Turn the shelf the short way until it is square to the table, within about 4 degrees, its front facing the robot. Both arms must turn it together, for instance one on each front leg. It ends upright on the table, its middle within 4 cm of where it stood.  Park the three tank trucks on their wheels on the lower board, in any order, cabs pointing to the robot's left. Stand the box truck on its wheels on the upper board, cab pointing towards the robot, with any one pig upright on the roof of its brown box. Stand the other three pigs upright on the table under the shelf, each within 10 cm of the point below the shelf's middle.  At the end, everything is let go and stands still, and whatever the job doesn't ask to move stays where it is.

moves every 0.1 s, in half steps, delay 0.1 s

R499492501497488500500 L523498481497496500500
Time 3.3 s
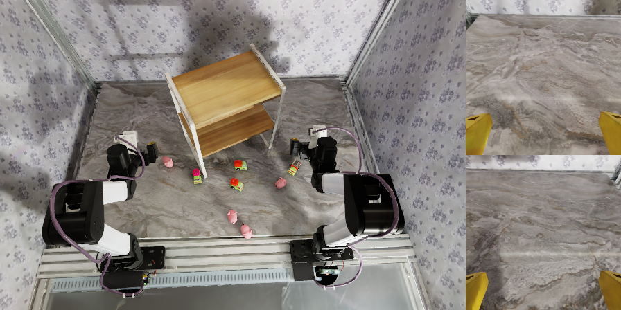C563 R578717376498548587600498504093 L415717372500545589600496503093

R496482501494476500500 L545494460493494501500
R494478503494472500500 L550492451492492500500
R490462510499466501500 L548484446494488500477
R483458511500462500500 L541492441493482501477
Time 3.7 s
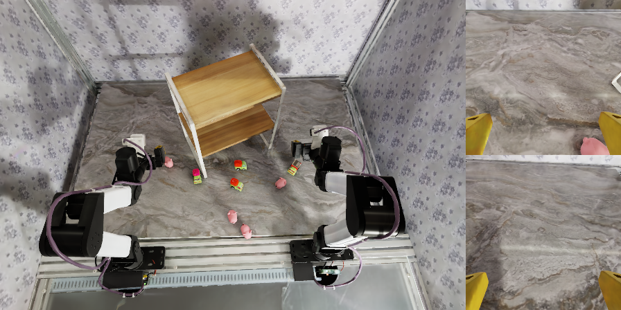C563 R579717376492552585599498511093 L423716367501547588600496501087

R481460507499460501500 L541502433489482503489
R479464501497458500500 L538502430489480503500
R477466500497456500500 L533500427490478501500
R477470497497458500500 L524504433491478503500
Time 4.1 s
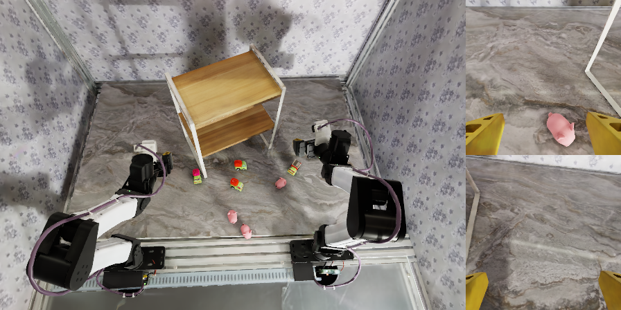C563 R578714377478554581596499527093 L434714358500549587600496502071

R479470495499456501500 L521506430490480504500
R478474491497454503500 L520506428491480505500
R480478491497458503500 L513504438494482506500
R478484488497456503500 L514496439499482504500
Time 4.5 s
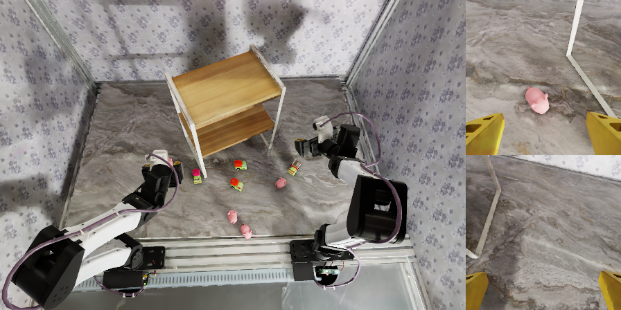C563 R577709378463555575589498546093 L445714347499553585600497503071

R476492484493454504500 L518490441500482506500
R478496485493460504500 L517484451503486503500
R479494484494458506500 L522474457506486503500
R476494478496454507500 L526470455510486502500
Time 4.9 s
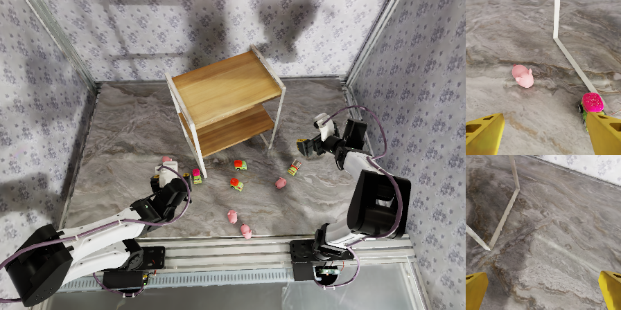C563 R576708378452556568581498559093 L451715338498555584600499503071

R479496481494460508500 L528470462508488503500
R479494478496460510500 L528476465508486503500
R475494474497458511500 L528478465508486506500
R481492477497464511500 L526478469510490507500
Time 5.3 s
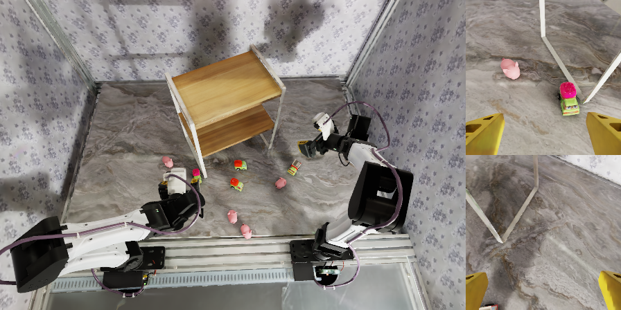C563 R575708377439556556567499574093 L461712331499554584600498502071

R479492476498464513477 L530474471513490504500
R478490474497464514477 L532472472514488506500
R479490476497468514488 L534474475515490507500
R479490476498470516500 L527474479515490507500
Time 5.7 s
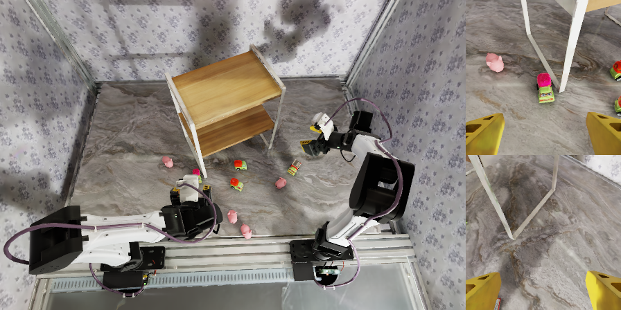C563 R573708377432555548557498582071 L470711326501552586600497501071

R481490474497474517500 L516474485515490507500
R483490477495478515500 L512474486515492507500
R485488478495482515500 L509474489514494509500
R485486481495486515500 L504476493514494509500
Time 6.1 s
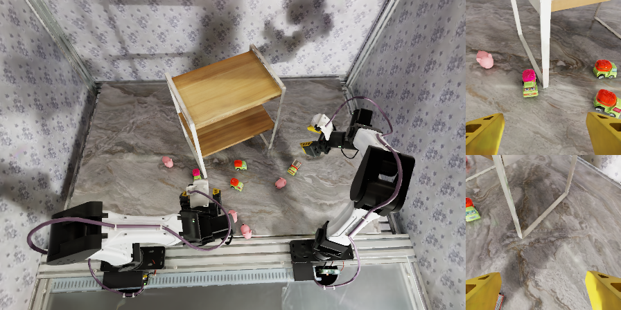C563 R572708376426554541547497588070 L477710323500549587600495503071

R486488483493488515500 L501478496513494510500
R489488486493492515500 L497480497513496510500
R486488483494484517500 L492480500511496512500
R482486478495476518500 L487480501511498512500
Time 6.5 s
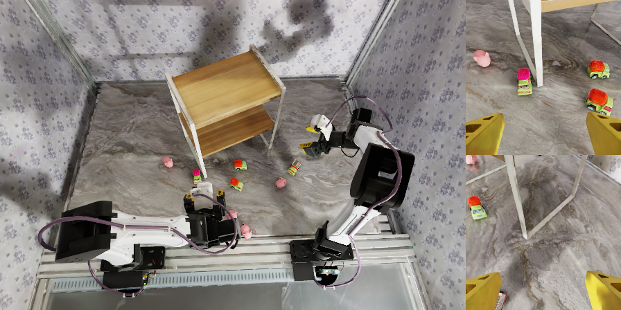C563 R571708375424553537542497591070 L480709322499548588600494504071

R479484478497470523500 L487480501510498513500
R476484473497468523500 L487482501510498513500
R478482468494476523500 L489482503510498513500
R481480471491486520500 L489482503510498513500
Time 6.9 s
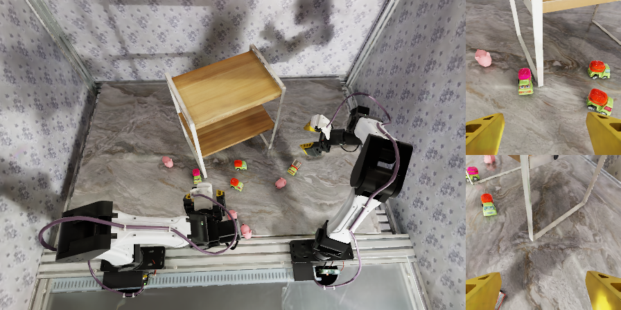C563 R570708376418551527528495596070 L480709321498548588600494505071

R484480474490494518500 L489482503510500513500
R488480481490498518500 L489482503511500512500
R490480487491500517500 L489482503511500512500
R490482487490502515500 L489482503511500512500
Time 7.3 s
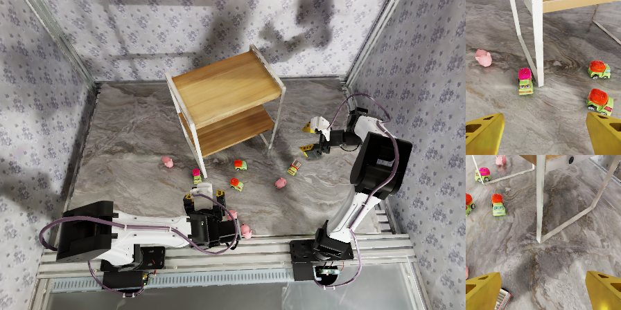C563 R569708374416550523524494597070 L480709321498548588600494505071

R490482490488502517500 L489482503510500513500
R492482489488502517500 L489484503510500513500
R492482489488502517500 L489486503508500511500
R492484489487502515500 L491486503507500510500
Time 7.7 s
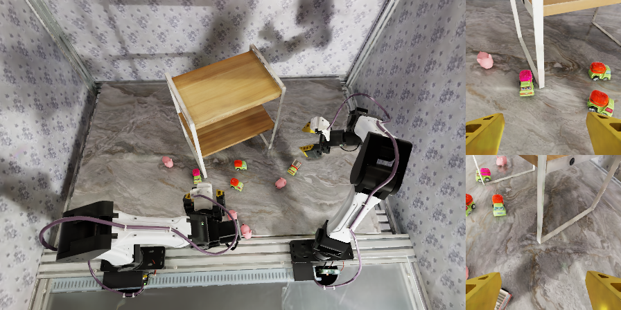C563 R568708374416549523523494597070 L479708322498547588600495505071

R492484489487502515500 L491488503507500510500
R492484489487502515500 L491488503507500510500
R493484490487502515500 L493488501507500510500
R493484490487502515500 L492488500507500510500
R492484491488502514500 L492488500507500510500
R492484491488502514500 L491488503507500510500
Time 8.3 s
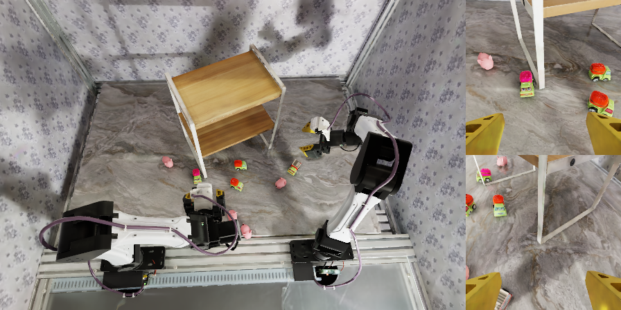C563 R568708374416549523523494597070 L479708321498546589600496505071

R493484490487502515500 L491490503505498509500
R493484490488502514500 L491490503505498509500
R492484491488502514500 L491490503505498509500
R492484491488502514500 L491488503505500509500
R492484491488502514500 L491488503505500509500
R492484491488502514500 L494490503504500507500
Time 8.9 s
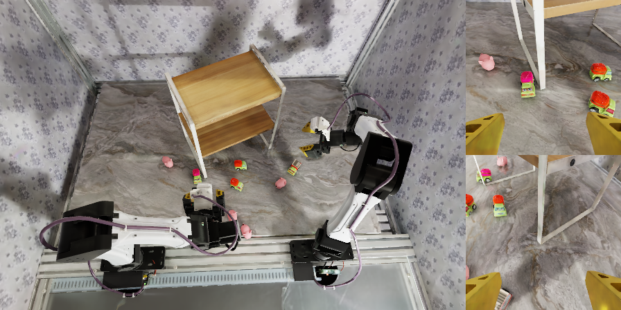C563 R568708374416549523523494597070 L479708321497546589600496505071

R492484491488502514500 L494490503504500507500
R493486490488502514500 L494490503504500507500
R493492490490502513500 L496490501504500507500
R496496490491502508500 L496490501504500507500
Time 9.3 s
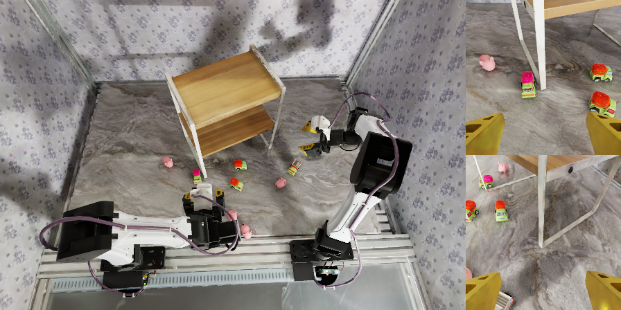C563 R568706373414547522524497597070 L479708322497546589600497505071

R499498493494502506500 L496492501504500507500
R499498493493502504500 L494492503504500507500
R499500493493502504500 L494492503504500507500
R487502498497506508500 L494498511508502506500
R477504502500510514500 L493504518513504504500
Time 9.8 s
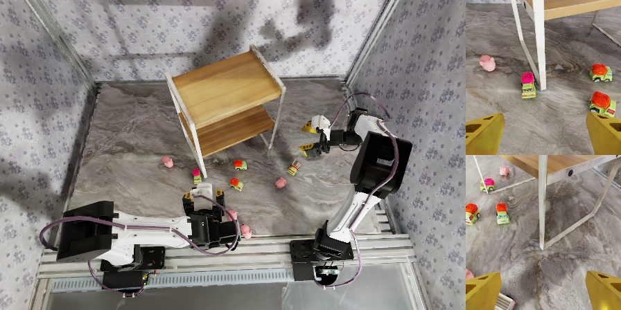C563 R567706373414545522524498597070 L479708322497545589600497505071

R469506505501512518500 L491508525515506505500
R466500511505512517500 L492510530517506503500
R466486519512510516500 L498500532518506499500
R466478522517510514500 L502494531520506495500
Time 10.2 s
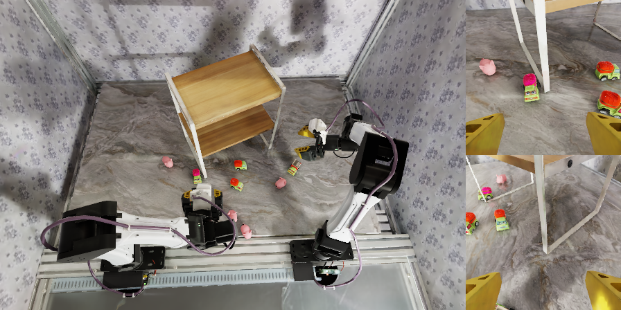C563 R564711373412539525530505595070 L477711324498542591600501502071

R468478522517508514500 L504490530520506495500
R470478521517506514500 L502488528521506493500
R468478522517502514500 L502484528520504492500
R466480519517500514500 L502484528520502492500
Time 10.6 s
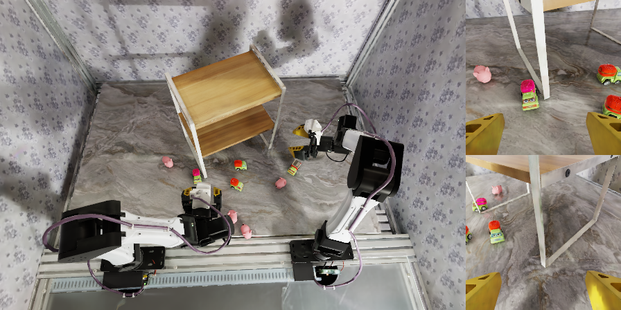C563 R559711374410532530533505594070 L476714327501536593600502498071

R457482519517496517480 L502482528520502492500
R449484519515492516480 L499484528520500495500
R440488521514490514490 L498488530518498499500
R434496524511488512500 L498488532518496499500
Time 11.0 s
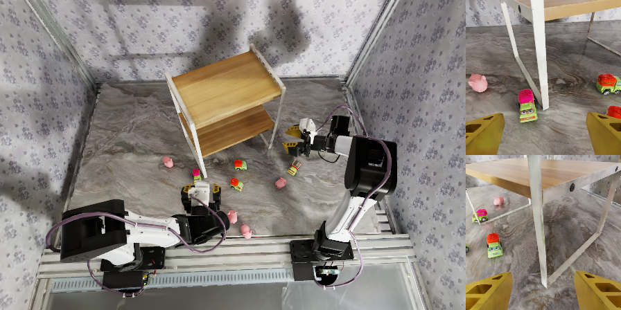C563 R552710377407524529531504595051 L476714331503529596600500496071

R436504520507492507500 L498484544518492499479
R440500519506496503500 L498482552518490499479
R462496515506500500500 L497478558516490499490
R481498512506504500500 L499476554513494496500
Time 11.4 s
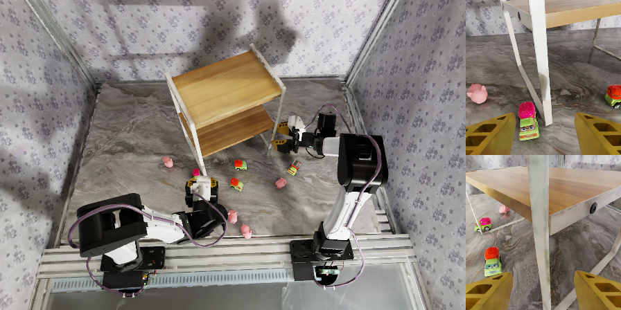C563 R542710379404519522524503597051 L475714338499523597600503500051

R497504511504506499500 L503474550510496493500
R500508508503506497500 L510476543507500493500
R501510504503506494500 L515480530504504493500
R501510504503506494500 L516484526504506493500
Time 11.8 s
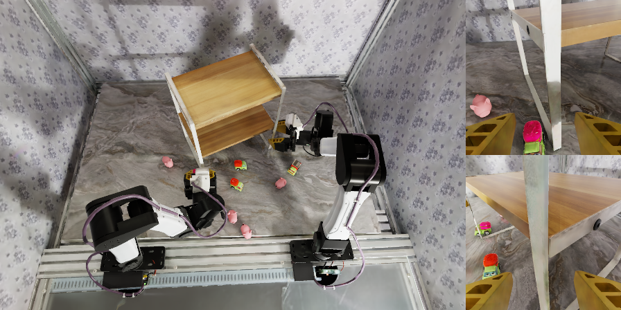C563 R540709380404518522523503597051 L473713344493520598600504506050

R501510504503506494500 L515486524503506494500
R501510504503506494500 L514488526503506494500
R501510504504506496500 L515486527503506494500
R501510504504506496500 L515488527502506493500
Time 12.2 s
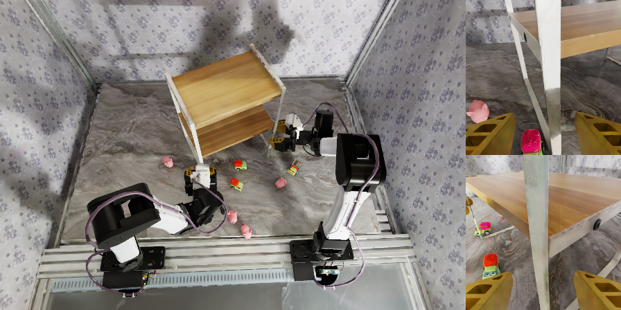C563 R540709380404518522523503597051 L473712347493519598600504506050

R501508504503506497500 L515488527502506493500
R501508504501504496500 L514488520503506494500
R500508503 L514490514503506494500
R500508503 L514490509503506494500
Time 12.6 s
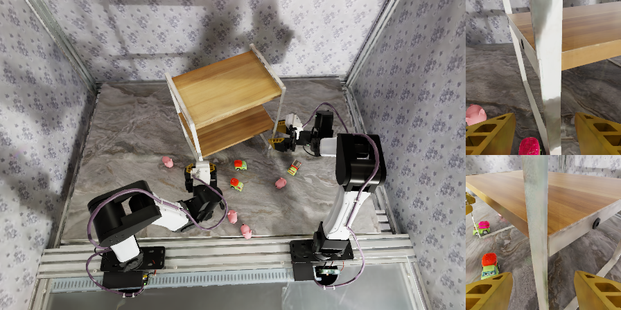C563 R540709380404518523523502597051 L474712349493520598600504506050

R501508504 L514490509503506494500
R501508504 L513490510503506494500
R503508503 L513490510503506494500
R501508504 L513490510503506494500
R500508503 L511490509503504494500
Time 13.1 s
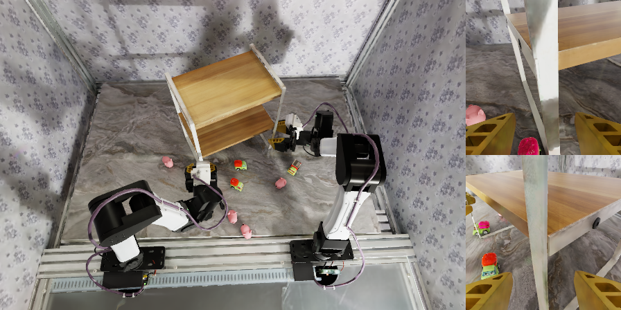C563 R540710380404518523524502597051 L474712349494520598600504506050

R500508503 L511490509503504494500
R501508504 L511490509503504494500
R501508504 L511490509503504494500
R501508504 L511490509503504494500
R500508503 L511490509504504493500
R501508504 L510492507503504494500
R501508504 L507494507501504496500
R501508504 L506494506
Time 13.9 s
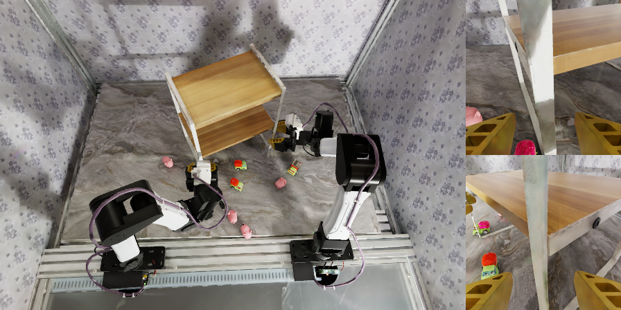C563 R540710380404518523524502597051 L475712350495519598600503505050

R501508504 L504494504
R500508503 L506494503
R501506501 L506494503
R501506501 L506494503
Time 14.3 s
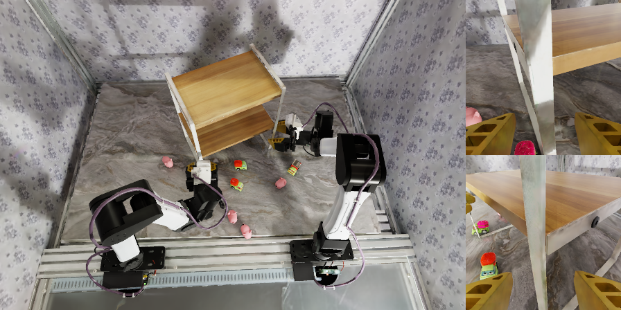C563 R540710380405519523524502597051 L475712350495519598600503504050

R501506501 L506494503
R501506501 L506494503
R501506501 L503494503
R501506501 L501496501
R500506500 L501496501
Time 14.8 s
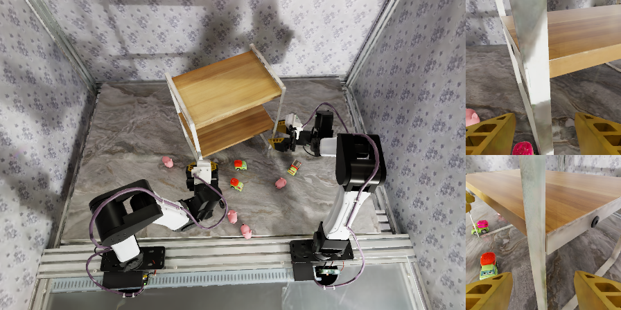C563 R540710380405519523524502597051 L475711350496519598600502504050

R500506500
R500506500
R500504500501502499460 L500498500501500499460
R500504500501502499460 L500498500501500499460
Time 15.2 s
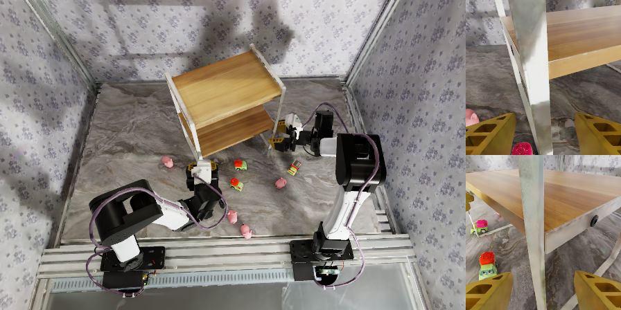C563 R540710381405519524525502597030 L475711350496519598600502503030

R500504500501502499470 L500498500501500499470
R501504501501502499488 L497500500500500500487
R501504501501502499491 L497500500500500503489
R501504501501502499491 L497500500499500504489
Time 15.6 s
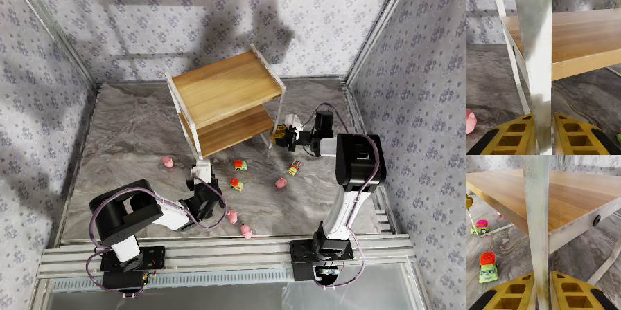C563 R540710380405519524524502597010 L476711350497518598600499504012

R501504501501502499491 L497500500500500506489
R501504501 L497500500500500506490
R501504501 L497500500500500506490
R500504500 L497500500500500506490
L497500500500500506490
R501504501 L497500500498500507490
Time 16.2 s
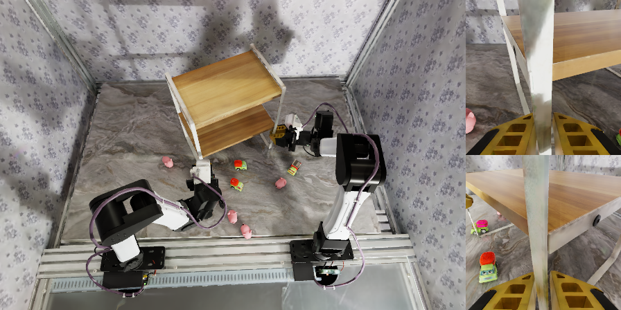C563 R540710380405519524524502597010 L476711351497518598600498504012

R501504501 L499500499498500507490
R501504501 L499500499500500506490
R500504500 L499500499500500506490
R501504501 L499500499500500506490
R501504501 L499500499500500506490
R501504501 L499500499500500506490
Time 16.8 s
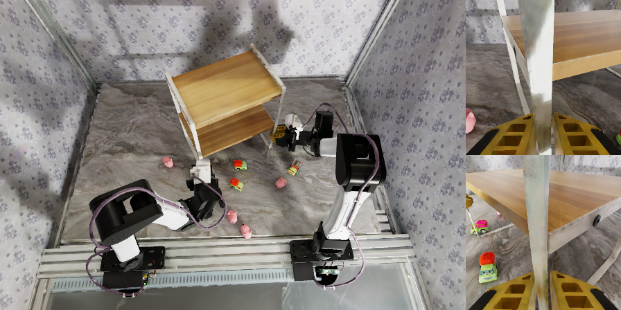C563 R540710380405519524525502597010 L476711351497518598600498504012

R500504500 L499500499500500506490
R500504500 L497500500500500506490
R501504501 L499500499500500506490
R501504501 L499500499500500506490
R501504501 L497500500500500506490
L497500500500500506490
R501504501 L499500499500500506490
L499500499500500506490
L499500499500500506490
R500504500 L499500499500500506490
L497500500500500506490
L497500500500500506490
R501504501 L497500500500500506490
R501504501 L499500499500500506490
R504504499500506500491 L499500504500504506490
R509504497500508500491 L500500511500508506490
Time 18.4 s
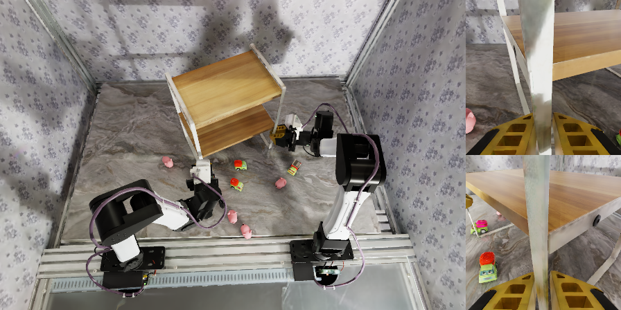C563 R540710380405519524525502597010 L476711351497518598600498504012

R513504493499516499491 L500500523500514506490
R514504489499520499491 L499500528500520506490
R514504483499522499491 L499500534500524506490
R512504483499524499491 L497500534500524506490
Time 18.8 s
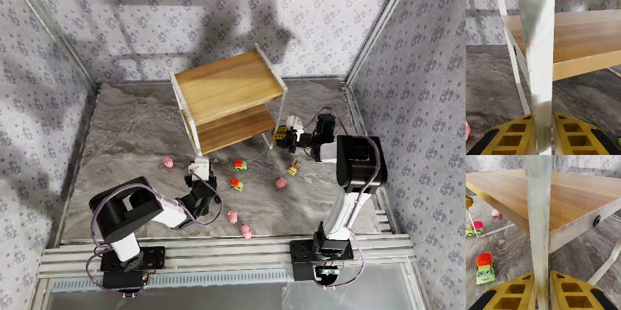C563 R542710380406518530531501595010 L475711354503519598600498498012

R506504483497524497491 L494500534500526506490
R502504482497524497491 L491500531500526506490
R499504482497524497491 L487500529501526504490
R492502480497524500491 L484500527501526504490
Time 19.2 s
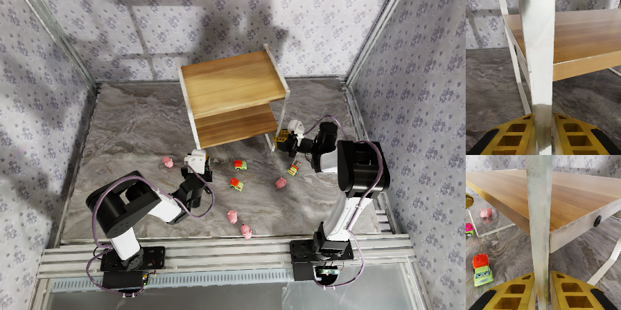C563 R543710377411518542543500591010 L474711360514519597599498486012

R488502479497524500491 L480502522501526504490
R485502481497522500491 L478502518501522504490
R486502483496518499491 L481502512501518504490
R486504486496514499491 L483502508501516504490
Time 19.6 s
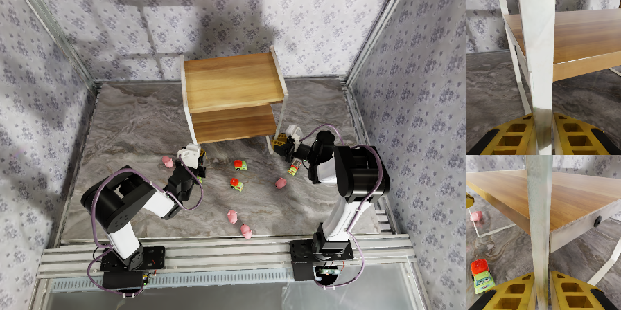C563 R542710374416518552552500585010 L471711365525519595597498474012

R485504487496512499491 L483502505501514504490
R485504487496512499491 L484502504501512504490
R485504487496512499491 L484502504501512504490
R488504487496512499491 L484502501501512504490
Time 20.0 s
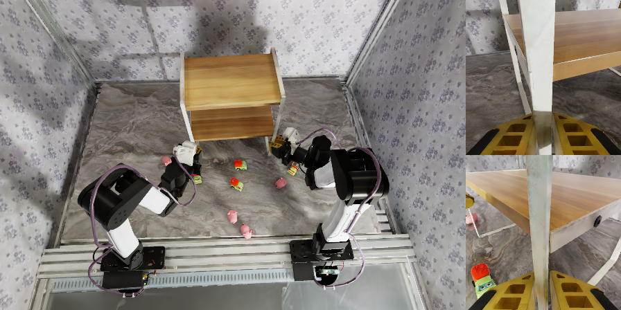C563 R540710372419518556557500582010 L469711368531519593595498469012

R490504490496508499491 L490502498501510504490
R494504494496504499491 L494502494501506504490
R496504496 L496502493
R497504497 L497502491
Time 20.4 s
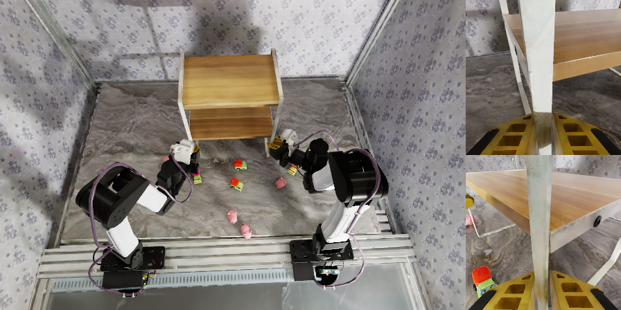C563 R539710371421518559560500580010 L467711369534519592594498466012

R497504497 L497502491
R497504497 L497502491
R497504497 L497502491
R497504497 L497502491
R497504497 L497502491
R499504496 L499502493
R500504497 L499502496
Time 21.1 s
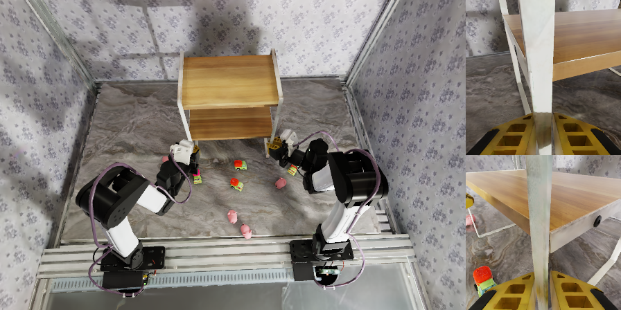C563 R538710371421518559560500580010 L467711368534519592594498466012

hold
hold
hold
hold
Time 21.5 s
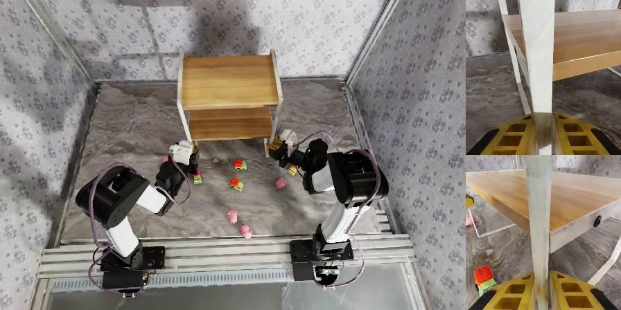C563 R538710370421518559560501580010 L467711368534519592594498465012

R501504501
R501504501
hold
hold
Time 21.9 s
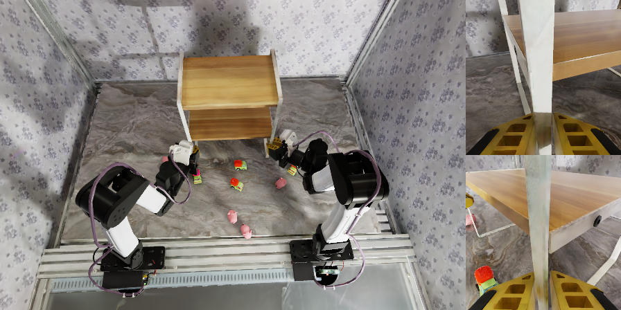C563 R538710370421519559560501580010 L467711368534519592594498465012

R501502501499502499540 L500502497500500503539
R501502501500502500540 L500502497500500503539
R501494501503500500528 L501500499497500494527
R496480504510496502500 L504494504495498480500
R493476504511494503500 L504494504492496472500
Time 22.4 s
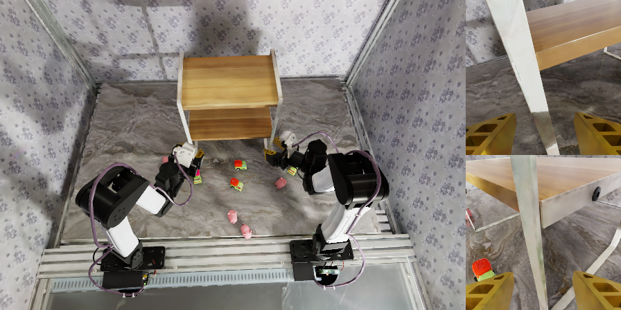C563 R539714370424524560563505578049 L466712367534521592592513463050

R493472504514494503500 L504492504492494469500
R493470504514494503500 L504492504491494467500
R510468490514494503500 L496488487489492466500
R525464476514492503500 L489482469488492467500
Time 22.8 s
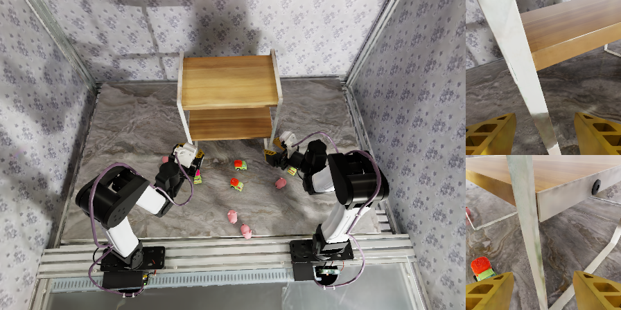C563 R540715370424525560563505577049 L466712367534521592591515462050

R536460454514490500500 L480476456484490469500
R541454441513488499500 L475472454482488470500
R517460431510482496500 L477480464476486473500
R493472426506476494500 L475496471471486475500
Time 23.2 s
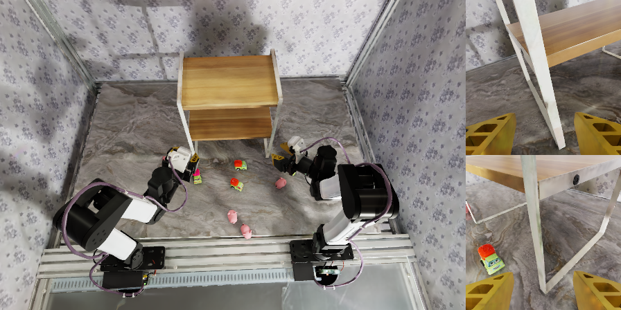C563 R547712363427527563566503575049 L462706361534521592592516463050

R463486427499470493500 L471510478466486480500
R448496428493468490500 L465516481464486479500
R429498432490466487500 L459518484464488479500
R422502436490468484500 L456512486465488478500
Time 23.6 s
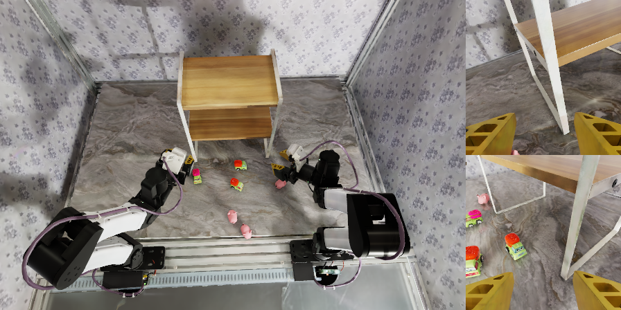C563 R541711351422534552556501583049 L456704356530529591592517465050

R437502455492476486500 L469510491469492477500
R438496468493480484511 L489506494476494473500
R434486478496482484511 L506502500482494470500
R432472485502482487506 L511492503486494469500
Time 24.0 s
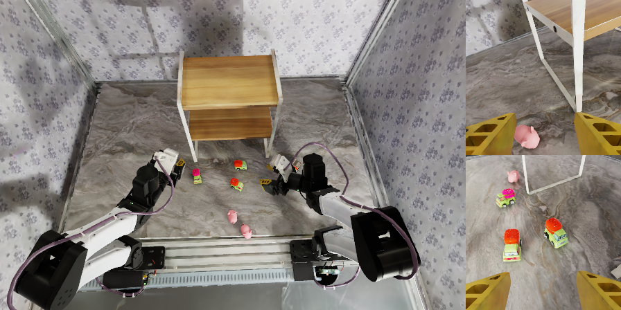C563 R531716340421549537544505589059 L451707354528539588592517464050

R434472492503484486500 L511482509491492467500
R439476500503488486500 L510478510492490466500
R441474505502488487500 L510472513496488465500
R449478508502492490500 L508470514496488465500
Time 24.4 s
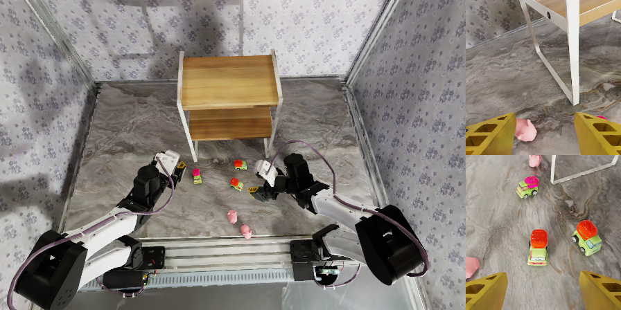C563 R523717336424558528537503593060 L451708353528541587591517462050

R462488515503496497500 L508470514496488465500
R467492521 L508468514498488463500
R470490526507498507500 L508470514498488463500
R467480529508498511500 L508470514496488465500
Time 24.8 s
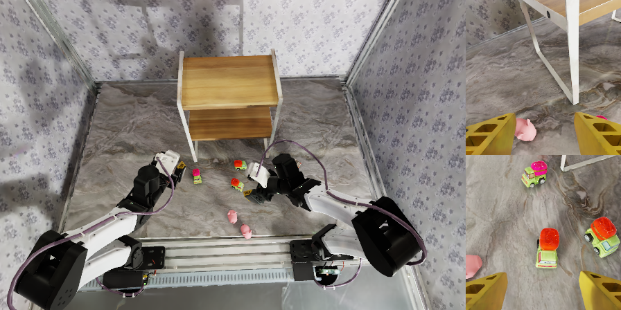C563 R520721334429566524535503594060 L451708353529541586591517462050

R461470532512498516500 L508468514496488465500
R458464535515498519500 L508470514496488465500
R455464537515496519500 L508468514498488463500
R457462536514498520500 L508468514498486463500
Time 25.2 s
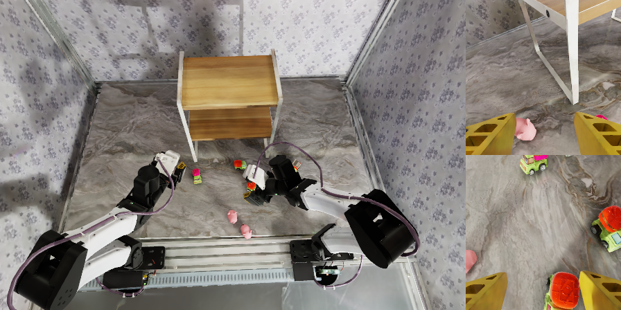C563 R520725334431569523535504594060 L451709353529542586591517461050

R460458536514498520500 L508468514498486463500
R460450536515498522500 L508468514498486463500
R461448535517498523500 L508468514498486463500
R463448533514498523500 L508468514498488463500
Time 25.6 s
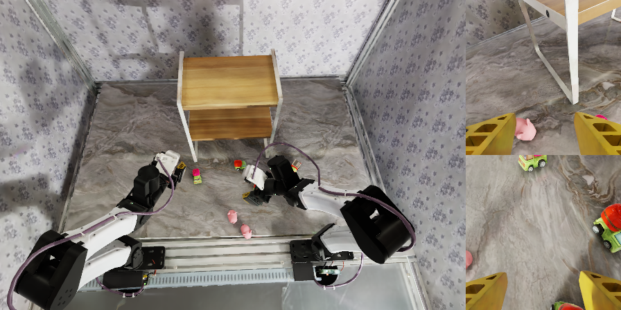C563 R519726334432569523535503594060 L451708353529541586591517462050

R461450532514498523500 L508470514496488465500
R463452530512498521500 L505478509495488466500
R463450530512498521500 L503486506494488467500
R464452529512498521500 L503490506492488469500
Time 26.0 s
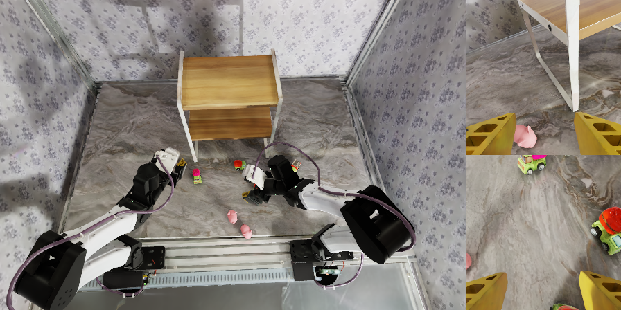C563 R519725335431569524535503594060 L452706354529539587591516462050

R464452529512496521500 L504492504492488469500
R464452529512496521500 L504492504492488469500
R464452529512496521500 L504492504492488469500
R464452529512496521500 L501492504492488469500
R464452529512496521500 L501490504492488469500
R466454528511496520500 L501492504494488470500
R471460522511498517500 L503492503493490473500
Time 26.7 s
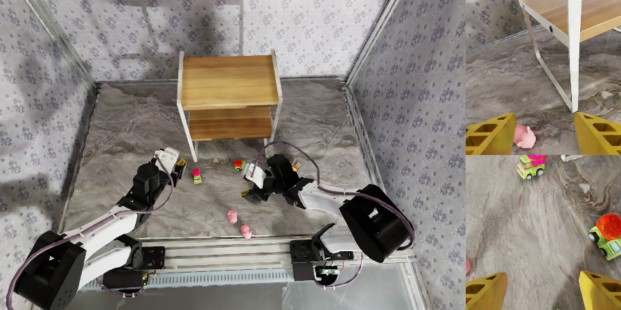C563 R517724336430567525535502594060 L452706354529539587592515463050

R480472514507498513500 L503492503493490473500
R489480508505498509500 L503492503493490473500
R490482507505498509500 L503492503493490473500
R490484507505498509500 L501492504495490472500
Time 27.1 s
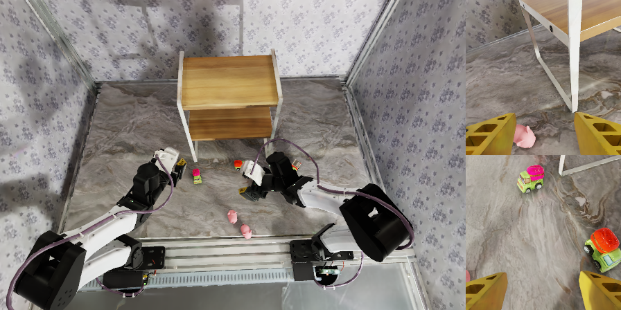C563 R516722338428564525535502594060 L452706354529539587592515463050

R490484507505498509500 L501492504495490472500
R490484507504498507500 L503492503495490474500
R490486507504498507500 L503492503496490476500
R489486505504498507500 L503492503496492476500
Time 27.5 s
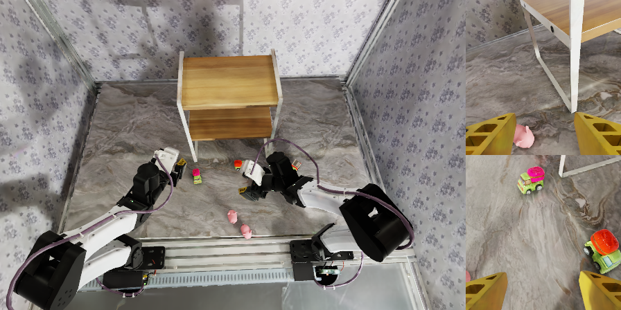C563 R516721338427564526534502594060 L452706354529539587592513463050

R490486504504498507500 L501492504496492476500
R490486507504498507500 L501494504495492477500
R500470508507490504500 L503492503495492477500
R508456509507480502500 L503494503495492477500
R517446506507472499500 L501494501495492477500
R526444498509466497500 L501496501495492477500
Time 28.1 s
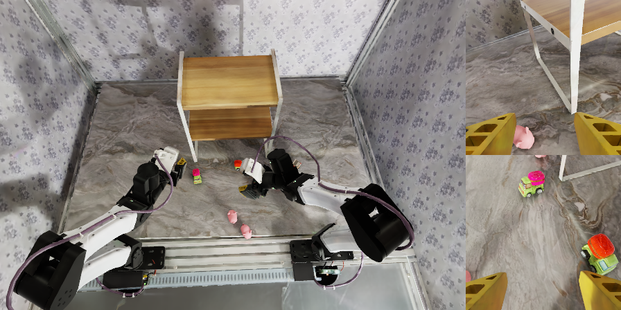C563 R516717341426563523531500595060 L452705354529539587592513463050

R533458482504462496500 L501496501495492477500
R537470472500458494500 L501496501495492477500
R539478465499458493500 L501496501495492477500
R537480464497456494500 L501496501495492477500
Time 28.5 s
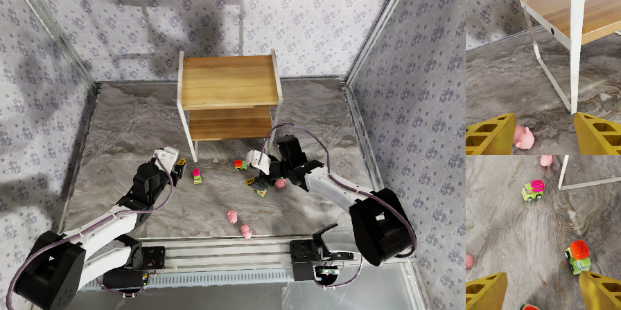C563 R521711343425564516519497598060 L452705354529539587592512464050

R538490461496456496500 L501496501496492479500
R539496460493458496500 L501496501496494482500
R538502458492460497509 L501496501497494486500
R536500460490460498509 L501496501499496487500
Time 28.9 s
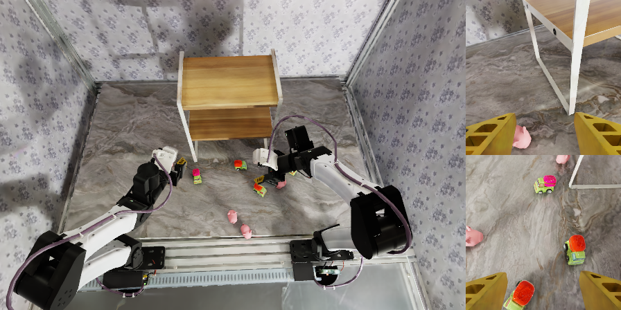C563 R526708343426567505502494600062 L452705354530539587593508465050

R533500462490460498500 L500496503497496489500
R533502462490460501500 L500496503497496489500
R532506461490460501500 L500496503497496489500
R532510461489458503500 L499498501499496490500
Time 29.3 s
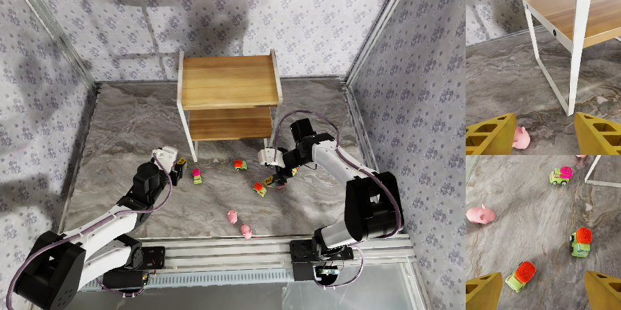C563 R531709343428569493485495599068 L452705354530538587593507465050

R526522464487458504500 L500498500499496490500
R521530464486460505500 L500498500499494490500
R516528462486466505500 L499498501499494490500
R509522463487476504500 L499498501499496490500
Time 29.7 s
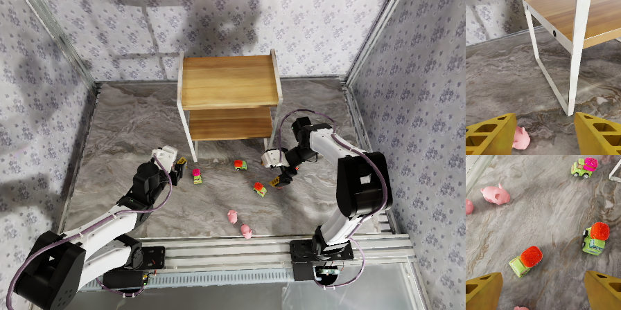C563 R534715342432569477466497594068 L452705354530538587593507465050

R505514468490486504500 L499498501499496490500
R502512470489492503500 L500498500499496490500
R502516470487494501500 L499498501499496490500
R499520470487494501500 L499498501499496490500
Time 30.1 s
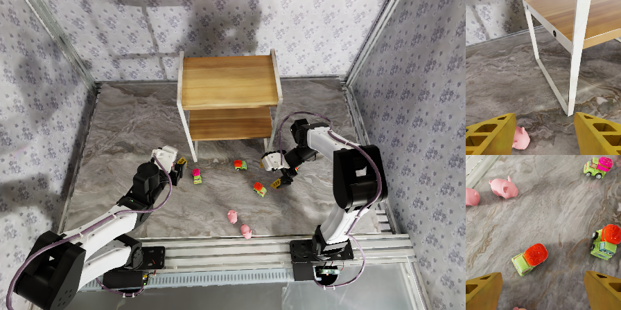C563 R535717342432569474461496592068 L452705354530538587593507465050

R499522470487496501500 L499498501499496490500
R499524473487496501500 L499498501499496490500
R501522472487496501500 L499498501499496490500
R499518470487496501500 L500498500499496493500
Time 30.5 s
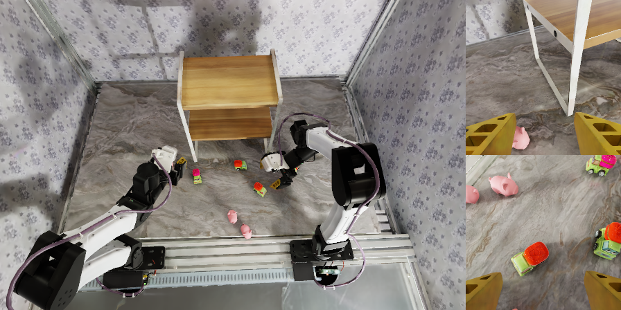C563 R534719342433569473461497592068 L452705355530538587594506465050

R499512470490496501500 L500498500500496494500
R501510469490496501500
R501510469487496501500
R501508469487498501500
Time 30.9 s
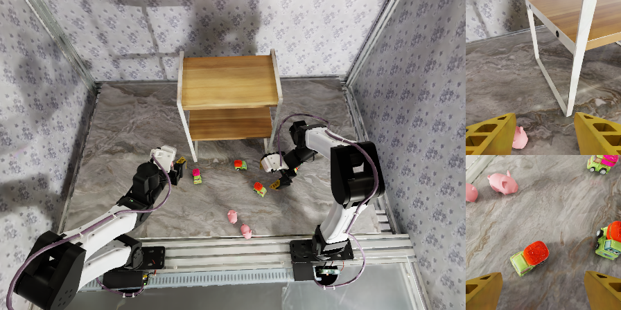C563 R534719342433569473460497592068 L452705354530538587594503466050

R502508470487498501500
R502508470487498501500
R501508469487498501500
R501508469487498501500
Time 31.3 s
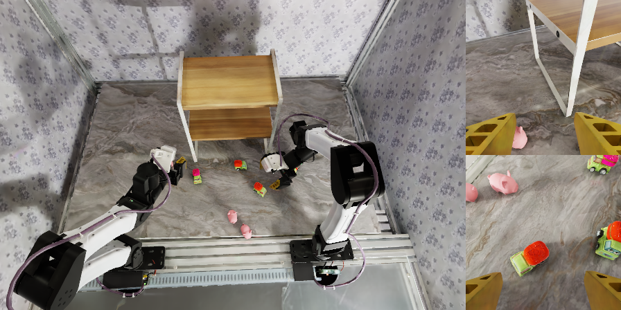C563 R534719342433569473460497592068 L452705354530538587594503467050

R502508470487498501500
R502508470487498501500
R502508470487498501500
R502508470487498501500
R501508469487498501500
R500506475490498501500
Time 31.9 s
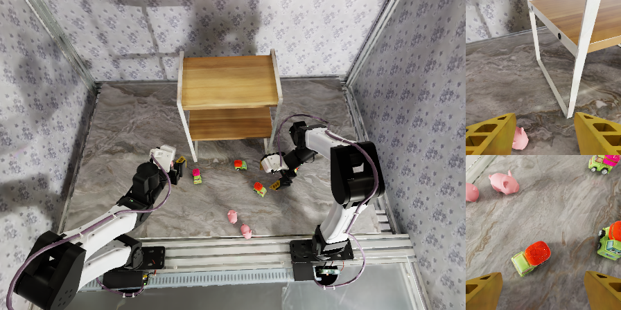C563 R534720341433569472460497592068 L452705355529537588595503467050

R500502480491498503500
R499500484493498501500 L501504499
R499500484493498501500 L501504499
R499498484493500501500 L501504499
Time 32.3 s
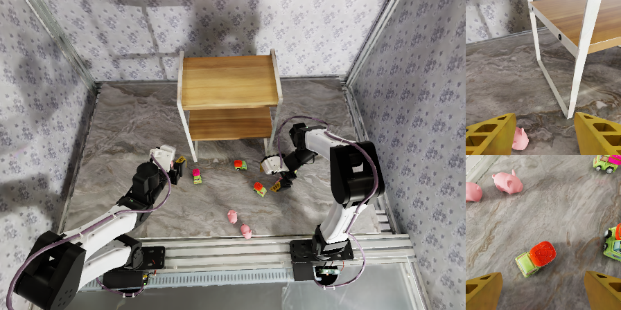C563 R535721340433568472459498591068 L452705355529537588595503468050

R499498484493500501500 L501506499
R499498484493500501500 L501506499
R499498484493500501500 L500506497
R497498486493500501500 L500506497
R499498487493500501500 L500506497
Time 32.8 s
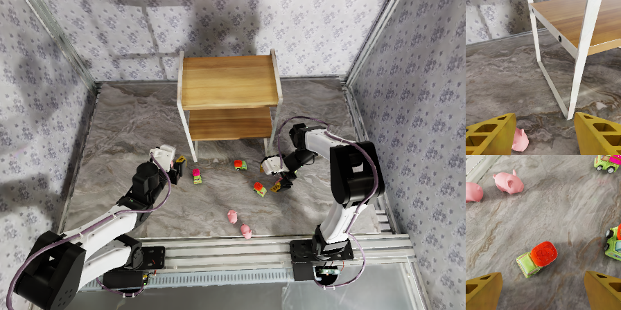C563 R535721340433568471459499591068 L452704355529537588595503468050

R499496490494500503500 L500506497
R499496490494500503500 L500506497
R497486483506492494500 L500506497
R498476477517486486500 L500506497
R499468470529480478500 L500506497
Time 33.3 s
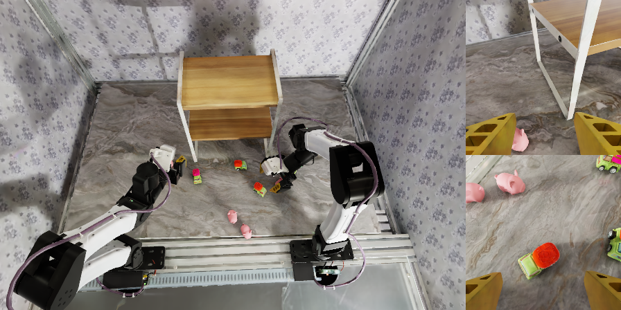C563 R534721338435569470457498590068 L452704355529537588595503468050

R503462475536478474500 L500506497
R509472478537480470500 L500506497
R512488478535482467500 L500506497
R510500482532480464500 L500506497
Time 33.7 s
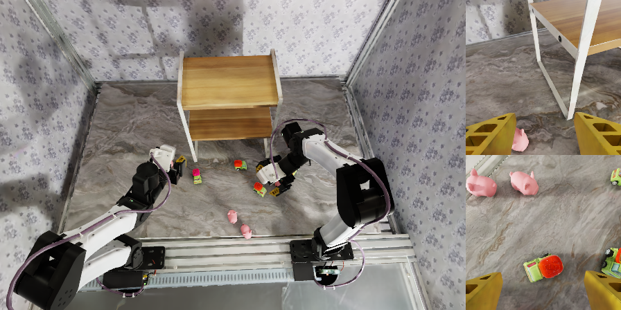C563 R532715334445579475445487583068 L452704355529537588595503468050

R507504493532480464500 L501506499
R501510510530478462500 L501504499
R498512521530478462500
R494516537529478461500
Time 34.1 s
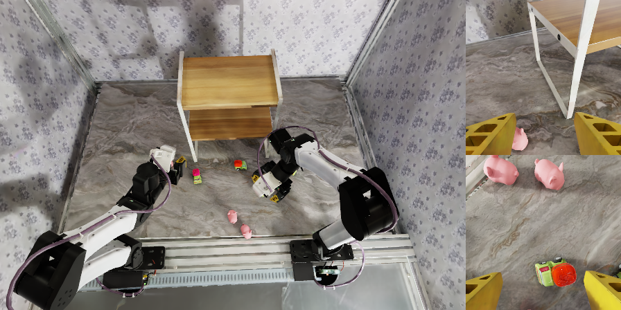C563 R530716329462590477431489571068 L452705355529537588594503467050

R488522548529476461500
R496540545522480462500
R504552538519482465500
R509552536517490475511
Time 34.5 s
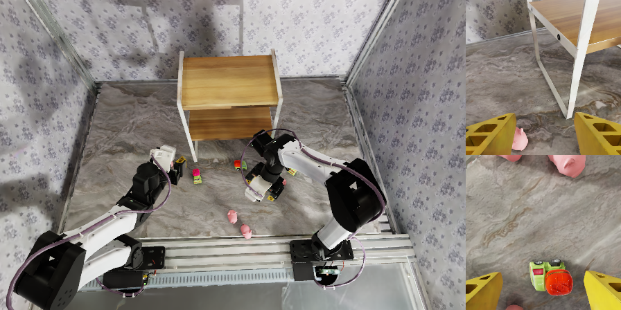C563 R528722330482596479420498560068 L452705355529537588594503467050

R508546537517492483511
R505536534517496492506
R505536526513496493500
R505532520510498496500
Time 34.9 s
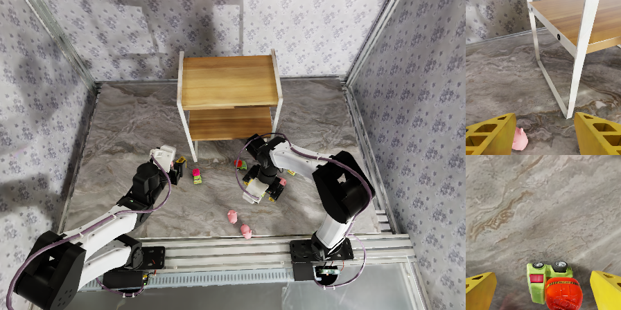C563 R529729332490598482418503557079 L452705355529537588594503467050

R504530518510498496500
R504520518509498497500
R504512518509498497500
R503508517509498497460
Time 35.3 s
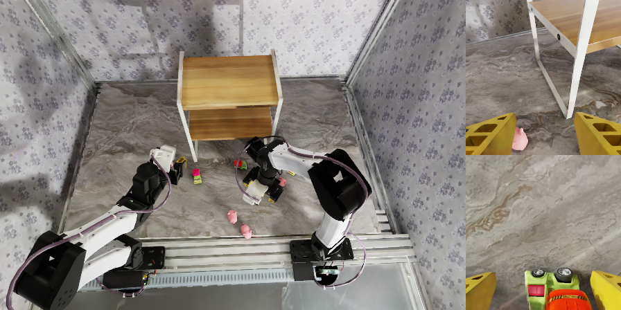C563 R529732332491598482418503557079 L452705355529537588594503467050

R504506516509498497460
R505506514507498496475
R505506514507498496489
R505506514507498496489
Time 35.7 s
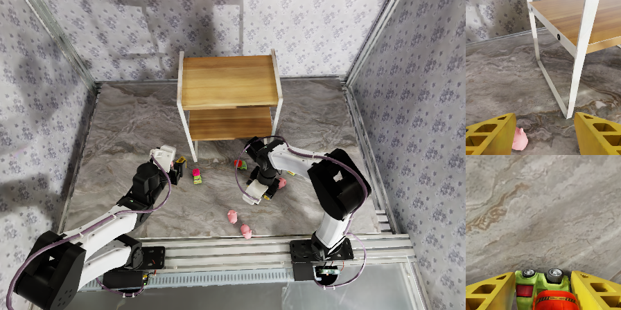C563 R529732333491598483418502557045 L452705355529537588594503467050

R505504514507498496489
R503488509507502496490
R499470504510504496490
R490448501510516496490
R483426497511528497490
R477424502511542497490
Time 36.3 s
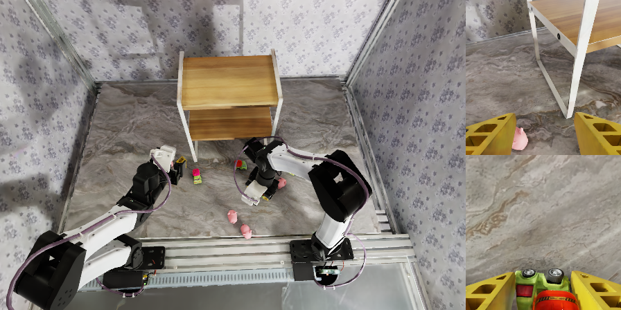C563 R527731331491598484419502558045 L452705355529537588594503467050

R473432509509552497490
R471452514507558496490
R473464515504560496490
R471472516504562496490
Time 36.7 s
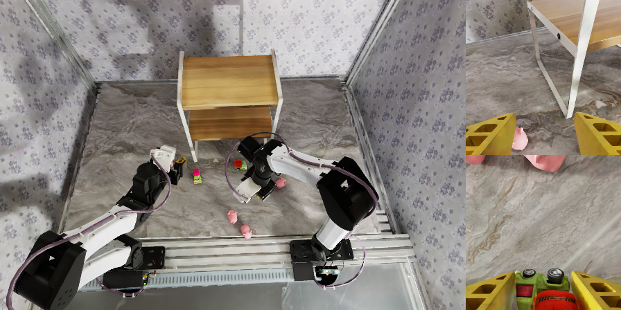C563 R523724331488598487432501573045 L452705355529537588594503467050

R468474522506562497490
R466480525507562499490
R461486529507562499490
R458492532510562499490
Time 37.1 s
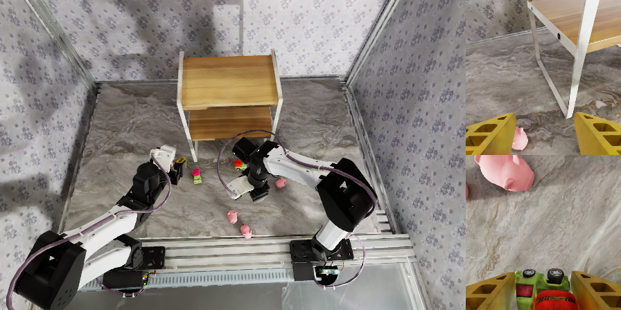C563 R520723329487598488454505589045 L452705355529537588594503467050

R453496537511562500490
R450502540513562502490
R450504543511564503490
R451512544513560504490
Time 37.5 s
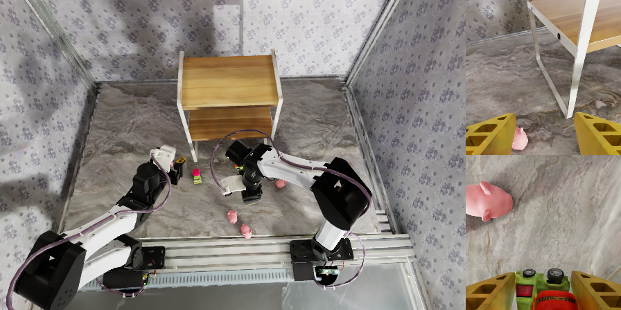C563 R517724329488599490479507597045 L452705355529537588594503467050

R455516543515554505490
R460512542515542505490
R470512538515528505490
R478514535514520503490
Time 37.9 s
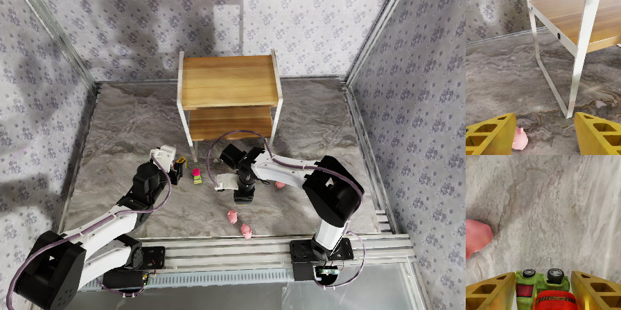C563 R513728330487599493500507600045 L452705355529537588594503467050

R482514534514514503490
R485516528514510503490
R488518525511506503490
R491520522511506503490
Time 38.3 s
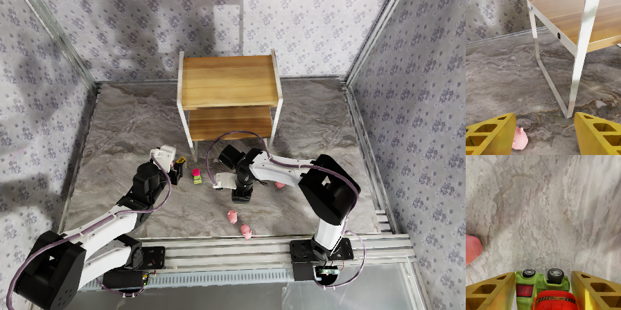C563 R512730331486599494505507600045 L452705355529537588594503467050

R491520522511504503490
R491514522511504503490
R490506524511504503490
R490504524511504503490
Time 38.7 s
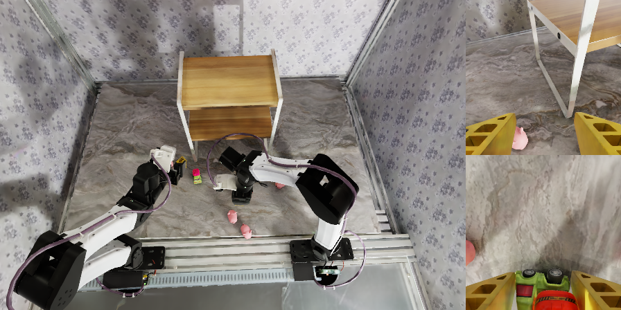C563 R512732331486599494505506600045 L452705355529537588594503467050

R491504522511504500490
R493504521511504500490
R494504523511504500490
R494504523508504500490
R493504521508506500490
R493504521510504502490
R493504521510504502490
R493504521510504502490
R493504521510504502490
R494504523508504500490
R493504521510504502490
R494504523510504502490
R494504523510504502490
R493504521510504502490
R493504521510504502490
R494504523508504500490
R494504523508504500490
R493504521510504502490
R493504521510504502490
R494504523508504500490
R493504521508504500490
R493504521510504502490
R494504523510504502490
R494504523510504502537
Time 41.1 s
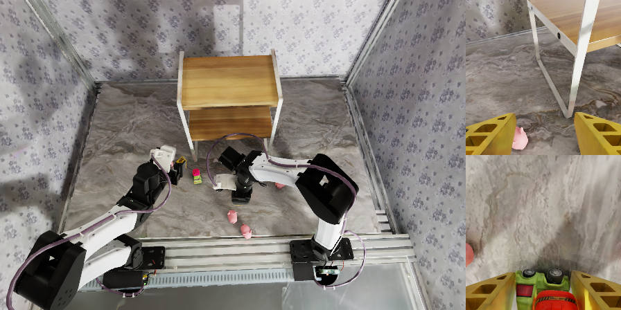C563 R512732331485599495505506600045 L452705355529537588594503467050

R493504521510504502537
R493504521508504500522
R494504520508504500500
R495502521510504502500
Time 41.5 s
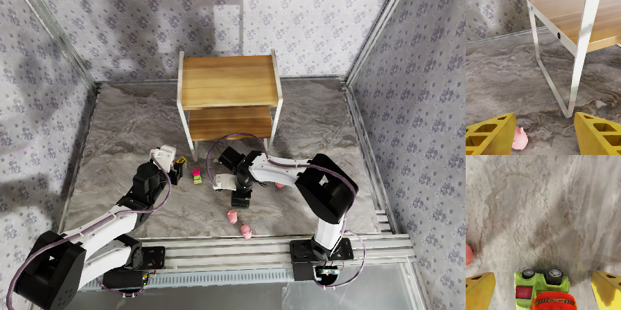C563 R512733331485599495505506600080 L452705355529537588594503467050

R493500521510504502500
R500482517511504514500
R508464511511504528500
R511450509510504545500
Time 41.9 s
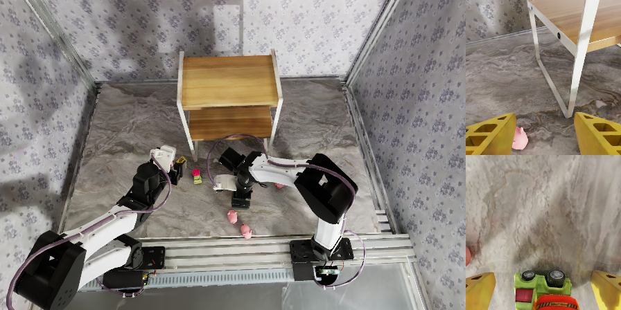C563 R513734330484599495505506600080 L452705355529537588594503467050

R508436514510504557500
R495434521513500562500
R488438520516498565500
R487440518517496567500
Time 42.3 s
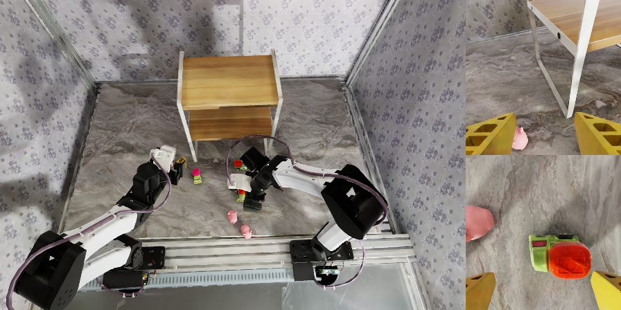C563 R519729327465594494508509599080 L452705355529537588594503467050

R488438520518496568500
R488434522521496568500
R490430524524496568500
R491426522526494567500
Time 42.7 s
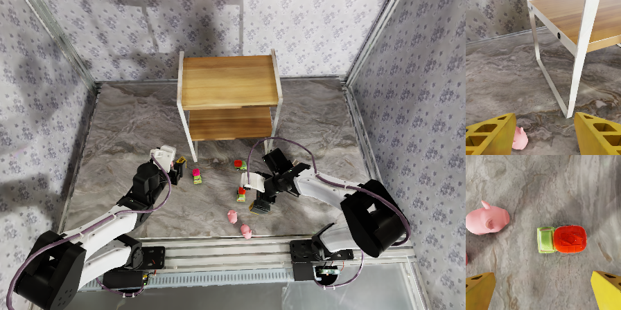C563 R523726326441581496509511599080 L452705355529537588594503467050

R494424523527494568500
R497422520528494567500
R503422517528496567500
R495428518530494554500
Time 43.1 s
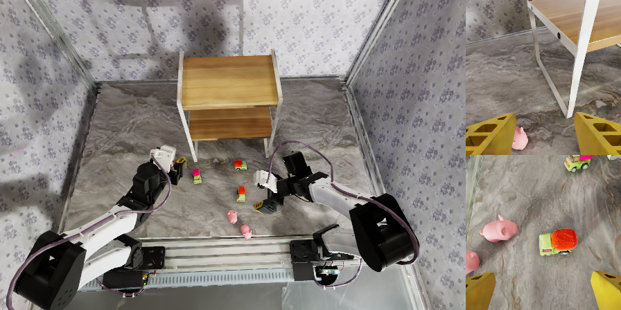C563 R526721326421562500509511599080 L452705355529537588594503467050

R490436521529492542500
R473462524525490517500
R468484525520492500500
R467502526516496490500
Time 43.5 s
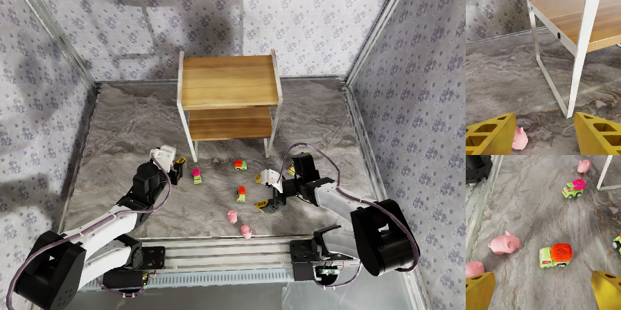C563 R524718325413549500505509600080 L452705355529537588594503467050

R474500533517500489500
R479494545520506495500
R481492546520508500500
R479492545518506502500
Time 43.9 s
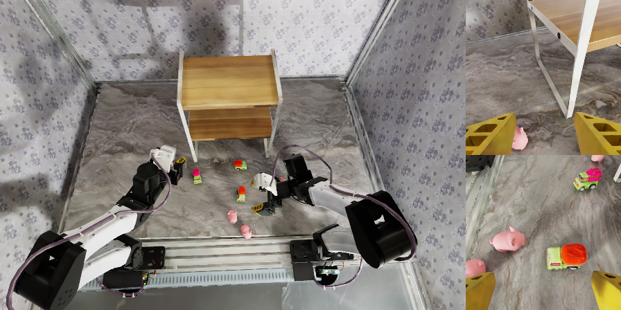C563 R522721324416554497502509600080 L452705355529537588594503467050

R479494542517506503500
R479494539517506503500
R481494538518506505500
R481494535518506505500
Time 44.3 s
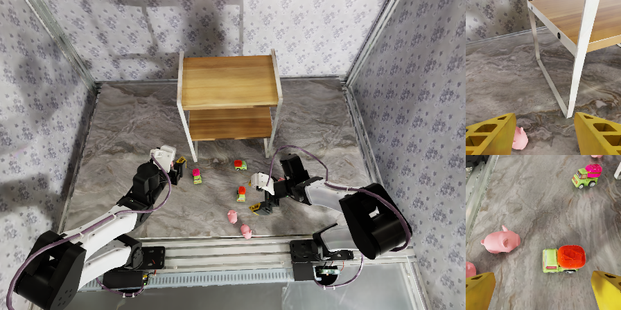C563 R520723326417555497502508600080 L452705355529537588594503467050

R487492532515506505500
R491490528514506503500
R492488527513506504500
R494488525513506504500
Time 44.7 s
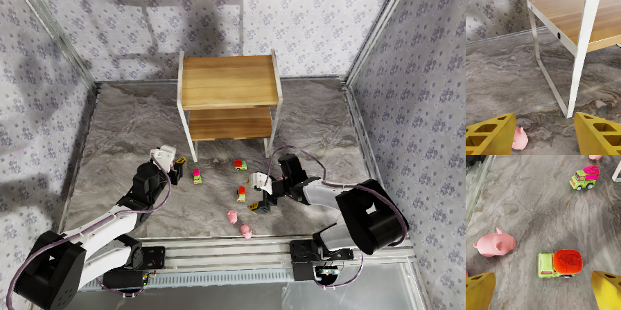C563 R519724327416555498502507600080 L452705355529537588594503467050

R494488525511506503500
R494488523511506503500
R494488523511506503500
R494488523511504503500
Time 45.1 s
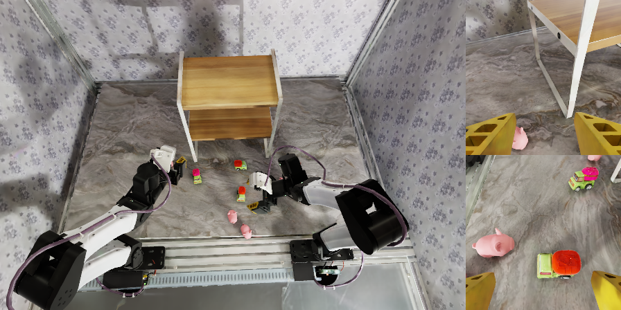C563 R519724327416554499503506600080 L452705355529537588594503467050

R494488523511504503500
R494488523513504502500
R494488523513504502500
R494488523511504503500
R494488523511504503500
R494488523511504503500
R494488523511504503500
R494488523511504503500
R495488521511504503500
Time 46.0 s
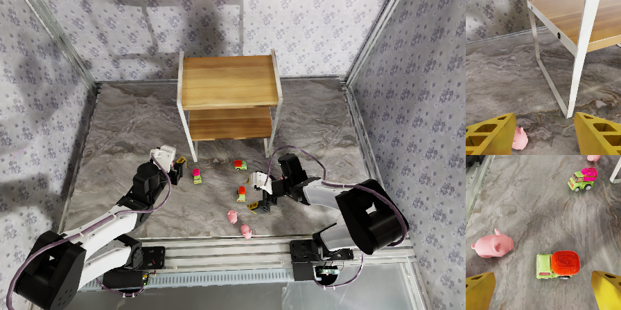C563 R519724327416554499503505600080 L452705355529537588594503467050

R495490518510504502500
R498494513506502500500
R498494510
R498494507
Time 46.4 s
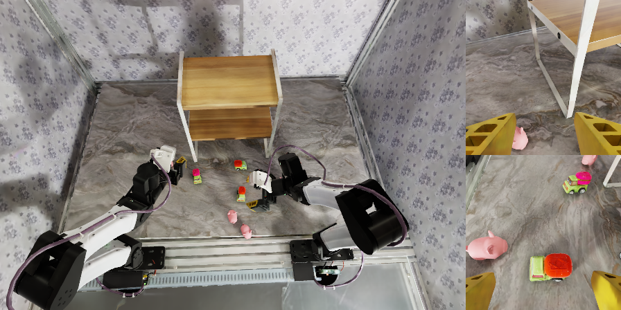C563 R519723329416554502504503600080 L452705355529537588594503467050

R498494507
R498494507
R498494507
R498494507
R487512510
R477528511
R469536511
R469532514506502503500
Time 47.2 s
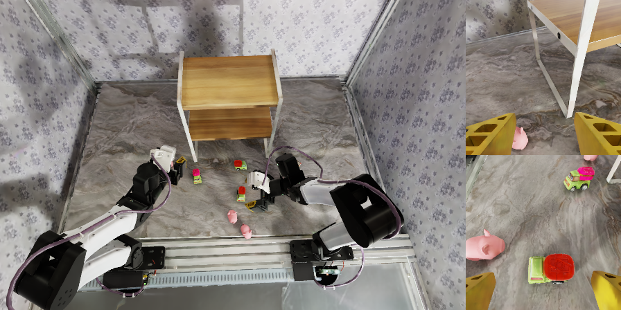C563 R517727329417555501503504600080 L452705355529537588594503467050

R473520515507504504500
R477518514507504504500
R483514511504504504500
R486514508504504504500
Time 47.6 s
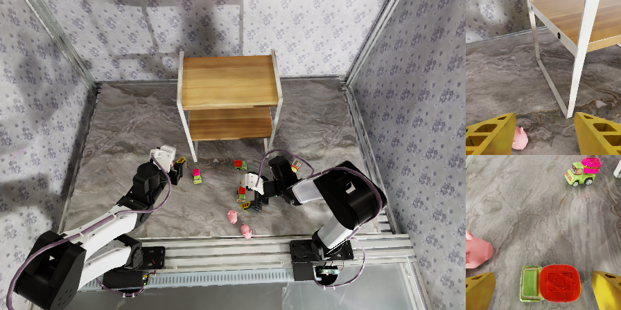C563 R513731330416555501503503600080 L452705355529537588594503467050

R491508505
R494504503
R499502499501502501460
R501504496500500500460
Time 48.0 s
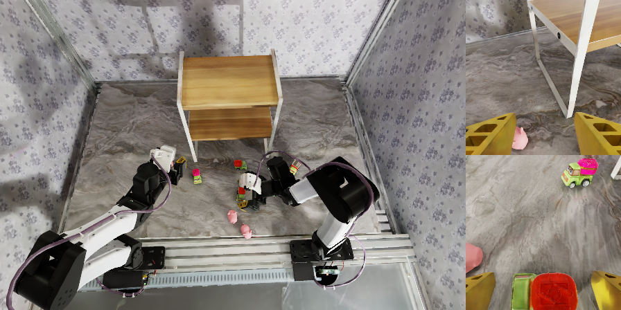C563 R511732332416553503505501600070 L452705355529537588594503467050

R503506494499500499474
R503506494499500499489
R503506494499500499489
R503506494499500499489
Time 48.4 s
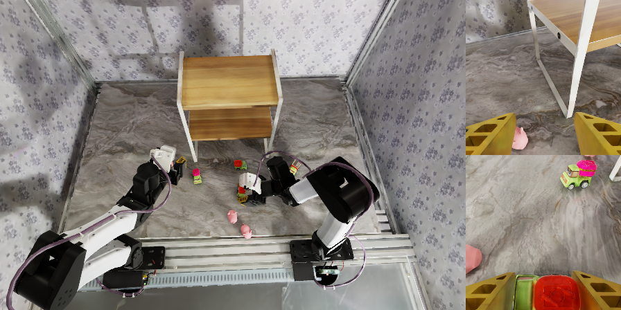C563 R511732332415553504505501600045 L452705355529537588594503467050

R500488494500502500490
R499470496500506500490
R497444503500516500490
R497426511499526499490
R501426521496538496490
R506438530492548494490
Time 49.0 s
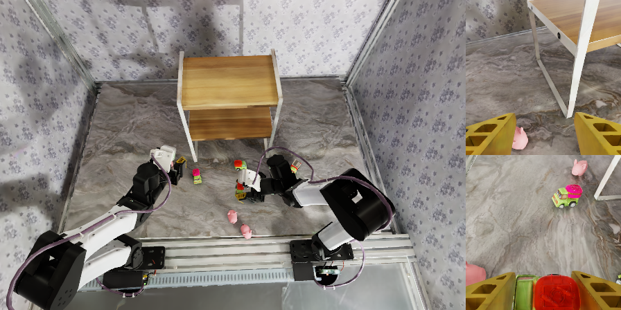C563 R509722333415551511511496599045 L452705355529537588594503467050

R509446541489554494490
R510444551492558494490
R507438557494560497490
R509432558499562499490
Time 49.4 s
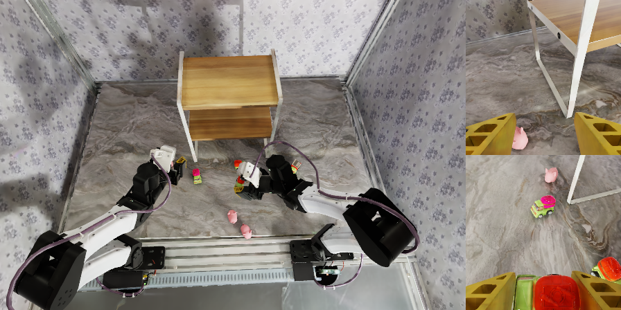C563 R510713337422554531536499593045 L452705355529537588594503467050

R513432557500562500490
R517432558501562501490
R520430558503564503490
R522428557504564504490
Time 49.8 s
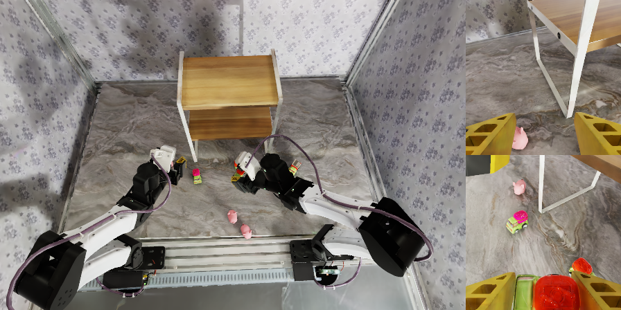C563 R510706341431555547555499583045 L452705355529537588594503467050

R523424556506564506490
R527422554506564506490
R529422553507564507490
R530426552508564506490
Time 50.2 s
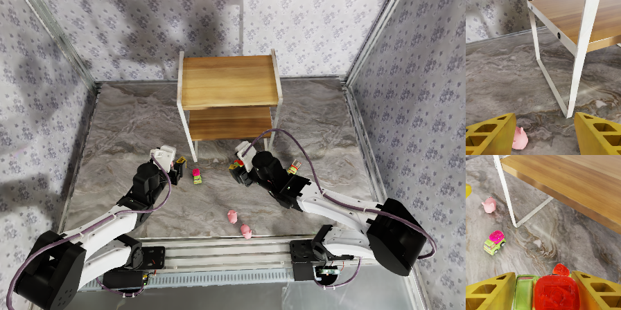C563 R511698347445554564575498566045 L452705355529537588594503467050

R532434550508564506490
R533444552507564504490
R536454554508564503490
R536458554508564503490
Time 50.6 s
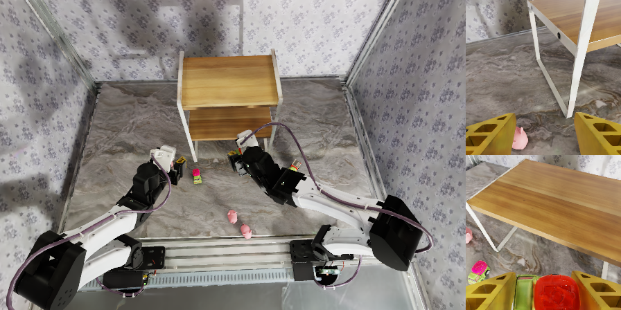C563 R513689353463550578590499544045 L452705355529537588594503467050

R533466549508554503490
R529474539507542502490
R526480530507532502490
R522482529506528500490
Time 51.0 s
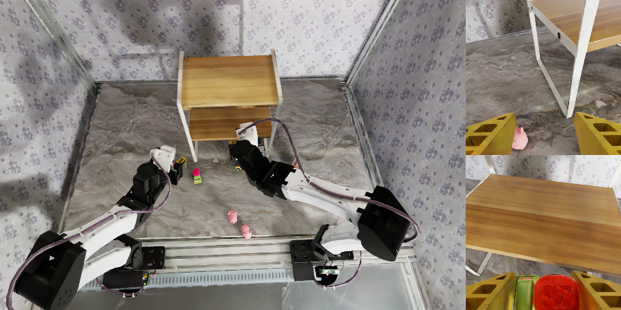C563 R515687359481549585598499522045 L452705355529537588594503467050

R519480529506526500490
R516480529507526502490
R515480522507522502490
R515482516506516500490
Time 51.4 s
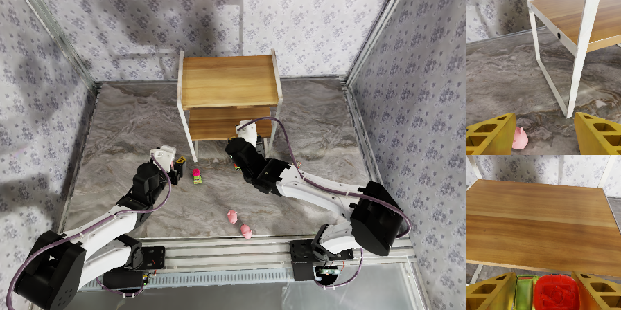C563 R515687361487548587599499515045 L452705355529537588594503467050

R514480512504512501490
R513480510504510501490
R513480510504510499490
R513480510504510499490
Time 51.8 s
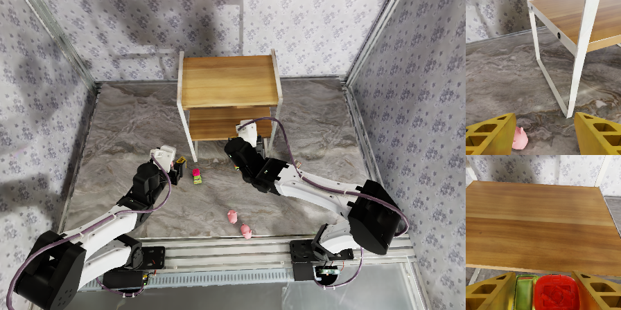C563 R515687361489548587599500513045 L452705355529537588594503467050

R513480510504510499490
R513480510504510499490
R513480510504510499490
R513480510506508500490
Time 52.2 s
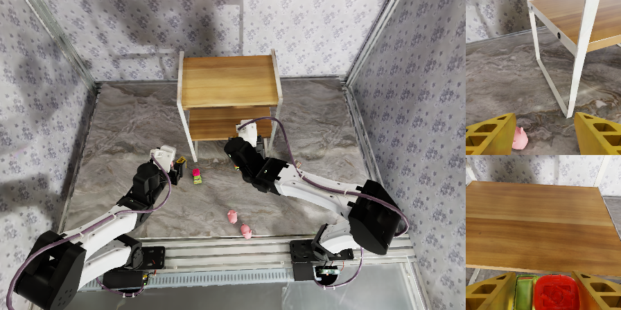C563 R515687361489548587599500513045 L452705355529537588594503467050

R513482510506508500490
R513482510506508500490
R513482510506508500490
R511482509506508500490
R513482510506508500490
R510482510506508500490
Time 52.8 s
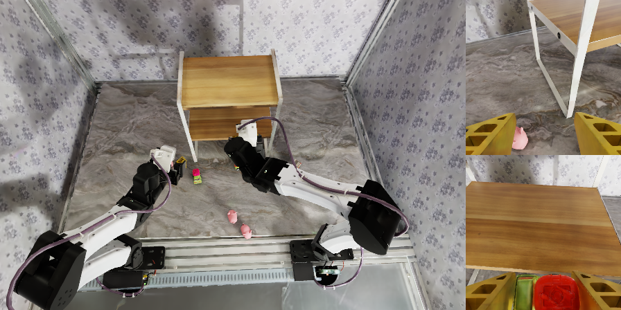C563 R516687361490548587599499512045 L452705355529537588594503467050

R508482509504508501490
R508484509503506500490
R508484509503506500490
R508484509503506500490
R508484509503506500490
R508484509503506500490
R508484509503506500490
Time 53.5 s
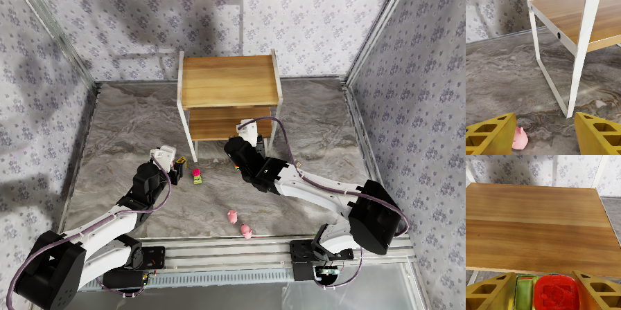C563 R516686362490547587599499512045 L452705355529537588594503467050

R507488507503506500490
R507496504
R506500500
R504502501
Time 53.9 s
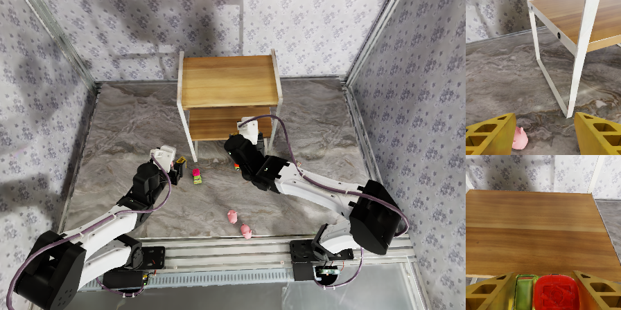C563 R516684363491546588600500510045 L452705355529537588594503467050

R503502500
hold
R500494483508500500490
R498486466518496502490
R500500494516496502490
R502510526510496504490
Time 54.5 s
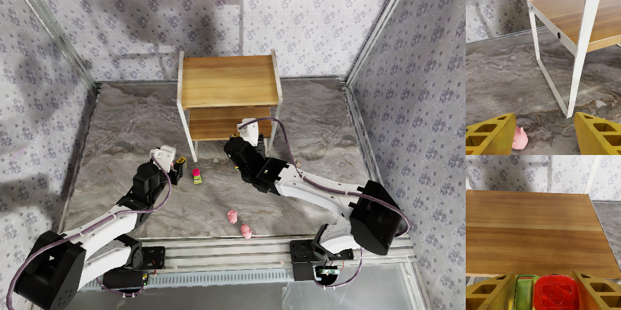C563 R517685361492544589600498509045 L452705355529537588594503467050

R502512559504500504490
R497526566497498503490
R482522548496492501490
R474504539499488504490
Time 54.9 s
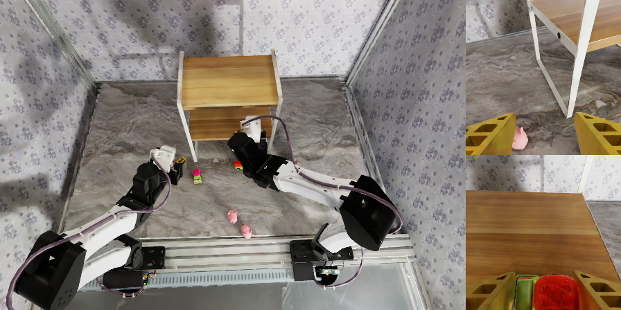C563 R520689368497545589600497504045 L452705355529537588594503467050

R472492538501488507490
R475492535501490507490
R477496531500490506490
R477496525499488504490
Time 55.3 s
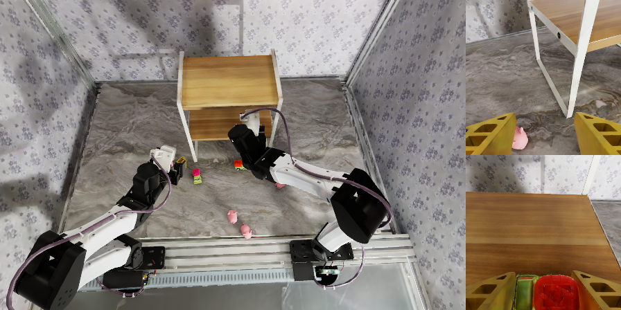C563 R520690374497546589600498505045 L452705355529537588594503467050

R478496524500490503490
R480498517500490503490
R481506510501490501490
R482512504501490501490
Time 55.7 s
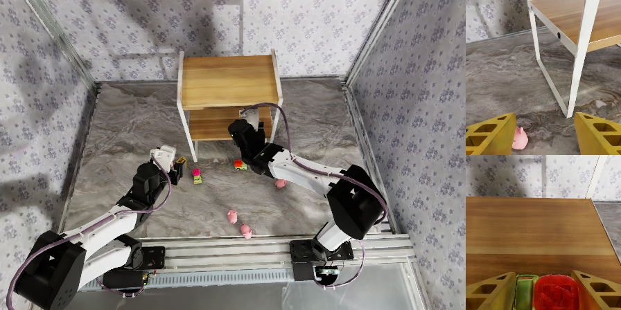C563 R519690377496547588600499505045 L452705355529537588594503467050

R483514503501490501490
R486516503501492501490
R486516503500492503490
R487516501500492503490
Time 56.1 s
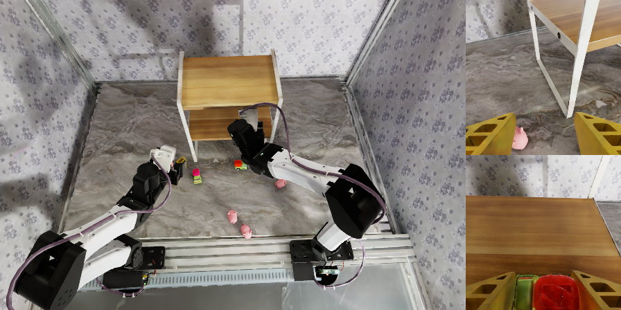C563 R518690377495547588600499506045 L452705355529537588594503467050

R489514500500492503490
R489512500501492501490
R489512500501492501490
R490514498501492501490
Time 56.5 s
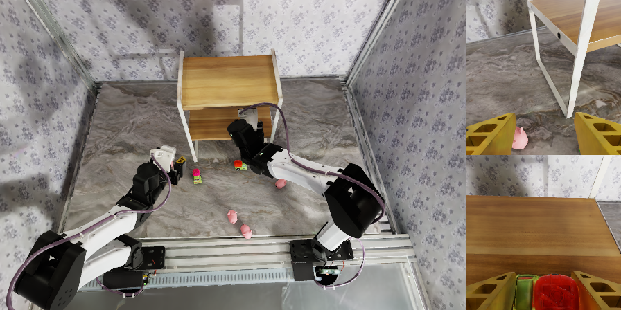C563 R518690377495546588600499506045 L452705355529537588594503467050

R490514498500492500490
R490516498500492500490
R492516497500492500490
R492516497500492500490
R492516497500492500490
R492516497500492500490
R492518497500492500490
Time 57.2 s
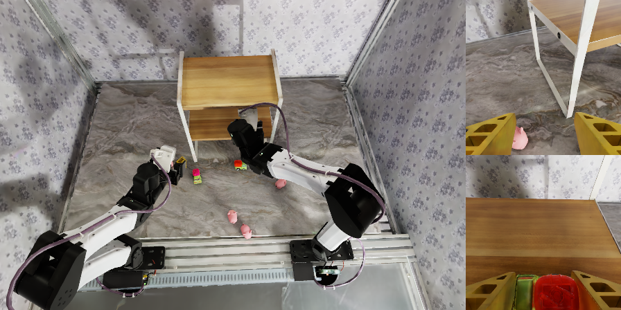C563 R518690378495546589600499506045 L452705355529537588594503467050

R492514497499494501490
R493508498
R494508500
R496508499
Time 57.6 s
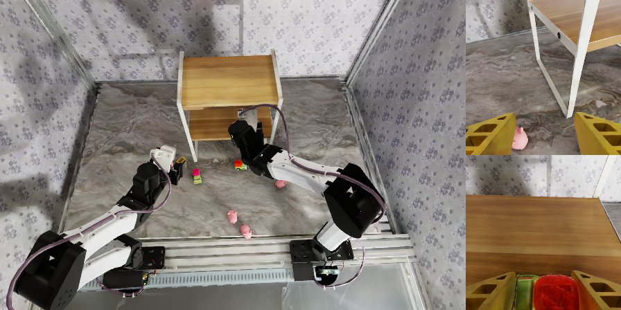C563 R517691377493546589600500508045 L452705355529537588594503467050

R496508499
R496508499
R496508499
R496508499
R496508499
R496508499
R497508500
R499508499
R499508499
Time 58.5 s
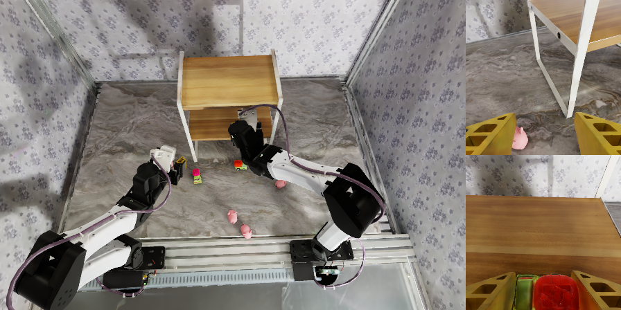C563 R517691378492545589600501509045 L452705355529537588594503467050

R501508499
R501508499
R501508499
R501508499
R501508499
R503508497
R503508497
R503508497
R503506497499498496531
R503506497499498496531
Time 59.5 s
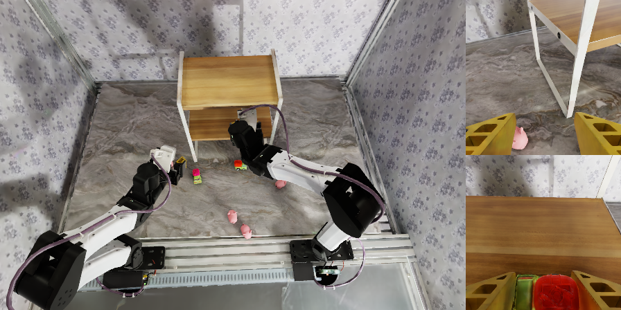C563 R516691378491545589600501509050 L452705355529537588594503467050

R501504499497500497519
hold
R501496501
R500492500
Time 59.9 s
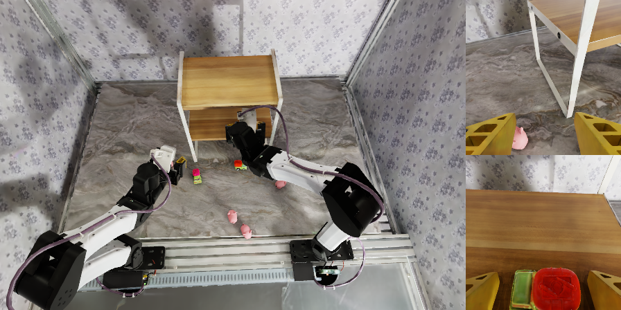C563 R517693377491546588600500510074 L452705355529537588594503467050

R500486483501500499500 L514512489494492497500
R502480465 L530526479489486497500
R505470439504498499500 L539538471486476497500
R510452424507500502500 L529546469483466497500
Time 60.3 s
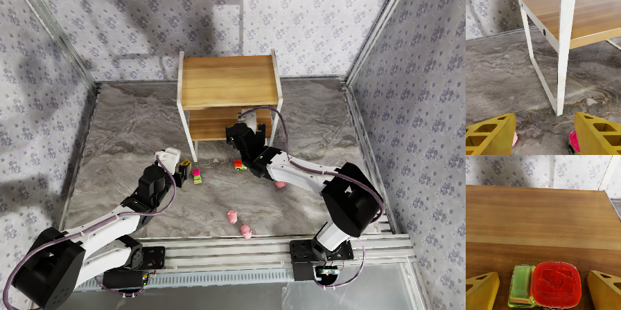C563 R517694376491547588599499511074 L457707352530539587594501467050

R520442411507498502500 L519538473489460497500
R533436416507500502500 L513528479493456496500
R538444427 L506516486497460494500
R556456435501500499500 L502518484499460496500
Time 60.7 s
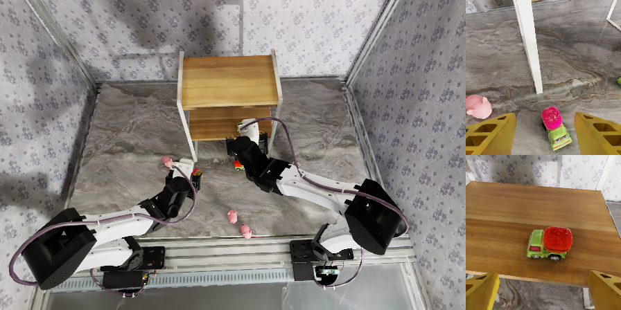C563 R517688363486545588599499517074 L465715345521547586597500476050

R571468438497496497500 L503524480500460497500
R567478449496496496500 L503522483499466499500
R570482460490490496500 L499524482501466499500
R575492475487488493500 L495520483504466499500
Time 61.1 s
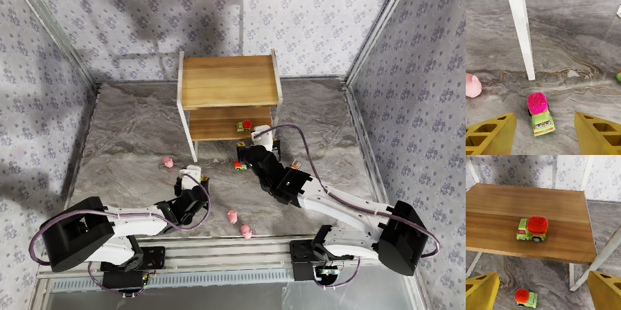C563 R525683355483544588598500519074 L469719340511548587599498489050

R574502476486486491500 L495522483504470501500
R561502477487484493500 L489516486504470504511
R546504478489482494500 L485510490507470504511
R540506481490484493500 L483508491507472507506
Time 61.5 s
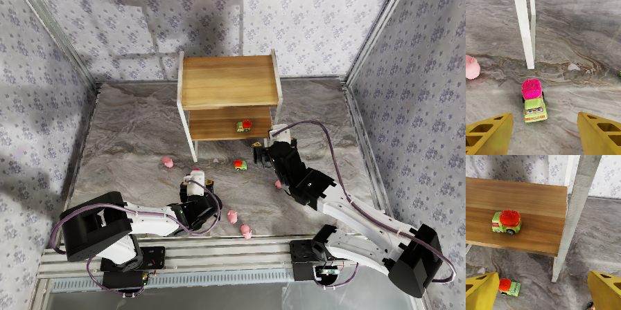C563 R539682354481549585598500522074 L473723337501547588600496501060

R529502481492486494500 L479508493505476509500
R513498482494488497500 L476498490504476510500
R503496483496490499500 L476488487503478511500
R500494486499494499500 L478486488504482513500
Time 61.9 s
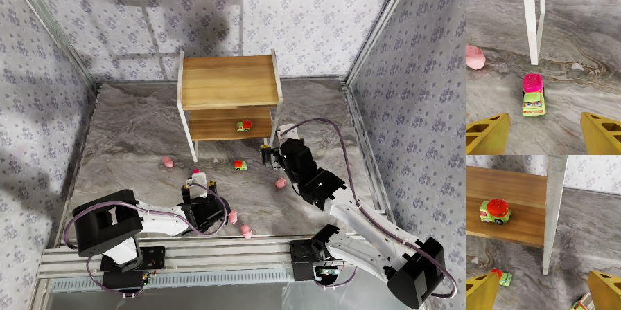C563 R542684353479553582597498526074 L473724335495547588599494509061

R503492489 L472498497503486514500
R504488490 L465510504503490517500
R504488490 L470514509501494516500
R504488490 L473514512501494516500
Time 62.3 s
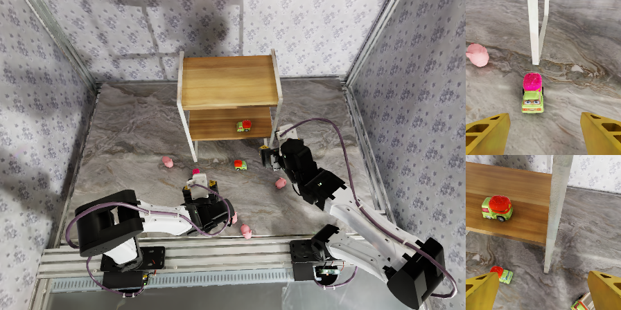C563 R542684353478553582596498527074 L474723334492546588599494512061

R504488490 L472510511503496514500
R503488489 L474510508503496514500
R503488492 L476506504503498514500
R500490494 L479504504501496513500
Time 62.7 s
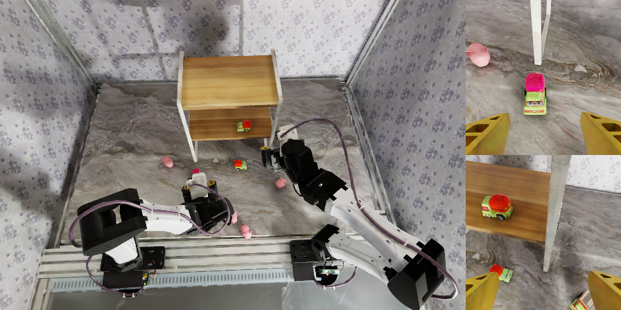C563 R542684352478553582596498527074 L473724335491546588599494513061

R500492497 L477504502500496514500
R499492496 L476506504500496514500
R499492496 L476506504500496514500
R500492497 L476506504501496516500
R500492497 L477506502501496516500
R500492497 L477506502500496514500
R499492496 L477504502501496513500
R499492496 L477504502501496513500
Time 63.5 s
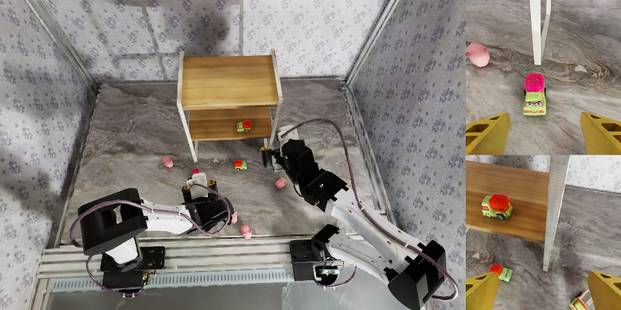C563 R542684352478554582596498527074 L473724335491546588599494513061

R500492497 L477504502501496513500
R500492497 L477504502501496513500
R500492497 L477504502501496513500
R499492496 L477504502501496513500
R499492496 L482504501501498513500
R500492497 L486502500500500511500
R500492497 L492502500498500507500
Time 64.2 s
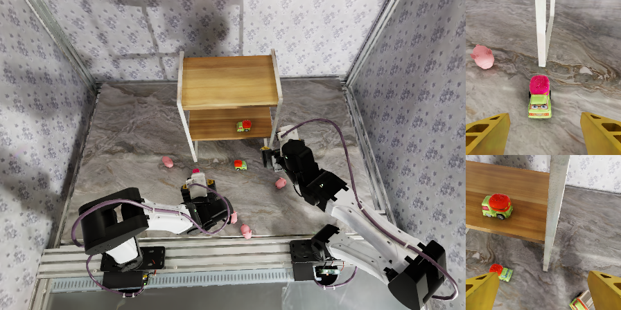C563 R542684352478554582596498527074 L471724336489545589599497514061

R500492497 L493500498
R499492496 L496500499
R500492497 L496500499
R499492496 L496500499
R499492496 L496500499
R500492497 L496500499
R500492497 L496500499
R500492497 L493514507500502503500
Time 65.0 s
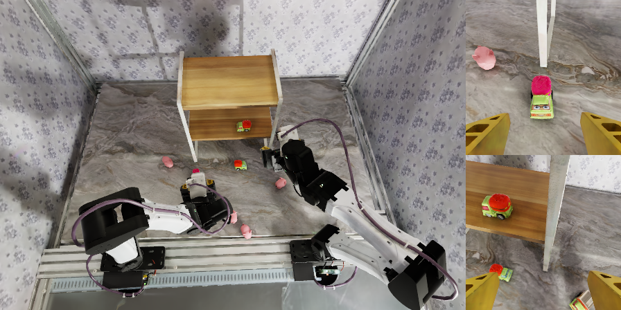C563 R542684352478554582596498527074 L471724336488545588599498514061

R500492497 L490528515
R499492496 L490536524500504500500
R500492497 L505530528501506496500
R499492496 L519518529503506489500
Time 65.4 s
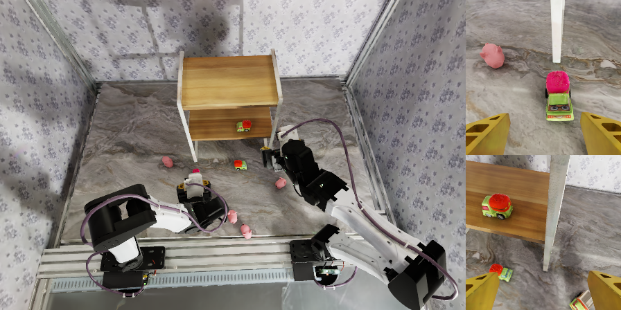C563 R542684352478554582596498527074 L465729338483545588599506516061

R500492497 L529512527503508486500
R500492497 L528510523502508484500
R500492497 L524510522500506486500
R499492496 L522508517502506487500
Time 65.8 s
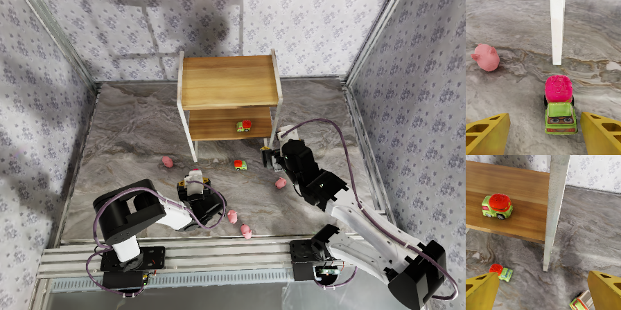C563 R542684352478554582596498527074 L465731341484545588599505515061

R499492496 L521510516502506487500
R500492497 L521510516502506487500
R501494499 L520508515500506489500
R499494499 L521504510500506489500
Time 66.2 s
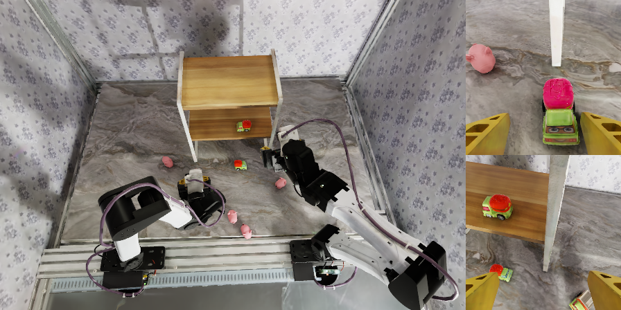C563 R542683352478553582596498527074 L465733344484544588599505515061

R499494499 L523502506499506487500
R499494499 L521502505499506487500
R499494499 L521502505500506489500
R499494499 L521500505500506489500
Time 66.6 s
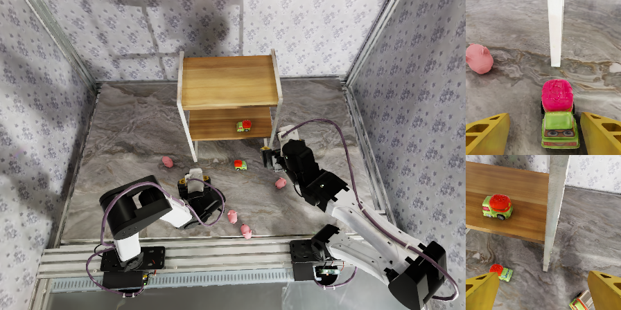C563 R542683352478553582596498527074 L465733344485545588599505515061

R499494499 L520500503500504489500
R499494499 L520502503500504489500
R499494499 L518502505500504489500
R499494499 L520502503500504489500
R499494499 L520502503500504489500
R499494499 L520502503500504489500
R499494499 L518502505500504489500
R500494500 L518500505500504489500
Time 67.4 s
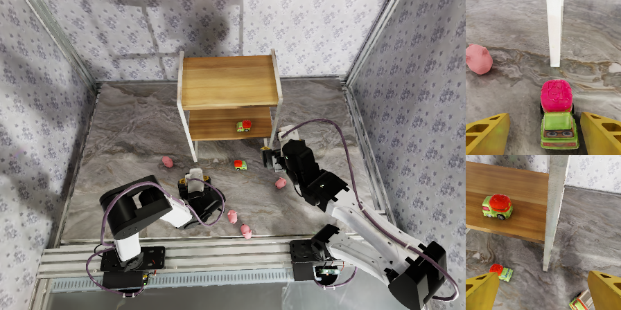C563 R543683352478553582596498527074 L466733344485545588599505514061

R500494500 L517500503500504489500
R500494500 L517500503500504489500
R500494500 L515498505502504490500
R500494500 L514500503502504490500
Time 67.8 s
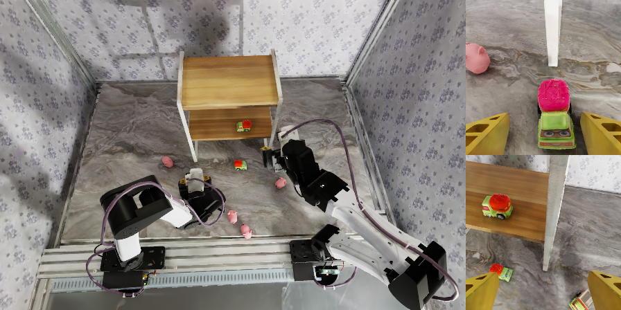C563 R543683352478554582596498527074 L466734344486545588599504514061

R500494500 L513500502500502492500
R499494499 L511500500500502492500
R500494500 L510502502499502493500
R500494500 L511502500499502493500
R500494500 L511502500499502493500
R497494500 L511502500499502493500
R497494500 L510502502499502493500
R500494500 L510502502499502493500
R500494500 L510500502500502494460
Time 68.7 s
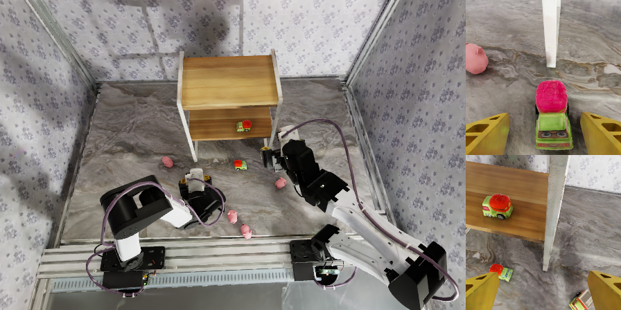C563 R543683352478553582596498527074 L467733344487545588599503514061

R500494500 L510500502500502494460
R497494500 L510500502500502494474
R500494500 L510500502500502494486
R500494500 L510500502500502494486
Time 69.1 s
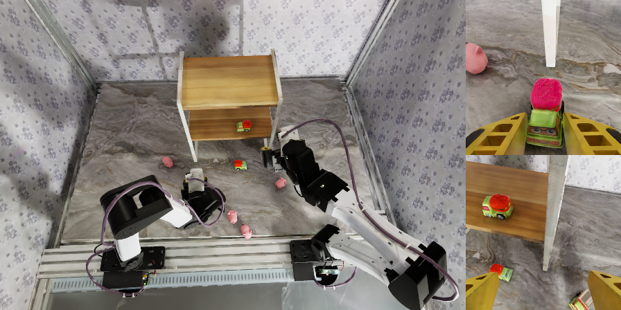C563 R543683352478553582596498527074 L467734344487545588599503513030

R500494500 L510500502500502494486
R497494500 L510480502497506494490
R497494500 L507460502497510494490
R500494500 L497440500490520496490
R501494501 L484424498486526500490
R500494500 L469428497479532507490
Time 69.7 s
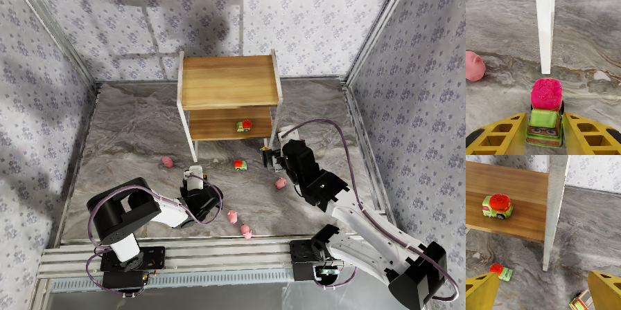C563 R543683352478553582596498527074 L467728345493547588600498509030

R499494501 L463442494476538512490
R499494501 L458456494473544518490
R500494500 L456464492473550521490
R499494501 L465466495474554519490
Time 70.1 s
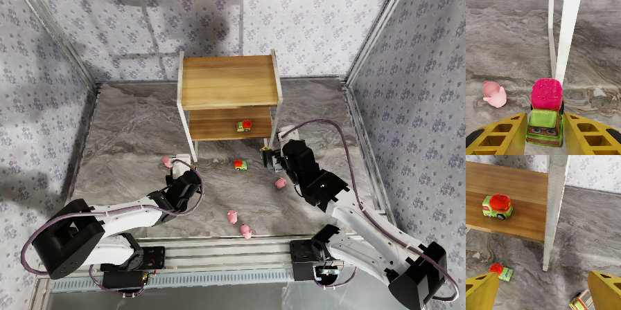C563 R543683352478553582596498527074 L459715348503552585600498497030

R499494501 L472466497477556517490
R499494501 L484460501480558514490
R499494501 L494444511486560508490
R499494501 L503430517491562503490
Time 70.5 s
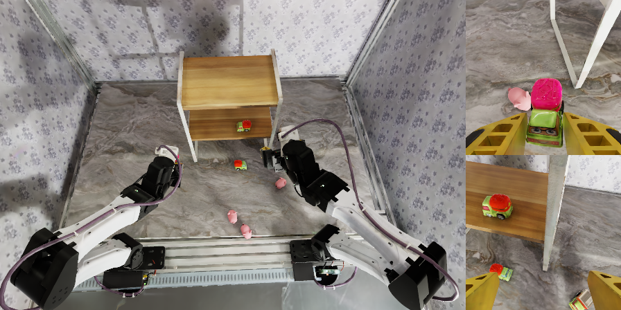C563 R543683351478553582596498527074 L449710350513563576598504480030

R499494501 L505426520496564499490
R499494501 L509422521497566497490
R500494500 L514422526500568494490
R501494501 L521426530502572493490
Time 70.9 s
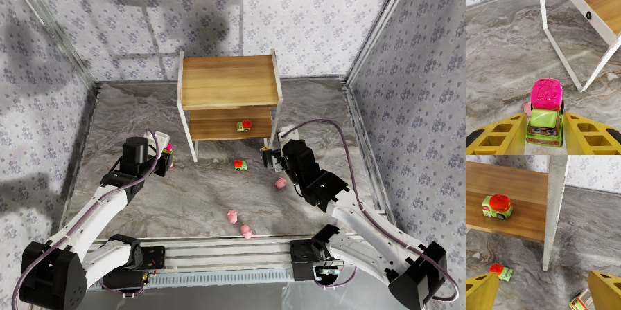C563 R543683351478553582596498527074 L443701357527567569592504460030

R501494501 L523430530500574492490
R499494501 L529430530503576489490
R497494500 L532426527507576485490
R499494501 L536430523509576480490
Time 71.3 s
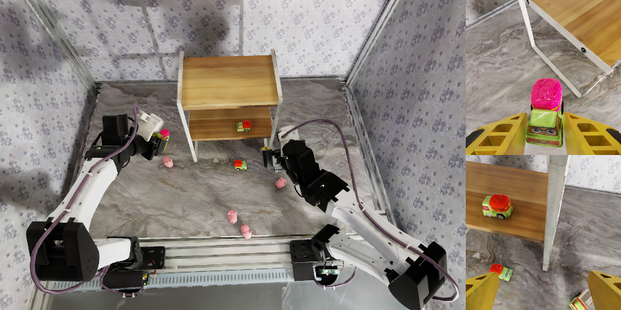C563 R543683351478553582596498527074 L441692367546567558578501437030

R501494501 L539434521509574480490
R499494501 L545438518510572476490
R499494501 L546442514510570473490
R499494501 L549452511509566472490
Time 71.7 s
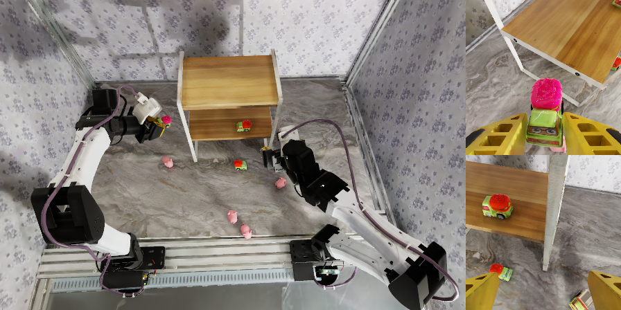C563 R543683351478553582596498527074 L444685377565562543555499417030

R501494501 L552458511510564470490
R499494501 L558472505508560470490
R499494501 L558480500506554472490
R499494501 L557484493505548473490
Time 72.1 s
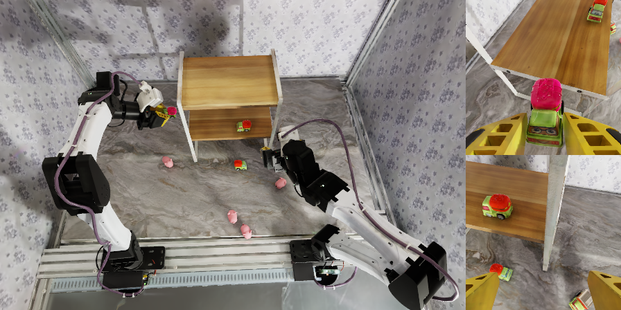C563 R543683351478554582596498527074 L449683385579555526531501405029

R499494501 L547480483503534477490
R499494501 L546480478502528479490
R499494501 L543480478500522480490
R500494503 L540482487499520482490
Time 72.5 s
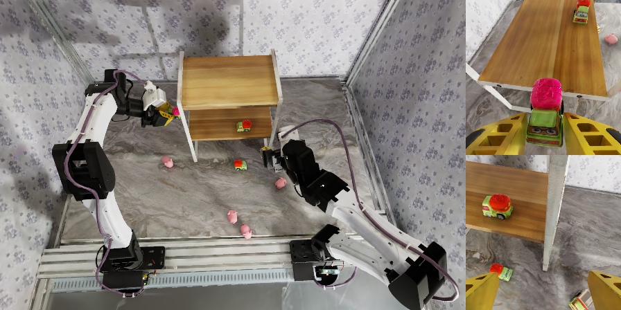C563 R543683351478554582596498527074 L453685387584551515516502401029

R501494501 L538488488496518482490
R499494501 L537488489496518482490
R499494501 L536486488496516482490
R499494501 L536484488496516482490
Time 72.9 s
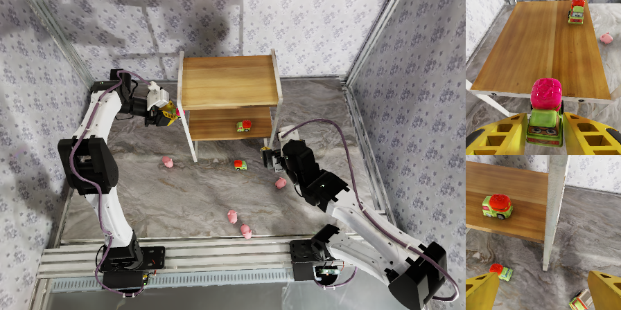C563 R543683351478554582596498527074 L456687388586550511511503401029

R500494500 L531482486496514484490
R499494501 L527478485496510484490
R501494501 L524476482496508484490
R500494503 L523474483495506483490
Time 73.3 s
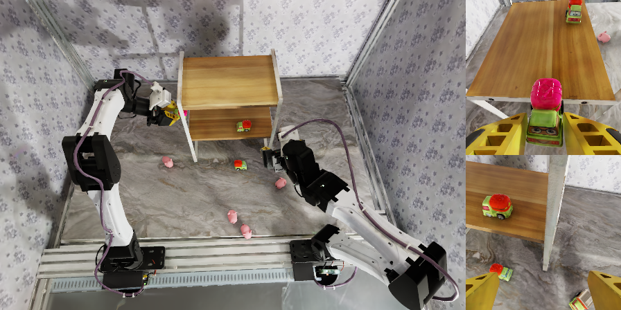C563 R543683351478554582596498527074 L457688388586550508508503400029

R499494501 L523474483495506483490
R499494501 L523474483493506484490
R499494501 L522476482493506484490
R499494501 L522476482493506484490
R499494501 L522476482493506484490
R500494500 L522476482493506484490
R501494501 L523476483493506484490
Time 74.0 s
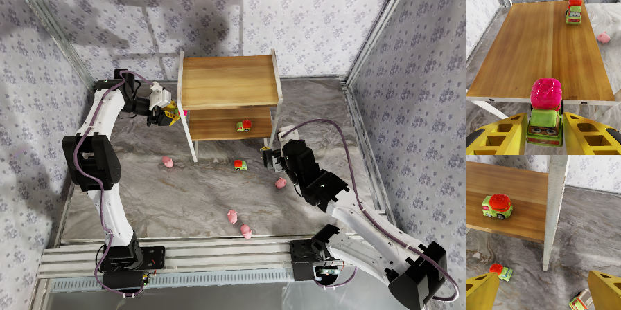C563 R543683351478554582596498527074 L457688388587549508508503400029

R500494503 L520478486496506487490
R499494501 L514482492497504489490
R499494501 L510486493497502491490
R499494501 L509488495499502493490
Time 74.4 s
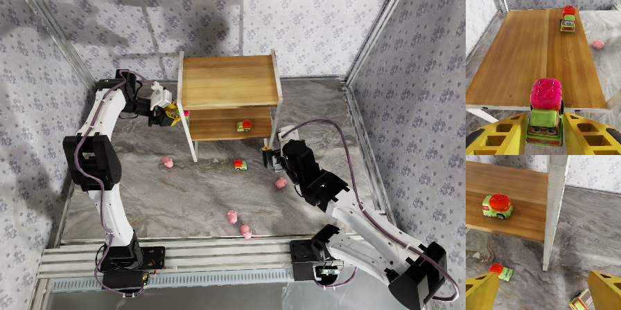C563 R543683351478554582596498527074 L459687387588546506506501400029

R500494503 L507488496499502493490
R499494501 L507488496499502493490
R499494501 L507488496499502493490
R499494501 L507488496499502493490
R500494503 L507488496499502493490
R500494503 L506490497
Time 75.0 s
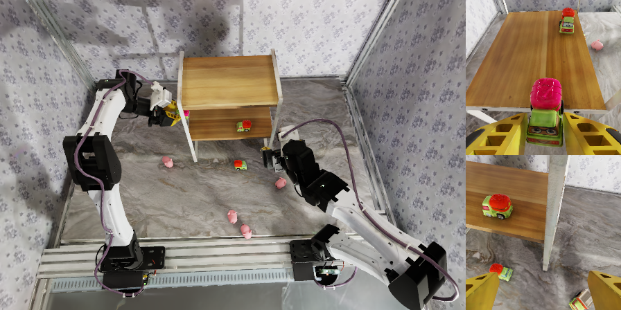C563 R543683351478554582596498527074 L460686386589545505506501400029

R499494501 L504494499
R499494501 L504498499
R499494501
R501494501
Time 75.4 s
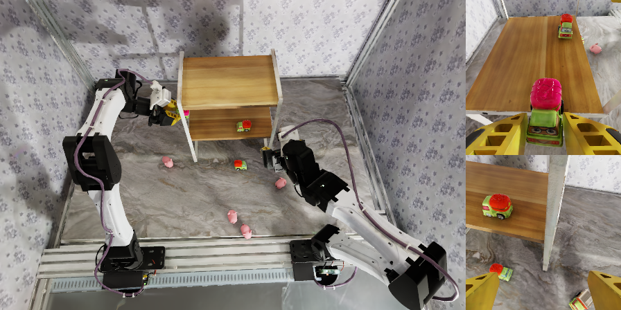C563 R543683351478554582596498527074 L460685386590544505505501400029

R499494501
R499494501 L492488500500496494490
R499494501 L480474500502490490490
R501494501 L469462499503482486490
R501494501 L463450499506476483490
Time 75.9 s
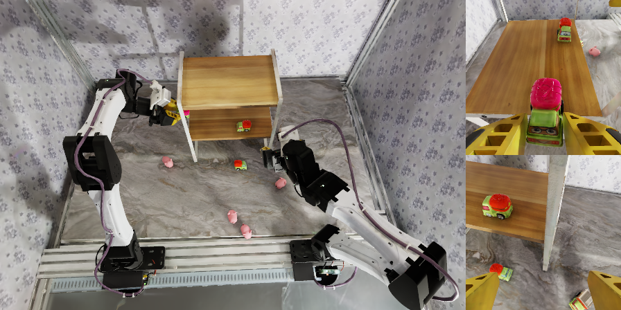C563 R543683351478554582596498527074 L460685385591540505506498400029

R499494501 L474460502510478487490
R499494501 L494472508514482492490
R499494501 L527498510513492499490
R500494503 L546518511508496506490
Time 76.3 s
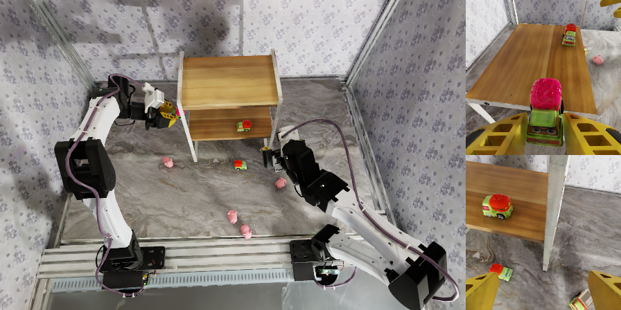C563 R543683351478554582596498527074 L457685384592536512515496401029

R499494501 L542506512510498507490
R499494501 L539502512511498512490
R499494501 L529502516512496513490
R501494501 L518502513511494512490
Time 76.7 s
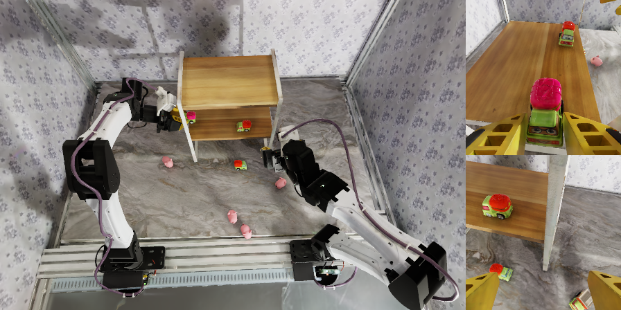C563 R543683351478554582596498527074 L466689384592537509512495401029

R500494503 L522504512508494511490
R499494501 L520502512508494511490
R499494501 L514498514508494511490
R499494501 L512498513508494511490
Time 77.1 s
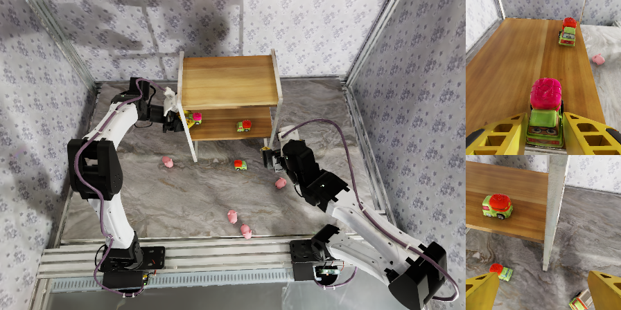C563 R543683351478554582596498527074 L470691384591540508510495401029

R499494501 L510496516510494510490
R499494501 L508494517510492510490
R501494501 L504498518510492507490
R500494503 L498502518511492506490
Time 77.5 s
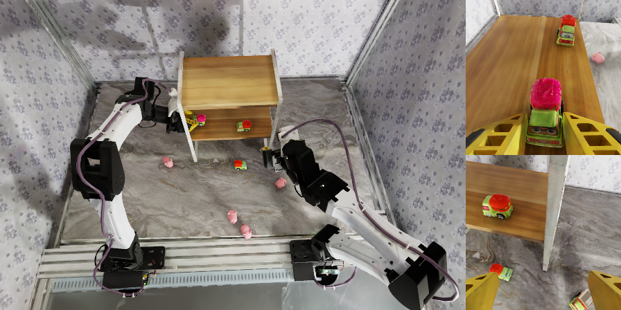C563 R543683351478554582596498527074 L473692384591542507510495401029

R499494501 L495504518510492504490
R499494501 L493508515508492506490
R499494501 L494510514508494506490
R501494501 L493510513508494506490
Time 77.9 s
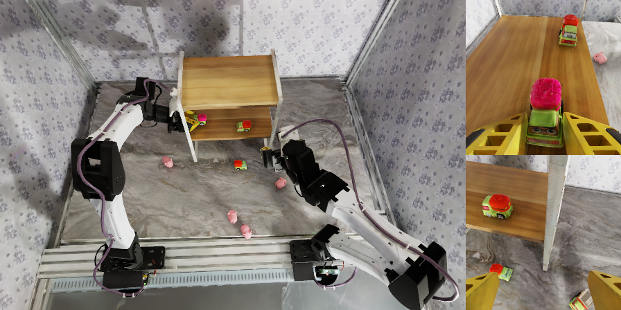C563 R543683351478554582596498527074 L474692385590542508510496401029

R500494503 L493510513507494504490
R499494501 L493510513507494504490
R499494501 L493508513507494504490
R499494501 L493508513506494506490
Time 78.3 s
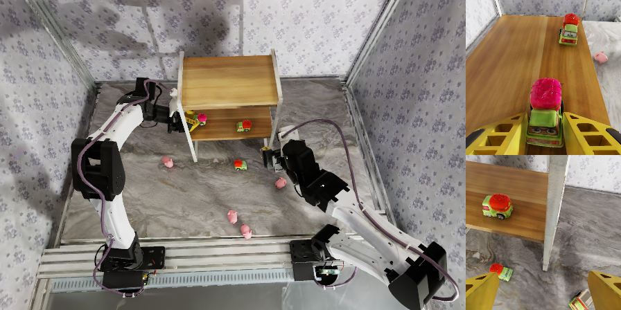C563 R543683351478554582596498527074 L474692385590542508510497401029

R501494501 L493508513506494506490
R499494501 L493506513506494506490
R499494501 L493508513506494506490
R499494501 L493506513506494506490
R501494501 L493506513506494506490
R501494501 L493506513506494506490
R499494501 L493508513506494506490
R499494501 L493508513506494506490
R499494501 L494506511507494504490
R499494501 L496506510506494503490
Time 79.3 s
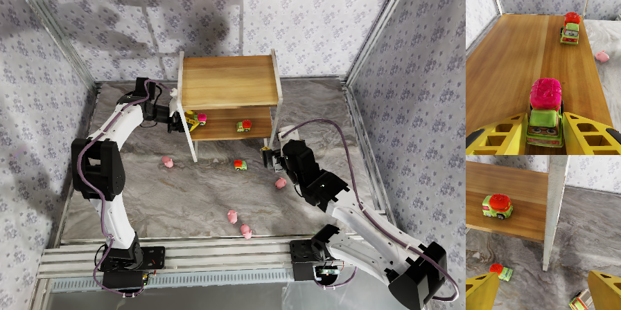C563 R543683351478554582596498527074 L473692385590543508510497401029

R499494501 L494504508504494504490
R501494501 L494502508504494504490
R500494503 L494500508506496503490
R499494501 L494498508506496503490
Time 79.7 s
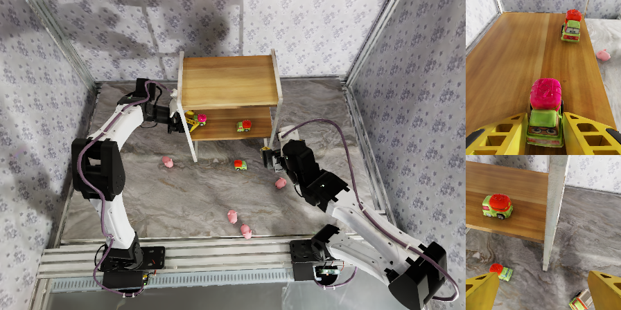C563 R543683351478554582596498527074 L473693385590543509511497401029

R499494501 L496498510506496503490
R499494501 L496498510506496503490
R501494501 L494498508506496503490
R499494501 L494498508506496503490
R499494501 L496498510506496503490
R499494501 L496498510506496503490
R501494501 L494498508506496503514
R500494503 L494498508506496503511
R499494501 L494498508506496503507
R499494501 L496498510506496503500
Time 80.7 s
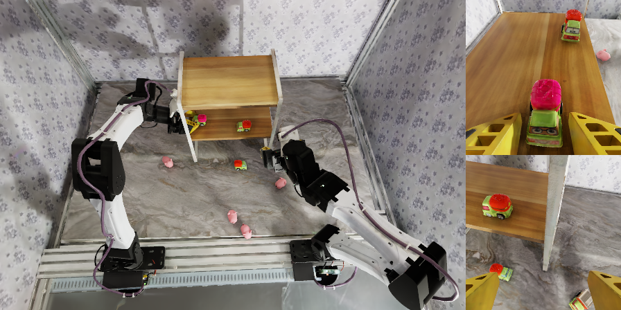C563 R543683351478554582596498527074 L473693385590543509511497401040

R499494501 L494498508506496503500
R499494501 L496498507506496503500
R480518500496502501500 L480490505504494501500
R460540499492504500500 L463484502506492500500
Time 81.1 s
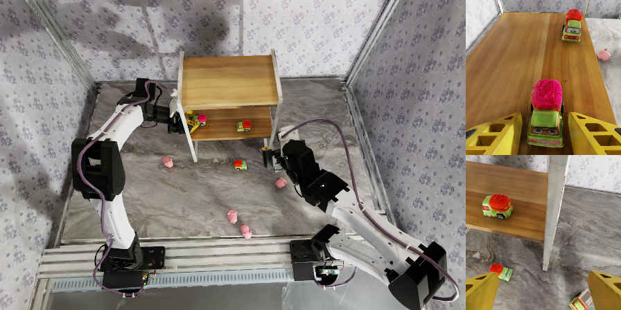C563 R542683351478554581596498528074 L473693385590543509511498401039

R456550501490508501500 L459480501504492499500
R456556503490514501500 L445472495504490499500
R457552505494518506500 L439460489506490497500
R450556506494520506500 L435452482507490496500
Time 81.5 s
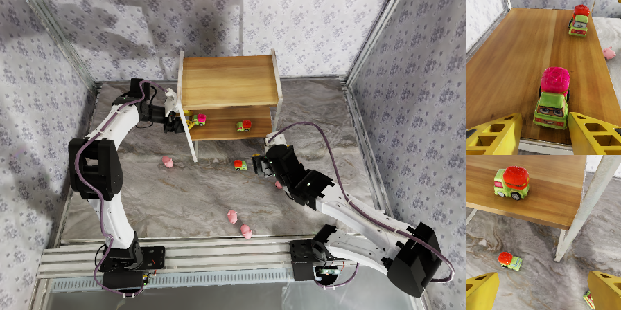C563 R534693349479562576595497529074 L467693387589543514516498401039

R464540509498520507500 L452452479507494496500
R466540511501520507505 L457454475506494494500
R460538511503522509505 L455458471503492494500
R447552509500522508500 L448458469503490494500
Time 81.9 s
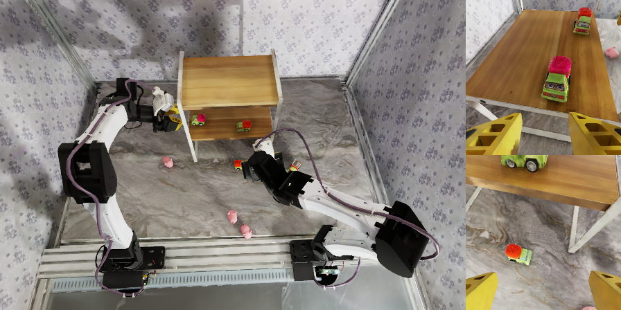C563 R528702348482566573597497526077 L460690386589542518520499402039

R462538509501518507500 L458460474504492496500
R464530518504520510500 L476464478506496497500
R467524521507520510500 L493474479
R464534521505518509500 L498478480
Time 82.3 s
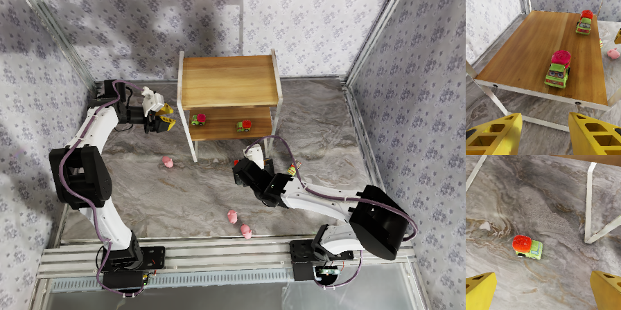C563 R522711347486569571598497522078 L454688385588541522525499403039

R470534518504516507500 L499478482
R480516517507514507500 L499474484
R485510522508514509500 L499474484
R488508525510512507500 L499474484
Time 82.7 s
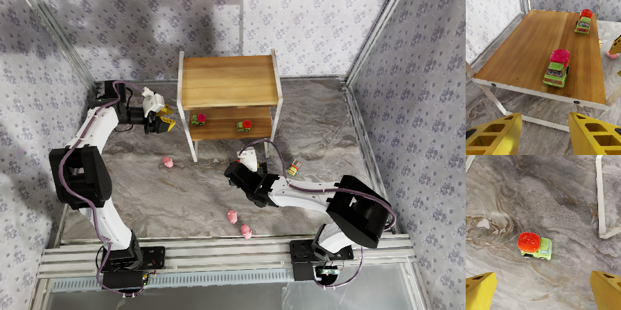C563 R518717347489571570598498518078 L454688385588542522525498403039

R491514525508510506500 L499474484
R494514525508510503500 L499474484
R495512524508508503500 L497478486
R500514523507508502500 L497486491
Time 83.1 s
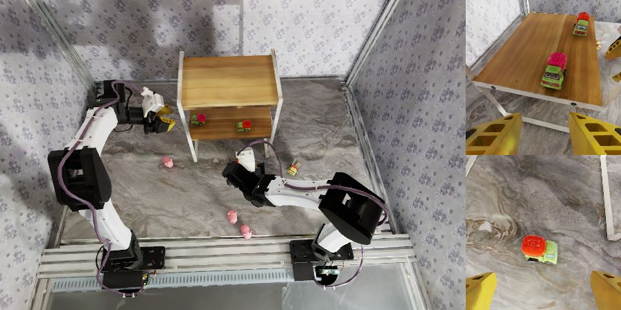C563 R516720349488570571599499517078 L454685383589541522525500403039

R501514524507508502500 L496498496
R504514521506508500500 L496504499
R505512520506508500500 L496504499
R507508516506506500500 L494504500
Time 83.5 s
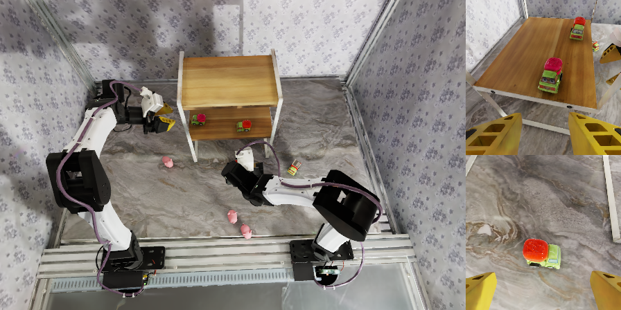C563 R516721350488569571599500516078 L454685383589540522524500403039

R505506514504506499500 L494502500
R507508513504506499500 L496502501
R507508510503506497500 L496502501
R507508510503506497500 L496502501
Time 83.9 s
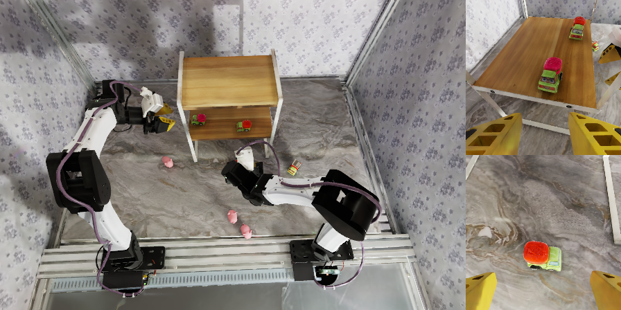C563 R515721350488569572599501516078 L454685383589540522524500403039

R508508511503506497500 L496502501
R507508510503506497500 L496502501
R508508511503506497500 L496502501
R507508510503506497500 L496502501
R507510510503506497500
R507508510503506497500
R507510510503506497500
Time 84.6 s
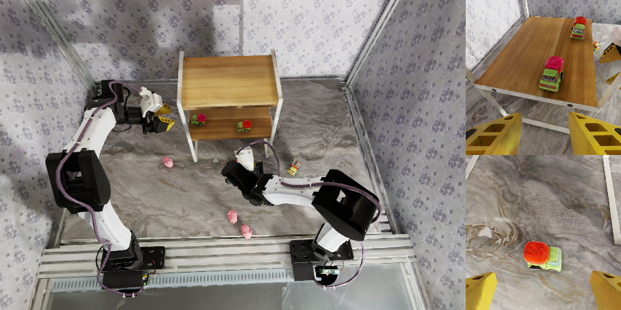C563 R515721350488569572599501516078 L453685383589540523525500403039

R507508510503506497500
R507508510503506497500
R507508510503506497500
R507508510503506497500
R507508510503506497500
R507506510504506499500
R504500510506506500500
R503496509
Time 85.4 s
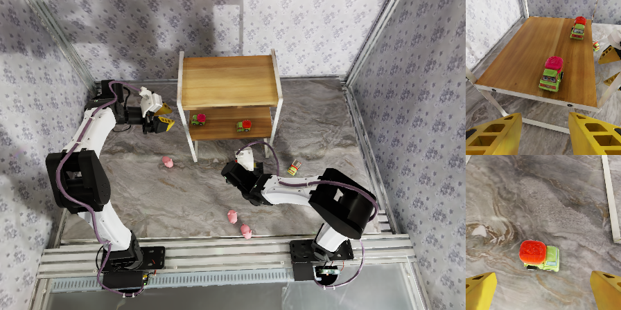C563 R516723351490569572599499515078 L453685383589540523525500403039

R503496506
R503498503
hold
hold
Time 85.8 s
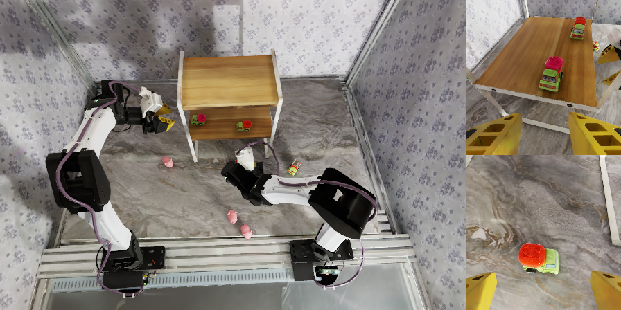C563 R516722351490568573599499514078 L453685383589540523525500403039

R495516518501510501500
R489530532501518501500
R489540538501516501500
R495536532501512504500
R498526524503506506500
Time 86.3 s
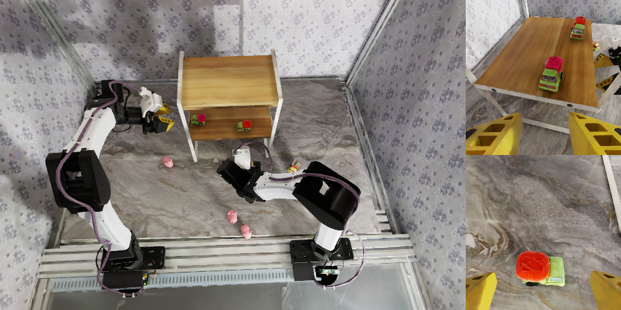C563 R515728355495569573600498509078 L453685383589540523525500403039

R497522520503504506500
R493520515
R494520511
R494512508
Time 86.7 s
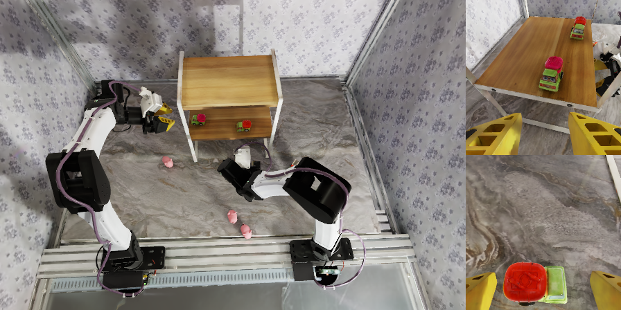C563 R515732358496568573600499506078 L453685383589540523525500403039

R494504506
R496502504501498501460
R496502501500498500460
R499502501500498500475
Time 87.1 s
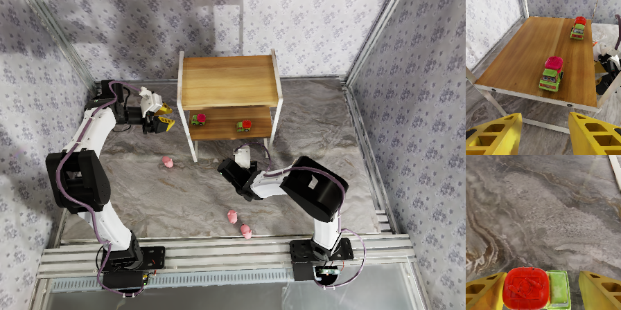C563 R515733359496567574600500506052 L453685383589540523525500403039

R500504500499498499489
R500504500499498499489
R499504499499498499489
R499490484500494500490
R499478470503490500490
R501458452503478500490
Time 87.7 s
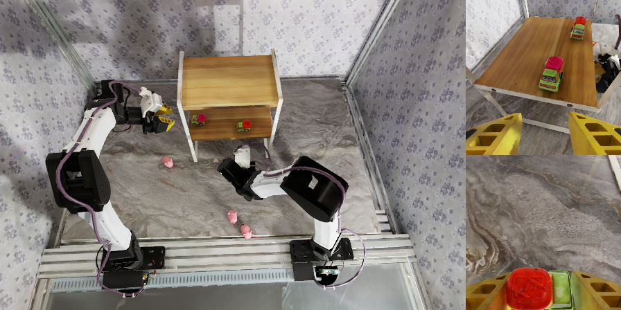C563 R515733358496567574600500506046 L453685383589540523525500403039

R504440438503466500490
R500436439500454500490
R495450443497446497490
R497474448493440493490
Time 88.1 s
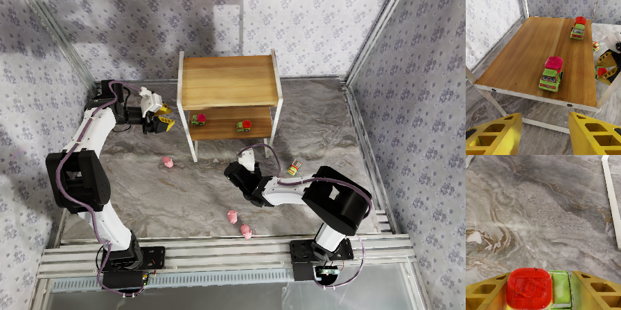C563 R516724353485565575598501518046 L453685383589540523525500403039

R497490448492436491490
R498494452490436493490
R495494455493434496490
R492494455494432497490
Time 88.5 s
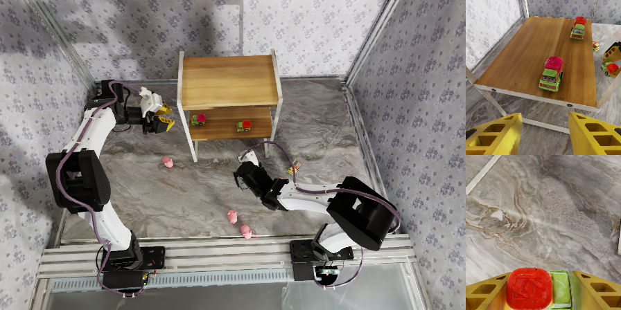C563 R518720348468568566589499545046 L453685383589540523525500403039

R492498452494430497490
R491500450494430500490
R491500447494428500490
R493506440494428500490
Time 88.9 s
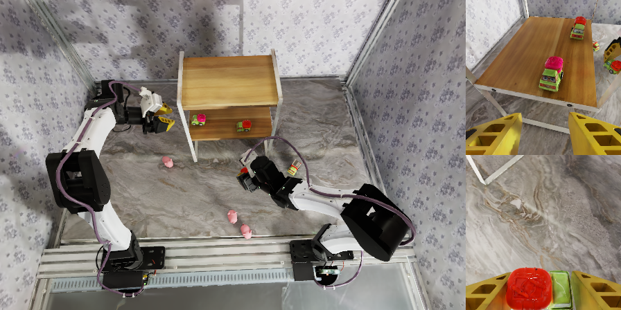C563 R519719346455569557577498564046 L453685383589540523525500403039

R494508436494426500490
R497514431496426501490
R500516428494426503490
R501520426496426504490
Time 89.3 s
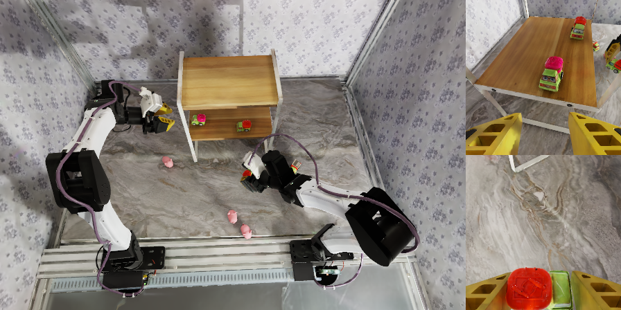C563 R520720344442570542557497582046 L453685383589540523525500403039

R500522425496424507490
R501536426494430508490
R501550429490436507490
R500550434490448507490
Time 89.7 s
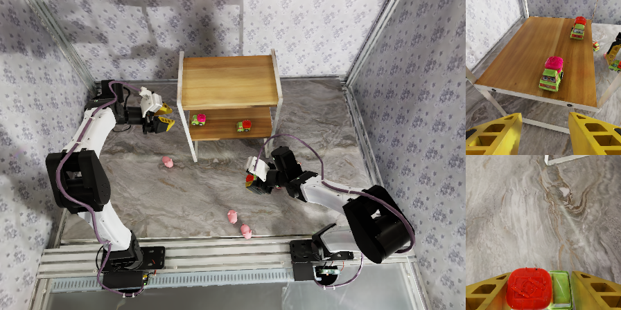C563 R522722341433569526533496594045 L453685383589540523525500403039

R497538442491460508490
R495528449493468510490
R494522459493476510490
R494518465494480511490
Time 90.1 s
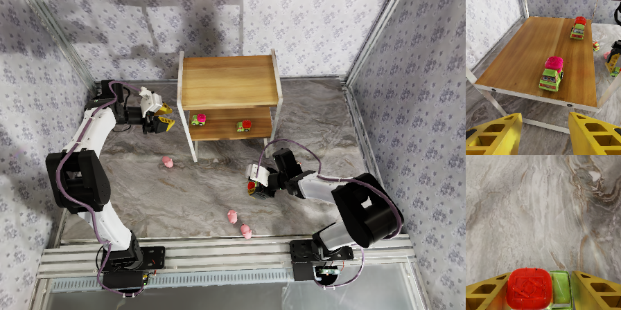C563 R523729338431571515519498598045 L453685383589540523525500403039

R491514467494484511490
R492514469496486510490
R492516472496488510490
R492512472496488510490
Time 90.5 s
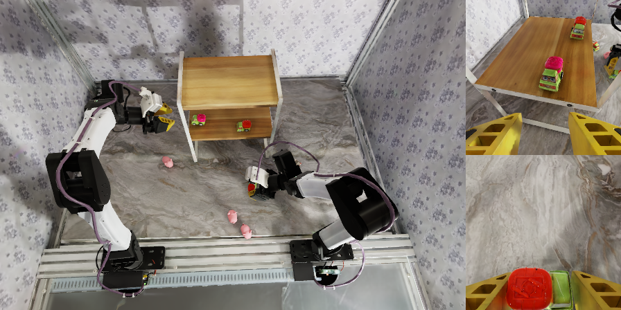C563 R523732337430571513516499599045 L453685383589540523525500403039

R492506472494488511490
R496506467491490508490
R496506465491490508490
R496506465490490507490
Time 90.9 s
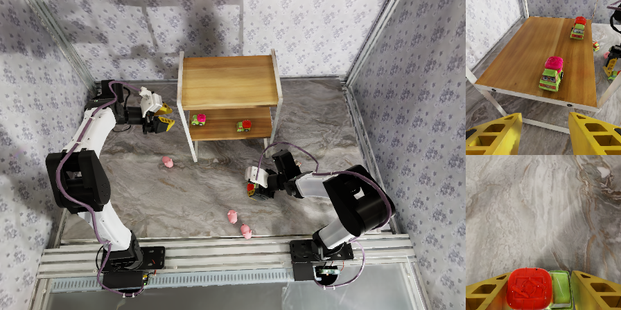C563 R522733338429569513516497599045 L453685383589540523525500403039

R496506465490490507490
R498506466490490507490
R498506466490490507490
R496506465490490507490
R496506465490490507490
R498506466490490507490
R498506466490490507490
R496506465490490507490
R496506465490490507490
R498506466490490507490
R498506466490490507490
R496506465490490507490
R496506465490490507490
R496506465490490507490
R498506466490490507490
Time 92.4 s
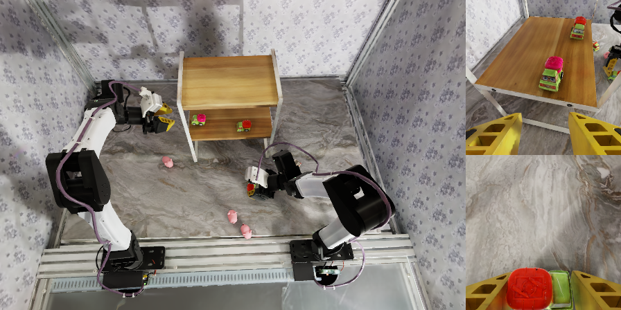C563 R522733338429569513516497599045 L453685383589540523525500403039

R498506466490490507490
R498506469491492505490
R501506472493492504490
R499506473493492504490
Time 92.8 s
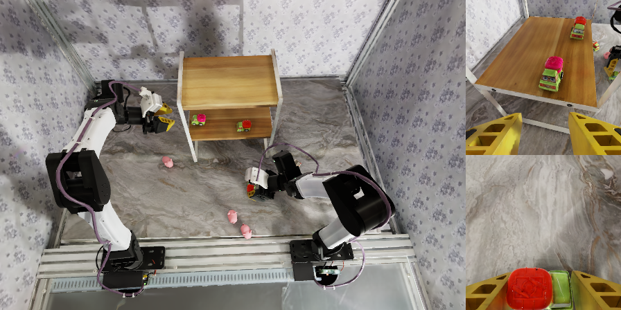C563 R521733337428568512515498599045 L453685383589540523525500403039

R499506473491492503490
R499506473491494503490
R499506473491494503490
R499506473491494503536
R499506473491494503536
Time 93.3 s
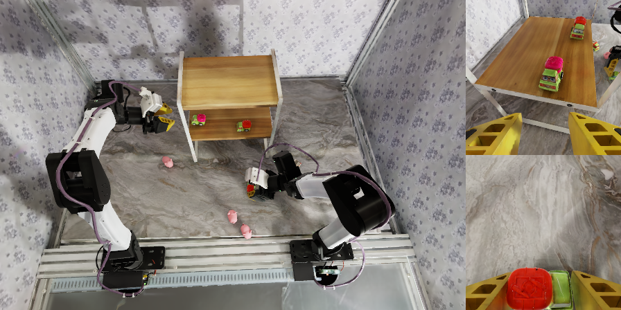C563 R521733337428568512514498599058 L453685383589540523525500403039

R499504473491494503522
R499502479493494504500
R499500484494494503500
R497500486494496503500
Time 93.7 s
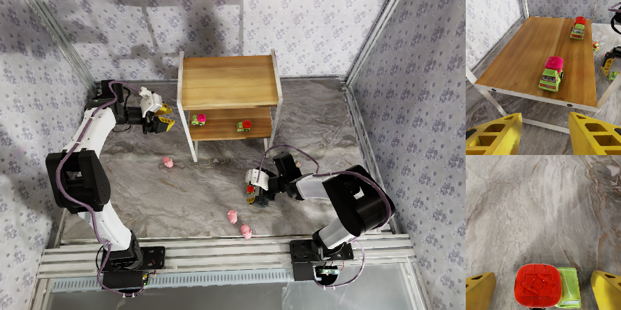C563 R522733336428568511514499599080 L453685383589540523525500403039

R502484487497496503500 L498508472
R506470489499498504500 L495516441499498501500
R507464490 L496512435
R511450500501500507500 L501486432513500504500
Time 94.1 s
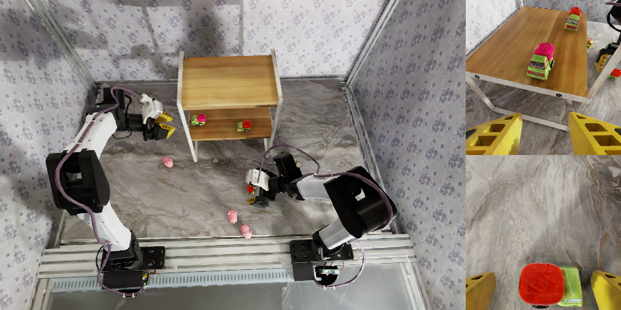C563 R522731335427567511514499599080 L453692375589541519525490404039

R515446505501502507500 L508476434518502507500
R514442509503504506500 L513486427518502507500
R517430514504506507500 L523496428517504509500
R522420520505508509500 L531502431518506510500
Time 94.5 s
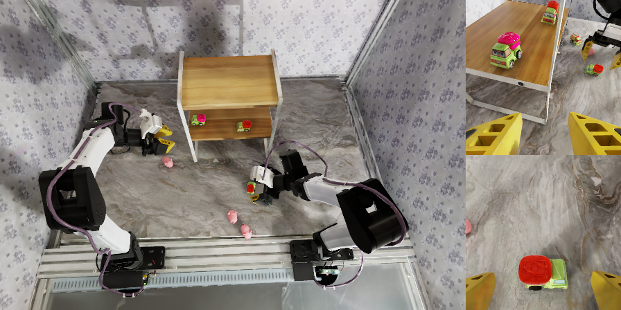C563 R525726336426566514517498599080 L454692364589541519525491404039

R531416523505510509500 L537504434517506512500
R520436512503506506500 L528498457515504510500
R527442508500508506500 L533498462514504509500
R538444508500512506500 L542504463514506509500
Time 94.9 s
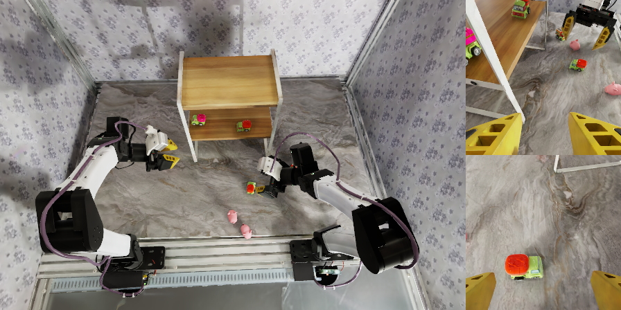C563 R530717340426563522524494597080 L459694352589543517521495402039

R552434517501518507500 L556512449511510509500
R534440512504512507500 L542502468511506509500
R535448508501512507500 L544500480513504507540
R545454504498514507500 L555504483511506506540
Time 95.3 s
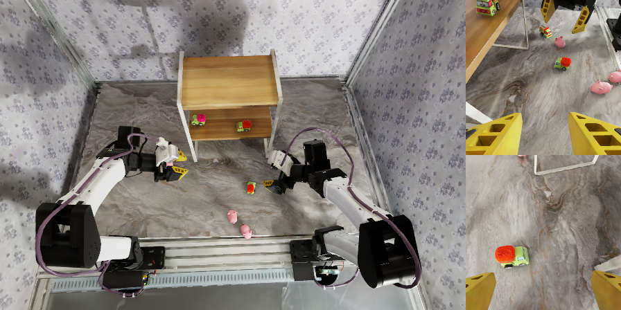C563 R538711343428562531535494594080 L467697344589545510514495401049

R561448511500522506500 L571512473510510507521
R541450508503514506500 L551502487511504506500
R537454504503512506500 L552500502514502503500
R542460504500514506500 L562500507516502502500
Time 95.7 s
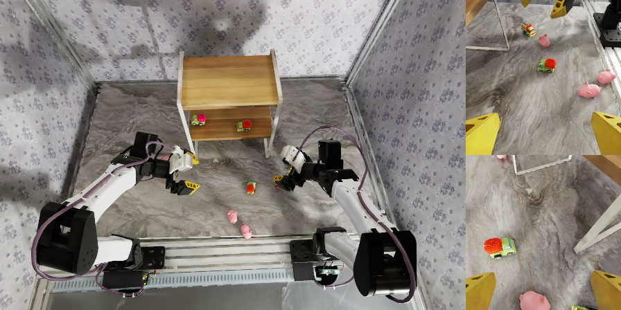C563 R547707345431561539546495589080 L477701338588547502505494400080

R556456507500520506500 L582506502514508503500
R538458505503512506500 L562506507511504503500
R531460501503510506500 L561512517510500502500
R528464498501510504500 L567510521510500499500
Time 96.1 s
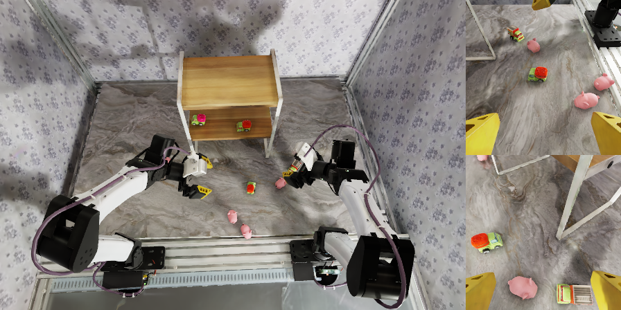C563 R556704347436561546557497582080 L488704335587549496498496400080

R538460502503514503500 L587514519510504499500
R525460503504508504500 L567504521511502497500
R510466499506502503500 L569496534514500495500
R496472496504496504500 L580490543517502492500
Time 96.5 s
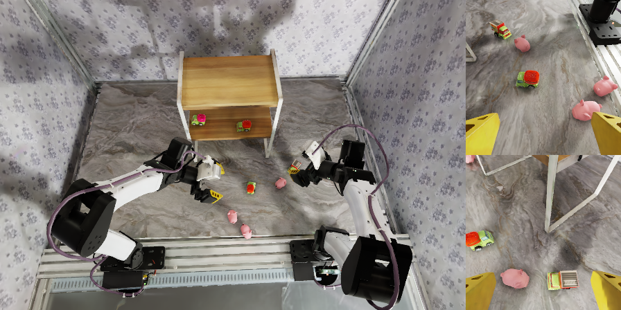C563 R562703347440561551563498577080 L497710333586550489492492401080

R493474496504496504500 L597496540516506490500
R494474497506496503500 L576492535514502492500
R494474497506496503500 L567496535514500489500
R494474497506496503500 L564496538513500488500
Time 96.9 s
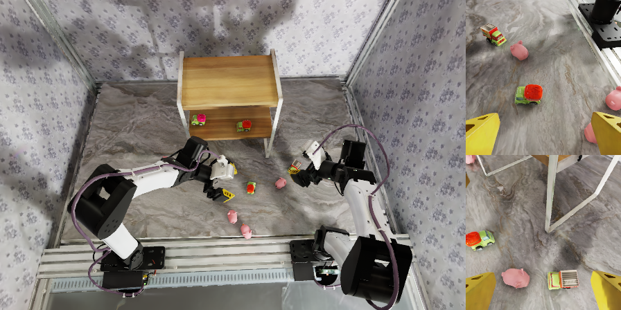C563 R562703347439561551563498578080 L507714335586549484486492401080

R494474497506496503500 L570502535513504488500
R494474497506496503500 L566500531512504489500
R494474497506498503500 L550484526513502488500
R496476499 L541484522513500488500
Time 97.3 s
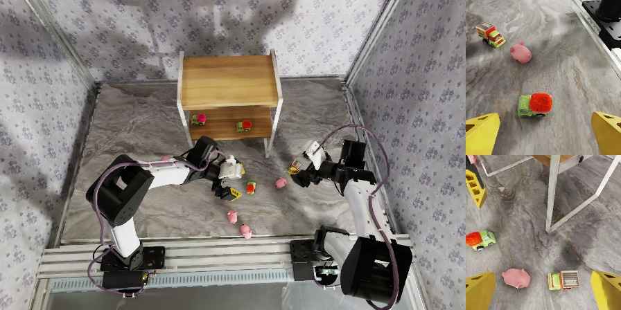C563 R561702347439561551562498578080 L514720337585549481483492402080

R499482501 L534488518512500489500
R500488500 L534492515510500490500
R500490500 L532494513509500489500
R500492500 L534490515509500489500
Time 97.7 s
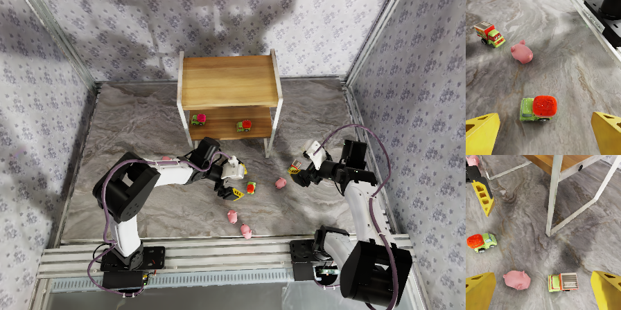C563 R561701347438560551562497578080 L515722337586548481482492402080

R499492501 L531488515509500489500
R499492501 L531490512510502490500
R500492500 L531484512510502490500
R499490501 L529480513510502490500
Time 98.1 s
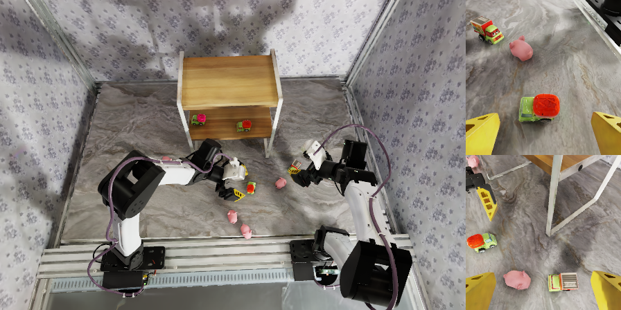C563 R561701347438560551562497578080 L516725337586548480482492402080

R499490501 L527476513512500489500
R499492501 L527474513512500489500
R499492501 L525476512510500490500
R499490501 L524478510509500492500
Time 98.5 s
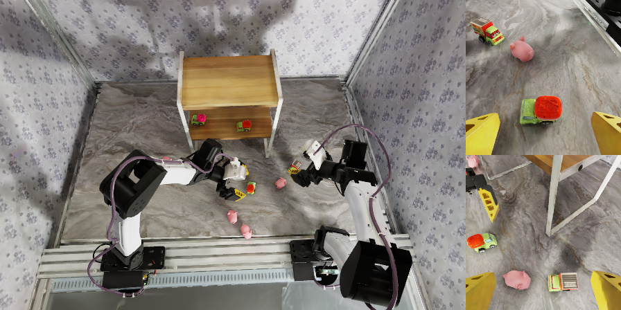C563 R561701347438560551562497578080 L517725338586547481482493402080

R500492500 L522478509509500492500
R499492501 L522478509509500492500
R499492501 L522478509509500492500
R499492501 L522478509509500492500
R499490501 L522478509509500492500
R499490501 L521480510507500493500
R500492500 L514484512506498494500
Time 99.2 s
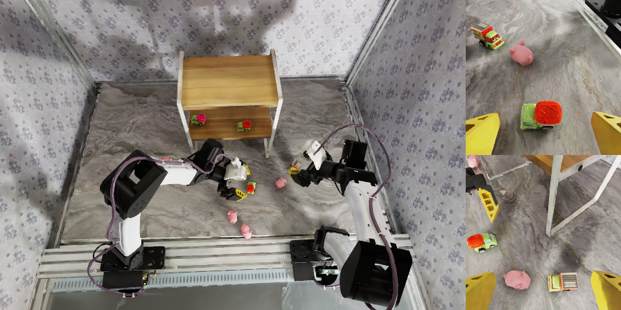C563 R561700347438560551562497578080 L519723338587546481481496402080

R500492500 L508490509
R500492500 L503498506
R500492500 L501500504
R500492500
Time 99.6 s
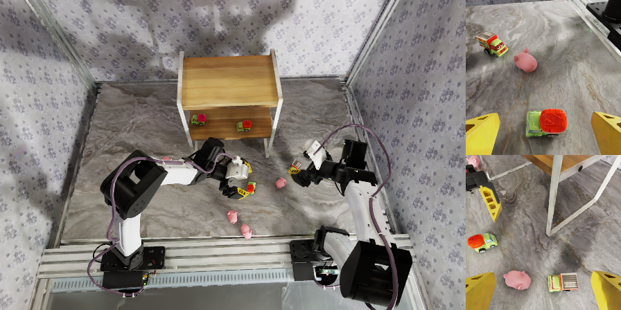C563 R561700347438560551562497578080 L520722339587545482481497402080

R500492503
R500492503
R501492501
R501492501
R501492501
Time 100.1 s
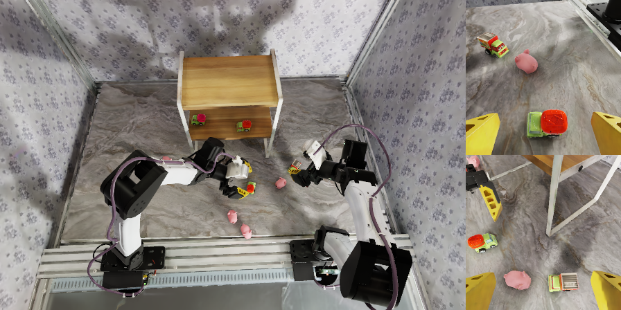C563 R561700347438560551562497578080 L520722339588544482481497402080

R499492501
R499492501
R499494501
R500496500
R500496500
R500496500 L507520499500496500500
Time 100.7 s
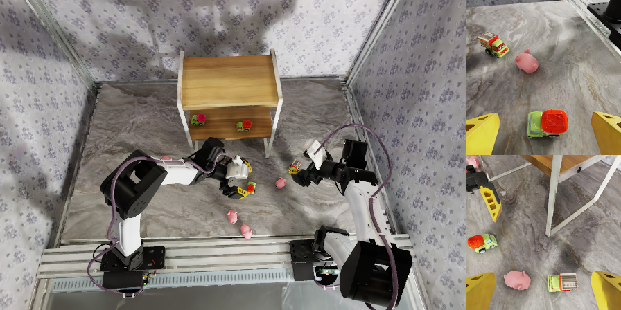C563 R561700347438560551562497578080 L520722339588545482482497402080

R500496500 L513534496500494500500
R500496500 L513536496500494500500
R500496500 L509536495
R500496500 L506528497
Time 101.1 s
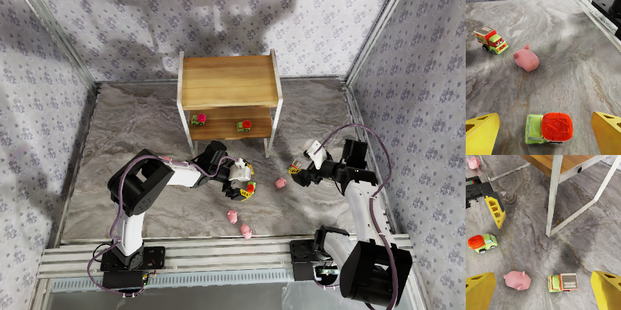C563 R561700347438559551562497578080 L522726339588545484483497401080

L503526497
L501526496
L500524494
L497524494
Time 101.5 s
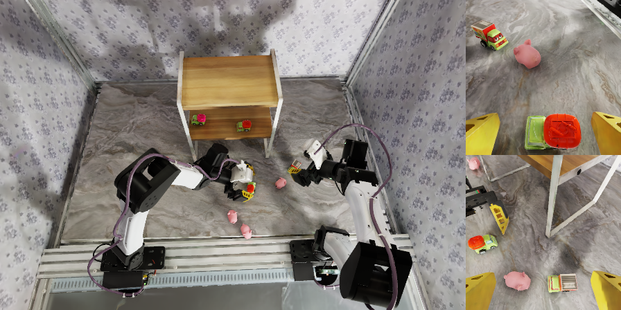C563 R561699347438559551562497578080 L524730339588544485484498401080

L497518494
L497518494
L496520493
L496520493
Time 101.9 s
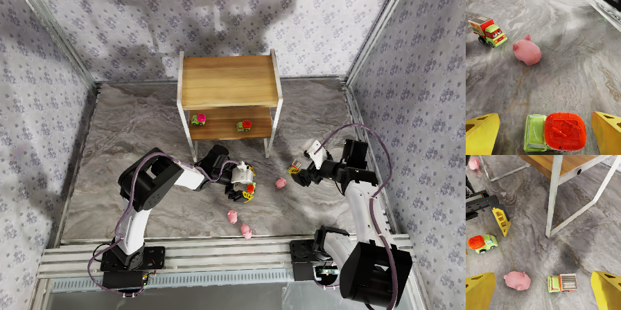C563 R561699347438559551562497578080 L524732339588544485484498401080

L496516493
L496510493
L494506494
L493506493
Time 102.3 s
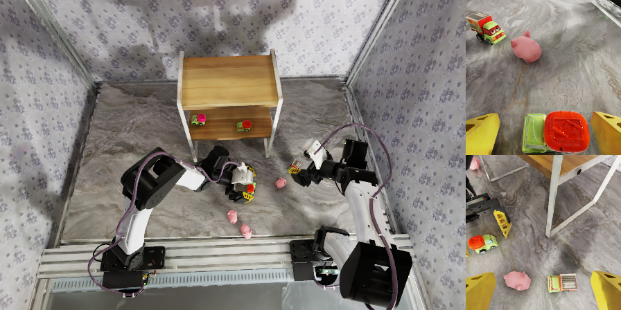C563 R561699347438559551562497578080 L524733339588544485484498401080

L493508493
L493508493
L493508493
L493508493
L493508493
L493508493
L496506496
hold
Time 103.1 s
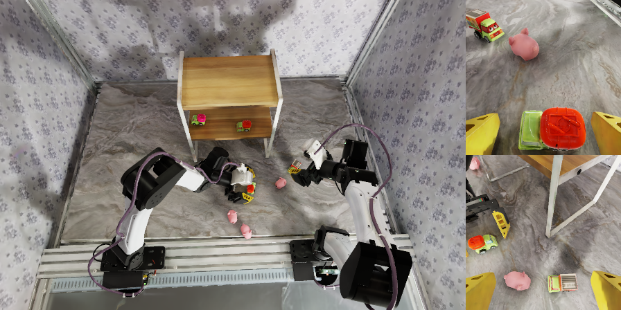C563 R561699347438559551562497578080 L524734339588545485484497401080

hold
hold
L499500499500500500460
L499500499500500500460
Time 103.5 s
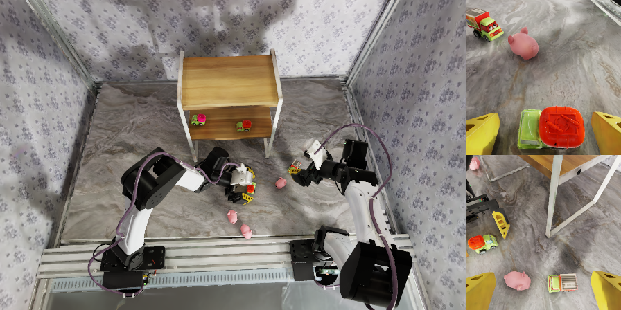C563 R561699347438559551562497578080 L524734339588545485484498401070

L499500499500500500474
L500500500499500501488
L500500500499500501488
L500500500500500500488
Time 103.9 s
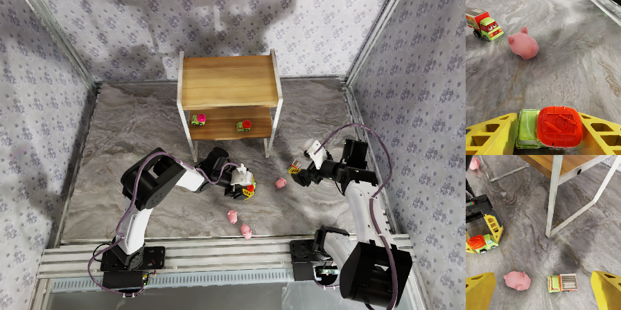C563 R561699347438559551562497578080 L524734339588545485485498401047

L497482500499496501490
L494462500499492501490
L489440505500478506490
L483418514501466507490
L481404524501458507490
L480408531501450507490
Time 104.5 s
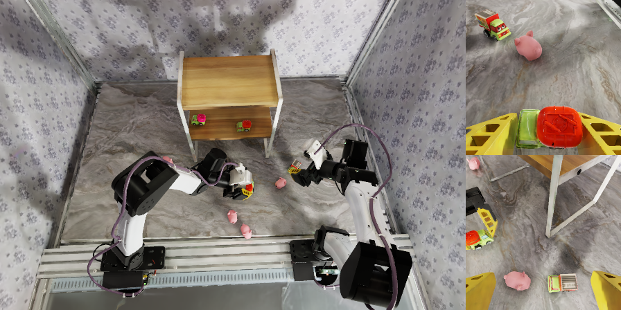C563 R561699347438559551562497578080 L521728338588547494494497400047

L473424532497446508490
L467438532494444511490
L464442532494442508490
L461440535496442507490
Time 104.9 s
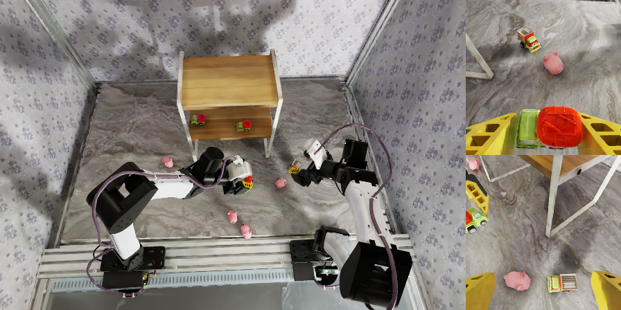C563 R561699347438559551562497578080 L518717342586550515518498402047

L460438533497442506490
L458438535497440506490
L454438533499440504490
L453436534501440504490
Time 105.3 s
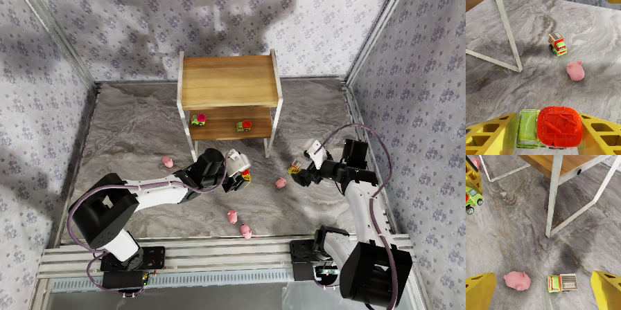C563 R561699347438559551562497578080 L513710345578553535543497410047

L451432536503440503490
L451426536506438500490
L454416539507438496490
L453410540509438495490
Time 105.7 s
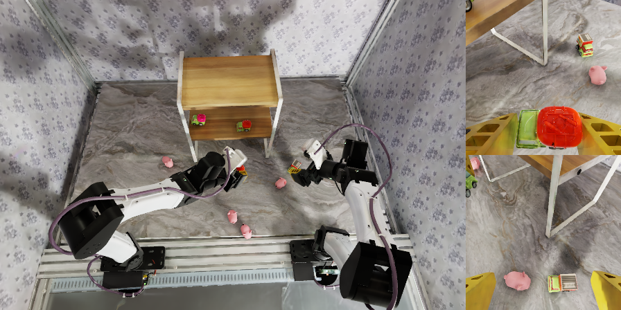C563 R561699347438559551562497578080 L507706346564556553564499424047

L448408541510438493490
L446410539511438495490
L443414539511438495490
L441416537511436495490
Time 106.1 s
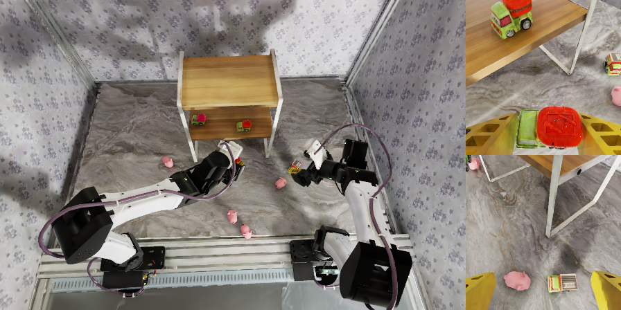C563 R561699347438559551562497578080 L502699350548554569582500443047

L438418537514436495490
L436424537514438495490
L436438540513440496490
L440450538510444499490
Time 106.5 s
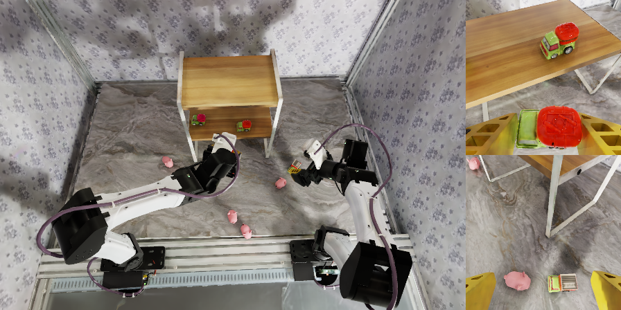C563 R561699347438559551562497578080 L496691354529550582594500467047

L447464534508452500490
L453476532506460503490
L456482529504466504490
L461480526506472503490
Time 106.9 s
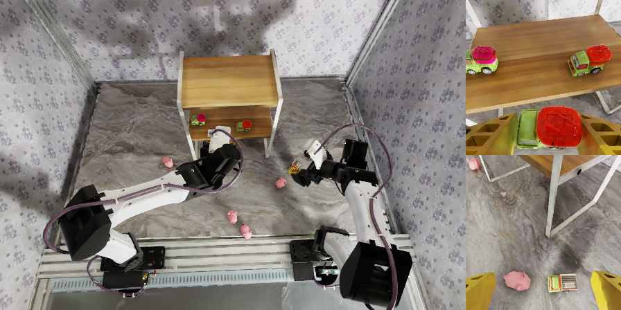C563 R561699347438559551562497578080 L493688357514548587599499485047

L464478526506474503490
L463478528506474503490
L466476528506476503490
L466476525507478504490
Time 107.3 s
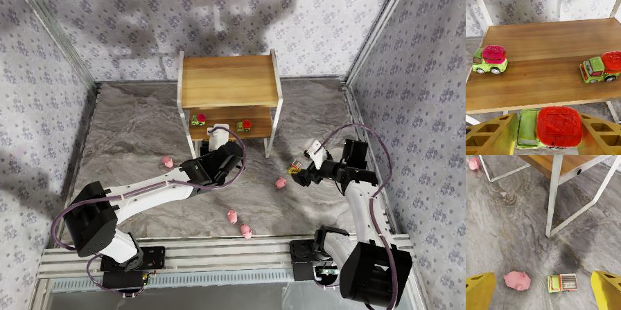C563 R561699347438559551562497578080 L491689360506547588600499493047

L470476518506482506490
L474476514504486504490
L476476512504488504490
L476476512504488504490
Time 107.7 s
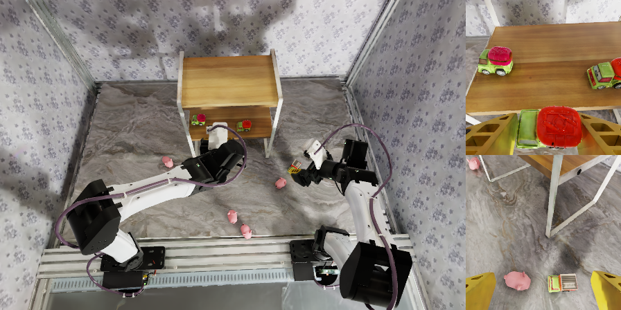C563 R561699347438559551562497578080 L490689361503547588600499497047

L477476511504490504490
L477476511504490504490
L477476511504490504490
L477476511504490504490
L477476511504490504490
L481478510504490504490
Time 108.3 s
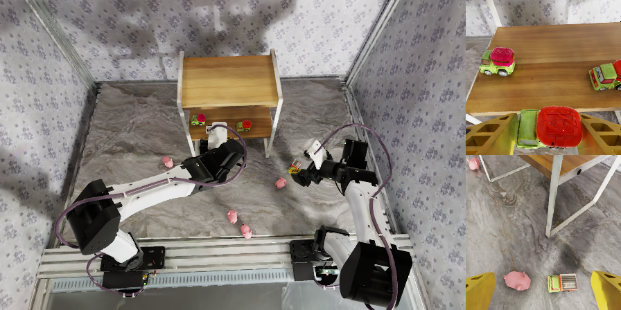C563 R561699347438559551562497578080 L489688361501547588600499499047

L486484505503494503490
L493492501
L494496500
L494496500
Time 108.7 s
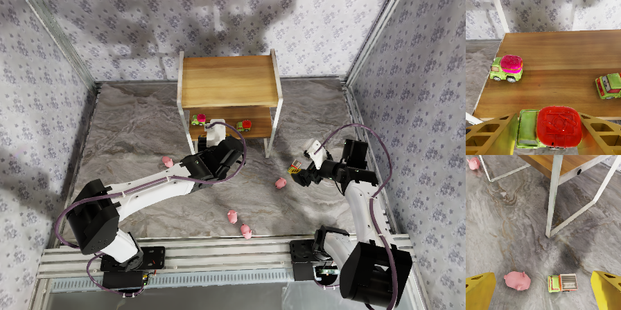C563 R561699347438559551562497578080 L487686362498546589600500502047

L497496500
L497496500
L497494500
L497494500
L497494500
L497494500
L497494500
L499494501
L499494501
L499494501
L499494501
L502486484508500500490
L508476468517500500490
L504490490514500500490
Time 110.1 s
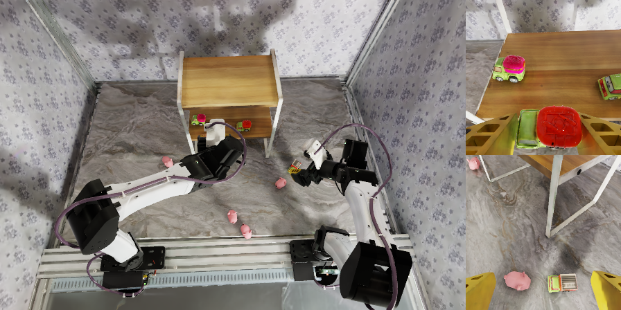C563 R561699347438559551562497578080 L487686362497545589600502503046

L501506518510500499490
L493512548504498496490
L492524561499498499490
L502528548
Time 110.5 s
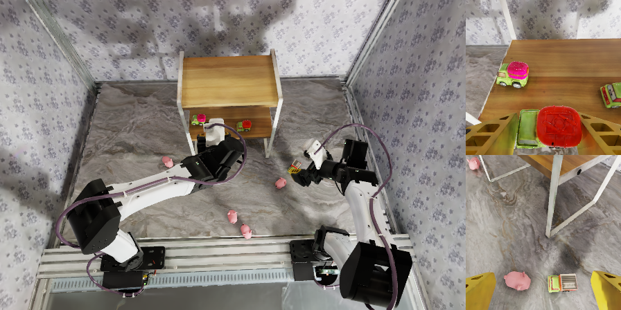C563 R561699347438559551562497578080 L484687366492541591600502508046

L515518541494508497490
L520506539497512494490
L522500534499510493490
L519504531499510496490
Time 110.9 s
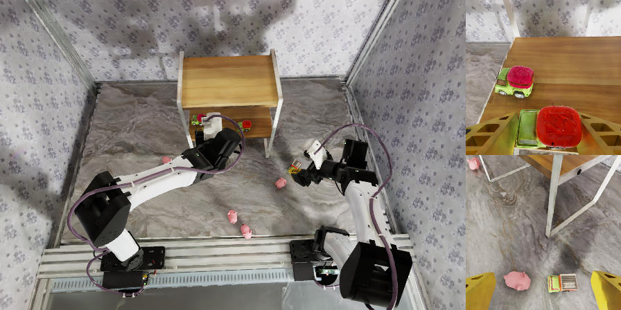C563 R561699347438559551562497578080 L483689371491544589600502509046

L524504527497512497490
L522504523499512496490
L521508516499510496490
L521516510500510497490
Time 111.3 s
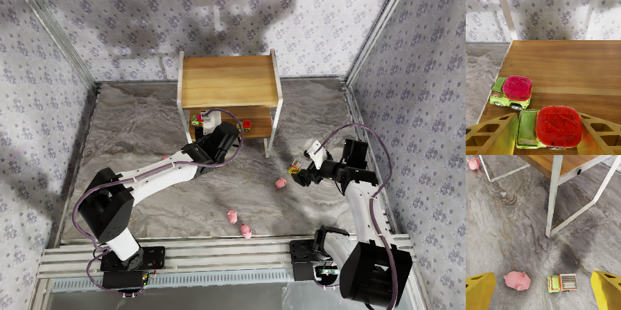C563 R561699347438559551562497578080 L483689374492545589600502508046

L523520506500510497490
L521520507500510497490
L518522505500510497490
L517526503500508500490
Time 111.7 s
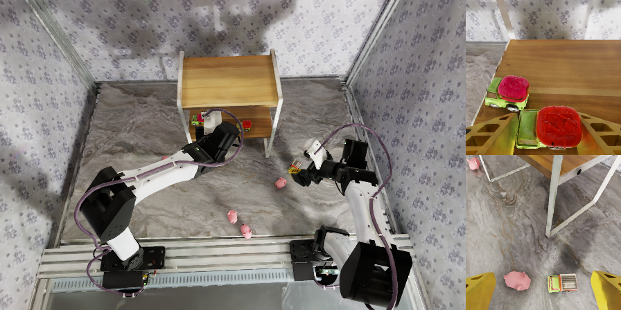C563 R561699347438559551562497578080 L484690375493545589600500508046

L516526502500508500490
L511528500499508501490
L510524499499508501490
L510524499499508501490
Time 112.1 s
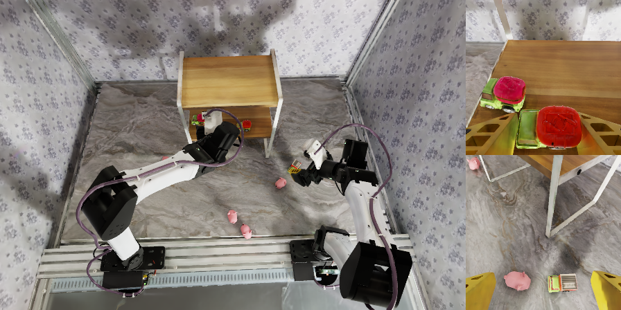C563 R561699347438559551562497578080 L484691376493544589600500508046

L510522499499508501490
L510524499497508503490
L510524499497508503490
L510524499497508503490
L511524497497508503490
L510524499497508503490
L510524499497508503490
L510524499497508503490
L510524499497508503490
L510524499497508503490
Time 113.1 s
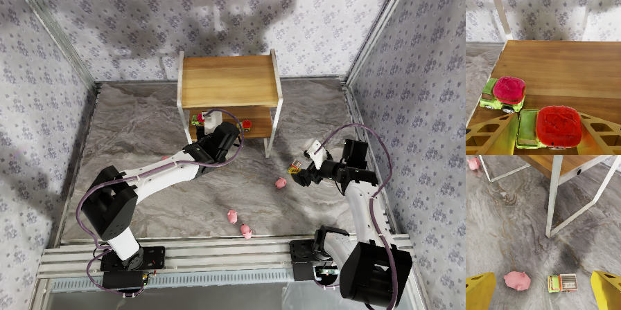C563 R561699347438559551562497578080 L484691376493544590600500507046

L509520497499508501490
L507512499
L506502500
L506498500
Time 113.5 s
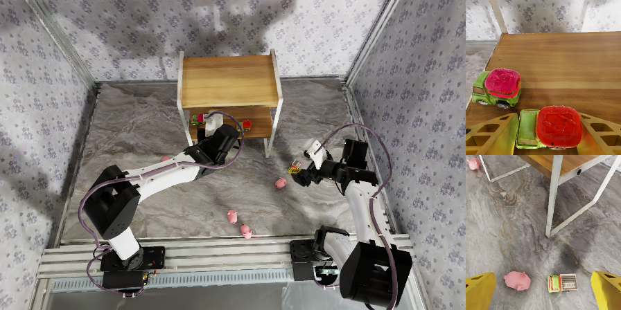C563 R561699347438559551562497578080 L485694375495545589600501505046

L504500499
hold
hold
L501500499499500499524
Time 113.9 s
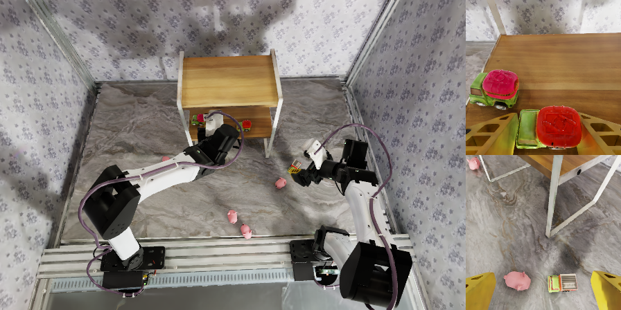C563 R561699347438559551562497578080 L485693376496545589600501504046

L501500499499500499524
L501500499499500499516
hold
hold
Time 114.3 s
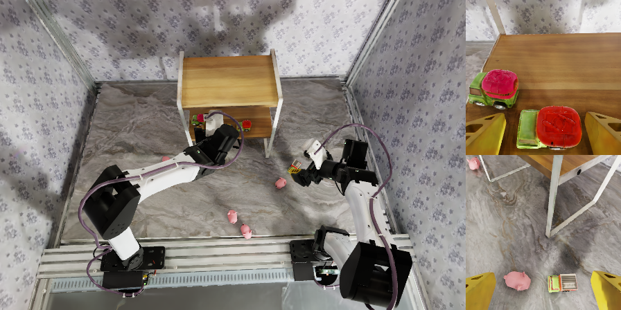C563 R561699347438559551562497578080 L485694376496545589600500504069

hold
R500502506494514497500 L503492480500500500500
R501504510490528496500 L505484462
R505506514487540493500 L500472439504502501500
R510508519487550493500 L495458416506502503500
R517516517490544496500 L486452433507498502500
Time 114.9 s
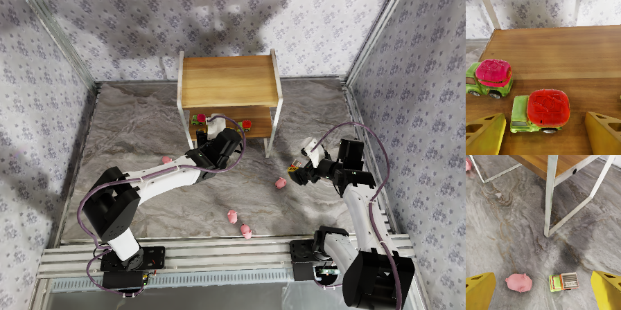C563 R560698347444562554568498573080 L487694371499546589600501501069

R521522516489544497500 L473444437507498499500
R521524516490546496500 L459450431503500500500
R517520514493544496500 L453458423501502501500
R517518514494546497500 L439458428499506501500
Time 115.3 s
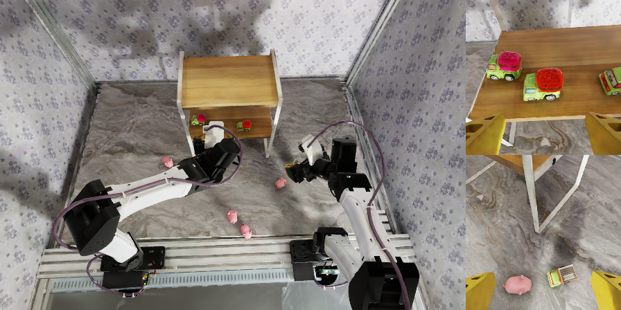C563 R560700348454567559580501560080 L486688361502544590600501497069

R522516517496552496500 L423466441494508503500
R521516516497548497500 L425478453493508504500
R521516516499552496500 L426488463489512505500
R525516517500558497500 L418498473486514508500
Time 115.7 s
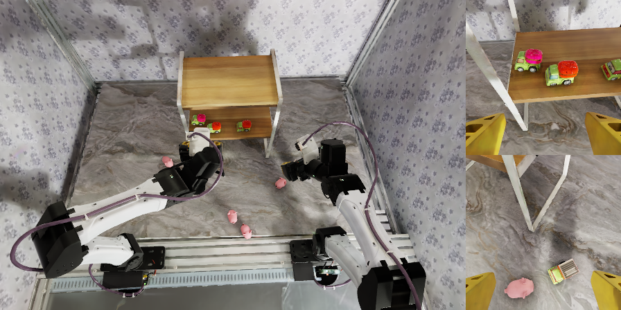C563 R560702348466570562589502546080 L477682353507544589600498493069

R524516519501564496500 L438506479487512510500
R528518520503568497500 L468504481491510508500
R532522519503572497500 L493504484494510508500
R535522519506574497500 L496506487496508507500
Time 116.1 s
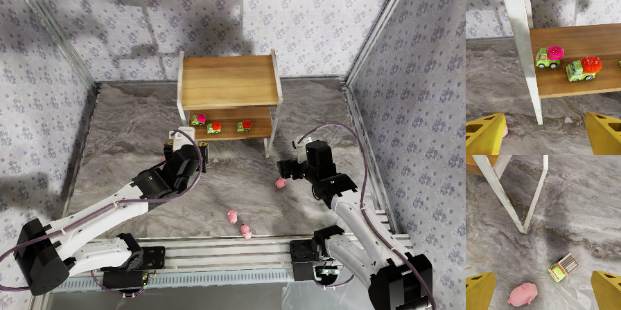C563 R558704349483573567597502523080 L468682351509548587600498491069

R535518516509574497500 L495504489497506506500
R534514515511574497500 L493502490497504506500
R534510515516574496500 L493502490499504504500
R532506516518572496500 L493500490
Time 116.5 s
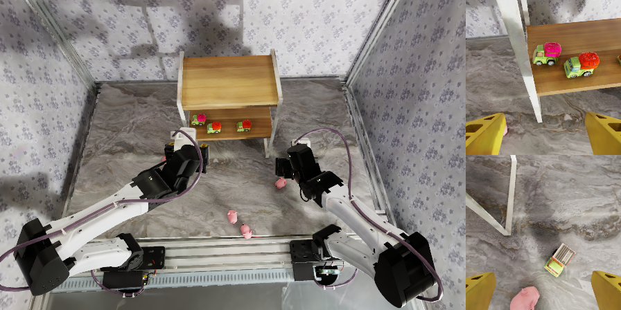C563 R559708348501575567600500499080 L469682351510549587599499489069

R532498516523572495481 L493500490
R531492518526570495481 L492498491
R531496512526568492490 L492498491
R534500506524566491500 L492498491
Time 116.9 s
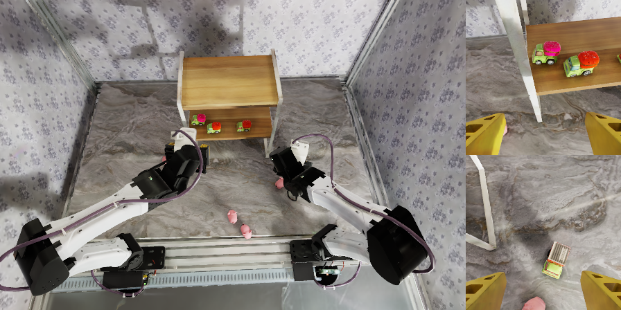C563 R558712350522571566595500468062 L469682351510549586599499489069

R538506502523564486500 L493498490
R540508501524562485500 L493498490
R540508501522548485500 L492498491
R540504501516532485500 L492498491
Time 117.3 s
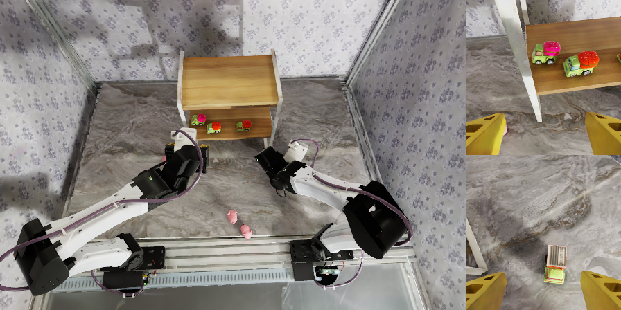C563 R559716351540567562583502445062 L469682351510549586599499489069

R537500501513522485500 L492498491
R532500502510516485500 L492498491
R531504503510512485500 L492498491
R531506506509510486500 L492498491
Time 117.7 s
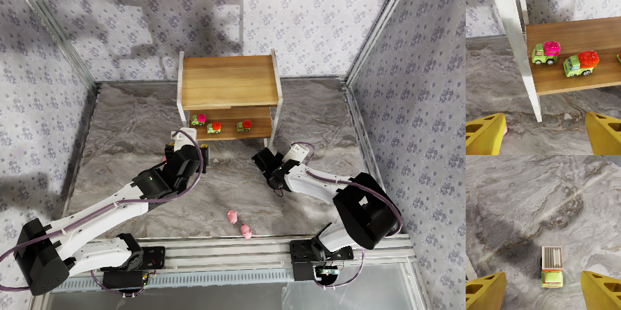C563 R560718351544566561580502440062 L469682351510549586599499488069

R531506506509510486500 L493498490
R530506502507510485500 L493498490
R528504498506508483500 L492496491
R528500495506508483500 L492494491
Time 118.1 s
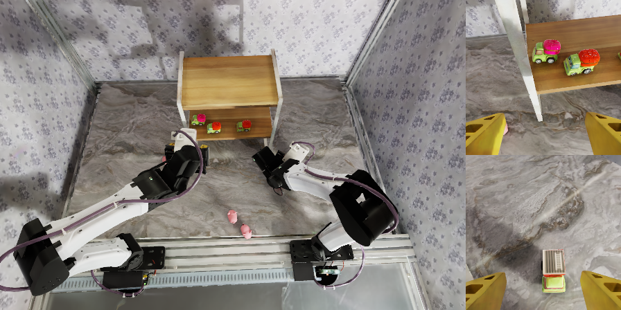C563 R560719352544566561579503439062 L469683351510550586599500488069

R528498495507506485500 L493494493
R528498495507506485500 L493496493
R528498495506506483500 L493496493
R528498492506506483500 L493496493
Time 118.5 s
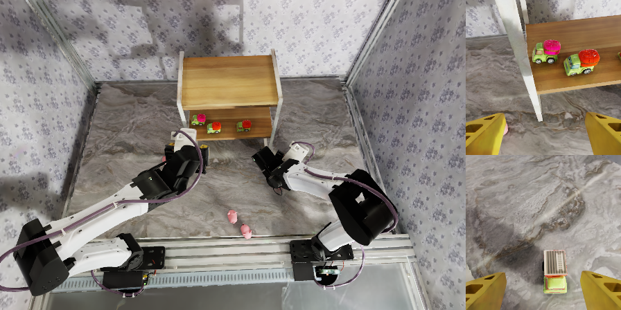C563 R560719353544565562579504439062 L469683351510550586599500488069

R530498491503508483500 L493496493
R530500491503506483500 L493496493
R530500491503506483500 L493496493
R530500491503506483500 L494496494
R528500492503506483500 L494496494
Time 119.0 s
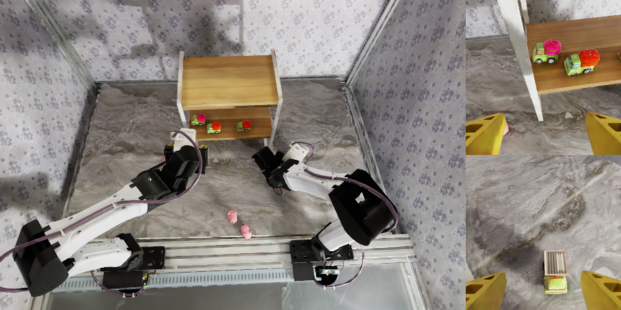C563 R560719353544565562579504439062 L468683351510550586599500488069

R530500491503506483500 L494498494
R528500492505506485500 L494498494
R526500492503506486500 L496496496
R524500493503506486500 L496496496
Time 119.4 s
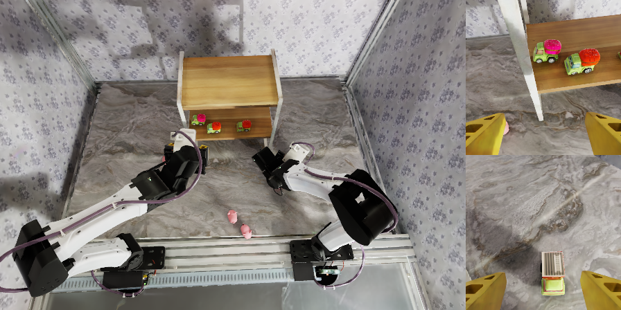C563 R561719353546564562579503439062 L468683351510550586599500488069

R523498495504506487500 L496496496
R523498495504506487500 L496496496
R523498495504506487500 L496496496
R523500495503506489500 L497496494
R521500493503506489500 L497496494
R521500493503506489500 L496496496
R520500495503506489500 L494496497
R521500493503506489500 L496496496
R521500493503506489500 L496496496
R527516493503500489500 L496496496
R533532494503494489500 L496496496
R530528494502494487500 L497496494
R521524505504494490500 L496496496
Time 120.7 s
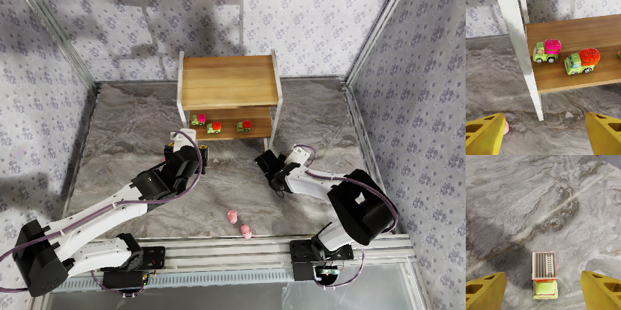C563 R565723351547564561580500439062 L468683351510550586599500488069

R510518516507496493500 L496496496
R513524510504498493500 L496496496
R514526506502500493500 L496496496
R513520504503500494500 L496496496
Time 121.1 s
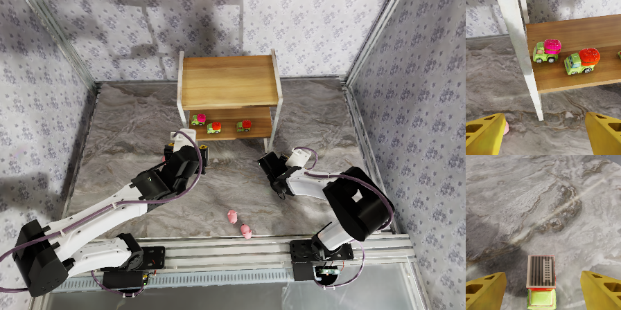C563 R565726353546562563581501441062 L468683351510550586599500488069

R513520504 L496496496
R513516499 L496496496
R508516500 L496496496
R506516503 L496496496
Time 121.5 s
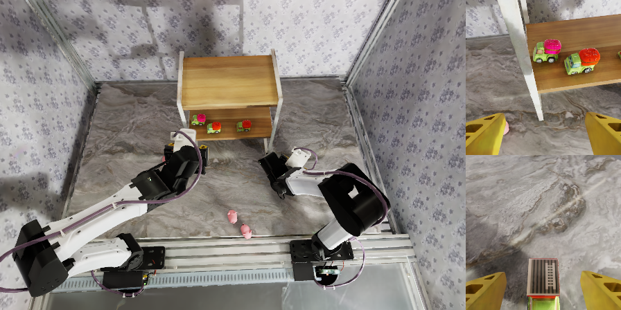C563 R565728354546562564581502441062 L468683351510550586599500488069

R504518504499500493500 L496496496
R506514503500500494500 L497498497
R506506503
R506500503
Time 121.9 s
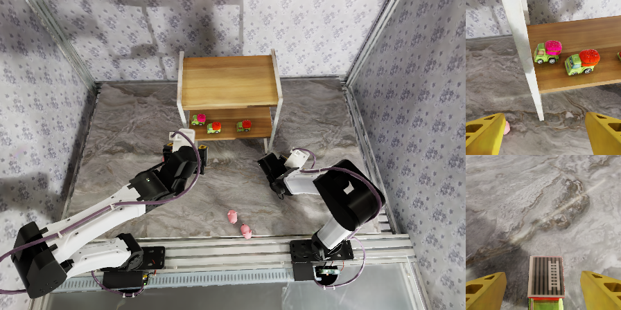C563 R565730355546562564581501441062 L468682350511549586599500488069

R508502500
R509502497
R509502497500502494500
R509502497500502494500
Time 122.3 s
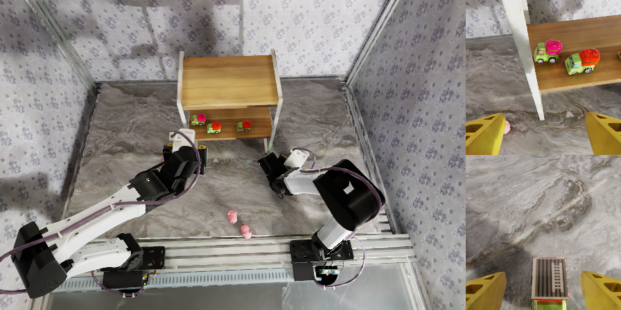C563 R565730355545562564581502441062 L468682350510550586599500488069

R509502497500502494500
R509502497500502494500
R509502497500502494500
R509502497500502494500
R509502497
R509500497
R507498499
R507498499
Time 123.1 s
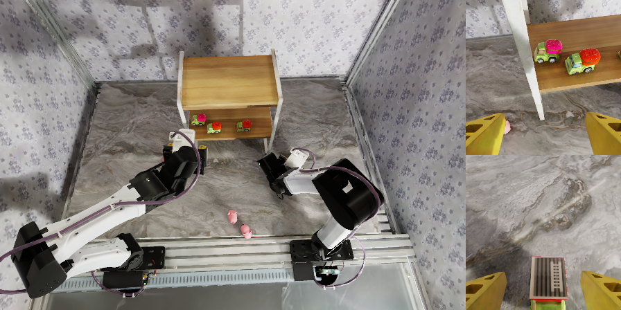C563 R565731355546562564581501441062 L468682350510550586599501488069

R507498499
R507498499
R507498499
R507496499
R507496499
R507498499
R506498500
R504498499
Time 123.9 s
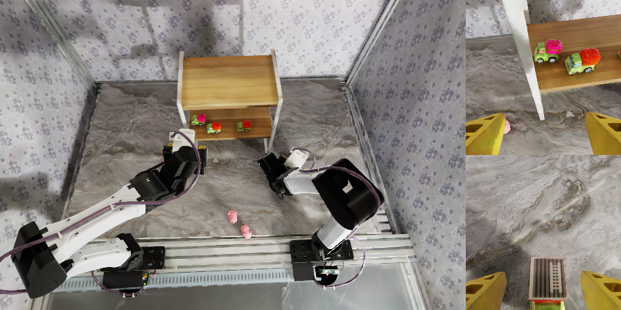C563 R565730355546561564581501441062 L468682350510550586599501488069

R506498497
R506498497
R506500497
R504500499500502497460
R506500497500502497460
R504498499500502497474
R504498499500500497489
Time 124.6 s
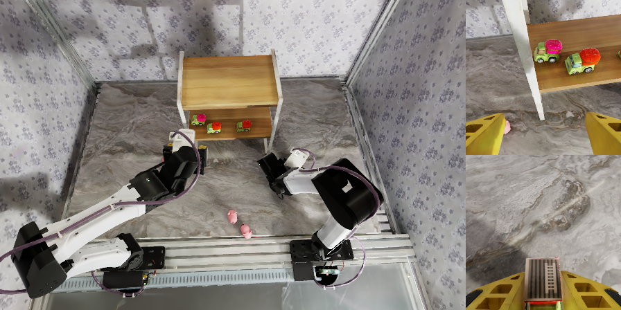C563 R565730355546561564581500441026 L468682350510550586599501488069

R504498499500500497490
R504498499500500497490
R501478499
R499458496500498497490
R489428494501492499490
R479402495504488499490
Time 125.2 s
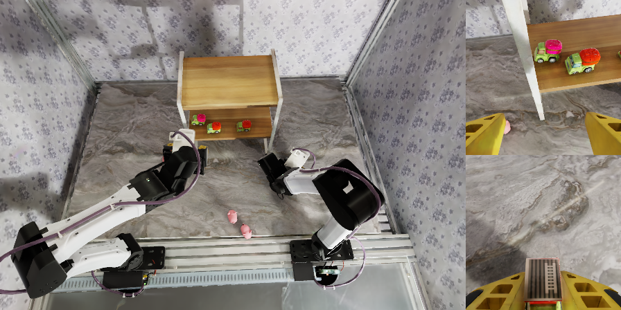C563 R566729355547561564581500441025 L468682350510550586599501488069

R463378494501482499490
R454372486499476496490
R450368476494474494490
R453368468493472493490
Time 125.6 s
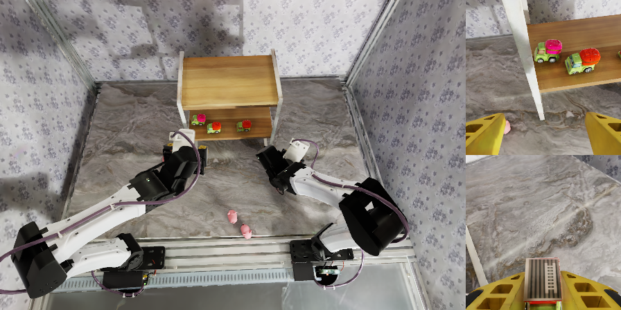C563 R559711356539558571585506448025 L468682350510550586599501488069

R453370465492472491490
R454372464492470491490
R453372465490470493490
R454372467490468493490
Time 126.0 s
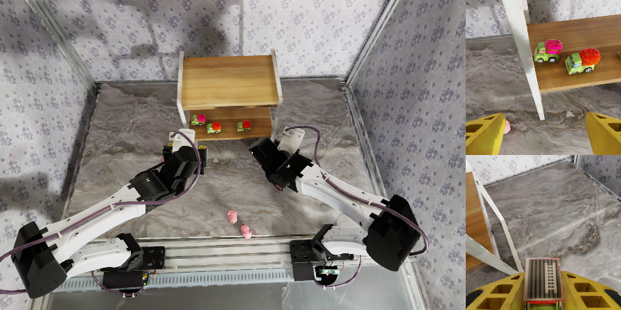C563 R548687354527557577593506463025 L468682350510550586599501488069

R453372468492468494490
R451374469492466494490
R451378475492468494490
R448388483492468494490
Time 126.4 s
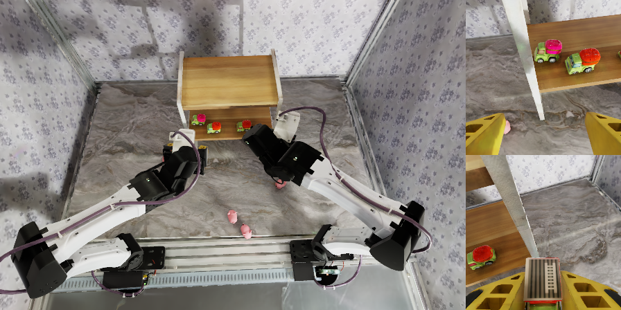C563 R540666353516556581596508475025 L468682350510550586599501488069

R448404495490468493490
R448414500490468490490
R447424517492470491490
R447430529492472491490
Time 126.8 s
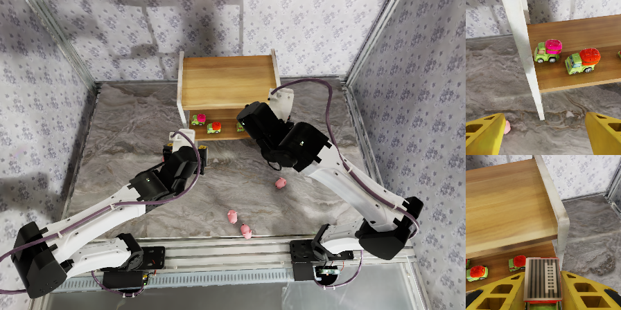C563 R531648356506555583599508487025 L468682350510550586599501488069

R451450544492474491490
R458466554492478491490
R468482550493480493490
R465494553492480494490
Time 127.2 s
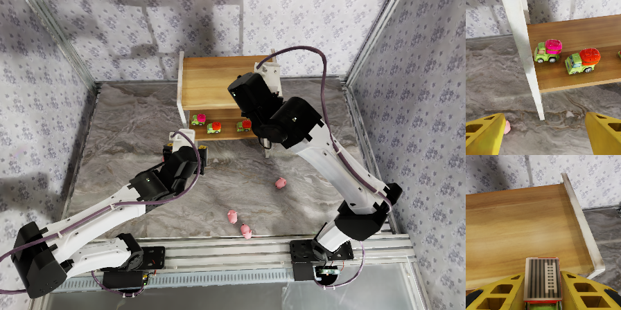C563 R523639367501555583600505496025 L468682350510550586599501488069

R465500556493480496490
R468500550493484498490
R471510542493484498490
R474510533494486500490
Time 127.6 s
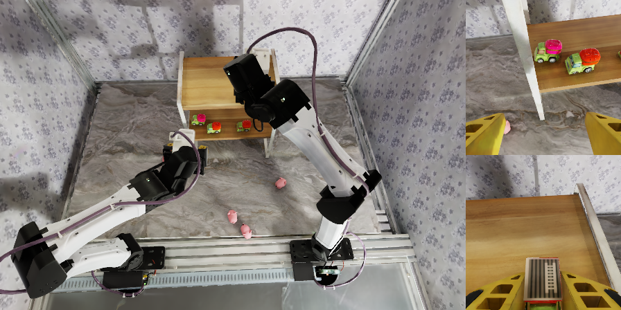C563 R520640376500557582600502499025 L468682350510550586599501488069

R478508526496486501490
R480506522497488503490
R483504517497490506490
R481498515498492507490
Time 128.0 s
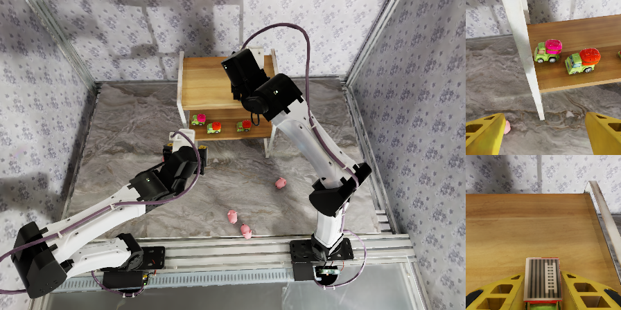C563 R519644381499561579600498502025 L468682350510550586599501488069

R483496514500492508490
R483498508501492507490
R486500503501494507490
R484506501501494507490
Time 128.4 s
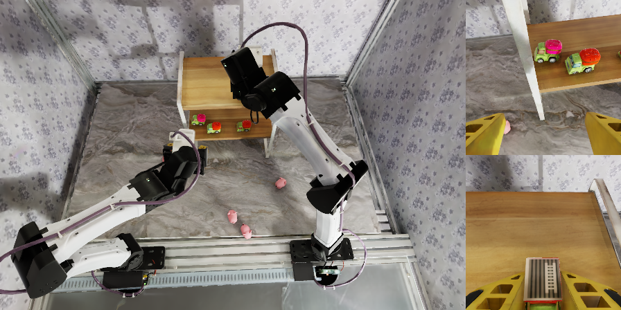C563 R518646382499562578600498503025 L468682350510550586599501488069

R486502500501494507490
R489500497501494507490
R493500490497494506490
R495500489496494504490
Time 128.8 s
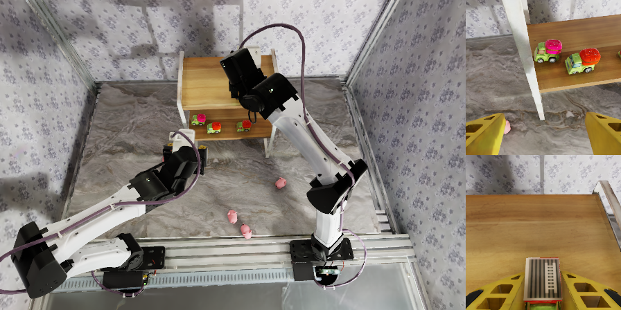C563 R517647384499560580600499503025 L468682350510550586599501488069

R495500486496494504490
R495500486496494504490
R495500486496494504490
R495500486496492504490
R495500486496492504490
R495500489496494504490
R495500489496494504490
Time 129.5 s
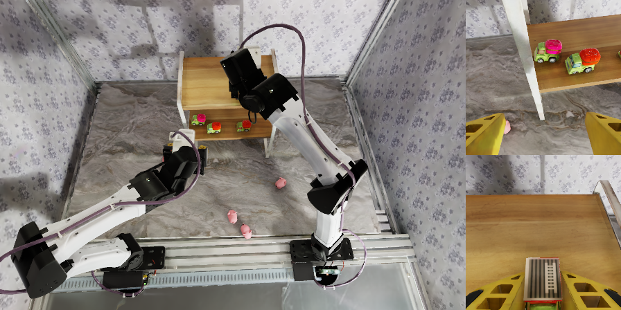C563 R517647384498560580600499503025 L468682350510550586599501488069

R495500489497494503490
R495500489497494503490
R495500489497494503490
R495500489496494504490
R495500489497494503490
R496500490497494503490
R496500490497494503490
R496500490497494503490
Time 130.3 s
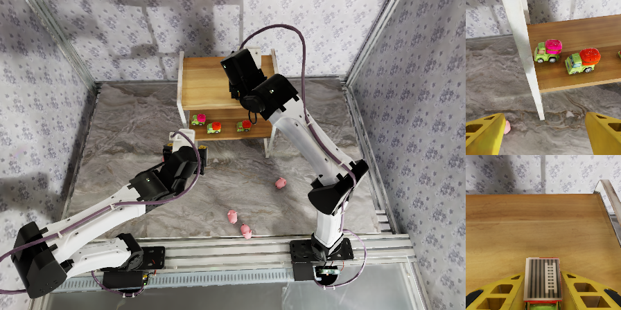C563 R517647384497560580600500503025 L468682350510550586599501488069

R495500491497494503490
R495500491497496503490
R495500491496496501490
R496500493
R496500493
R496500493
R496500493
R496500493497496503538
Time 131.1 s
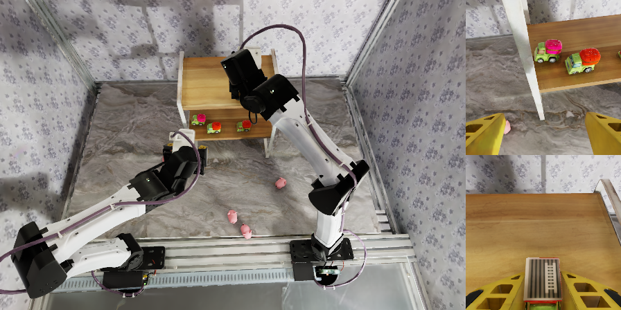C563 R517647383497560580600500504025 L468682350510550586599501488069

R496500493497496503538
R497496494499498501522
R500492497
R501490499
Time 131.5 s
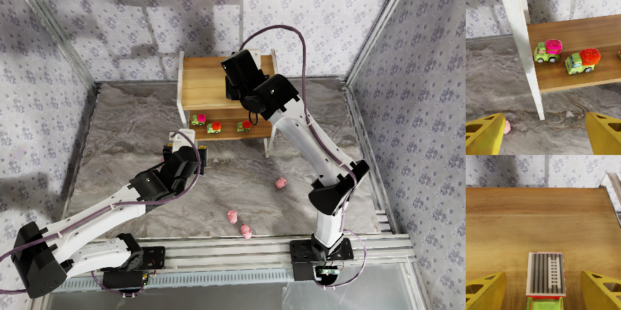C563 R517648382496563578600500506061 L468682350510550586599501488069

R499488501
R499468490506498503500 L483522497497482500500
R500446480507498504500 L463546494496466499500
R513428462508492506500 L449566491493454498500
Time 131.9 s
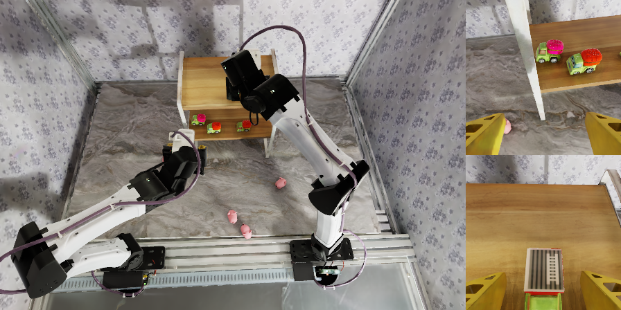C563 R517647381495563577600500506061 L466683350506549587600500493069

R526422452508488506500 L445578489492448500500
R525442454504488501500 L455562491494456497500
R543446447503484503500 L452560491497454497487
R559454446501482504500 L445564489500450497487
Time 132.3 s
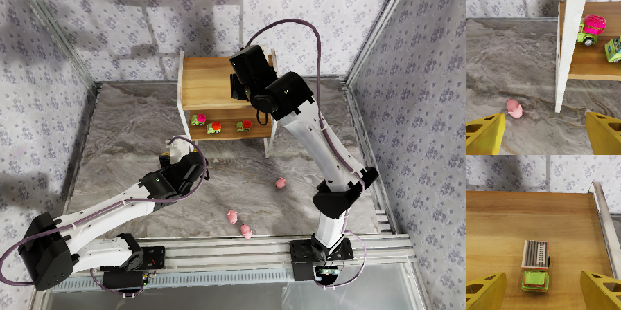C563 R520639376490563577599502511061 L460693348489553584599500514063

R552464456501486504500 L455554491500458500493
R533472474503492503500 L448560492500456500500
R506484489504494501500 L442562495503450500500
R496498499 L451552495501458501500
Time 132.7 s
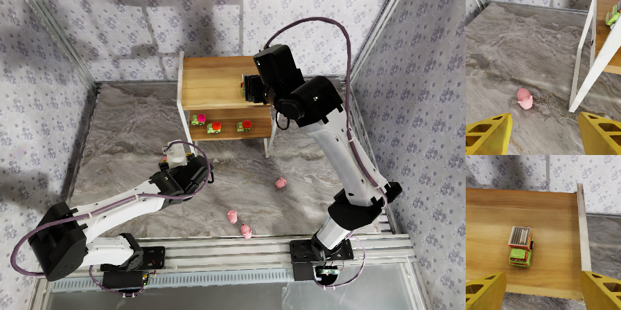C563 R527635371485562577599504516061 L456700347476554581595498530057

L445558500500454503500
R499496499 L439560506503450503500
R500496500 L443564519504446504500
R500496500 L454554525506452503500
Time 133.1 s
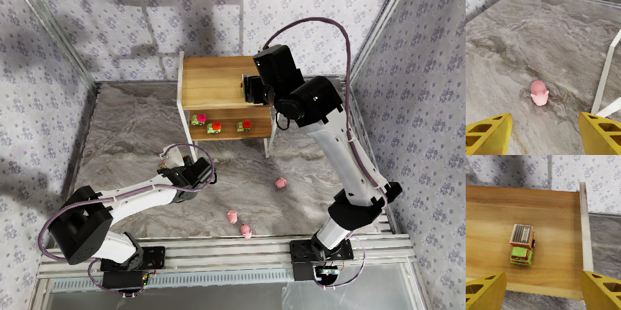C563 R527635370485563576598503517061 L448713347456556570585501552057

R500494500 L468534528510460499500
R500494500 L474518522511468500500
R500494500 L477516517507476504500
R500494500 L480516514504482507500
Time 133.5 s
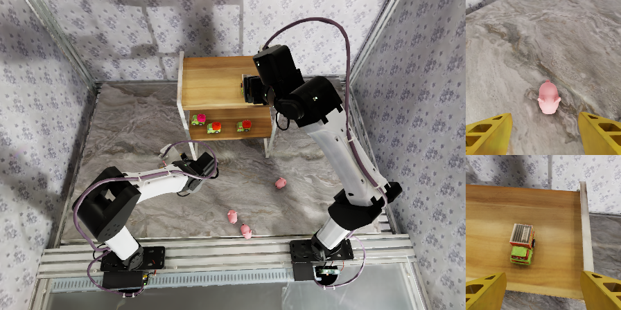C563 R527635370485563576598503517061 L446719351447555565576497564057

R500494500 L480516511501484507500
R500494500 L481514510501486507500
R500492500 L483512511501488507500
R500490500 L484512510500490508500
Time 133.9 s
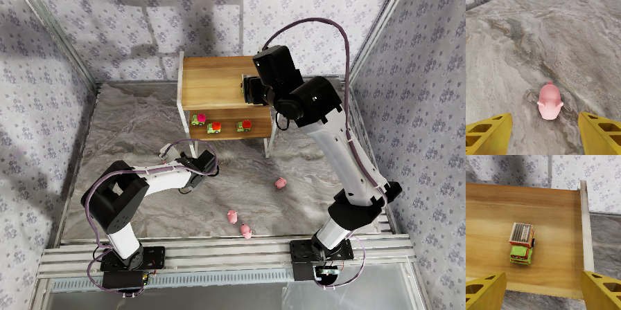C563 R527636370485563576598503517061 L445722352444555562573497569057

R500490500 L484514510500490508500
R500490500 L487512510503490509500
R500490500 L489506508504492507500
R500490500 L490500507504494507500
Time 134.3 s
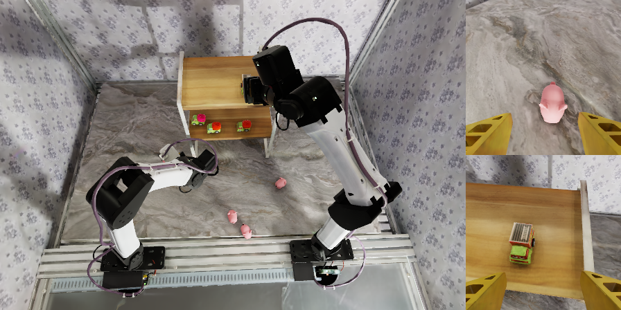C563 R527636370485563576598502517061 L443724353442555560571499571057

R500490500 L491498508503494506500
R500490500 L493498507504494504500
R500490500 L493498507504494504500
R500490500 L493498507503496506500
R500488500 L493498507503496506500
R500486500 L493498507503496506500
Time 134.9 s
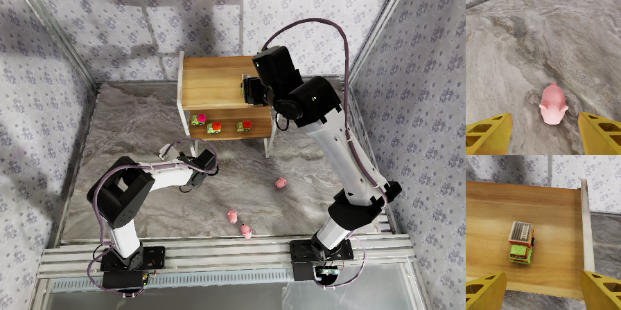C563 R527636370485564576598502517061 L443724353441555559570499571057

R500486500 L493498507503496506500
R500486500 L494498506503496506500
R501486501 L494498506503496506500
R501486501 L494500506503496506500
R500486500 L493500504503496506500
R500486500 L494500503501496504500
R500486500 L494500503501496504500
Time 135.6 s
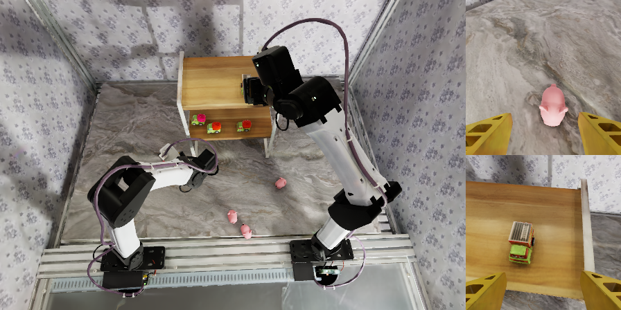C563 R527636370485564576598502518061 L443724353441554559570499571057

R500486500 L494500503501496504500
R500486500 L494500503501496504500
R500486500 L494500503501496504500
R501486501 L494500503501496504500
R500486500 L493500501
R500486500 L493500498
R500486500 L494498497
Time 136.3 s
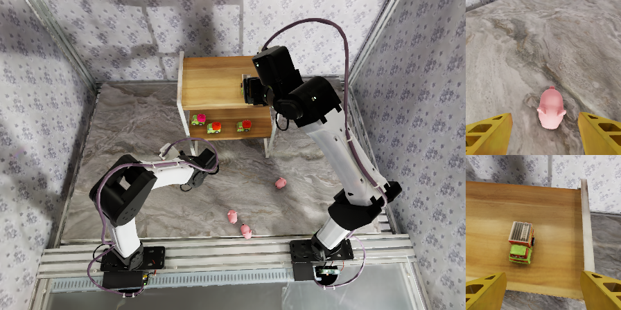C563 R527636370485564576598502518061 L443724354440553559569498572057

R501486501 L497500497
R501486501 L497500497
R500486500 L496500496
R500486500 L496500496
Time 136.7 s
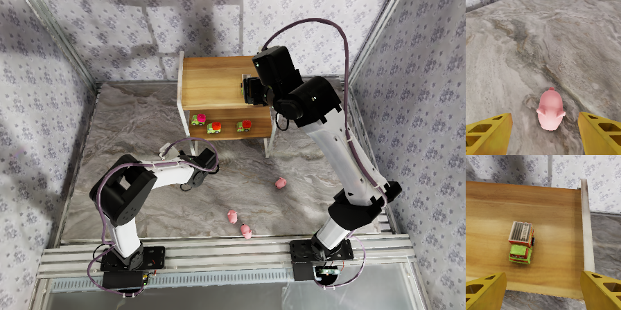C563 R527636370485564576598502518061 L443724354439553560569497572057

R500486500 L497500494
R500486500 L486492491497494503500
R500486500 L478482488499488504500
R500486500 L469490502499494504500
R501486501 L467502515499500504500
R501486501 L474520525499506504500
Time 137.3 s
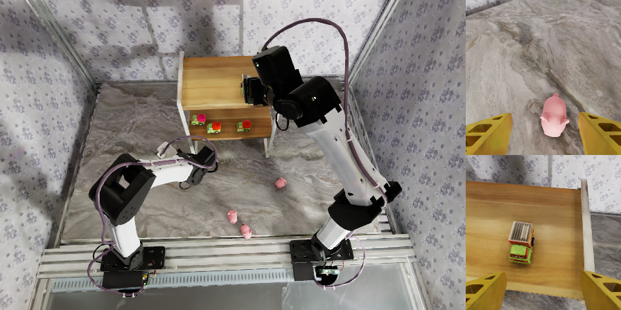C563 R527636370485564576598502518061 L440723355437552557566497575057

R500486500 L488530528500512503500
R500486500 L501526524500512503500
R500486500 L507534516497510503500
R501486501 L508536509496506501500
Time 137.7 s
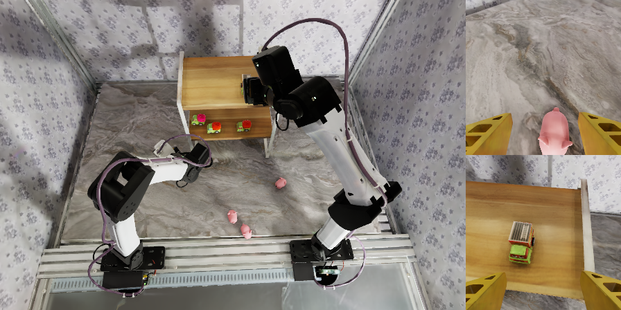C563 R527636370485564576598502518061 L437726359437551558567497574057

R501486501 L504534504496504501500
R500486500 L504530501496504501495
R500486500 L504524501497502500495
R500486500 L504524501
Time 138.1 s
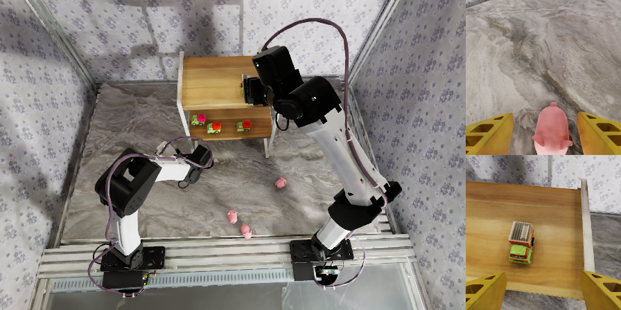C563 R527636370485564576598502518061 L438731359437552558567499574052

R501486501 L504518501
R501486501 L507516504
R501486501 L510516507
R500486500 L510516507
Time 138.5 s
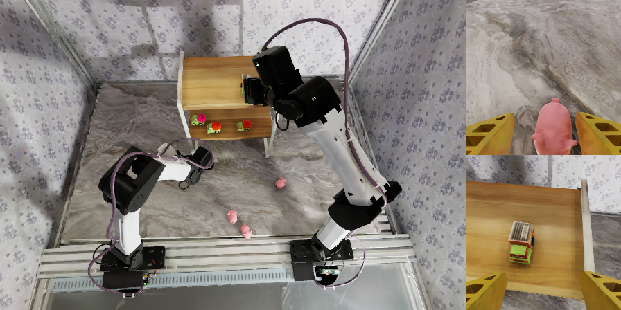C563 R527636370485564576598502518061 L438733359436552557567501574052

R500486500 L510512507
R500486500 L510506507
R500486500 L510502507
R500486500 L508502506
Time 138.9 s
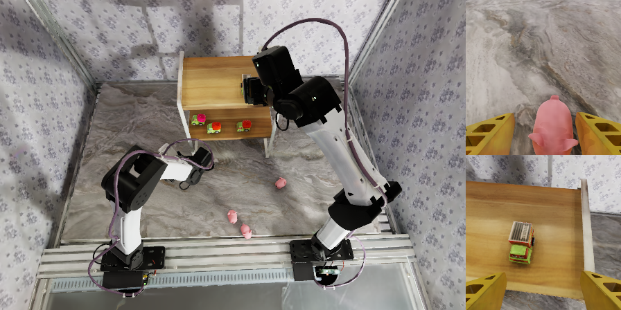C563 R527636370485564576598502518061 L438734359436552557567501574052

R501486501 L508502506
R501488501 L508502506
R500490503 L510502504
R499492504 L508502506
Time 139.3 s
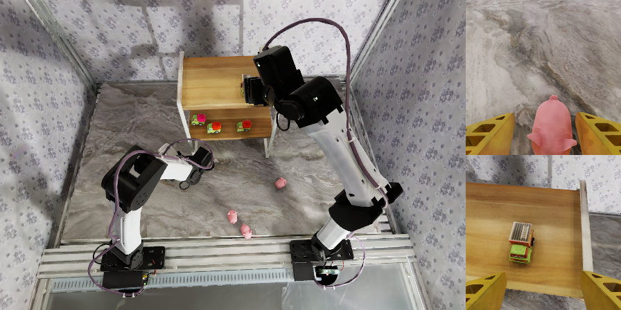C563 R527636370485563576598502518061 L438734359436552557567501574052

R499494504 L507504504
R499494504 L508504503
R499494504 L508504503
R499494504 L508504503
R499494504 L508504503
R499494504 L508504503
R499494504 L508504503
R499494504 L507504504
R500496503 L507504504
L506502503
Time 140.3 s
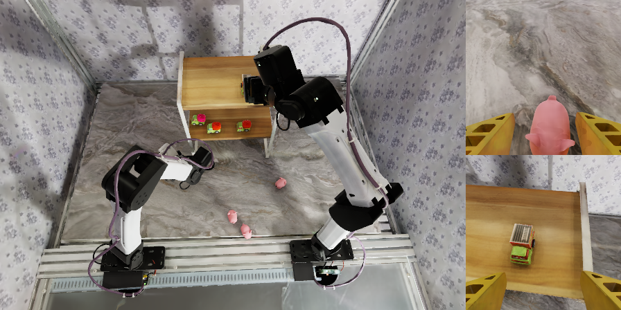C563 R527635370484562577598503518061 L438734360437552557567500574052

L504502501
L504502501
L504502501
L506502500
L506502500
L504502501
L504502501
L504502501499502499464
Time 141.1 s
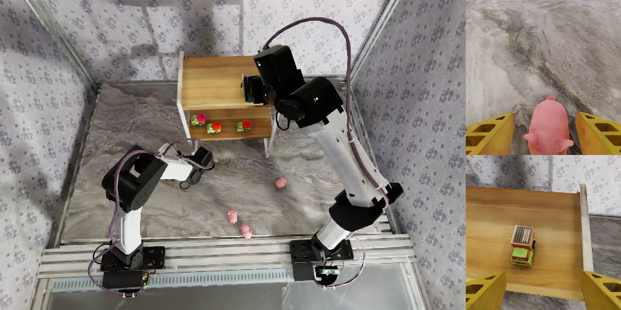C563 R527635370484562577598503518061 L438735360437552558567500574052

L504502501499502499464
L504502501499502499483
L506502500
L506502500
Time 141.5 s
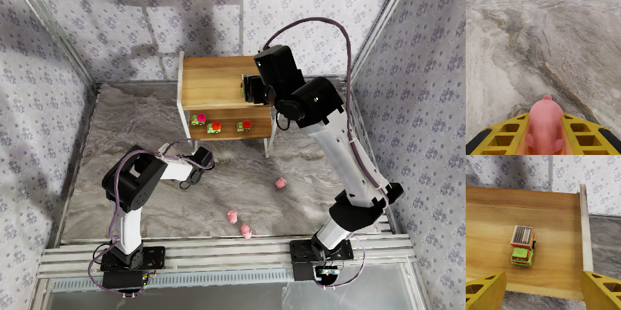C563 R527635370484562577598503518061 L438735360437552558567500574021

L504502501
L509488492501504499506
L516474482503510497500
L519458459506516497500
L525442440510522499500
L542438437513530499500
L555446442516534502500
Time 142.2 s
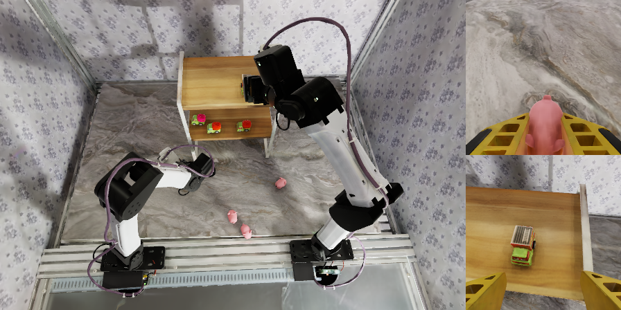C563 R527635370484562577598503518061 L442729353444551565574497567021

L545462454513528504500
L553470468513528504500
L563474479513528504500
L570474483513530504500
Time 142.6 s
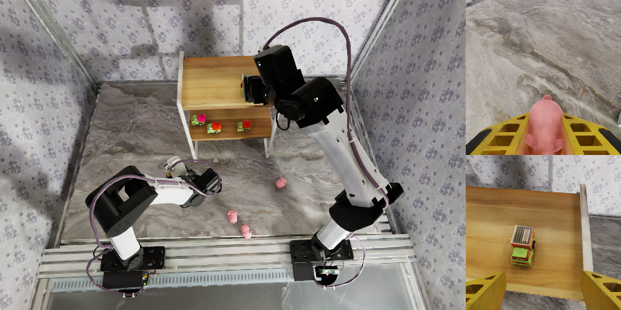C563 R527635370484562577598503518061 L450727347453547574583496555021

L577476490511530506500
L579478499513526507500
L586482506511526509500
L591486523510524507500
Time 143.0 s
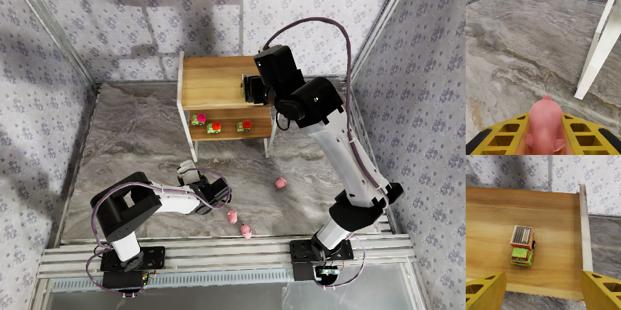C563 R527635370484562577598503518061 L462725346464543583591495542021

L587490536508520509500
L583492543508518509500
L574496545508516509500
L561500544505514509500
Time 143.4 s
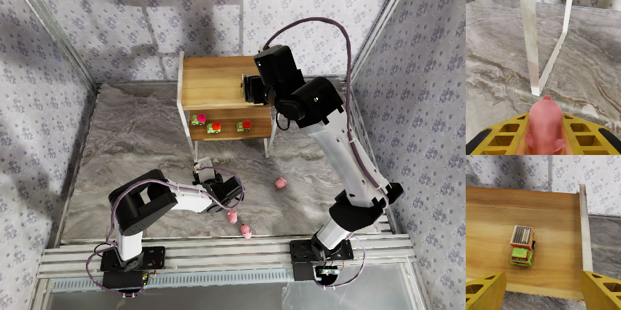C563 R527635370484562577598503518061 L475725352471539587594497533021

L550502541504510507500
L540500536504508504500
L529496525503506503500
L518500522
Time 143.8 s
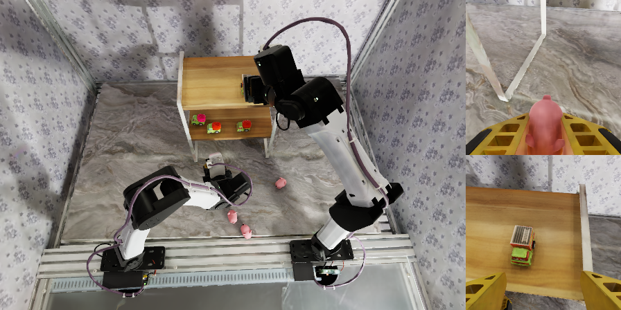C563 R527635370484562577598503518061 L483727357475537589596499528021

L515502522
L515506522
L514506520501504501500
L514504520
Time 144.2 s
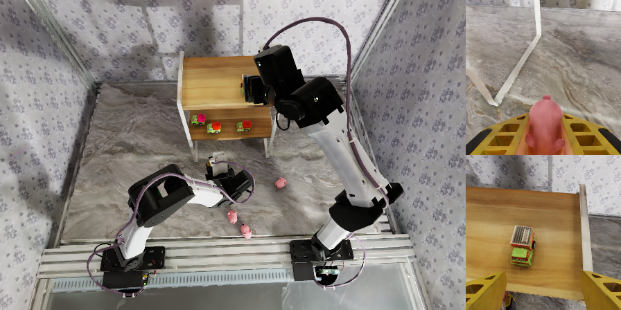C563 R527635370484562577598503518061 L485728359475537590596500527021

L514504520
L517504520
L515502516
L511500512
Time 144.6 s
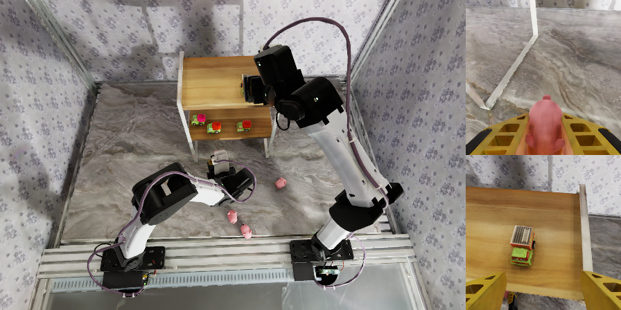C563 R527635370484562577598503518061 L486729361475536590596501527021

L507500507
L507500507
L506500506
L506500506
L506500506
L506500506
L506500506
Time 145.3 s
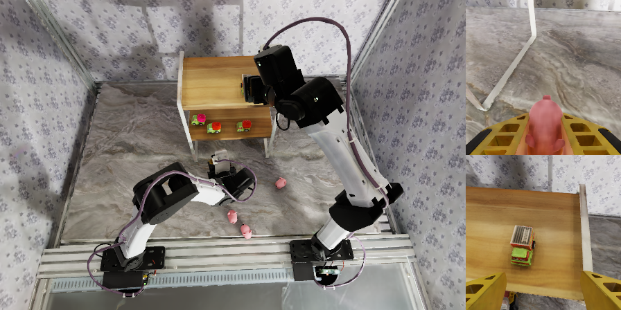C563 R527635370484562577598503518061 L486729362475536590596501527021

L506500506
L504502504
L504502501
L504502501
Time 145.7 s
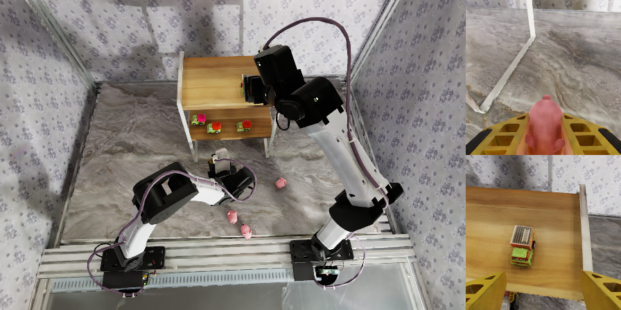C563 R527635370484562577598503518061 L486729362475535590597500526021

L503502500
L503502500
hold
hold
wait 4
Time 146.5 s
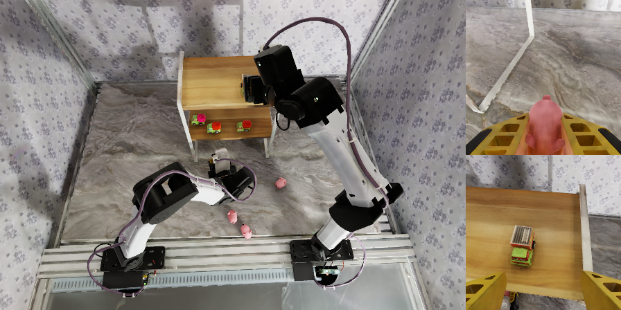C563 R527635370484562577598503518061 L487729363476536590597500526021

hold
L502492487504502501500
L502484476510504502500
L499502487510504502500
L491520503510502504500
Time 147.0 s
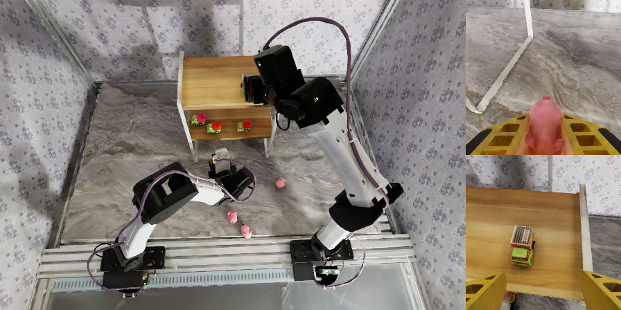C563 R527635370484562577598503518061 L487729362477535591597499525021

L489528532506500503500
L482536548501496504500
L484522544
L493504545500498497500
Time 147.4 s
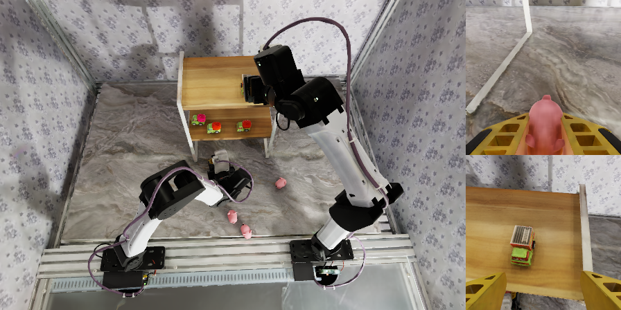C563 R527635370484562577598503518061 L485734366476533591597501525021

L495506541496502499500
L495506535
L495504532
L497502525494502500500
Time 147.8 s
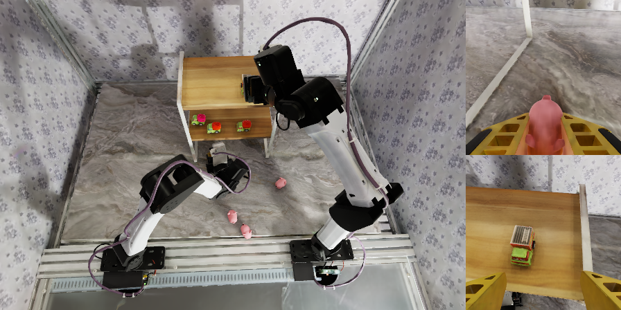C563 R527635370484562577598503518061 L484734373475534591596500526021

L500502523
L501502516
L497504511
L496506510496502504500
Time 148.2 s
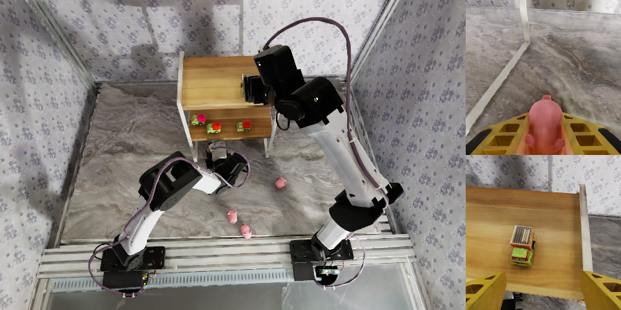C563 R527635370484562577598503518061 L483733377476535591596499526021

L496502513
L497502511
L500504506
L503508503
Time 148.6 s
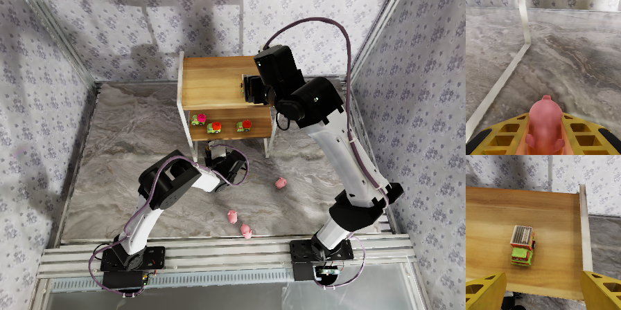C563 R527635370484562577598503518061 L482733378475535590597500526021

L503508500
L504506501
hold
hold
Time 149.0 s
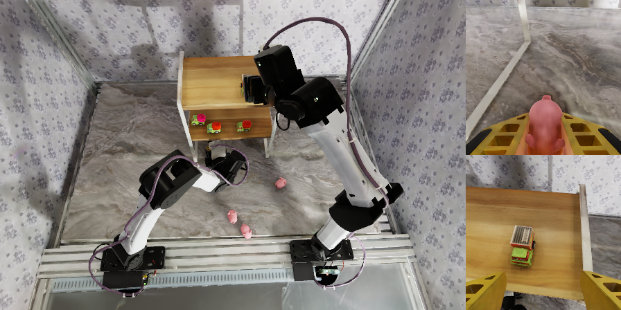C563 R527635370484562577598503518061 L482734379475536590597502526021

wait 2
L503500500500502497540
L503500500500502497540
L501498501499500499525
L500500500500500500505
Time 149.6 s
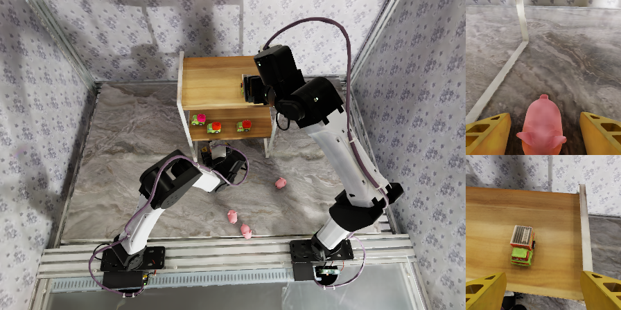C563 R527635370484562577598503518061 L483735379476536590597501525061

hold
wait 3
L503496477
L511492459501502501500
L518484435503506503500
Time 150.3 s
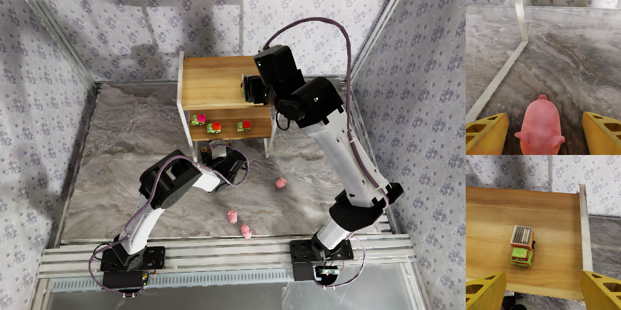C563 R527635370484562577598503518061 L483735379476536590597501525064

L524472413506510503500
L520470423504510504500
L527462427503512503500
L528454431504514501500
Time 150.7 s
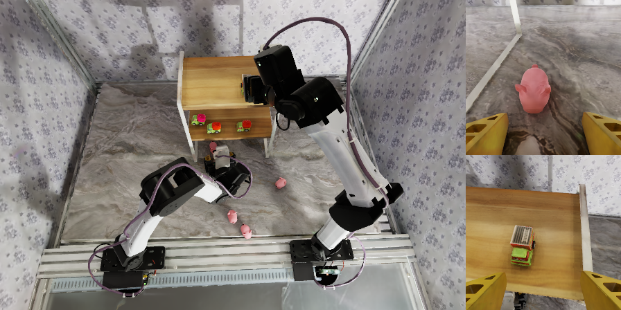C563 R527635370484562577598503518061 L488734369482535592598502518064

L533446424504518501500
L545442423504524501500
L551444429501526501500
L546452439500526503500
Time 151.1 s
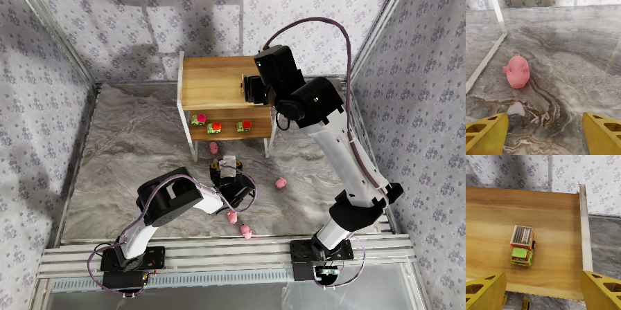C563 R527635370484562577598503518061 L495730358494535594600502506064

L551458440497532503500
L558464439496538504500
L550470449494534503500
L562466449494538500500
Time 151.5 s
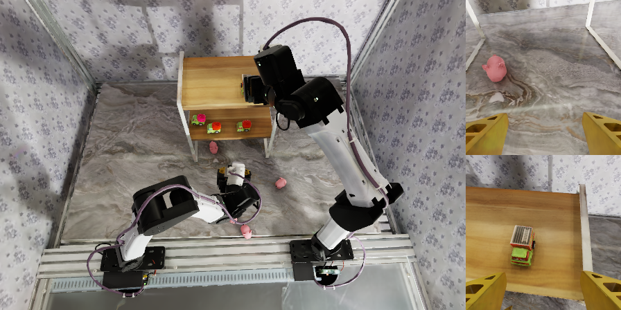C563 R527635370484562577598503518061 L504727351507536593599505490064

L570462449494542497500
L559464457496534496500
L566462453496538493500
L573460452496544493500
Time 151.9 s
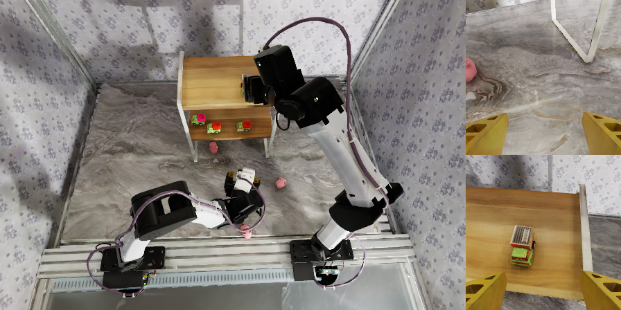C563 R527635370484562577598503518061 L513727344523541588596507472064

L562458460497536491500
L570454458496540490500
L579450455496544490500
L591448451496552487500
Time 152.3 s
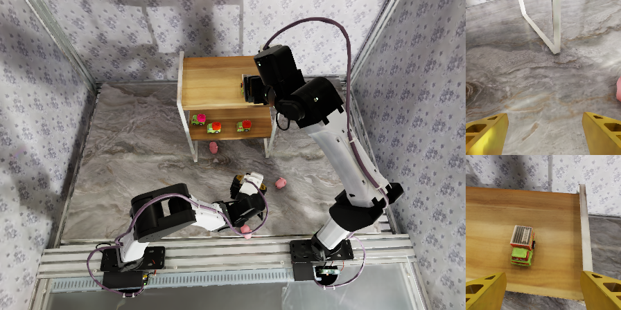C563 R527635370484562577598503518061 L520727340536545582590507457064

L599442450497554486500
L580442462499542484500
L574448470497544486500
L568458476497546486500
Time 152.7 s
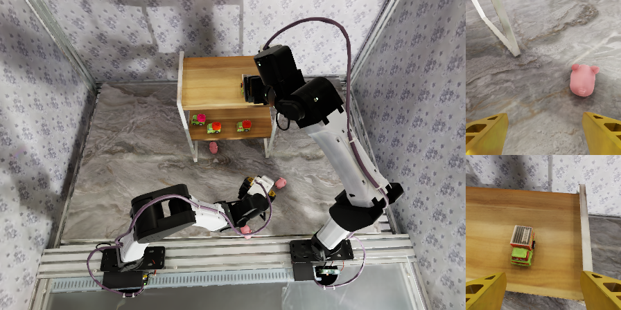C563 R527635370484562577598503518061 L530727336552549570579505439064

L560460481499540487500
L551468492500528486500
L541476502502516487500
L535484505500510489500
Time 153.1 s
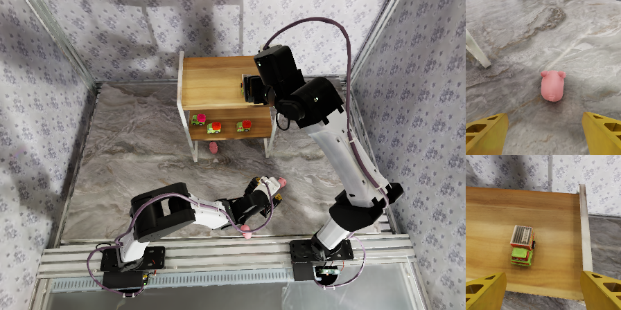C563 R527635370484562577598503518061 L537725334564548559567502426064

L527494505500508492500
L523496506502506493500
L522494509502506493500
L525492509502504490500
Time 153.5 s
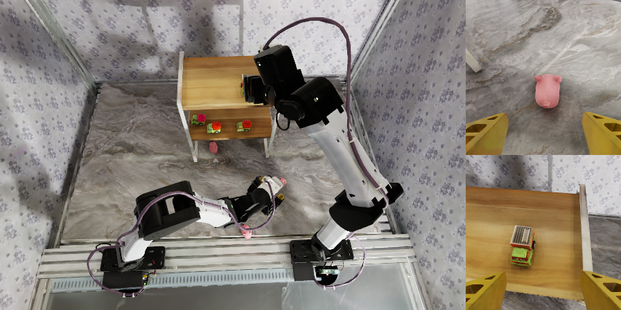C563 R527635370484562577598503518061 L539728335565549558566502425064

L522488509502504490500
L518484505502504490500
L516480502502504490500
L516478502502504490500
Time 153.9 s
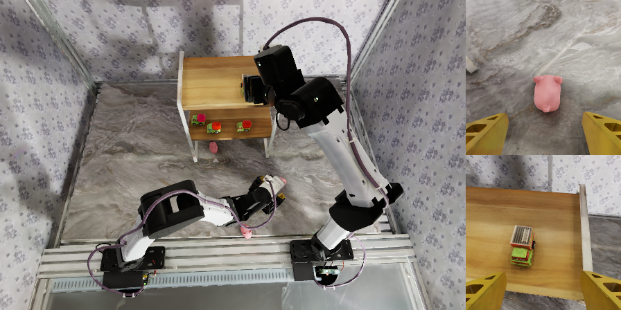C563 R527635370484562577598503518061 L540729336565549558566501424064

L514478500502504490500
L514478500502502490500
L514478500502502490500
L514480500502502490500
L514480500502502490500
L514480500502502490500
L514480500503502492500
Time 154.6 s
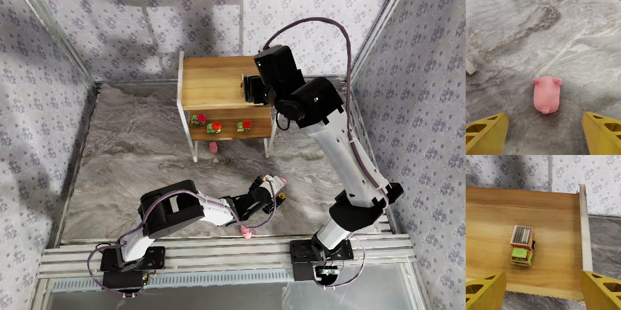C563 R527635370484562577598503518061 L540729336566549557565501424064

L513480502502502493500
L511482500502502493500
L510486499500502494500
L507488499500502494500
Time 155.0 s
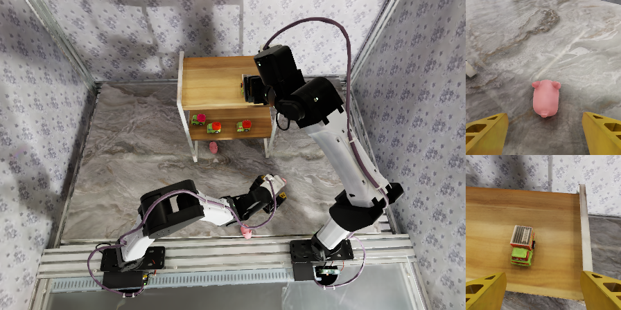C563 R527635370484562577598503518061 L541728337567548557565501424064

L507488499500502494500
L507488499500502494500
L507488499500502494500
L507488499500502494500
L507488499
L506490500
L506492500
L503492500
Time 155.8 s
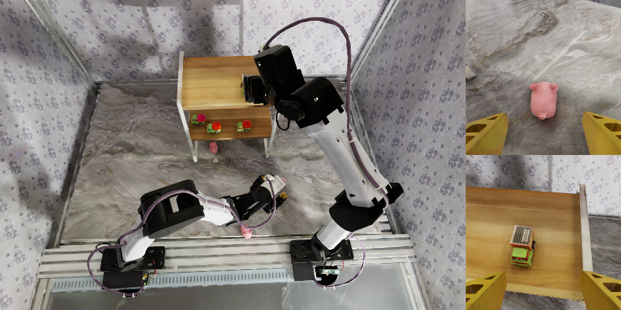C563 R527635370484562577598503518061 L542728336567547557565500424064

L503492500
L503492500
L503492500
L511506512
L521518524
L525528529
L522536526
L519530517
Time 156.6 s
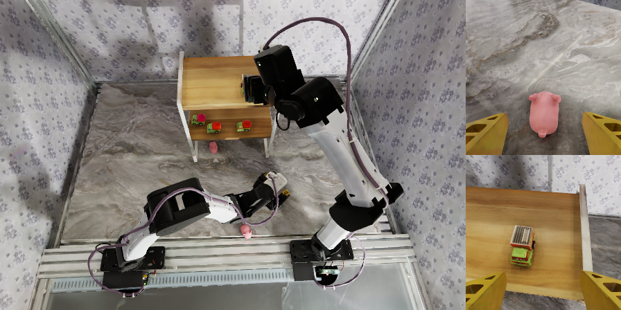C563 R527635370484562577598503518061 L545730340568546557565499424064

L520520515
L517514512
L512512513
L508510509
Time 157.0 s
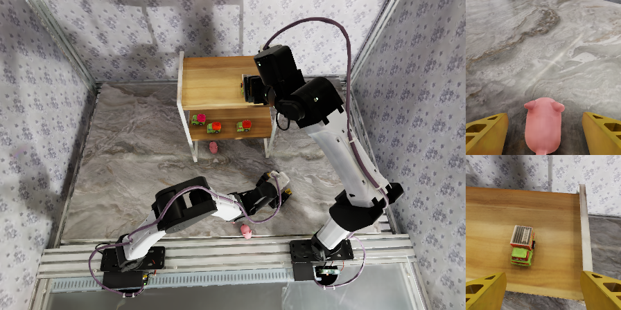C563 R527635370484562577598503518061 L548733342568546557565498424064

L503510506
L501506501501502501460
L500506500501500501460
L499506501501500501471
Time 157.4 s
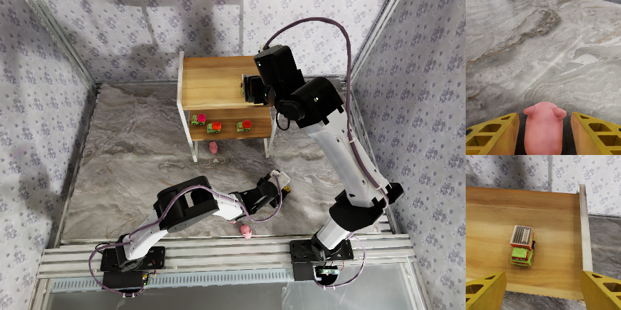C563 R527635370484562577598503518061 L549734343568546557565498424025

L499508501501500501490
L500508500500500503494
L500508500500500503494
L500508500500500503494
L490494493500500503504
L483480486
L465466487500486503500
L448452489501474501500
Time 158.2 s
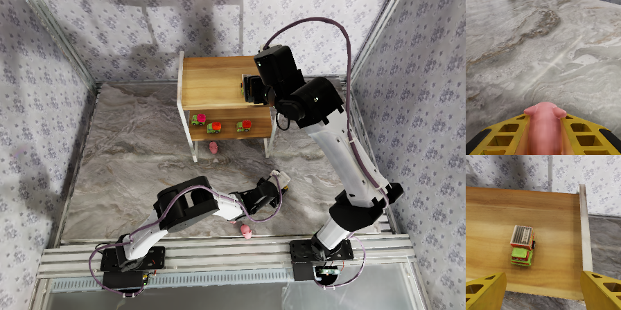C563 R527635370484562577598503518061 L548734343568546557565499424021

L431450509504458501500
L425454520503450500500
L415470532501444501500
L404482539501440504500
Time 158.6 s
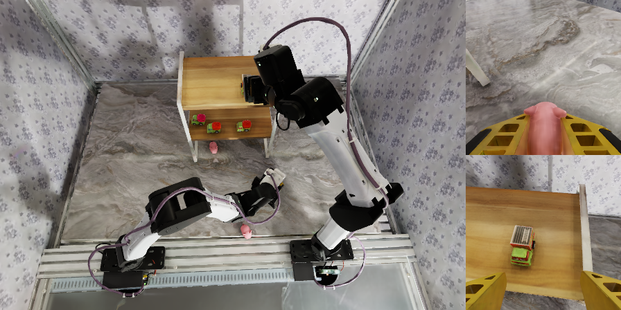C563 R527635370484562577598503518061 L541728345559543568576500435021

L400486543503438503500
L399486548504438501500
L399486553506438500500
L398486559506438500500
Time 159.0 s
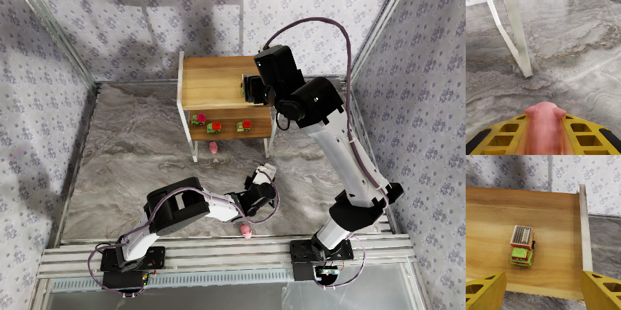C563 R527635370484562577598503518061 L531728350540542581590500455021

L420486544504452501500
L434490541504456501500
L447496537504462501500
L448502539506462503500
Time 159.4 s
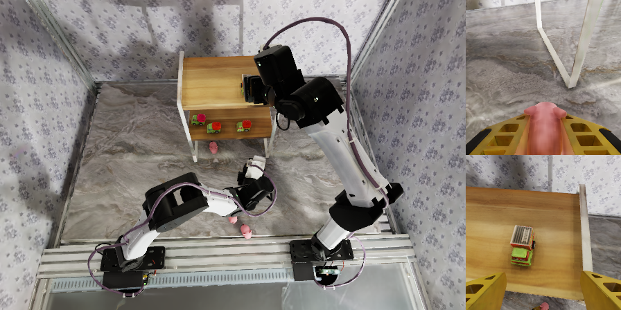C563 R527635370484562577598503518061 L522725357522539590597498477021

L448514533503466506500
L451528525500472511500
L456530518498478513500
L462528515498480510500
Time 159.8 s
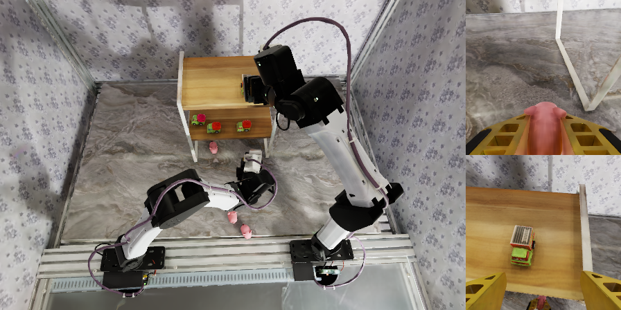C563 R527635370484562577598503518061 L519725362513537592599496487021

L464524515498482510500
L466524513498482510500
L467524512498482510500
L467524512497482511500
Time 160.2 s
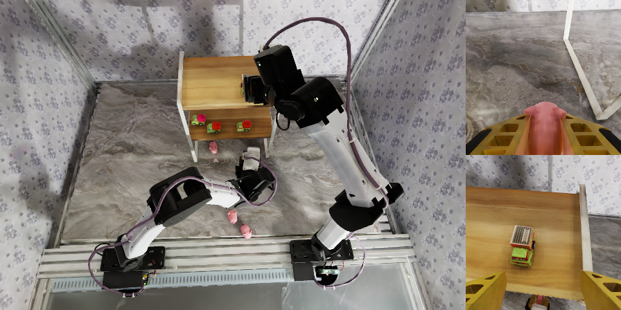C563 R527635370484562577598503518061 L518727365509536593600496492021

L469522505498486513500
L470520501498488513500
L470518498498488513500
L472518497497490511500
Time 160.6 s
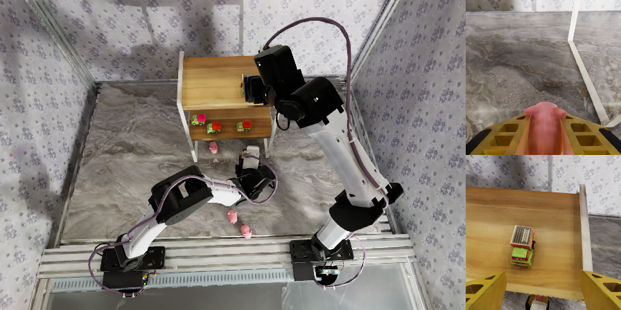C563 R527635370484562577598503518061 L517727366507536593600496494021

L472518497497490511500
L473518495497490511500
L473518495497490511500
L473518495498490513500
L475518497498490513500
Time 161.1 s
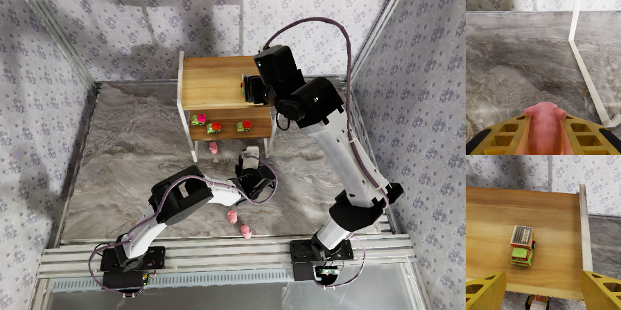C563 R527635370484562577598503518061 L517728366507536593600495495021

L475518497498490513500
L475518497498492513500
L475516497497492511500
L475516497497492511500
L475516497497492511500
L475516497497492511500
L475516497497492511500
L477514497497492511500
L480512497498494510500
L489508497500496506500
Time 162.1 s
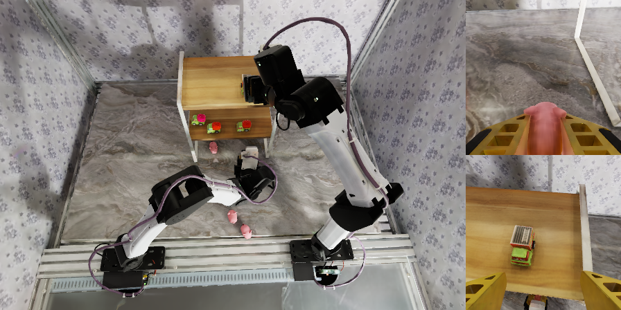C563 R527635370484562577598503518061 L515729366503537593600499497021

L492506497
L493508498
L493508498
L494508497
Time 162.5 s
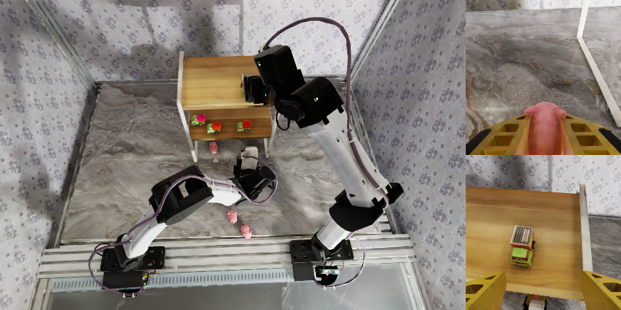C563 R527635370484562577598503518061 L515729366502537593600499498021

L494508497
L494508497
L495500483503498503500
L495492466506498503500
L495514486
L498534507
L504528513
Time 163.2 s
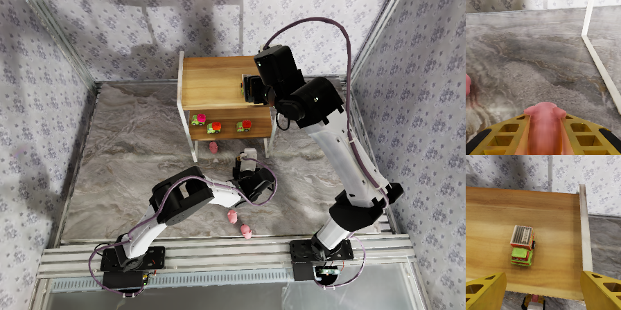C563 R527635370484562577598503518061 L513730365500536593600501500021

L508524528500502500500
L512504544
L510500548499504496500
L509506541496506499500
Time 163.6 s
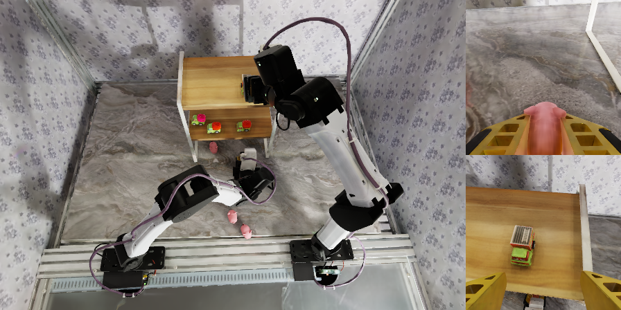C563 R527635370484562577598503518061 L513733369498535594600501502021

L514504531497508500500
L518502527497510500500
L517502520496510501500
L517500517497508500500
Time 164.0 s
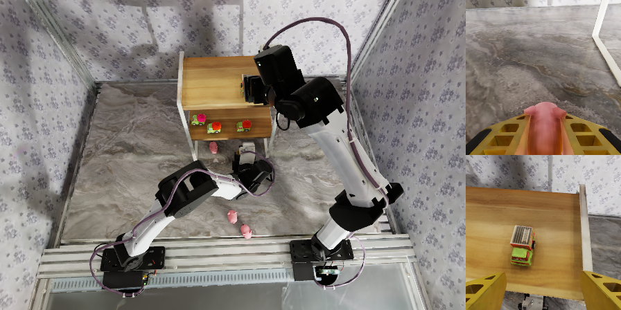C563 R527635370484562577598503518061 L512734374497536593600500503021

L517498517497508500500
L515500516497508503500
L512500513497508503500
L511506509497508503500
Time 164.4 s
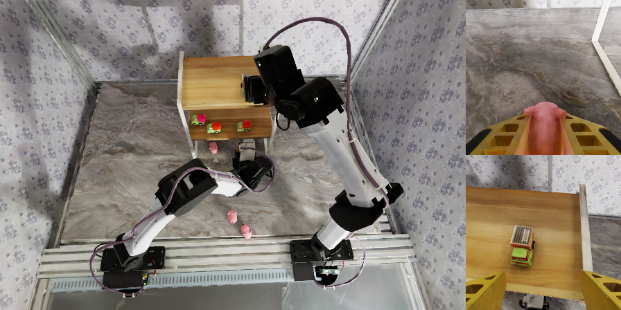C563 R527635370484562577598503518061 L513733377498536593600499503021

L513510504497508503500
L514510500497508503500
L514506500497508503500
L514504500499508501500
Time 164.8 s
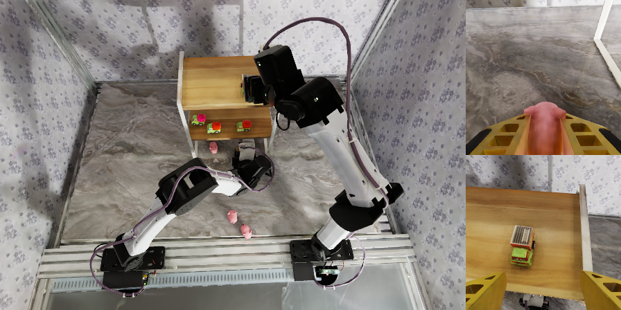C563 R527635370484562577598503518061 L512734378498536593600500503021

L514504500499508501500
L514502500499508501500
L514502500499508501500
L514502500499508501500
L514502500499508501500
L514502500499508501500
L514502500499508501500
L513500502
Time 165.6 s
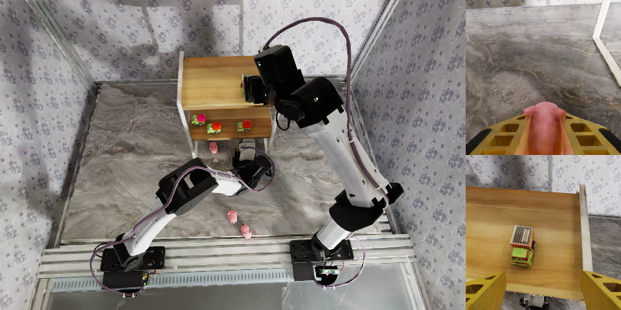C563 R527635370484562577598503518061 L513734377498537593600501501021

L511500500
L510500502
L508500500
L508500500
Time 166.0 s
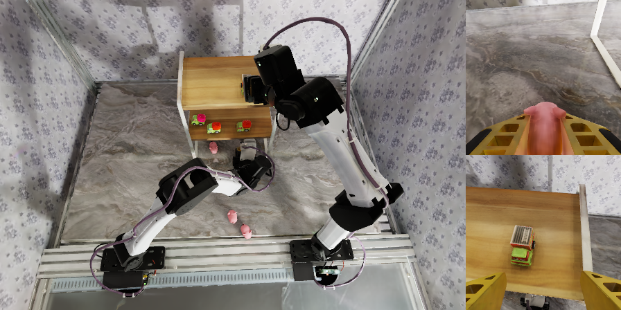C563 R527635370484562577598503518061 L513734378499537593600502500021

L508500500
L508500500
L508500500
L507500502
L506500500
L504500499
hold
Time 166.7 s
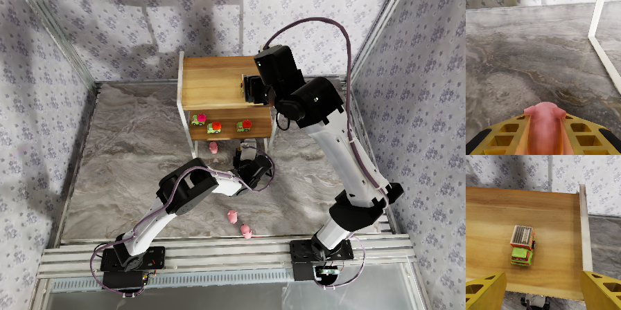C563 R527635370484562577598503518061 L514734378500537593600501499021

hold
L503500500499500499540
L503500500499500499540
L500498500500498500525
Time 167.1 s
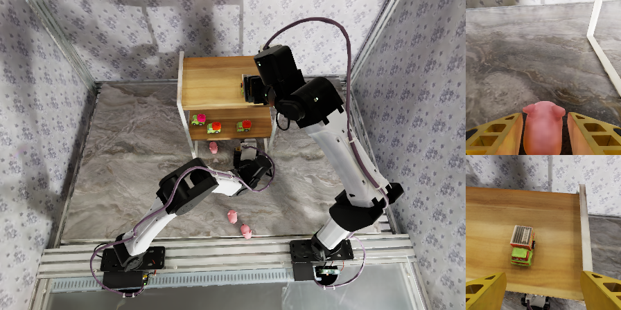C563 R527635370484562577598503518061 L514735378501538593600501498049

L497496500
L496496499
L494498500
L493498498
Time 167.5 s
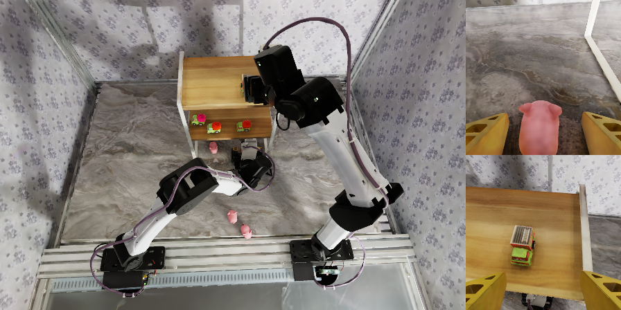C563 R527635370484562577598503518061 L515735378502538593600500498063

L493498498
L493492479503498500500
L492486457
R491510473499498499500 L477476439503498500500
R481522446 L469464419501500501500
R483522442497498497500 L469460424
R487520440 L460448433500500503500
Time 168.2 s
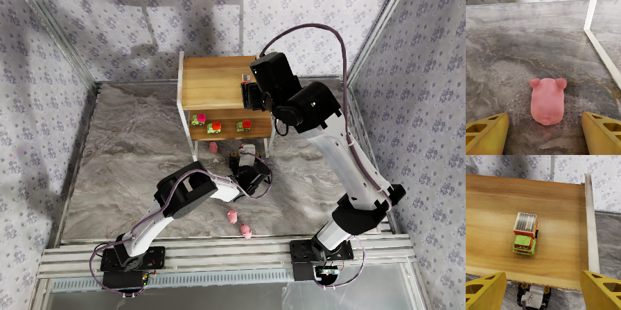C563 R525638366484564575598501520061 L513735370504538592600501495063

R495522443503506500500 L446436441500500500500
R497538439501508499500 L433426439500498500500
R491538436501506501500 L432422446497500497500
R495542441503508503500 L430428451494502497500
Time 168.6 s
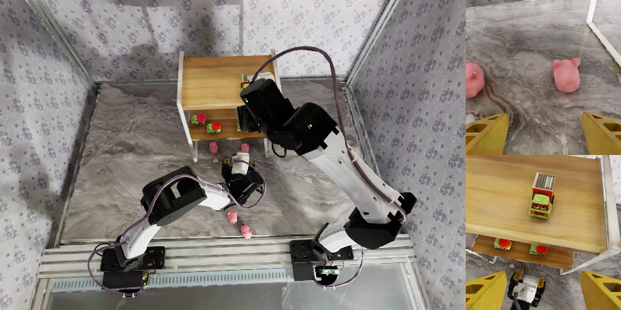C563 R523644354484566573597498523061 L506730361506540591600504492063

R497544442503508503500 L425442453490504498500
R497544445504508504500 L420452460489506500500
R497546448504506504500 L416458467487506501500
R498550446504506504500 L413462473486506503500
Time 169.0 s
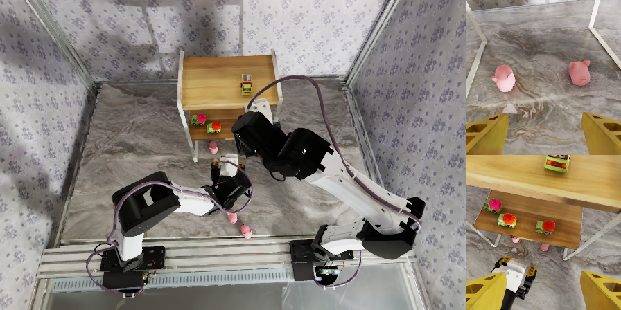C563 R521653343484568572597496525061 L497722355510544589599501488063

R501528469506508506500 L434472480489504505500
R501530469506508506500 L435476482489506505500
R501536463507508507500 L428480477486508508500
R502554448506504503500 L409478477484508510500
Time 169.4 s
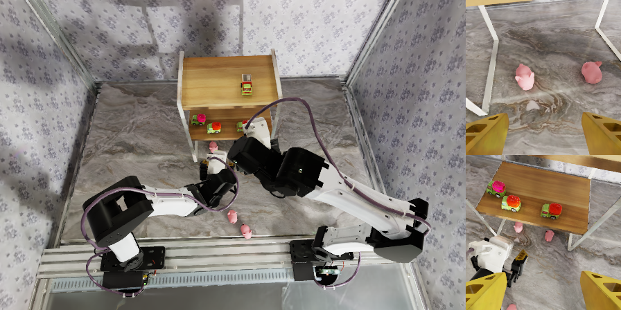C563 R520661335483568571596496526061 L488717353513548587599499485063

R502534465504504504500 L432478482490506507500
R503532469506506506500 L434482480490508507500
R502538465507506507500 L427490479487510510500
R505556451506502503500 L407486478486508508500
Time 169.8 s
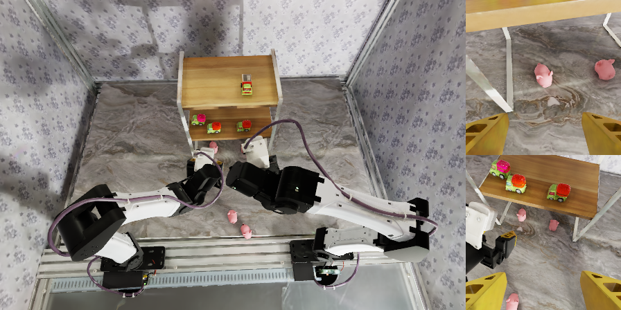C563 R520668327482568571596496529061 L478713352516552584598499482063

R505538468504504504500 L431484480490506507500
R506536472506506506500 L435488479490510507500
R505542468507504507500 L427496476486512508500
R507558452507500504500 L406494477486512508500
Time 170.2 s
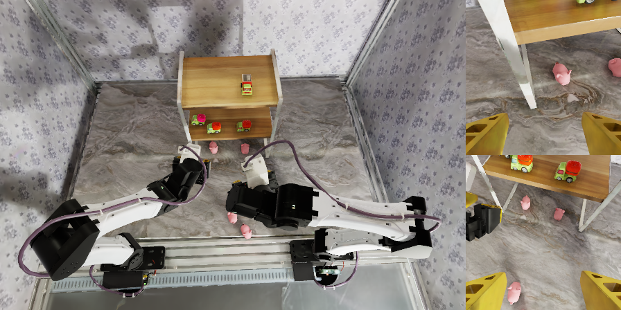C563 R520678318479568570595496532061 L466709352517556581598499480063

R505540468506502503500 L431492477489510505500
R506536472506504506500 L444498473489512505500
R508542468507504507500 L444504471487514507500
R511560456507500504500 L428498472489512505500
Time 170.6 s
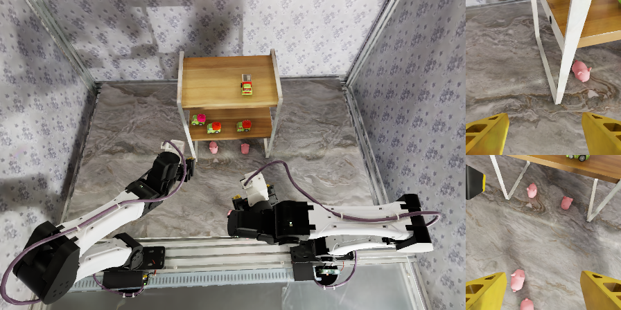C563 R519685312476568570593496536061 L456706353519559579598498478063

R510542470507502504500 L447498474493510504500
R509540475507502507500 L460502472493512504500
R509544469508502509500 L461508471490514504500
R511562456508496506500 L448502472490512504500
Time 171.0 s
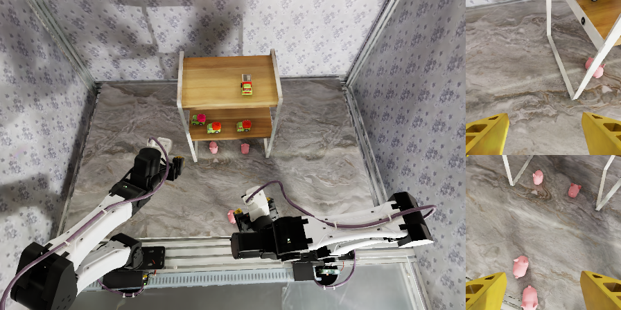C563 R520695304472567569592497540061 L446704352520561577597498476063

R510542473507500504500 L462500472494510503500
R510544476507502504500 L489500474496510501500
R509552472510500504500 L505500476497510500500
R515570461510496502500 L503500480499506501500
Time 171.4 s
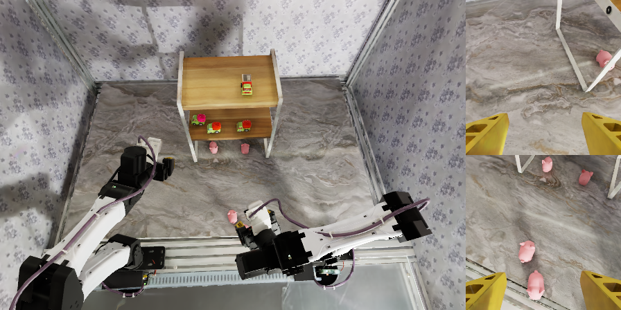C563 R521701297467566567590500544061 L440704351520563575597499475063

R513552476510498502500 L500498483
R512544486508500506500 L499496484
R509540489510500507500 L500496486
R512546486513498504500 L500496486
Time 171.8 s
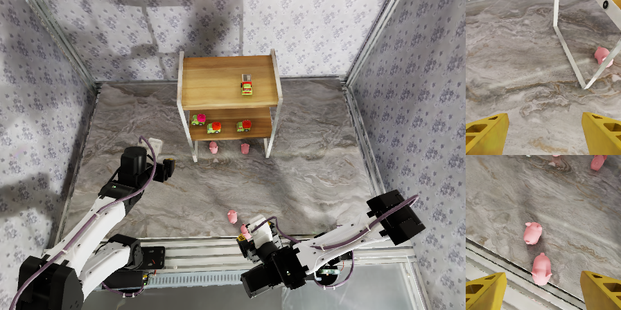C563 R521710291463565566588501548061 L441704351521564574597499474063

R512542489511498503500 L500496486
R510526499511502503500 L499496484
R507520510511504503500 L499496484
R505520517511504500500 L500498486
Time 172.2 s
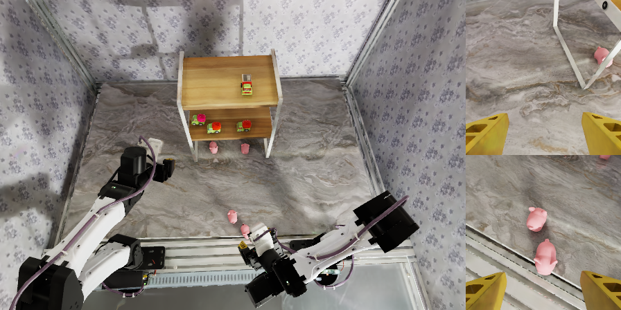C563 R522717288460564565586503550061 L441704351521563575597499474063

R507520521513504499500 L499502487
R505520523511502497500 L500502489
R505518523513502496500 L500502489
R507518524513502496500 L500502489
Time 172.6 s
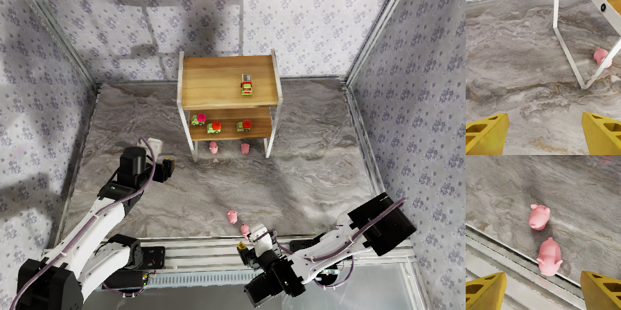C563 R521720288459563565587505550061 L441703351521563575596499474063

R507518524513500493500 L500502489
R509512521513500493500 L500502489
R511508520514500492500 L500502489
R512504519514500492500 L500504492
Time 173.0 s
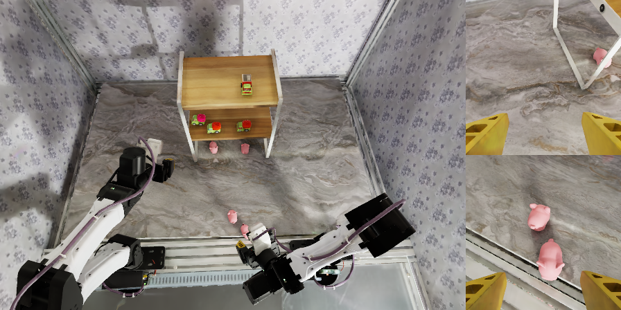C563 R520722289458563565587507549061 L441703350521563575596499474063

R515504519513500490500 L500506494
R515504519514502489500 L499506496
R517504520514502489500 L500506497
R517504520513502490500 L500506497
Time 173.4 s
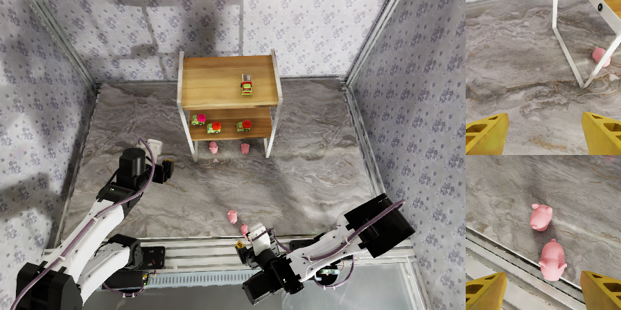C563 R520722289458563565586507550061 L441703350521563575596499473063

R515502519513502490500 L500504497
R515502519513502490500 L500504497
R515502519513502490500 L500504497
R515502519513502490500 L500504497
R515502519513502490500 L500504497
R515502516511500492500 L500504497
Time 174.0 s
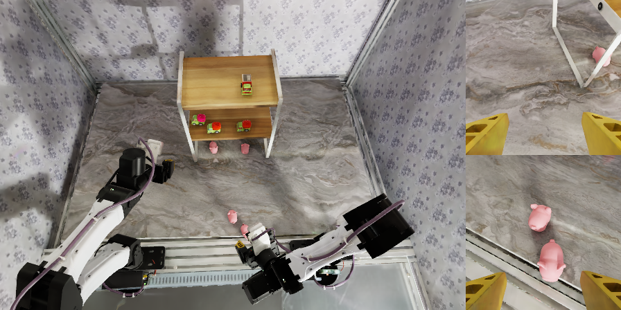C563 R520722289458562566587506549061 L441703349521563575596499473063

R515502513510500493500
R513502510507500493500
R510502507506500494500
R511502506504500493500
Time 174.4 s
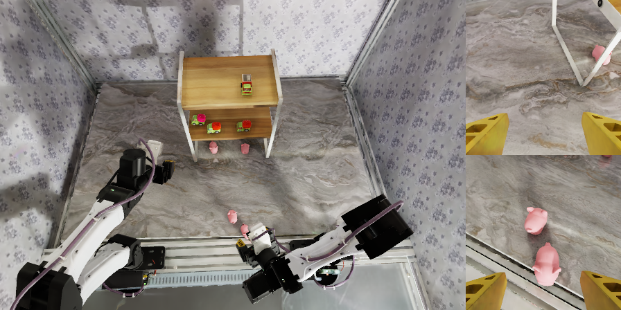C563 R520722290459561568587504549061 L441704349521563574596499473063

R511502506504500493500
R510502504504500493500
R510502504504500493500
R510502504503500494500
R510500504503500494500
R510500504503500494500
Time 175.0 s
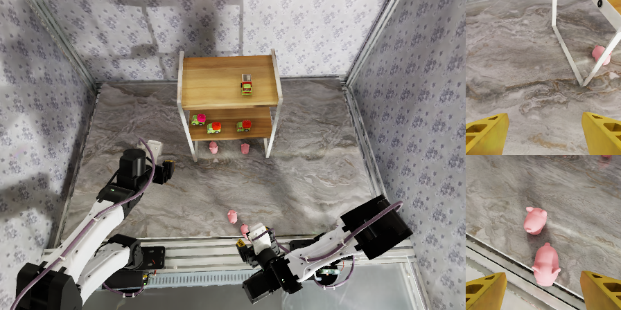C563 R520722291459561568587503549061 L441704349521563574596499473063

R510500504503500494500
R510500504503500494500
R500508517503500494500
R488518528
R481528532
R471536525
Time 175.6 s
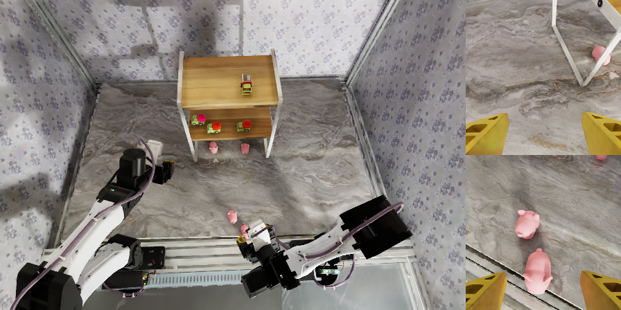C563 R521723294463560570588499547061 L441704349521563574596499473063

R470538509497494506500
R472538499496492510500
R475534488494494511494
R478528485494496511494
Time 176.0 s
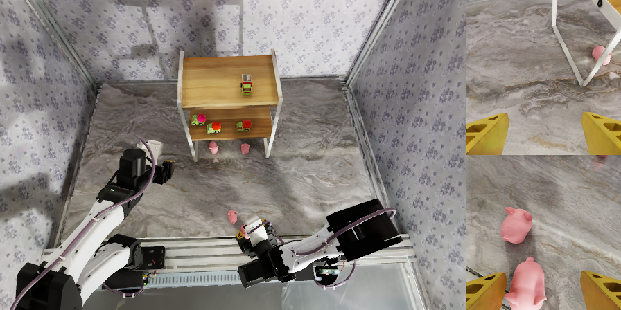C563 R521730298464560572588494548060 L441704349521563574596499473063

R479524484491498511500
R483520486493498510500
R486514488493498510500
R489510488493498510500
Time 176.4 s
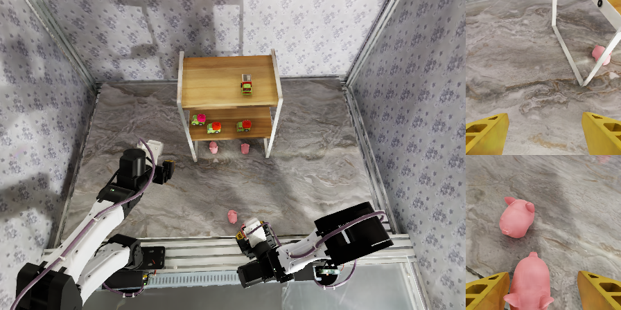C563 R520733298464560572587495548056 L441704349521563574596499473063

R489506488493498510460
R489506488494498508460
R489504488494498508480
R489504488493498507495
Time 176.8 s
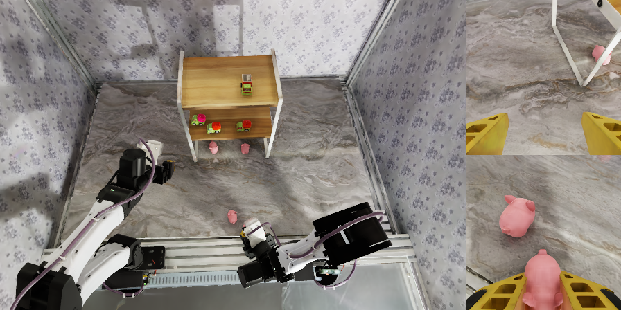C563 R520733298463560571587496548021 L441704349521563574596499473063

R490504490494498506495
R490504490494498506495
R490486490494498508505
R490466493496498510500
R491438503498500513500
R494420514504502513500
R492410547510510510500
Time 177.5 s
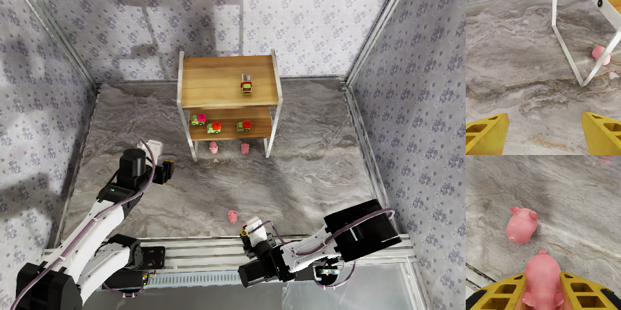C563 R519727298460558571587502549021 L441704349521563574596499473063

R486406575515520507500
R479428587514524503500
R469452583513520502500
R460470580510518502500
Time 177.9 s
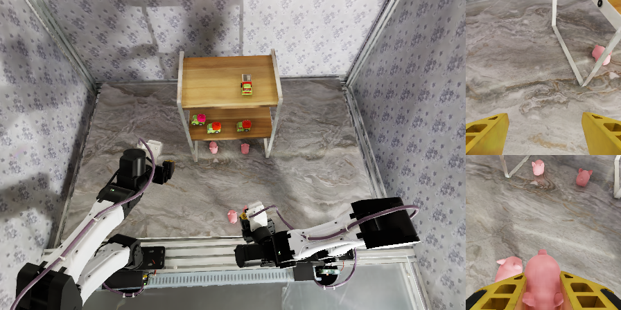C563 R520717312471553580594499535021 L441704349521563574596499473063

R459478550507508507500
R447478551507506513500
R441480560507508516500
R438486577507514516500
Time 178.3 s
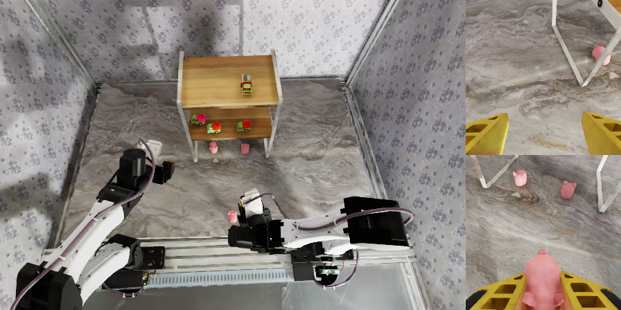C563 R519718320480552583596493528021 L441704349521563574596499473063

R433488584507512519500
R429490582509510521500
R430492584509508521500
R434486558508502523500
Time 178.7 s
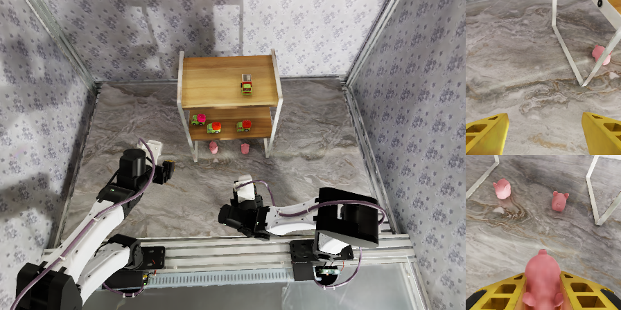C563 R516721333491549587598489516021 L441704349521563574596499473063

R435486560509500524500
R435490568509500524500
R435500585511504523500
R439492564508500523500
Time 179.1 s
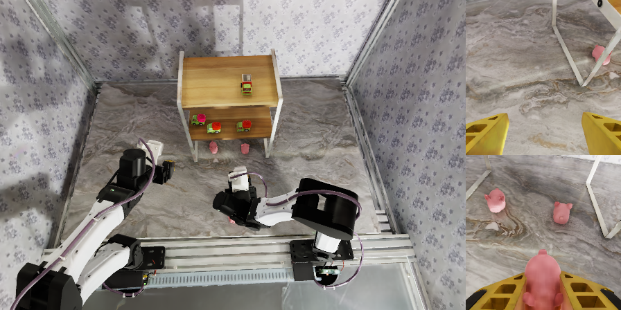C563 R513724345497546589599489509021 L441704349521563574596499473063

R438490557509498524500
R440488553509496524500
R442496558509498521500
R449496554508498520500
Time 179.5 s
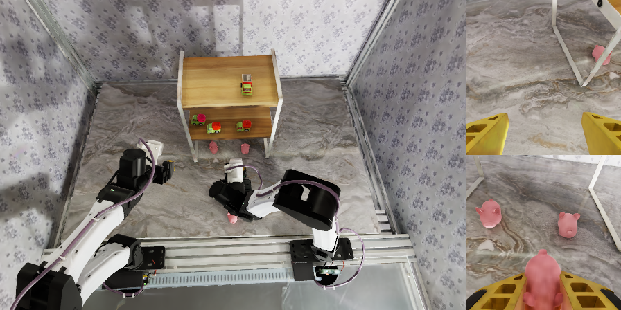C563 R510726353499543590599490505021 L441704349521563574596499473063

R451488539508496520500
R453486532507494521500
R453488529507494521500
R457492530507494521500
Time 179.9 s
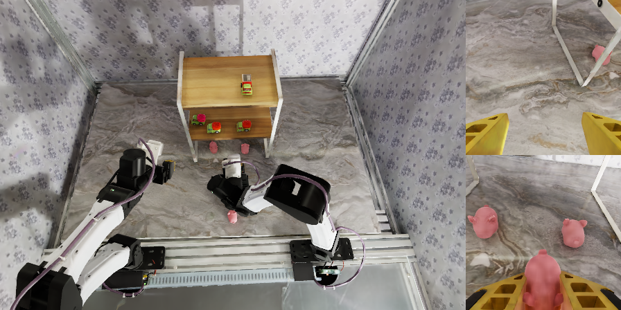C563 R508727357500542591599491504021 L441704349521563574596499473063

R458494529505494520500
R457492527505494520500
R456490529507494521500
R456490529508494520500
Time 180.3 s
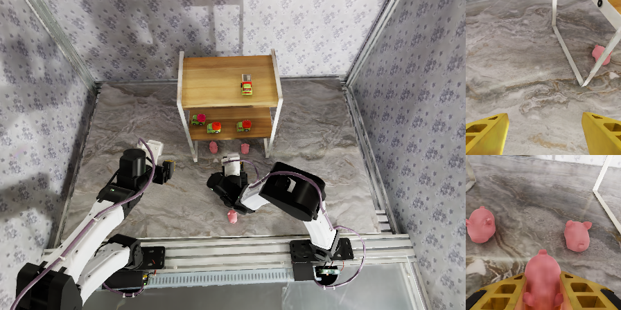C563 R508729359501541591600491503021 L441704349521563574596499473063

R460488522507494519500
R461484518505492520500
R462482515505492520500
R463482513505492520500
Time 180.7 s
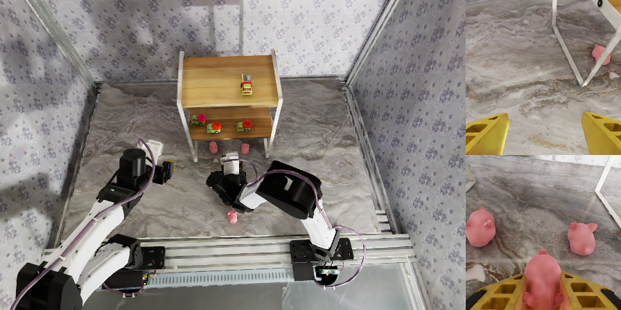C563 R507730361501540592600491502021 L441704349521563574596499473063

R463482513504492518500
R464484512504492518500
R464484512504494518500
R464484512504494518500
R464484512504494518500
R464484512504494518500
R466484511504492518500
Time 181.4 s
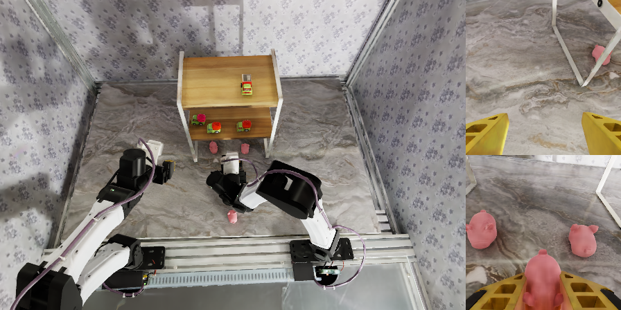C563 R506730362501540592600492503021 L441704349521563574596499473063

R470486509504494516500
R474490508503494514500
R476490507504494513500
R476490507504494513500
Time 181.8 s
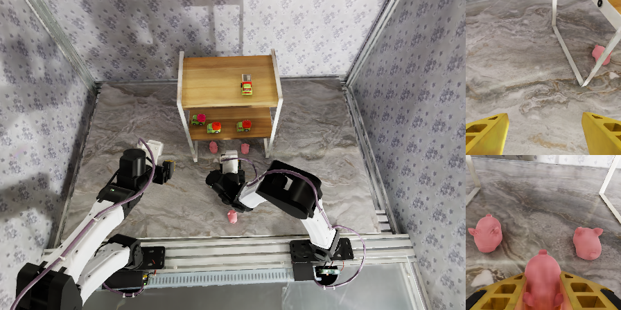C563 R505729362499539592600494503021 L441704349521563574596499473063

R476492507503496511500
R479494507503496511500
R479494507503496511500
R480494505503496511500
R479492507503496511500
R479492507503496511500
R479492507503496511500
R479492507503496511500
R479492507503496511500
R480492505501496510500
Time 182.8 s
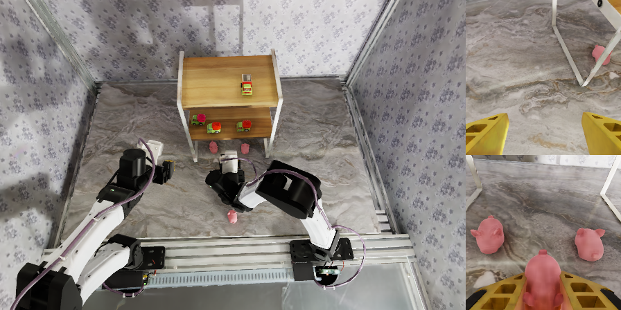C563 R505729362499539592600495504021 L441704349521563574596499473063

R486494503500496508500
R490496501500498506500
R494498500
R496496501
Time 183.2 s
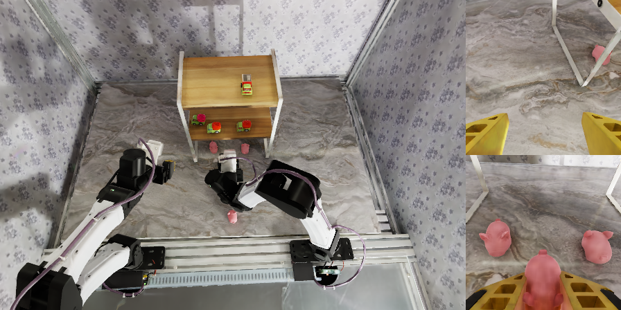C563 R503729363496539592600497505021 L441704349521563574596499473063

R496496501
R497500494503498503500
R499504490504498504500
R500516506
R504528518
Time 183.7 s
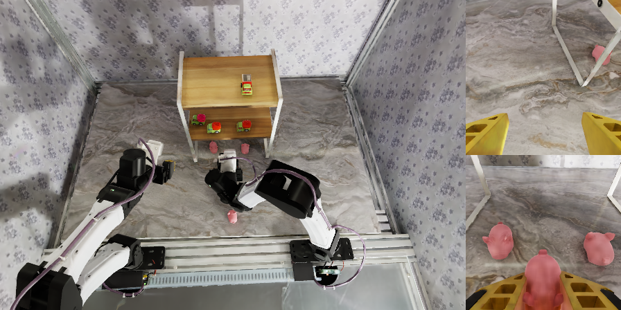C563 R502728363495537593600500505021 L441704349521563574596499473063

R504528518497500497500
R501514527
R492498530
R491498528
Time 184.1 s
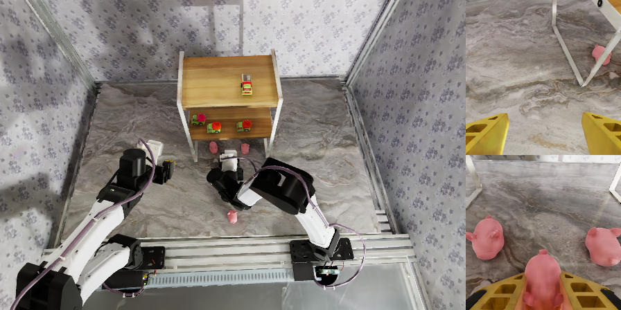C563 R503732367497538593600499504021 L441704349521563574596499473063

R497504523
R495504518
R494500517
R493498513
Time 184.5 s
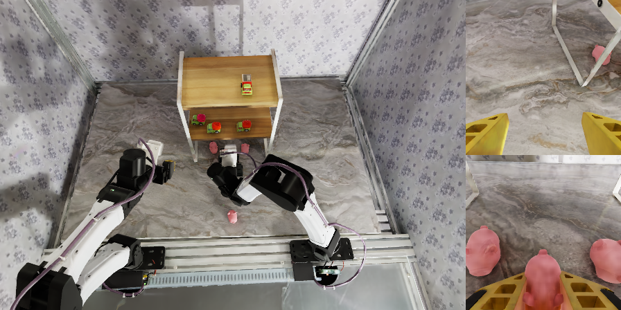C563 R503732370497538592600499504021 L441704349521563574596499473063

R494504508
R496512504
R496510501
R496506501
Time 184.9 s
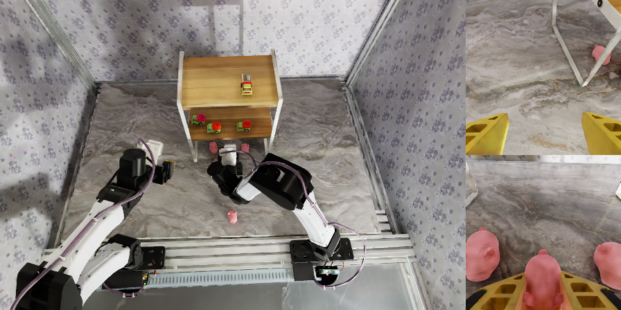C563 R503733371497538592600499504021 L441704349521563574596499473063

R496500501
R496500501
R496500501
R496500501
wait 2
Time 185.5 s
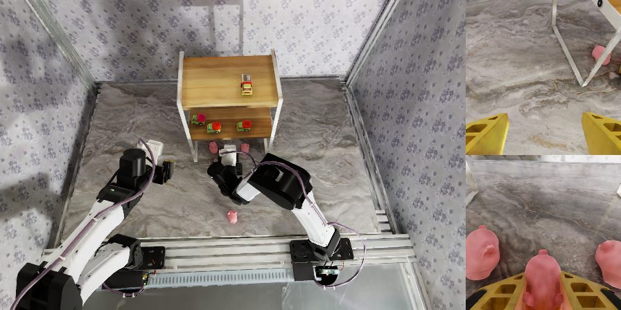C563 R503734371496538592600499505021 L441704349521563574596499473063

hold
hold
hold
hold
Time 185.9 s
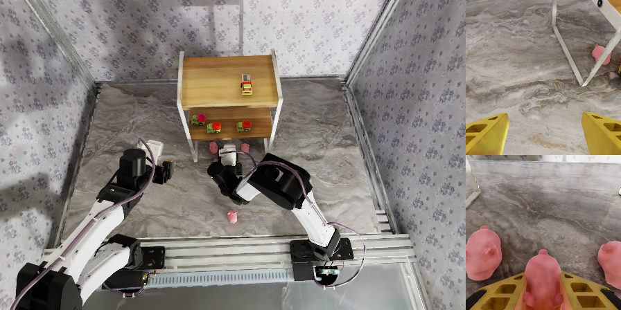C563 R502734371496538592600499505021 L441704349521563574596499473063

R501500501500500500531
R501500501500500500531
R501500501500500500517
hold
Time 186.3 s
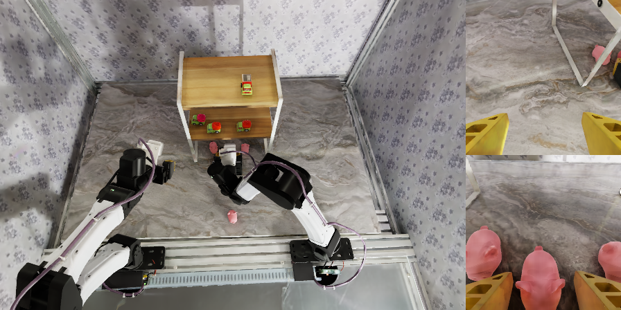C563 R502734372495538592600499505051 L441704349521563574596499473063

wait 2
R503490480
R506480461499500499500
R510468435496500499500
R516456415494500497500
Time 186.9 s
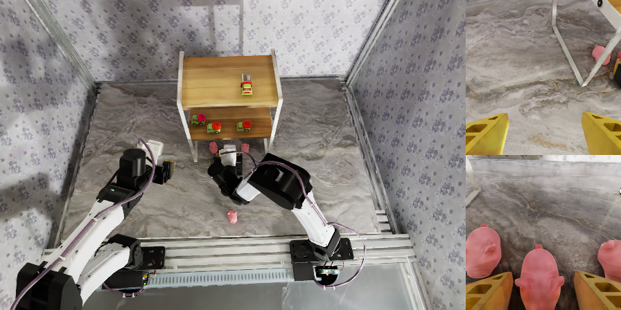C563 R503734370495539592600499506051 L441704349521563574596499473063

R514454428
R524458427496504496500
R535470421493506493500
R543474412493506490500
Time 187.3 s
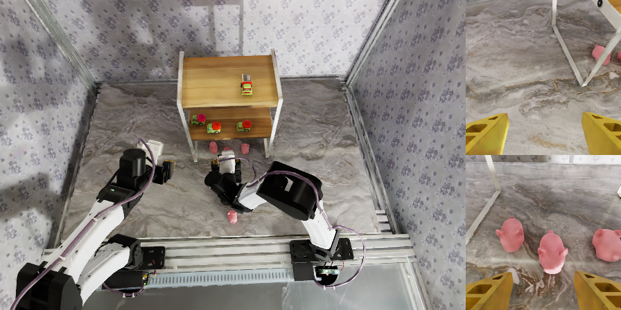C563 R501728360491540591599500510051 L441704349521563574596499473063

R537470406493504493500
R541472405495502491500
R547476413496504490500
R548480412496504490500
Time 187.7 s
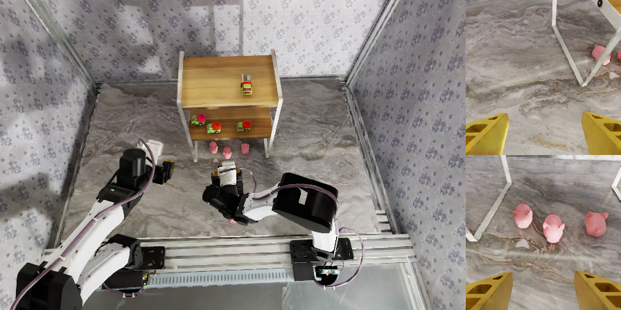C563 R501723344487544589599501515051 L441704349521563574596499473063

R550484410497502489500
R554486418497502489500
R557490418500502489500
R557490418502502490500
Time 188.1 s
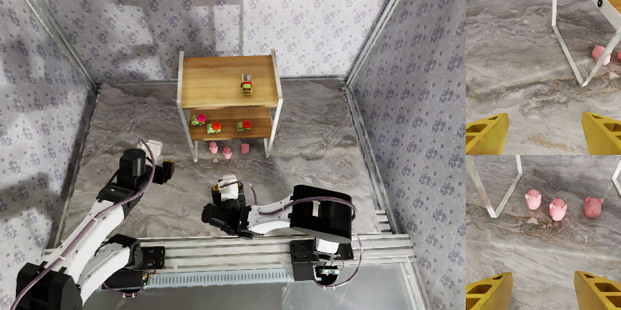C563 R501721332483547587598501519051 L441704349521563574596499473063

R557492423503500489500
R557492423504500490500
R558492425506500492500
R556494435506500492500
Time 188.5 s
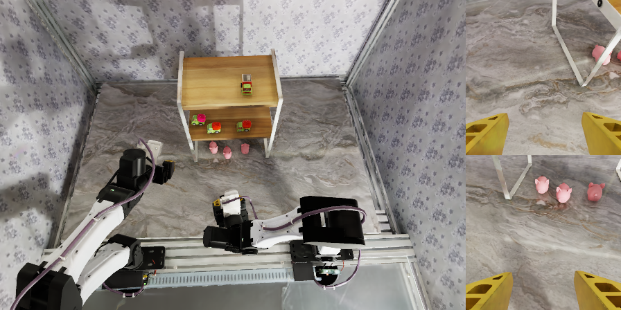C563 R502721318478549584597502524051 L441704349521563574596499473063

R555496436507498493500
R551496434510498496500
R546492450510500496500
R545490451513500496511
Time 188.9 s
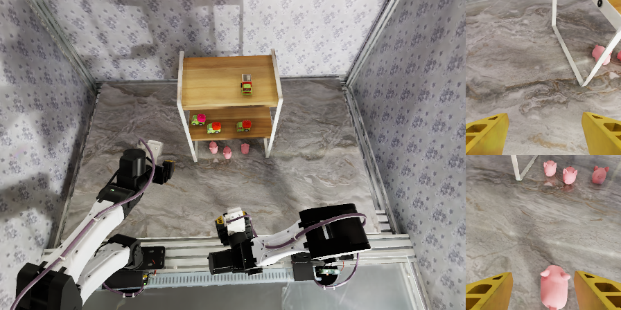C563 R504722305472551582595503530051 L441704349521563574596499473063

R543488453513502496511
R545474454516502496506
R545458457517504497500
R541466499519508493500
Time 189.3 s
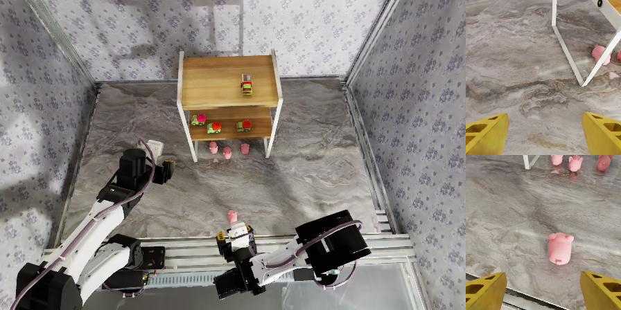C563 R506723294469551580594507533061 L441704349521563574596499473063

R535482530520510489500
R534496547519510485500
R530496540519506485500
R526496533517502486500
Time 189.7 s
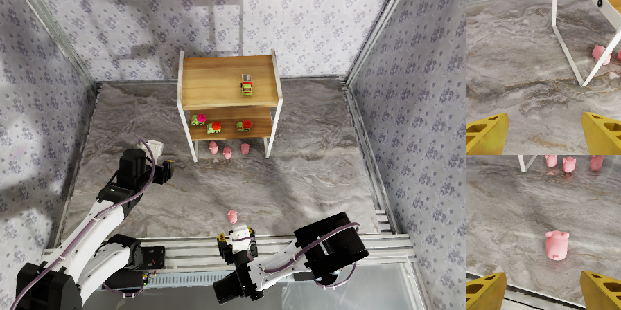C563 R507722294472550582596507528061 L441704349521563574596499473063

R524500527517498489500
R523502530517498489500
R523504530516498488500
R519502529516498488500
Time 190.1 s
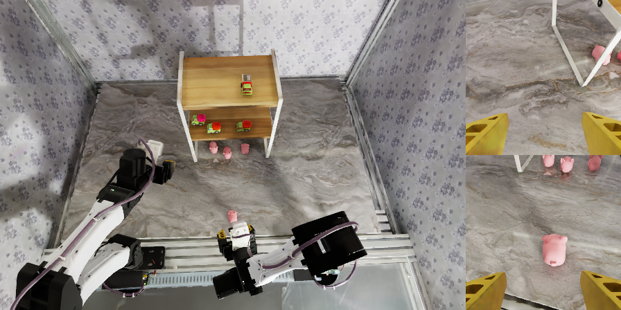C563 R507724296473550582596507527061 L441704349521563574596499473063

R521502527516498488500
R524502525516498488500
R525498520516498488500
R525494517516498488500
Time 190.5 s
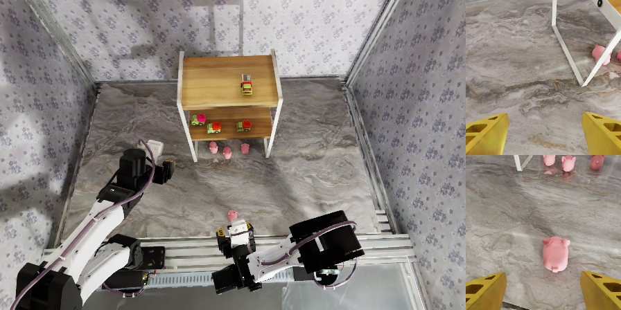C563 R506725298473550582596507528061 L441704349521563574596499473063

R527492516516498488500
R529492516516500488500
R531492518516500488500
R531492518516500488500
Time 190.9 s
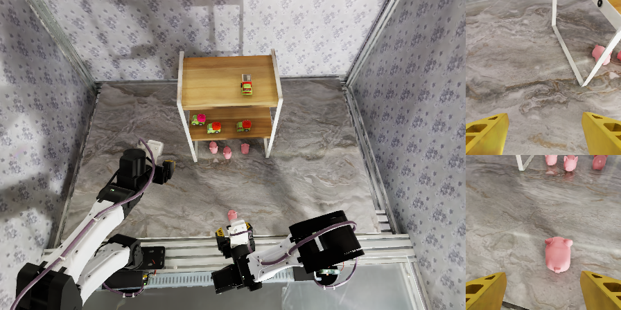C563 R505725298472550582596507529061 L441704349521563574596499473063

R531492518516500488500
R531492518516500488500
R531492518516500488500
R531492518516500488500
R525492515514500489500
R522490512513500490500
R522492512511500492500
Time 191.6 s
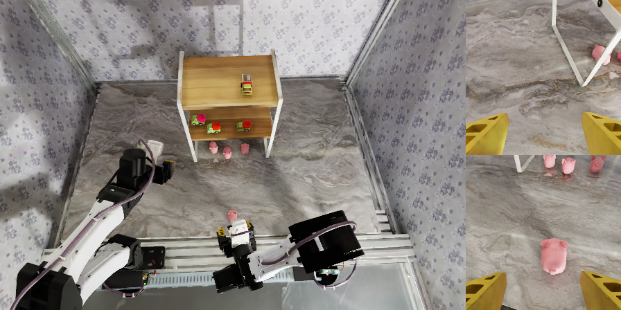C563 R506725299472549583596505529061 L441704349521563574596499473063

R522492512510500490500
R522494512510500490500
R521492510510500490500
R521492510510500490500
R521492510510500490500
R521492510510500490500
R521492510511500492500
R521494510509500492500
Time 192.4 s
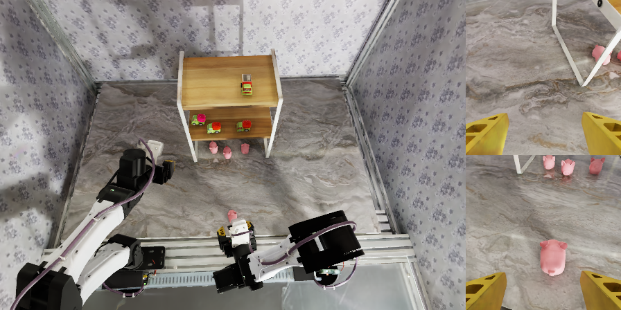C563 R507725299472548583596505529061 L441704349521563574596499473063

R517494509507500493500
R514494506504500493500
R510494504506500494500
R511494503504500493500
R510508519504500493500
R509520533503500494500
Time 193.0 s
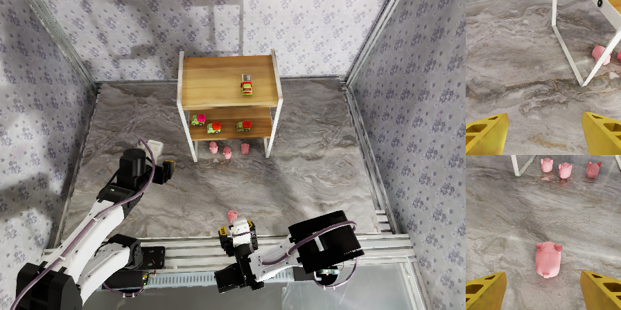C563 R508725300473547584596503529061 L441704349521563574596499473063

R506520530
R495520524
R481518515
R486520517
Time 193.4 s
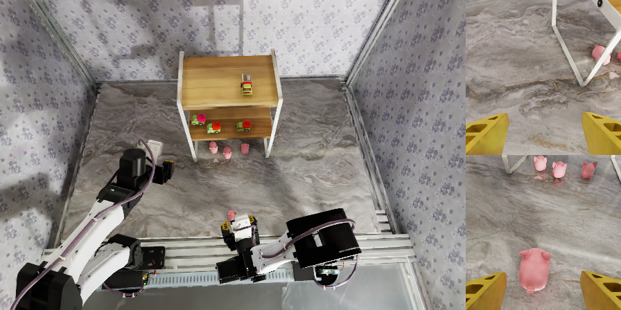C563 R510728305476546585596499528061 L441704349521563574596499473063

R487520515
R486516511
R486516508
R489512505
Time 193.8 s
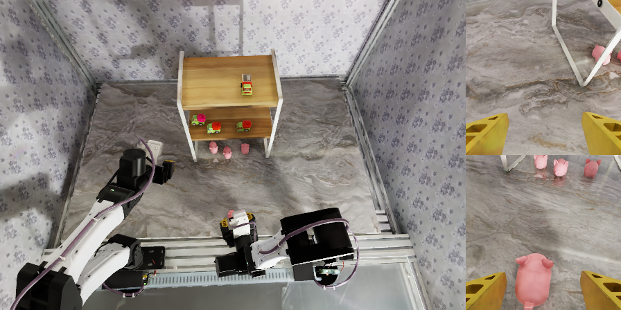C563 R509731308475546586596499528061 L441704349521563574596499473063

R490514504
R487514504
R486514503
R490510501
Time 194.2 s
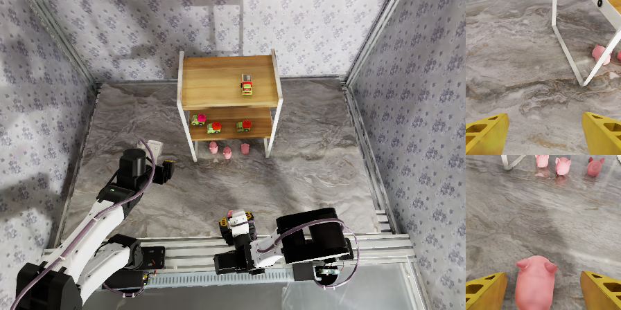C563 R508733309476545586596498528061 L441704349521563574596499473063

R490506498
R492504497
R493504498
R494506497
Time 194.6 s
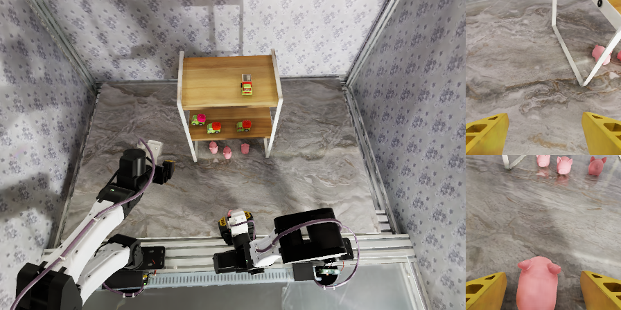C563 R508733309475545586596498529061 L441704349521563574596499473063

R494506497
R494506497
R494504497
R494504497
R496504499
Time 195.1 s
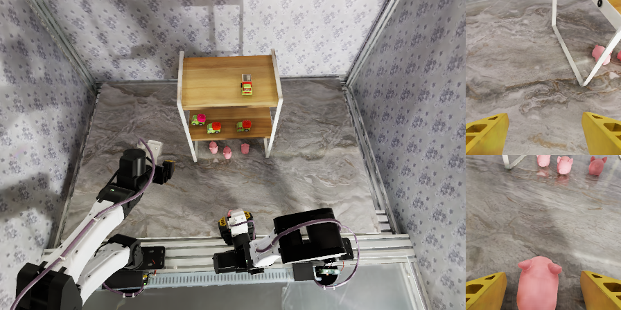C563 R507733309475545586596498529061 L441704349521563574596499473063

R496504499
R496504499
R497504497
R497504497
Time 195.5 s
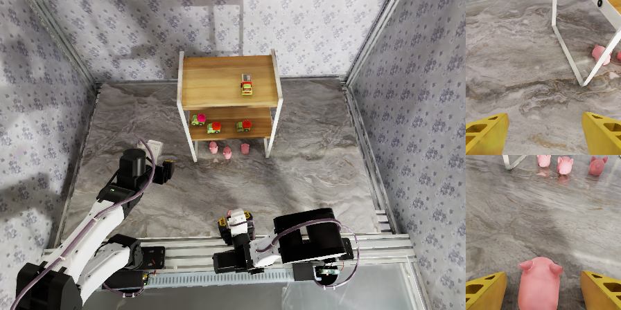C563 R507733309475545586596499529061 L441704349521563574596499473063

R497504497
R497504497
R497504497
R497504497
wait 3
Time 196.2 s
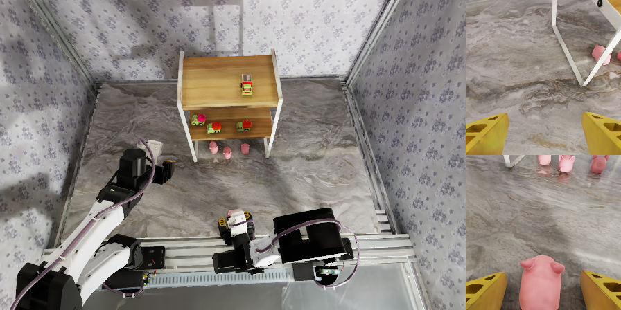C563 R507734309475546585596499529061 L441704349521563574596499473063

hold
hold
R500500500501500501460
R500500500501500501460
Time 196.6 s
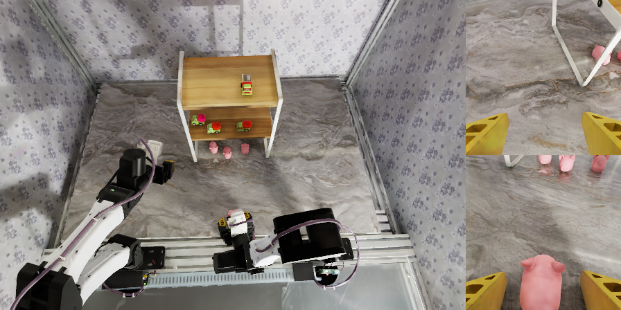C563 R507734309474546585596499529052 L441704349521563574596499473063

R500500500501500499473
R501498501501500499492
R501498501501500499493
R501498501501500499494
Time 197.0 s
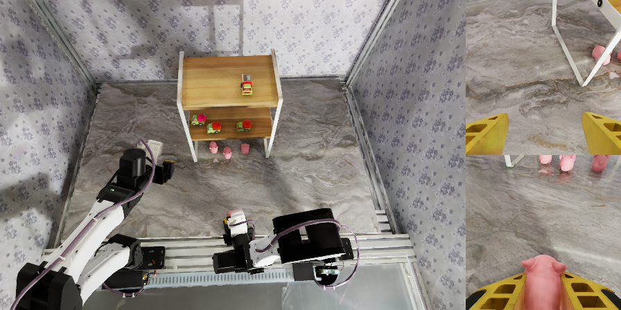C563 R507734309474546585596500529022 L441704349521563574596499473063

R501498501501500499494
R500480508501502499504
R497464514
R494438525500506500500
R492414532500506500500
R492390541501508499500
R498380547500508494500
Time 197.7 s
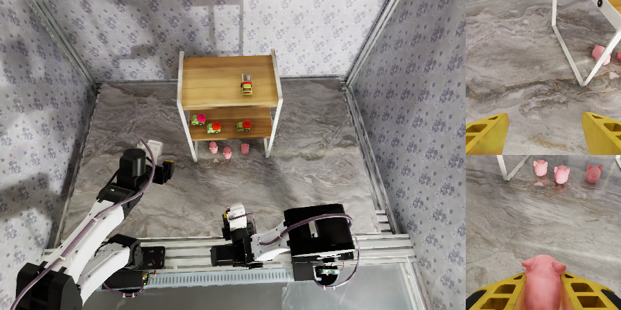C563 R506727313477546586597502525022 L441704349521563574596499473063

R506376552500510489500
R512372555499510487500
R517372555497508486500
R522372554497506486500
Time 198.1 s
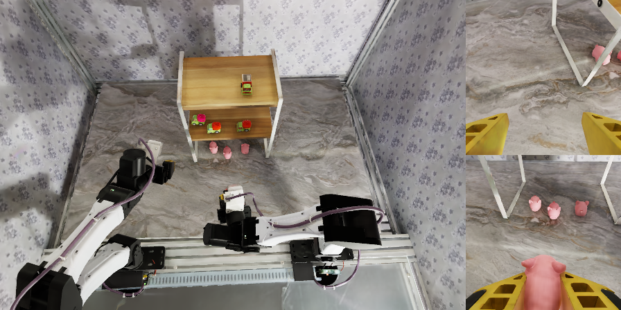C563 R504707322483545587598504517022 L441704349521563574596499473063

R526372553497504486500
R526372550497504486500
R529370550496504487500
R530368549496504490500
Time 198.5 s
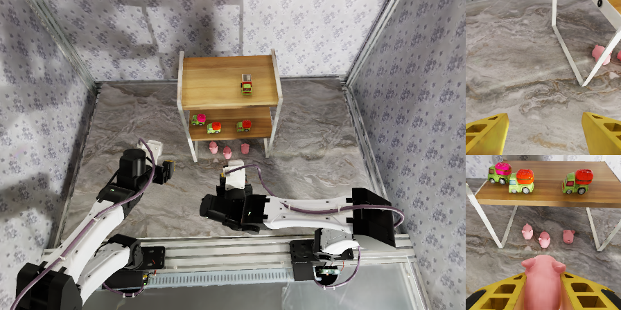C563 R506688333489546588599502511022 L441704349521563574596499473063

R533368549496502490500
R536368546496502493500
R537368545496500493500
R539368546497500494500
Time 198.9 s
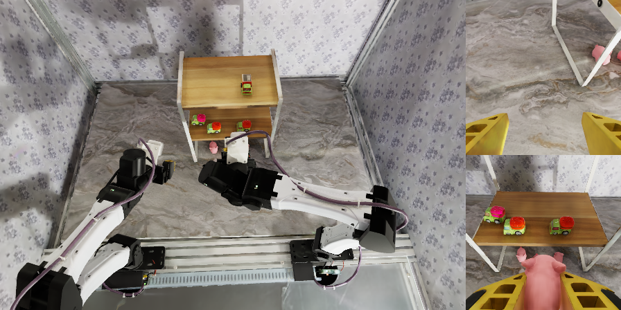C563 R509668343494547588600501506022 L441704349521563574596499473063

R539376546497500494500
R536384546496498493500
R529404544496498490500
R526416542496496490500
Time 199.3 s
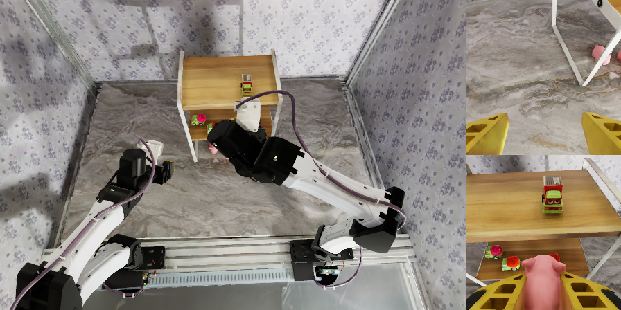C563 R514646352496545589600504502022 L441704349521563574596499473063

R523434536496496490500
R521440530496494493500
R514462514497494494500
R507480502496492496500
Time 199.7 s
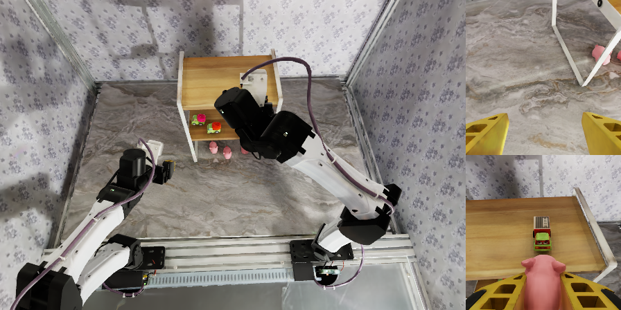C563 R518634361499545589600501501022 L441704349521563574596499473063

R502494493496494496500
R502492493497494500500
R500490494
R502486493
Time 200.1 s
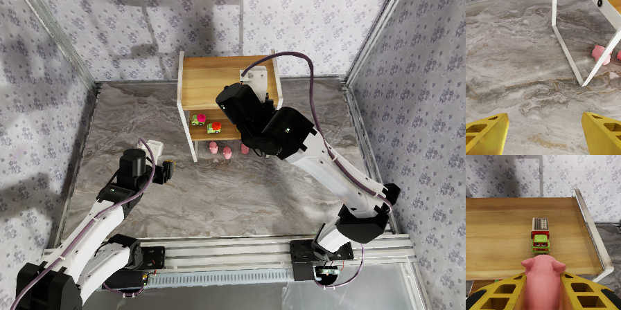C563 R518635360498547588600499502022 L441704349521563574596499473063

R503486494
R503486494
R503486494
R503486494
R503486494
R504486496
R504486496
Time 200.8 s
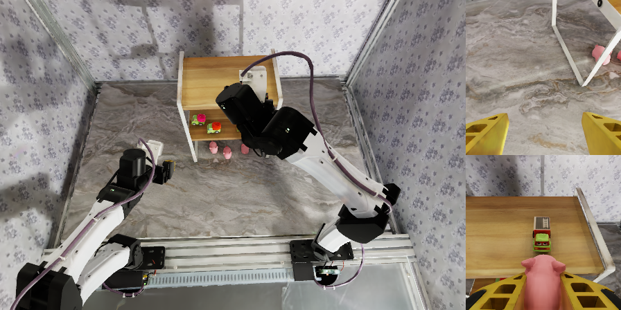C563 R518635360497547588600499504022 L441704349521563574596499473063

R504488496
R506488497
R506488497
R506488497
R506488497
R506488497
R506488497
R506488497
R506488497
R506490497
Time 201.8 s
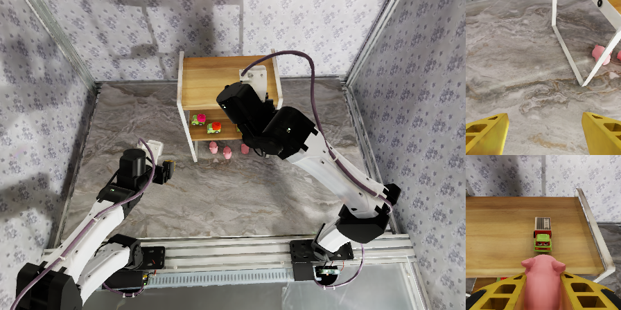C563 R518635360497547588600499504022 L441704349521563574596499473063

R506492497
R506494497
R504494496
R502488526
R502482557
R499484559
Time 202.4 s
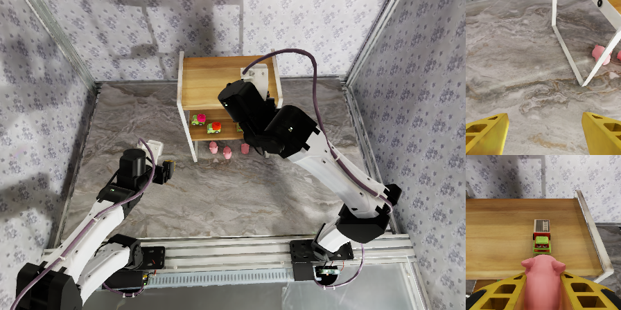C563 R519633362497547588600500503022 L441704349521563574596499473063

R484502570
R473514573499494496500
R473512579
R478506560
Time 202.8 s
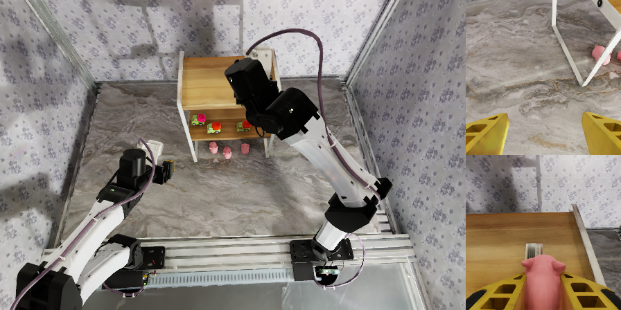C563 R520631372499547588600499502022 L441704349521563574596499473063

R475498552503494503500
R475494546504494504500
R476496548504496504500
R479506545
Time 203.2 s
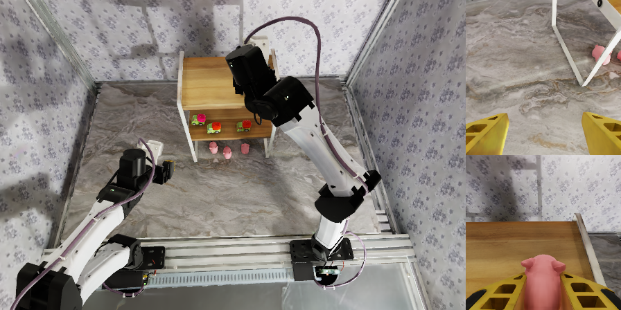C563 R520631379498547588600499503022 L441704349521563574596499473063

R479508539
R480508531
R483512522
R483520517
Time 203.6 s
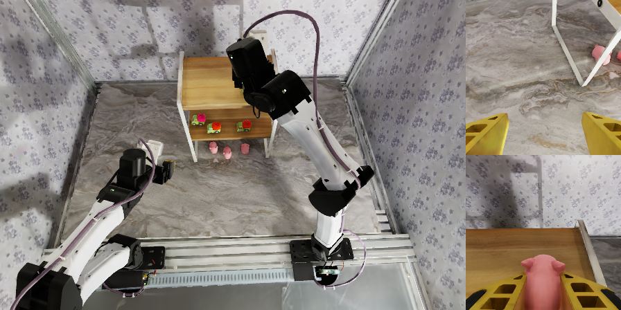C563 R519631383498547588600499503022 L441704349521563574596499473063

R483526517
R484528515
R488510511503500506500
R491494508507500507500
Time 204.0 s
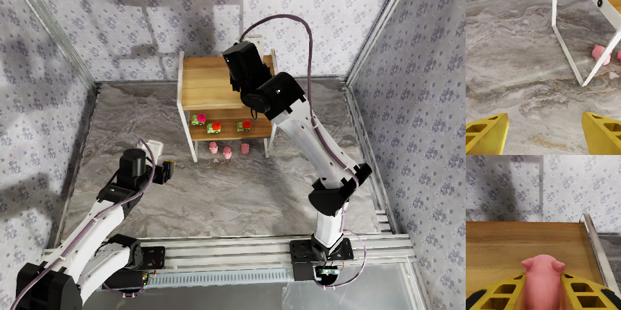C563 R518636384499550586600496504022 L441704349521563574596499473063

R493486507508500509500
R493486507508500509500
R494488506508500509500
R494488506507500507500
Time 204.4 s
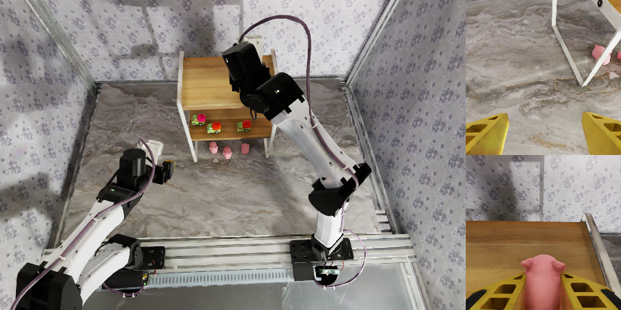C563 R518636385499550587600496504021 L441704349521563574596499473063

R496488504507500507500
R496486504507500507500
R496486504507500507500
R496486504507500507500
R496486504507500507500
R496486504507500507500
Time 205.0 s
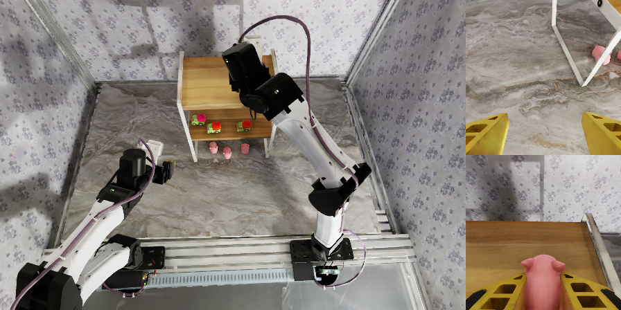C563 R517636385499549587600496504021 L441704349521563574596499473063

R497488503507500507500
R499492501506500506500
R500492500
R500492500
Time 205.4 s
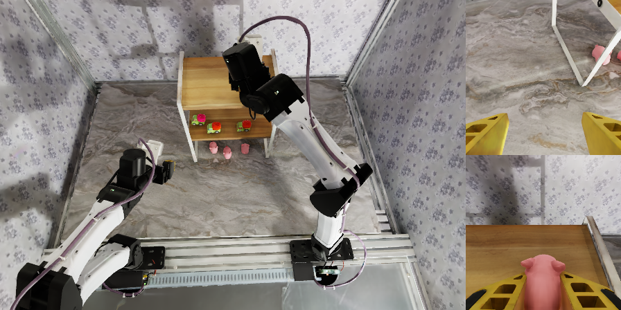C563 R517635385497547588600499504021 L441704349521563574596499473063

R500496500
hold
hold
hold
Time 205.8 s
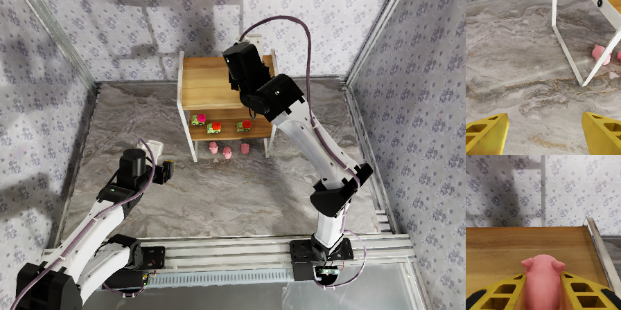C563 R517635386497547588600499504021 L441704349521563574596499473063

hold
R501508499
R499516499
R499522499
R497512503
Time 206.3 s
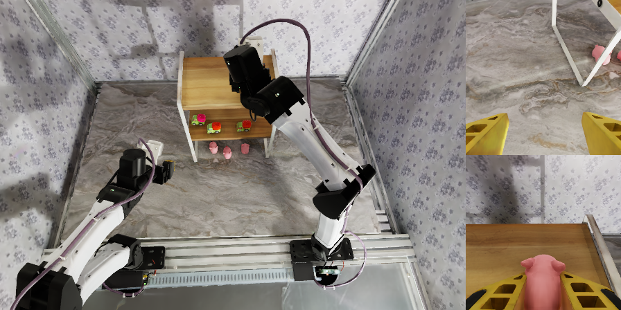C563 R518638385498547588600498504021 L441704349521563574596499473063

R497508503
R497506503
R499506501
R499506501
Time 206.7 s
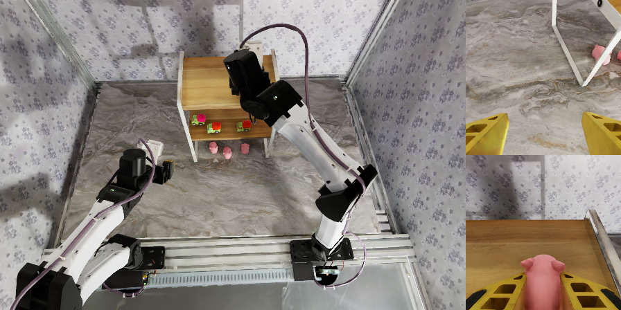C563 R517640385497547588600499504021 L441704349521563574596499473063

R496506501
R497506500
R497506500
hold
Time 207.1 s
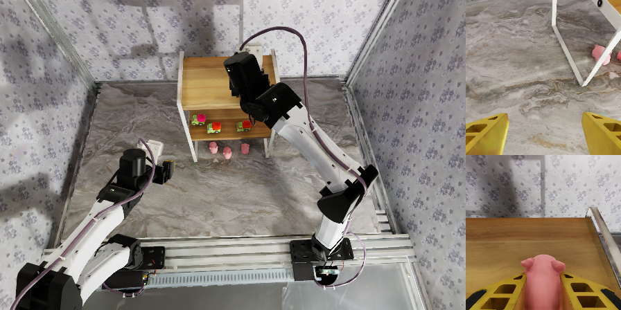C563 R517641385497547588600499504021 L441704349521563574596499473063

hold
hold
hold
hold
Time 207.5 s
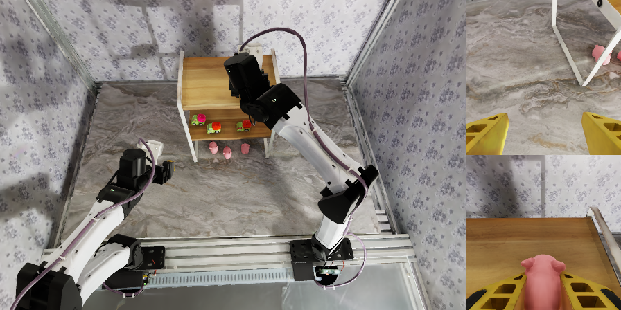C563 R517641385497546589600499504021 L441704349521563574596499473063

hold
R500500500500500500540
R500500500500500500540
R500500500500500500524
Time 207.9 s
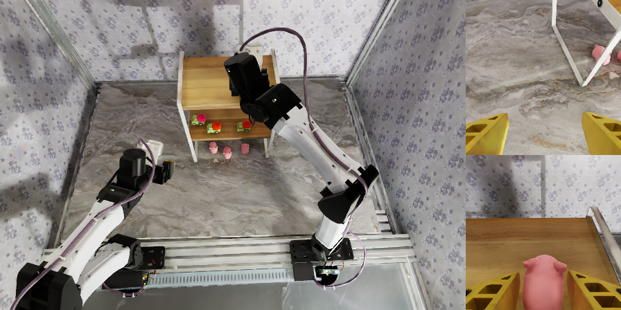C563 R517641385497546589600499504049 L441704349521563574596499473063

hold
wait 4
R499488484
R501476469500498500500
R511464445499492501500
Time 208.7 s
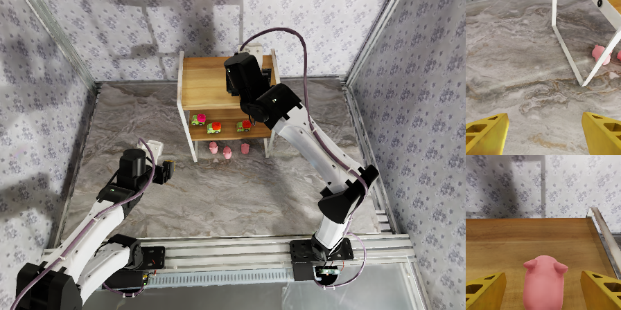C563 R517641385497546589600500504062 L441704349521563574596499473063

R523454425497488503500
R541466422494484500500
R548490432490482496500
R543518447485482490500
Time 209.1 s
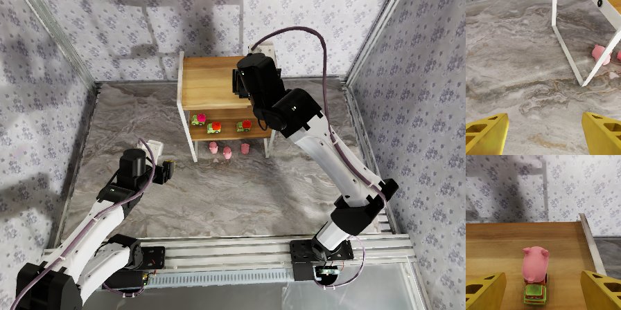C563 R522631376490542590599505509062 L441704349521563574596499473063

R530532465483484488500
R525538476483486486500
R520538481485488487500
R519534482486490488500
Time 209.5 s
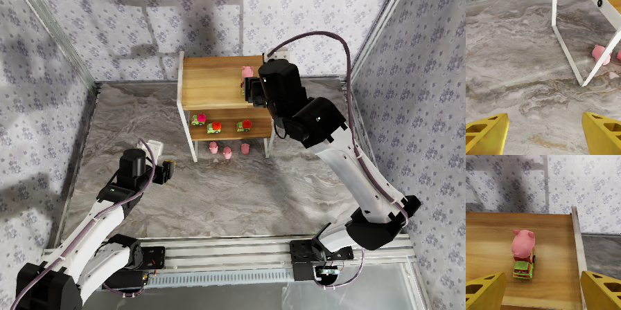C563 R527631370485545588599505515062 L441704349521563574596499473063

R519528485487492490500
R517524486489492491500
R517524486489492491500
R516526485489492491500
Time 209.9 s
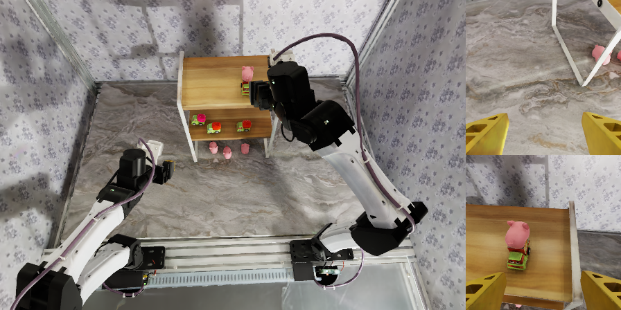C563 R530632368483547587598504518062 L441704349521563574596499473063

R514526486490492490500
R509524489492494491500
R504524493492496491500
R500520497492496491500
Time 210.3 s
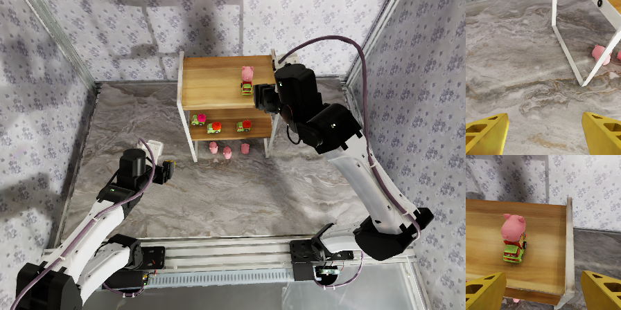C563 R533633366481548586598503520062 L441704349521563574596499473063

R501520499493498493500
R501520499492498494500
R501520499492498494500
R501518499492498494500
R501518499493498493500
R501518499493498493500
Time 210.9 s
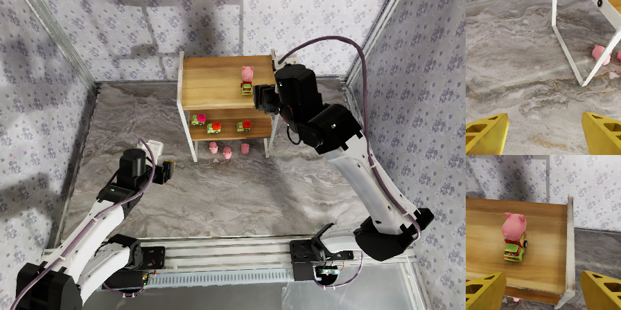C563 R532633366481548585598503521062 L441704349521563574596499473063

R501518499493498493500
R501518499493498493500
R501518499493498493500
R501518499493498493500
R503518500492498494500
R501516501493500496500
R499510501
R497508503
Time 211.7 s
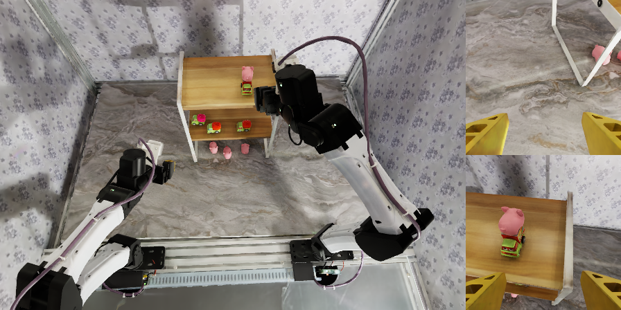C563 R533634366481550584598502521062 L441704349521563574596499473063

R496506504
R496504504
R496504504
R496504504
R496504504
R496504504
R496504504
R496504504
R496504504
R496504504
R496504504
R496504504
R496502504
R497500503
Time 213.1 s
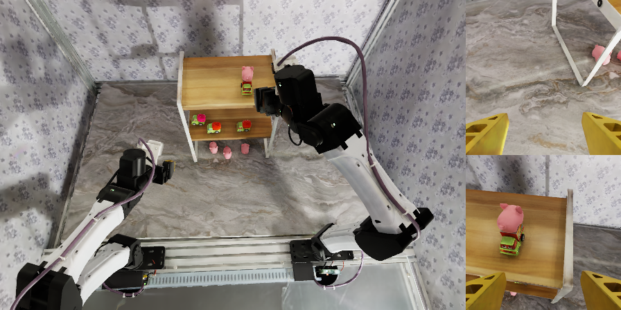C563 R533635366482551584598501521062 L441704349521563574596499473063

R497500503
R497500503
R496500504
R497498503
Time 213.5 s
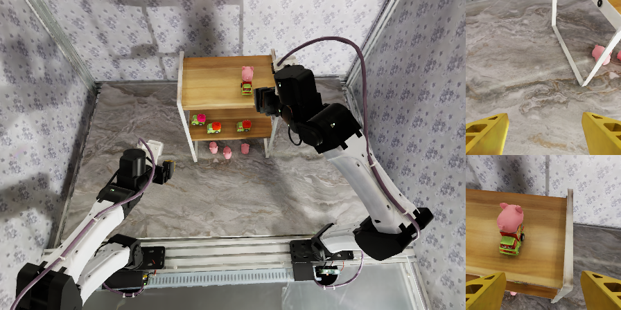C563 R533635366482552584598501521062 L441704349521563574596499473063

done
